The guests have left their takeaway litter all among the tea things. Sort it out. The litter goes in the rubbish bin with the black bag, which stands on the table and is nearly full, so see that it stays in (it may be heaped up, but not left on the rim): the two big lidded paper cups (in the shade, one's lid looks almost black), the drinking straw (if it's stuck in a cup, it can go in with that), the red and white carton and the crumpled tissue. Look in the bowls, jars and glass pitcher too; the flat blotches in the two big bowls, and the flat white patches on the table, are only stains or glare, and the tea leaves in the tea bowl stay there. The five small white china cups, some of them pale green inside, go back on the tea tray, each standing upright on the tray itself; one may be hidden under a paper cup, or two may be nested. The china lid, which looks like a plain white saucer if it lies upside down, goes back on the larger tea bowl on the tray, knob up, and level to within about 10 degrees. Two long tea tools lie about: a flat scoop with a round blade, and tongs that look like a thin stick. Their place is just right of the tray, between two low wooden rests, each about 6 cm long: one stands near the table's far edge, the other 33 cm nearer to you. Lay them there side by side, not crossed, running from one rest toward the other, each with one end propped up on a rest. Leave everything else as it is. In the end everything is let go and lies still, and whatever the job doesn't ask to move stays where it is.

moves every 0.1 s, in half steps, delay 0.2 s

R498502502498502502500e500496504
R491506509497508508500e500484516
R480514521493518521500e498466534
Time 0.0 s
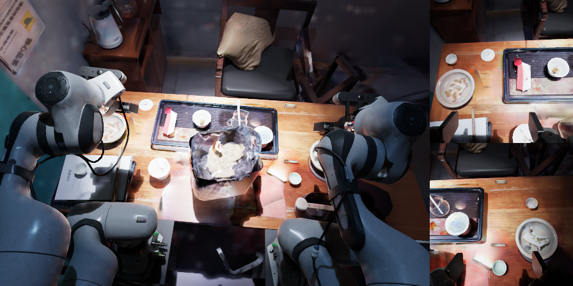C562 R595680363503589546600501492090e566633216 L418675380504587549599502489090e418634228

R468522534486528534500e498442561
R454530552479540545500e497420591
R444536571472550554500e499400623
R437544589464558563500e501388655
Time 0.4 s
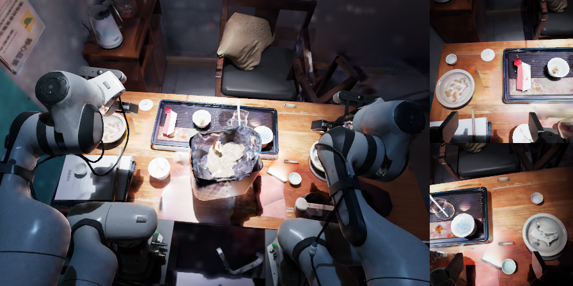C562 R590683365496590543597514481090e566629221 L418675380504587549599502489090e418634228

R428554604456566570500e505384685
R422564615449574575500e512390710
R413574626441578580500e520406727
R404582633436580583500e530426740
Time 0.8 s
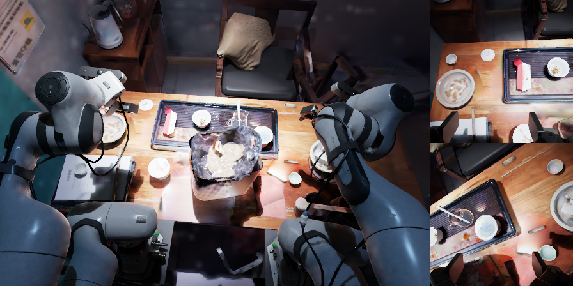C562 R580690374479592535581536453090e567619235 L418675380504587549599502489090e418634228

R398586638432582585500e539448747
R397590640428582586500e545474746
R399590640424582584500e552498739
R402590637424578584500e557522729
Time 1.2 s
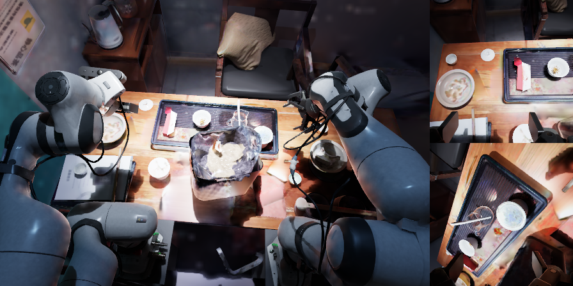C562 R563704393450584521528539412090e571608269 L418675380504587549599502489090e418634228

R408584633424574582500e559540712
R417580627427568578500e556554692
R426572616430562571500e555564668
R437560607438554564500e552566643
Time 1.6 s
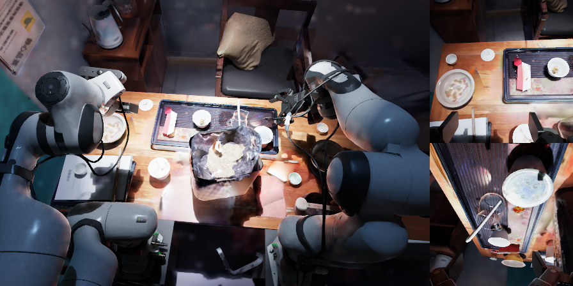C562 R551717408429568518484509402090e577609295 L418675380504587549599502489090e418634228

R451544591449546557500e544562613
R463528575460536547500e537554584
R477512555472524534500e525538555
R487496538485514522500e516522530
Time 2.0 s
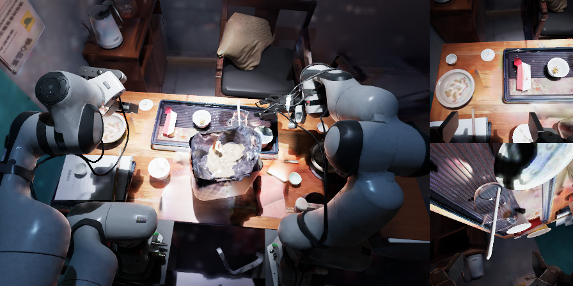C562 R541730421415549521460468414090e584618316 L418675380504587549599502489090e418634228

R491484527494508513500
R494478519497506508500
R494476515499504508500
R494478513499504508500
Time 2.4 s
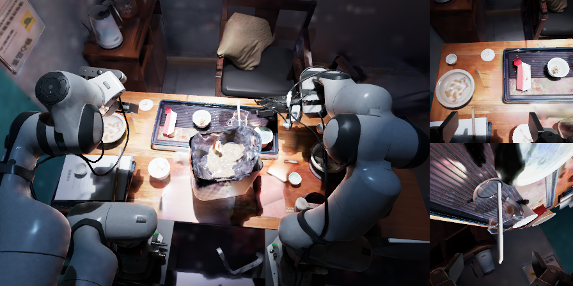C562 R540732425414545522458460419090e586622322 L418675380504587549599502489090e418634228

R493480511499502506500
R497484508
R499490506
R500496502
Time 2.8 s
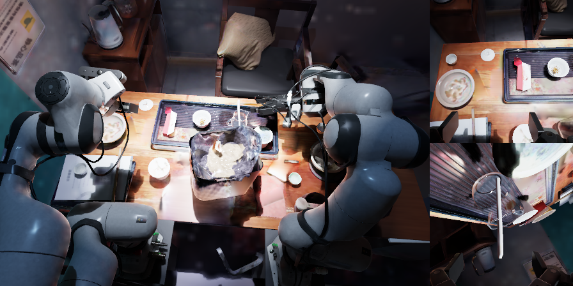C562 R539730426413543523458459419090e586622322 L418675380504587549599502489090e418634228

hold
hold
hold
hold
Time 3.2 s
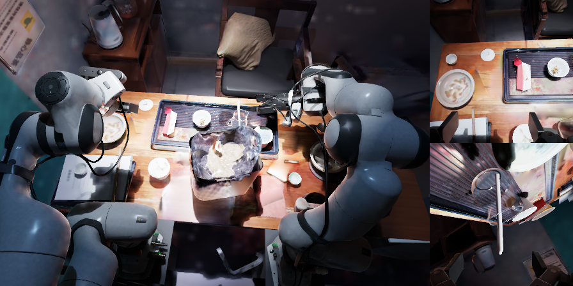C562 R540730426413543523458458419090e586622322 L418675380504587549599502489090e418634228

R475512507500500500460
R453520512500500500460
R443526515500500500460
R444534519502500498468
R452534520501500496483
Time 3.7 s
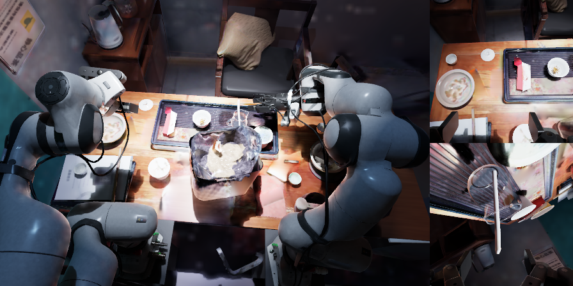C562 R535730427412541523459457420057e586622323 L418675380504587549599502489090e418634228

R462532521503500496493
R472528522503500496500
R478526519503502496500
R482524518505502495500
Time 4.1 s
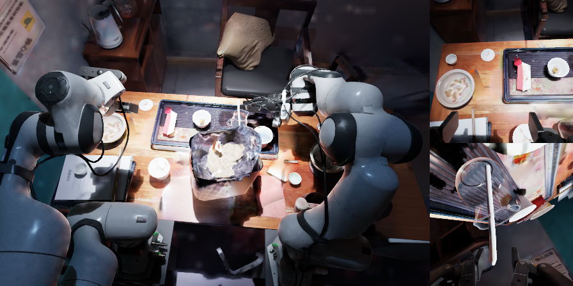C562 R528733428412541522459456420040e585624325 L418675380504587549599502489090e418634228

R484522516505500495500
R484522514505500493500
R482522514505500493500
R486520514505500493500
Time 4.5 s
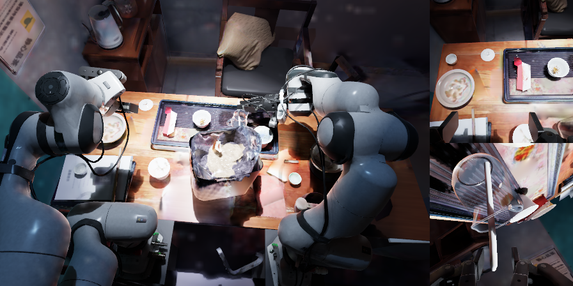C562 R526734429412541523459456420040e584625326 L418675380504587549599502489090e418634228

R489518511505500495500
R495516511505500495500
R499516510505500495500
R501514510505500495500
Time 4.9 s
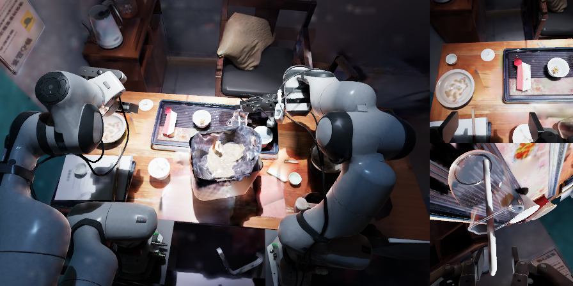C562 R524735429412541523459456420040e584625327 L418675380504587549599502489090e418634228

R501514510505500495500
R499512510503500496500
R499510506
R499506504
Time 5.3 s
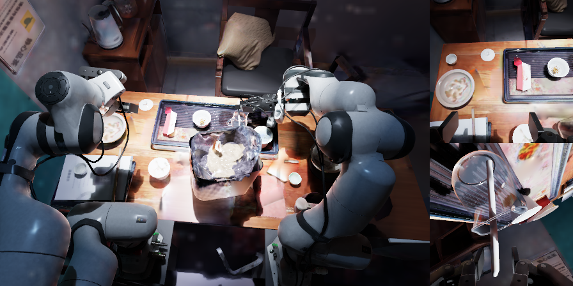C562 R524736430412542523458457420040e584626328 L418675380504587549599502489090e418634228

hold
hold
R504498500
hold
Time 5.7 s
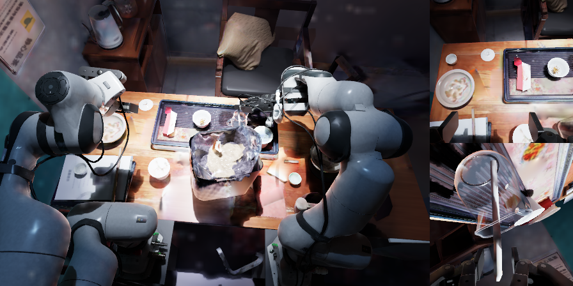C562 R523737431413542523458458419040e583626328 L418675380504587549599502489090e418634228

hold
R500498496
R498498496
R500498496
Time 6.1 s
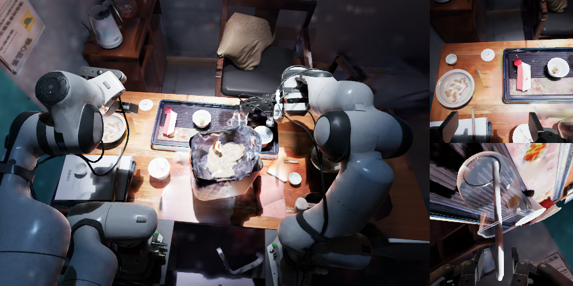C562 R524737431413543524458458419040e583626329 L418675380504587549599502489090e418634228

R500498496
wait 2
R500498498500500500460
R500498498500500500460
R500498498500500500462
R500498498500500500477
R500498498500500500491
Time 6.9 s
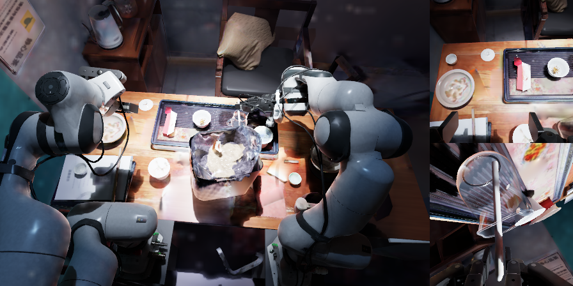C562 R524737431413543524458458419009e583626329 L418675380504587549599502489090e418634228

R500498498500500500491
R500498498500500500491
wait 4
R499464506
R496432515
R495394525
R494370531
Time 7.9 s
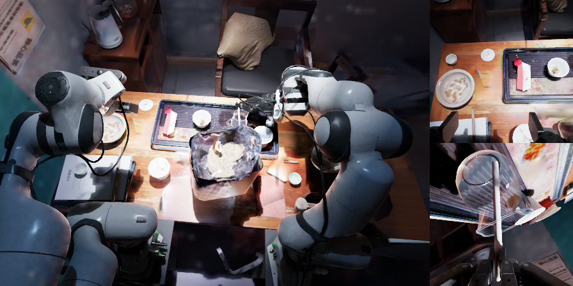C562 R524735431412542524458459419009e583625327 L418675380504587549599502489090e418634228

R496360529498494498491
R497362521496486497491
R501368510495472495491
R507374505495462495491
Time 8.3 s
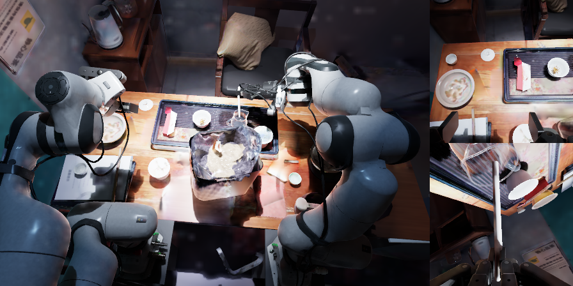C562 R522716436412540525459459418009e581621322 L418675380504587549599502489090e418634228

R511378505495458495491
R513382508495456495491
R516426512495468495491
R516470518493482495491
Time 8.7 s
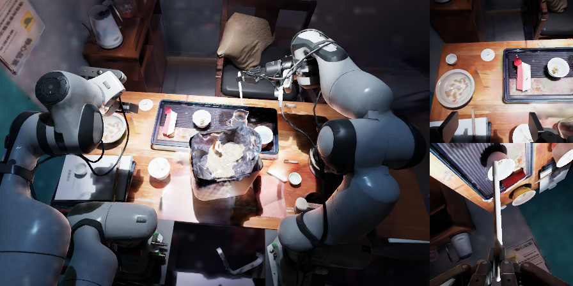C562 R521691434409540506476460411009e581619319 L418675380504587549599502489090e418634228

R517512520494490497491
R514530516494494497491
R516530514494496497491
R516524514495496495491
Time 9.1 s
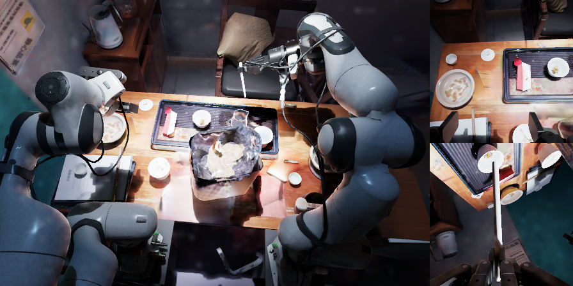C562 R521684435409541501482460410009e581620320 L418675380504587549599502489090e418634228

R514514512496496497491
R507504511
R501498506
R498496502
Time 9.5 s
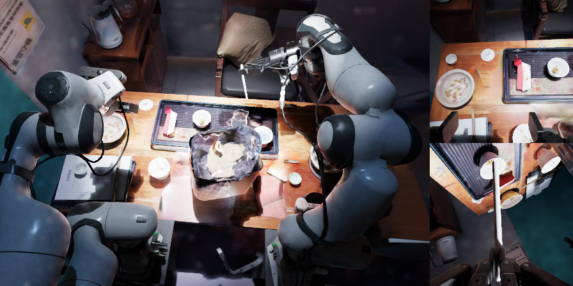C562 R523688436409542498483459411009e583622323 L418675380504587549599502489090e418634228

R496498497
R497498494
R499500494
R501500496
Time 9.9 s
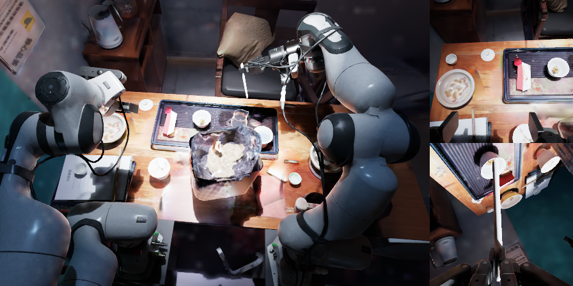C562 R522687437409542497484458411009e583623324 L418675380504587549599502489090e418634228

R501500496
R501500496
R501500496
R501500496
R500500496
R499500494e497494492
R497500490504498498491e495492491
R492498487510496497491e492490487
R487496479515492494491e490486483
R482496472521486493491e487482477
R477496465529482492491e485480474
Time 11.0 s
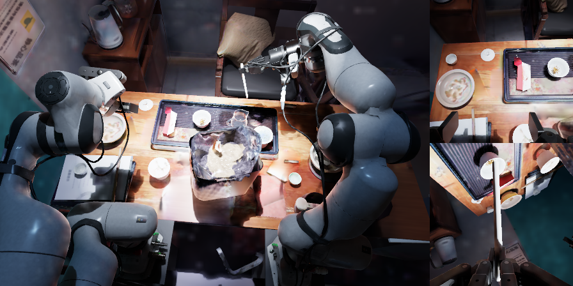C562 R522687436409542497484459410009e583622324 L418675380504587549599502489090e418634228

R473496461535478492491e482478470
R470498455539474489491e480476466
R467498450543470489491e477474461
R467496446547466488491e474472457
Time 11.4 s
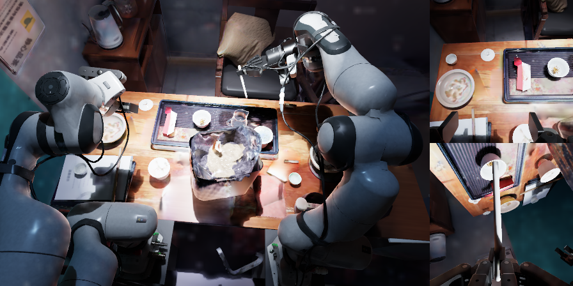C562 R520686432411546494491471405009e581620321 L418675380504587549599502489090e418634228

R466496440551464488491e474470451
R466496436555460489491e473470447
R467496432559456489491e472470441
R469498429561452488491e472470437
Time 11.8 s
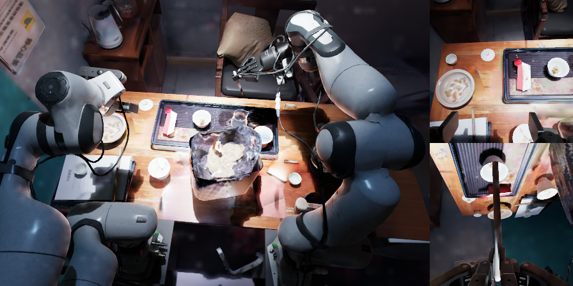C562 R514685423416553489510495401009e578617315 L418675380504587549599502489090e418634228

R471498427563450488491e473470433
R472498425565448488491e473470429
R476500422565444490491e474472425
R478500420567440490491e476474420
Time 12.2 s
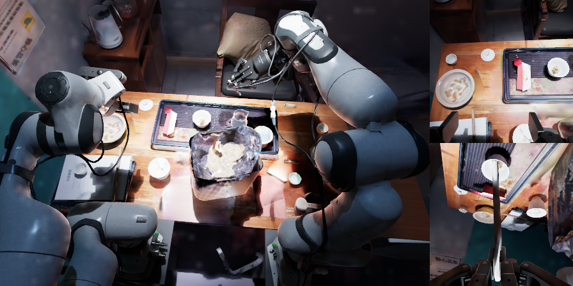C562 R509684412423561484536522409009e574613307 L418675380504587549599502489090e418634228

R482502420567438492491e478476418
R486502419567434492491e481478416
R490502419568432494491e483480413
R492502418566430494491e485484409
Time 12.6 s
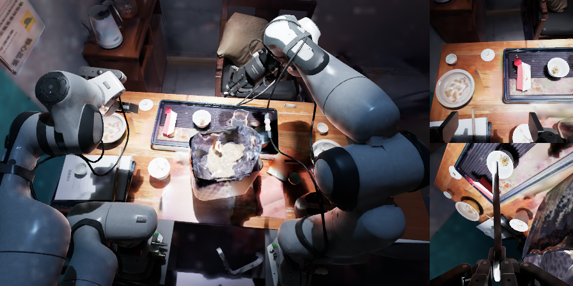C562 R505684400432570481563544436009e571610297 L418675380504587549599502489090e418634228

R494504418566428494491e487486409
R498506420564426494491e488490407
R502506421564424494491e492492406
R504506423562422494491e494496406
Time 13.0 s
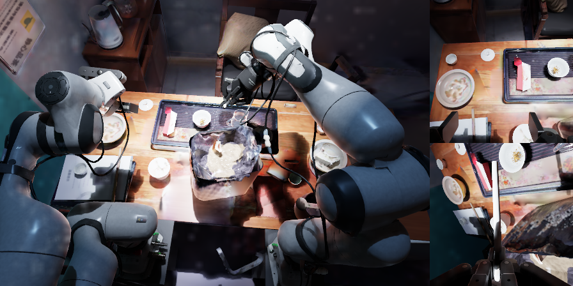C562 R504684387442579480581555479009e569607286 L418675380504587549599502489090e418634228

R505506425560422495491e496498406
R507506427556420495491e498502407
R509506428554420495491e503504409
R514508434552420496491e505508411
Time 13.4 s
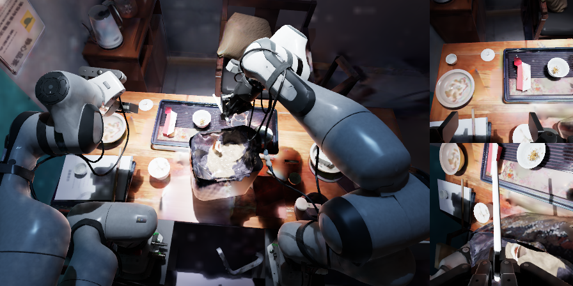C562 R505685375453586481582551527009e568607274 L418675380504587549599502489090e418634228

R514508438550422496491e507510412
R517508439546424496491e509512414
R517506443544424495491e512514418
R520506447540426495491e514516422
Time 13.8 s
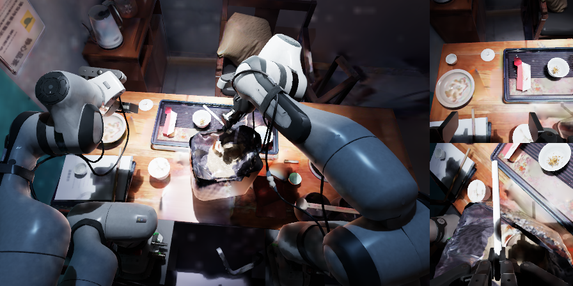C562 R507687367462591483567540563009e568608265 L418675380504587549599502489090e418634228

R518506451538428495491e515518426
R519506455536432496491e517520429
R517506460534434496491e518520433
R518504464530438496491e518520437
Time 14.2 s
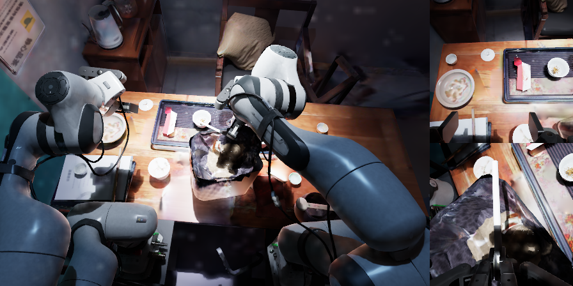C562 R511689357472595487537523590009e569610254 L418675380504587549599502489090e418634228

R516504468528442497491e517520441
R515502472524446497491e518520447
R513502476522450497491e516518454
R511500478520456498491e517518460
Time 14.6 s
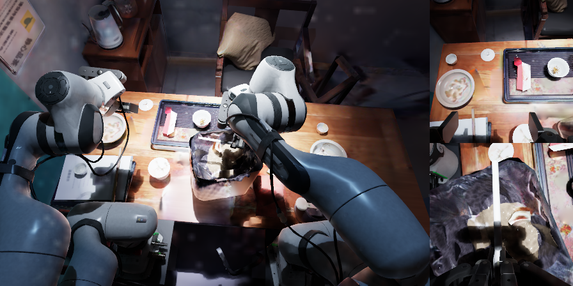C562 R514690352479597491511511599009e571612246 L418675380504587549599502489090e418634228

R508500483518462498491e518516464
R504498487516468498491e516514468
R503498490512474500491e513512474
R499496494510480503491e512508480
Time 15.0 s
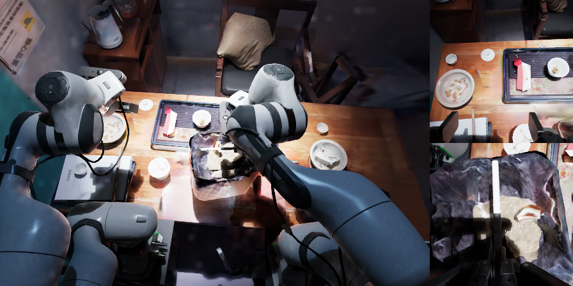C562 R516691349483598494495505600009e572614242 L418675380504587549599502489090e418634228

R498494498508484503491e510506487
R496494500506488503491
R494494503506490503491
R492494503506492503491
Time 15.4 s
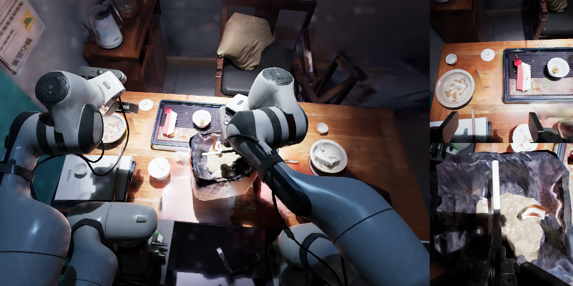C562 R517691348485599495488503599009e573615240 L418675380504587549599502489090e418634228

R492494503504492503491
R494494501504494503491
R496494499
R500496500
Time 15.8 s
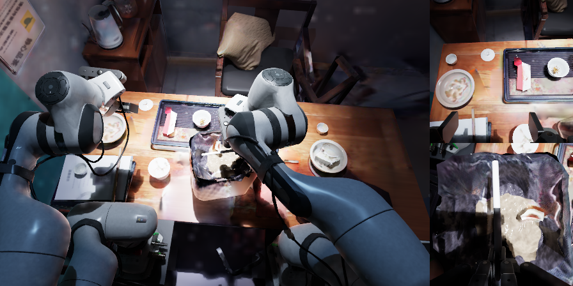C562 R517691348485599496485501599009e573615240 L418675380504587549599502489090e418634228

hold
hold
hold
hold
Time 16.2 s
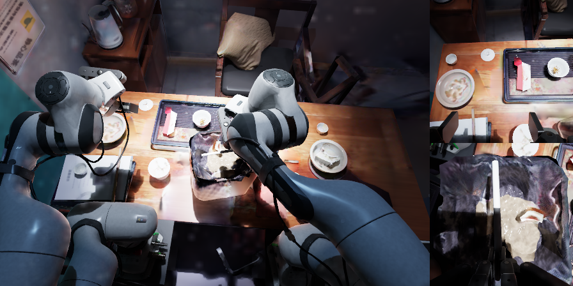C562 R517691348484599498484500599009e574615239 L418675380504587549599502489090e418634228

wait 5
R496530500
R496560500
R496560499
R496576497
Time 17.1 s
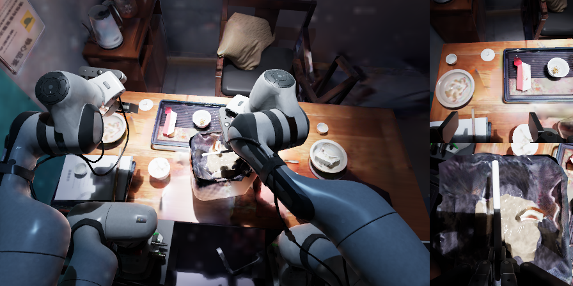C562 R517693349484599498484499599009e574615239 L418675380504587549599502489090e418634228

R492576497
R488576500
R486556500
R484550500495500505491
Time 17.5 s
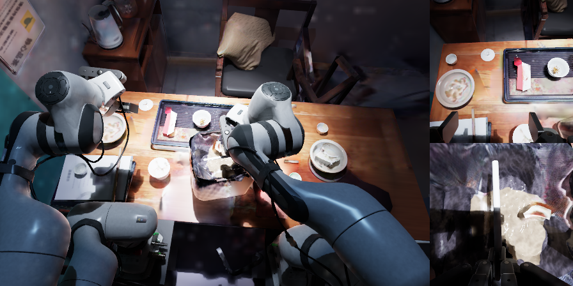C562 R518703348485599499484498599009e574615239 L418675380504587549599502489090e418634228

R484542502495500505491
R484540502
R484536500
R484532500
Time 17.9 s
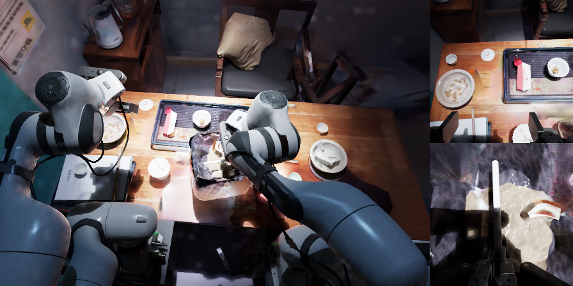C562 R518709348485599499484499599009e574615241 L418675380504587549599502489090e418634228

R482528500
R482526500
R484526500
R484526500
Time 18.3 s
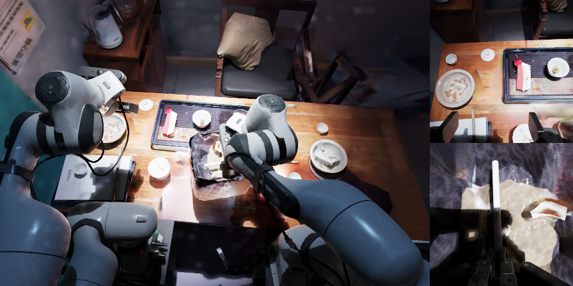C562 R518713348485599499484499599009e573614242 L418675380504587549599502489090e418634228

R484522500
R484516500
R484510498
R484508498
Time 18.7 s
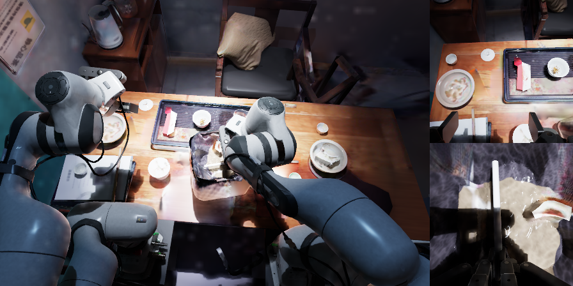C562 R518716348485599498484499599009e573613243 L418675380504587549599502489090e418634228

R484506500
R486506500
R492504501
R494502503
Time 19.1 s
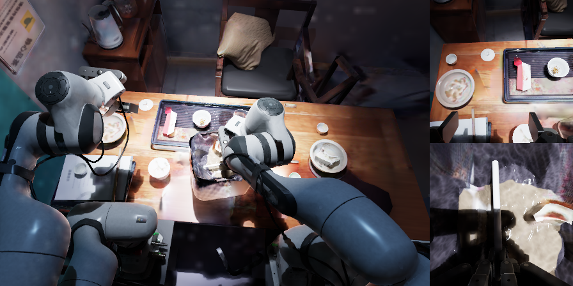C562 R517716348484599498484500599009e573613244 L418675380504587549599502489090e418634228

R499498504
R499496504
R500494504
R500494504
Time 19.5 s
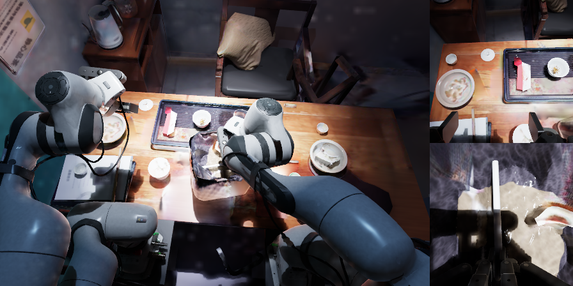C562 R516717348483599497484501599009e572613245 L418675380504587549599502489090e418634228

R500496502
hold
hold
hold
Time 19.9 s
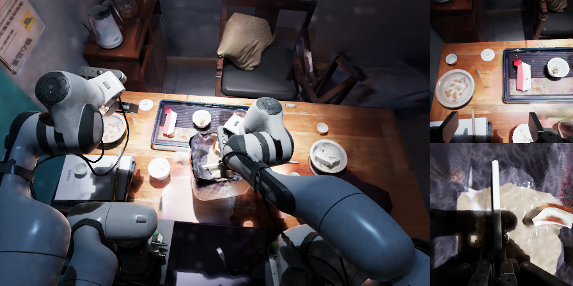C562 R516717348483599497484500599009e572613245 L418675380504587549599502489090e418634228

hold
R502500498500500500524
R502500498500500500523
R502500498500500500523
R502500498500500500512
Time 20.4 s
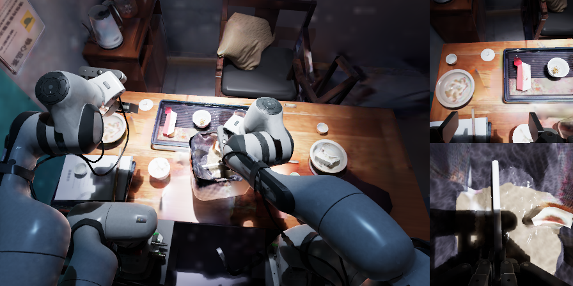C562 R516717348483599497484500599020e572613245 L418675380504587549599502489090e418634228

hold
hold
hold
hold
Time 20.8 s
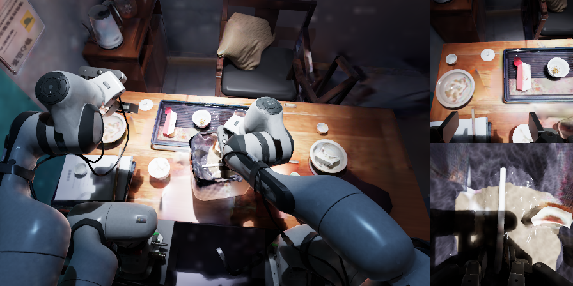C562 R516717348483599497484500599032e572613245 L418675380504587549599502489090e418634228

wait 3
R500460498
R500420498
R502374502502500500540
R509344505504502500540
R531336522506502497540
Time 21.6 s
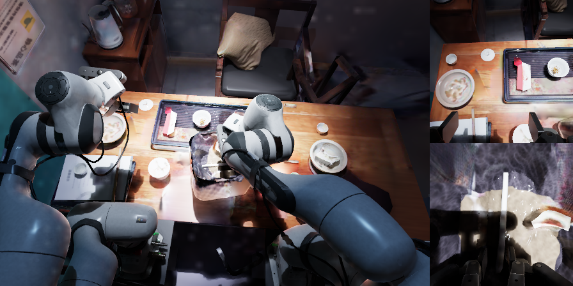C562 R515710347482598494483503599034e572613244 L418675380504587549599502489090e418634228

R551342536507504495540
R569358554505504493531
R581370564503504494519
R586378574503504494506
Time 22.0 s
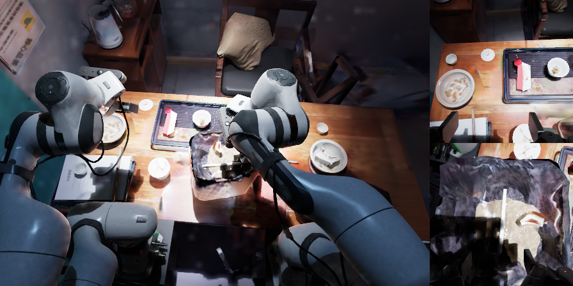C562 R518687350481598496483501598084e573615241 L418675380504587549599502489090e418634228

R587380580501502494500
R563418565499502492500
R540456549497502492500
R520488534497500492500
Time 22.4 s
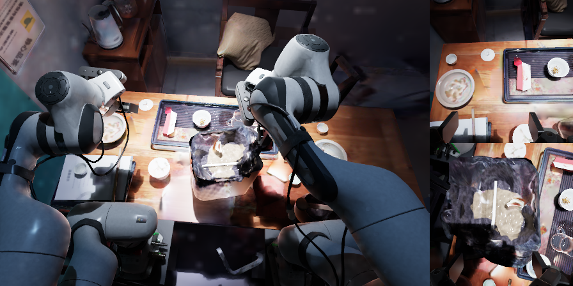C562 R527670356480598498484499599090e573614243 L418675380504587549599502489090e418634228

R515504524499500490500
R516504518501500490500
R516500514503500492500
R509498511501500494500
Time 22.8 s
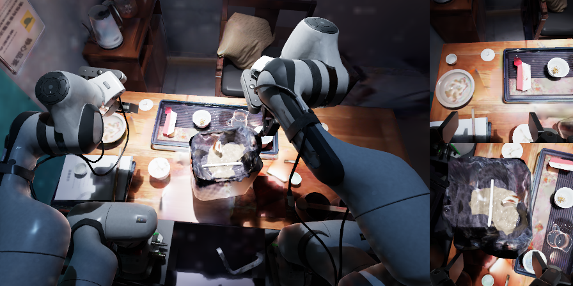C562 R530667360481598496484501599090e572612247 L418675380504587549599502489090e418634228

R503498508
R501500506
hold
hold
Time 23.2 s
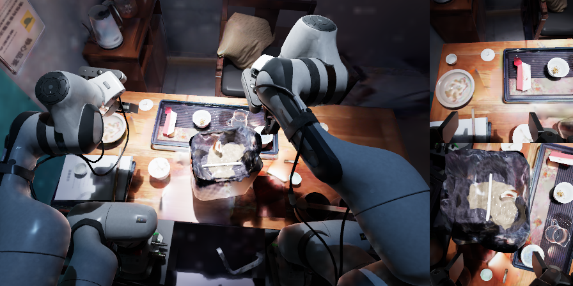C562 R531666361484599497483500599090e572611248 L418675380504587549599502489090e418634228

hold
hold
hold
hold
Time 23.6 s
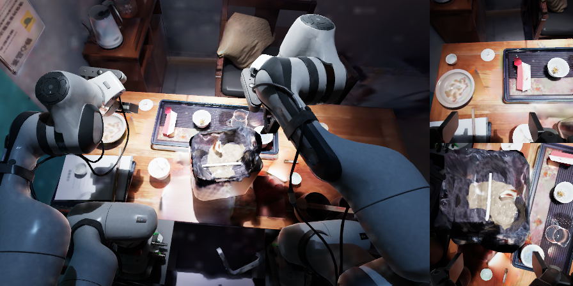C562 R531667362484599497483501599090e573611249 L418675380504587549599502489090e418634228

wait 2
R500506504e498500502
R504520516495498505500e492494519
R511546537489496509500e484486548
R520576560480494517500e476478586
R529608585473490526500e474472626
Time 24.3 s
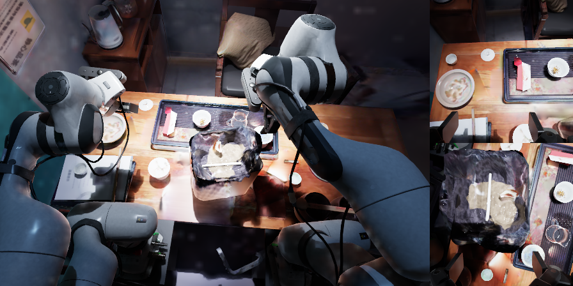C562 R532668362483598495484502599090e572610252 L418675380504587549599502489090e418634228

R537636604470490538500e478474664
R547656617470490548500e494482692
R557668618471494558500e516496712
R565674615476498566500e544514718
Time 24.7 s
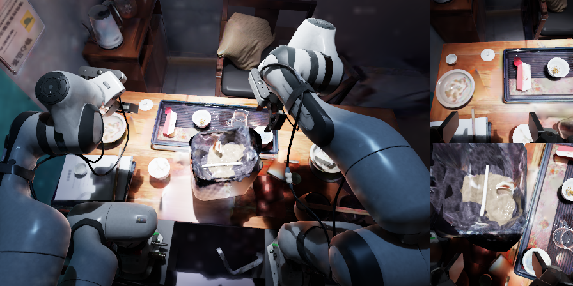C562 R539685373473594481479513597090e571608269 L418675380504587549599502489090e418634228

R572676606483504571500e571534715
R578674595491512574500e596554700
R581668585499518575500e615570677
R580654573507524574500e633584647
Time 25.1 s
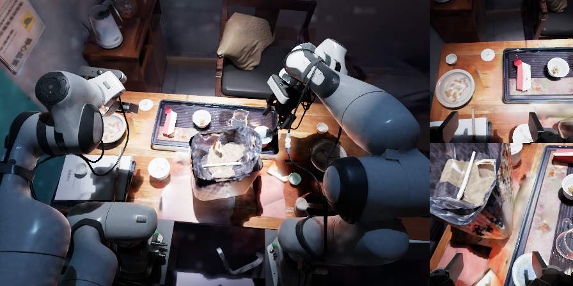C562 R552713386446579470475519595090e579611297 L418675380504587549599502489090e418634228

R572638561513528571500e640590618
R561620553518530562500e632592588
R546596545519528552500e617584562
R531570540519524540500e591568537
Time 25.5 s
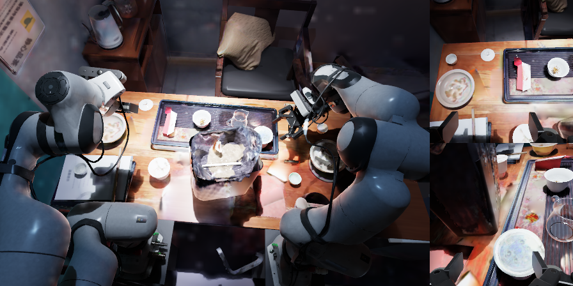C562 R566738393420556478481511598090e595622317 L418675380504587549599502489090e418634228

R516538534518520528500e563546518
R502508532514514516500e533522504
R493490527511510509500
R491480525511508505500
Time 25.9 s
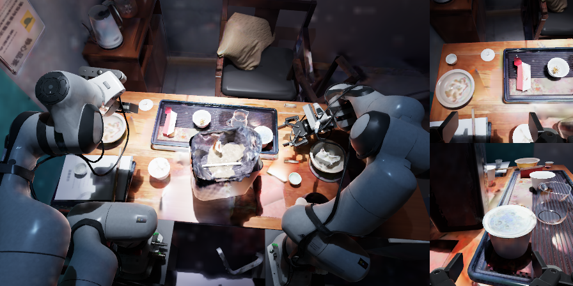C562 R571750394411543487488505599090e607631325 L418675380504587549599502489090e418634228

R491478521510506503500
R494480517508508503500
R496482515508508503500
R497486510508506503500
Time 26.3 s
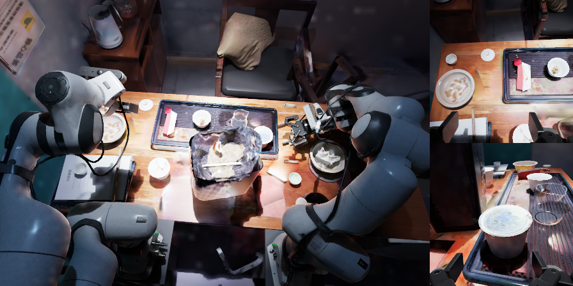C562 R570749396410543488488504599090e609632325 L418675380504587549599502489090e418634228

R500488502506504501500
R500492496
R497498492
R495500491
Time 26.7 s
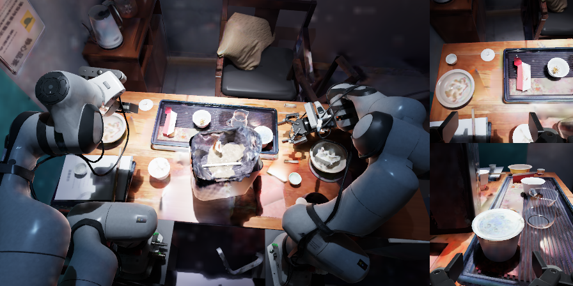C562 R571748399410542492491500600090e609632324 L418675380504587549599502489090e418634228

R495502493
R498502496
hold
hold
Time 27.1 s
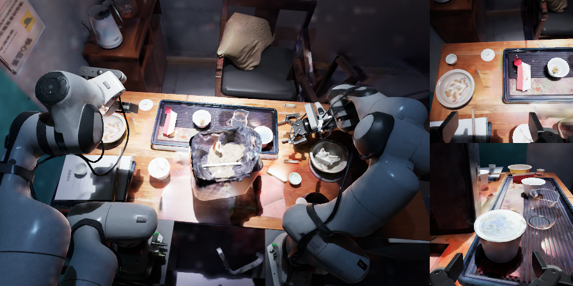C562 R570748397410542492491500600090e608631323 L418675380504587549599502489090e418634228

hold
R474514501
R447526499
R429536497
R439532496
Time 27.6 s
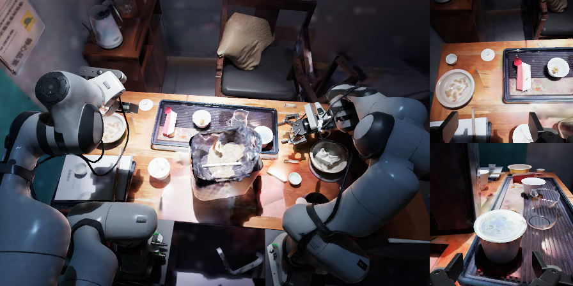C562 R568748398410542493492500600090e608631324 L418675380504587549599502489090e418634228

R445530497
R456526500
R462526501
R464526501
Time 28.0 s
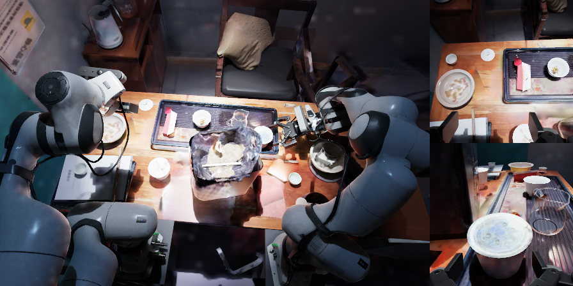C562 R559752396410543492491500600090e606631325 L418675380504587549599502489090e418634228

R468524502e512518513
R470522504e516518512
R474520505
R478518505
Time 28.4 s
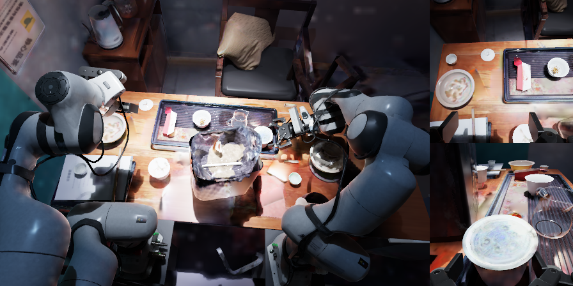C562 R555754396410544492491500600090e605631326 L418675380504587549599502489090e418634228

R482518504
R482516504
R485514506
R489512505
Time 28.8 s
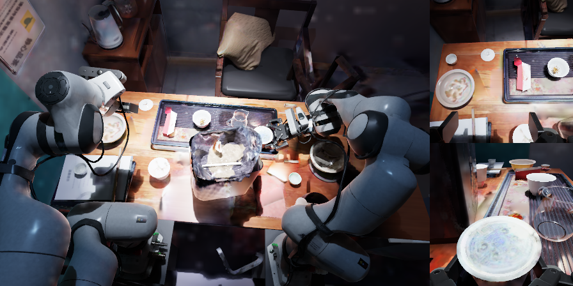C562 R552756396411544492491500600090e605632326 L418675380504587549599502489090e418634228

R493510507
R495508507
R495508507
R495508507
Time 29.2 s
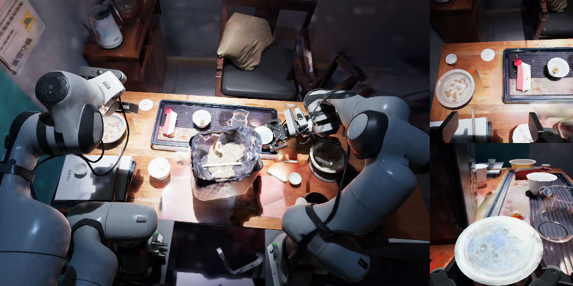C562 R551756395410544492491500600090e605632327 L418675380504587549599502489090e418634228

R497508506
R497506508
R501502508
R501498510
R503496508
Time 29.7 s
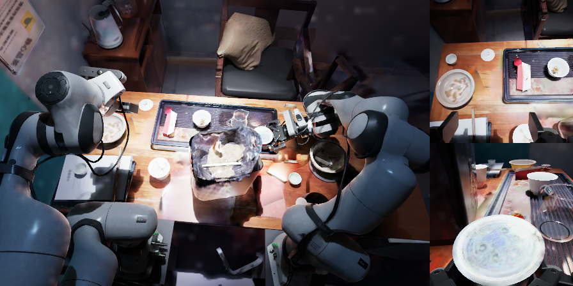C562 R550757395410543492491501600090e606633327 L418675380504587549599502489090e418634228

R502496504
hold
hold
R500498496
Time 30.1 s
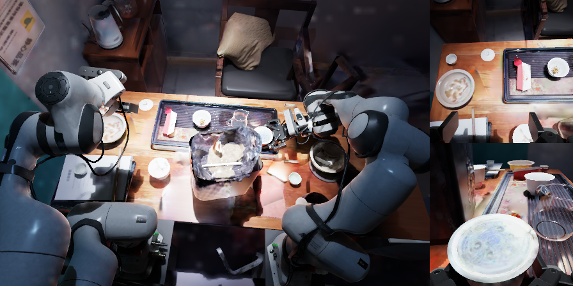C562 R550757397410542492492500600090e607634328 L418675380504587549599502489090e418634228

R500498496
R500498496
R500498496
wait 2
R500500498500500500460
R500500498500500500460
R502500498500500500460
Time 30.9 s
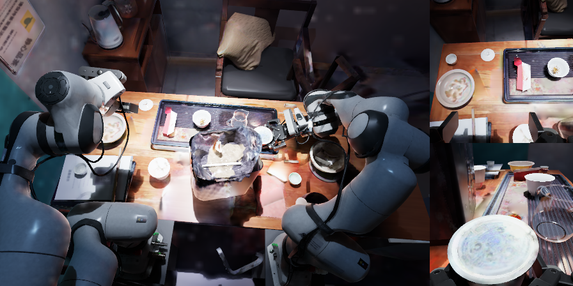C562 R550757397410542492491500600089e607634328 L418675380504587549599502489090e418634228

R502500498500500500460
R502500498500500500460
R502500498500500500460
hold
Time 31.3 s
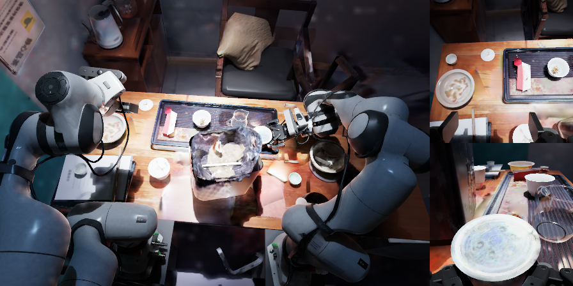C562 R550757397410542492491500600076e607634328 L418675380504587549599502489090e418634228

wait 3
R500462498
R500426498
R500392498493508491490
R500372500485518480490
R497364494478526469490
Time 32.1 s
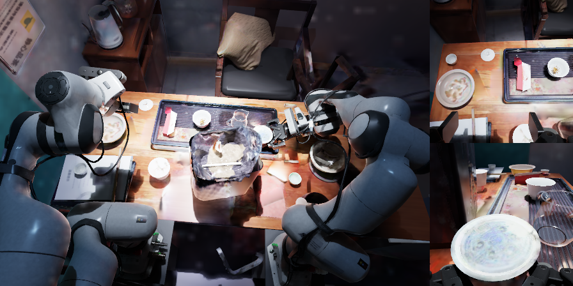C562 R550752397409540492491500600076e604630324 L418675380504587549599502489090e418634228

R492366485475530463490
R491372477473532461490
R491378477473534461490
R491386477473536461490
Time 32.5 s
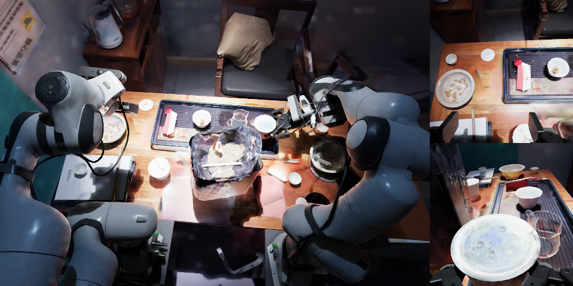C562 R551735399413549496501510599076e596620315 L418675380504587549599502489090e418634228

R489388479475538461490
R487390477475538463490
R485392476475536463490
R482394470475536463490
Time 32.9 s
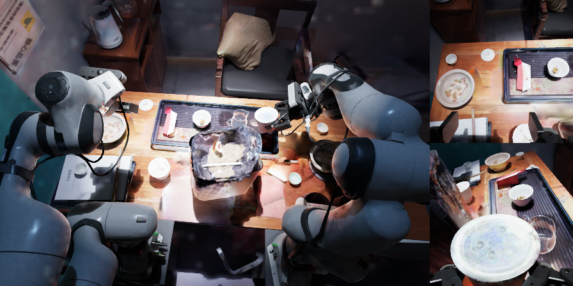C562 R550716397424565502522523595076e578610296 L418675380504587549599502489090e418634228

R484398466477538463490
R481400460481540462490
R480402456483542464490
R478404452485544464490
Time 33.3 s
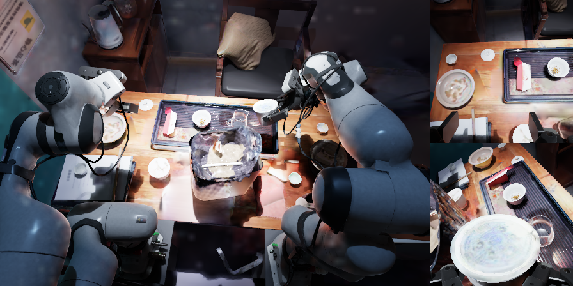C562 R546702395433574505539529587076e566607282 L418675380504587549599502489090e418634228

R475406449487546463490
R473408447489546463490
R471408445489546463490
R469406445492548465490
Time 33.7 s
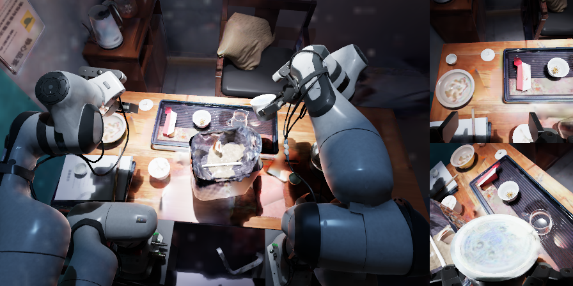C562 R541688390446584510560529575076e554610267 L418675380504587549599502489090e418634228

R469402447492548465490
R481424464495534474490
R494450481500522482490
R505472495501512490490
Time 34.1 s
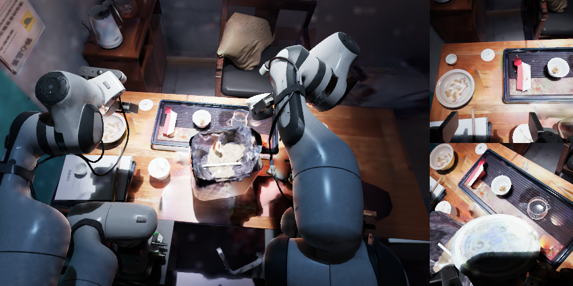C562 R535676382462592514578523558076e543616255 L418675380504587549599502489090e418634228

R512486502499508494490
R515490504500506496490
R513490504500506496490
R506488503
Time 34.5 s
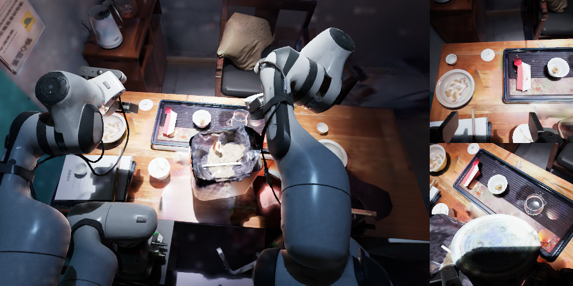C562 R534673380467593516582519554076e539619251 L418675380504587549599502489090e418634228

R502488502
R498488502
R498492500
R500496500
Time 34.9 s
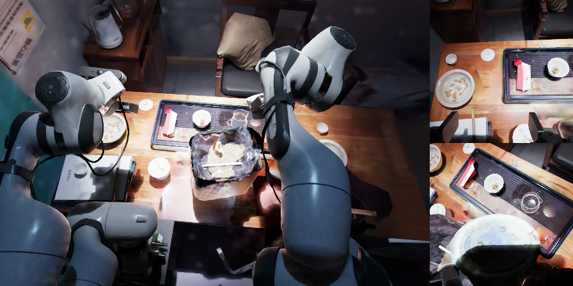C562 R535672380469594517583518552076e539619251 L418675380504587549599502489090e418634228

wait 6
R498502496e506498499
R495502491498502498490e513496492
R492502483496504497490e526494483
R489504473493510495490e541492471
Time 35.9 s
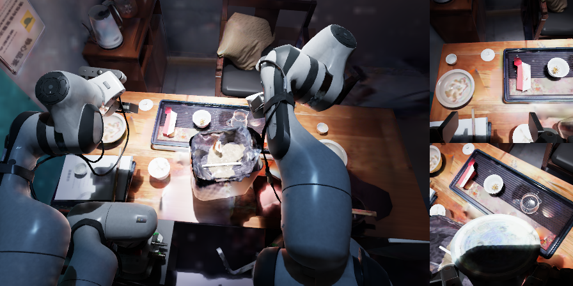C562 R536671380470594517584518552076e539619251 L418675380504587549599502489090e418634228

R484506466493514493490e558490461
R481510460495516493490e575488454
R479516460497520490490e589488453
R477522461497522490490e601488455
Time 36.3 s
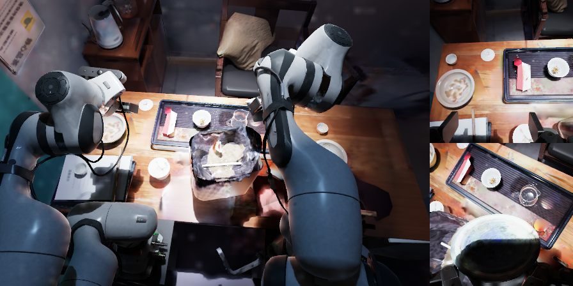C562 R535671376475596515587516547076e544618247 L418675380504587549599502489090e418634228

R475526463499522490490e610488462
R471530465501522490490e618488473
R468534470503522492490e621488485
R463536474505520491490e623490497
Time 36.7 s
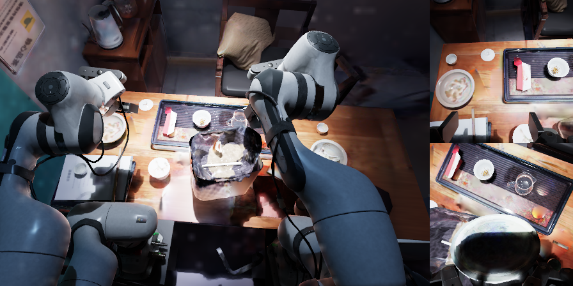C562 R533672369485598514593510534076e560616241 L418675380504587549599502489090e418634228

R457540477507518493490e620490509
R451540480509516495490e614492522
R445542481510514497490e605494531
R443540483510512499490e593494537
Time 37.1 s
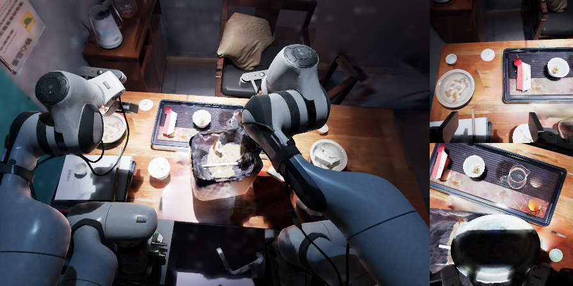C562 R529676365492598517597504525076e575615241 L418675380504587549599502489090e418634228

R441538483510510501490e582496540
R444536485510506501490e567498540
R448532486510504503490e555498535
R456526487508502503490e542500529
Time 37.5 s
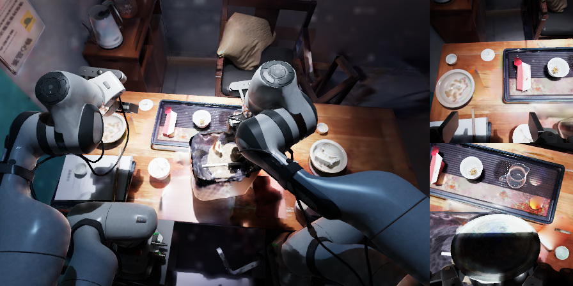C562 R522681362497598521598500517076e589614246 L418675380504587549599502489090e418634228

R467518490506500503490e529500519
R477512495504500503490e517502510
R484508498
R488506500
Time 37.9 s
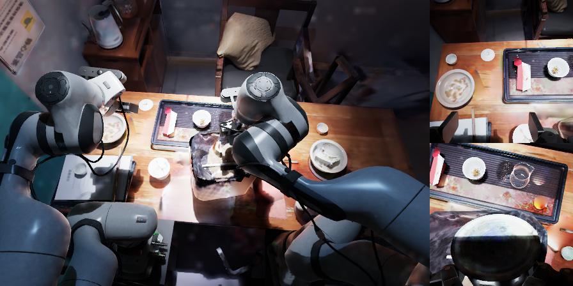C562 R517684360498597524599499515076e595613251 L418675380504587549599502489090e418634228

R488506500
R488506500
R490506497
R494504497
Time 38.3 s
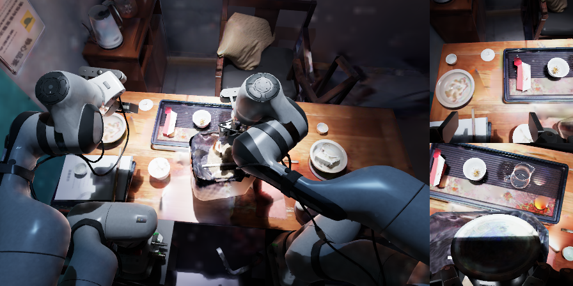C562 R517684361497597525599499515076e595613251 L418675380504587549599502489090e418634228

R496502497
hold
hold
R502496500
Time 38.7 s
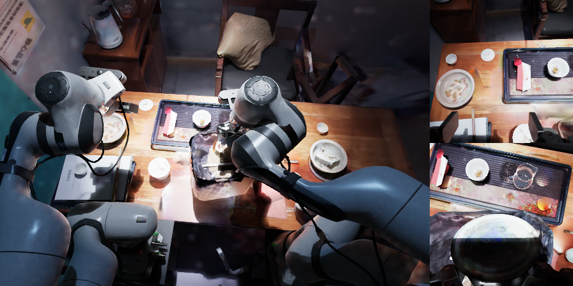C562 R515685360496597525599500516076e595613251 L418675380504587549599502489090e418634228

R502496500
R502496500
R502496500
R502496500
R502496500
R502496500
R502526500
R502558500
R504558500
R504574498
R504576500
R502576502
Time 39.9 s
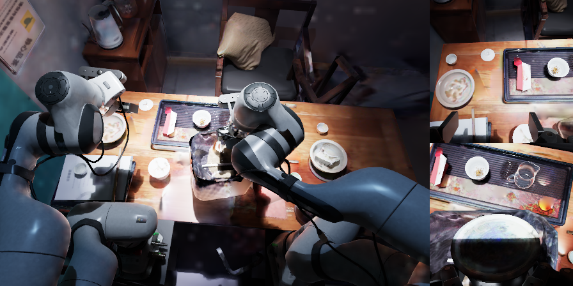C562 R515690360496597526599500516076e595613251 L418675380504587549599502489090e418634228

R502558504
R503552506
R501546508
R501546510
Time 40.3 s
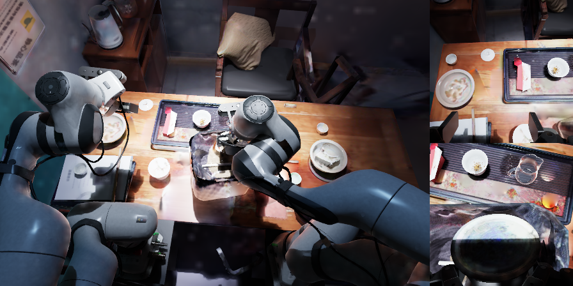C562 R516700359495596526599501516076e595613252 L418675380504587549599502489090e418634228

R501544510
R501540510
R503536510
R503534510
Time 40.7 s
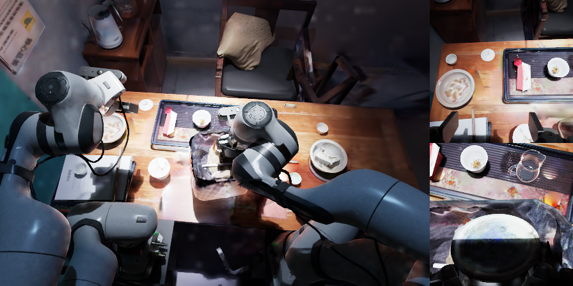C562 R515704359495596526599501516076e595613253 L418675380504587549599502489090e418634228

R503532510
R503532510
R503526510
R503520510
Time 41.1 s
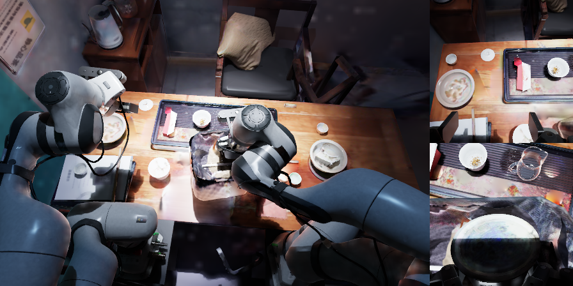C562 R515707359495596526599501516076e594612253 L418675380504587549599502489090e418634228

R503516510
R503514510
R503512508
R501510506
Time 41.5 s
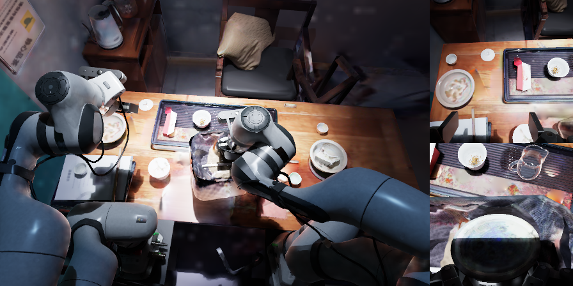C562 R516708360495596526599501516076e593612254 L418675380504587549599502489090e418634228

R500504504
hold
R498496500
R498496500
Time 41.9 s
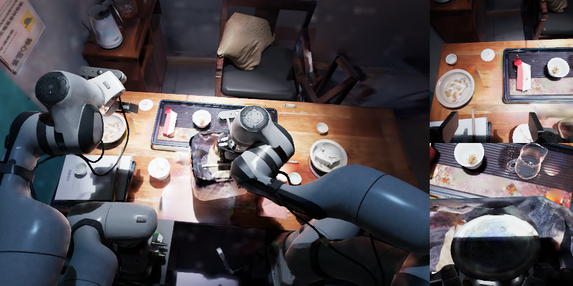C562 R516710360496597525599500515076e592611255 L418675380504587549599502489090e418634228

R498496500
R498496500
R498496500
R498496500
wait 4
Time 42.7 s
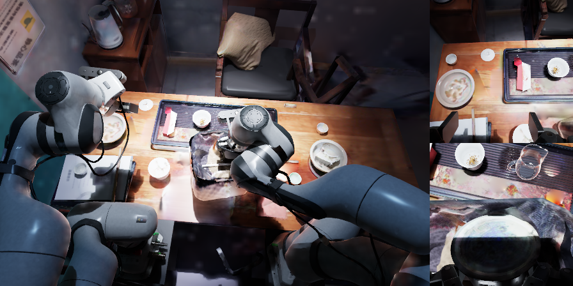C562 R516710361496597526599500516076e592611255 L418675380504587549599502489090e418634228

hold
R502500498500500500515
R502500498500500500515
R502500498500500500515
R502500498500500500509
hold
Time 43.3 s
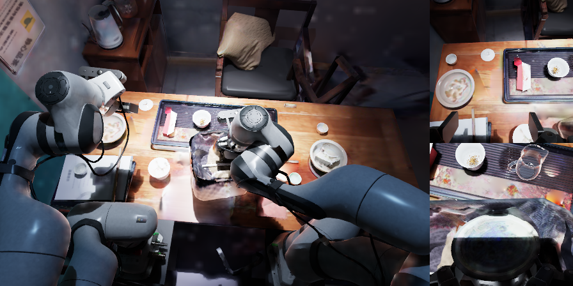C562 R515710361496597526599500516090e592611255 L418675380504587549599502489090e418634228

hold
hold
hold
hold
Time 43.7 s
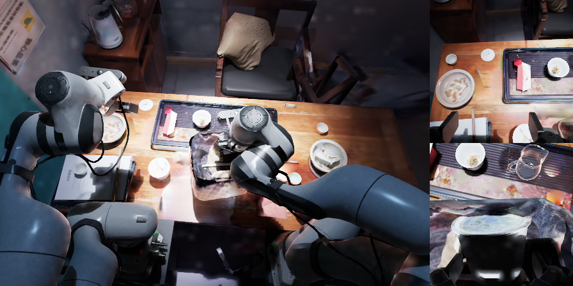C562 R515710361496597526599500516090e592611255 L418675380504587549599502489090e418634228

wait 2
R505466489
R505430479
R503388477
R501358478
R504348481500498504494
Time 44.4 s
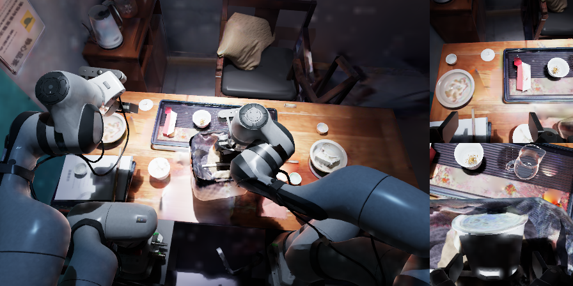C562 R516706360497597525599499515090e593612254 L418675380504587549599502489090e418634228

R508350483499498506494
R526364483497496506495
R544376482497494506500
R561384484495494507500
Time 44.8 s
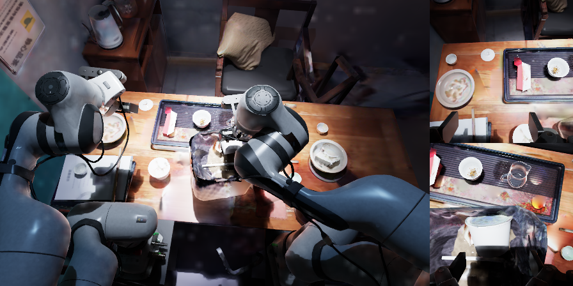C562 R520682358499596528599497513084e598616247 L418675380504587549599502489090e418634228

R573388485495494507500
R579388486497494506500
R581388488497494504500
R583388490499494504500
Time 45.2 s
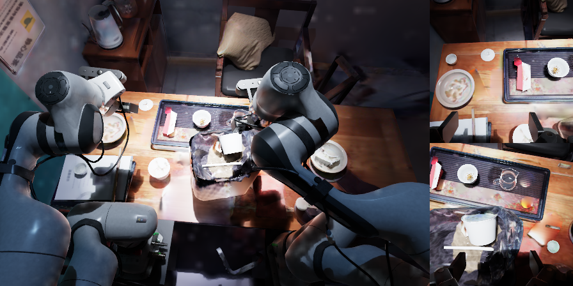C562 R530665356498596526599498513084e602619243 L418675380504587549599502489090e418634228

R584388494498494502500
R558422499498494502500
R531454502498492502500
R509484507500492500500
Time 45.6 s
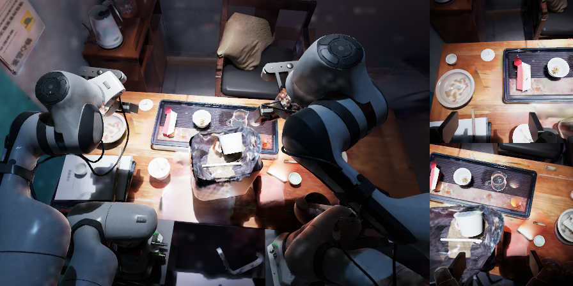C562 R543648353497597526599500513084e604621240 L418675380504587549599502489090e418634228

R499500508498492500500
R497504508498494500500
R497504506498494500500
R497504506
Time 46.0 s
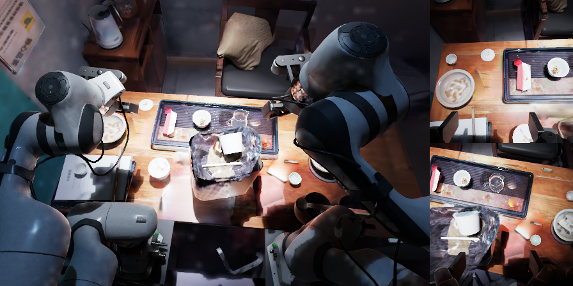C562 R544646353496596526599500513084e605621240 L418675380504587549599502489090e418634228

R497504506
R495504507
R495502505
R492500503
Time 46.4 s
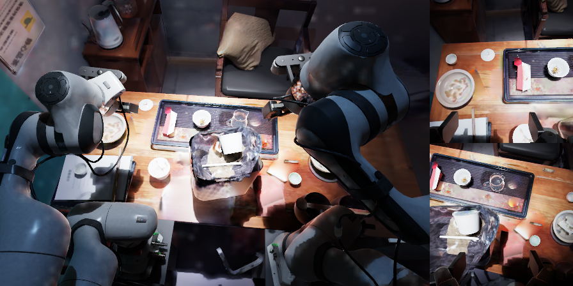C562 R545646354496597525599500515084e605621240 L418675380504587549599502489090e418634228

R492496501
R494494501
R494494501
R496496500
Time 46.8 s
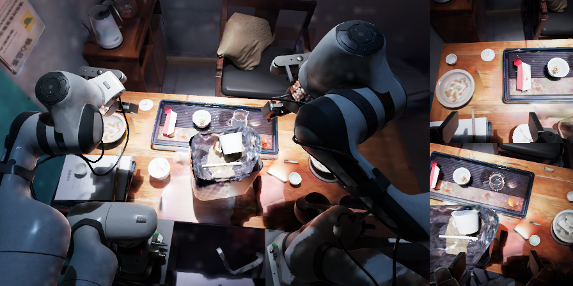C562 R545647354497597525599499515084e604621241 L418675380504587549599502489090e418634228

R496498500
hold
hold
hold
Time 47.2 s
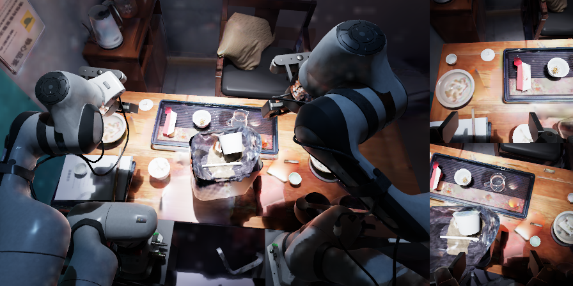C562 R544646354496597526599500516084e604620241 L418675380504587549599502489090e418634228

R499514508e494496501
R502554534494502497500e475484509
R512618567487504492500e446468523
R537696598478508487500e412450541
R571774612468512486500e385438565
R565722583472510489500e404452554
R596756560469512492500e403452577
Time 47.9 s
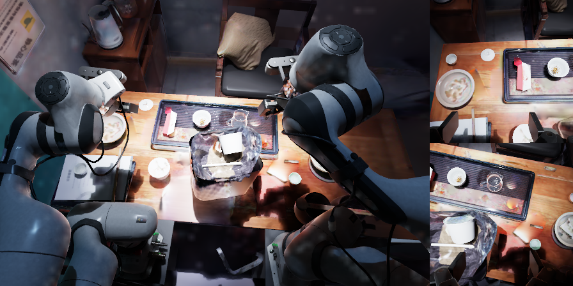C562 R547666366500598520599497513084e598616246 L418675380504587549599502489090e418634228

R622778525465514496500e411458594
R597714504476512499500e438474568
R621746469470516502500e442476588
R628756429468518504500e455482604
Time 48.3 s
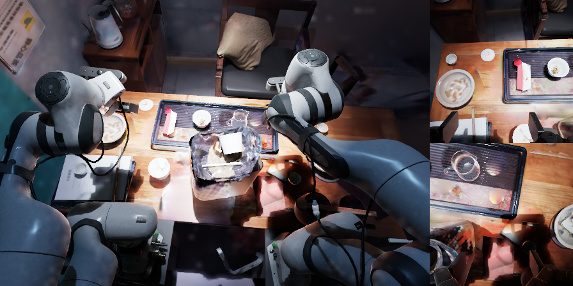C562 R560699375505600505600495508084e586610257 L418675380504587549599502489090e418634228

R596692433476514505500e469490576
R601700403475516507500e479494587
R587682386477516509500e489498586
R575664378479516509500e496502579
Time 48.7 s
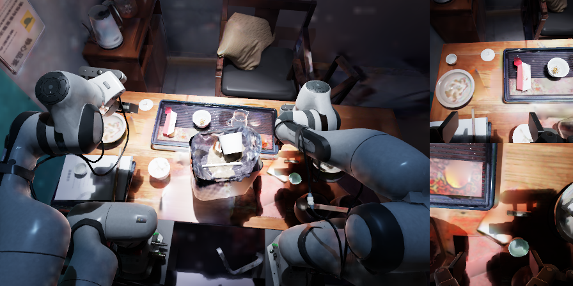C562 R578734368504599490600496499084e579607271 L418675380504587549599502489090e418634228

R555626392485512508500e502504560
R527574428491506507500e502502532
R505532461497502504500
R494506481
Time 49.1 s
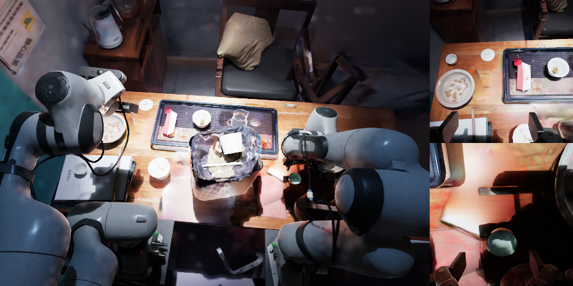C562 R590757354500598480600498492084e578607283 L418675380504587549599502489090e418634228

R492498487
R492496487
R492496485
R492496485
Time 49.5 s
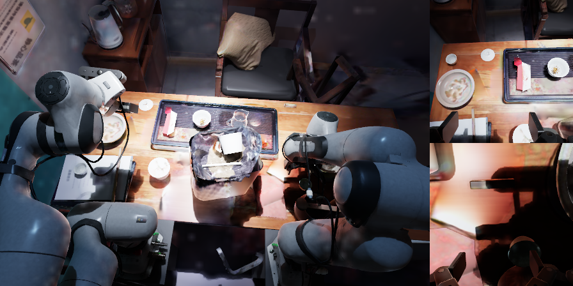C562 R591759352499598479600499491084e578607286 L418675380504587549599502489090e418634228

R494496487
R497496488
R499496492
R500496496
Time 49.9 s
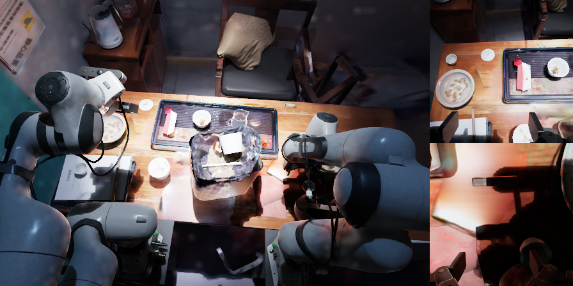C562 R590759351499598478600500491084e578607285 L418675380504587549599502489090e418634228

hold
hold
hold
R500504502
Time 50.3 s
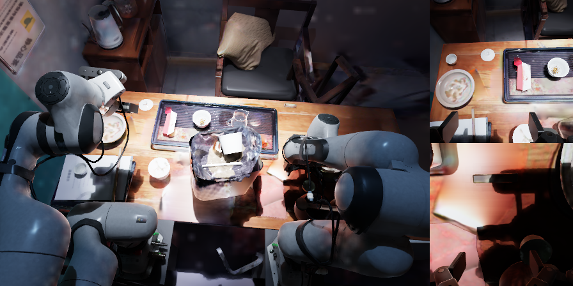C562 R589759350498598480600500491084e578607283 L418675380504587549599502489090e418634228

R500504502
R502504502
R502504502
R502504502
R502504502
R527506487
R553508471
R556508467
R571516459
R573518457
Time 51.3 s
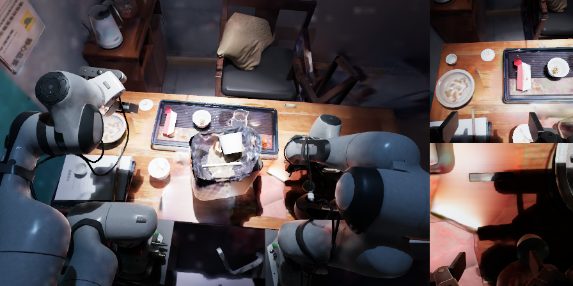C562 R592759349497598479600501491084e578607283 L418675380504587549599502489090e418634228

R571520457
R550532467
R532538480
R517542490
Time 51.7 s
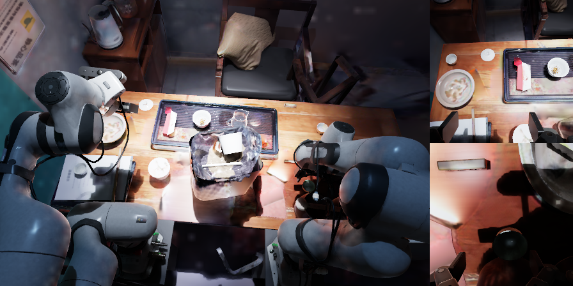C562 R602762343496598480599502489084e580607283 L418675380504587549599502489090e418634228

R513542492496496497500
R513540494496496497500
R512534497496496497500
R510530499
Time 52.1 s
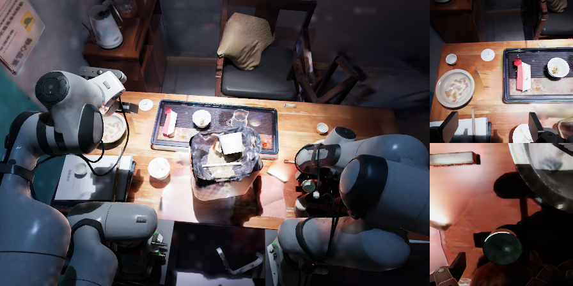C562 R603767341496598481599501490084e581608287 L418675380504587549599502489090e418634228

R510526501
R510524501
R508520503
R508514503
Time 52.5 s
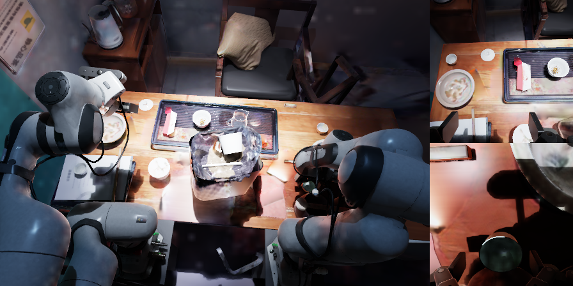C562 R603770341497598480599501490084e582608291 L418675380504587549599502489090e418634228

R508510503
R507506505
R507504505
R507504505
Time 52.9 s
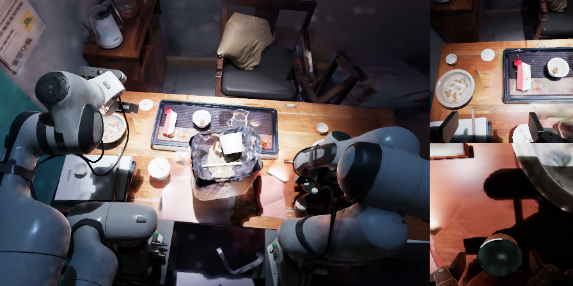C562 R603771340497598480599501490084e582609294 L418675380504587549599502489090e418634228

R507504505
R506504503
R504504501
R504502500
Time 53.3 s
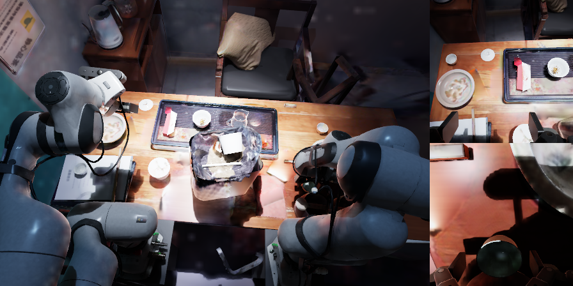C562 R604772341498598480600501490084e582609294 L418675380504587549599502489090e418634228

hold
hold
hold
hold
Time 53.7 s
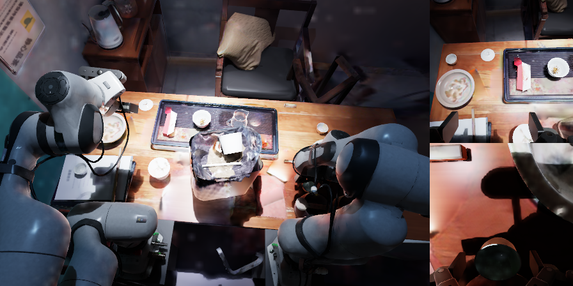C562 R604772341498598479600500491084e583609296 L418675380504587549599502489090e418634228

hold
hold
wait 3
R498496498500502500460
R498496498500502500460
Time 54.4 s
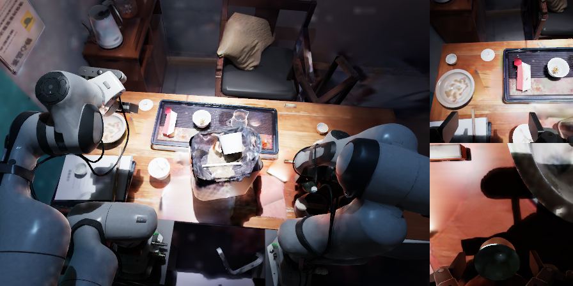C562 R604772341498598479600500492084e583609296 L418675380504587549599502489090e418634228

R498496498500502500460
R498496498500502500460
R498492498500500500460
R498492498500500500460
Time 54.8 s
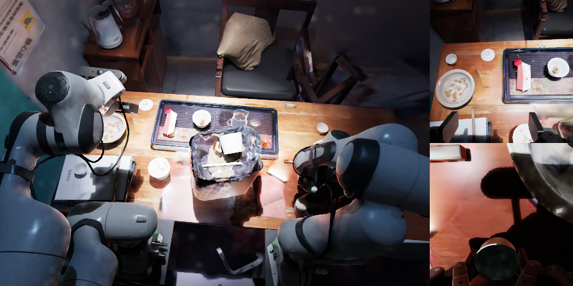C562 R604772341498598479600500491057e583609296 L418675380504587549599502489090e418634228

R498492498500500500460
R498492498
R498492498
R498492498
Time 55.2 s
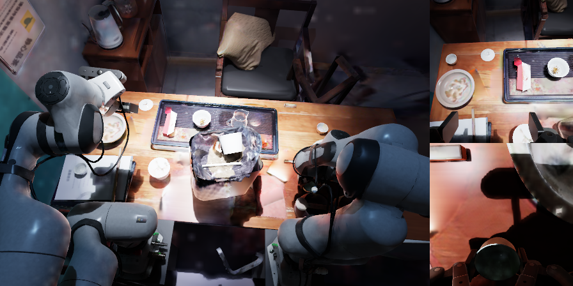C562 R604772341498598479600500492057e583609295 L418675380504587549599502489090e418634228

R498494498
R497464508
R496434517
R486404536502510500490
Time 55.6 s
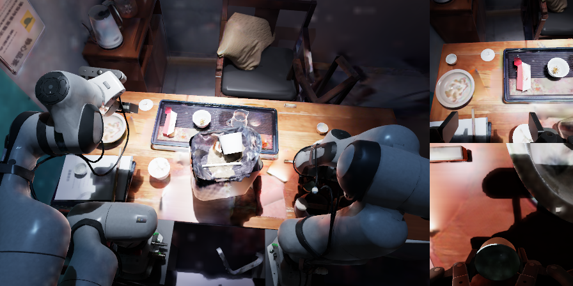C562 R604771341498598479600500491057e582609293 L418675380504587549599502489090e418634228

R477384555504518500490
R463378571504526500490
R451382577504532501490
R455422560502524504490
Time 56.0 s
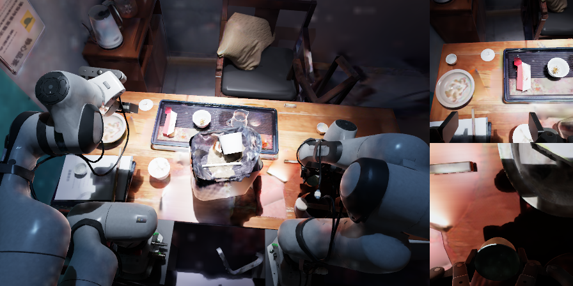C562 R604758345498598478599499486057e580607283 L418675380504587549599502489090e418634228

R465460541501514506490
R476494521501508506490
R481510512499504506490
R483512512499504506490
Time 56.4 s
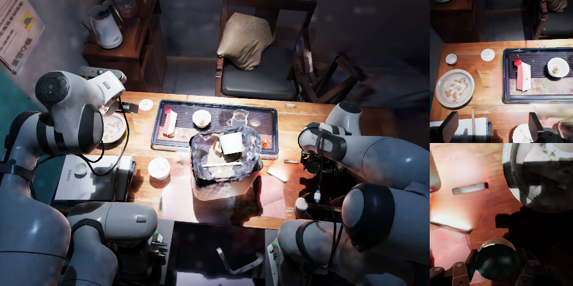C562 R600745352497598480597498476057e578607273 L418675380504587549599502489090e418634228

R483512512499502506490
R485512512
R491512511
R497510510
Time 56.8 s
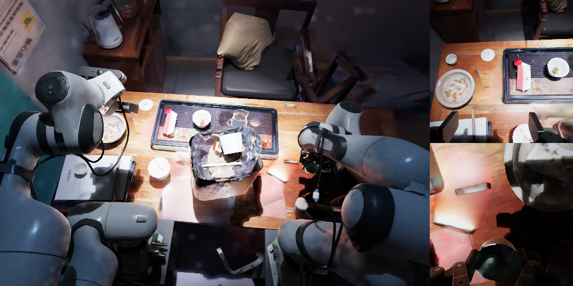C562 R599745353496598481596499474057e578607273 L418675380504587549599502489090e418634228

R501506510
R505502509
R503500506
hold
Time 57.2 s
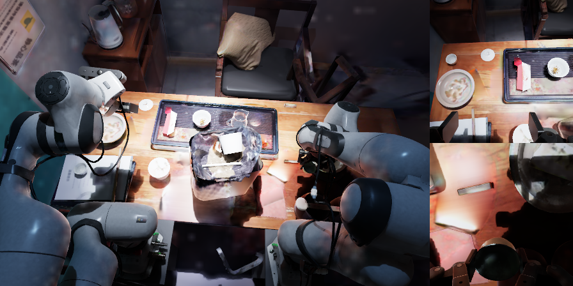C562 R598746353495598479597500474057e578607276 L418675380504587549599502489090e418634228

hold
hold
R500498496
R500498496
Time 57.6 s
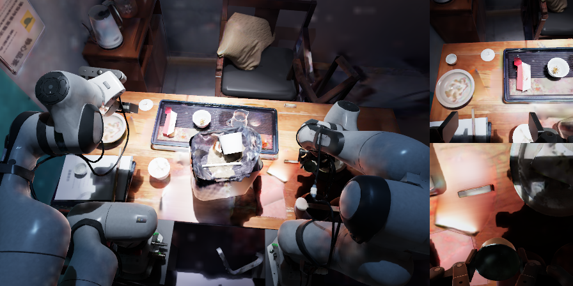C562 R598746354495598480597500475057e579607277 L418675380504587549599502489090e418634228

R500498496
R500498496
R500498496
R500498496
R500498496
R499496506502504500490e500500500
R495494537502512498490e499500522
R484490581501524494490e499504557
R468490631501536492490e498508599
R444500678499546490490e494518646
R413520708497552492490e491532685
R387542722494556497490e488548709
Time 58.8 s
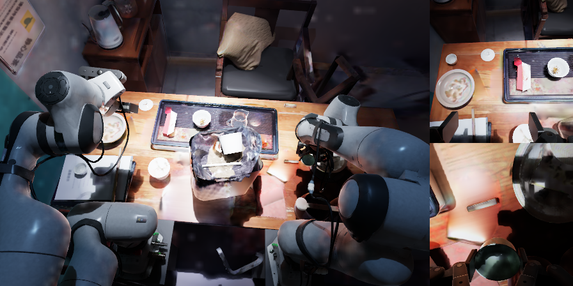C562 R594742367494599486592500461057e578607283 L418675380504587549599502489090e418634228

R364562721492558501490e485564716
R354572704491556505490e480578706
R357574677489550507490e476582680
R373566641491542507490e478578646
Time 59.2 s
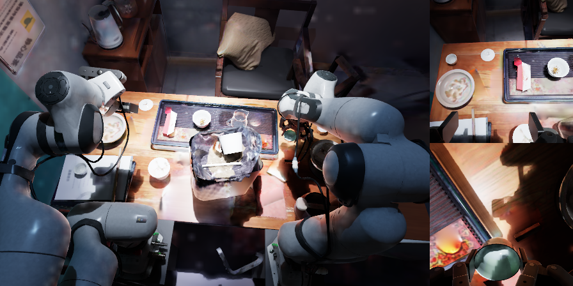C562 R575745396490599489578501437057e576612304 L418675380504587549599502489090e418634228

R410552600491530505490e485562605
R449534561492520503490e492542565
R478520531494512501490
R492510515494508501490
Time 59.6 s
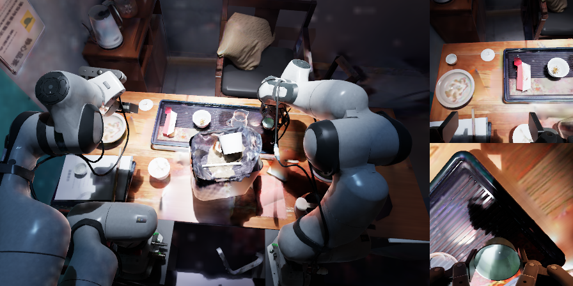C562 R559752413485598488567502426057e573619320 L418675380504587549599502489090e418634228

R495506505494506501490
R494508503494506501490
R496508500494506501490
R496508502494504501490
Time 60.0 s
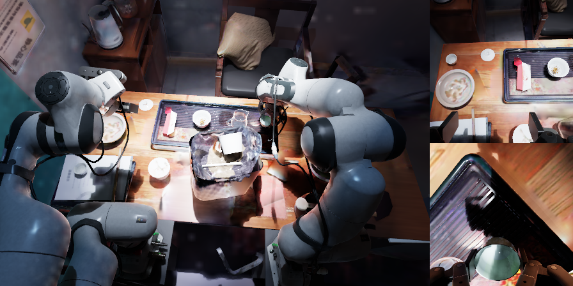C562 R559752415484598489565502424057e573621322 L418675380504587549599502489090e418634228

R497510504
R499508504
R499508504
R500504502
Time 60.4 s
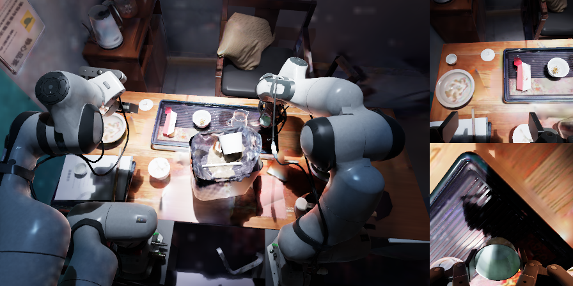C562 R558753415484598487564500423057e573622323 L418675380504587549599502489090e418634228

hold
R498496498
R498494498
R500496496
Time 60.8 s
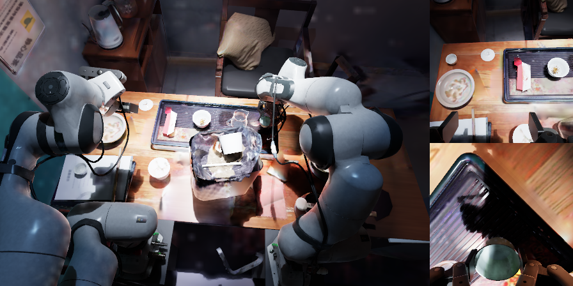C562 R558754415484598486564500423057e573623325 L418675380504587549599502489090e418634228

R500496496
R501496496
R501496496
R501496496
R501496496
R501514496
R500532496
R500538496
R500542498
R500540502
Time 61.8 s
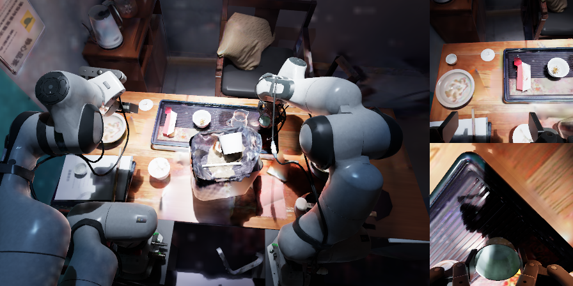C562 R558755415484598485564499423057e573623325 L418675380504587549599502489090e418634228

R500536504
R501530506
R501526506
R499522506
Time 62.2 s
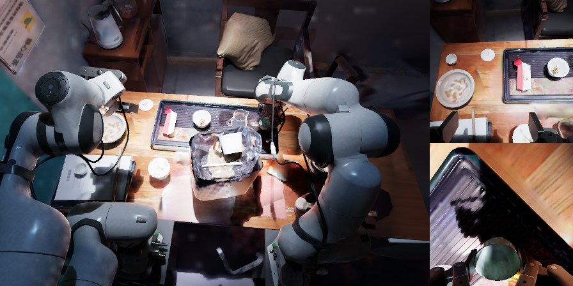C562 R558758414484597485564499423057e573624326 L418675380504587549599502489090e418634228

R499520506
R499518506504500500514
R501518506504500500513
R501518506504500500513
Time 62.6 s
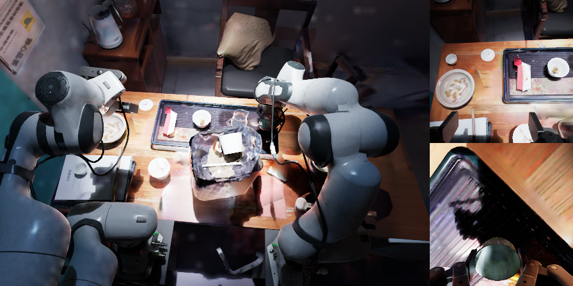C562 R558758414484598485564499423057e573624327 L418675380504587549599502489090e418634228

R500516504504498500507
R500512502
R498506500
hold
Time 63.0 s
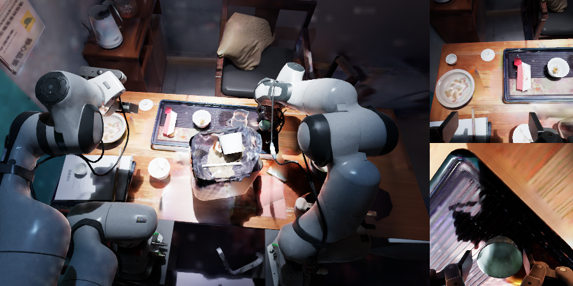C562 R558761415484598487563500423070e573625327 L418675380504587549599502489090e418634228

hold
hold
hold
hold
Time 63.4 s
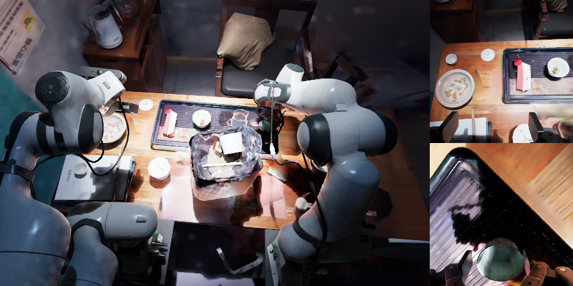C562 R558761415484598487564500423070e573625328 L418675380504587549599502489090e418634228

R500456500500500500515
R500416500500500500515
R500418498500500500513
R501432496
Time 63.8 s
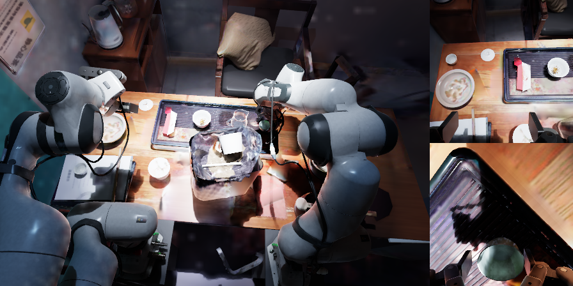C562 R558759416484598487564501424084e573624326 L418675380504587549599502489090e418634228

R503460492
R505484489
R507498489494502499500
R506500487494502499500
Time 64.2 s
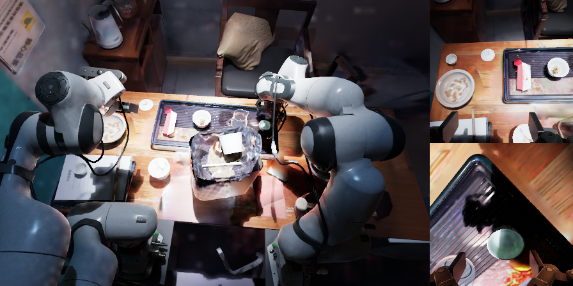C562 R557751416483598489565502424084e573621323 L418675380504587549599502489090e418634228

R507498491
R506498497
R504498500
hold
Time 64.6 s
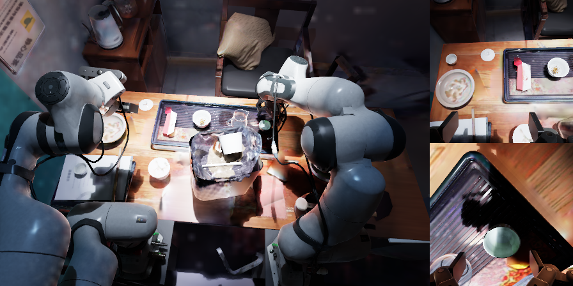C562 R558751415483598487565501424084e573621323 L418675380504587549599502489090e418634228

R500496502
R500496504
R500496504
R500496504
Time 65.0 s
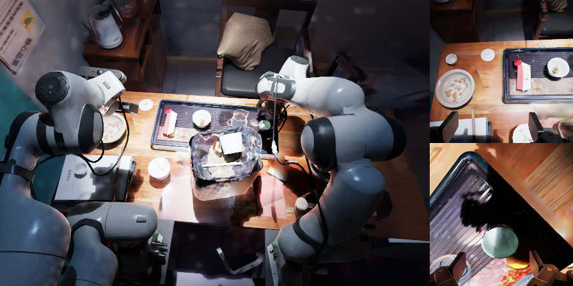C562 R558751415483598486564500423084e573621323 L418675380504587549599502489090e418634228

hold
hold
hold
hold
hold
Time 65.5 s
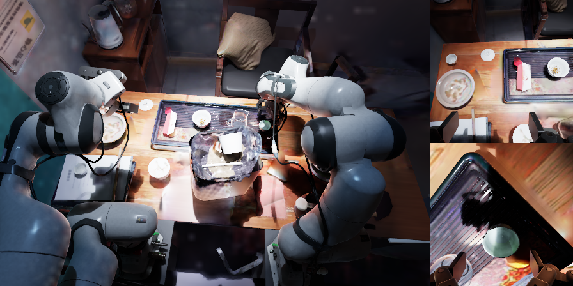C562 R558750415483598487564500423084e573621323 L418675380504587549599502489090e418634228

hold
R521504505502498498500e504502503
R575512519507494495500e519506510
R654522535513486492500e540512517
R736532547519478492500e564520524
R696532540515482494500e555520523
R730540532517478492500e568528528
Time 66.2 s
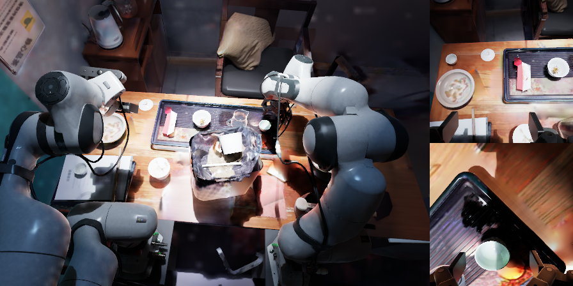C562 R574751418488599490568500427084e576622323 L418675380504587549599502489090e418634228

R744546520517472488500e574532529
R763546507516468486500e582534526
R751544493512470486500e579534522
R689536492509476489500e563530516
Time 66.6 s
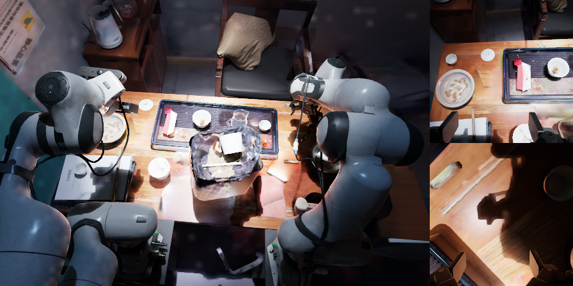C562 R611755419495600496575501434084e586624325 L418675380504587549599502489090e418634228

R603528501507484493500e538522515
R534520514506488497500
R499514520504490500500
R492510519504492500500
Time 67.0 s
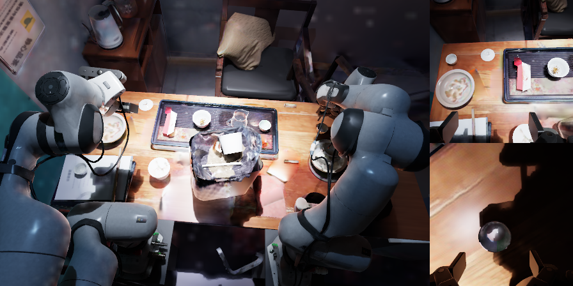C562 R636758416500600498580499440084e594626326 L418675380504587549599502489090e418634228

R496510517504492500500
R501512512504494500500
R503512510
R505512505
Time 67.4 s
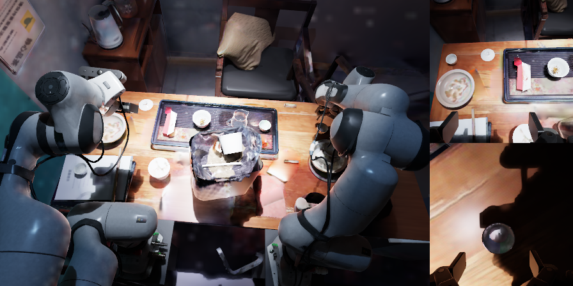C562 R634758417500600499581499441084e594627326 L418675380504587549599502489090e418634228

R502508504
R502502502
hold
R500496500
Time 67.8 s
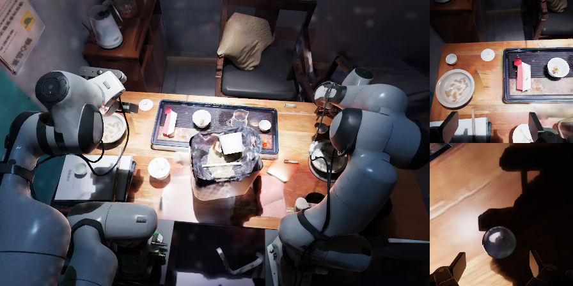C562 R635760418501600500582499443084e594628327 L418675380504587549599502489090e418634228

R500496500
hold
hold
hold
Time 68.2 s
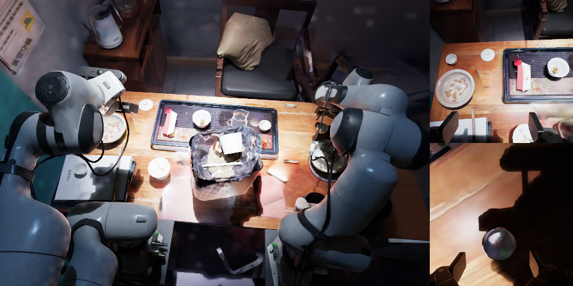C562 R635759418500600500582500443084e594628327 L418675380504587549599502489090e418634228

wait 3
R500518498
R500536498
R500546498
R500552500
R500550502
R502542502
R502534504
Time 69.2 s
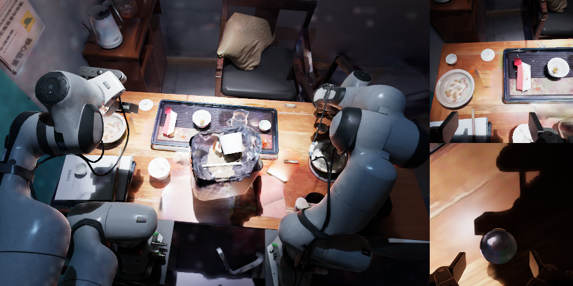C562 R635764418500600500582500443084e595630329 L418675380504587549599502489090e418634228

R502528504
R503526506
R501526506
R501526506
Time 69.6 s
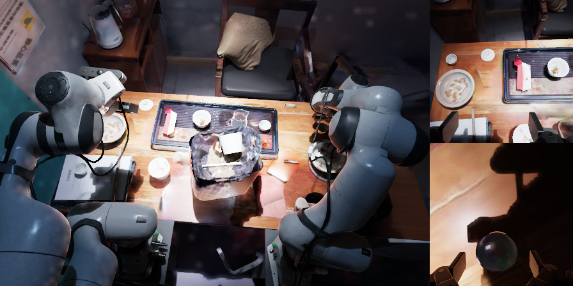C562 R635769417500600499582499443084e596632331 L418675380504587549599502489090e418634228

R501520506
R503514508
R503510508
R503506508
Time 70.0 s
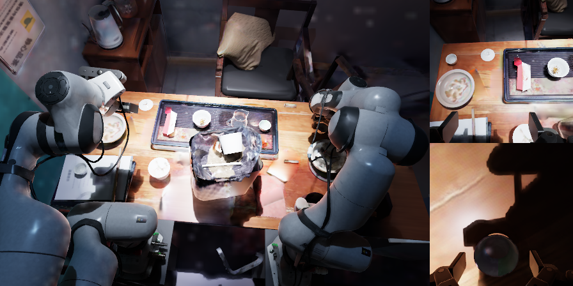C562 R635771417500600499582499443084e596633332 L418675380504587549599502489090e418634228

R501506508
R501506506
R501506506
R500506504
R500504504
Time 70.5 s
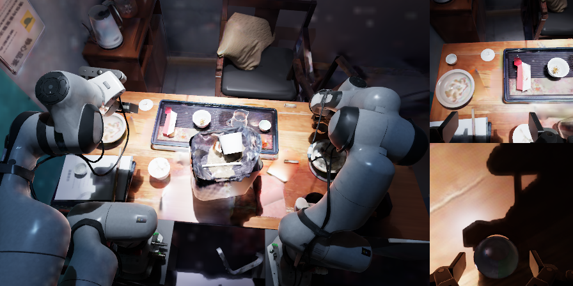C562 R635772418501600500582499443084e596633332 L418675380504587549599502489090e418634228

hold
hold
hold
hold
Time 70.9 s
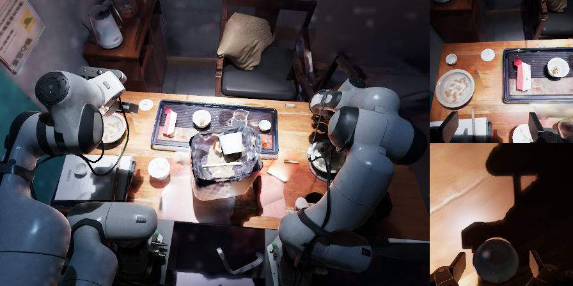C562 R636772418501600500582500443084e597634333 L418675380504587549599502489090e418634228

hold
hold
R498500498498500500460
R498500498498500500460
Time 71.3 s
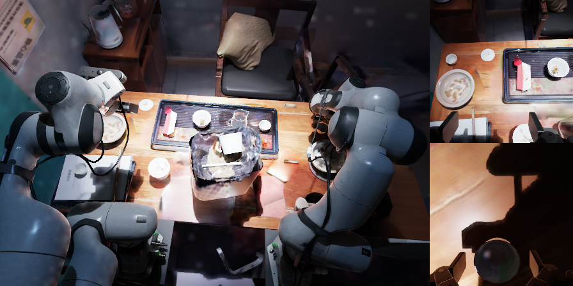C562 R635772418500600500582500443084e597634333 L418675380504587549599502489090e418634228

R500500498498500500460
R500500498498500500460
R500500496498500500460
R500500496498500500460
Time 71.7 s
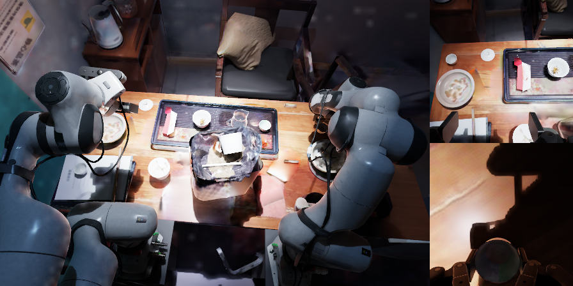C562 R635772419500600501582500443057e597634333 L418675380504587549599502489090e418634228

R500500496498500500460
hold
hold
hold
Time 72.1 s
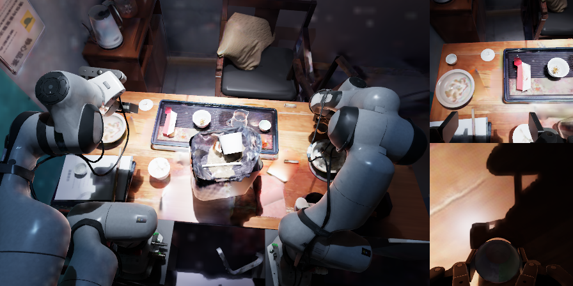C562 R635772418500600500582500443057e597634333 L418675380504587549599502489090e418634228

hold
R498466500
R494432501
R476398505
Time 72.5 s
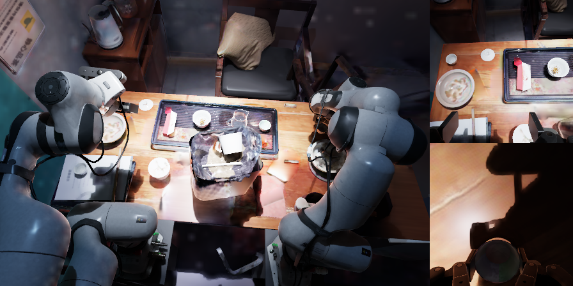C562 R635772418500600499582500443057e596633332 L418675380504587549599502489090e418634228

R457372507
R432364506
R418366506
R437406498
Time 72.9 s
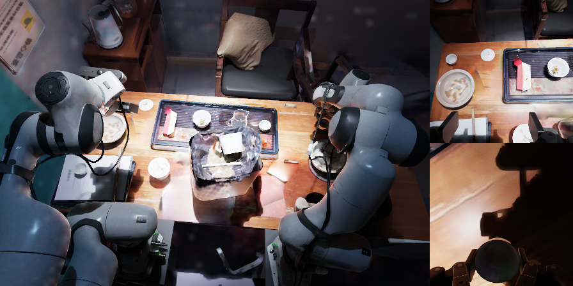C562 R631759421499600499583501444057e594629328 L418675380504587549599502489090e418634228

R462448489
R488482481
R501500478
R505504479
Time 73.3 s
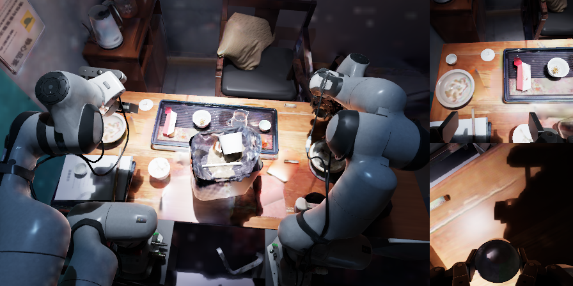C562 R623747423498600500583501444057e589624324 L418675380504587549599502489090e418634228

R506500483501504496490
R507496489
R507492493
R503490496
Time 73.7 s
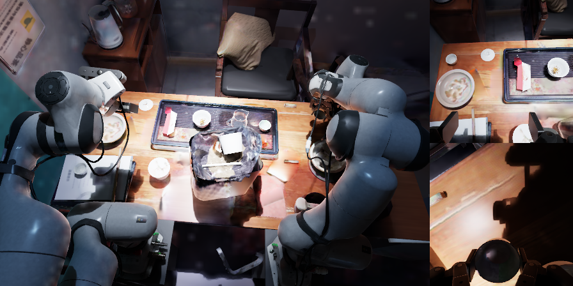C562 R623748421498600499582501443057e589623323 L418675380504587549599502489090e418634228

R502492498
R500494498
hold
hold
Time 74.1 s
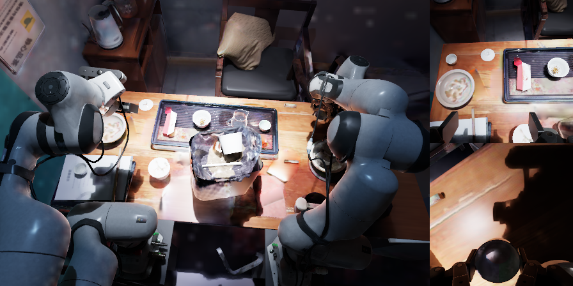C562 R624747420500600500582500443057e589622322 L418675380504587549599502489090e418634228

R498504502
R499504504
R499504504
R500504504
R500504504
R499504504
R500504504
R474506515e495506511
R405512542e475512523
R311522570e446520539
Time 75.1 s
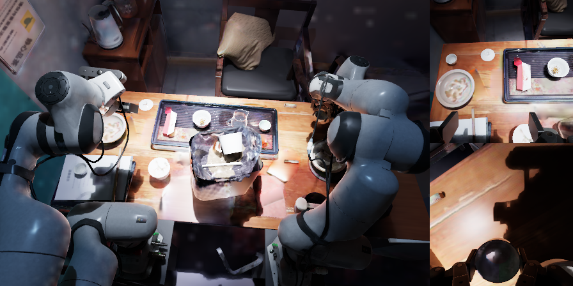C562 R623747420500600500582500443057e587622322 L418675380504587549599502489090e418634228

R220532585e420528550
R273528569e433526545
R259530556e427530543
R287528539e432530539
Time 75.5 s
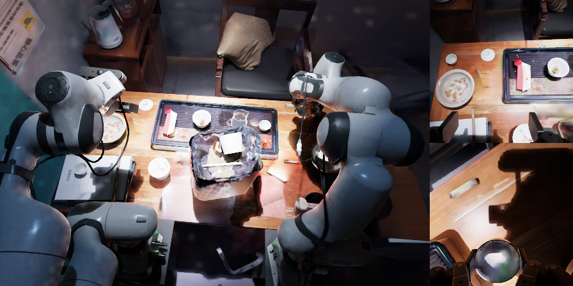C562 R590750429500600501582501443057e581623325 L418675380504587549599502489090e418634228

R330522529e443528531
R394514523e463522525
R458508519
R504502518
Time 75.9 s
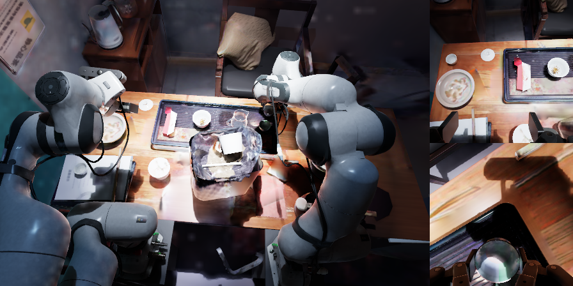C562 R562753431500600500582500443057e572626328 L418675380504587549599502489090e418634228

R520500516
R518500514
R509502511
R501502506
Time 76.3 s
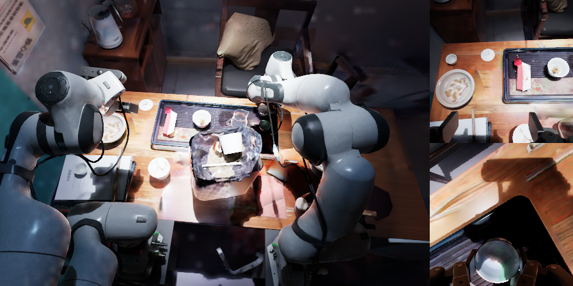C562 R559753433500600501582500442057e570627329 L418675380504587549599502489090e418634228

R496502502
R496502499
R496500497
R495498495
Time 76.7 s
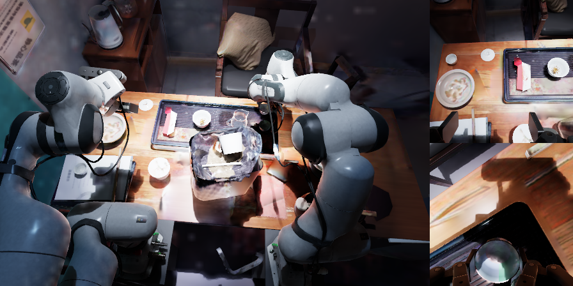C562 R560754434500600501581500442057e570627330 L418675380504587549599502489090e418634228

R496496497
R498496496
R500496498
hold
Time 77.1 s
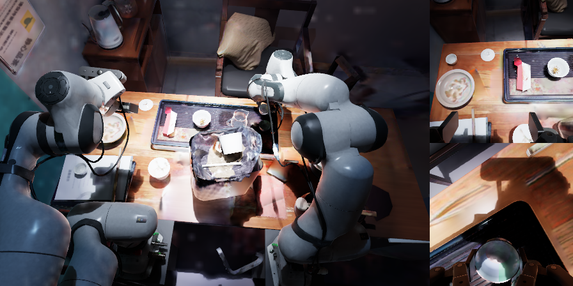C562 R560754434500600500582500443057e570628331 L418675380504587549599502489090e418634228

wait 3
R501514496
R501530492
R501536492
R501540494
R502536498
R500532502
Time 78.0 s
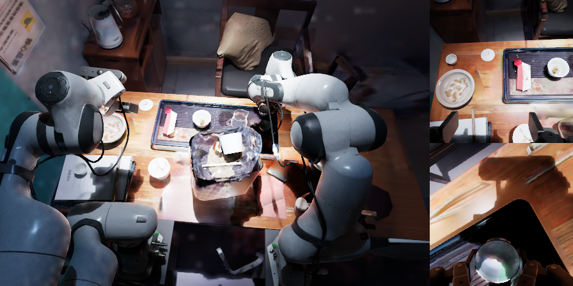C562 R560756433500600499582499443057e570628331 L418675380504587549599502489090e418634228

R500524502
R500520502
R500516502
R500514502
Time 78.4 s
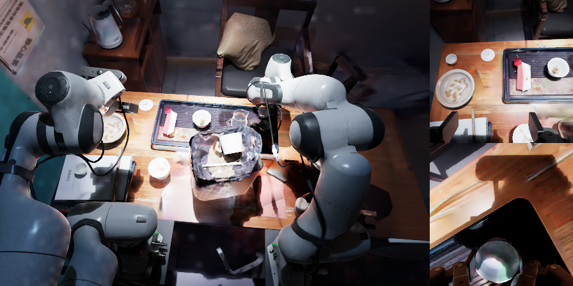C562 R560759433500600498582499443057e570629332 L418675380504587549599502489090e418634228

R500512502504502501514
R500512502504502501514
R500512500502502500514
R500510498500500500508
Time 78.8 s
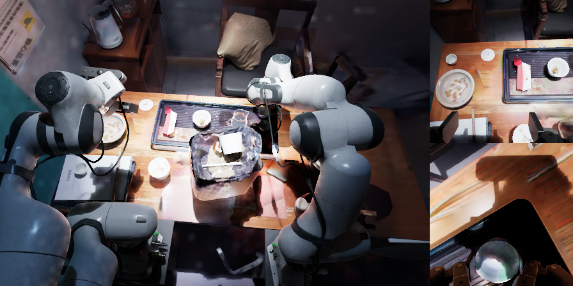C562 R560759433500600499582499443059e570630333 L418675380504587549599502489090e418634228

R500506500
hold
hold
hold
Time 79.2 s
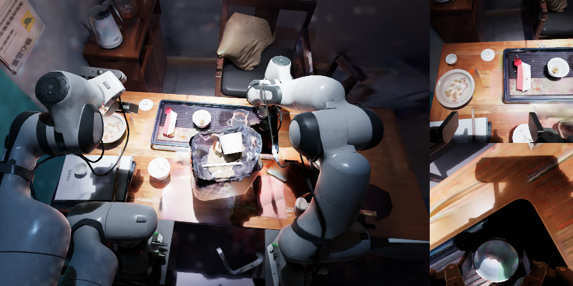C562 R560761433500600500582500443070e570630333 L418675380504587549599502489090e418634228

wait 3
R500458500
R500418500
R500420500
R499432494
R501458490
R500482488
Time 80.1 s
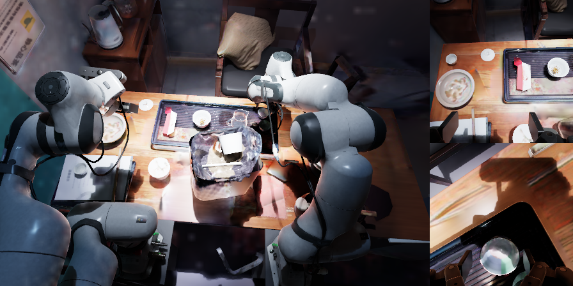C562 R560754435500600501582500443070e570628331 L418675380504587549599502489090e418634228

R500496486
R500498488
R499496492
R500496496
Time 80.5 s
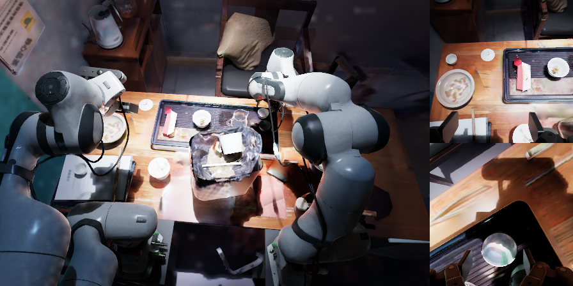C562 R560751434500600500582500443070e570627329 L418675380504587549599502489090e418634228

R500496496
R500494498
R500496498
R500496498
hold
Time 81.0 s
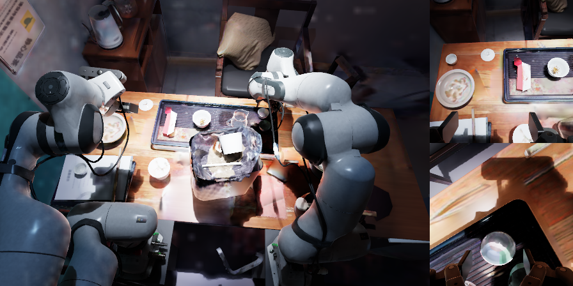C562 R560751433500600500582499443070e570627329 L418675380504587549599502489090e418634228

hold
hold
hold
hold
hold
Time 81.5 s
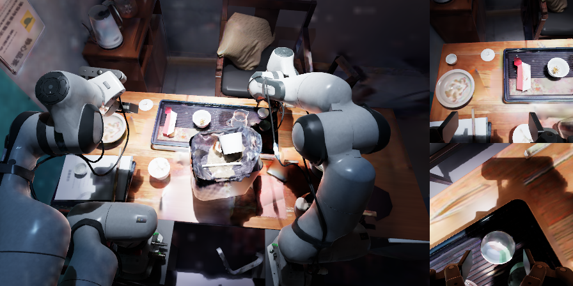C562 R560750433500600499582499443070e570626329 L418675380504587549599502489090e418634228

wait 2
L500502500e502498502
L496506500497502504500e507494505
L492512503495506509500e514486512
L486522504490510513500e525476521
L479532507484516520500e536464534
L471544510479518525500e550450548
L465552512473522528500e558440563
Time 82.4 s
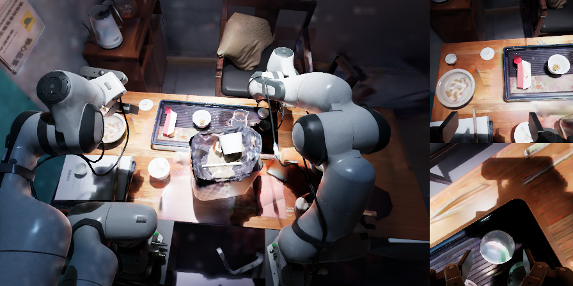C562 R560750433500600499582499443070e570626329 L417677379503588547599504485090e419633229

L462558515470526530500e562432577
L462562515465532529500e562426591
L462568515459538525500e562424605
L463576513454542522500e557424618
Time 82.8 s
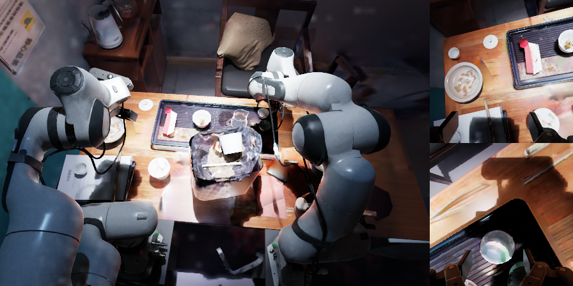C562 R560750433500600499582499443070e570626329 L413684379495593537595516473090e426628235

L465584512452546518500e551424631
L469592510449550512500e542428642
L474598505446552505500e531434649
L478604501443556497500e518440657
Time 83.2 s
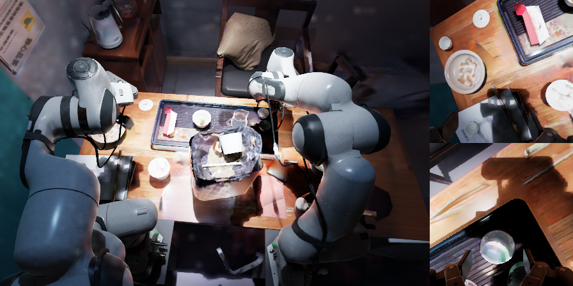C562 R560750433500600499582499443070e570626329 L407698379487598516582520447090e434618250

L481606496442558489500e504446663
L489608493443562481500e491454666
L497610490446562472500e475464666
L504610487449564462500e460474662
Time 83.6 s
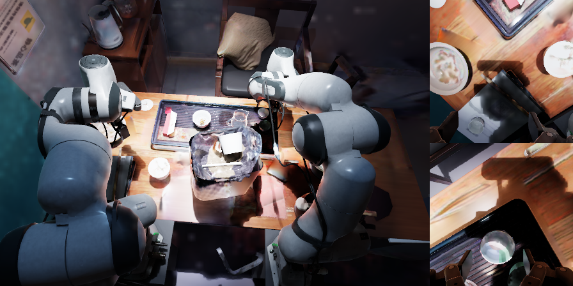C562 R560750433500600500582499443070e570626329 L403711376487599495566505425090e437611267

L514608484452562454500e445482658
L522604483457562447500e430492650
L532598484462560440500e417500641
L540590485467558434500e406508631
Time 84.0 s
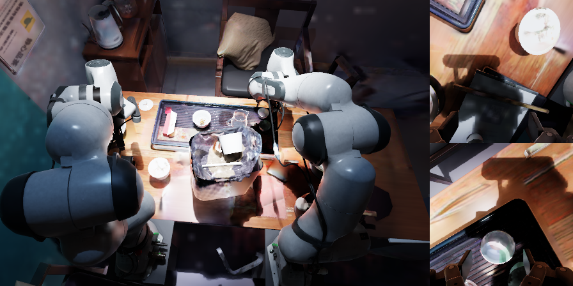C562 R560750433500600500582500443070e570626329 L402727372496596471536475410090e434608287

L549580486475556429500e400516619
L555572489480552424500e395524608
L558562493486548423500e393530596
L562552496492544422500e389536582
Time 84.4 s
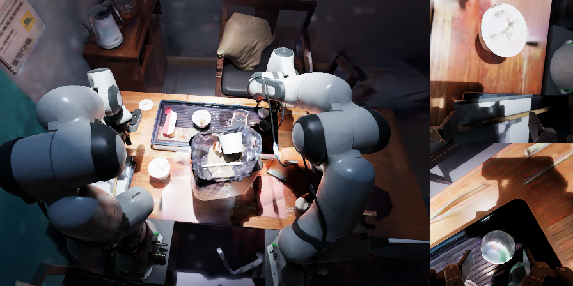C562 R560750433500600500582500443070e570626329 L408742367514587453492454412090e421609306

L563538504498540424500e387538567
L564528510504536423500e388540554
L562518514507532427500e393542544
L563510516511528430500e400542535
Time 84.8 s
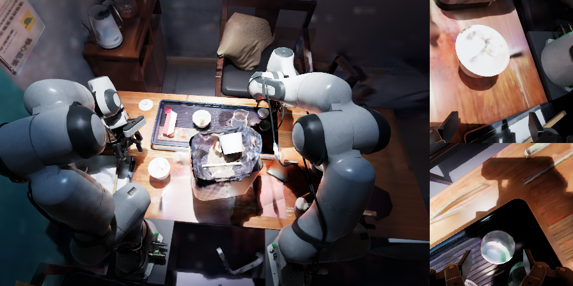C562 R560750433500600500582500443070e570626329 L415749365531577445456460419090e408613316

L559504519512524436500e406542526
L553498520513518442500e416540519
L547494518514514448500e427536511
L540490517513510456500e438532508
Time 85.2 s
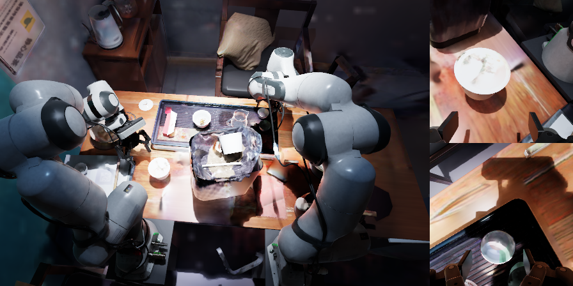C562 R560750433500600500582500443070e570626329 L422751366544569443436480426090e396617320

L534490516510508465500e450526504
L526490513507504473500e464520502
L522490511504502481500e476514503
L517492508502500486500
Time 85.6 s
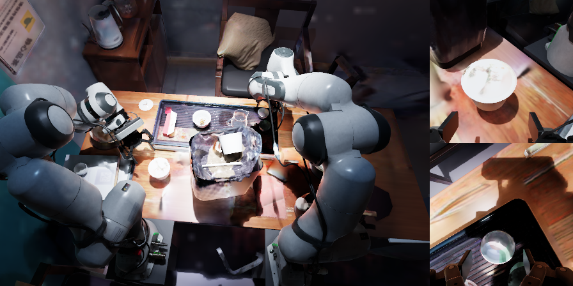C562 R560750433500600500582500443070e570626329 L425751367552564443429495429090e389621321

L515492506503498490500
L513492506501498492500
L513492504501498492500
L510494503501498494500
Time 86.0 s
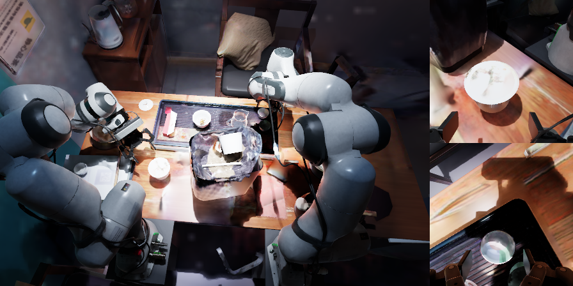C562 R560750433500600500582500443070e570626329 L426750368554563444429498430090e388622321

L506498503
hold
hold
hold
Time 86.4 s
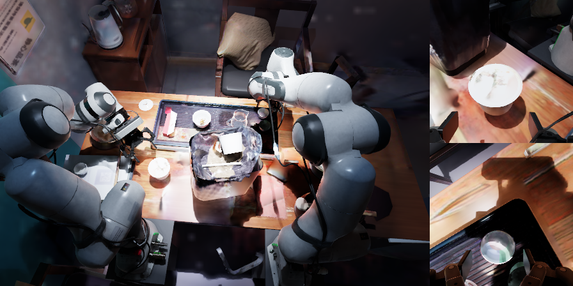C562 R560750433500600500582500443070e570626329 L427749368556562444429500429090e387622321

hold
hold
hold
hold
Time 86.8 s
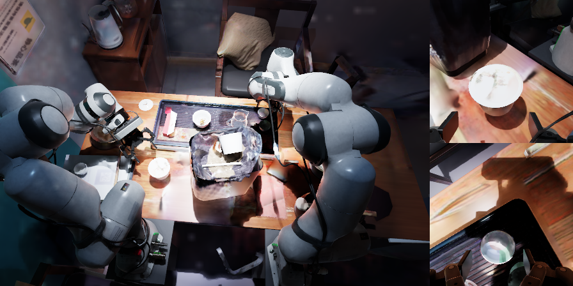C562 R560750433500600500582500443070e570626329 L428749368556561444429500429090e386622321

L516518484
L532538466
L547552454
L541548457
L539546457e482512502
L534542464e480512501
L528540466
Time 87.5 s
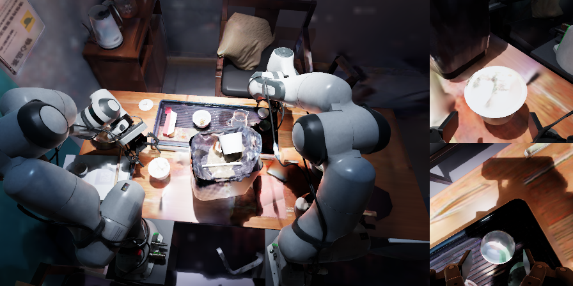C562 R560750433500600500582500443070e570626329 L433755363557560444429501429090e385623322

L522538467
L514536468499502506500
L508532471499502506500
L507532473499502508500e480512499
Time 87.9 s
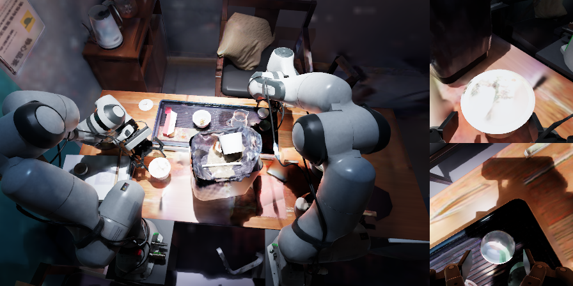C562 R560750433500600500582500443070e570626329 L437758361558560445430502429090e384624322

L505532473499502508500e477512497
L505530473501502508500
L507530473501502508500
L503526475501502508500
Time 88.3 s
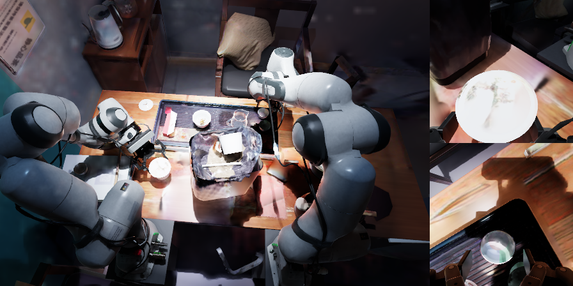C562 R560750433500600500582500443070e570626329 L439760359558559445430502429090e382626323

L497522478499502508500
L496518482499504508500e487506496
L492518485501504508500
L494516485501504508500
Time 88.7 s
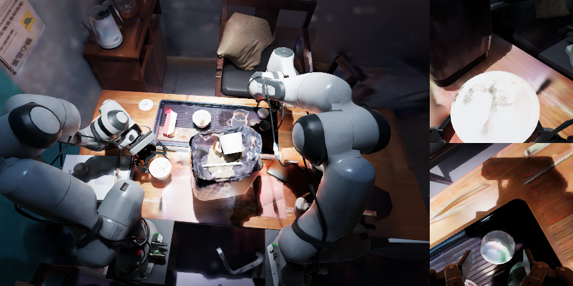C562 R560750433500600500582500443070e570626329 L441761358559559445430502428090e380627323

L494516487501502508500
L496514486
L499510490
L499506494
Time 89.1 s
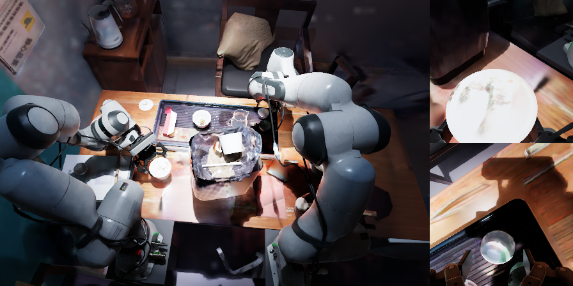C562 R560750433500600500582500443070e570626329 L440763357556561444429501429090e380627322

hold
hold
hold
hold
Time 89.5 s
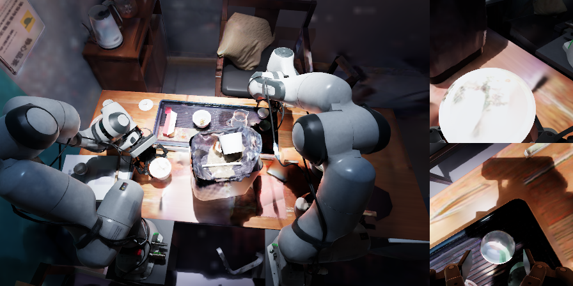C562 R560750433500600500582500443070e570626329 L440763356556562444429500429090e379627322

L498498500500500500460
L498498500500500500460
L498498500500500500460
L498500500500500500460
L498500500500500500460
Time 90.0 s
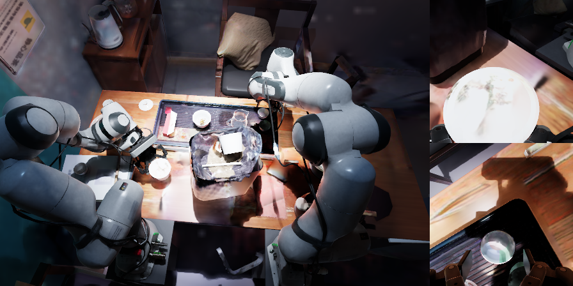C562 R560750433500600500582500443070e570626329 L440763356556562444429500429079e379627322

L498500500500500500460
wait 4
L500460500
L500420502
L502396504497490508490
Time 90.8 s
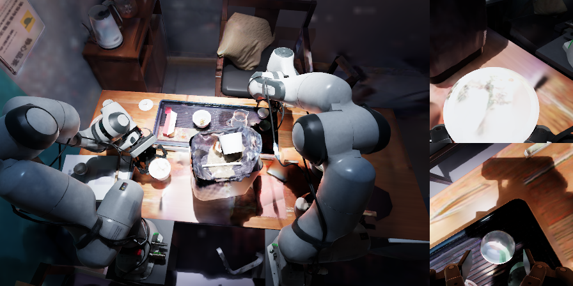C562 R560750433500600500582500443070e570626329 L440763356556562444429500429079e379627321

L499388506497478521490
L492398503494470535490
L490426487491472539490e669406418
L481456478491478541490e619436423
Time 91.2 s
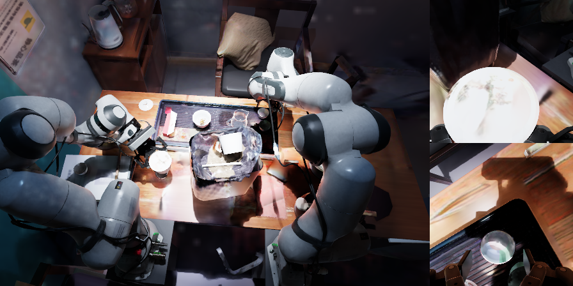C562 R560750433500600500582500443070e570626329 L444746361562561450437501422079e387619312

L485462480491472541490e531472409
L502442498492462531490
L506424515498456529490
L513408527501456526490
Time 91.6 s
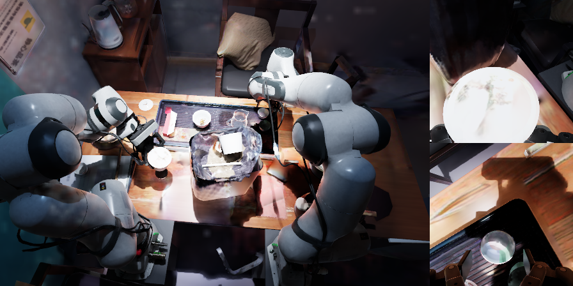C562 R560750433500600500582500443070e570626329 L441741358552571452446484418079e401611302

L522398528505456524490
L525398525505456524490
L525402519503458524490
L522406517501458526490
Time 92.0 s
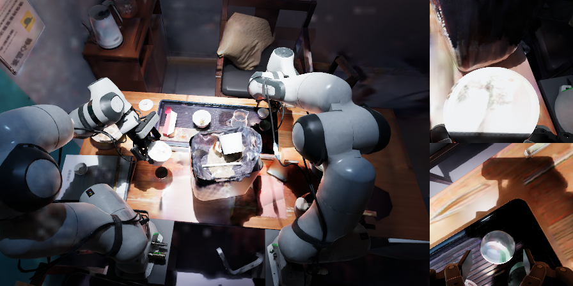C562 R560750433500600500582500443070e570626329 L442729362547580462472473408079e396611286

L520408516498460529490
L516410514496460531490e483518444
L514412516499458526490e477522446
L513410521502456520490
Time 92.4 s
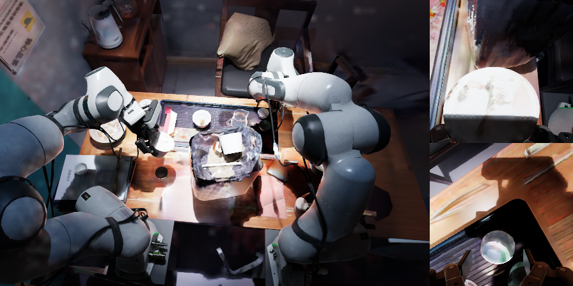C562 R560750433500600500582500443070e570626329 L445717364541587472498470405079e393614274

L513408523504454516490
L509408521506452513490e465532448
L507410521506452513490e462532454
L511410521508452513490
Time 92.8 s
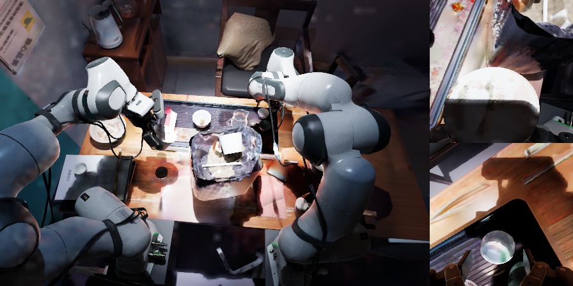C562 R560750433500600500582500443070e570626329 L447709367536591481521472406079e392616268

L517408520507454511490
L519408522508454513490e471522479
L517410524506452515490e475516491
L515412524506452513490
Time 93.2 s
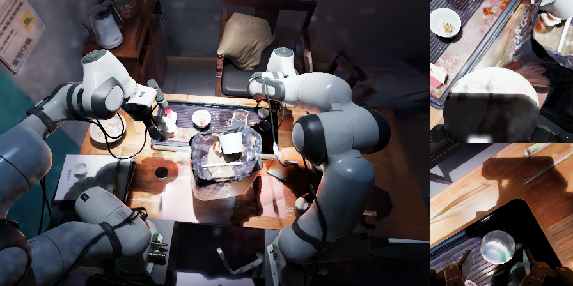C562 R560750433500600500582500443070e570626329 L448697371531595494549479416079e389619262

L519410524506454513490
L519410524506454513490e490500513
L517410524504454516490e491496521
L517410524504452514490
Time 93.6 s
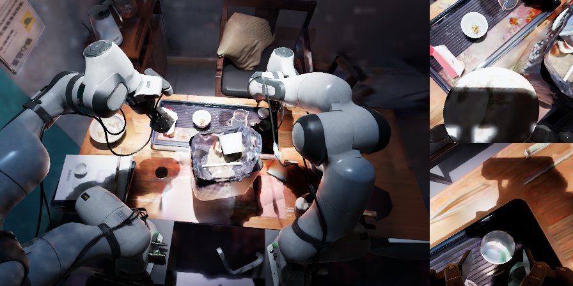C562 R560750433500600500582500443070e570626329 L450689374524597504569485429079e388620260

L516428516503468508490
L509450511501482506490e495494521
L505470507498494502490e495494521
L503480506
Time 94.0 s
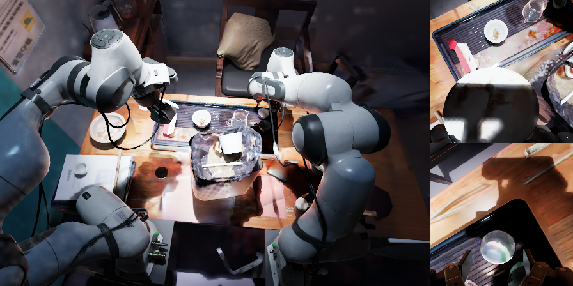C562 R560750433500600500582500443070e570626329 L452680377516598511584492446079e388620261

L505482505
L505480505
L505482507
L505488507
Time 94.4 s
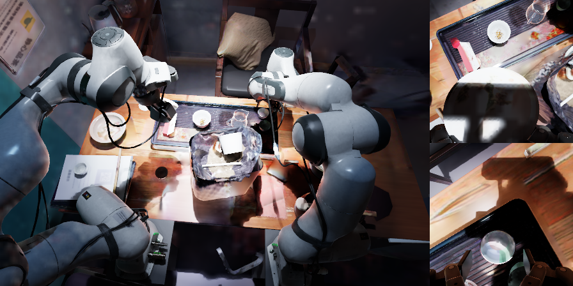C562 R560750433500600500582500443070e570626329 L451678377515598512585493447079e388620261

L503494506
L503500506
L500504504
L500504502
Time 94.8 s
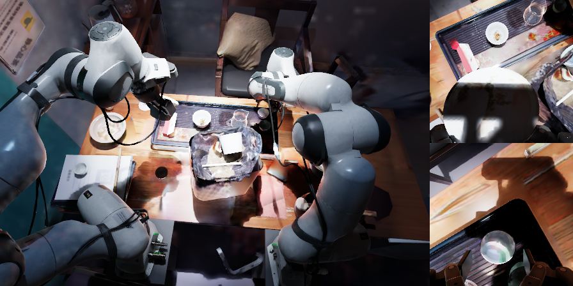C562 R560750433500600500582500443070e570626329 L452676377516598511584492447079e387620263

hold
hold
hold
hold
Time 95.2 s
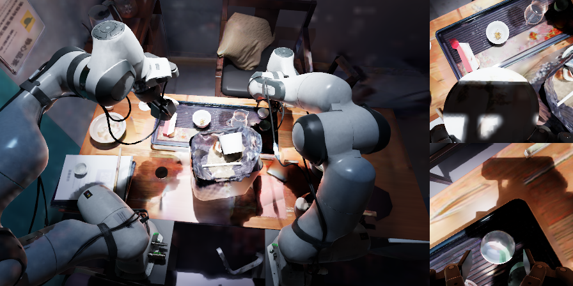C562 R560750433500600500582500443070e570626329 L452677378515598510585492447079e388619264

L502498498e500502496
L509502495500498502490e496502500
L519504490500494504490e489502507
L534508484500492504490e480504519
L547512476499488506490e471506530
L559518468499486506490e463506541
L566522462499484508490e458508550
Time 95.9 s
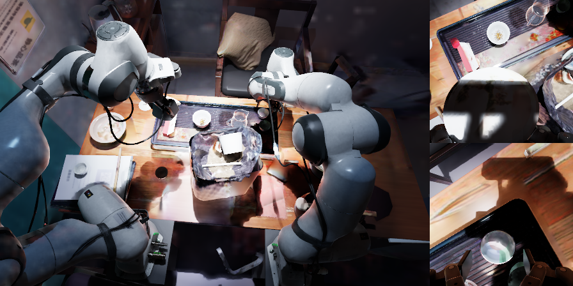C562 R560750433500600500582500443070e570626329 L455677377513599511587494451079e386619266

L571524457501484508490e455510558
L575528452501482506490e454512566
L578530448503480506490e453514574
L578530444504478503490e455516578
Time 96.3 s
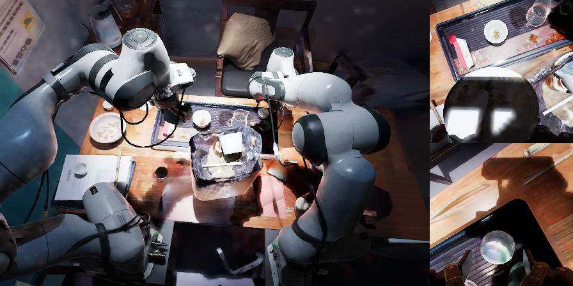C562 R560750433500600500582500443070e570626329 L466678372507599513591499459079e383619274

L577530440506478501490e458518582
L575528436508478501490e462518583
L572526432510480499490e466520585
L568524431512480497490e470522584
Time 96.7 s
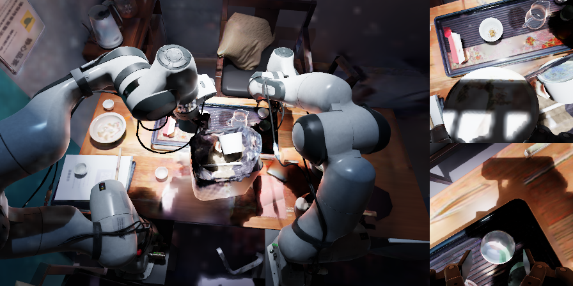C562 R560750433500600500582500443070e570626329 L477680366502599516595503470079e380619284

L562522432511482493490e474522582
L554522435511484491490e475524578
L547520438509486489490e477526571
L537520443507488489490e478526565
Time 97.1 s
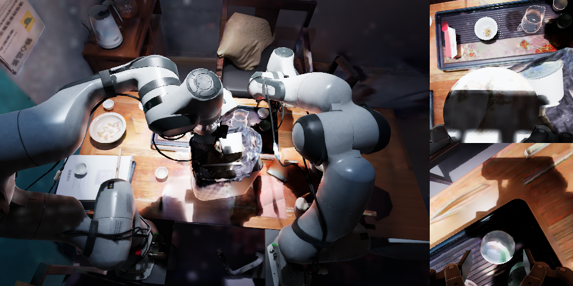C562 R560750433500600500582500443070e570626329 L489682357499597524598505481079e379619296

L528518448505492489490e477526557
L517516456503494490490e476526549
L506514465501498492490e472526538
L497514476499500492490e469526526
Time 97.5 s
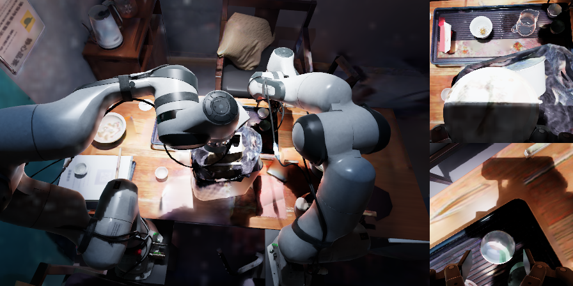C562 R560750433500600500582500443070e570626329 L497683351500596529599504489079e381619303

L490512483497502494490
L486512486497502494490
L486512486497502494490
L488512485497502494490
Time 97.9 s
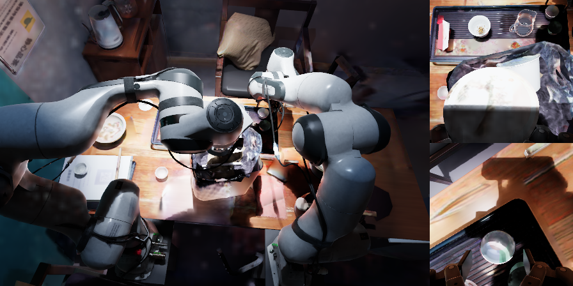C562 R560750433500600500582500443070e570626329 L499683349500595530600503491079e381620306

L490512485497504494490
L493508489497504494490
L497502494
hold
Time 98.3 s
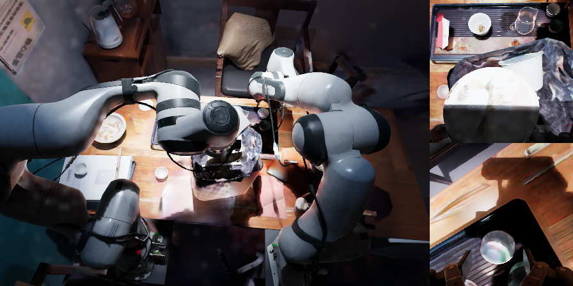C562 R560750433500600500582500443070e570626329 L497685347502596529599501490079e378622307

L504496501
L506498503
L506500503
L506500503
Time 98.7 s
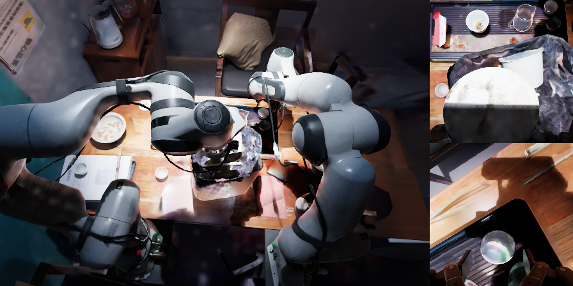C562 R560750433500600500582500443070e570626329 L497685347504596528599499489079e376624308

L506500503
L506500503
L504500503
L504500503
L504500503
L500530498504486503490
L497558492504474503490
L495556493504476503490e515492506
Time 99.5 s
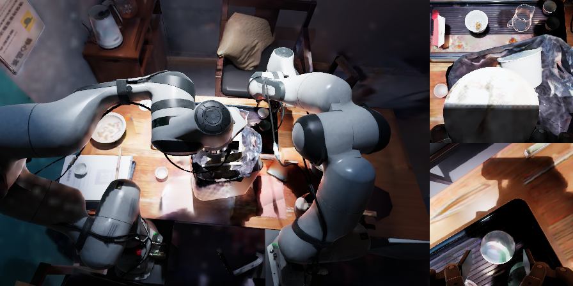C562 R560750433500600500582500443070e570626329 L497685347504596528599499490079e376624308

L493572495504482501490e510498515
L494574499502488500490
L495578495500492498490
L495558495498494498490
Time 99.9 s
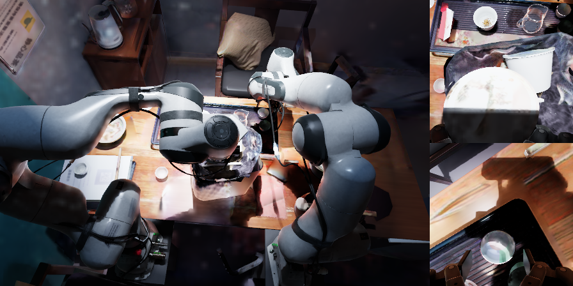C562 R560750433500600500582500443070e570626329 L497693346499595532600501501079e379622308

L495552495e499508522
L498544498e499508524
L500542496
L501540494
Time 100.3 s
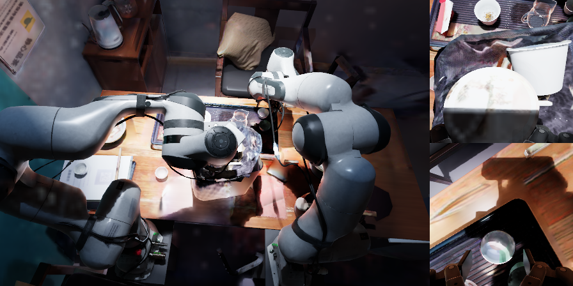C562 R560750433500600500582500443070e570626329 L497703346498595532600500504079e380622310

L499534494
L500530496
L500528496
L500526496
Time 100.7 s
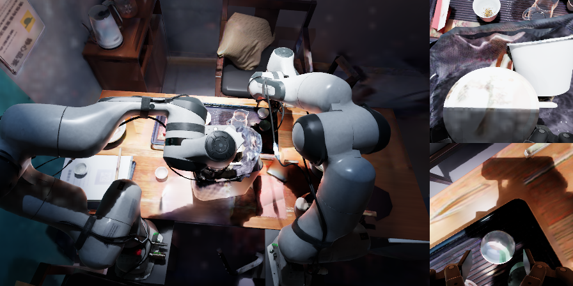C562 R560750433500600500582500443070e570626329 L497708346499595532600500504079e380622312

L500526496
L500524498
L500518498
L500514498
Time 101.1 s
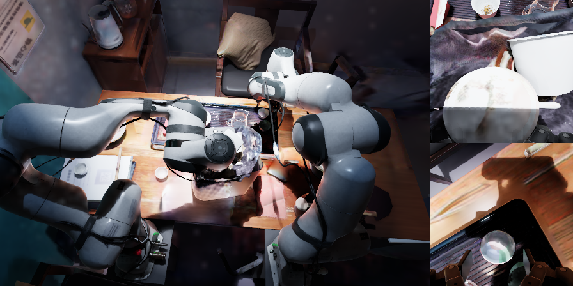C562 R560750433500600500582500443070e570626329 L497710346499595532600500504079e380622312

L500510498
L500508498
L500508498
L500508498
L500508498
L500506498
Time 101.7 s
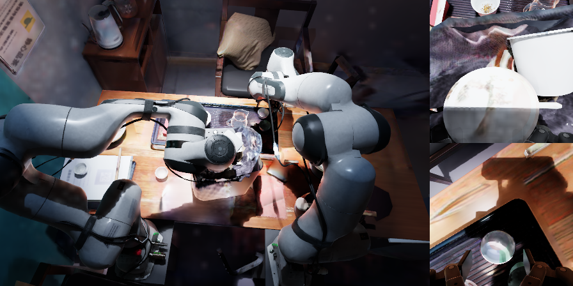C562 R560750433500600500582500443070e570626329 L497711346499595531600500504079e381622312

hold
hold
hold
hold
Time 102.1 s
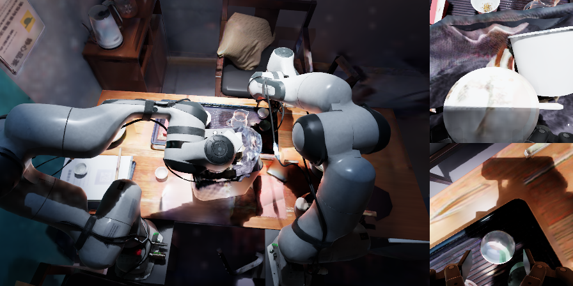C562 R560750433500600500582500443070e570626329 L497712346499595531600500504079e381622312

hold
hold
L500500498500500500514
L500500498500500500511
L500500498500500500511
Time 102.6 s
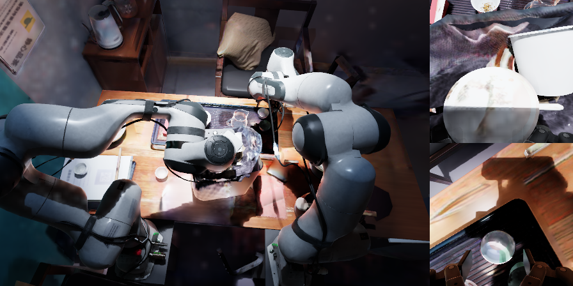C562 R560750433500600500582500443070e570626329 L497712346499595531600500504079e381622312

L500500498500500500507
L500498500
hold
hold
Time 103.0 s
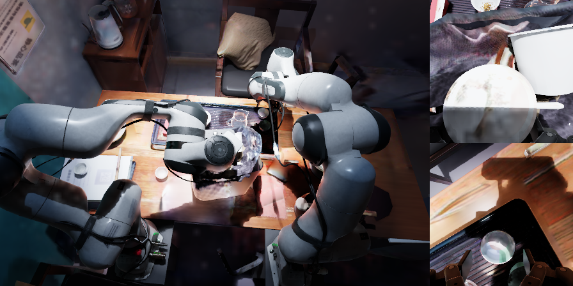C562 R560750433500600500582500443070e570626329 L497712345499595531600500504090e381622312

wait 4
L501470490
L499442480
L501406474
L498380468
L491364477e473528526
L484360486492502499500e472530534
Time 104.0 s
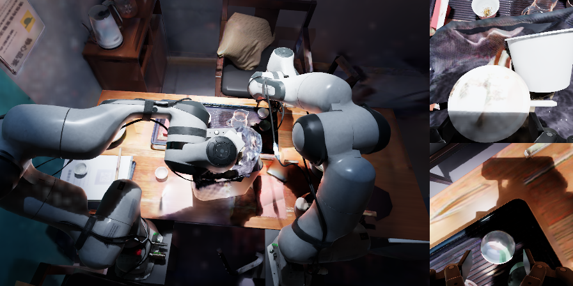C562 R560750433500600500582500443070e570626329 L498704344498594534600500504090e381622312

L470368504490502499460
L458376517488504500461
L459414513488504500462
L466448502488504500478e472528516
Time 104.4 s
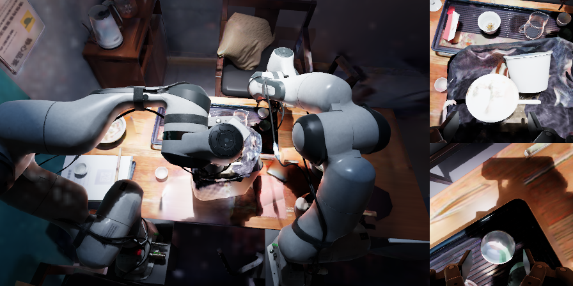C562 R560750433500600500582500443070e570626329 L497686346498593536600500505072e379623314

L472476489490504499492e478522515
L478490483490504501500
L482494482490504501500
L482494484490504501500
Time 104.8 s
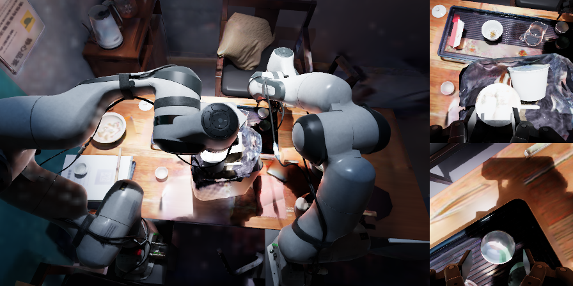C562 R560750433500600500582500443070e570626329 L495680348499594535600499506050e378625315

L484492488492504499500
L487492492494504499500
L491494495
L498496498
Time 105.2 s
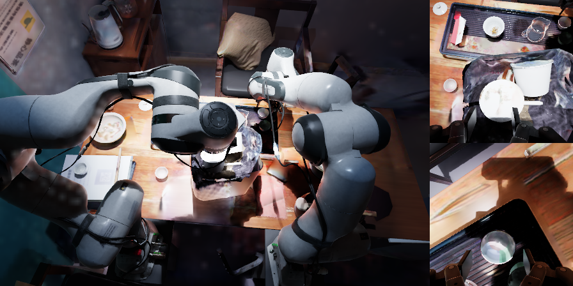C562 R560750433500600500582500443070e570626329 L494680346498595532600500504050e376626316

L502500500
L504504500
L504504500
L502504502
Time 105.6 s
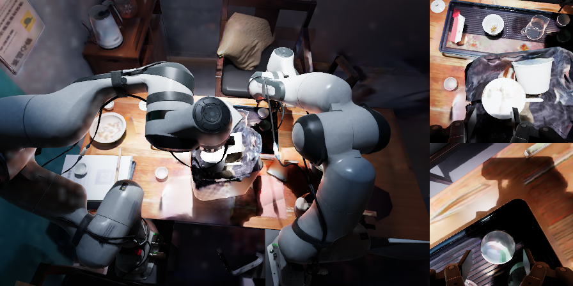C562 R560750433500600500582500443070e570626329 L493679346500595531600499503050e375628317

L502504502
L500504504
L502504504
L502504504
L502504502
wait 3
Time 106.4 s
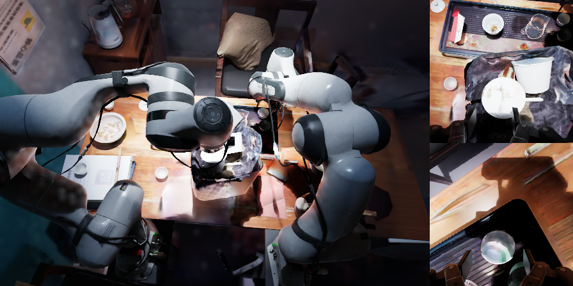C562 R560750433500600500582500443070e570626329 L493679346499595530600500503050e375628317

hold
hold
L502496502
L502496502
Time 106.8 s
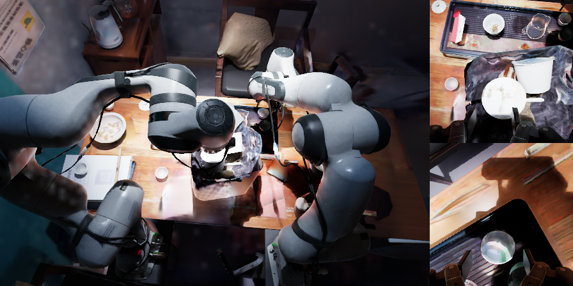C562 R560750433500600500582500443070e570626329 L493680346498595531600501503050e376627317

L500496502
L502496504e498500500
L505500509496500497500e500502504
L511504521492502497500e503502512
L516510534483504496500e509504521
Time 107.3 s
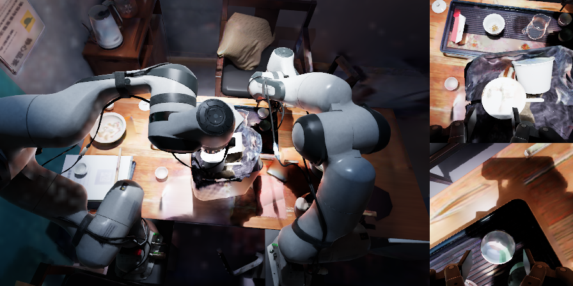C562 R560750433500600500582500443070e570626329 L493680346499595531600500504050e376627317

L522518548477508495500e512506531
L528526561471510494500e519506542
L533534570467512492500e525508551
L535544582465512492500e531508557
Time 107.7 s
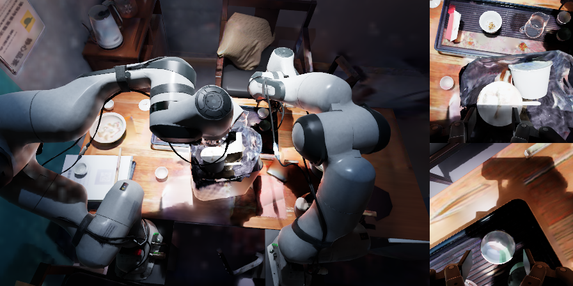C562 R560750433500600500582500443070e570626329 L495682352502597523600497503050e376628320

L534554594463510491500e536510560
L528566607463508491500e538510562
L519580621464508488500e540512562
L507592634467506490500e540514560
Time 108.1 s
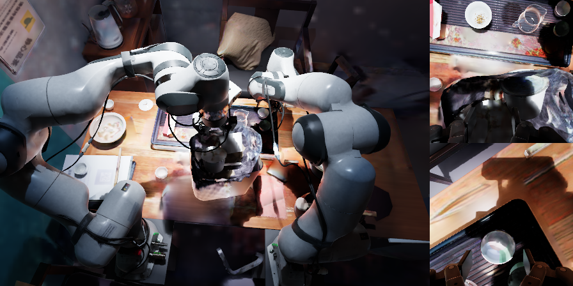C562 R560750433500600500582500443070e570626329 L498688365508599508600492502050e378630326

L490606644470504490500e539516558
L473620653475500491500e541516555
L453632657479498493500e541516551
L431642656483498496500e540516547
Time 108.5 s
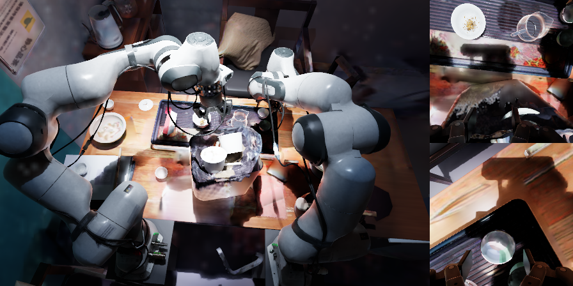C562 R560750433500600500582500443070e570626329 L497702387515599492599485504050e382634335

L407648655490496499500e540514543
L383648648494496503500e539512539
L362646638497496506500e536510534
L345640626501496510500e536508532
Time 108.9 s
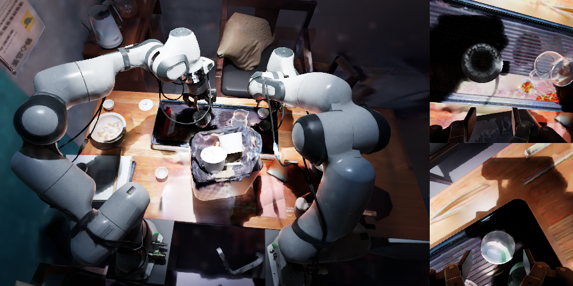C562 R560750433500600500582500443070e570626329 L484723415520597487598481511050e385638342

L331632614504498514500e536508528
L323620599504500516500e534508526
L321608581504502518500e531508524
L325594564504502520500e529508523
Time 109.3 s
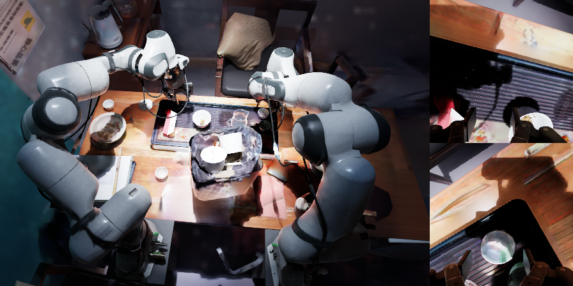C562 R560750433500600500582500443070e570626329 L453744441517598493597484518050e387641346

L335582547502504520500e525508521
L351572531500506518500e523508519
L373564516498506516500e520508518
L400558505498508514500e516510516
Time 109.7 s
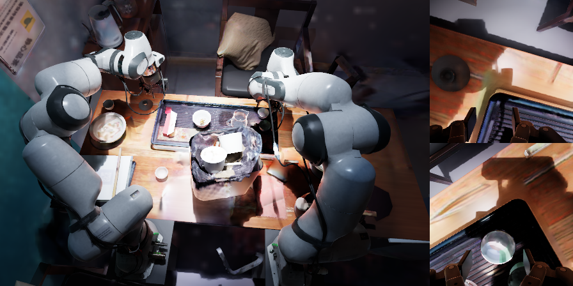C562 R560750433500600500582500443070e570626329 L426751455509600500598491520050e389641347

L433556492495508511500e514510514
L467556480491508507500e512510515
L498556468488508503500e512510515
L517556462486508500500
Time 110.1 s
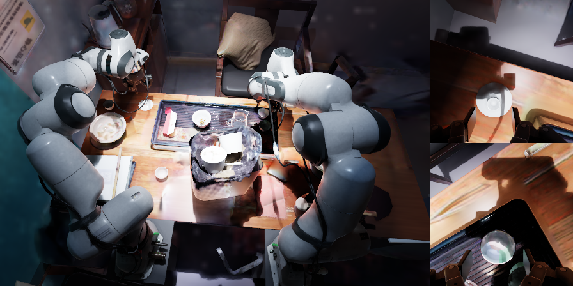C562 R560750433500600500582500443070e570626329 L405752462501600505598498521050e390641348

L527558458486510500500
L527558456486510498500
L525558457486510498500
L525558457486508498500
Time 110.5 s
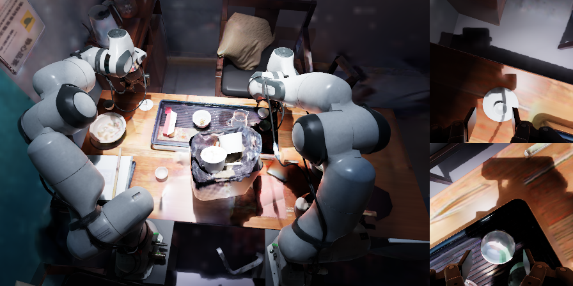C562 R560750433500600500582500443070e570626329 L403752463499600506598499521050e391641348

L523554459488506500500
L520544467490504499500
L514526480494502499500
L505512493
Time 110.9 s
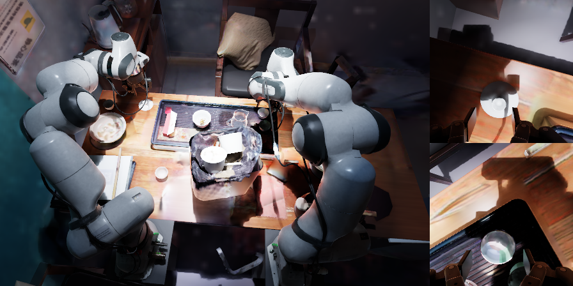C562 R560750433500600500582500443070e570626329 L406758458499600501598501518050e392642349

hold
L497498504
L497496504
L499496504
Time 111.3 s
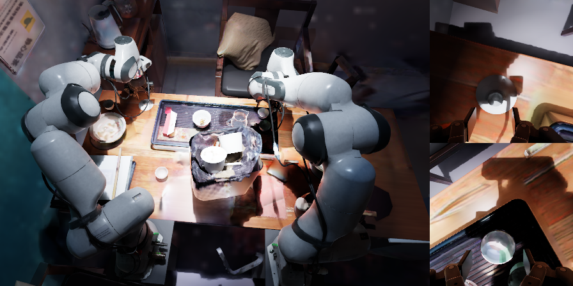C562 R560750433500600500582500443070e570626329 L407760457499600500599501517050e392642350

L499496504
L501496506
L501496506
L502498504
L504500501
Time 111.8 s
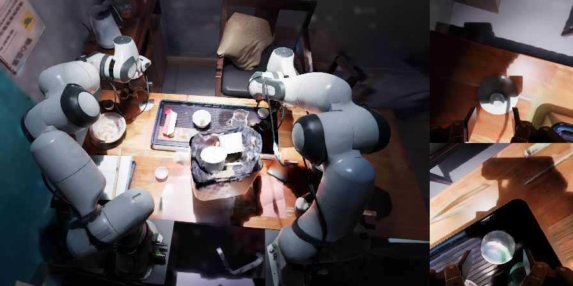C562 R560750433500600500582500443070e570626329 L406760457499600500598501518050e392642350

L502502502
L502502500
hold
hold
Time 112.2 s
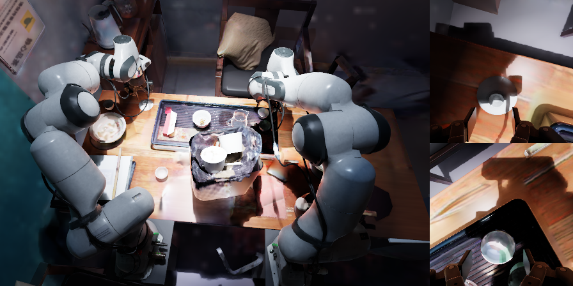C562 R560750433500600500582500443070e570626329 L406759457500600500598500518050e392642350

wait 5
L500520500
L500536500
L500546500
L496550502
L493546507
L491538511504502503500
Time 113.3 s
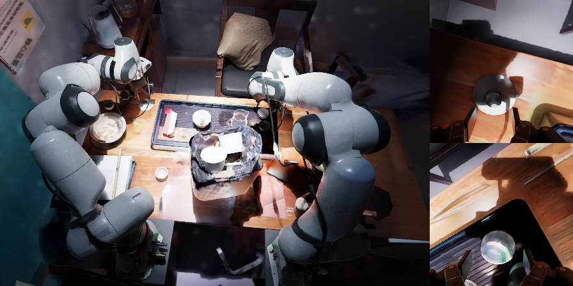C562 R560750433500600500582500443070e570626329 L407763456502600498598499518050e391644350

L490530513505502505500
L490526513507502507500
L488524514507504509500
L489526511505504509500
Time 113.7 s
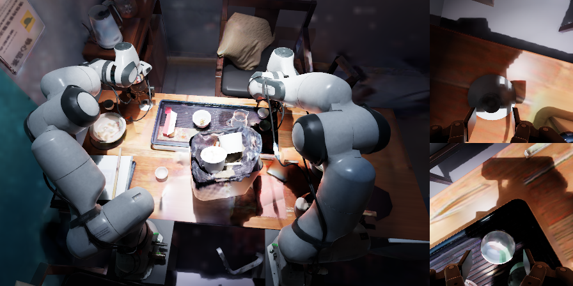C562 R560750433500600500582500443070e570626329 L408768456504600497598497519050e390647352

L489524509505502509500
L491520511505502509500
L490514513505502509500
L490508513505502509500
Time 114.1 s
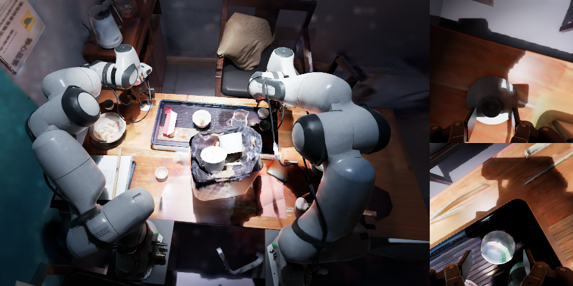C562 R560750433500600500582500443070e570626329 L408771456504600497598497518050e389648352

L490506513505502509500
L490506513505502509500
L489506511505502509500
L493506509505500507500
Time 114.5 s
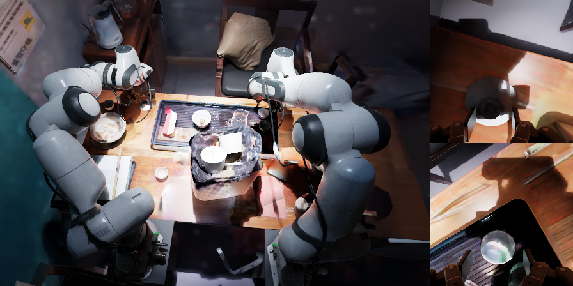C562 R560750433500600500582500443070e570626329 L407771456503600498598497518050e390649353

L497504506
L496500502
hold
L496498499
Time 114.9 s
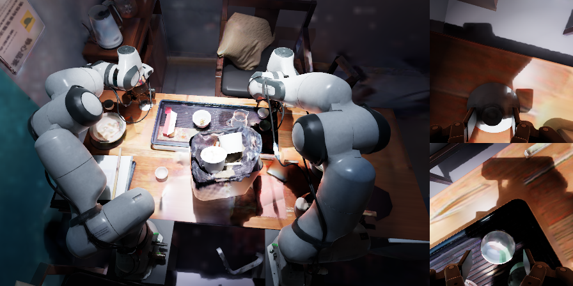C562 R560750433500600500582500443070e570626329 L407772457500600500599500517050e391649353

L496498499
L498496496
L500496496
L500496498
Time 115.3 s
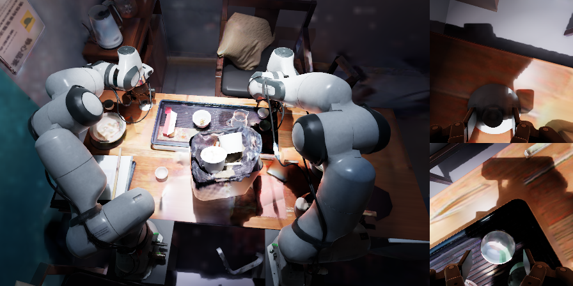C562 R560750433500600500582500443070e570626329 L407773458500600500598500517050e391649354

L500496496
L500496496
L500496496
L500496496500500500460
L500496496500500500460
L500496496500500500460
L501500494500500500466
L503504494498500498474
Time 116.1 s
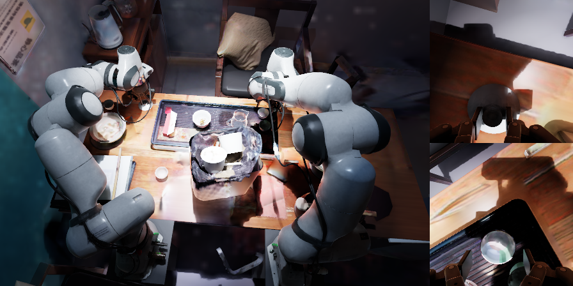C562 R560750433500600500582500443070e570626329 L406772458500600500598500518030e391649353

L503504494498500498474
L503502496498500498474
L503502496
L503502496
L503502496
L503502496
L507466493
L509430493
L529396486
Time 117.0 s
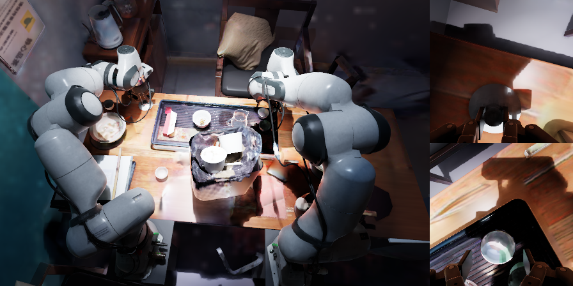C562 R560750433500600500582500443070e570626329 L406772458500600500598500518026e391648353

L543368476
L560360464
L571360453
L574366448
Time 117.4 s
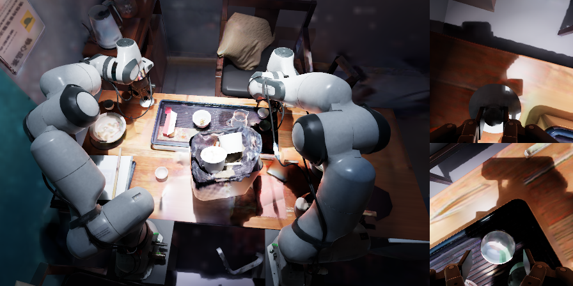C562 R560750433500600500582500443070e570626329 L411760457502600499598499518026e391643350

L574372446
L547410460
L521444475
L502474488
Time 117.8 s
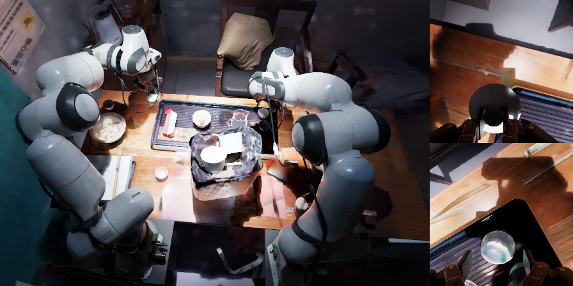C562 R560750433500600500582500443070e570626329 L424740450500600499599500516026e397632342

L496490497
L498494502
L501490506
L503488508
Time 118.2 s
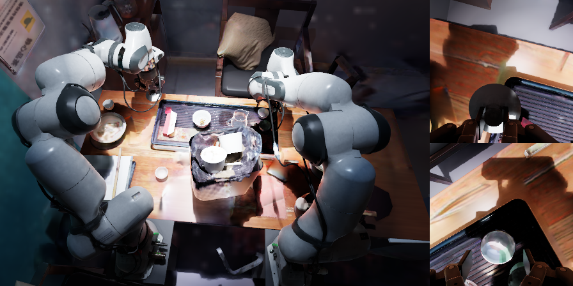C562 R560750433500600500582500443070e570626329 L424738448499600499599502516026e399628340

L503488510
L501488510
L499490508
L499494506
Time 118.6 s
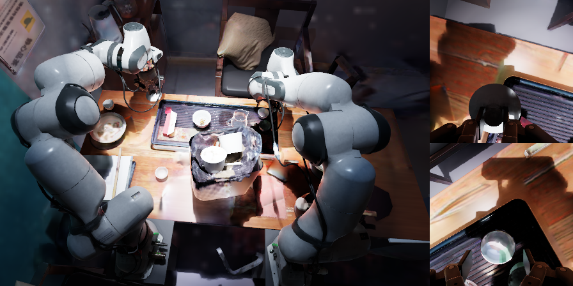C562 R560750433500600500582500443070e570626329 L425738448501600499598500518026e399628339

L499496504
hold
hold
hold
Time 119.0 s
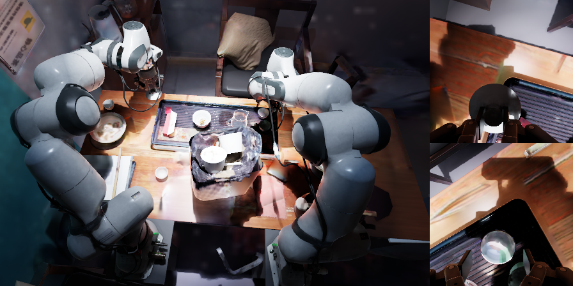C562 R560750433500600500582500443070e570626329 L424737448500600500598500518026e399627339

hold
hold
hold
hold
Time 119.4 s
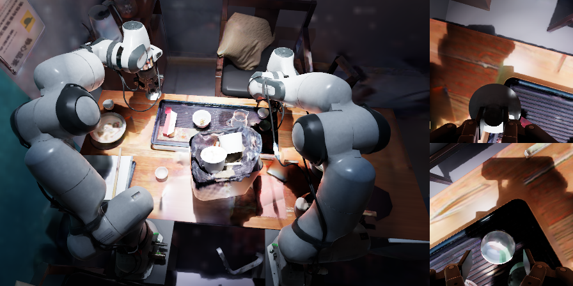C562 R560750433500600500582500443070e570626329 L424737448500600500598500518026e399627339

hold
hold
hold
hold
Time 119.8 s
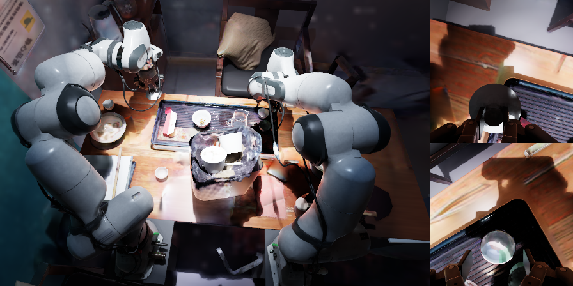C562 R560750433500600500582500443070e570626329 L424737449500600500598500518026e400627339

L520502496e506498499
L568504483500496500490e524490499
L636508461500492500490e550480496
L701512430502484502490e575470489
L741516395500480504490e596458476
L743516365501478506490e604450459
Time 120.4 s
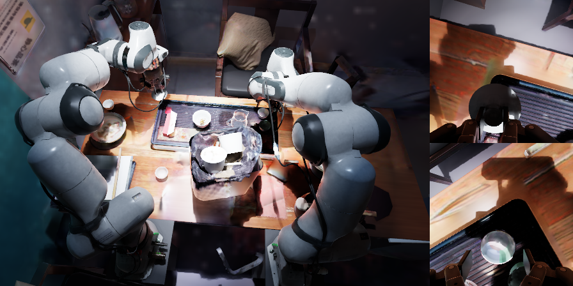C562 R560750433500600500582500443070e570626329 L435737447502600499598498519026e403627340

L711512351501478508490e600448447
L656508362503478508490e581450441
L588506394503482508490e556460447
L527504438505486507490e529470458
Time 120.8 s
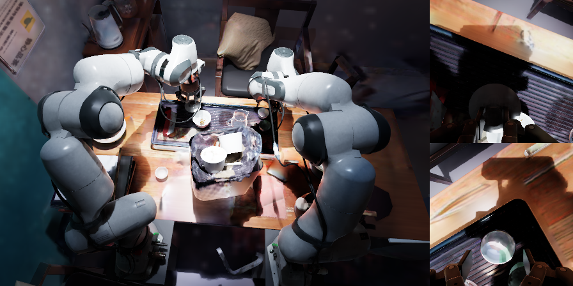C562 R560750433500600500582500443070e570626329 L476740431503600498596497528026e416624339

L488504471505490505490
L476504489502492504490
L479506493502494502490
L485506490
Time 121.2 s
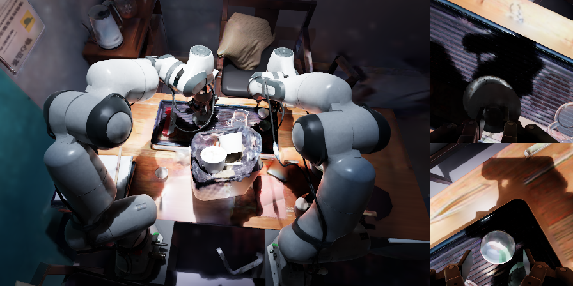C562 R560750433500600500582500443070e570626329 L485740422501600499595499532026e423620334

L490504487
L492502487
L495498489
L497496492
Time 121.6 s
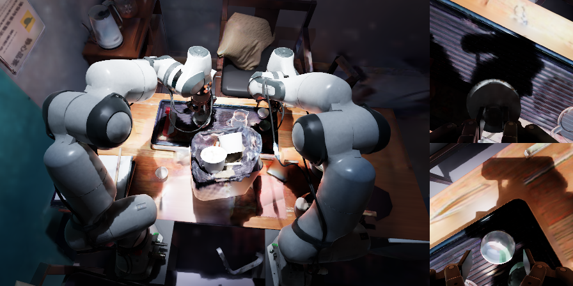C562 R560750433500600500582500443070e570626329 L483741422501600499594499534026e422620334

L500494496
L502496500
hold
hold
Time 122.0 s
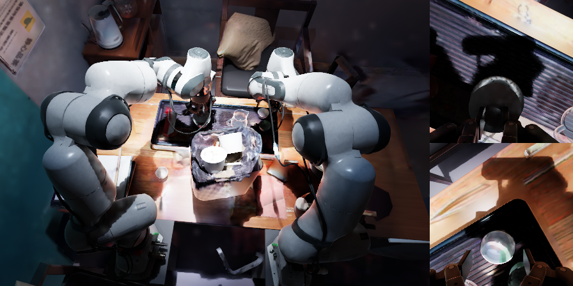C562 R560750433500600500582500443070e570626329 L482741420500600500594500534026e422619333

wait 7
L502514502
L502524502
L504530503
L502532504
L503530506
L501526506
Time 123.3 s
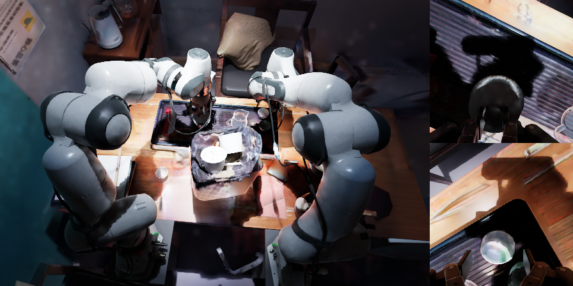C562 R560750433500600500582500443070e570626329 L483741420500600500594500534026e422619333

L501522508
L499518508
L499516508
L499520508
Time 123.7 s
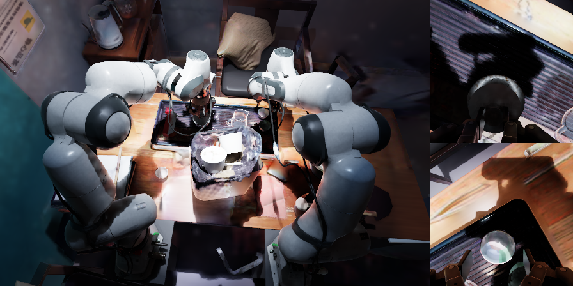C562 R560750433500600500582500443070e570626329 L483744419502600499594499535026e422620334

L499524508
L499530508
L499534508
L499530508
L501524508
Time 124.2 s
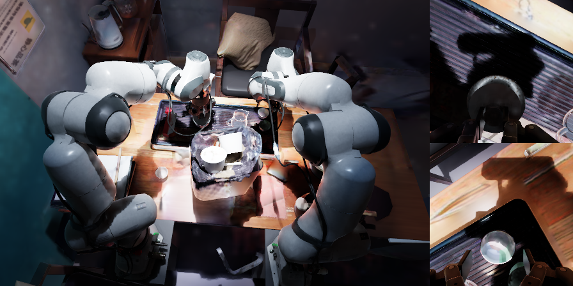C562 R560750433500600500582500443070e570626329 L483745419502600499594499535026e422620334

L501518510
L499516510503502506490
L501514508
L503508506
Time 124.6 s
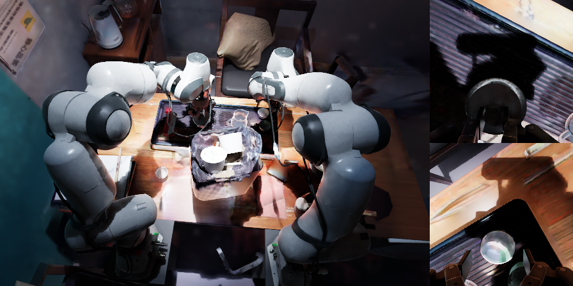C562 R560750433500600500582500443070e570626329 L483747420501600499594499535026e422621336

L502506504
L500506504
L500506502
L500506502
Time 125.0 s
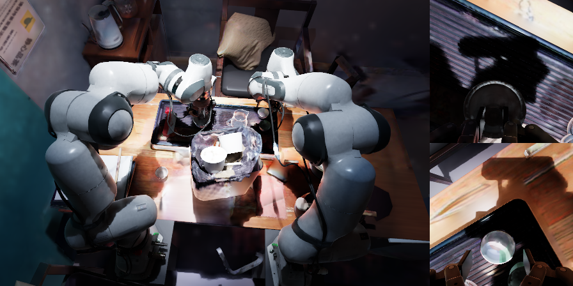C562 R560750433500600500582500443070e570626329 L483747420499600501594500534026e422621336

L500504500
L500504498
L500504498
L500504498
L500504498
L500504498
L500504498
L500504498498500498516
L500504498498500498516
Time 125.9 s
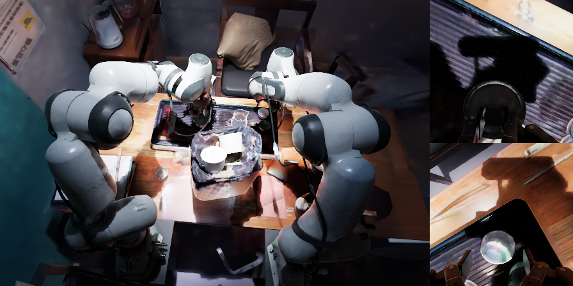C562 R560750433500600500582500443070e570626329 L483748421500600501594500534026e422622337

L500504498498500498516
L500504498498500498509
hold
hold
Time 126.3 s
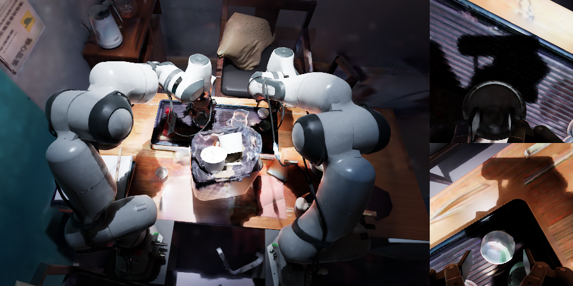C562 R560750433500600500582500443070e570626329 L483748421500600500594500535042e422622337

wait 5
L500458498
L500418498
L500418498
L496428499
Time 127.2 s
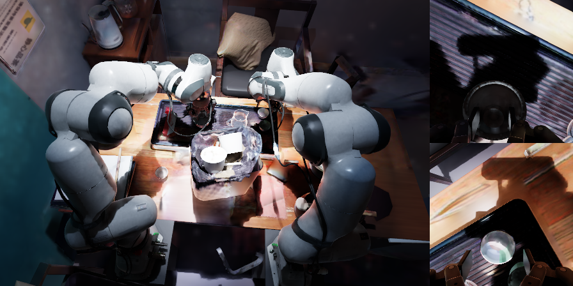C562 R560750433500600500582500443070e570626329 L483747421501600499594500535042e422622337

L493450493
L494466487
L496474484
L496474486
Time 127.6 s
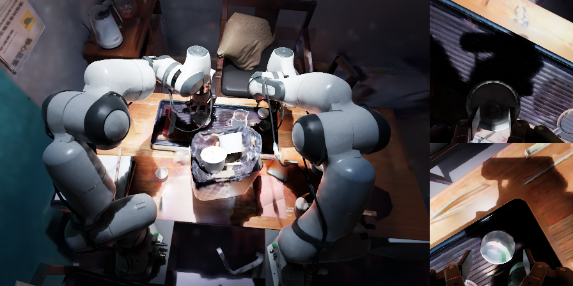C562 R560750433500600500582500443070e570626329 L483741422502600499594499534042e421620335

L495476489
L493480491505500505500
L493486493
L495496493
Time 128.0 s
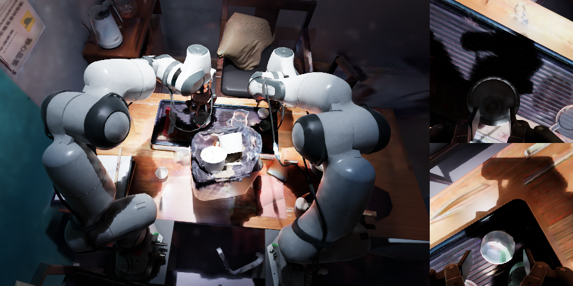C562 R560750433500600500582500443070e570626329 L483739422501600499594499534042e422619333

L499502494
L502506498
L504508503
L505506505
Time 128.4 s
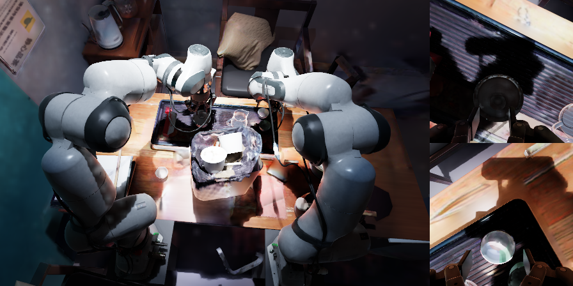C562 R560750433500600500582500443070e570626329 L482737420499600500594501534042e423618331

L507504507
L507504507
L505504507
L505504505
L505504505
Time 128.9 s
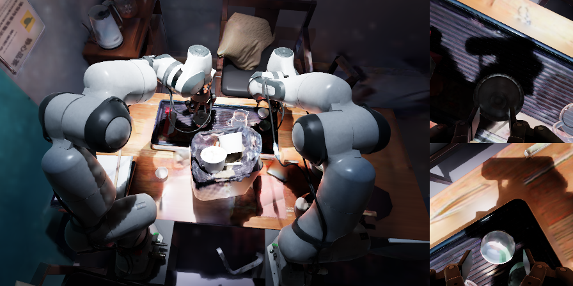C562 R560750433500600500582500443070e570626329 L482738420499600500594501534042e423618331

L504504503
L504504503
L504504503
L502504504
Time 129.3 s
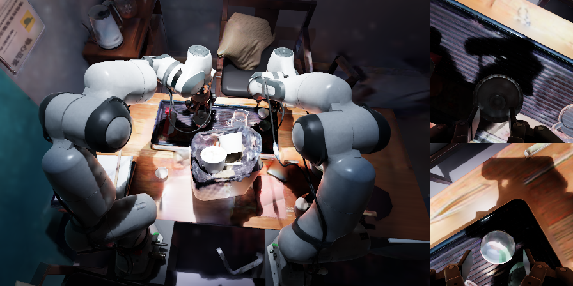C562 R560750433500600500582500443070e570626329 L482738420499600501594501535042e423618331

L502502504
L502502504
L500498504
L500498504
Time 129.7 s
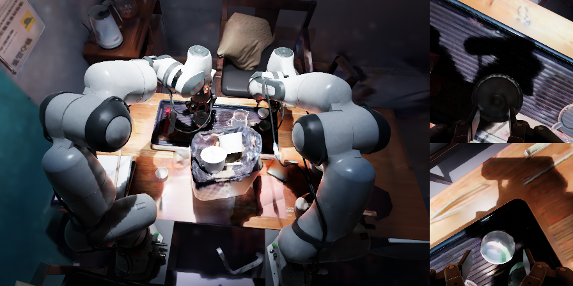C562 R560750433500600500582500443070e570626329 L483738420500600500594500535042e423618331

L500496504
hold
R502500500e502498498
R508500497500498500500e504498498
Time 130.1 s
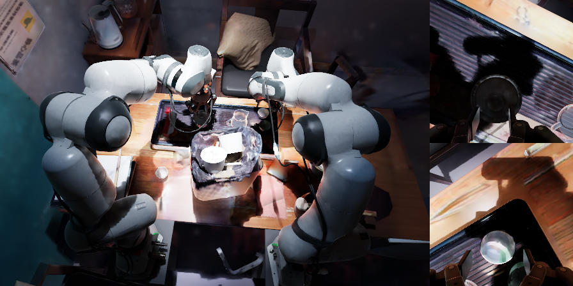C562 R560750433500600500582500443070e570626329 L483738421500600500594500535042e423618331

R517500494500492500500e507496495
R529500490500486500500e511492493
R540500485500480502500e515488488
R552498477500474502500e520484481
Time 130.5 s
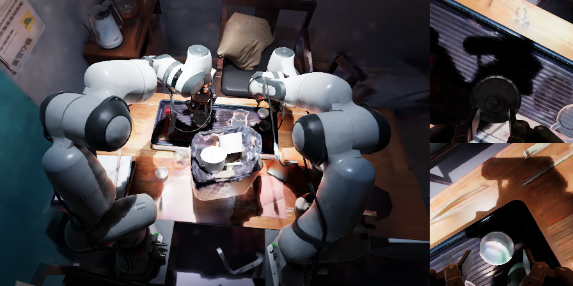C562 R561750433501600500583499444070e571626329 L483738421500600501594500535042e423618331

R561498470500468502500e523480477
R566496462502464502500e524474469
R571492455502460502500e528470462
R574488448504456501500e527466456
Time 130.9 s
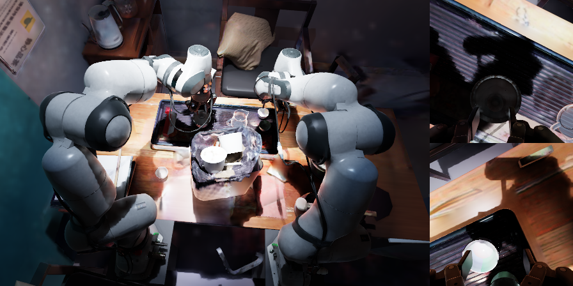C562 R569751432500600499588499453070e573626329 L483738421500600500594500535042e423618331

R578488444504452501500e528464450
R581488439506448501500e528462448
R582490433506446501500e528462446
R584490429506446501500e525464442
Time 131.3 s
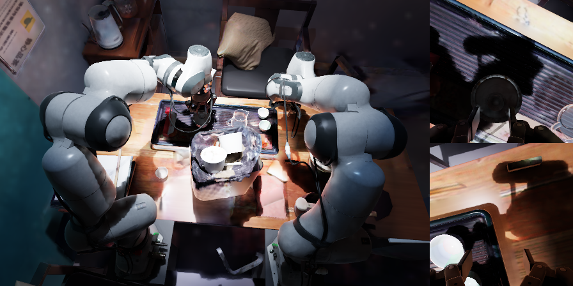C562 R581751427500600498596499472070e577624326 L483738420500600500594500535042e423618331

R583490423504444501500e523464441
R583490421504442500500e521464439
R578492418504442500500e519466439
R576492416506442499500e516466437
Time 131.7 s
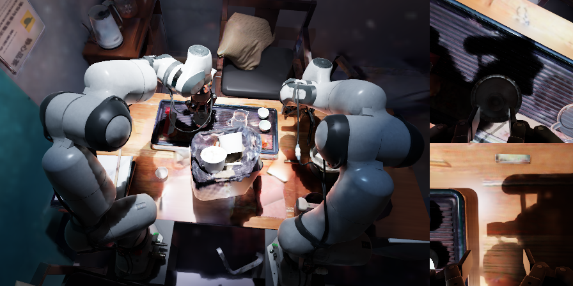C562 R594751419499600498600501498070e581620321 L483738420500600500594500535042e423618331

R572494412506440501500e514466436
R569494409506440499500e510468434
R565494407506442499500e506468435
R559494406506444499500e502470435
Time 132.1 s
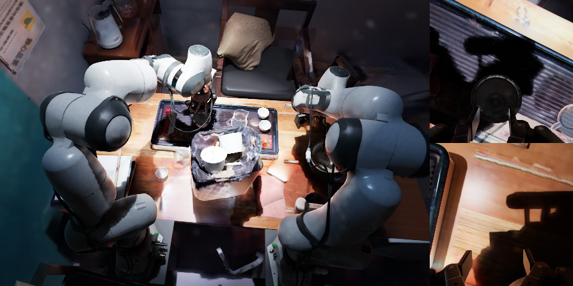C562 R609752408499600498596501529070e585617314 L483738421500600500594500534042e423618331

R553494407504444500500e500472436
R549494409504446500500e496474438
R543494412504448500500e495476440
R540494416506450497500e491476441
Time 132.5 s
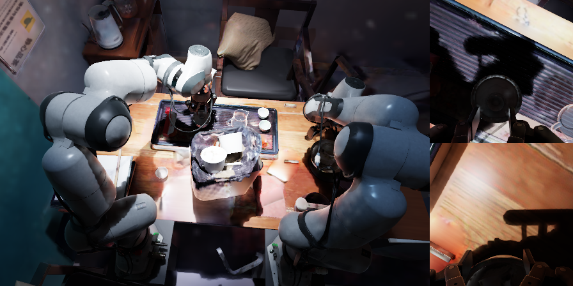C562 R619752396499600498584502554070e587614308 L483738421500600500594500534042e423618331

R534494419506454497500e489478443
R529494424506456497500e487480445
R523494429504460498500e486482449
R520494435504464498500e484484454
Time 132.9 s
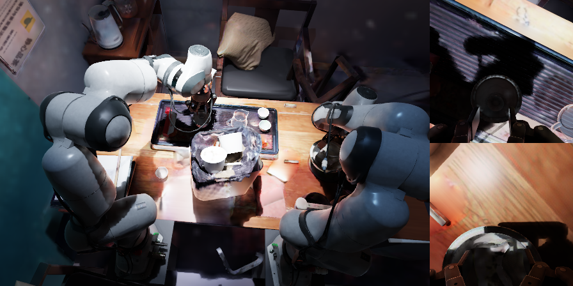C562 R625753387499600498572502569070e588613304 L483738421500600500594500534042e423618331

R515494442504470498500e485484458
R510494450506474497500e485486462
R507494459506478497500e484488466
R504494467506484497500e484490470
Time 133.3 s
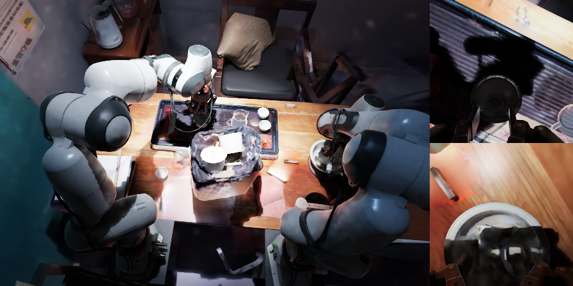C562 R629753379499600498559503581070e588611300 L483738421500600500594500534042e423618331

R499492476504488498500e487490475
R498492482504492498500
R498492486504494498500
R498492486504494498500
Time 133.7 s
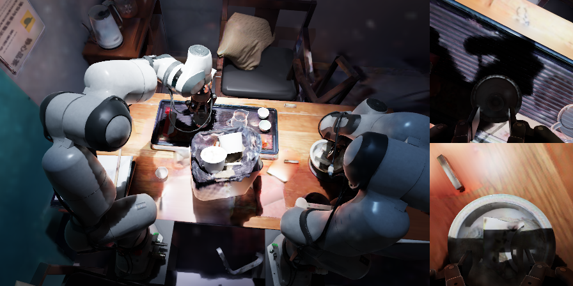C562 R630754376499600498555502583070e587611298 L483738421500600500594500534042e423618331

R496492486504496498500
R496492486504496498500
R497494488
R499496492
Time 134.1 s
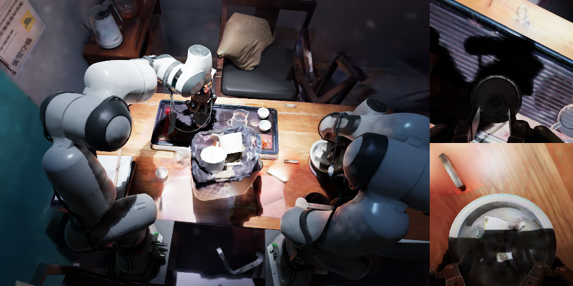C562 R630753375499600499554501584070e587610297 L483738421500600500594500534042e423618331

hold
hold
R500502504
R501504506
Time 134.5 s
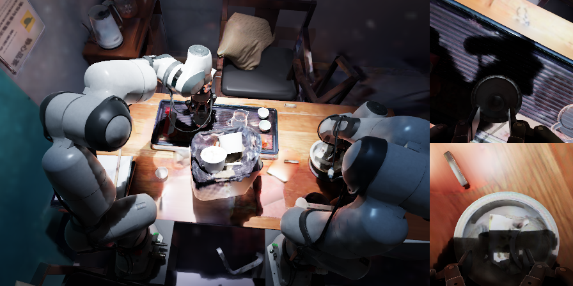C562 R629752374500600500553500585070e585610295 L483738421500600500594500535042e423618331

R501504506
R503504506
R502504504
R502504504
R502504504
R503504506
R506528503
R510546503
R514556502
R512560500
R508554501
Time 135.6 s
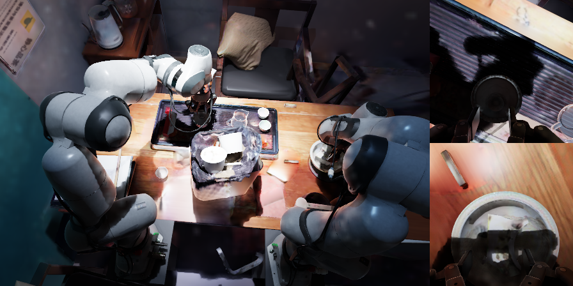C562 R630756374500600500553500585070e587610297 L483738421500600500594500534042e423618331

R506544501
R506532503
R508524503
R508520503
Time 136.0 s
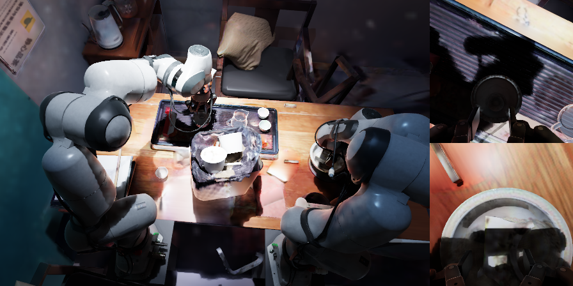C562 R630762374500600500553500585070e591612302 L483738421500600500594500534042e423618331

R508520503
R508522501
R508520501
R508514501
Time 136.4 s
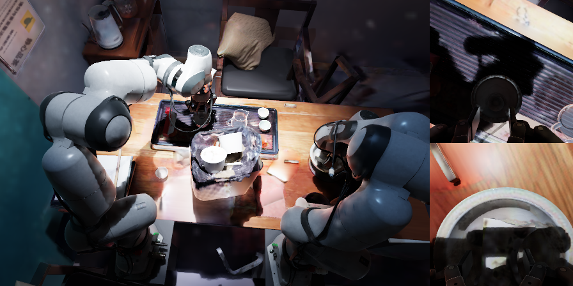C562 R630766374499600500552500585070e592614304 L483738421500600500594500534042e423618331

R508508501
R506504503
R506502503
R506502501
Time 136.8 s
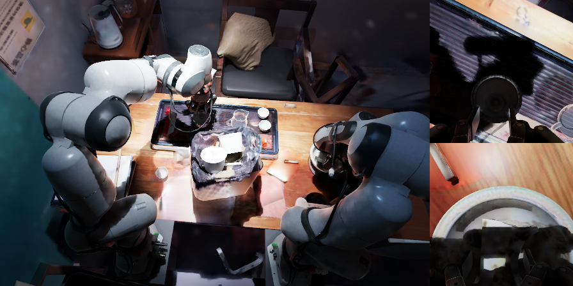C562 R630767374499600500552500585070e593614306 L483738421500600500594500534042e423618331

hold
hold
R496502502
R496500502
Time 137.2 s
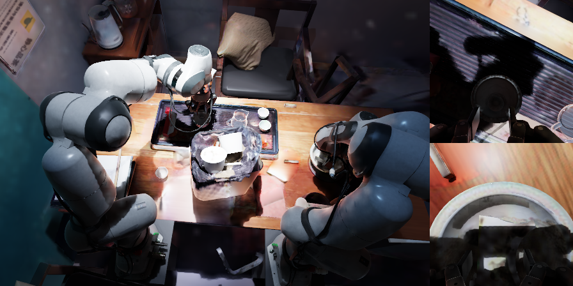C562 R632767374500600500553500585070e594615306 L483738421500600500594500534042e423618331

R496500502
hold
hold
hold
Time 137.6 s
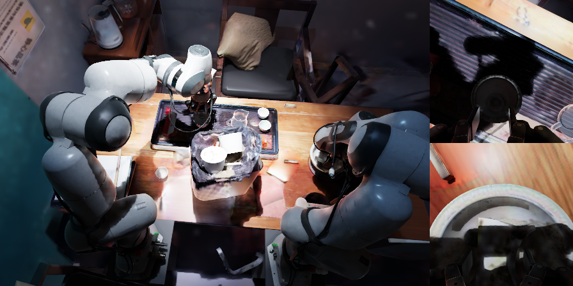C562 R631768374500600500553500585070e594615306 L483738421500600500594500535042e423618331

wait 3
R500498498500500500460
R500498498500500500460
R500498498500500500460
R500498498500500500460
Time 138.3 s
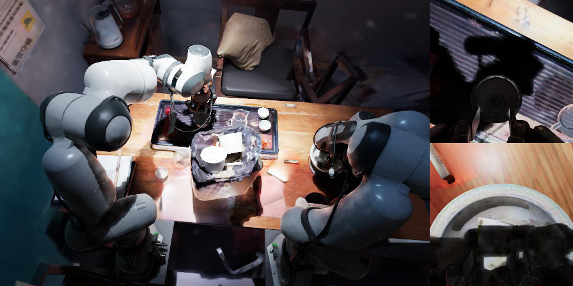C562 R631768374500600500553500585061e594615306 L483738421500600500594500535042e423618331

R500498498500500500463
R500498498500500500462
R500498498500500500462
hold
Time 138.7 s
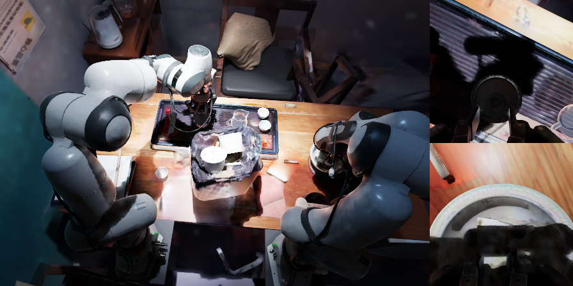C562 R631768374500600500553500585038e593615306 L483738421500600500594500535042e423618331

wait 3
R498458498
R498418498
R483374494500496500490
R467340490500492500490
R439330483500486502490
R440374485502486504490
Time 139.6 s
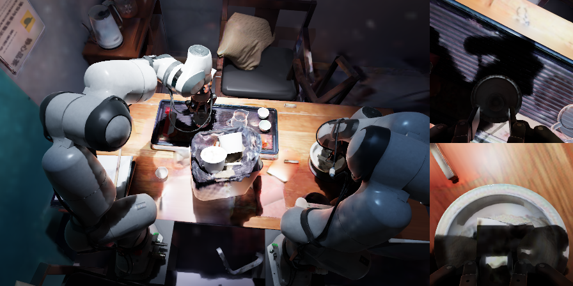C562 R632757374501600498553501585038e588612299 L483738421500600500594500535042e423618331

R423386479502484504490
R412396473501480506490
R400388470499476506490
R390376472501474506490
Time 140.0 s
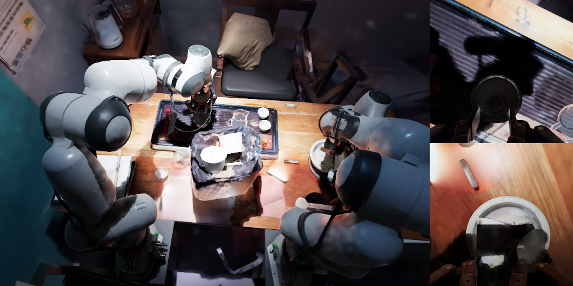C562 R626739373502600498548501588038e578607285 L483738421500600500594500535042e423618331

R385368470503474506490
R381370469503474506490
R379374469503474506490
R375380469501472506490
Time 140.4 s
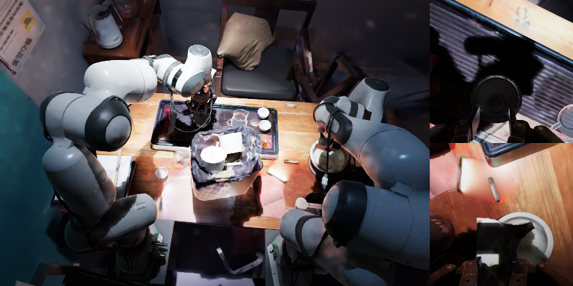C562 R611719370502600495536504593038e568607269 L483738421500600500594500535042e423618331

R372382474501472506490
R368386476501472508490
R366388476501472508490
R364394475499472508490
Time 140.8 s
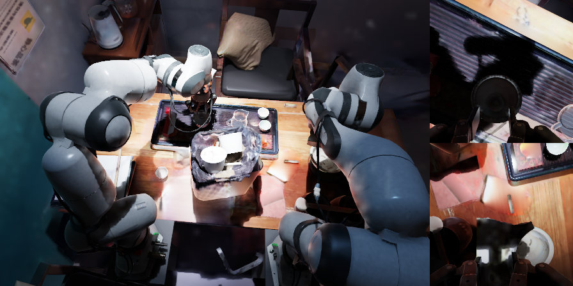C562 R594702365504600494525504597038e561610255 L483738421500600500594500535042e423618331

R360400473499470508490
R368420474499472508490
R378440475499476508490
R386456476499478508490
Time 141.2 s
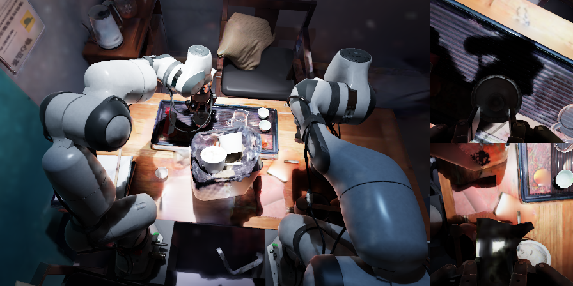C562 R576687361504600494513506599038e560614246 L483738421500600500594500535042e423618331

R413472481499484508490
R413480479497486508490
R406486475497486510490
R394486471497486510490
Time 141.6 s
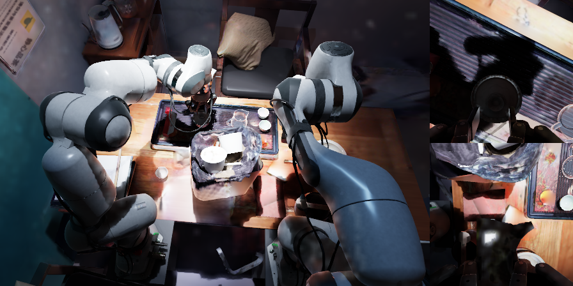C562 R565683358505600494504506600038e560615243 L483738421500600500594500535042e423618331

R408488475499488508490
R406492472499488506490
R403498468499486508490
R397504467499486508490
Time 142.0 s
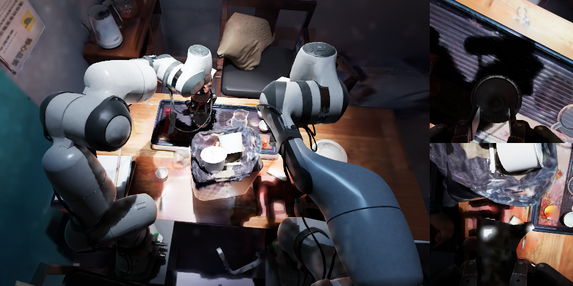C562 R554682355504600493498508600038e560616241 L483738421500600500594500535042e423618331

R412504471499488508490
R420504472499490508490
R430504472499492508490
R434504474499492508490
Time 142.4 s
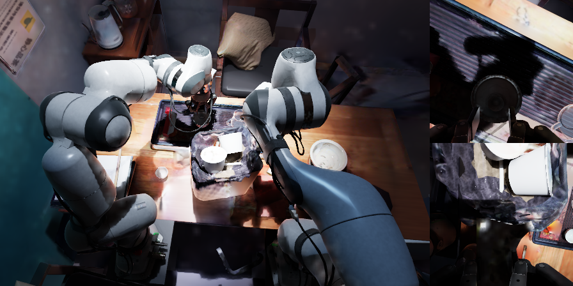C562 R543683352504600492491508599038e561616239 L483738421500600500594500535042e423618331

R441504477499494508490
R447504478499494508490
R453502482499496508490
R458502483499496508490
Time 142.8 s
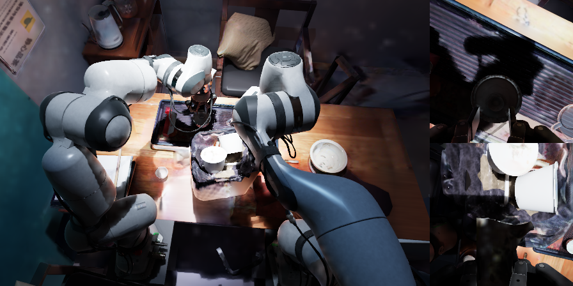C562 R536684349504600492487509599038e561617239 L483738421500600500594500535042e423618331

R458502485499498508490
R458502485499498508490
R458502485499496506490
R462500487499496506490
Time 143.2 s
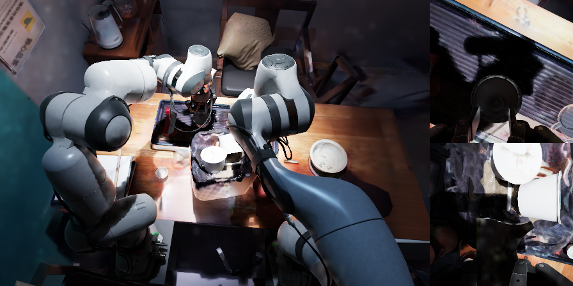C562 R533685348504600492486509599038e562617238 L483738421500600500594500535042e423618331

R467498490499498508490
R471498492499500508490
R475496493499500508490
R475496493499500508490
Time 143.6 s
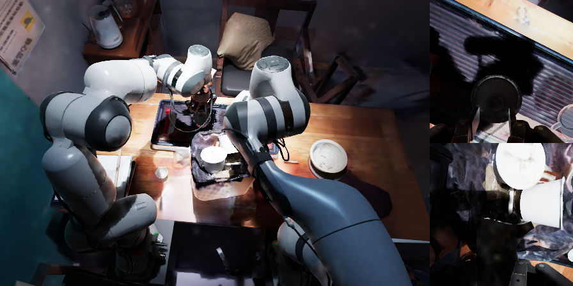C562 R531685347505600492485509598038e562617238 L483738421500600500594500535042e423618331

R475496493499500508490
R479496495499500506490
R487496496
R494496499
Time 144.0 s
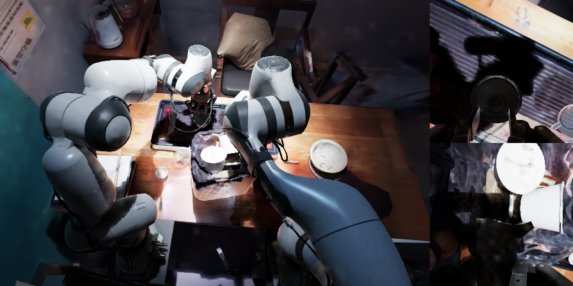C562 R529685347503600491485509598038e562617238 L483738421500600500594500535042e423618331

hold
hold
hold
hold
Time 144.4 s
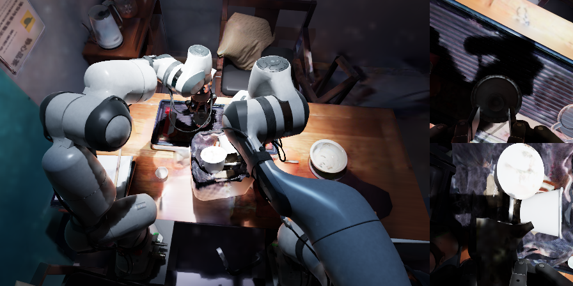C562 R528685346501600491484509598038e561617238 L483738421500600500594500535042e423618331

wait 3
R489524491505500489490
R474548483507500477490
R476548483507498479490
R478568485509498475490
R489572491511498474490
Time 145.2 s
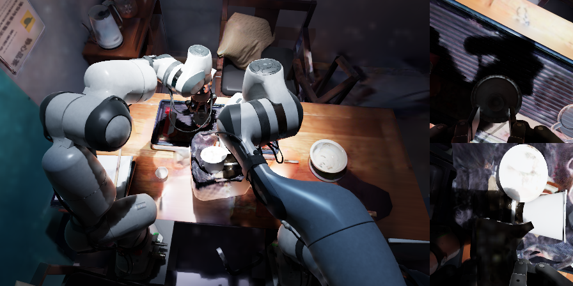C562 R525687344505599491485510598037e560617238 L483738421500600500594500535042e423618331

R496572497511500476490
R504568501510500483490
R511560509508498487490
R518552514507498491490
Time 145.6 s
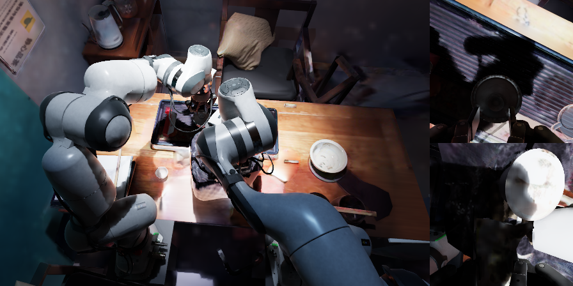C562 R519697340516598493486509599037e558619237 L483738421500600500594500535042e423618331

R518544516505498495490
R516538514503498496490
R512534513
R507532511
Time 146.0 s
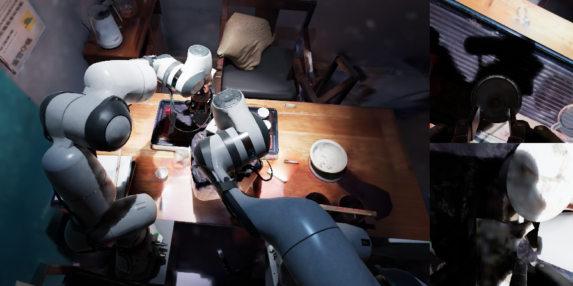C562 R520703341518598494486508599037e557619236 L483738421500600500594500535042e423618331

R505532511
R503534512
R503530512
R501526510
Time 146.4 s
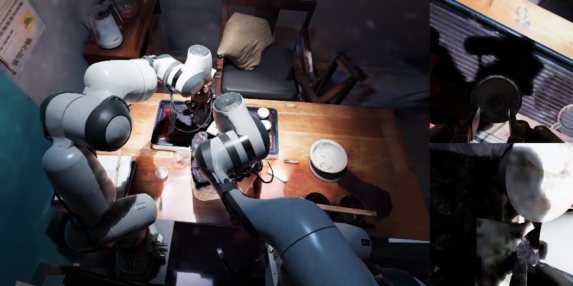C562 R521706341519598495486508599037e557619236 L483738421500600500594500535042e423618331

R501522510
R501522510
R501522510
R501522510
R503522508
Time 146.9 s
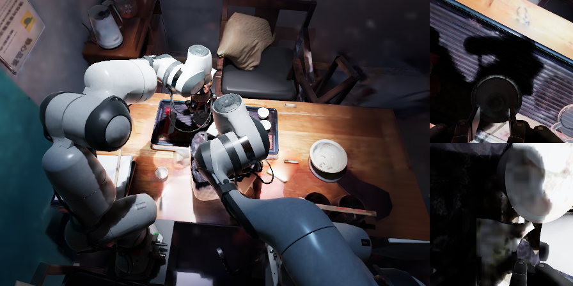C562 R521706341519598495486507599037e557619236 L483738421500600500594500535042e423618331

R503520506
R502516504
R502512502
R502510502
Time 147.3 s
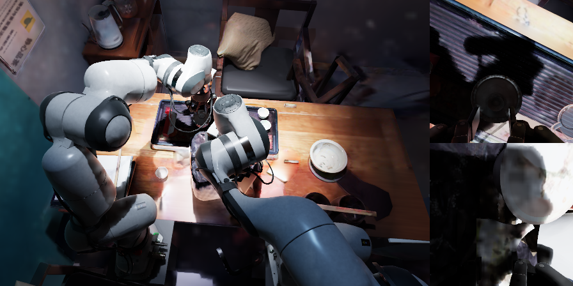C562 R521708342519598496486507599037e557619237 L483738421500600500594500535042e423618331

R502510502
R502508502
R502508502
R502508500
R502508500
R502508500
R502508500
R502508500
R502508500
R502508500500498498515
R502508500500498498515
R502508500500498498515
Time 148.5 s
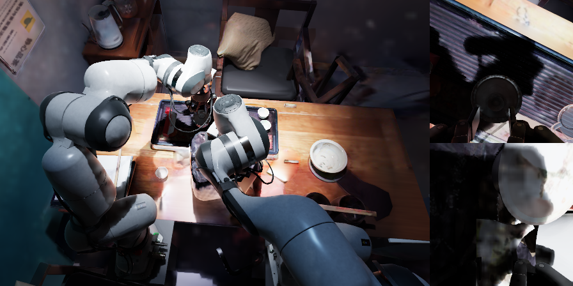C562 R521708342519598496486507599037e557618237 L483738421500600500594500535042e423618331

R502506498500500498509
R502496498
R500488500
R500484500
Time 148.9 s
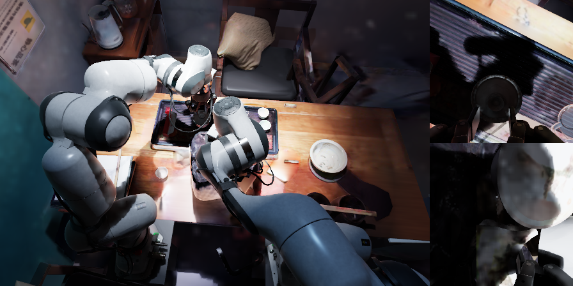C562 R522711342520598495486508599052e557618238 L483738421500600500594500535042e423618331

R500484502
R500486502
R500488500
R502492498
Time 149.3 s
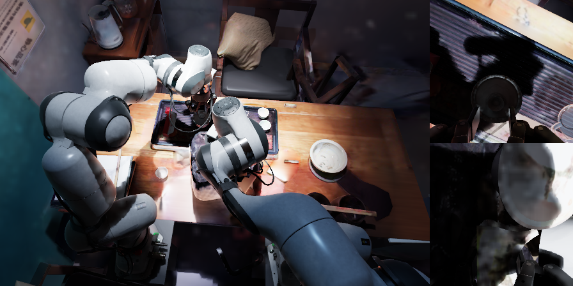C562 R522710342520598496486507599052e558617239 L483738421500600500594500535042e423618331

R500466496
R498438496
R494406497
R490386499
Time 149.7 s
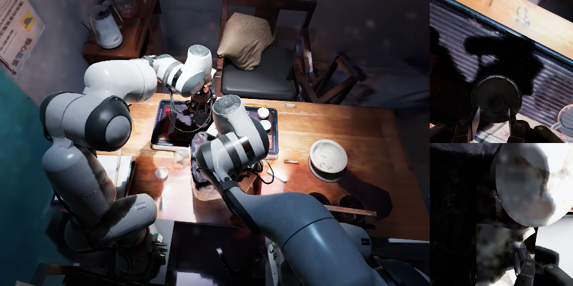C562 R521708343520598496486507599052e558617239 L483738421500600500594500535042e423618331

R492414499
R496450499
R500484498
R503502496
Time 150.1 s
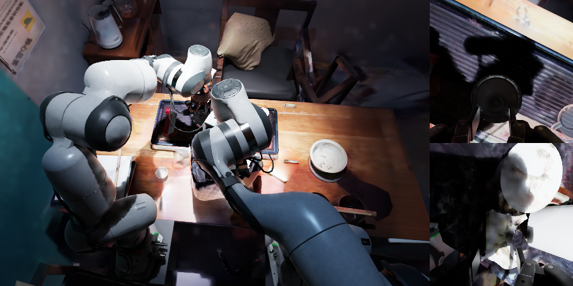C562 R520692343519598496486507599052e559618238 L483738421500600500594500535042e423618331

R503506496
R503506496
R504506498
R502506498
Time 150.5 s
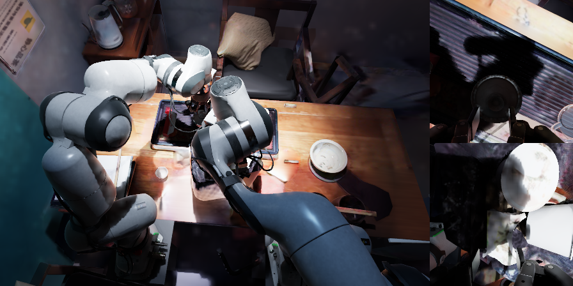C562 R520692343519598496486507599052e559618238 L483738421500600500594500535042e423618331

R502504500
R502504500
R502504500
hold
hold
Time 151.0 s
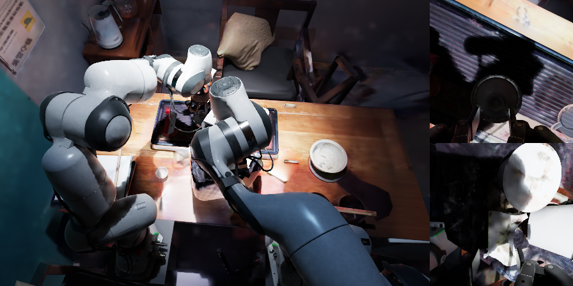C562 R520692342520598495486507599052e559618238 L483738421500600500594500535042e423618331

hold
hold
hold
hold
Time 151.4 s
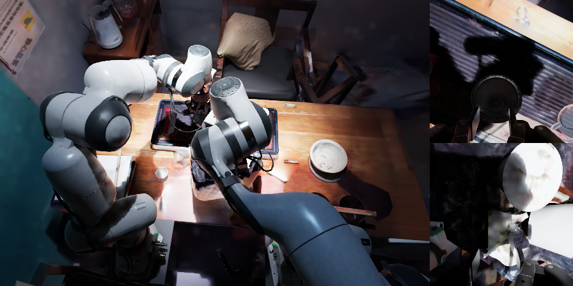C562 R520693342520598495486508599052e558618238 L483738421500600500594500535042e423618331

R502498502e500502496
R511496507502508502500e500502496
R524494513504518501500e502500498
R543492521504532503500e502500500
R562490528507544505500e506498501
R579488534507556505500e508496503
R595488536509566505500e511496505
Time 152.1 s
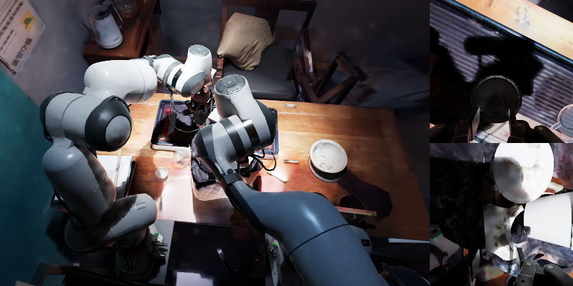C562 R524692345519598495498505600052e558618238 L483738421500600500594500535042e423618331

R607490535509576505500e511494505
R619492531509584507500e510496503
R628494526509592507500e512496500
R637496519509598507500e512498499
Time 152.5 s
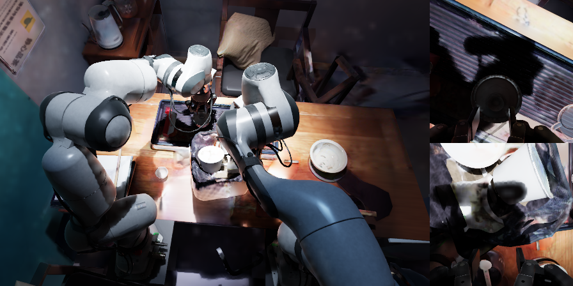C562 R537690349515599493529502596052e558617239 L483738421500600500594500535042e423618331

R642500510507604507500e514498498
R647506500507610507500e514500496
R648512490505614507500e513500494
R646518478503616508500e513502492
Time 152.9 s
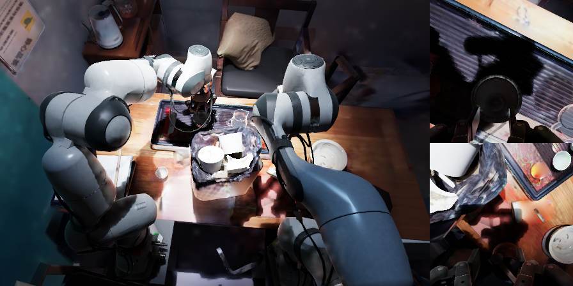C562 R558689352508599491573501569052e559617239 L483738421500600500594500535042e423618331

R643524468501618510500e513502490
R638530459499618510500e513504488
R631536449495620511500e512504486
R622540442493618511500e512506486
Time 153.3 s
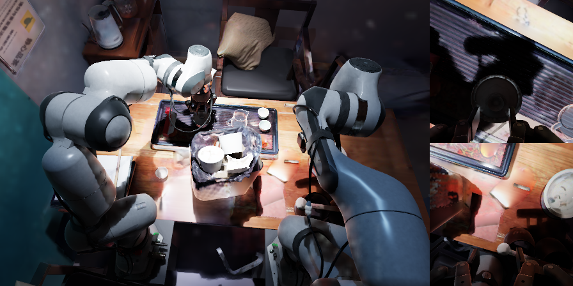C562 R584690348496599491600505508052e560617238 L483738421500600500594500535042e423618331

R609544436491616511500e510506485
R596548431490614513500e510508483
R584550429488610514500e508510481
R573552426486606514500e505512479
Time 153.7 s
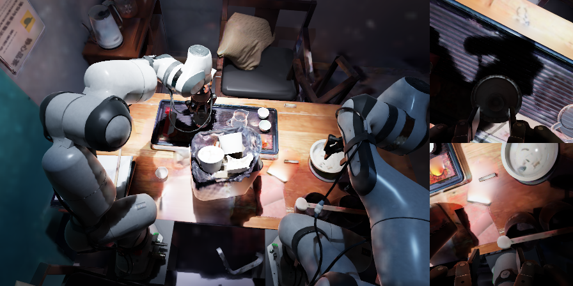C562 R600695339485599492589510455052e561618236 L483738421500600500594500535042e423618331

R561554428486600514500e505512479
R550554431484594516500e503512479
R540552436484588516500e501512480
R531550442484580516500e501512480
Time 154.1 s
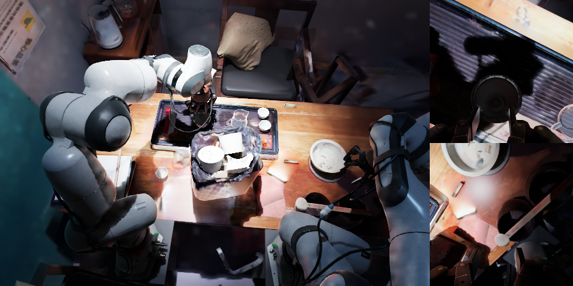C562 R612701328474596496552511415052e562619234 L483738421500600500594500535042e423618331

R524546449484572514500e499512480
R516542454485564512500e500512482
R511538462487554510500e498512482
R506532469489546509500e498512484
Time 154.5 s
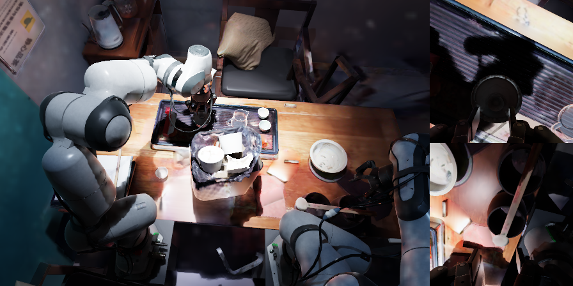C562 R617708317463593502509506401052e561621231 L483738421500600500594500535042e423618331

R503526477491536507500e498510486
R502520486492524503500e500508488
R503516492494514501500e503506492
R502512498496508499500
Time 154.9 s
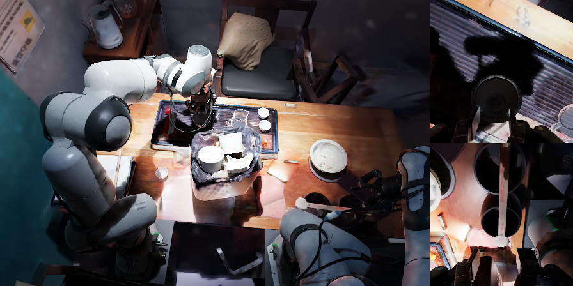C562 R618711313459591506489502401052e561622230 L483738421500600500594500535042e423618331

R502512500498506498500
R502510500
R502510500
R500508500
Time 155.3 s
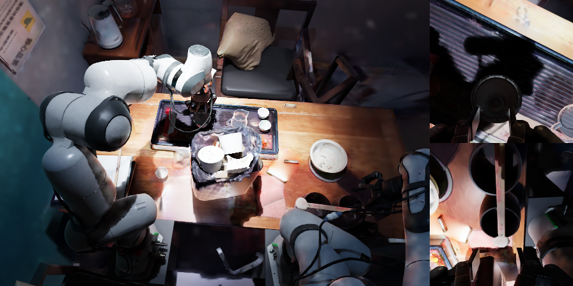C562 R618711313459591506487501401052e560622230 L483738421500600500594500535042e423618331

R498506500
hold
hold
hold
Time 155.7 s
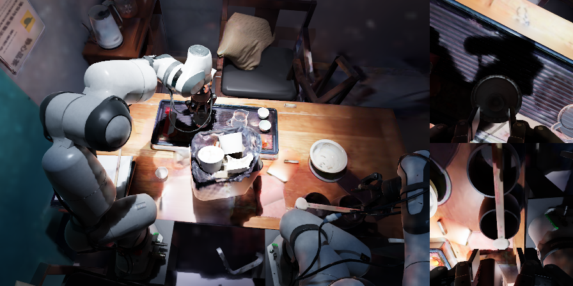C562 R618713312460591506485500401052e560623229 L483738421500600500594500535042e423618331

hold
hold
hold
hold
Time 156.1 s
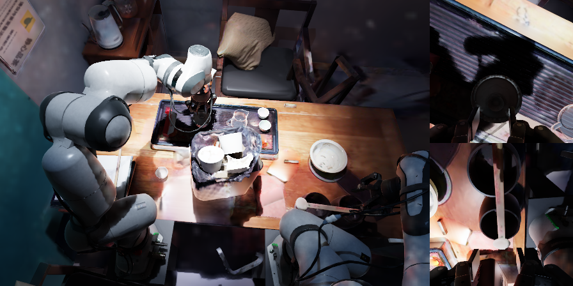C562 R618713313460591506485501401052e560623229 L483738421500600500594500535042e423618331

hold
R502528500
R500558500
R498562498
R494580497498498502494
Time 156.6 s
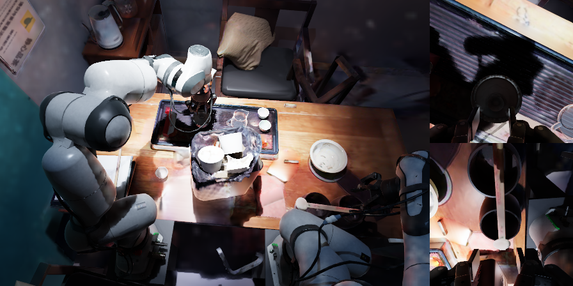C562 R619714313461592507485501401052e561623228 L483738421500600500594500535042e423618331

R498588496496496502494
R500586496496496502495
R501594494494494503500
R503594492494494503500
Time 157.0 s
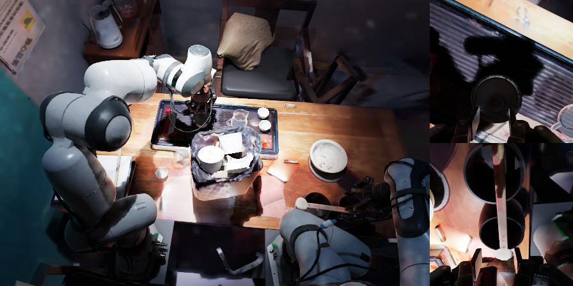C562 R617725314461592509484503401046e563622229 L483738421500600500594500535042e423618331

R505590489494494503500
R505568489495496505500
R506558487495496505500
R508550487494496503500
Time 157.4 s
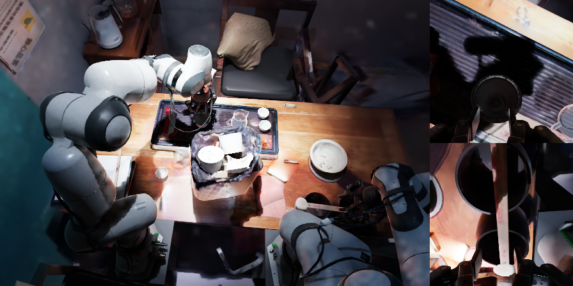C562 R616737314461592508484502401047e567619233 L483738421500600500594500535042e423618331

R507548489496496502500
R504546487496496502500
R504542487496496502500
R504536487496496502500
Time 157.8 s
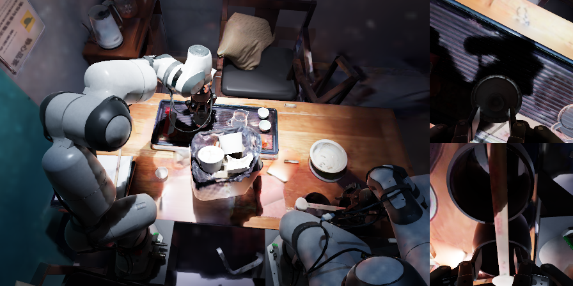C562 R617742314461592508484502401047e571616237 L483738421500600500594500535042e423618331

R504534487496496502500
R504534487496496502500
R504534487496496502500
R504528487496496502500
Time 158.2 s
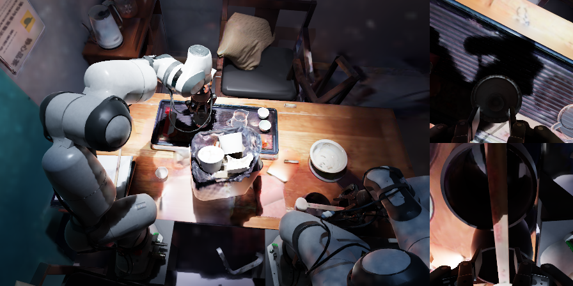C562 R617745314461592508484502401047e573615240 L483738421500600500594500535042e423618331

R504522487496496502500
R504518487
R505514489
R505512489
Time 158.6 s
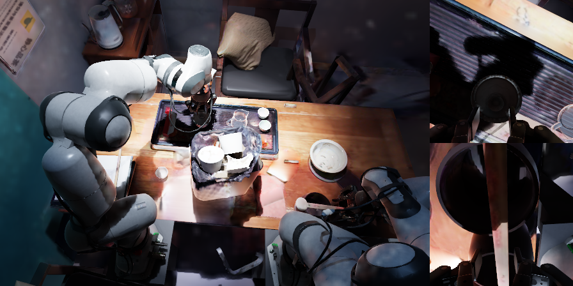C562 R617747314461592507485501401047e574614241 L483738421500600500594500535042e423618331

R503508494
R504502498
R504498501
R504494503
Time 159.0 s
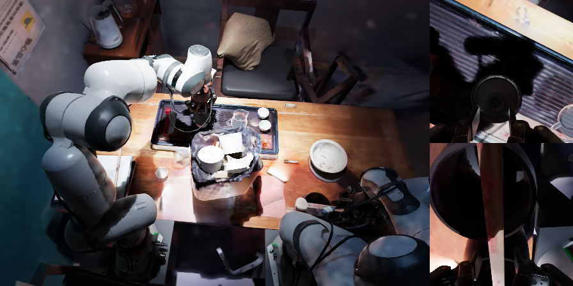C562 R617750312460592505487499401047e576613244 L483738421500600500594500535042e423618331

R502494504
R500494502
R498496500
R496496500
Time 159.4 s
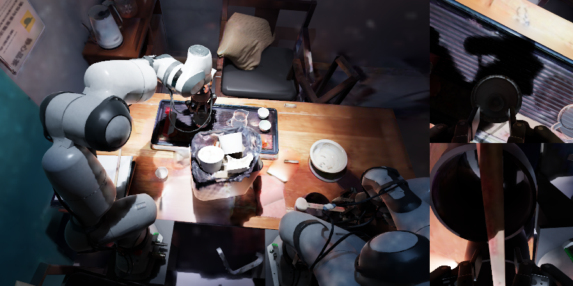C562 R618749313460592505486500401047e576613245 L483738421500600500594500535042e423618331

R496498499
R496498499
R496498500
R496498500500500502460
R496498500500500502460
R498498500500500502460
R498498500500500500472
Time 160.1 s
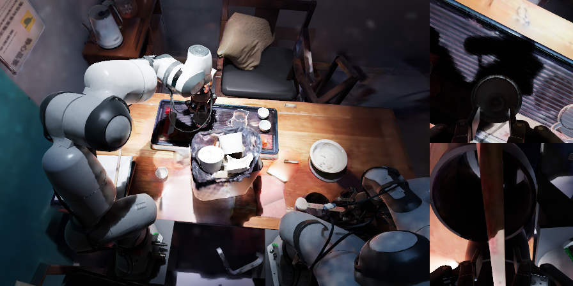C562 R618749313460591505486500401037e576612245 L483738421500600500594500535042e423618331

R500498500500500500481
R500498500500500500481
R500498500500500500481
hold
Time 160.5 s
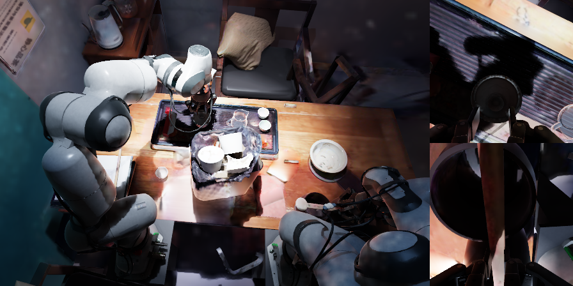C562 R617749312460591505486500401019e576613245 L483738421500600500594500535042e423618331

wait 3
R500464504
R499430508
R496398529
R490378552504504498490
R490408546506504497490
R490446532504504498490
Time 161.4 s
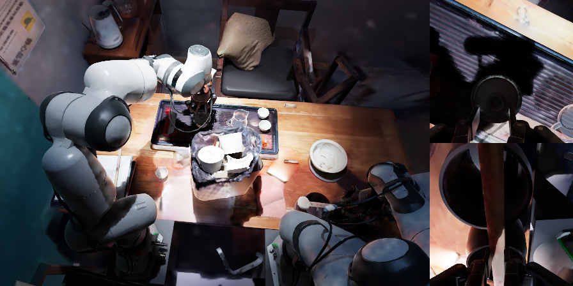C562 R617738315458591503488498401019e572614241 L483738421500600500594500535042e423618331

R492482515
R493500507
R493504505
R493506505
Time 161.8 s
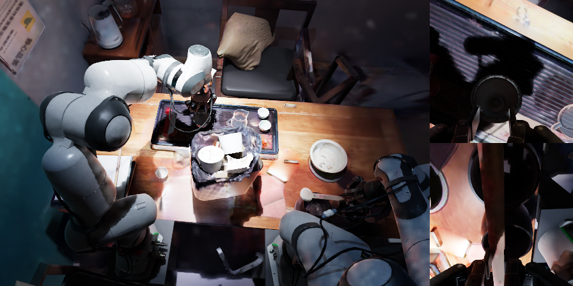C562 R617731318460591506488501401019e568617236 L483738421500600500594500535042e423618331

R493506505
R495506505
R496504502
R498504502
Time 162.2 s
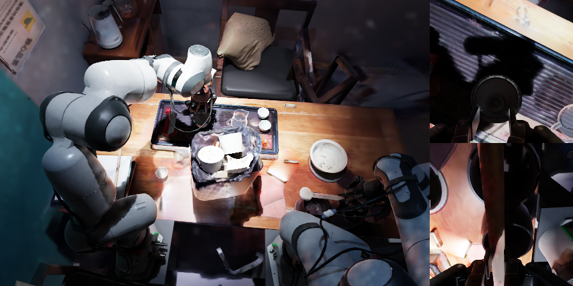C562 R616731318460591505487500401019e569617236 L483738421500600500594500535042e423618331

hold
hold
hold
hold
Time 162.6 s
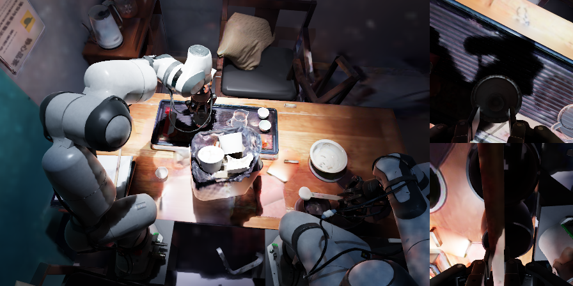C562 R616731318459591505486500401019e569617236 L483738421500600500594500535042e423618331

R502502502
hold
hold
hold
hold
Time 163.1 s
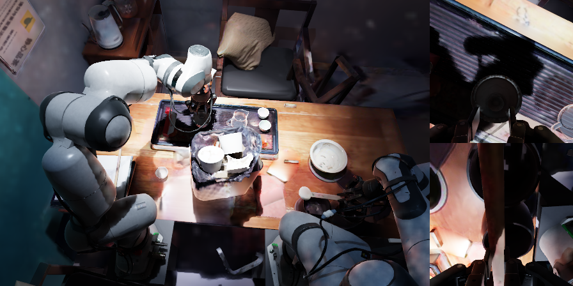C562 R616731319459591506486500401019e569617236 L483738421500600500594500535042e423618331

R506498501e500498504
R517494508500494496490e510490517
R534488518497488494490e523478539
R554480531495478493490e539464570
R577474551493466491490e556450608
R594474575491456489490e571440648
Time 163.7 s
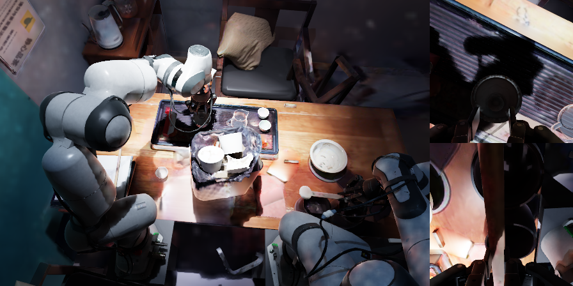C562 R618730320461592506489502401019e571616238 L483738421500600500594500535042e423618331

R602478602486446488490e580438688
R601488630484438486490e580444722
R591500662482430486490e574460749
R570516691482422486490e562482768
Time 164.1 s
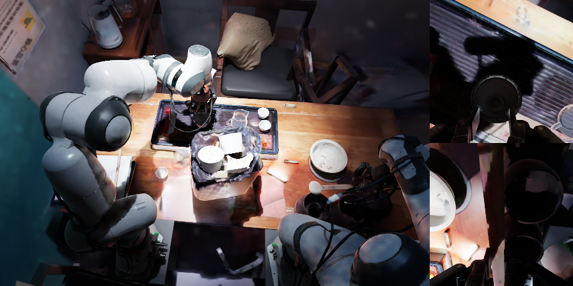C562 R627726330466594500506502400019e577612250 L483738421500600500594500535042e423618331

R545534716484416488490e547508776
R515554734485410492490e529534779
R480576742487408496490e512562771
R449596738488408501490e496586755
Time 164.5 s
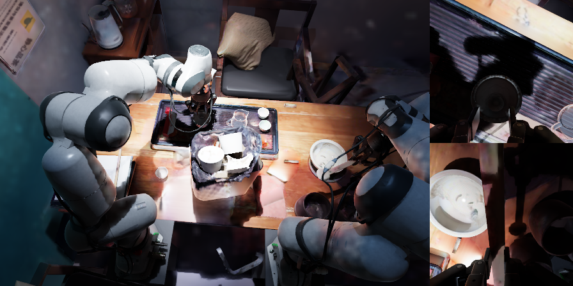C562 R634727362479596484547495412019e584609285 L483738421500600500594500535042e423618331

R422610728490410503490e477604735
R401620708491412507490e464618710
R386626684491416509490e456626683
R380626654491424511490e453628655
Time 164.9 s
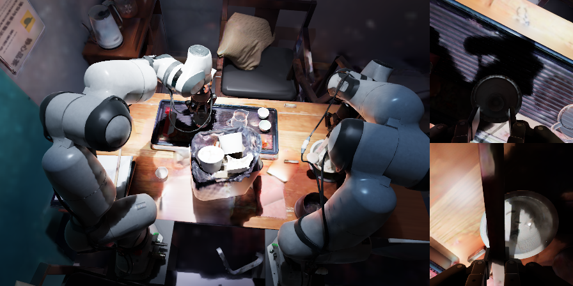C562 R622739392487596475577493437019e583617314 L483738421500600500594500535042e423618331

R383618626492432513490e455622627
R397602596492444513490e460608600
R420580569493456511490e471590574
R451550544493468509490e484564548
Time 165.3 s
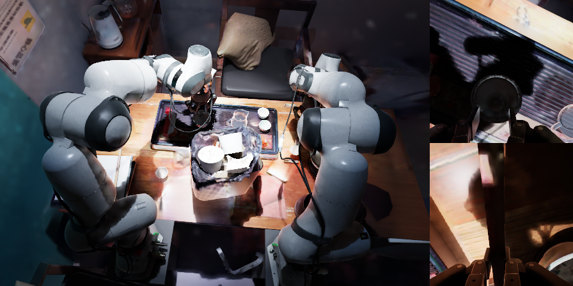C562 R601758414494595469595496469019e576632335 L483738421500600500594500535042e423618331

R481522525495480507490e496540529
R501502512495490507490
R511492505497494506490
R512490502497496504490
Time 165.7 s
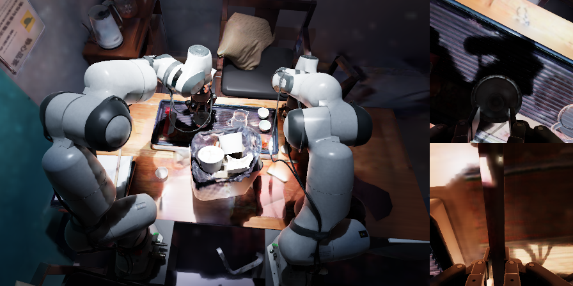C562 R591768421497594467599498484019e571642343 L483738421500600500594500535042e423618331

R510492501497496504490
R510494499495496505490
R508496499497496504490
R506500501
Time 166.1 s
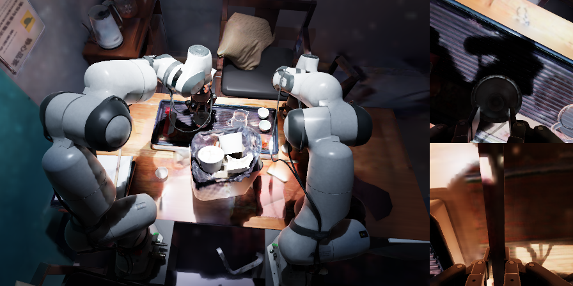C562 R592767422496594466599499485019e572642343 L483738421500600500594500535042e423618331

R504506501
R500506502
R498506500
R498502500
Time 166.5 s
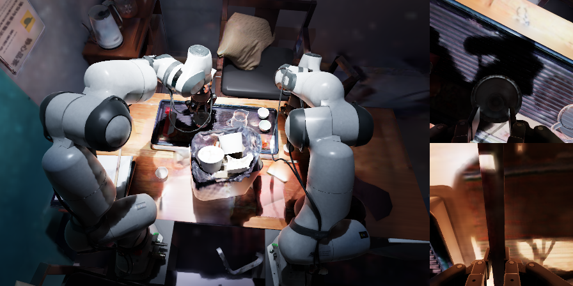C562 R593766421495594465599501486019e573643344 L483738421500600500594500535042e423618331

R498500500
hold
R498496500
hold
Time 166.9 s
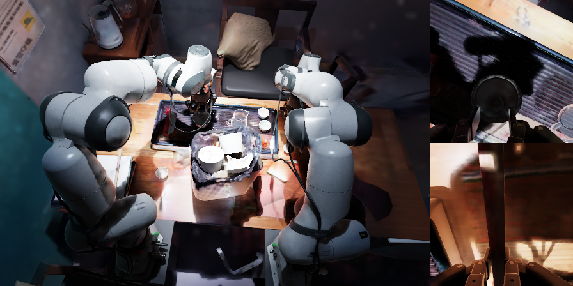C562 R593767422495594465599500487019e573643344 L483738421500600500594500535042e423618331

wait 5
R498512498
R498524498
R500530498
R500536498
R502534500
R502530504
R503526508
R503520508
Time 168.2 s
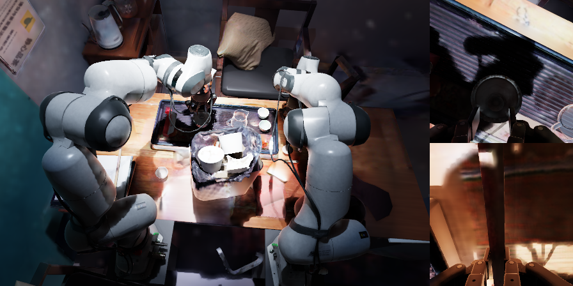C562 R592770421495593464599500487019e572645345 L483738421500600500594500535042e423618331

R503516508
R503514508
R505514509504500500514
R505512507504500500511
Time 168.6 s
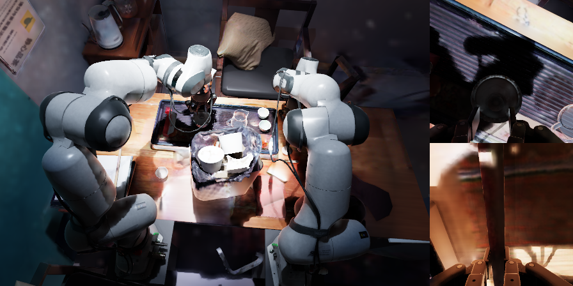C562 R592771421495593464599500487019e572645345 L483738421500600500594500535042e423618331

R503512508504500500511
R503512506
R502510504
R502506502
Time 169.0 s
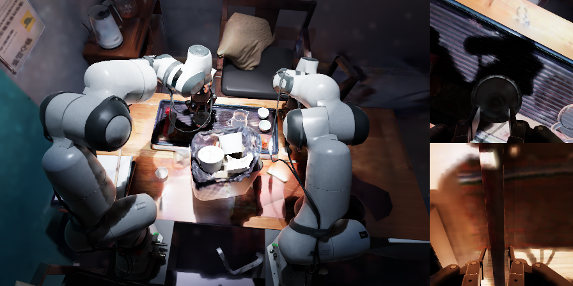C562 R592772421495593465599500487030e572646346 L483738421500600500594500535042e423618331

R502504502
hold
hold
hold
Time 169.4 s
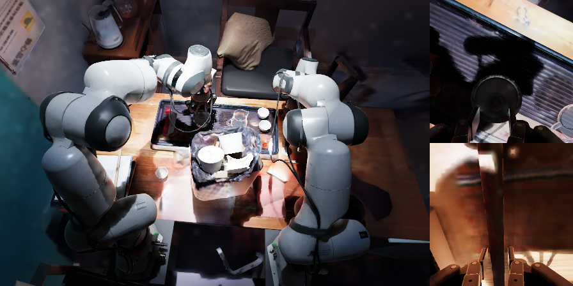C562 R593772422495594465599500487030e572646346 L483738421500600500594500535042e423618331

hold
R500462498
R500420498
R498422498
R499430494
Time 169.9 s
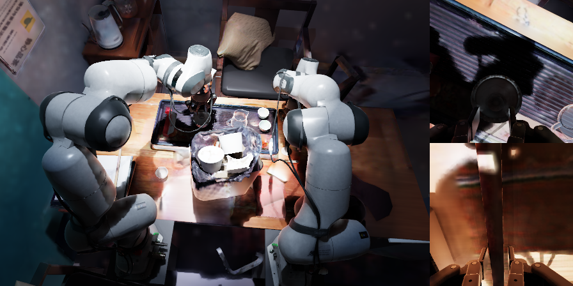C562 R593772422495594466599500487030e573645345 L483738421500600500594500535042e423618331

R503452490
R506474485
R508486483494500497500
R506490485496500497500
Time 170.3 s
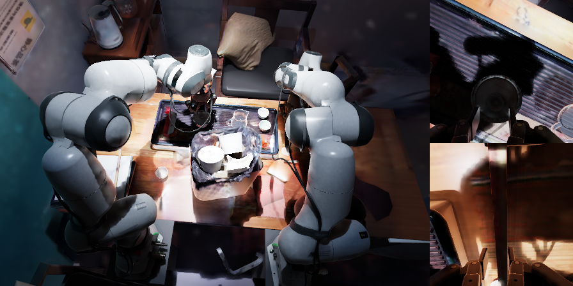C562 R592764423493594467599502486030e573642343 L483738421500600500594500535042e423618331

R505492489
R503492496
R503492496
R501494496
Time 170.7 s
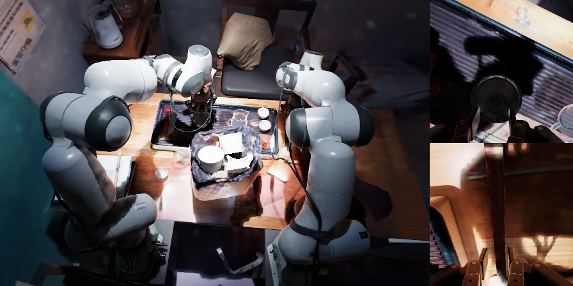C562 R593763422493594465599502486030e573642343 L483738421500600500594500535042e423618331

R500496496
hold
hold
hold
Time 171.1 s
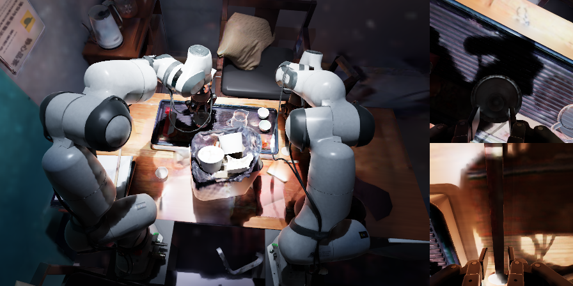C562 R593762422495594465599501487030e573641343 L483738421500600500594500535042e423618331

hold
hold
R500502504
R500502504
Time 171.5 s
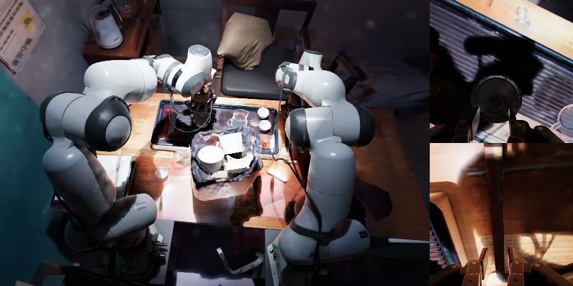C562 R593763421495593465599500486030e572641342 L483738421500600500594500535042e423618331

R500502504
R500502504
R500502504 L496502500500502500500e500500500
R500502504 L484502500498508500500e501498496
R500502504 L468504498498514502500e503494490
L445506499496520502500e506488481
L427504495497526504500e510484470
L413500495499532504500e513478460
L406492492500536504500e516474452
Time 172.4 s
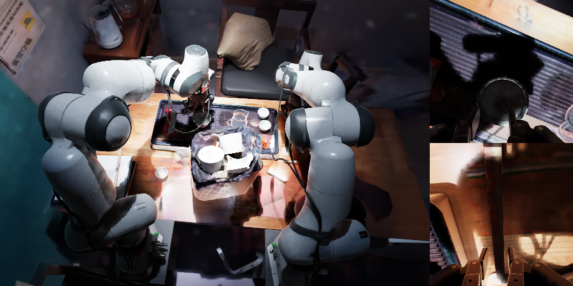C562 R593763421495594465599500486030e572641342 L479739421500600499596501528042e423618331

L406486490500538504500e519472445
L406480488502538502500e519472441
L410476487502538500500e517474441
L418474486504536500500e513476442
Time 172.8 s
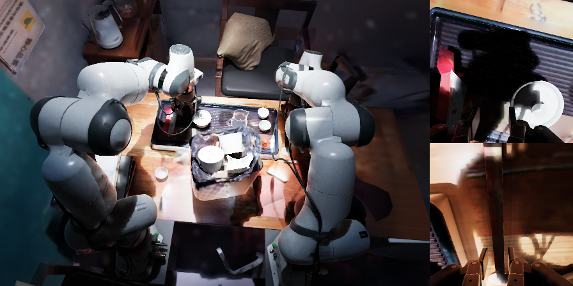C562 R593763421495594465599500486030e572641342 L462739420498600497600502508042e423615325

L428476485504534498500e511480446
L441478483504528498500e508482453
L458484485504524498500e507486463
L476490487504518498500e505490473
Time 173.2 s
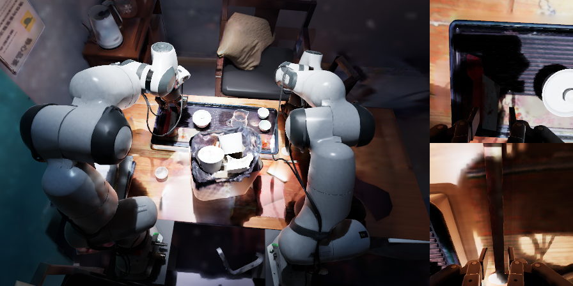C562 R593763421495594465599500486030e572641342 L450735420499600498600501493042e424612319

L493496491502512500500e504494483
L503500492500506500500
L507504495
L508504497
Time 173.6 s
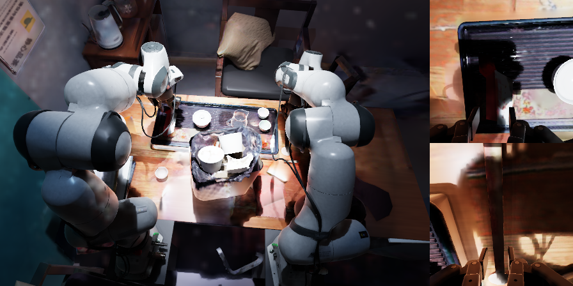C562 R593763421495594465599500486030e572641342 L445733418500600500599500486042e425610314

L508504497
L508504497
L506504497
L504504498
hold
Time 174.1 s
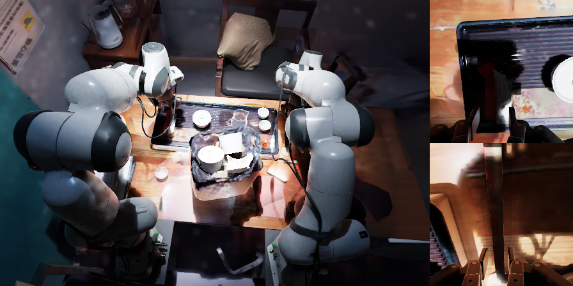C562 R593763421495594465599500486030e572641342 L446733418500600500599500485042e425610314

hold
hold
hold
hold
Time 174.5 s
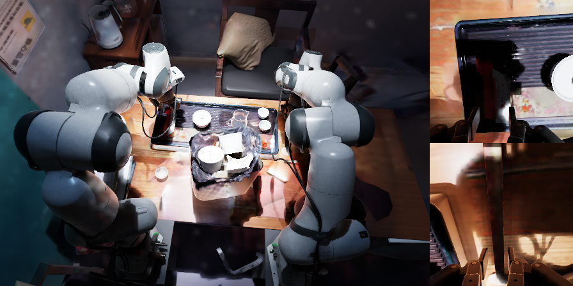C562 R593763421495594465599500486030e572641343 L446734418500600500599500484042e425610314

hold
L500500502500500500540
L500500502500500500540
L500500502500500500540
L500500502500500500529
L500500502500500500517
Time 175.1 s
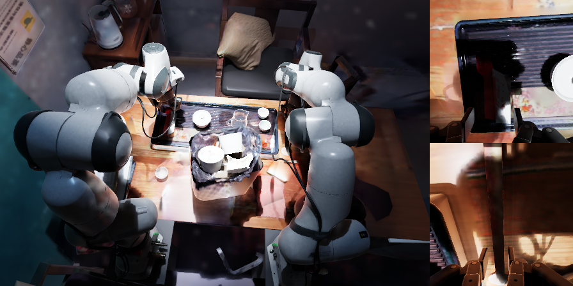C562 R593763421495594465599500486030e572641343 L446734418500600500599500484067e425610314

L500500502500500500505
hold
hold
hold
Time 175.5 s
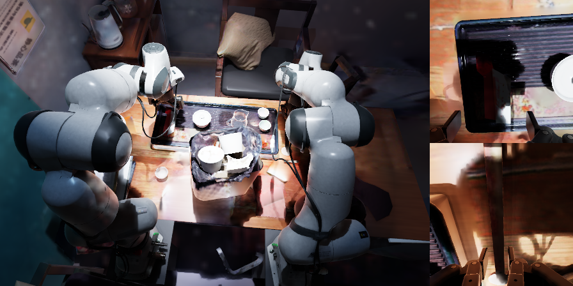C562 R593763422495594465599500486030e572641343 L446734418500600500599500484084e425610314

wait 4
L500530502
L500560502
L500564500
L498584498
L494588501
L492586501
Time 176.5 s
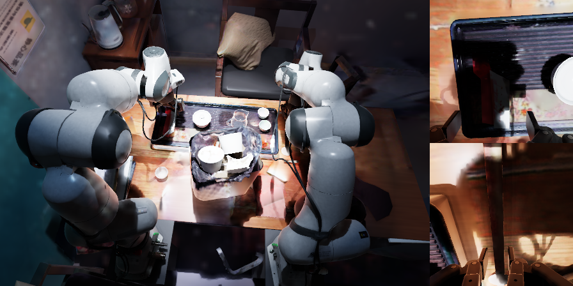C562 R593763422495594465599500486030e573641343 L447740417502600500599498484084e425612318

L492566501
L494556503
L494548503
L494542503
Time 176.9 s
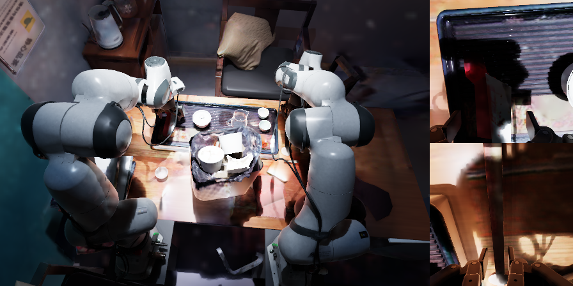C562 R593763422495594465599500486030e573641343 L446749417502600499599498484084e423614323

L494540501
L494536501
L494534499
L496532499
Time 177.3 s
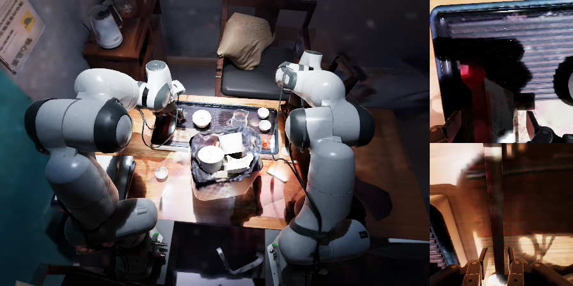C562 R593763422495594465599500486030e573641343 L446754418502600499599498484084e422616327

L496532499
L496532499
L496526499
L496520500
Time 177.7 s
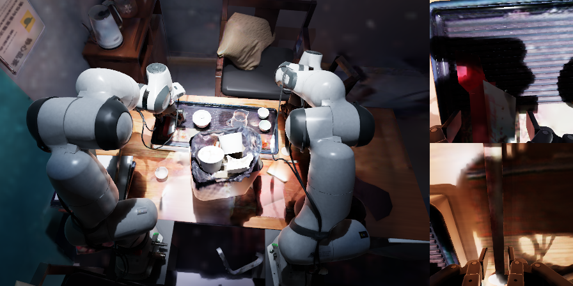C562 R593763422495594465599500486030e573641343 L446757418502600499599498484084e422617329

L496516500
L496512500
L496510500
L496510500
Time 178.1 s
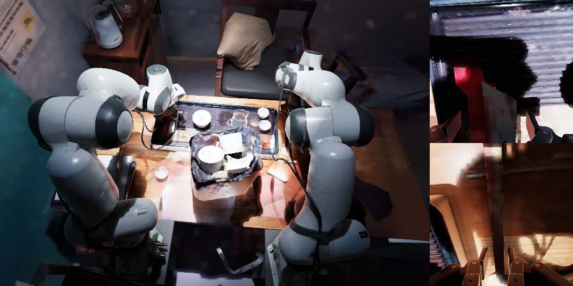C562 R593763422495594465599500486030e573641343 L446759417502600499599498484084e422617330

L498510500
L500508500
L498506500
hold
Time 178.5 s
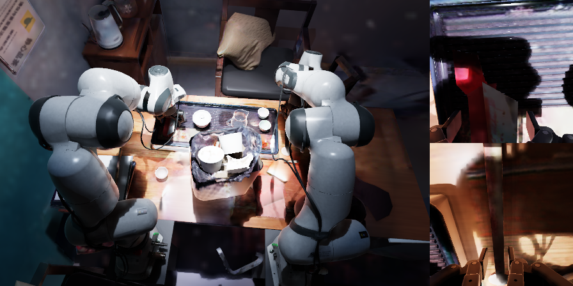C562 R593763422495594465599500486030e573641343 L446760417500600500599500484084e422617330

hold
hold
hold
hold
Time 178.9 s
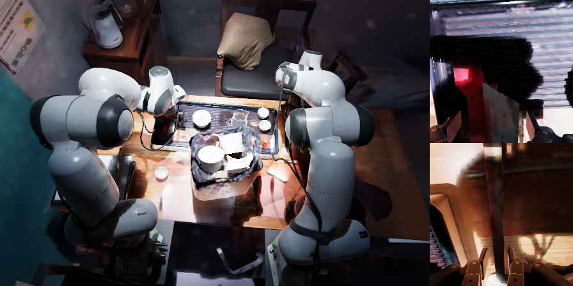C562 R593763422495594465599500486030e573641343 L446760417500600500599500485084e422618331

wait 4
L500496500500500500460
L500496500500500500460
L500496500500500500460
L500496500500500500460
L500496500500500500460
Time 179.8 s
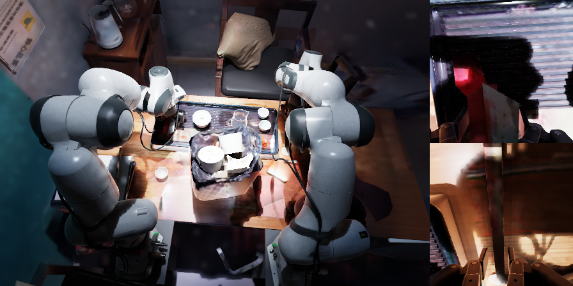C562 R593763422495594465599500486030e573641343 L446760417500600500599500485060e422618331

L500498500500500500460
L500498500500500500460
L500498500500500500460
hold
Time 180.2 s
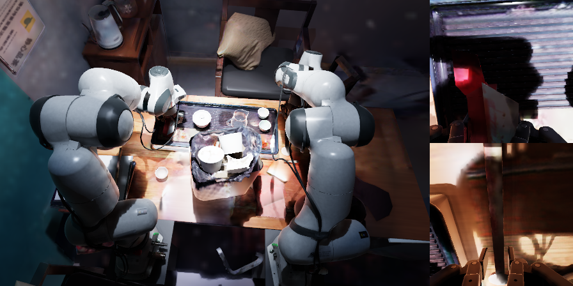C562 R593763422495594465599500486030e573641343 L446760418500600500599500485050e422618330

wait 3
L502458498
L501418496
L506374487500508500490
L511344474500516498490
L521332457498528498490
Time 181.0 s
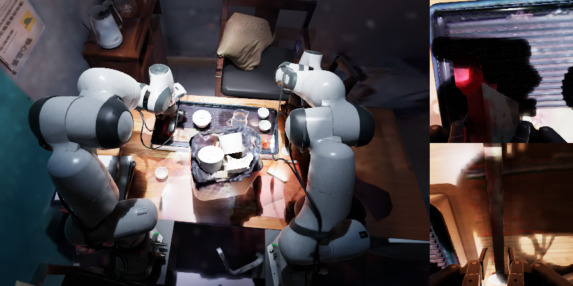C562 R593763422495594465599500486030e573641343 L446756419499600500599501484050e423616328

L525332444498536498490
L532342435498542498490
L538350433498544498490
L547358428498544496490
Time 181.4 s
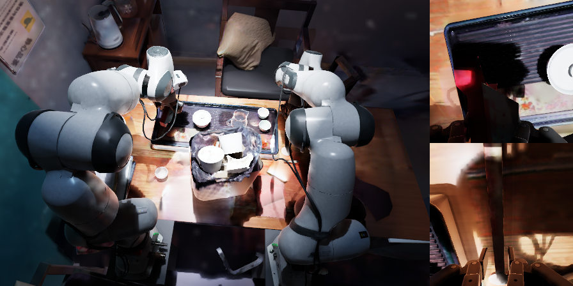C562 R593763422495594465599500486030e573641343 L448732415498600500596502471050e426610312

L555364425498544496490
L564368419498546496490
L568372415497548494490
L573376410497548494490
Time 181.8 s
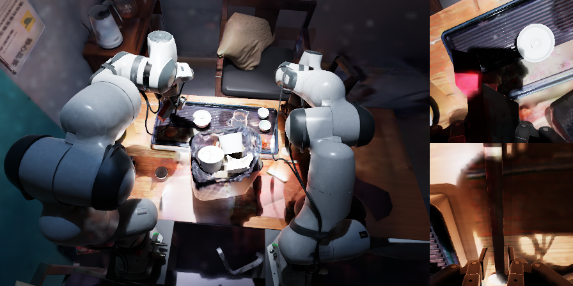C562 R593763422495594465599500486030e573641343 L453711406496600500587503451050e431607295

L577380408497548494490
L584394401497550494490
L590404394497550492490
L588430400495546493490
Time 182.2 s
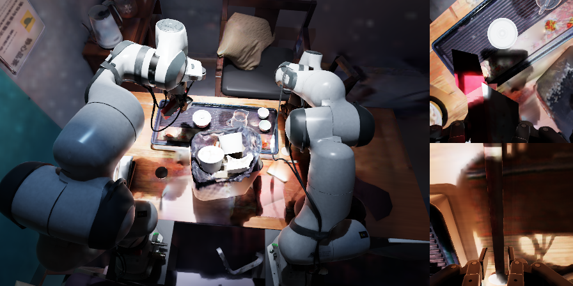C562 R593763422495594465599500486030e573641343 L463693394495600501574504432050e432608280

L581452407495542493490
L576468416495538493490
L559482438495528493490
L559492438495528493490
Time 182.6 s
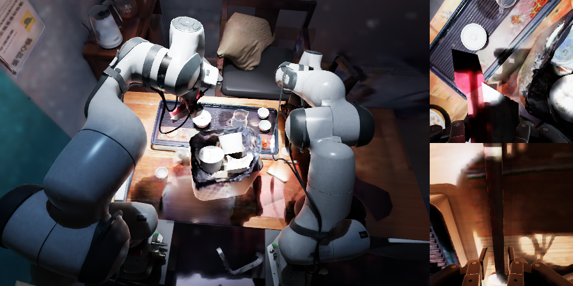C562 R593763422495594465599500486030e573641343 L474682381494600501557504418050e432609270

L562498434495528493490
L569502423493532493490
L556504432495526493490
L556506431495526493490
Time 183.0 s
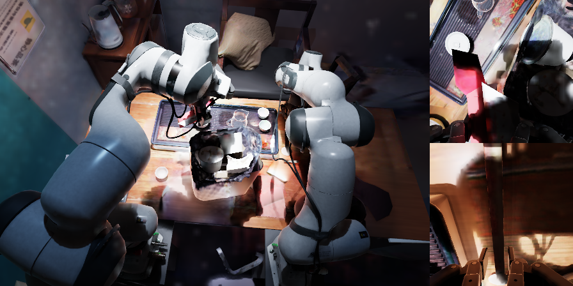C562 R593763422495594465599500486030e573641343 L482681373494600501546504411050e431610266

L557510426495526493490
L559514422495528493490
L550514431495524493490
L544514436497522494490
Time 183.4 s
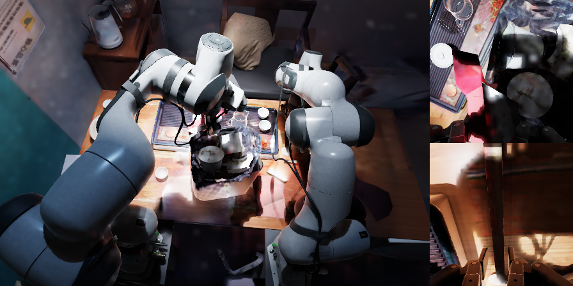C562 R593763422495594465599500486030e573641343 L491681364494600501535503406050e430611264

L537512445497520492490
L534510449497518492490
L531508456497516492490
L528508462497514492490
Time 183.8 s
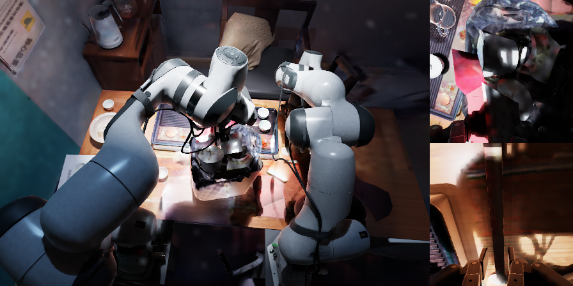C562 R593763422495594465599500486030e573641343 L498683356493600501525502403050e428612262

L524508467497512492490
L520506469497510492490
L519506471497510492490
L519506471497510492490
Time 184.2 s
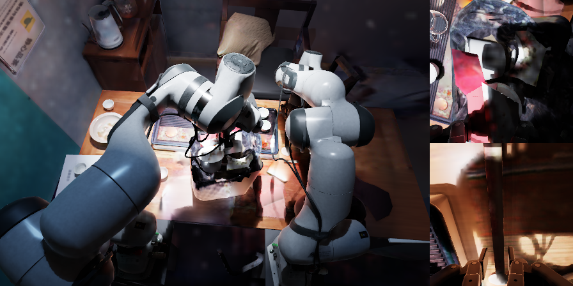C562 R593763422495594465599500486030e573641343 L501684353493600501521502402050e428612261

L521506471497510490490
L517506476497508490490
L514504480497508490490
L508504485497506492490
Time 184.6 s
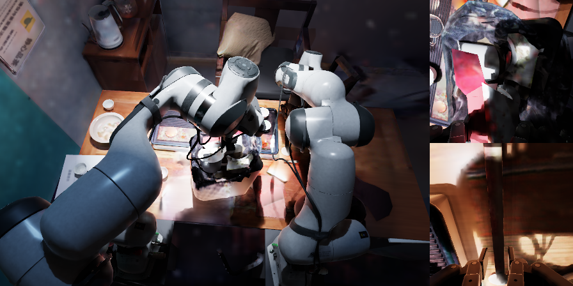C562 R593763422495594465599500486030e573641343 L503684351493600501519502402050e428612261

L508504485497506492490
L508504487497504492490
L508504487497504492490
L505504489499504492490
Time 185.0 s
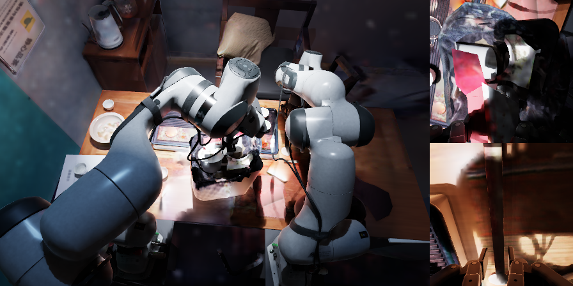C562 R593763422495594465599500486030e573641343 L503684350494600500517501402050e428612261

L501502494
hold
hold
hold
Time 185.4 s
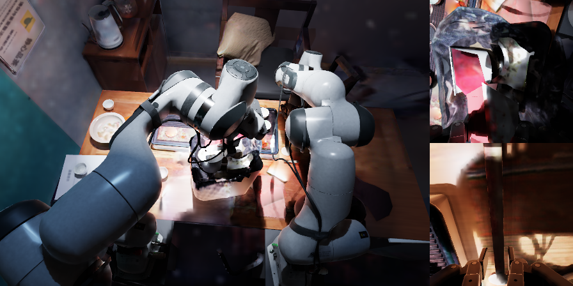C562 R593763422495594465599500486030e573641343 L504685348496600499516500401050e427612260

hold
hold
hold
hold
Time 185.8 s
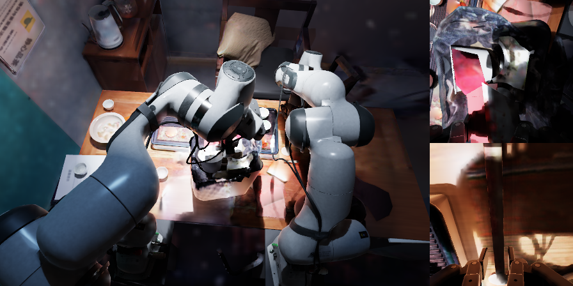C562 R593763422495594465599500486030e573641343 L504684348497600500516501401050e427613258

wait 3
R517476504502500500500e505490493
R562414510508498499500e519464471
R626324510518498500500e541426438
R692228492528496498500e561386394
R661266482524498499500e552398401
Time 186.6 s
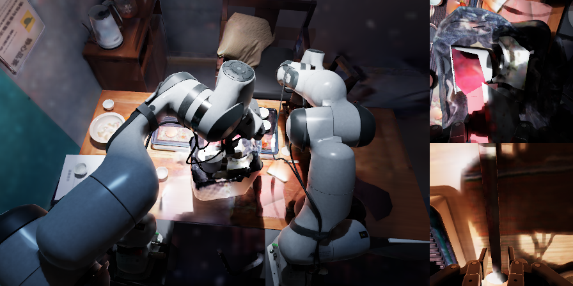C562 R596759423495594467599500486030e574639341 L504684348497600500516501401050e427613258

R686224438528498498500e556382366
R618318443518498498500e532420401
R645290405521496493500e531416375
R666268362525498491500e527416349
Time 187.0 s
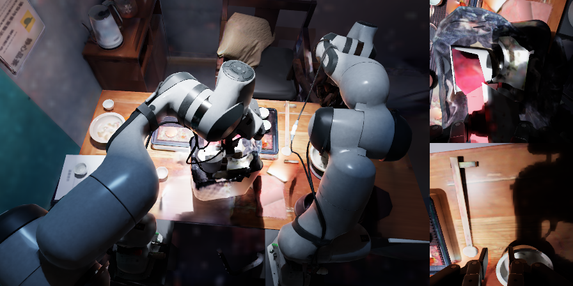C562 R627716421494598482599503486030e583625326 L504685348497600500516500401050e427613258

R628324383519498492500e519436377
R627312353521500493500e516436357 L502496500
R602338350517498494500e507448364 L502496500
R579380373513498494500e502464389 L502496500
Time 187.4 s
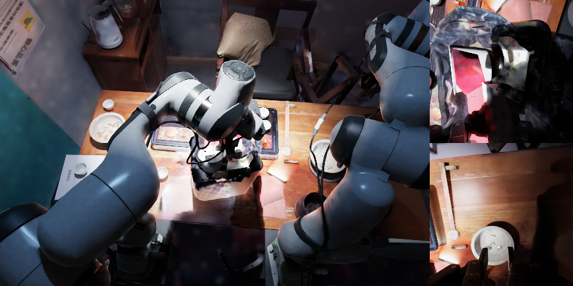C562 R648688407497600493599502485030e587616311 L504685348497600500516500401050e427613259

R542432416507498495500e497478426 L502496502
R513480460501496496500 L500496502
R497510488497496494500 L500496502
R494522501495496495500
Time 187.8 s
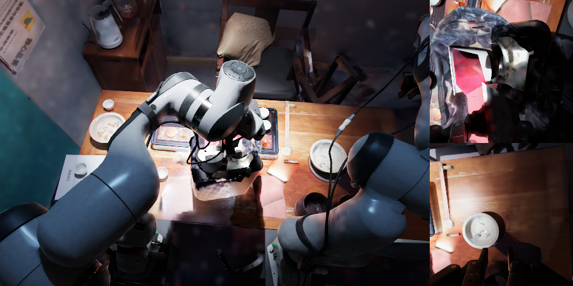C562 R661666389497600502599503484030e588610296 L504685348497600500515500401050e427613259

R498520502495496493500
R506514501497498492500
R506508501499498494500
R506504501
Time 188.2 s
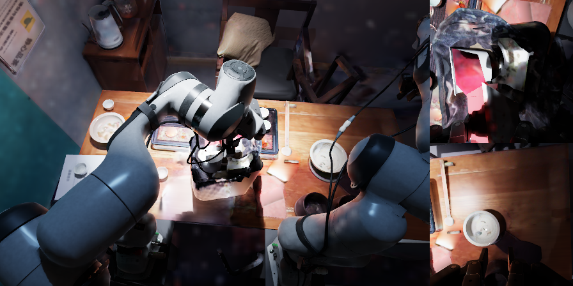C562 R659668389497600500599503486030e588610295 L504685348497600500515500401050e427613259

hold
hold
hold
hold
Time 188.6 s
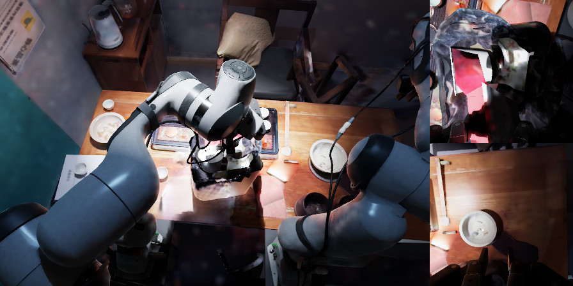C562 R660669389500600500599500487030e588610295 L504685349497600500515500401050e427613259

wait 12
L503522496
L505538493
L507548491
L507556493
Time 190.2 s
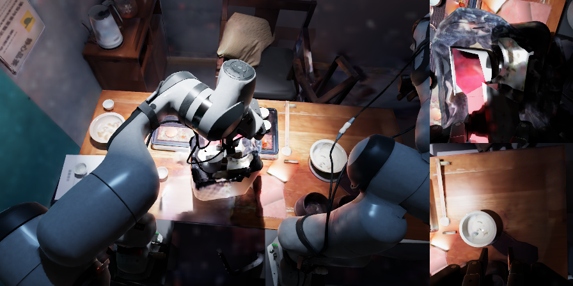C562 R660669389500600500599500487030e588610294 L504685348497600499516500401050e427612259

L505556495
L505552495
L503544496
L505538495
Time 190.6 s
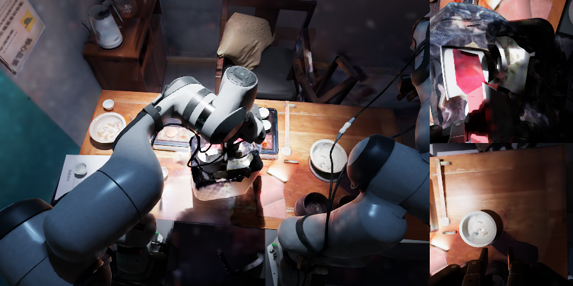C562 R660669389500600500599500487030e588610294 L505690348496600498516499401050e428612260

L505536495
L505536495
L507536493
L507532493
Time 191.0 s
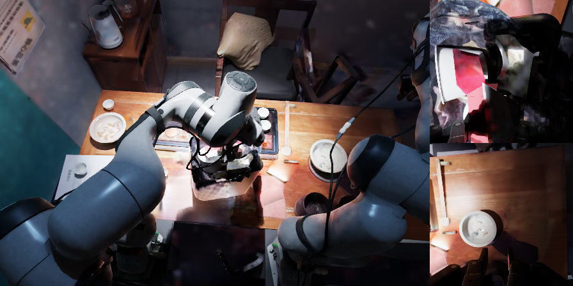C562 R660669389500600500599500487030e588610294 L504694348495600499516499401050e428612260

L507524493
L507520493
L507516493
L507516493
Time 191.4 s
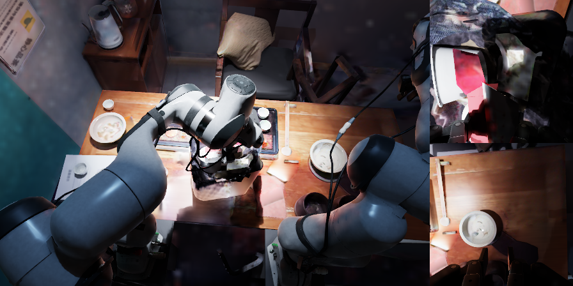C562 R660669389500600500599500486030e588610294 L504696348495600499516500401050e428612261

L507516493
L507514491
L503510492
L499510490
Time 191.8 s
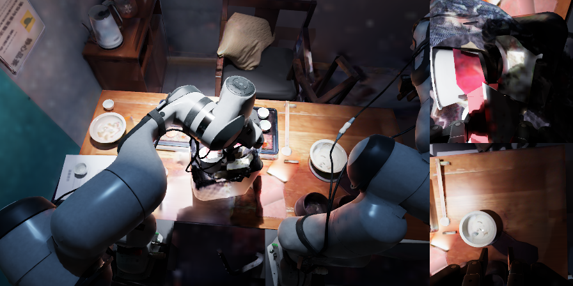C562 R660669389500600500599500486030e588610294 L505697348496600500515500401050e428612261

L497510490
L495508491
L493508491
L493508491
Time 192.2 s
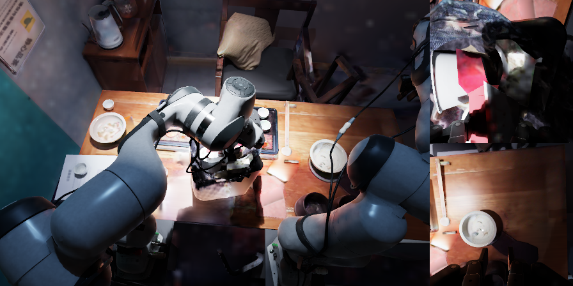C562 R660669389500600500599500486030e588610294 L506697348497600500515500401049e428612261

L493508491
L493508491
L493508491
L491508491
L491504491
L491500491
L491500491498500502529
L491500491498500502529
L491500491498500502529
L491496495500500502521
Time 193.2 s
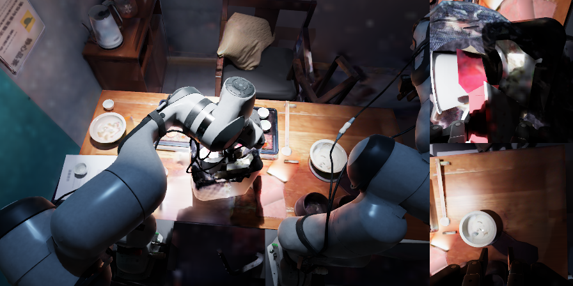C562 R660669389500600500599500486030e588610294 L506698348497600500515500401053e428612261

L494488501502500502509
L497484504
L497484504
L497484504
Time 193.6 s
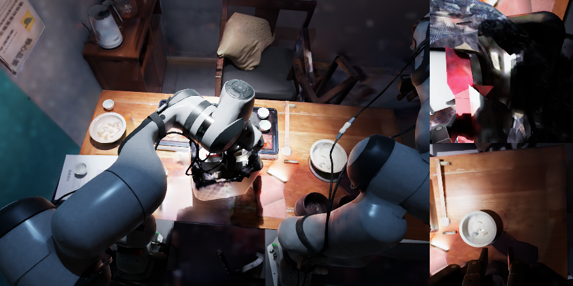C562 R660669389500600500599500486030e588610294 L506699347497600498515499401078e427612260

L497486504
L496490502
L497494504
L497498504
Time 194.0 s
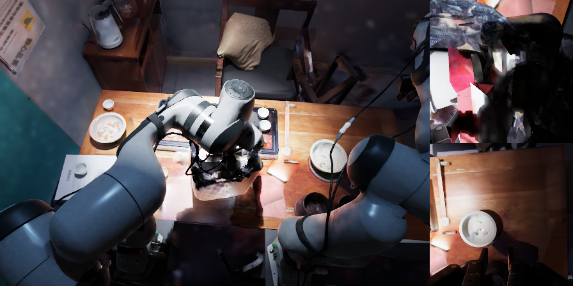C562 R660669389500600500599500486030e588610294 L506698347497600500515500401078e427612259

L497472506498498500506
L499444504498500500506
L500410504500500500506
L500390504
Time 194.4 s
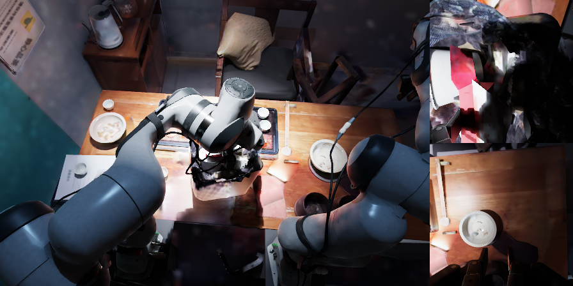C562 R660669389500600500599500486030e588610294 L505695346497600499516499401084e427613259

L499416506
L497450508
L495486509
L495504509
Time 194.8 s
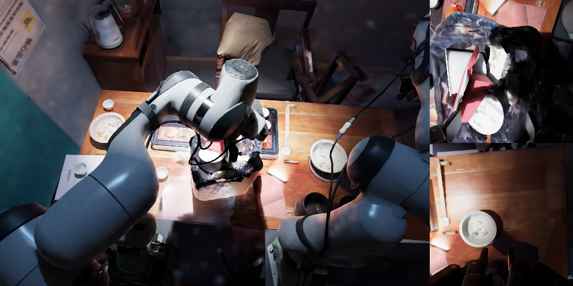C562 R660669389500600500599500486030e588610294 L506681346498600499516499401084e426613259

L493508509
L495508509
L497508506
L499508504
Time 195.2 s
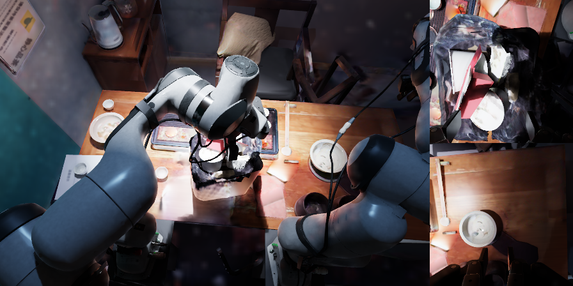C562 R660669389500600500599500486030e588610294 L505680346498600499516500401084e426613258

L500508504
L502508502
L502508502
L504506501
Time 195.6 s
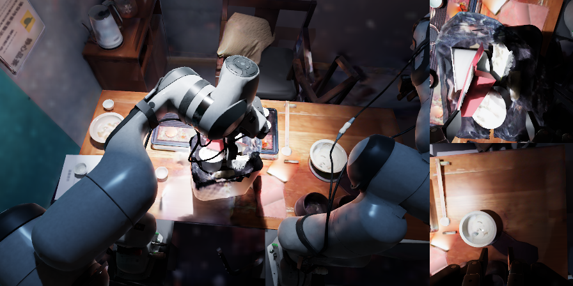C562 R660669389500600500599500486030e588610294 L505680347497600500516500401084e426613258

L506504501
L506502503
L506502503
L504500503
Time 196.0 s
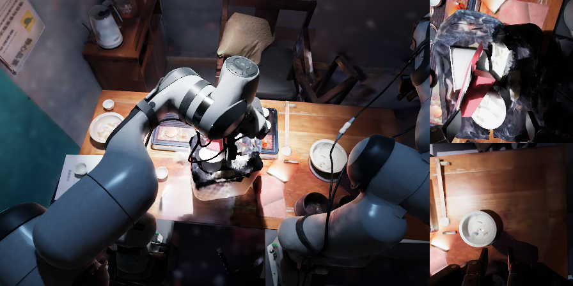C562 R660669389500600500599500486030e588610294 L505681347496600499516500401084e426613259

L504498501
L502498502
hold
hold
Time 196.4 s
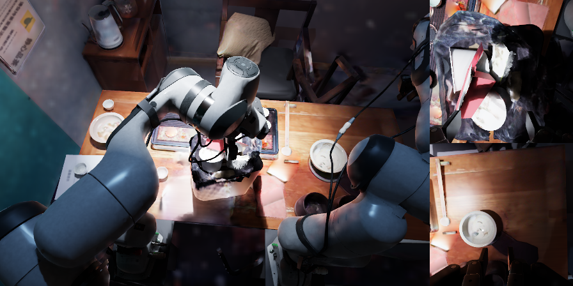C562 R660669389500600500599500486030e588610294 L505681347497600499516500401084e427612259

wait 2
L501496508500498498500e501498508
L499496538498492496500e507490527
L495494585495484491500e513480557
L482496643492472485500e522472598
L463504702489460479500e526466642
L435520754485450478500e523466683
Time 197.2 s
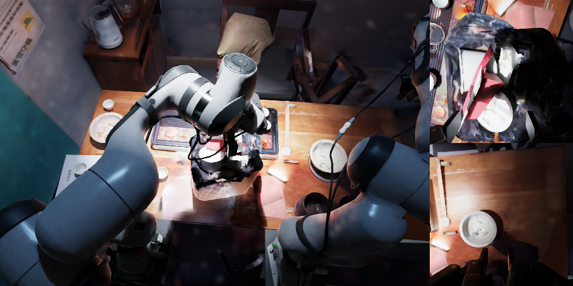C562 R660669389500600500599501486030e588610294 L504681355500600501522501402084e428611265

L450522696486462484500e517476653
L420542718486454484500e510486674
L382564745490444485500e497500688
L403546688495456489500e493506640
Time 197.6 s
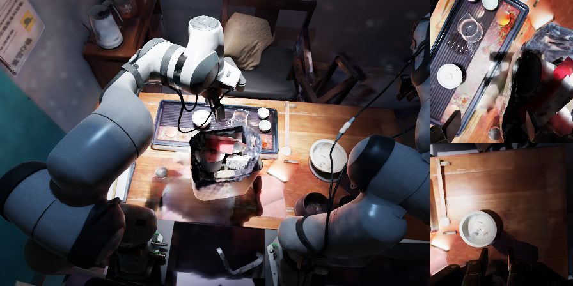C562 R660669389500600500599501486030e588610294 L493685388510599497544493410084e430608284

L346574715493448489500e482520662
L291606728493438493500e468538679
L331584676496450497500e473534638
L279620681494444499500e457552655
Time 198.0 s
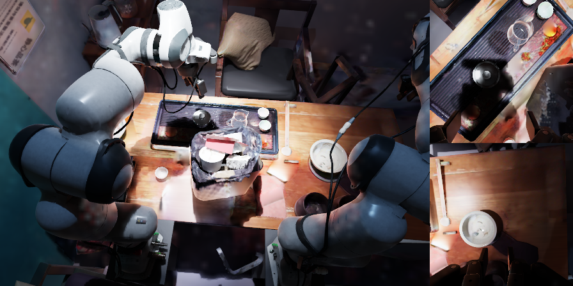C562 R660669389500600500599501486030e588610294 L474694416515599499563489423084e428608304

L353582617496462499500e467540607
L294612625496452502500e450558619
L233644618497444506500e435576627
L281614588497454506500e446564598
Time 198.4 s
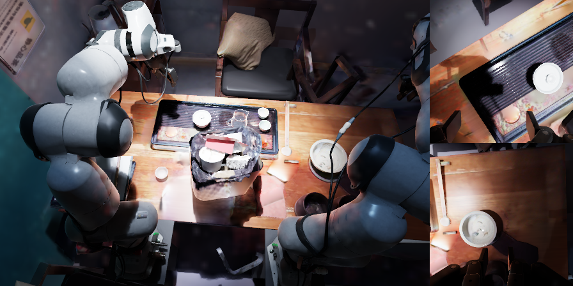C562 R660669389500600500599501486030e588610294 L443712440516599501581488443084e423615324

L243642571495452509500e433580605
L234652548494452513500e426592600
L305608535497464510500e446570571
L297614517495466511500e442576566
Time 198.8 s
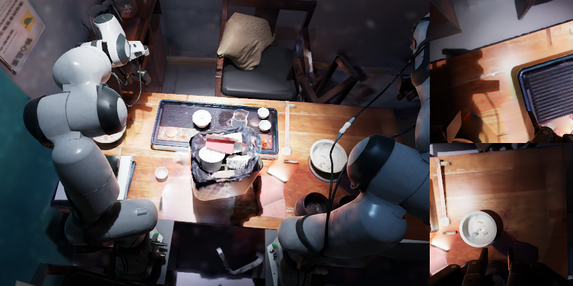C562 R660669389500600500599501486030e588610294 L406733452510599502594491466084e414624339

L311604504496468513500e444574555
L322592494496472513500e449568545
L362568493497478510500e460554533
L419536498499488506500e474534519
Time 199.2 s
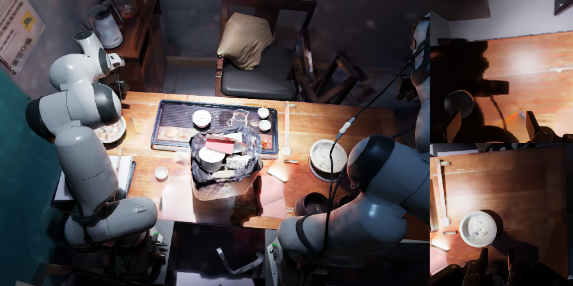C562 R660669389500600500599501486030e588610294 L374753453504600501599497484084e406635349

L465508506500494504500
L489490509
L497482508
L497484506
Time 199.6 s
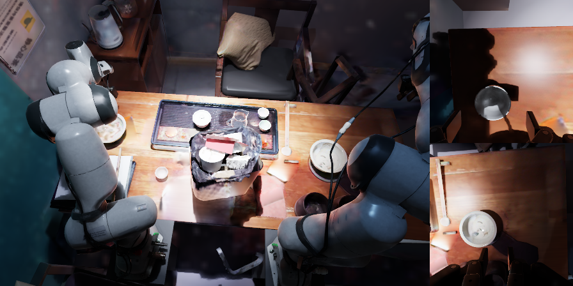C562 R660669389500600500599501486030e588610294 L361761451500600499600500490084e401641352

L496488502
L496490499
L498492496
L497494494
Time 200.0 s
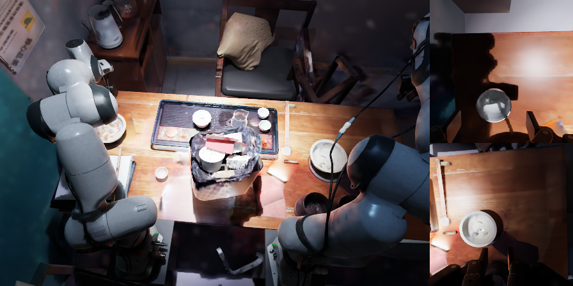C562 R660669389500600500599501486030e588610294 L361760453500600500600500491084e401641352

L497494494
L499496494
L499496494
L499496494
L500496496
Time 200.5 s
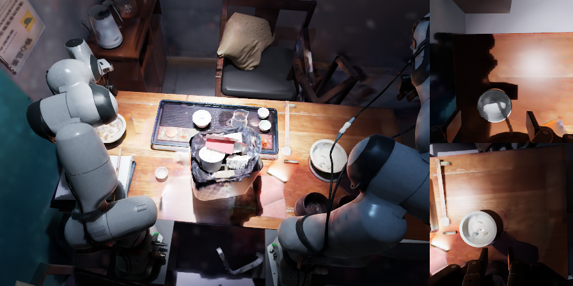C562 R660669389500600500599501486030e588610294 L361760453500600500600500491084e401641352

L500496496
hold
hold
hold
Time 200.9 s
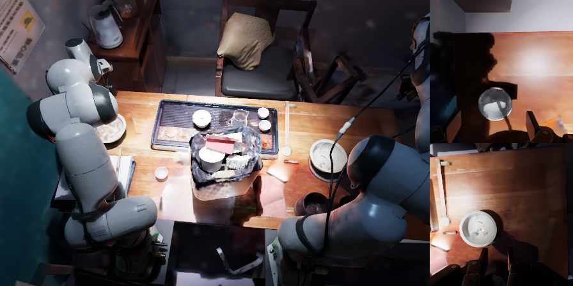C562 R660669389500600500599501486030e588610294 L360759452500600500600500491084e401641352

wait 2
L502522498
L500540496
L500548496
L498556500
L497556506
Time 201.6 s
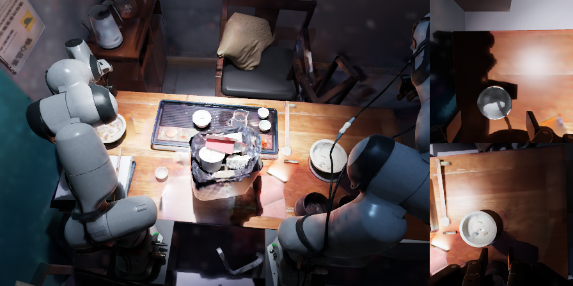C562 R660669389500600500599501486030e588610294 L361761451500600499600500491084e401641352

L495552511
L495548511
L496542513
L496538513
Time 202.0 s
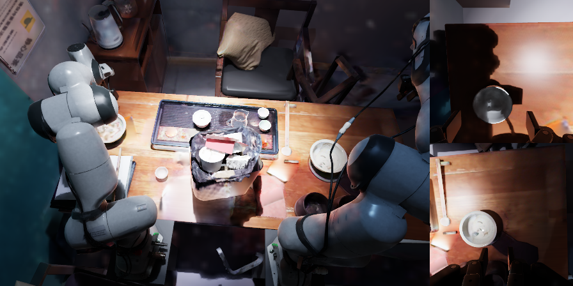C562 R660669389500600500599501486030e588610294 L361765450500600498600500491084e401642353

L496536513
L496536513
L496532513
L498526514
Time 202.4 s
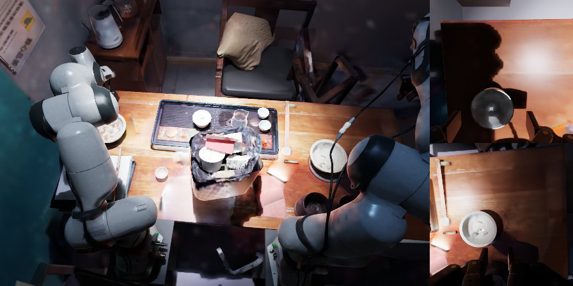C562 R660669389500600500599501486030e588610294 L360769450500600498600500491084e400644354

L498522514
L498518514
L498518514
L498518514
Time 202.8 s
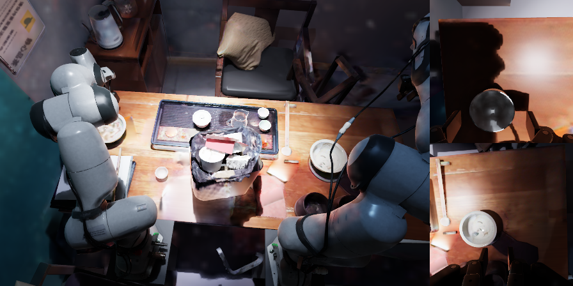C562 R660669389500600500599501486030e588610294 L360770450500600498600500491084e400645355

L500518512
L499514510
L501508508
L501500508
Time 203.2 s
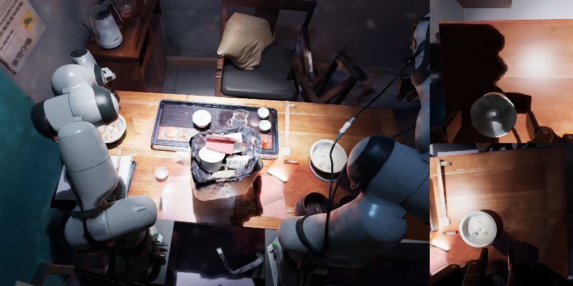C562 R660669389500600500599501486030e588610294 L360772451499600499600501491084e400645355

L501496506
L499494506
L498496502
hold
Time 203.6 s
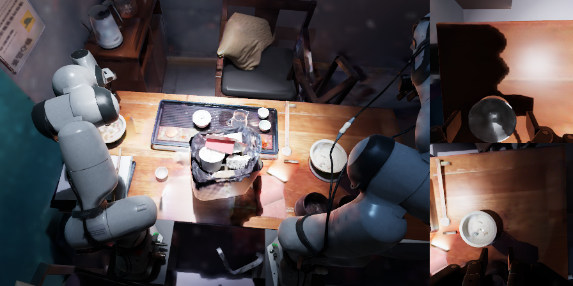C562 R660669389500600500599501486030e588610294 L360772452499600500600501491084e400646356

hold
L504502498
L504502498
L504502498
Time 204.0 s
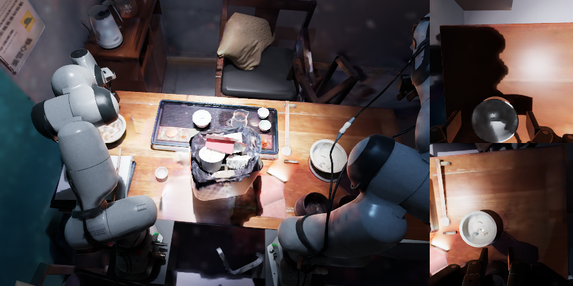C562 R660669389500600500599501486030e588610294 L360772452499600500600501491084e400646356

hold
hold
hold
hold
L500498500500498498460
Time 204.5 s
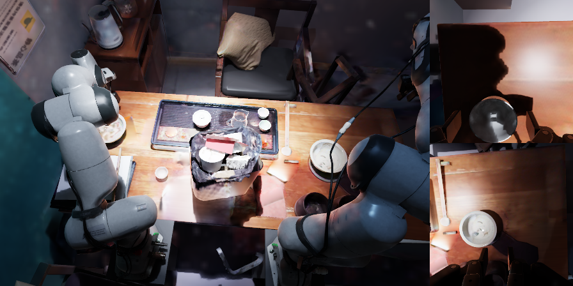C562 R660669389500600500599501486030e588610294 L360772452500600500600500491084e400646356

L500500500500498498460
L500500500500498498460
L500500502500500500460
L502502500500500500460
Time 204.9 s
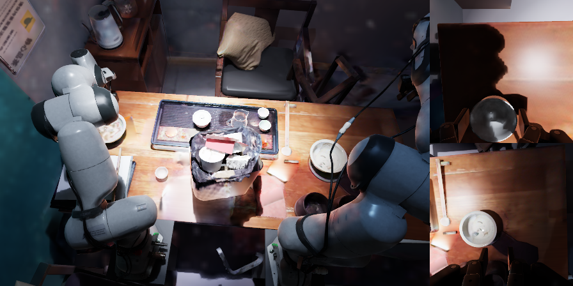C562 R660669389500600500599501486030e588610294 L360772452500600500600500491056e399646356

L502502500500500500460
L502502500500500500460
hold
hold
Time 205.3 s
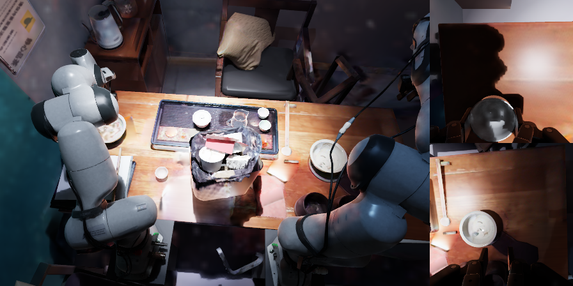C562 R660669389500600500599501486030e588610294 L360772452500600500600500491056e400646355

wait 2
L504468500
L508434499
L528400497
L545370492
L569358485
L584358477
L567398469
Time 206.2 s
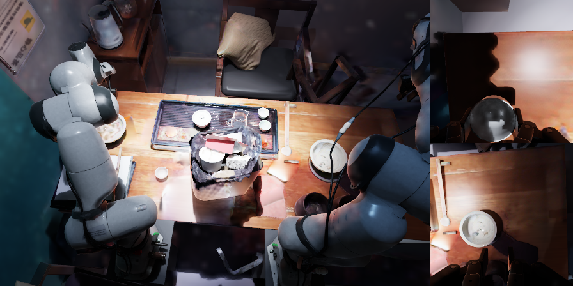C562 R660669389500600500599501486030e588610294 L364760454501600500599499490056e402642353

L542438465
L515472462
L499490464498494502490
L496494468498494502490
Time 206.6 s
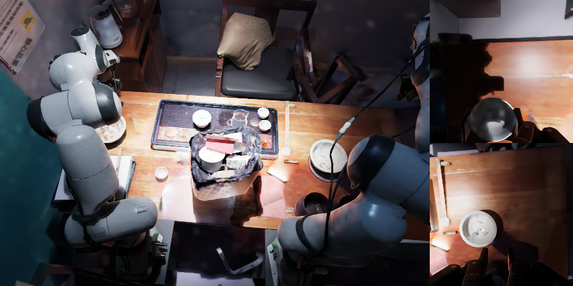C562 R660669389500600500599501486030e588610294 L372748455501600500599499489056e406635349

L495490474500494502490
L496486480
L496486484
L499490488
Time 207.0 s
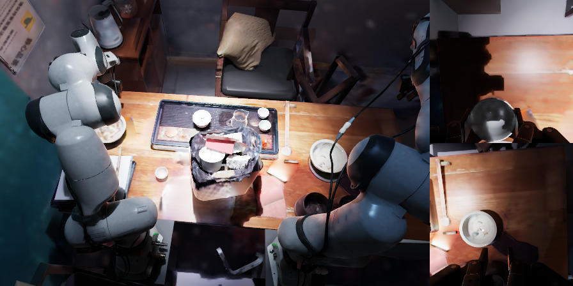C562 R660669389500600500599501486030e588610294 L372748452502600499600498491056e406633348

L499496494
hold
L496506502
L497506504
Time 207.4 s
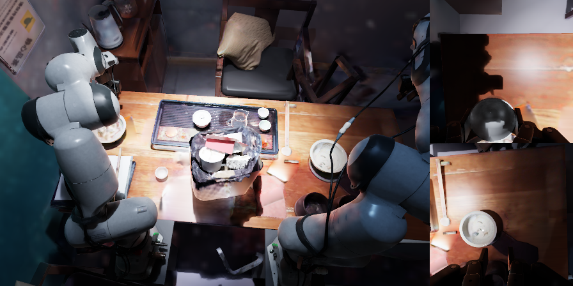C562 R660669389500600500599501486030e588610294 L372746450501600500600499492056e407631346

L497504506
L497504506
L497504506
L499504506
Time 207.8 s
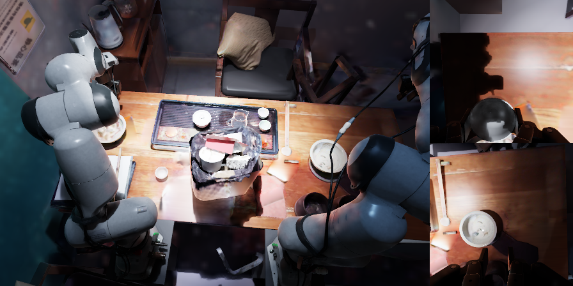C562 R660669389500600500599501486030e588610294 L372747450501600500600499492056e407631346

L499504508
L499504508
L534506512e511504507
L623514519e539496505
L740524518e577486500
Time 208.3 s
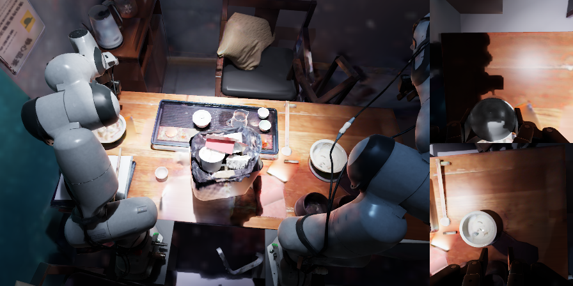C562 R660669389499600500599501486030e588610294 L372747450501600500600499492056e408631346

L717522511e570486499
L782524481e593474484
L799520444e599466467
L718508440e570466465
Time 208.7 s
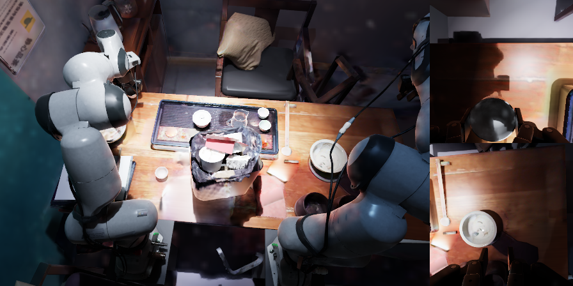C562 R660669389499600500599501486030e588610294 L406751454501600500600499491056e417631347

L710502421e565462456
L644494426e543464456
L577488442e522468463
L527486458
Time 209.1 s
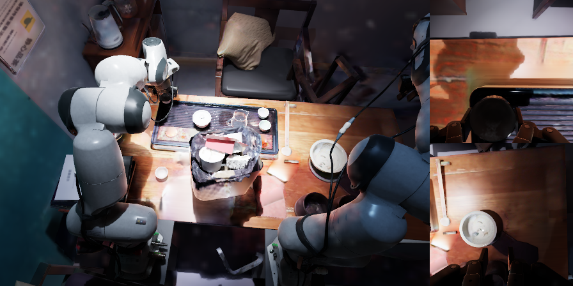C562 R660669389499600500599501486030e588610294 L441755449500600500600500491056e428629346

L493484473
L481484480
L482486482
L488486483
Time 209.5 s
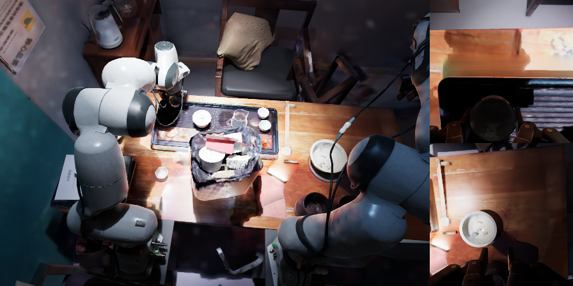C562 R660669389499600500599501486030e588610294 L449755445500600500600500491056e431627343

L494490487
L501494492
L504498498
L504502501
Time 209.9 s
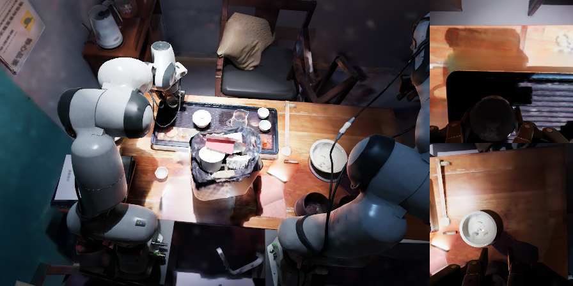C562 R660669389499600500599501486030e588610294 L447753442500600500600500492056e430626341

L505504505
L505504505
L505504505
L505504505
L505504505
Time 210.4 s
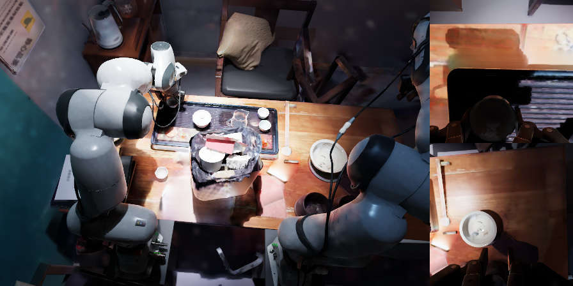C562 R660669389499600500599501486030e588610294 L446753442500600500600500492056e430625341

L503504506
L503504506
L501504506
L501504506
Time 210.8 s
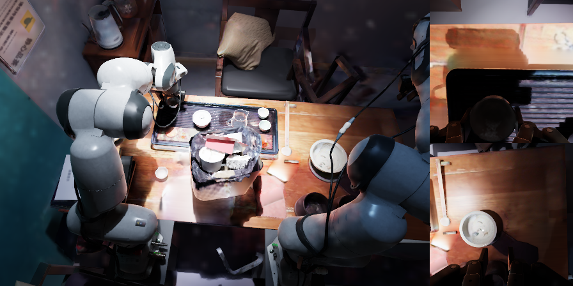C562 R660669389499600500599501486030e588610294 L447753442500600500600500491056e430625341

L500520504
L502536504
L502540504
L502538502
L500528502
L500518502
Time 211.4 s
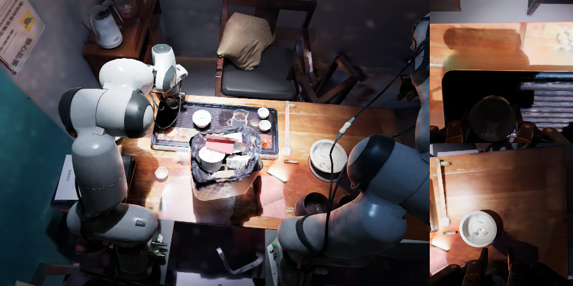C562 R660669389499600500599501486030e588610294 L447757442500600500600500491056e430627342

L500510504
L500506504
L500504504
L500502504
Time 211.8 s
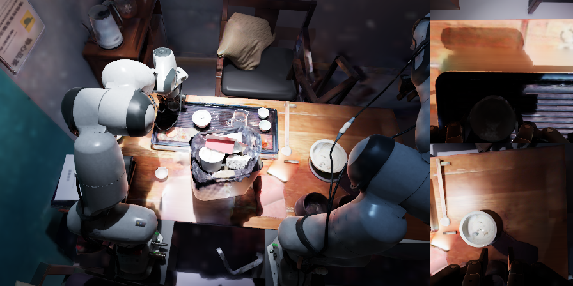C562 R660669389500600500599501486030e588610294 L447760442500600500600500491056e431628344

L500502502500500500514
L500502502500500500514
L500502502500500500514
L500502502500500500509
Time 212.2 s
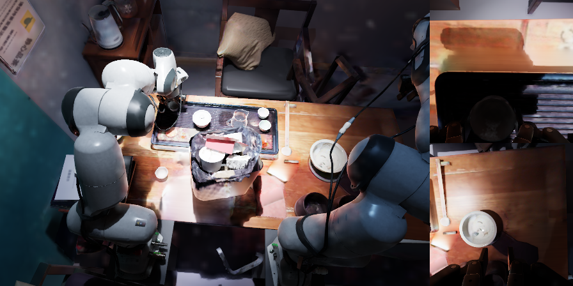C562 R660669389500600500599501486030e588610294 L447760442500600500600500491058e431628344

hold
hold
hold
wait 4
L500460500500500502514
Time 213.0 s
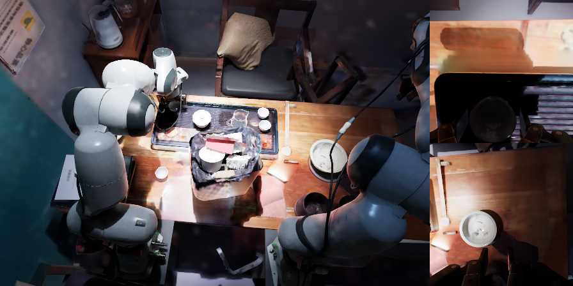C562 R660669389500600500599501486030e588610294 L447760442500600500600500491070e431628344

L500420500500500502514
L500422498498500502513
L497432488
L494456483
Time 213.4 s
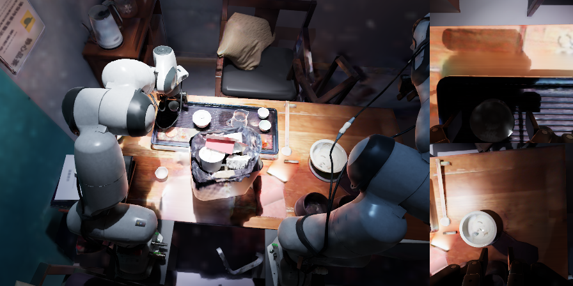C562 R660669389500600500599501486030e588610294 L448756445500600501600500491084e431628344

L493476479
L493488479
L493488479
L494488481
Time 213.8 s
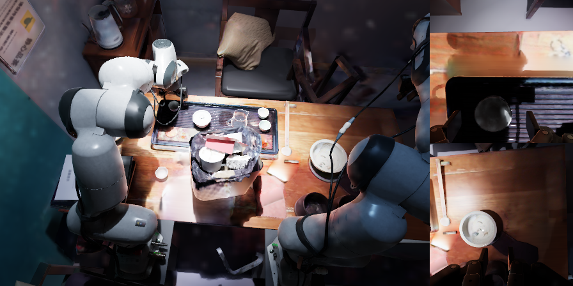C562 R660669389500600500599501486030e588610294 L448752445500600501600500491084e431626342

L494488485
L494490487
L497494488
L497498492
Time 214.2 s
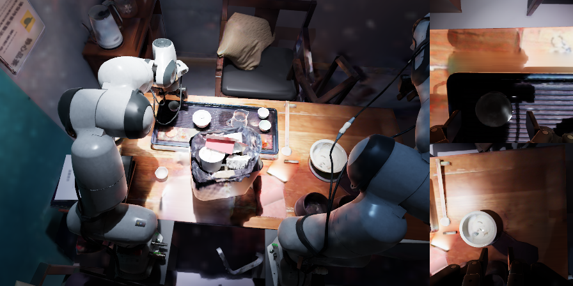C562 R660669389500600500599501486030e588610294 L448750443500600500600500491084e430625341

L498502496
hold
L500504504
L501502506
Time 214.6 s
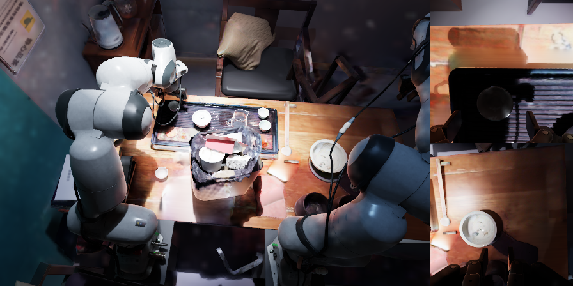C562 R660669389500600500599501486030e588610294 L447750442500600499600500491084e430624340

L503502506
L503502506
L503502506
L501502506
L501502506
L500502504
L500502504
L500502504
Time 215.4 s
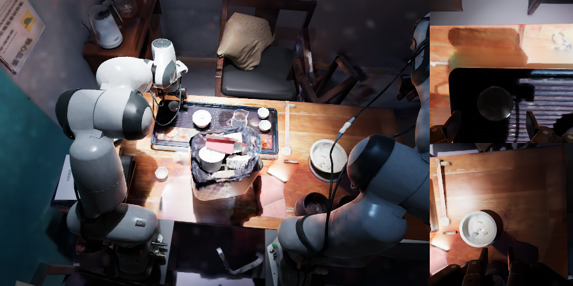C562 R660669389500600500599501486030e588610294 L447750442500600500600500491084e430624340

L500504502
L476502499e492498497
L405500486500496502500e472486485
L309496457500492502500e445470463
L208490410500488504500e419450432
L257484410500490502500e429452432
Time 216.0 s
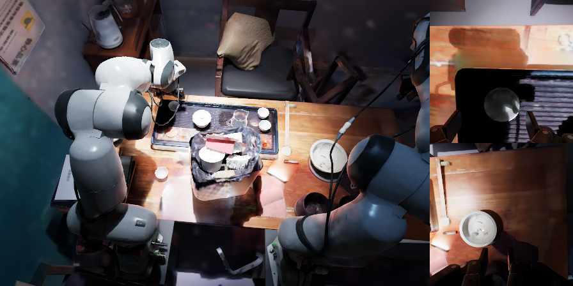C562 R660669389500600500599501486030e588610294 L442750442498600500600502493084e429624339

L228476355500488500500e425440401
L336474382500494498500e455452417
L303480327500490498500e454446391
L282486269500486498500e457444366
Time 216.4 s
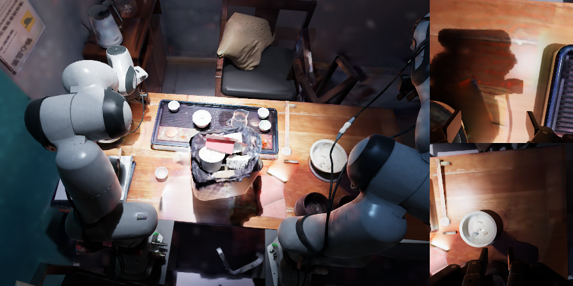C562 R660669389500600500599501486030e588610294 L399751431496600499600504501084e418619333

L330490306502490498500e468454387
L333492261503488496500e479454366
L369494244505488493500e498458357
L421492306503492496500e508468388
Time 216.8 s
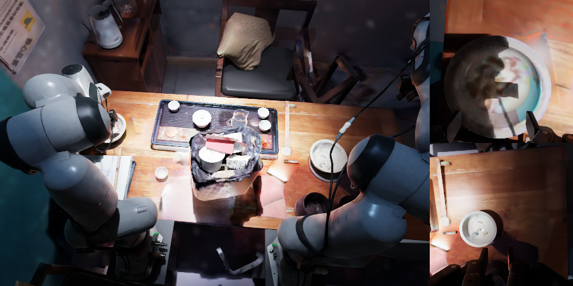C562 R660669389500600500599501486030e588610294 L367751404496600497599504509084e411613320

L443494306505492495500e520472387
L471494334506494497500e530478400
L488496371506498497500e528484418
L500494417e525488438
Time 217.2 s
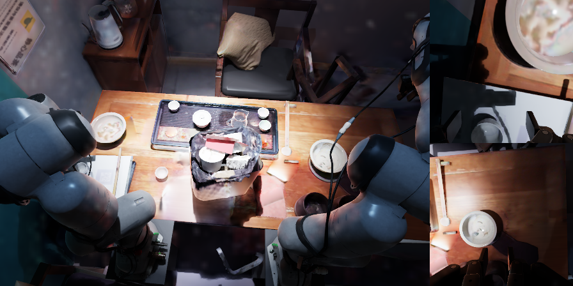C562 R660669389500600500599501486030e588610294 L351752372499600497599501517084e409609305

L507488459
L508486487
L506486497
L504488498
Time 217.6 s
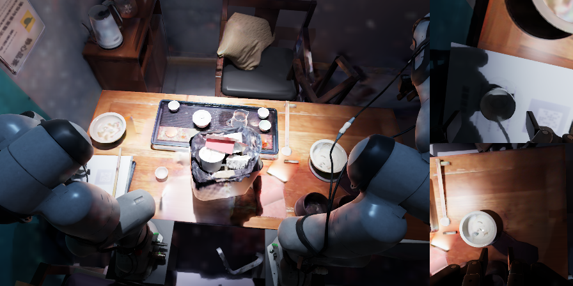C562 R660669389500600500599501486030e588610294 L349753359500600499598500519084e411608298

L504488498
L504488498
L504490498
L503492496
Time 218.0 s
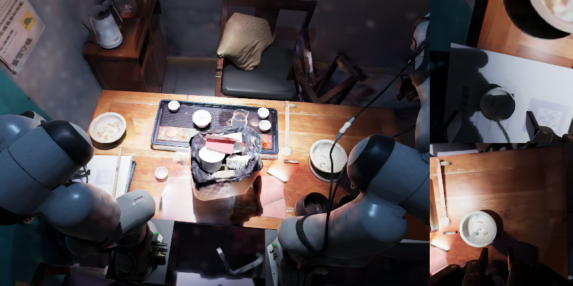C562 R660669389500600500599501486030e588610294 L349752359500600499598500517084e412608297

L501496496
L500500496
hold
hold
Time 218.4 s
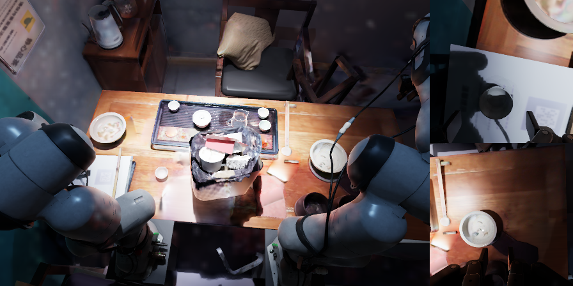C562 R660669389500600500599501486030e588610294 L350751359500600500599500517084e413607296

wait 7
L498524500
L500540500
L500550500
L498556502
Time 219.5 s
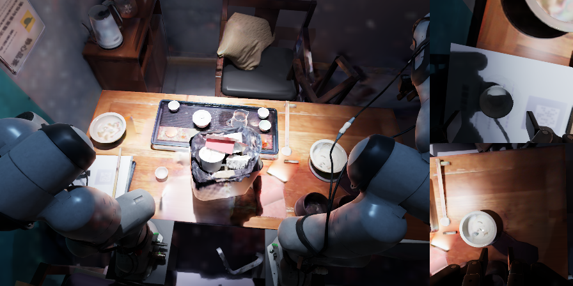C562 R660669389500600500599501486030e588610294 L350751359500600500599500517084e412607296

L499554504
L499548506
L499540508
L499534510
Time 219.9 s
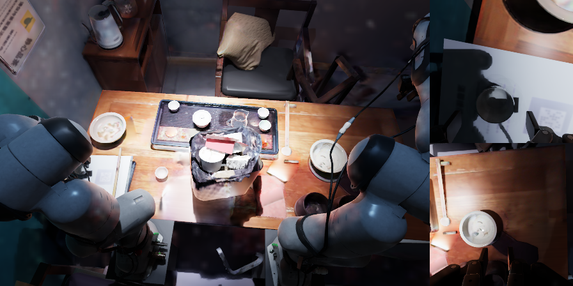C562 R660669389500600500599501486030e588610294 L350758357500600499599501516084e409608300

L501530510
L501530510
L501528510
L501524510
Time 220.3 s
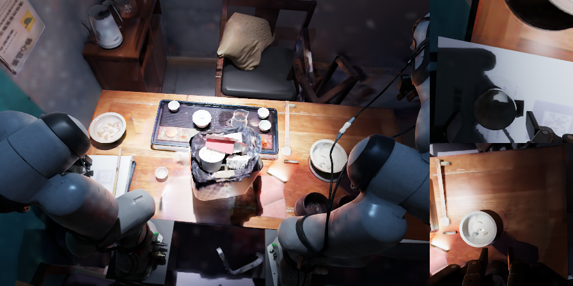C562 R660669389500600500599501486030e588610294 L350761357500600498599501516084e407609304

L501520510
L501514510
L499512510
L499510510
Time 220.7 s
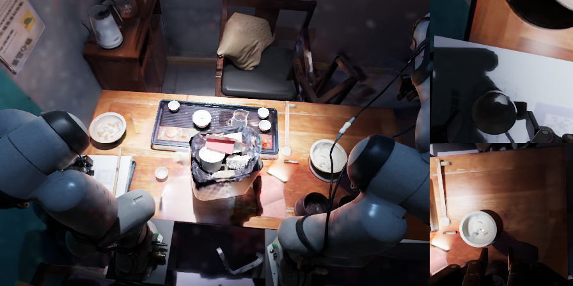C562 R660669389500600500599501486030e588610294 L350763357500600498599501516084e406610305

L499510510
L501510508
L501508506
L503506506
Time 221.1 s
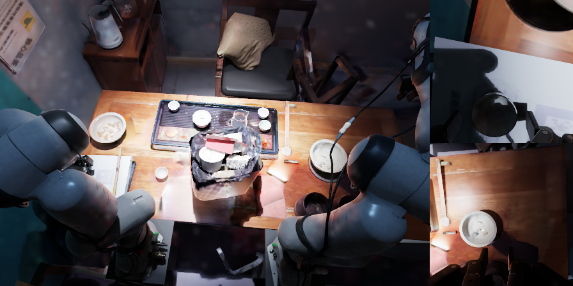C562 R660669389500600500599501486030e588610294 L350764358500600500599500517084e406610306

L500502504
L499498504
L498496502
L496496500
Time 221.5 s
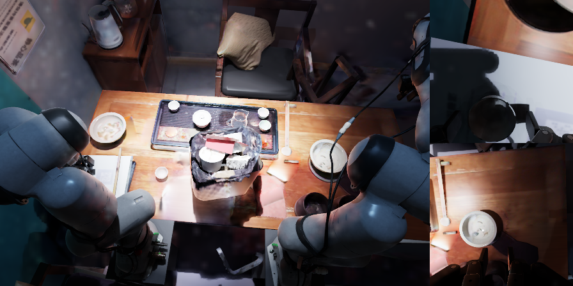C562 R660669389500600500599501486030e588610294 L351765358500600500599500517084e406610307

L496496500
L496496500
L496496500
hold
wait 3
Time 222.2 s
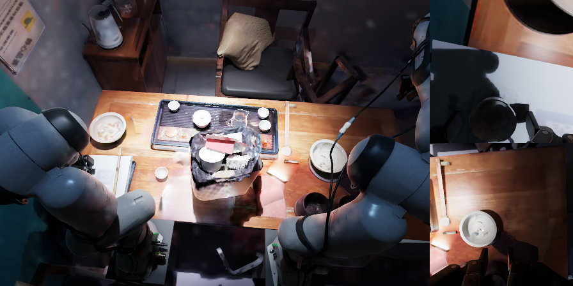C562 R660669389500600500599501486030e588610294 L350764359500600500599500517084e406610307

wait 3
L504498500500500500460
L504498500500500500460
L504498500500500500460
L502498498500500500460
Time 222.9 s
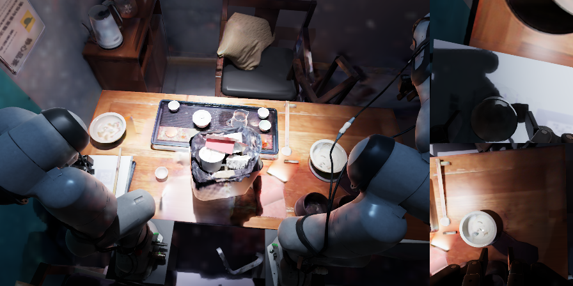C562 R660669389500600500599501486030e588610294 L350764359500600500599500517067e406610307

L502500498500500500460
L502500498500500500460
L502500498500500500460
hold
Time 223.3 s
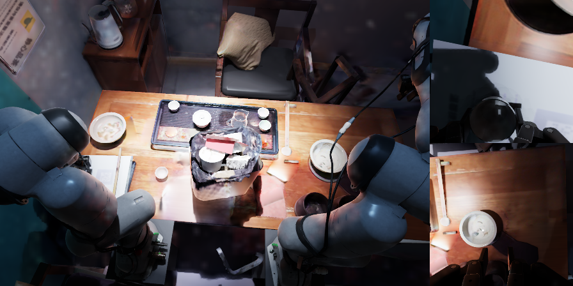C562 R660669389500600500599501486030e588610294 L350764359500600500599500517057e406610307

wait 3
L504466500
L508430501
L524396515
L534368528
L528392527
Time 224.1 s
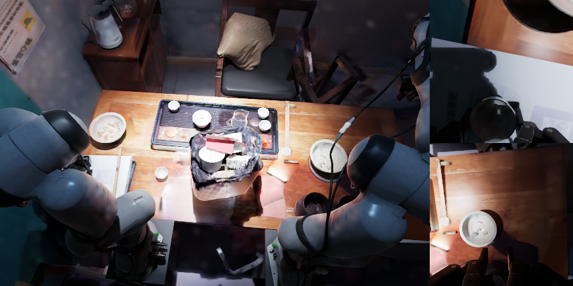C562 R660669389500600500599501486030e588610294 L352760359502600499599498517057e408609303

L518426518
L507464505
L500492496
L499502494
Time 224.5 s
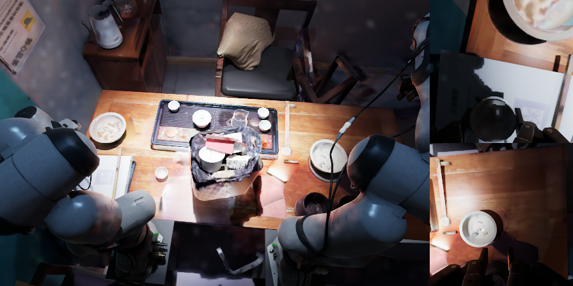C562 R660669389500600500599501486030e588610294 L355747363502600501599498516057e415607293

L497502494
L496500499
L494498501
L494498501
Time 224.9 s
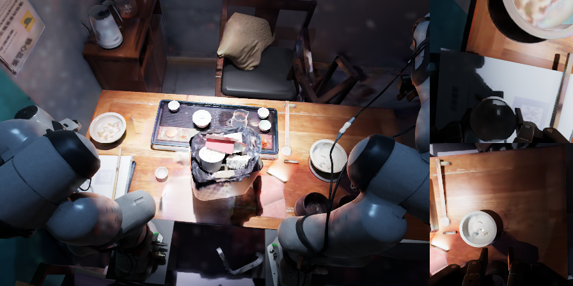C562 R660669389500600500599501486030e588610294 L356747362501600500599499517057e416607292

L494498501
L494498501
L496498500
hold
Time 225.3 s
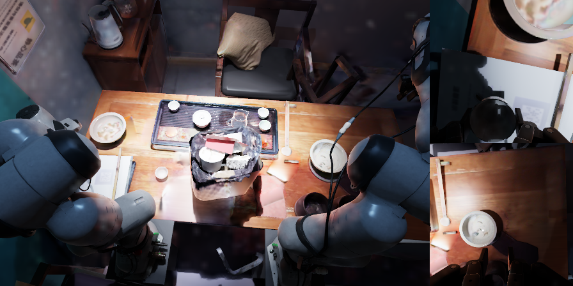C562 R660669389500600500599501486030e588610294 L355747362500600500599500517057e416607292

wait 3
L505500511e499500504
L520498544e494502519
L546498591498500502490e489504542
L583500649e485508572
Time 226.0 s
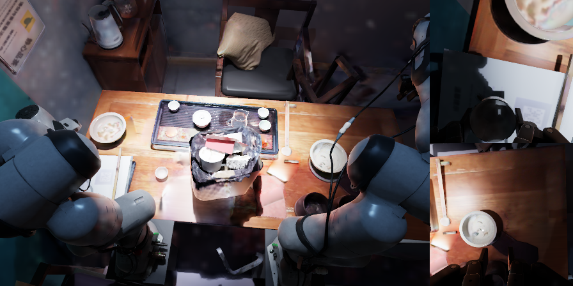C562 R660669389500600500599501486030e588610294 L355747362500600500599500517057e416607292

L626504700498498502490e485514605
L674516732e489522636
L637526676494498497490e485520621
L671538676493500493490e493528634
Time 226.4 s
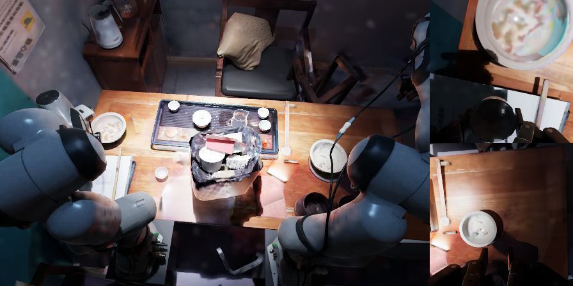C562 R660669389500600500599501486030e588610294 L368744380495600502598504517057e417607296

L706546668495498491490e509536638
L665538626495496491490e512532611
L713540626493498491490e535538615
L740542611493498491490e550542611
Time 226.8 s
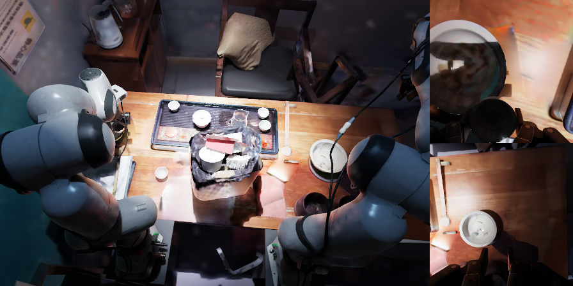C562 R660669389500600500599501486030e588610294 L398746408495600503599504516057e419610311

L679536580493496493490e539536590
L688540567493496493490e545538585
L665540548491496491490e544538575
L635534535491496493490e538534564
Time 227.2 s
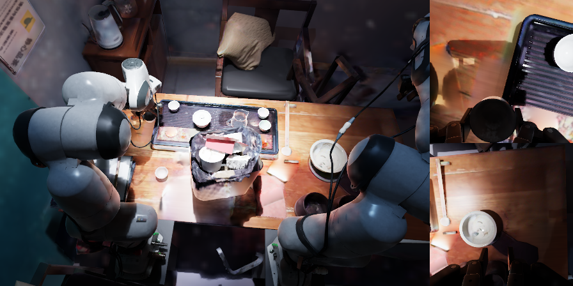C562 R660669389500600500599501486030e588610294 L426748419497600504599503515057e424613320

L590530525491496493490e528526549
L548524516491496495490
L520522512491496495490
L509518507491494495490
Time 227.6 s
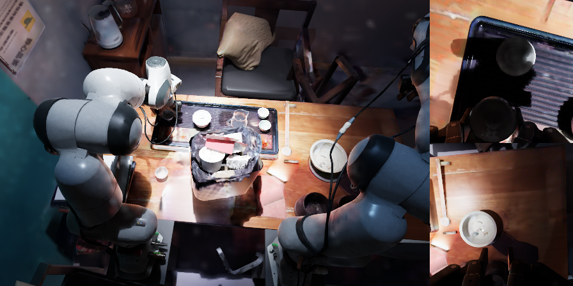C562 R660669389500600500599501486030e588610294 L444751423498600504599501515057e428615326

L509518507491496495490
L509518507491496495490
L509518509494498497490
L509516507
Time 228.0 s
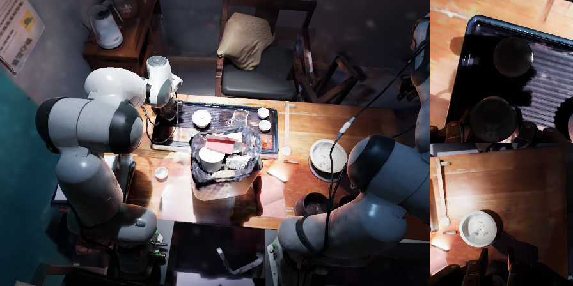C562 R660669389500600500599501486030e588610294 L444751423499600502598501517057e429616327

L507510505
L504504501
hold
L500492496
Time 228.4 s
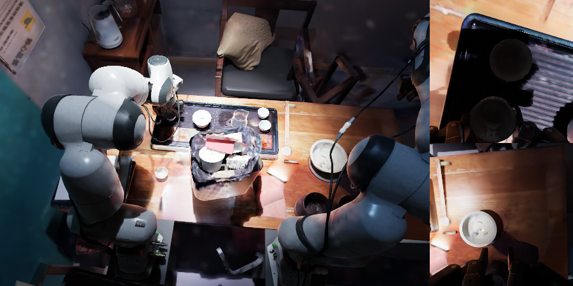C562 R660669389500600500599501486030e588610294 L445754425500600500598500518057e429618330

L498492496
L497494494
L497494494
L499494494
L499494494
L499494494
L499494494
L499494494
L499496494
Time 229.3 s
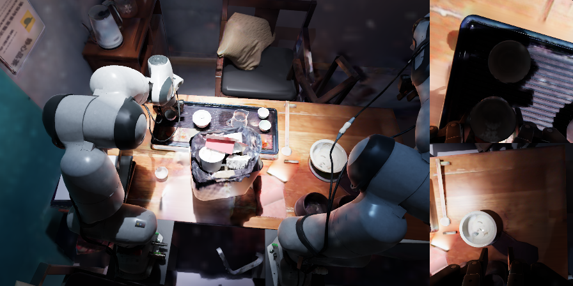C562 R660669389500600500599501486030e588610294 L446754425500600500599500517057e429618330

L499500494
L499502494
L499502494
hold
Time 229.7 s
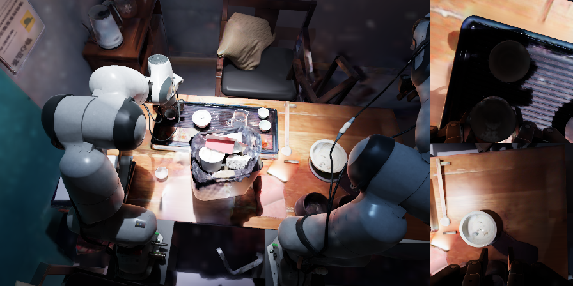C562 R660669389500600500599501486030e588610294 L445753425500600500599500517057e429617330

hold
hold
hold
hold
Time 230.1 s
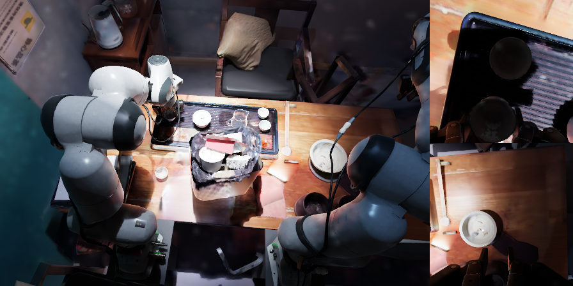C562 R660669389500600500599501486030e588610294 L445753424500600500599500517057e429617329

hold
L500518502
L500534502
L500540502
L500542504
L503540508
L503538512
L504534514
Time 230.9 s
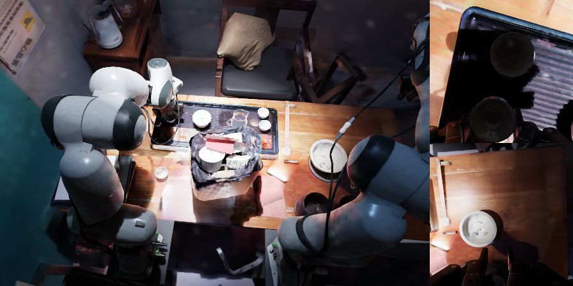C562 R660669389500600500599501486030e588610294 L445756422500600500599500517057e429617330

L504530514
L504526514
L504522514
L504520514500500500514
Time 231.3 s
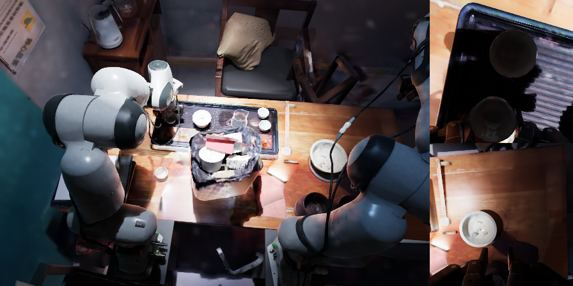C562 R660669389500600500599501486030e588610294 L445758422500600500599500517057e430618331

L504520514500500500513
L504520514500500500513
L504514514500500500508
L503508512
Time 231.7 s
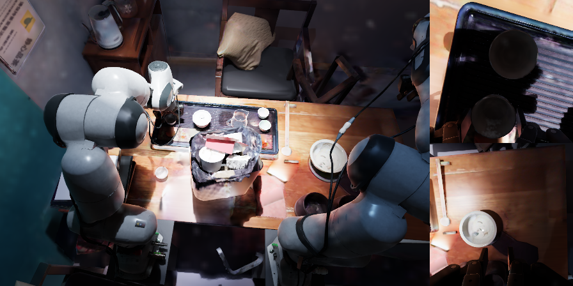C562 R660669389500600500599501486030e588610294 L445759423500600500599500517066e430619331

L503502512
L501498508
L500496502
L500496498
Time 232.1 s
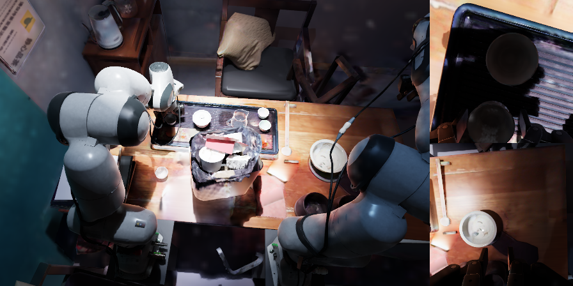C562 R660669389500600500599501486030e588610294 L446761424500600500599500517070e430620333

L499496494
L499498494
L497458494498500500515
L497418494498500500515
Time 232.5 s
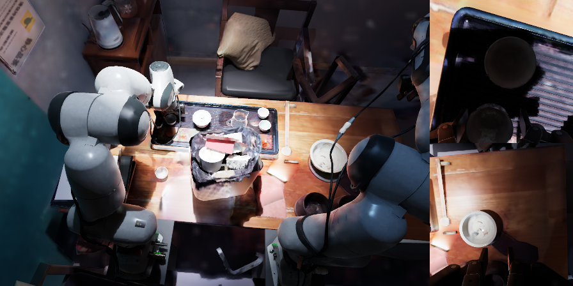C562 R660669389500600500599501486030e588610294 L446761425500600501599500517070e430620333

L497418494498500500513
L497430492
L497456488
L496480484
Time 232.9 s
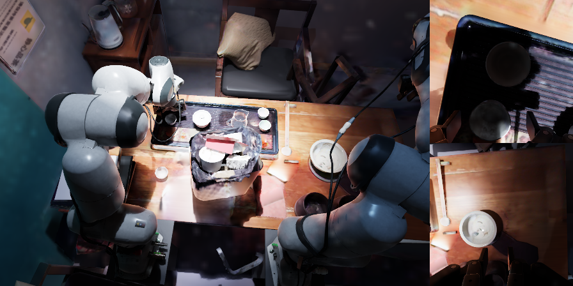C562 R660669389500600500599501486030e588610294 L446754426500600500599500517084e430619332

L496492484
L496494484
L496494486
L497494488
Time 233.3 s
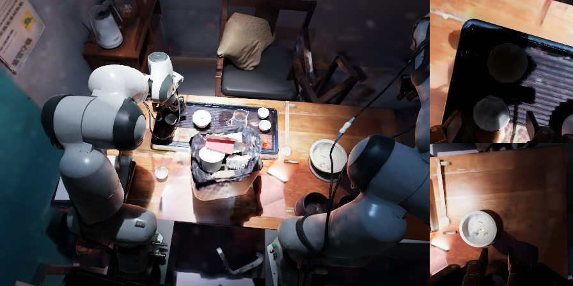C562 R660669389500600500599501486030e588610294 L446751426500600499599500517084e429617329

L497492492
L498494496
hold
hold
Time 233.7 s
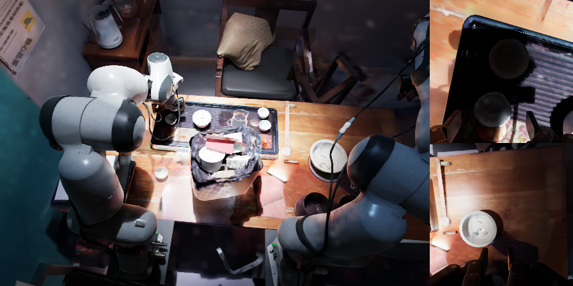C562 R660669389500600500599501486030e588610294 L446750424500600499599500517084e429617328

hold
L500504502
L500504504
L502504504
L502502504
L502502504
L500502504
L500502504
L500502504
L500506486498502500500e500498496
L496512438490508499500e497488476
L492522370480516501500e492476449
L484528294470522500500e487462415
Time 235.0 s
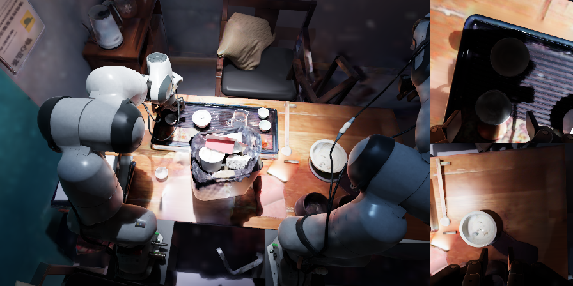C562 R660669389500600500599501486030e588610294 L445750423500600499599500516084e429616327

L477524235464526499500e483452383
L480506289473520497500e485458393
L472500278475520497500e483458379
L470498278475520497500e483464377
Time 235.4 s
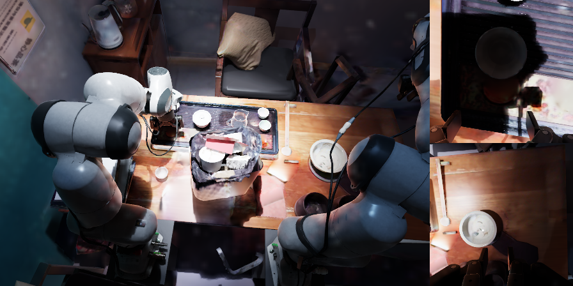C562 R660669389500600500599501486030e588610294 L444757398499599483600502505084e428613321

L468502280473520497500e485470383
L476500324479516497500e488478401
L485494393490510497500e491486427
L492488451
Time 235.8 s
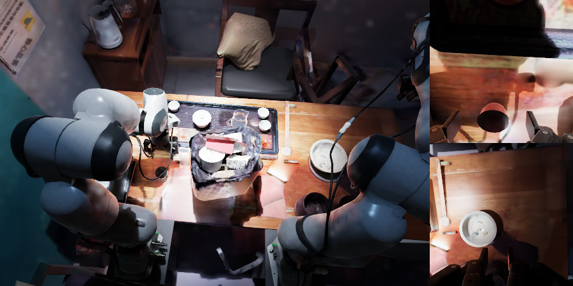C562 R660669389500600500599501486030e588610294 L439760363497594467600501493084e426609308

L498486484
L501486496
L501488496
L501488496
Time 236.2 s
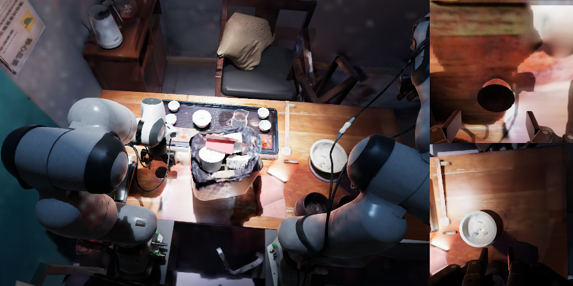C562 R660669389500600500599501486030e588610294 L438760357496594465600500490084e426608303

L502490498
L500494496
L500498496
hold
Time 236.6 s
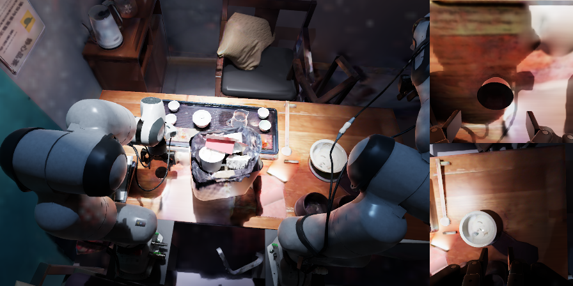C562 R660669389500600500599501486030e588610294 L438759357497594465600500491084e426607302

hold
hold
hold
L500502504
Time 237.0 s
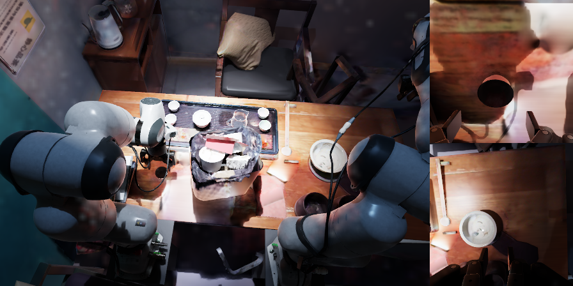C562 R660669389500600500599501486030e588610294 L438758356497594466600500491084e425607300

L500502504
L500502504
L500502504
L500502504
L500522502
L500540502
L500550502
L500558498
L500558498
L500552498
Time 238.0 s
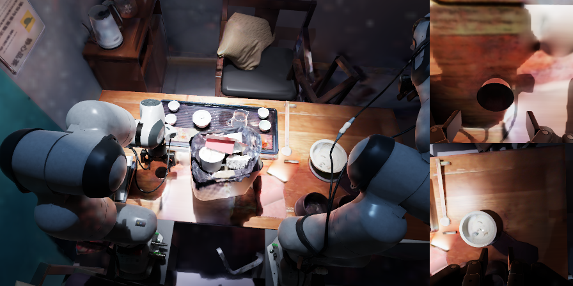C562 R660669389500600500599501486030e588610294 L438762357497594467600500491084e426608303

L500546500
L500540500
L500538502
L500536502
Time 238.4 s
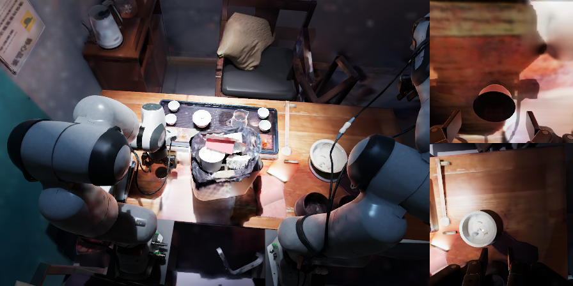C562 R660669389500600500599501486030e588610294 L438767356497594466600500491084e426609308

L500536502
L500530502
L500524502
L500520502
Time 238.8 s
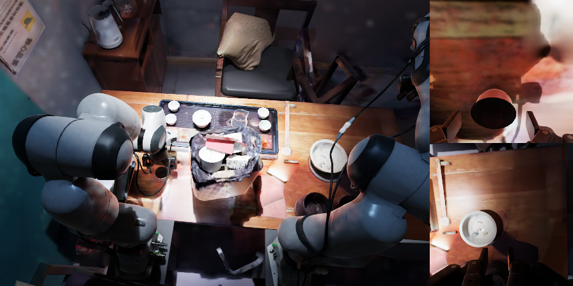C562 R660669389500600500599501486030e588610294 L438769356497594466600500491084e427609310

L500516504
L500516504
L500516504
L500516504
L500512504
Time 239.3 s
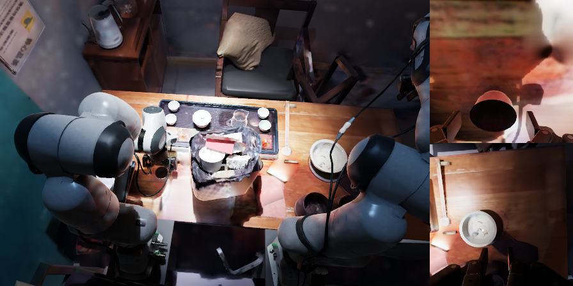C562 R660669389500600500599501486030e588610294 L438770356497594466600500491084e427610312

L501508506
L501502506
L499498506
L498496502
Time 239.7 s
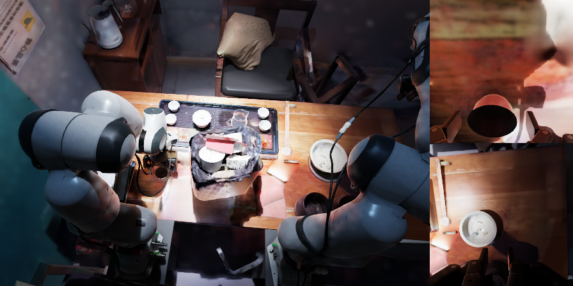C562 R660669389500600500599501486030e588610294 L438772356497594465600500491084e427611314

L498496500
L498496498
L498496496
L498496496
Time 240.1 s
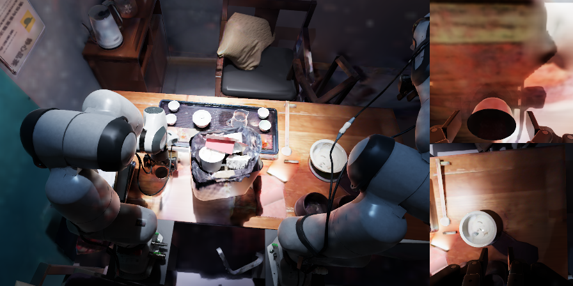C562 R660669389500600500599501486030e588610294 L438772357497594466600500491084e428611315

L498496496
L498496496
L498496496
L498496496500500500460
L498496496500500500460
L498496496500500500460
L498496496500500500460
L498496496502500500460
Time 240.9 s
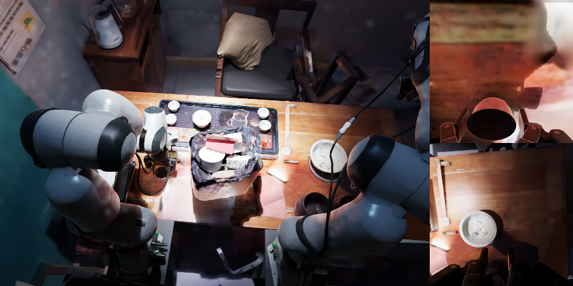C562 R660669389500600500599501486030e588610294 L438772357497594466600500491062e427611315

L498496498502500500460
L498496498502500500460
L498496498
L498496498
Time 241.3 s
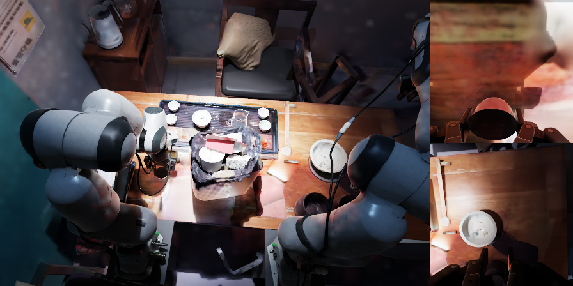C562 R660669389500600500599501486030e588610294 L438772356497594465600500491058e427611315

hold
hold
L500468500
L500438502
L500402500
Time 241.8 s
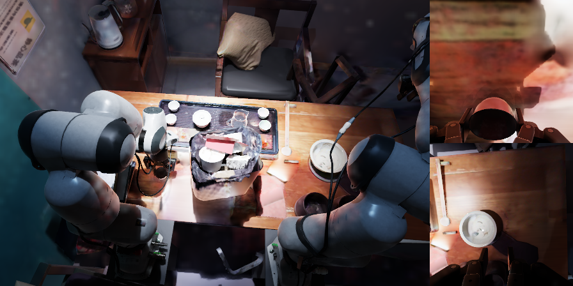C562 R660669389500600500599501486030e588610294 L438771356497594466600500491058e427610312

L500376502
L500402504
L502436504
L502474502
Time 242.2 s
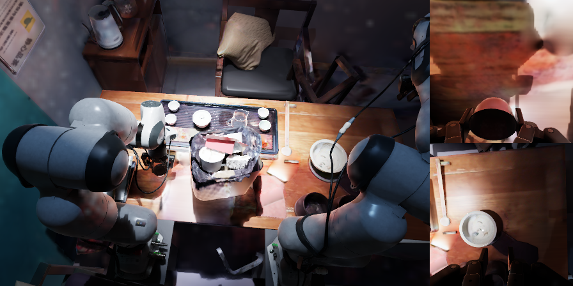C562 R660669389500600500599501486030e588610294 L438758356497594466600500491058e426608301

hold
L504508498
L504508501
L505506505
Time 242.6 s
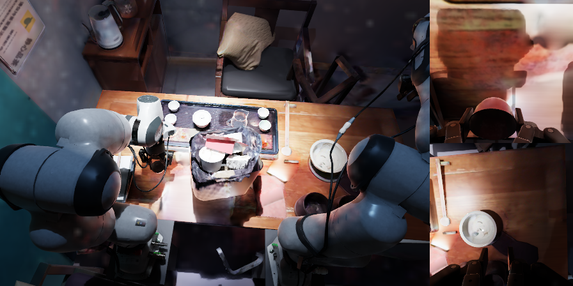C562 R660669389500600500599500486030e588610294 L437753356497595467600500491058e424607293

L505506505
L505506505
L505506505
L505504507
L505502509
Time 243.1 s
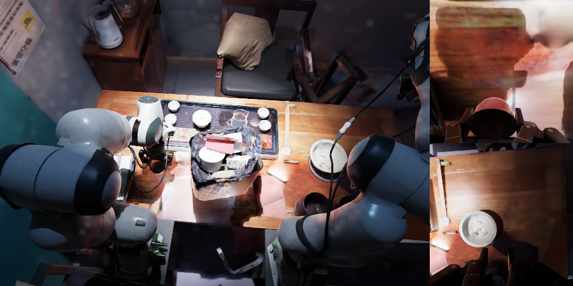C562 R660669389500600500599500486030e588610294 L437754355497594467600500491058e424607294

L505500509
L505498505
hold
hold
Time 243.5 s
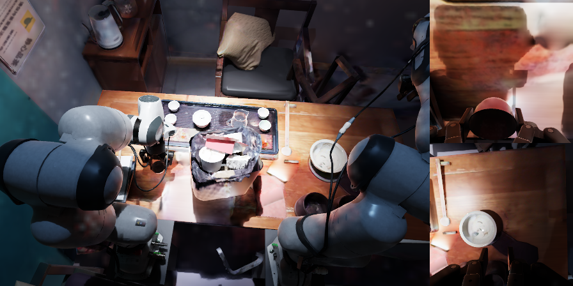C562 R660669389500600500599500486030e588610294 L438754357497594466600500491058e425607295

L501498496
L501498496
L501498496
L501498496
L501498496
L501498496
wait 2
L503496510e500500504
L509492541e503502528
L517484587e508508564
L523482636e513518605
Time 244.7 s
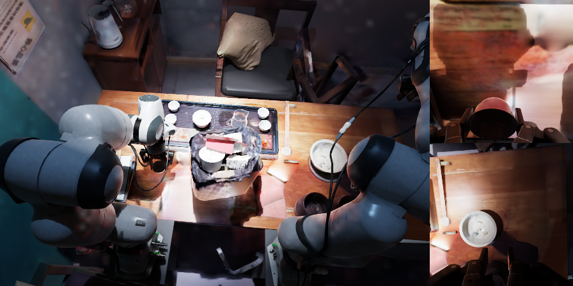C562 R660669389500600500599500486030e588610294 L438754357497594466600500491058e425607297

L526488676e518530647
L525504698494500501490e522546679
L519522703492500503490e524560692
L512538690491502505490e525570686
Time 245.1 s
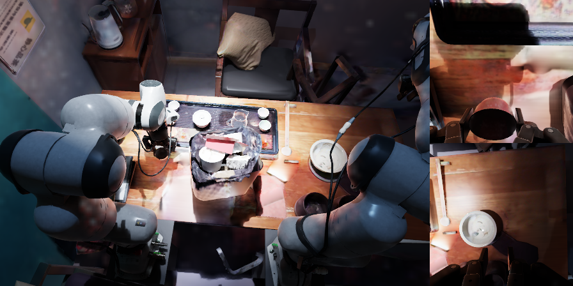C562 R660669389500600500599500486030e588610294 L442748377499595470600498492058e426609306

L504544661493502507490e522570660
L497540617493504507490e517560621
L491530572495504507490e511542575
L487518538497506506490
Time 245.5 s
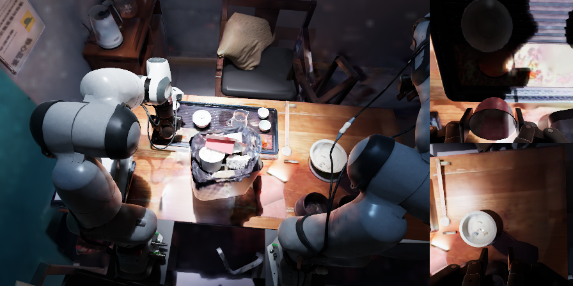C562 R660669389500600500599500486030e588610294 L445750398501595467600497493058e428614324

L484508520499506508490
L485504512501506508490
L485504508501506508490
L483504508501506508490
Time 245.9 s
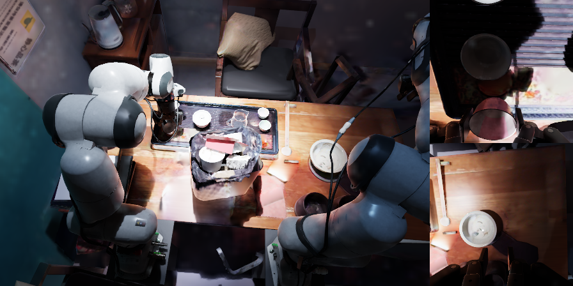C562 R660669389500600500599500486030e588610294 L446753404501594466600497494058e429618331

L487504508501504506490
L491504507
L497506504
L498506502
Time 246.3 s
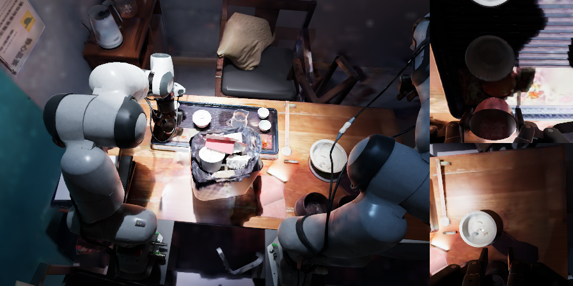C562 R660669389500600500599500486030e588610294 L444752405498594466600499491058e429618331

L500506502
L500504502
hold
hold
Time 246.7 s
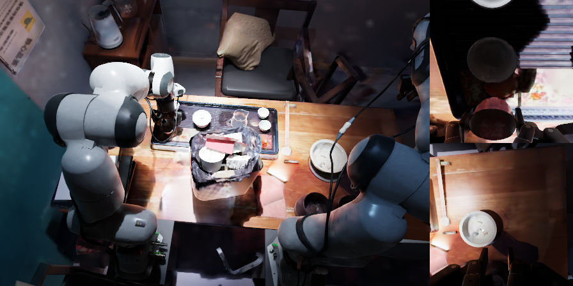C562 R660669389500600500599500486030e588610294 L444753405497594466600500490058e429619332

hold
hold
hold
hold
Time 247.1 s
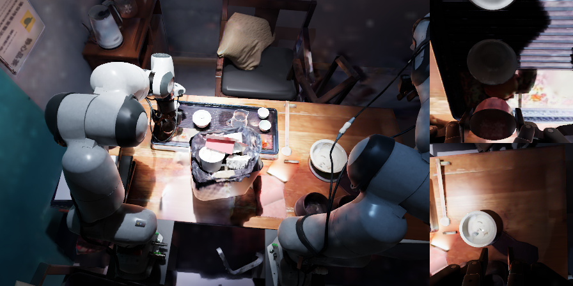C562 R660669389500600500599500486030e588610294 L444753405497594466600500491058e430619333

L500516498
L500532496
L500538498
L500540500
L500534502
L500526502
L500518504
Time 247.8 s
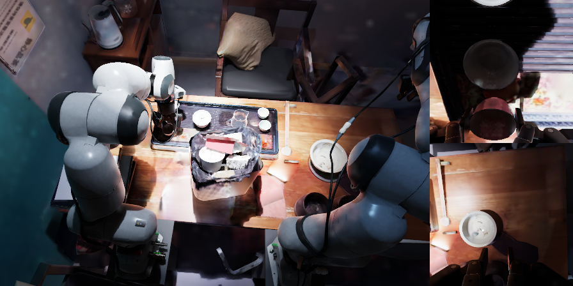C562 R660669389500600500599500486030e588610294 L444758405497594465600500491058e430620334

L500514504
L502510504
L500508504
L500508504504500500514
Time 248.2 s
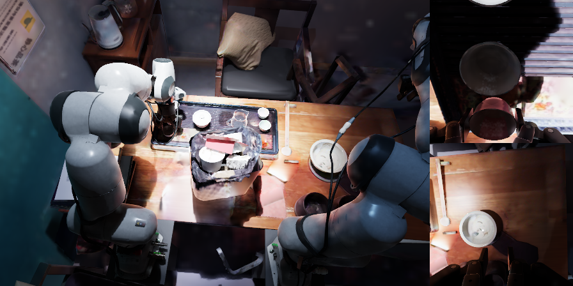C562 R660669389500600500599500486030e588610294 L444759404497593465600500491058e430621336

L500508504502500500513
L500508504502500500513
L500508502502500500507
L500506502
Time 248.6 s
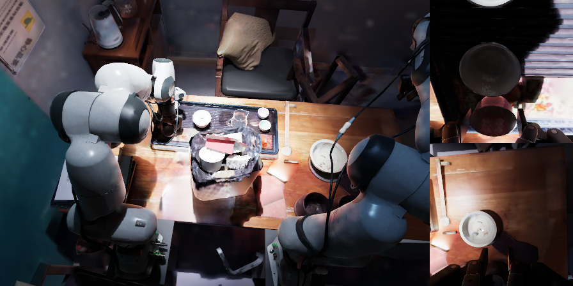C562 R660669389500600500599500486030e588610294 L444759405497594465600500491071e430621336

hold
hold
hold
hold
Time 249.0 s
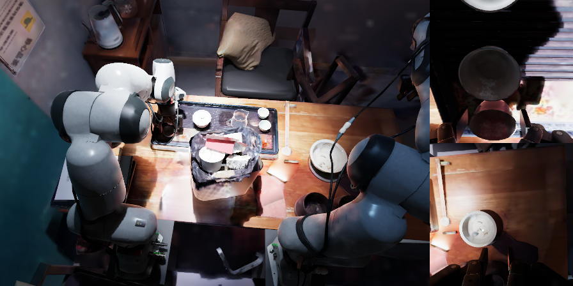C562 R660669389500600500599500486030e588610294 L444760405497594466600500491070e430621336

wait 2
L500458498
L500418498
L500420496
L500428496
L499450494
L499472490
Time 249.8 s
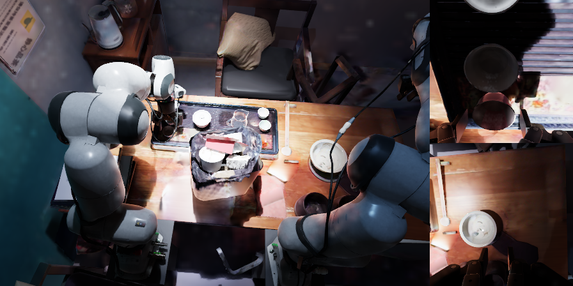C562 R660669389500600500599500486030e588610294 L444754406497594466600500491070e430620334

L499484488
L499486488
L499486490
L499486494
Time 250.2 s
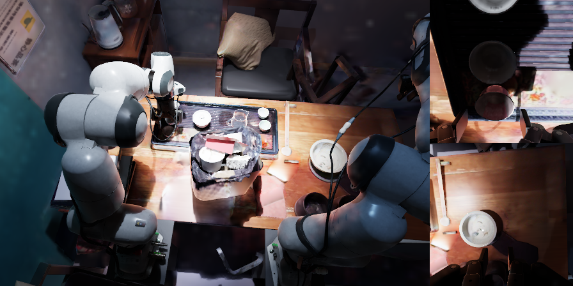C562 R660669389500600500599500486030e588610294 L444752406497594466600500491070e429619332

L500488498
L500492500
hold
hold
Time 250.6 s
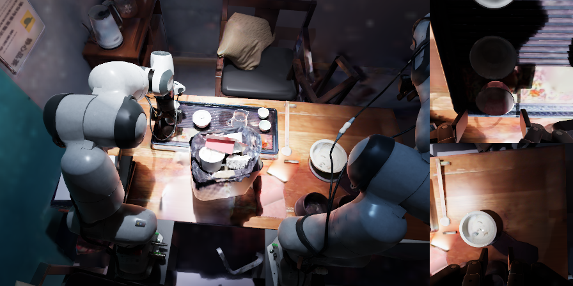C562 R660669389500600500599500486030e588610294 L444750405497594466600500491070e429618331

L500504498
L500504498
L500504498
L500504498
L500504498
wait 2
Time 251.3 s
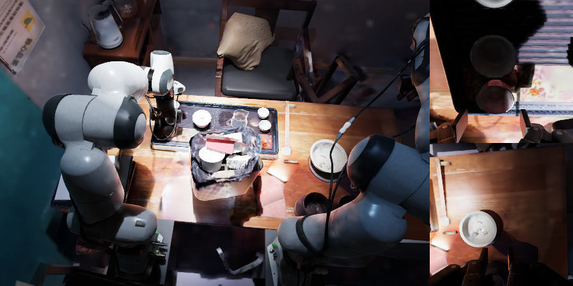C562 R660669389500600500599500486030e588610294 L444750405497594466600500491070e429618331

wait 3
L467502494502498502500e491494491
L381502467502494504500e471480465
L280502415503488506500e447462428
L304498418502488502500e451462430
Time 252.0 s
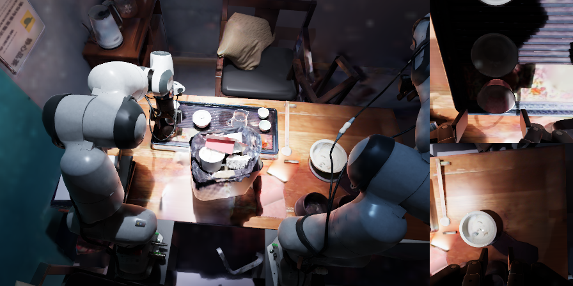C562 R660669389500600500599500486030e588610294 L442750404496594465600501491070e428618330

L273494361504486498500e440452393
L288496317505488493500e443450366
L352496349505494493500e462460388
L383500339505492491500e469464383
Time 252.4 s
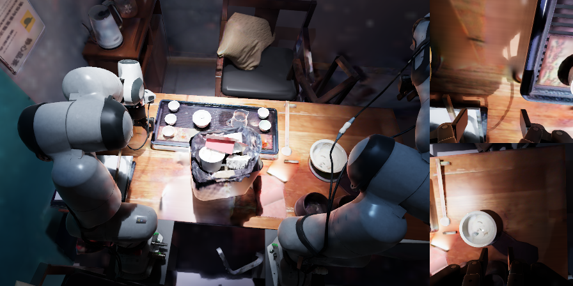C562 R660669389500600500599500486030e588610294 L409752391495593464600505499070e422614323

L430500376507496493500e486474403
L466498422505500495500e494484432
L489496463506504497500
L503494492506506497500
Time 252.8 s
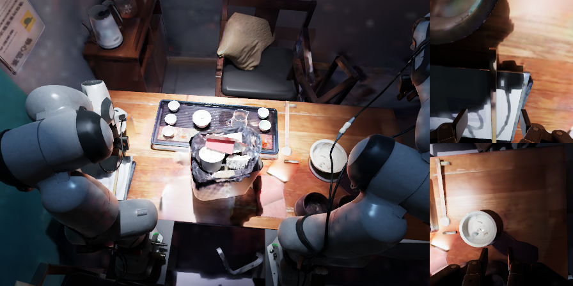C562 R660669389500600500599500486030e588610294 L388754366501593464600501506070e416609309

L507494507504506500500
L503494508504506500500
L499494506
L497494504
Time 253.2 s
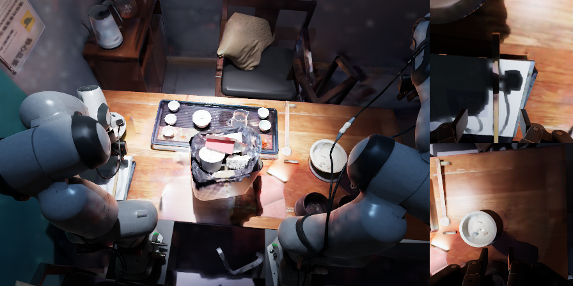C562 R660669389500600500599500486030e588610294 L389754365501593464600500505070e416608306

L496494502
L498494500
L500496500
hold
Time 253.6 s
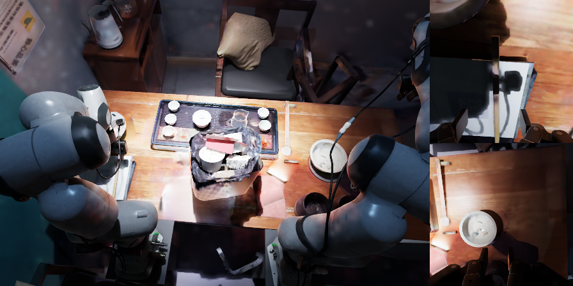C562 R660669389500600500599500486030e588610294 L388753366501594466600500503070e416608305

hold
hold
hold
hold
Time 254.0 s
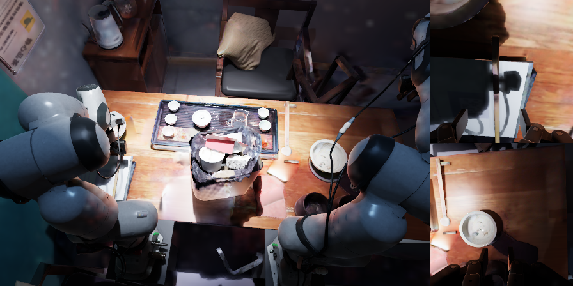C562 R660669389500600500599500486030e588610294 L388753365501594466600500503070e416608305

hold
L498522500500500500465
L498540500500500500465
L498550500500500500466
L498556498498498500482
L494558501
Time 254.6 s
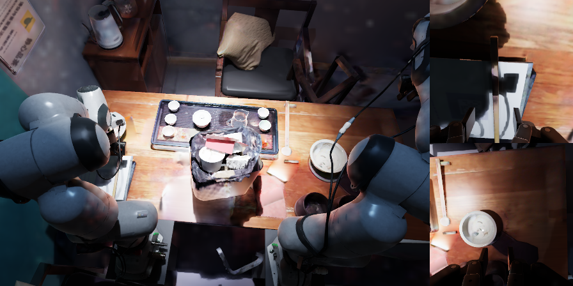C562 R660669389500600500599500486030e588610294 L389754365501594467600500503046e416608305

L494554503
L495548505
L495544505
L495540507
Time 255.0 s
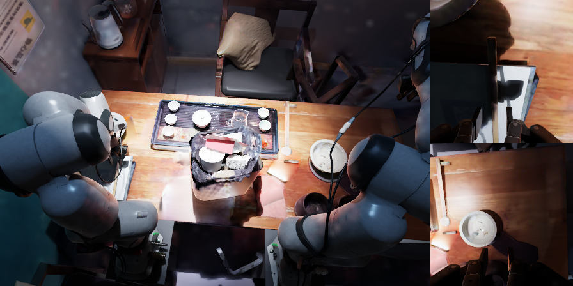C562 R660669389500600500599500486030e588610294 L389760365500595468600500502035e415609309

L497540506
L497540506
L497534506
L499528506
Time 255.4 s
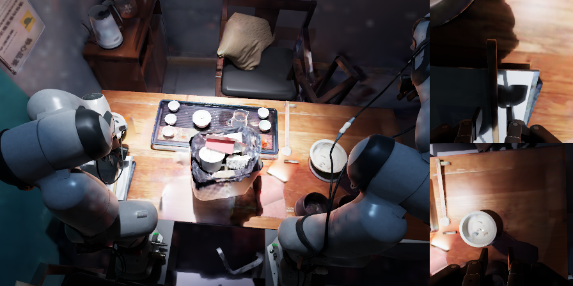C562 R660669389500600500599500486030e588610294 L389763365500595468600501502035e415610312

L499524506
L499520508
L499520508
L499520508
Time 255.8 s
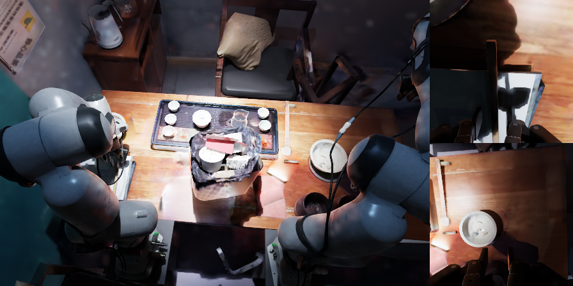C562 R660669389500600500599500486030e588610294 L388764364500594467600501502035e415611314

L499518508
L499514508
L499508508
L499502508
L500498504
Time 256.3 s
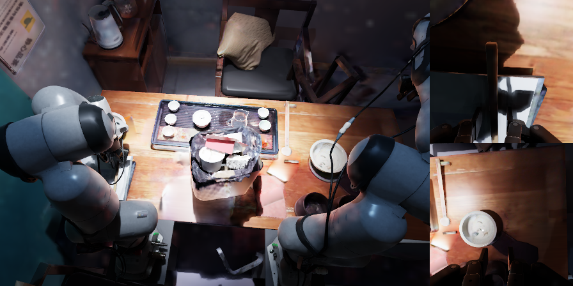C562 R660669389500600500599500486030e588610294 L388767365501594466600501504035e415612316

L502496502
L504496498
L503496496
L503496496
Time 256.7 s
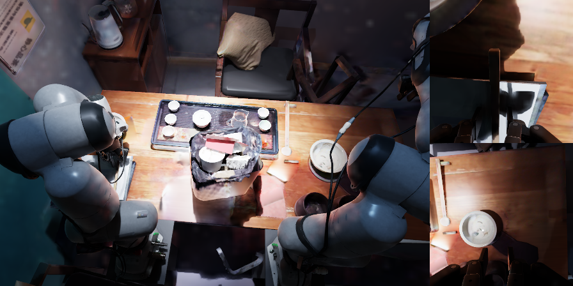C562 R660669389500600500599500486030e588610294 L388767366501594466600501504035e414612318

L503496496
L503496496
L503496496
L503496496
L501496496
L501496496500500498465
L501496496500500498465
L501496496500500500467
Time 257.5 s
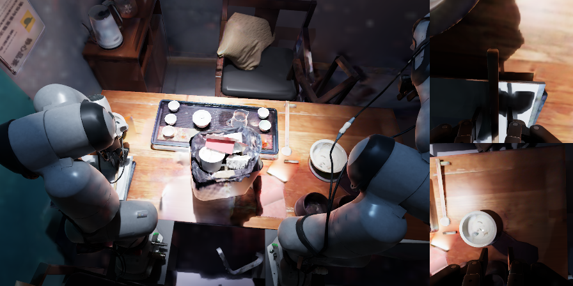C562 R660669389500600500599500486030e588610294 L388767366501594466600500504034e415612318

L498496496500500500482
L498496496500500500490
L500496496500500500490
L500496498500500500490
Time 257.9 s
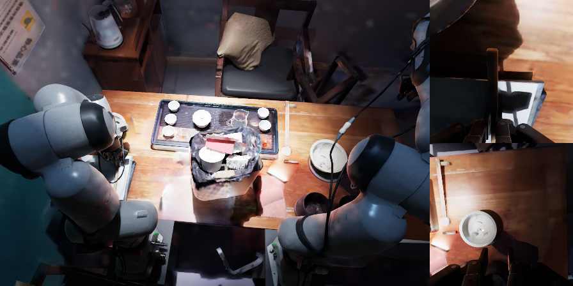C562 R660669389500600500599500486030e588610294 L388767366501594466600500504010e415612318

hold
hold
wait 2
L500474500
L500448498
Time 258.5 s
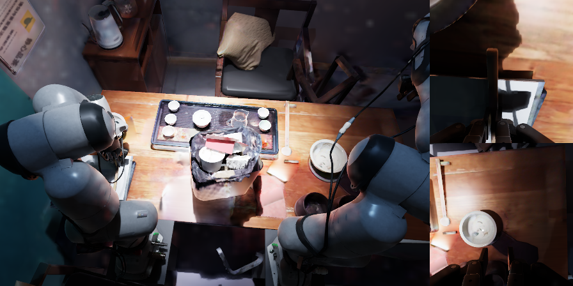C562 R660669389500600500599500486030e588610294 L388767365502594466600500504010e415612317

L498418500
L496394502
L493416505
L489444507
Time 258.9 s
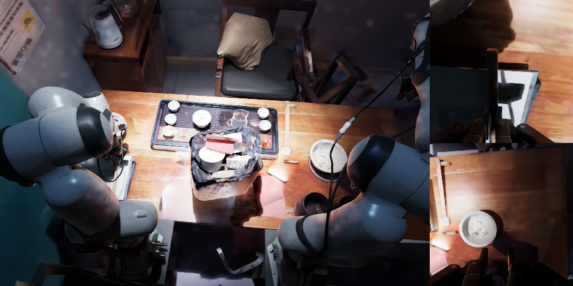C562 R660669389500600500599500486030e588610294 L389760365503594465600498504010e415610312

L487478506501504506490
L486500502499504506490
L486510500497504506490
L486510500497502504490
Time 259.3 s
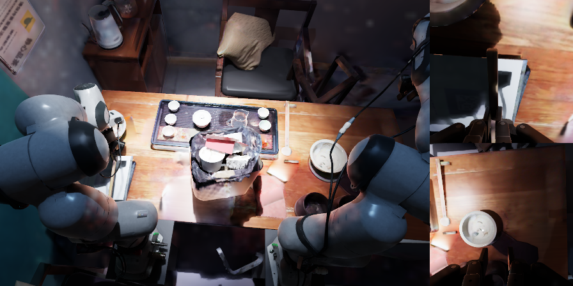C562 R660669389500600500599500486030e588610294 L390750365504594467600498505010e416608302

L488510503
L491508505
L493508505
L493508507
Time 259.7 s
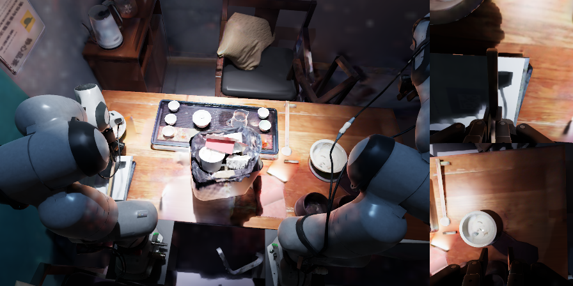C562 R660669389500600500599500486030e588610294 L389751365502594466600499503010e416608302

L493506509
L493504511
L495500509
L497498506
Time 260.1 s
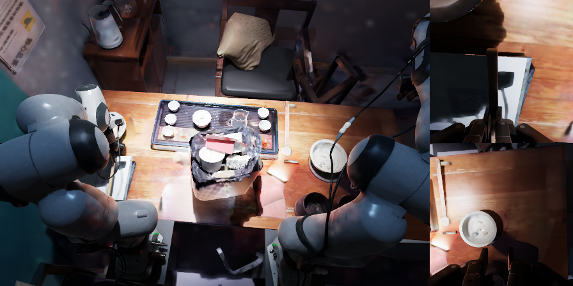C562 R660669389500600500599500486030e588610294 L389752364502594465600499503010e416608303

hold
hold
hold
hold
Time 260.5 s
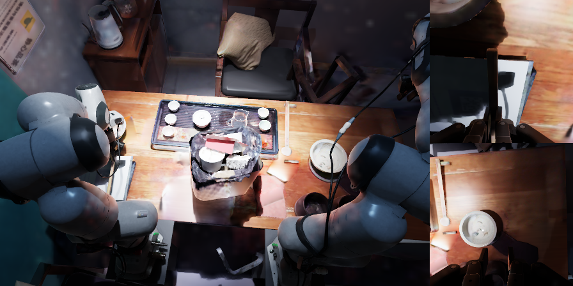C562 R660669389500600500599500486030e588610294 L388752366501594466600500504010e416608304

hold
L503498506e502500498
L507492523502496504490e503502506
L513484553503488508490e504504520
L525474590505480509490e506506535
L544464624505472511490e511512553
L565458651505464509490e513518573
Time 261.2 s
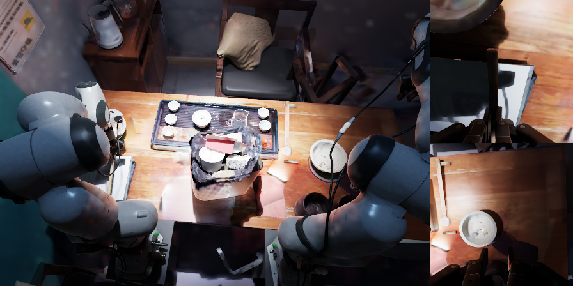C562 R660669389500600500599500486030e588610294 L388750371499595468600503508010e416608306

L592454674507458507490e517524587
L622452688507454505490e522530598
L652450697506452501490e527536605
L680448695506450497490e534542607
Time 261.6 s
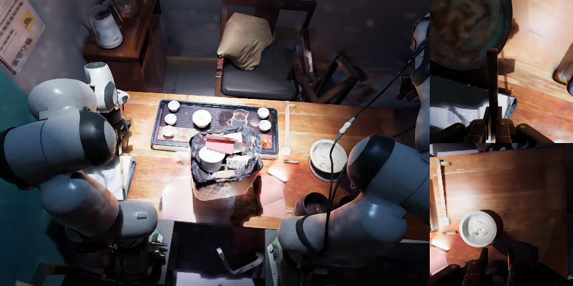C562 R660669389500600500599500486030e588610294 L397742394498597475596510528010e419610313

L705446688505448493490e538548606
L655464630501464492490e528538579
L668462618500464488490e530540577
L689454607498460484490e533544572
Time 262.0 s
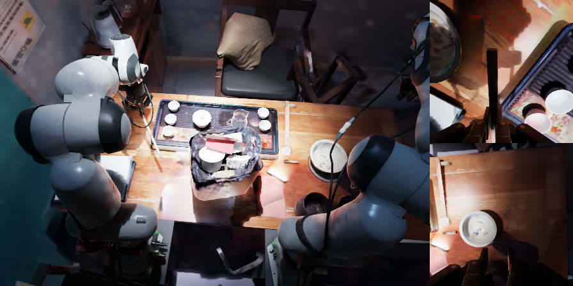C562 R660669389500600500599500486030e588610294 L423733421501598480586509550010e423615325

L723440607498456480490e539550574
L746432598495458478490e548554575
L686452567494472483490e536544558
L678456554492474483490e535546556
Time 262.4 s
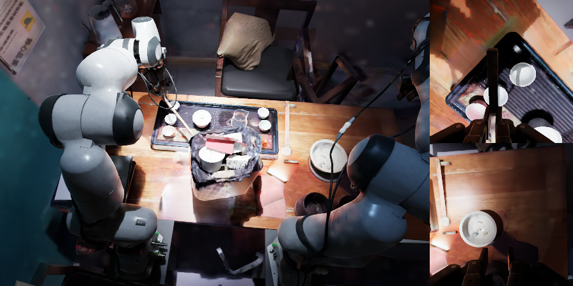C562 R660669389500600500599500486030e588610294 L450726436511598483574504567010e428620334

L670456541490474481490e533546552
L678450534489472477490e532546548
L670448525487476479490e534544544
L645456516488482481490e529538537
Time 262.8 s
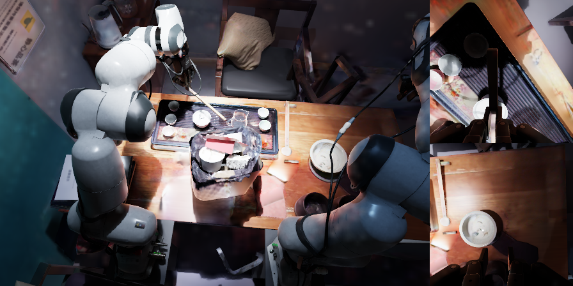C562 R660669389500600500599500486030e588610294 L471721442517597483566502575010e433625340

L604466509490488485490e520530530
L565478506492494487490e511522521
L536486501495496489490
L524488499495498489490
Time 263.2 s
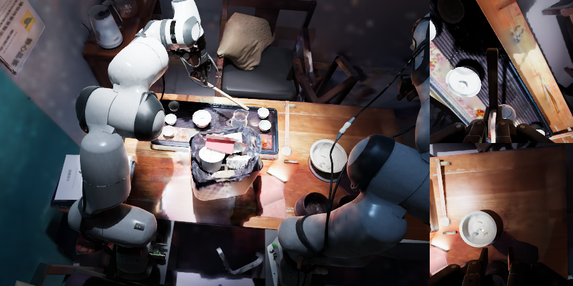C562 R660669389500600500599500486030e588610294 L490716445523596482558501581010e437629344

L522488495495498491490
L522486495495498491490
L522486495495500491490
L518490496495500493490
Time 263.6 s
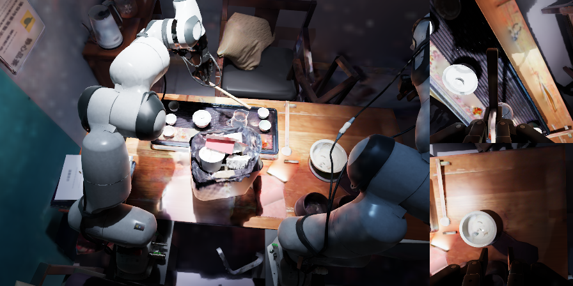C562 R660669389500600500599500486030e588610294 L491715445524595482558501582010e438630345

L510494499497500494490
L506500501
hold
hold
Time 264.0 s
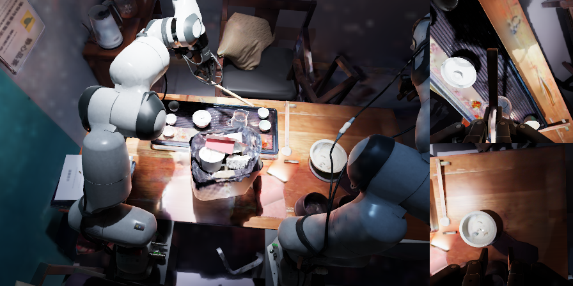C562 R660669389500600500599500486030e588610294 L493714445528594481557500582010e438630345

hold
hold
hold
hold
hold
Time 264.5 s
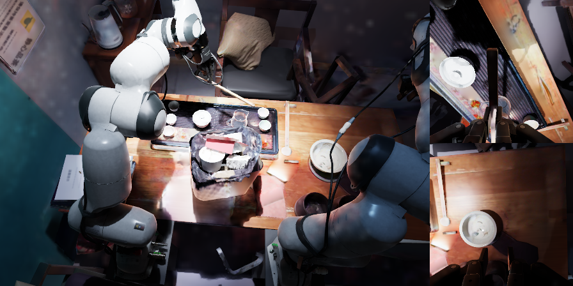C562 R660669389500600500599500486030e588610294 L494714445528594480557500582010e438631346

hold
R471510530502492500500e495500507
R390536603506466499500e484502518
R262572689514432500500e464504535
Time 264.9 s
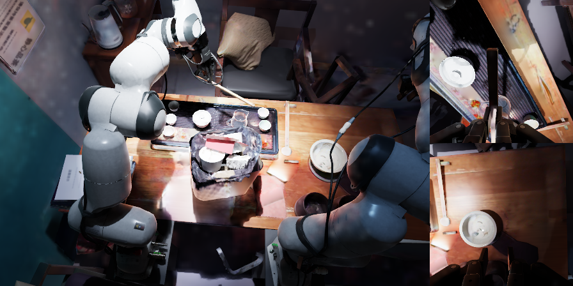C562 R660669389500600500599500487030e587610295 L494714445528594480557500582010e438631346

R283568664510440501500e470504532
R175598686512418502500e455506542
R273570617508440503500e469506528
R166590618517418508500e455506528
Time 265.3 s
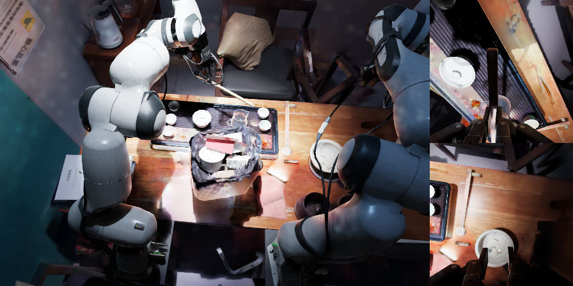C562 R631676412499600506599500513030e583610298 L494714445528594480557500582010e438631346

R261562570513440508500e469504514
R152582554516420512500e451504514
R251558523511442509500e467502506
R179572496513428510500e454504506
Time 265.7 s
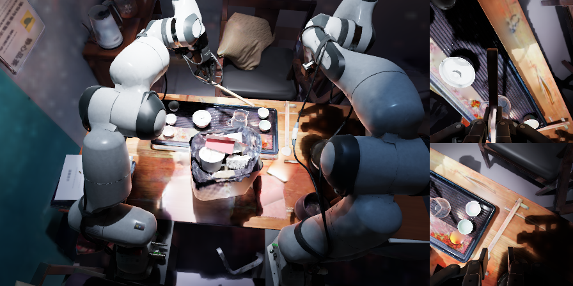C562 R585689430493599511589501546030e576611303 L494714445528594480557500582010e438631346

R283550487509448507500e470502502
R256556464511444509500e466502500
R305544460509454509500e474502499
R371530470507466507500e484500498
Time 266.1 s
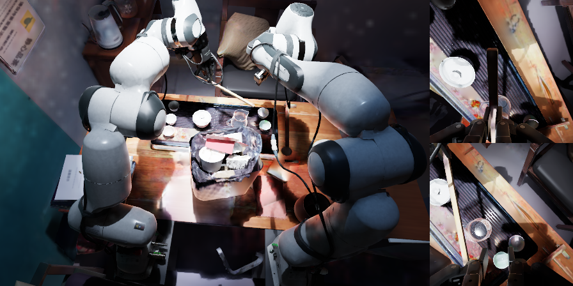C562 R537699430485598513568500573030e569612304 L494714445528594480557500582010e438631346

R439516481502480504500
R489504495502490504500
R508498503502494504500
R508498503
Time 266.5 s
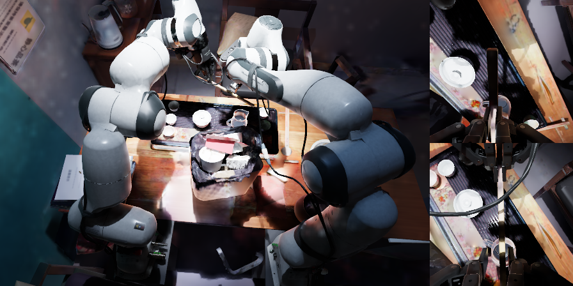C562 R520703426481597513558500581030e566612304 L494714445528594480557500582010e438631346

R504500501
hold
hold
R498500496
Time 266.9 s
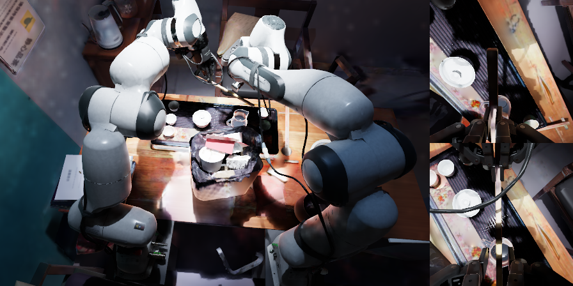C562 R521703427480597514557500582030e567612305 L494714445528594480557500582010e438631346

R498498496
R498498496
R500498496
hold
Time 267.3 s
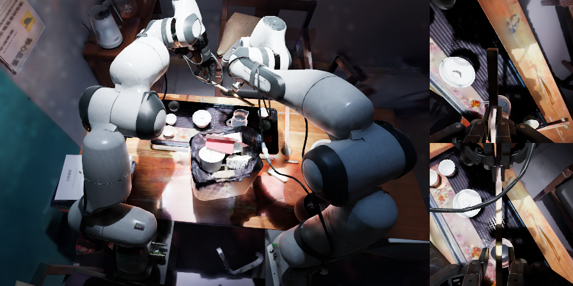C562 R521703427480597514556500583030e567612305 L494714445528594480557500582010e438631346

hold
R502498498
R498516500500502500500
R494532503
R493540505
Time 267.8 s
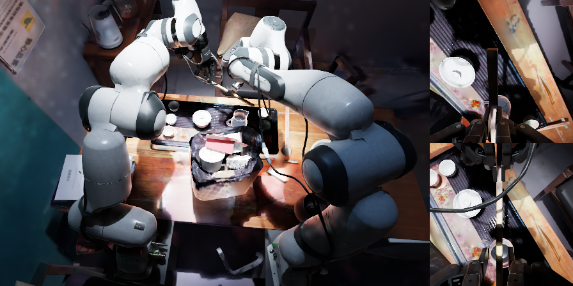C562 R521703426479597514557500582030e567612305 L494714445528594480557500582010e438631346

R491544507498502498500
R489542511
R490538515
R490536517
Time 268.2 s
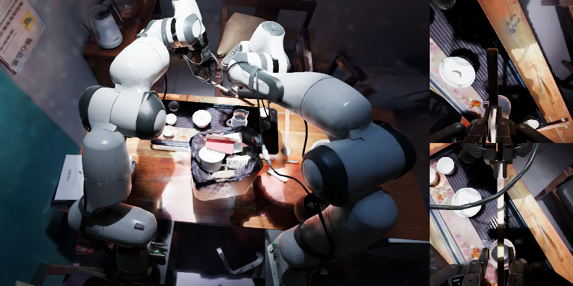C562 R520707426480597514557500582030e567612305 L494714445528594480557500582010e438631346

R490532515500504498500
R490532515
R490530513
R490528513
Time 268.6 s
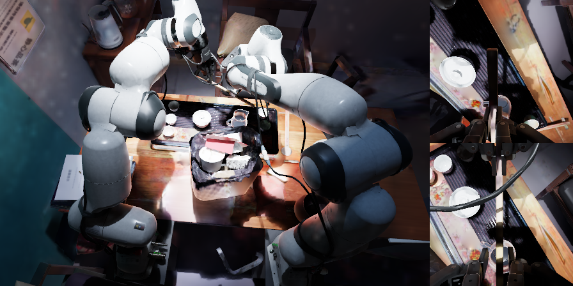C562 R520712426480597514557500582030e566613307 L494714444528594480557500582010e438631345

R491522511
R491516511
R491512511
R493510511
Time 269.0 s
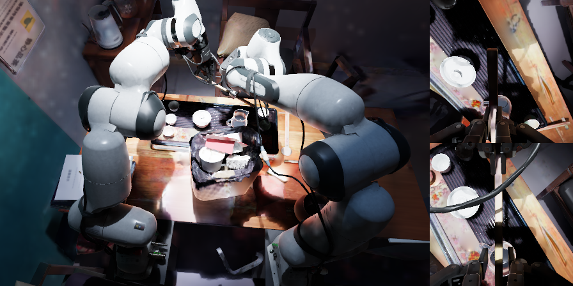C562 R519714427480597514557500582030e566613308 L493714444528594480557500582010e438631345

R493510511
R493510511
R493510511
R495508511
R497504510
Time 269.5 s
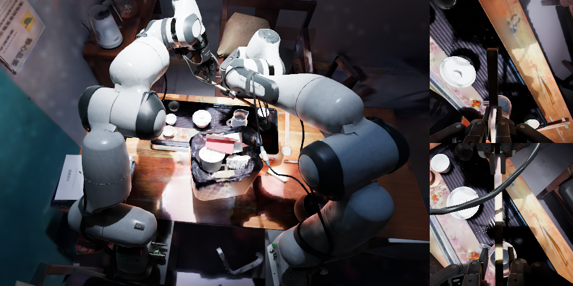C562 R519714427480597514558500582030e566614308 L493714444528594480557500582010e438631345

R501500510
R505496509
R507496505
R506498501
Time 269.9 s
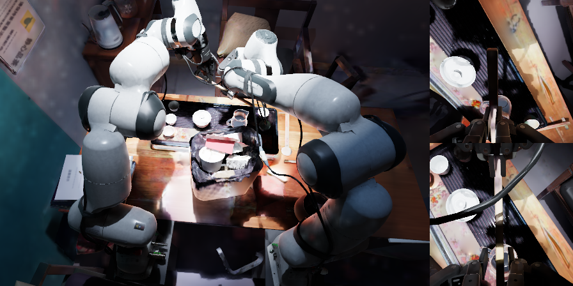C562 R518715428480597514558500581030e565614309 L493714444528594480557500582010e438631345

R503500496
R501500494
R501500494
R501500494
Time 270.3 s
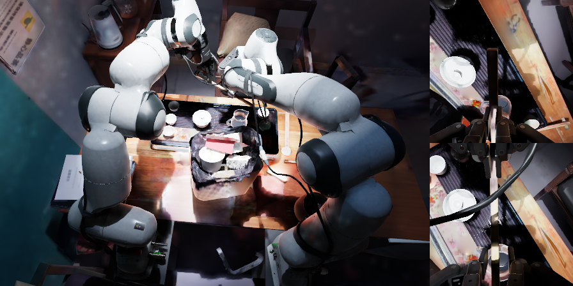C562 R518715429481597515558499581030e565614310 L494714444528594480557500582010e438631345

R501500496
hold
hold
hold
R500498498500500500470
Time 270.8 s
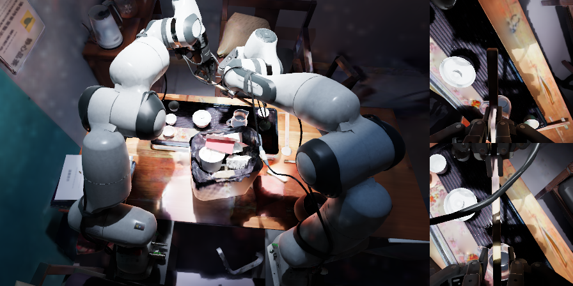C562 R518715428481597514558500581030e565614310 L494714445528594480557500582010e438631345

R500498498500500500470
R500498498500500500472
R500498498500500500488
R500498500500500500490
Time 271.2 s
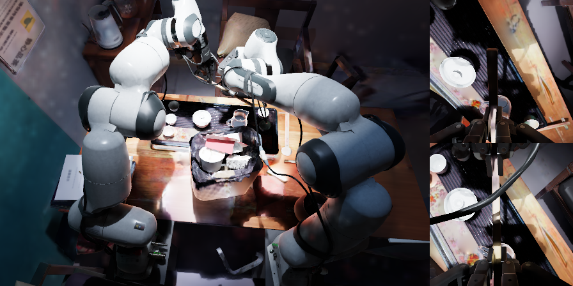C562 R518715428481597514558500581011e565614310 L493714445528594480557500582010e438631345

R500498500500500500490
R500498500500500500490
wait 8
L500500500500500500535
L500500500500500500535
L500500500500500500535
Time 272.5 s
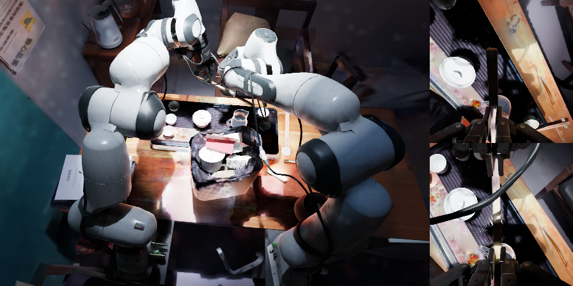C562 R518715428481597514558500581010e565614310 L493714445528594480557500582010e438631345

L500500500500500500524
L500500500500500500511
R502502498
R502502498
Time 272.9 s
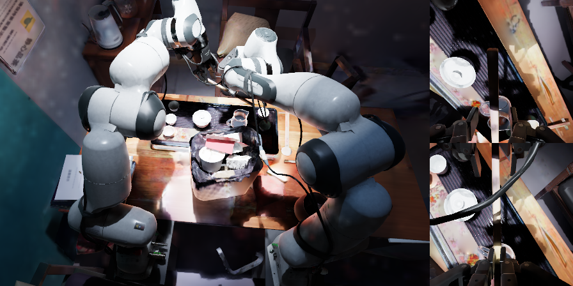C562 R518715428481597514558500581010e565614310 L493714445528594480557500582045e438630345

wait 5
L493472505
L483444510
L480426515
L472408518
L470400522
L469398524
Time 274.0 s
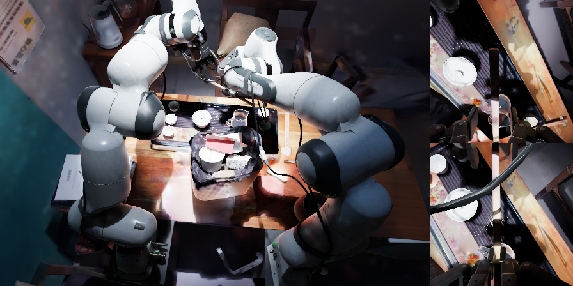C562 R518715428481597514558500581010e565614310 L491707446528594481558499582045e437630345

L478426521
R530506494500512502491 L488458518
R557514489500522500491 L498488514
R561512488502522502491 L503504512
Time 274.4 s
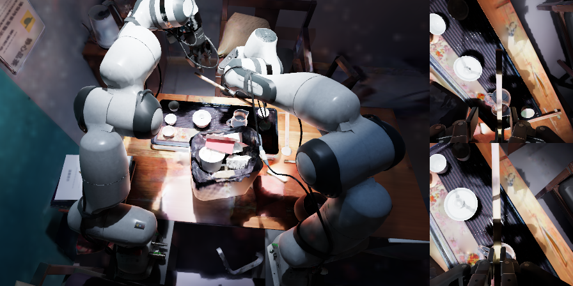C562 R519715428481597514559500581010e565614309 L487694447528594482558498582045e436630345

R573512487504526501491 L503508510
R577512484504530501491 L503506512
R580514482504534501491 L504500514
R586516479504536501491 L504492514
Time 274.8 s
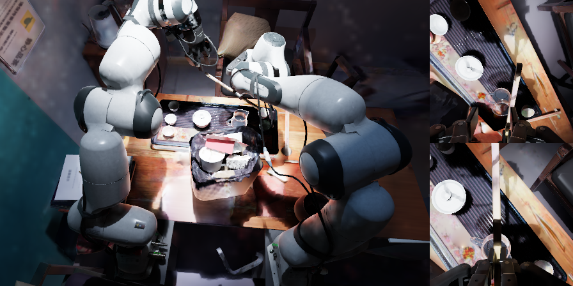C562 R530718427483597515569500572010e567613307 L487695447528594480558500582045e436631346

R590516479504536500491 L503486512
R590516479504534500491 L503484508
R590516481506536499491 L500486502
R590518481506538499491 L500492498
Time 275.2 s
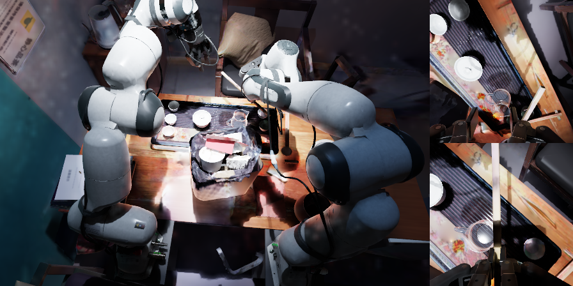C562 R543722424487597518581500559010e570611303 L487695449528594480557501582045e436633348

R582516482506536499491
R582520482504536500491 L501502496
R582522482504538501491 L501502496
R573518485506534501491 L500502496
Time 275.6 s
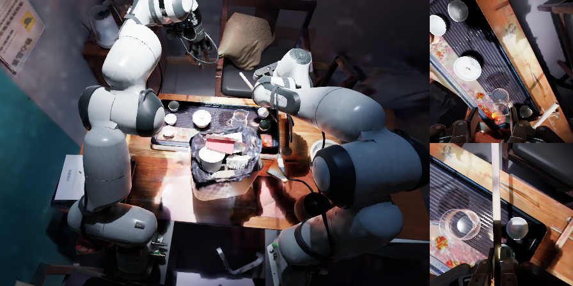C562 R557725421491597521591499542010e572610301 L487694449528594481557500582045e436633348

R575522485506532499491 L500502496
R576526482506530499491 L500502496
R574526483506528499491 L500502496
R576532480506526501491 L500502496
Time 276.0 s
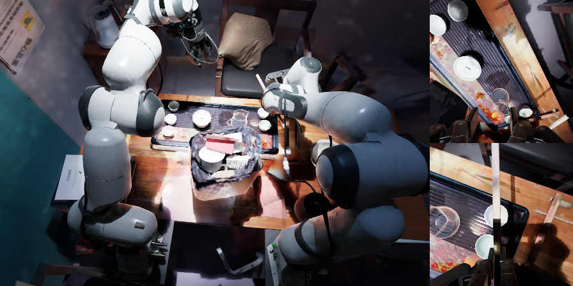C562 R569730419495597523597499526010e574610300 L488694449528594481557500582045e436633348

R578538480506524501491 L498502496
R578542480508524501491 L498502496
R557532487506518501491
R553540489506518501491
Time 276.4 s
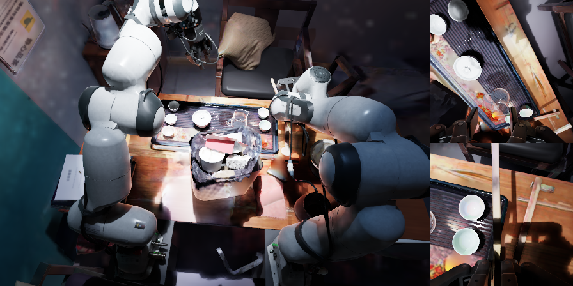C562 R581736415498597525599498513010e575610300 L488694449528594480557500582045e436633348

R553548491506522503491
R561558490508524503491
R548552496506520503491
R546562496506520503491
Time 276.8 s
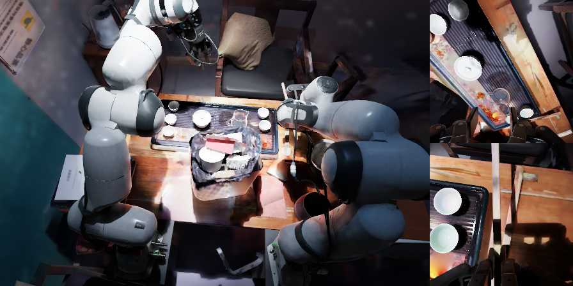C562 R589741412501596527600498504010e576610301 L488694449528594480557501582045e436633348

R542570499506522503491
R544576500506522503491
R538566501504518501491
R529564504504512501491
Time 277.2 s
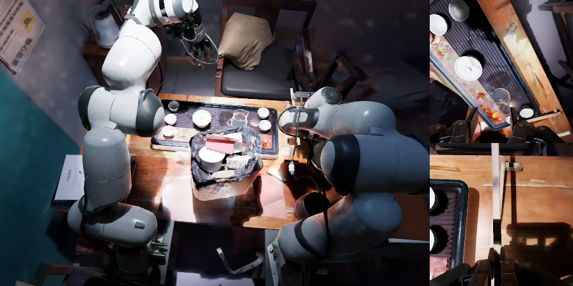C562 R595750409502596528600500494010e577612305 L487694449528594480557500582045e436633348

R519556510504506501491
R511552511
R509546511
R510540513
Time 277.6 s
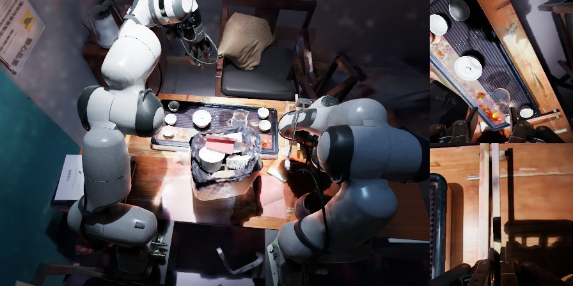C562 R599757408503596528599500489010e578615311 L487694449528594480557500582045e436632347

R510534515
R508528517
R508526517
R508526519
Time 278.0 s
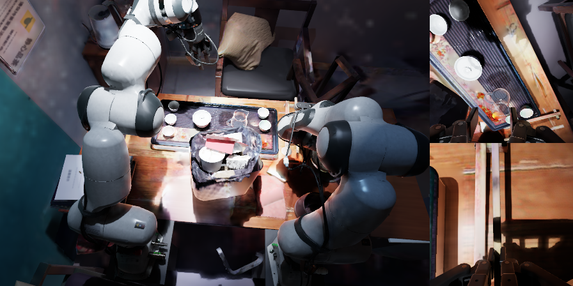C562 R599762407503596528599500488010e579617315 L487694449528594480557500582045e436632347

R508526519
R508522519
R509516521
R509512521
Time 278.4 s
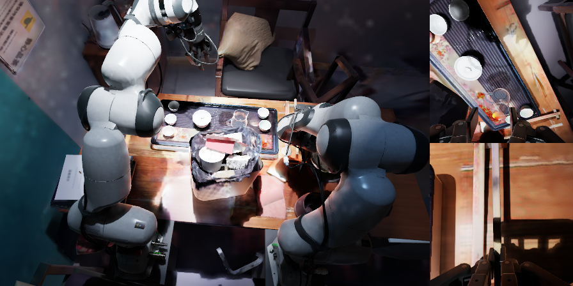C562 R599765407503596528599500488010e580618317 L487694449528594480557500582045e436632347

R507508521
R506508519
R506508519
R506508517
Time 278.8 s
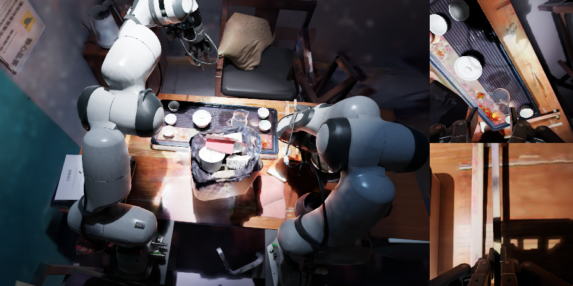C562 R600766407503596529599500488010e580618318 L487694449528594480557500582045e436632347

R505508511
R503506508
hold
hold
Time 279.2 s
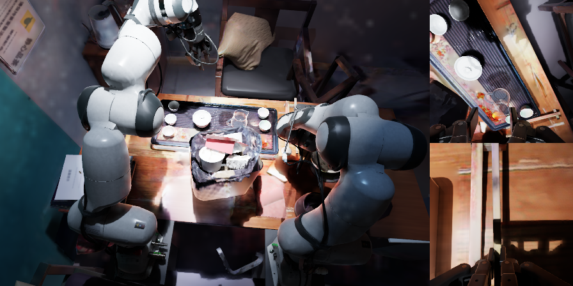C562 R601767409503595530599500489010e581619320 L487694449528594480557500582045e436632347

R498496498
R498494496
R500494496
R500494496
R500494496
R500494496
R500494496
R500494496
R498510496
R498526496
R498532496
R500538496
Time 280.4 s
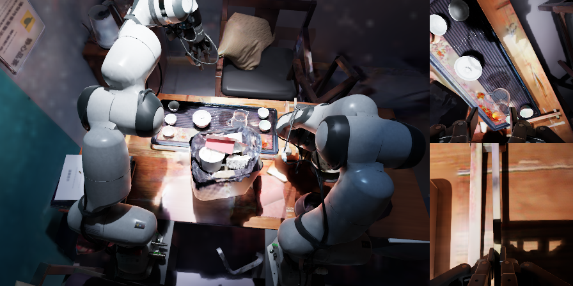C562 R600767410503595530599501489010e581620321 L487694449528594480557500582045e436632347

R501540496
R501538496
R502532498
R502526500
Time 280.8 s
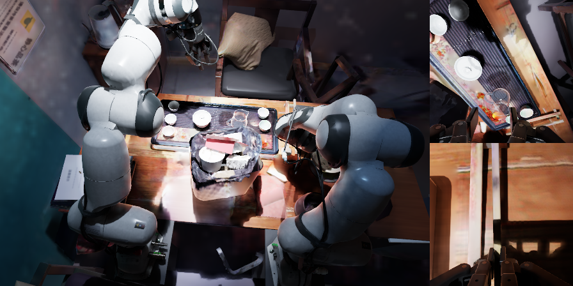C562 R600770409503595530599501489010e582621322 L487694449528594480557500582045e436632347

R502522502
R500518504
R500516504500500500514
R500516504500500500512
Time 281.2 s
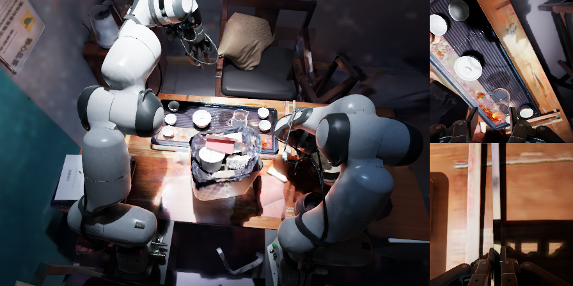C562 R600771409503595530599501489010e582622323 L487694449528594480557500582045e436632347

R500516504500500500512
R502516502
R502514504
R501508506
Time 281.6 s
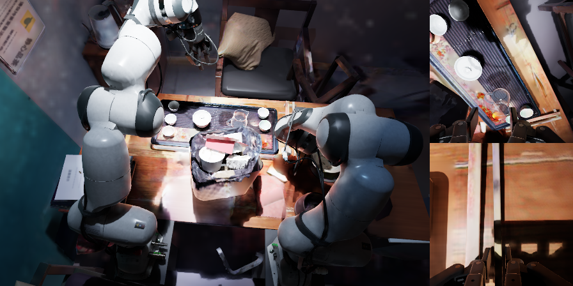C562 R600772409503595530599501489022e583622324 L487694449528594480557500582045e436632347

R501502506
R499498506
R498496502
hold
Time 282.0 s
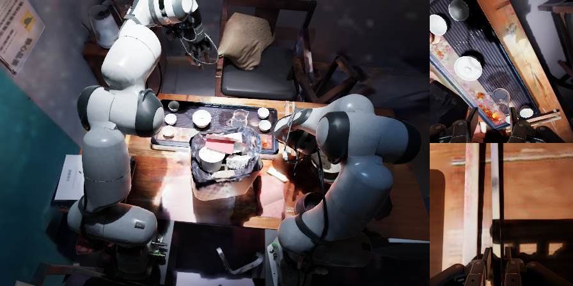C562 R600774409503595530599500489022e583624325 L487694449528594481557500582045e436632347

hold
R500468496
R500438496
R500400496498500500538
R497372492498500500538
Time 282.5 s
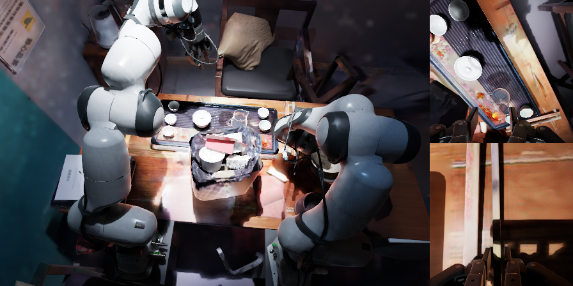C562 R600773410503595531599500489022e583623324 L487694449528594481557500582045e436632347

R491352489498500500537
R488348481498500500524
R488392471496502502512
R492438465
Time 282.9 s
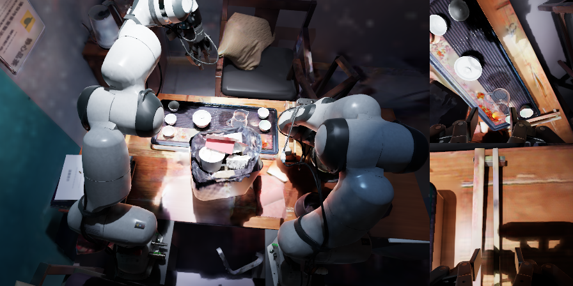C562 R601755414504595531600500490060e579616314 L487694449528594481557500582045e436632347

R496478464
R498502468
R498508472496502497500
R499504476
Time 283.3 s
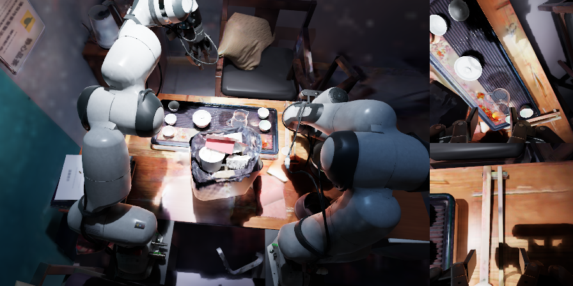C562 R600746413502595532599501490060e578612306 L487694449528594481557500582045e436632347

R498500482
R499494488
R499490494
R500490498
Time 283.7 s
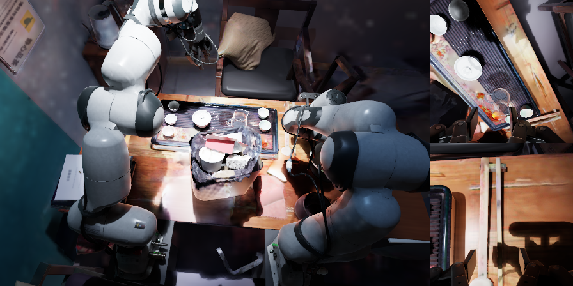C562 R600749410504596529599500489060e578612305 L487694449528594481557500582045e436632347

R500492498
R500496500
hold
hold
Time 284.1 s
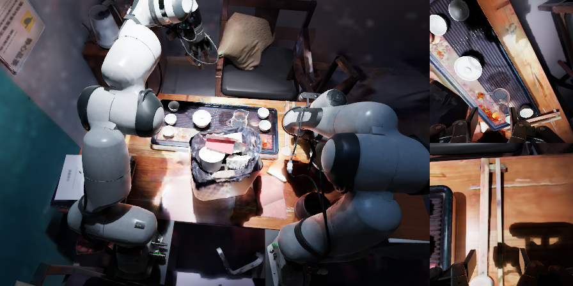C562 R600747409504595530599500489060e578612304 L487694449528594481557500582045e436632348

hold
hold
hold
hold
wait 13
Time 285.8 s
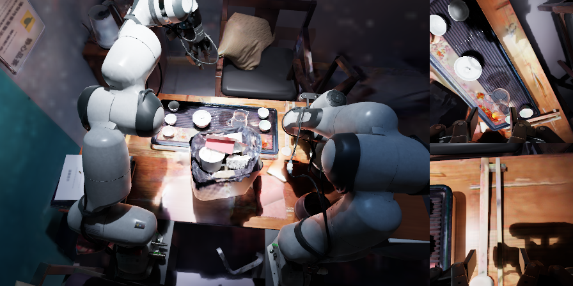C562 R600747409504595530599500489060e578612304 L487694449528594481557500582045e436633348

done
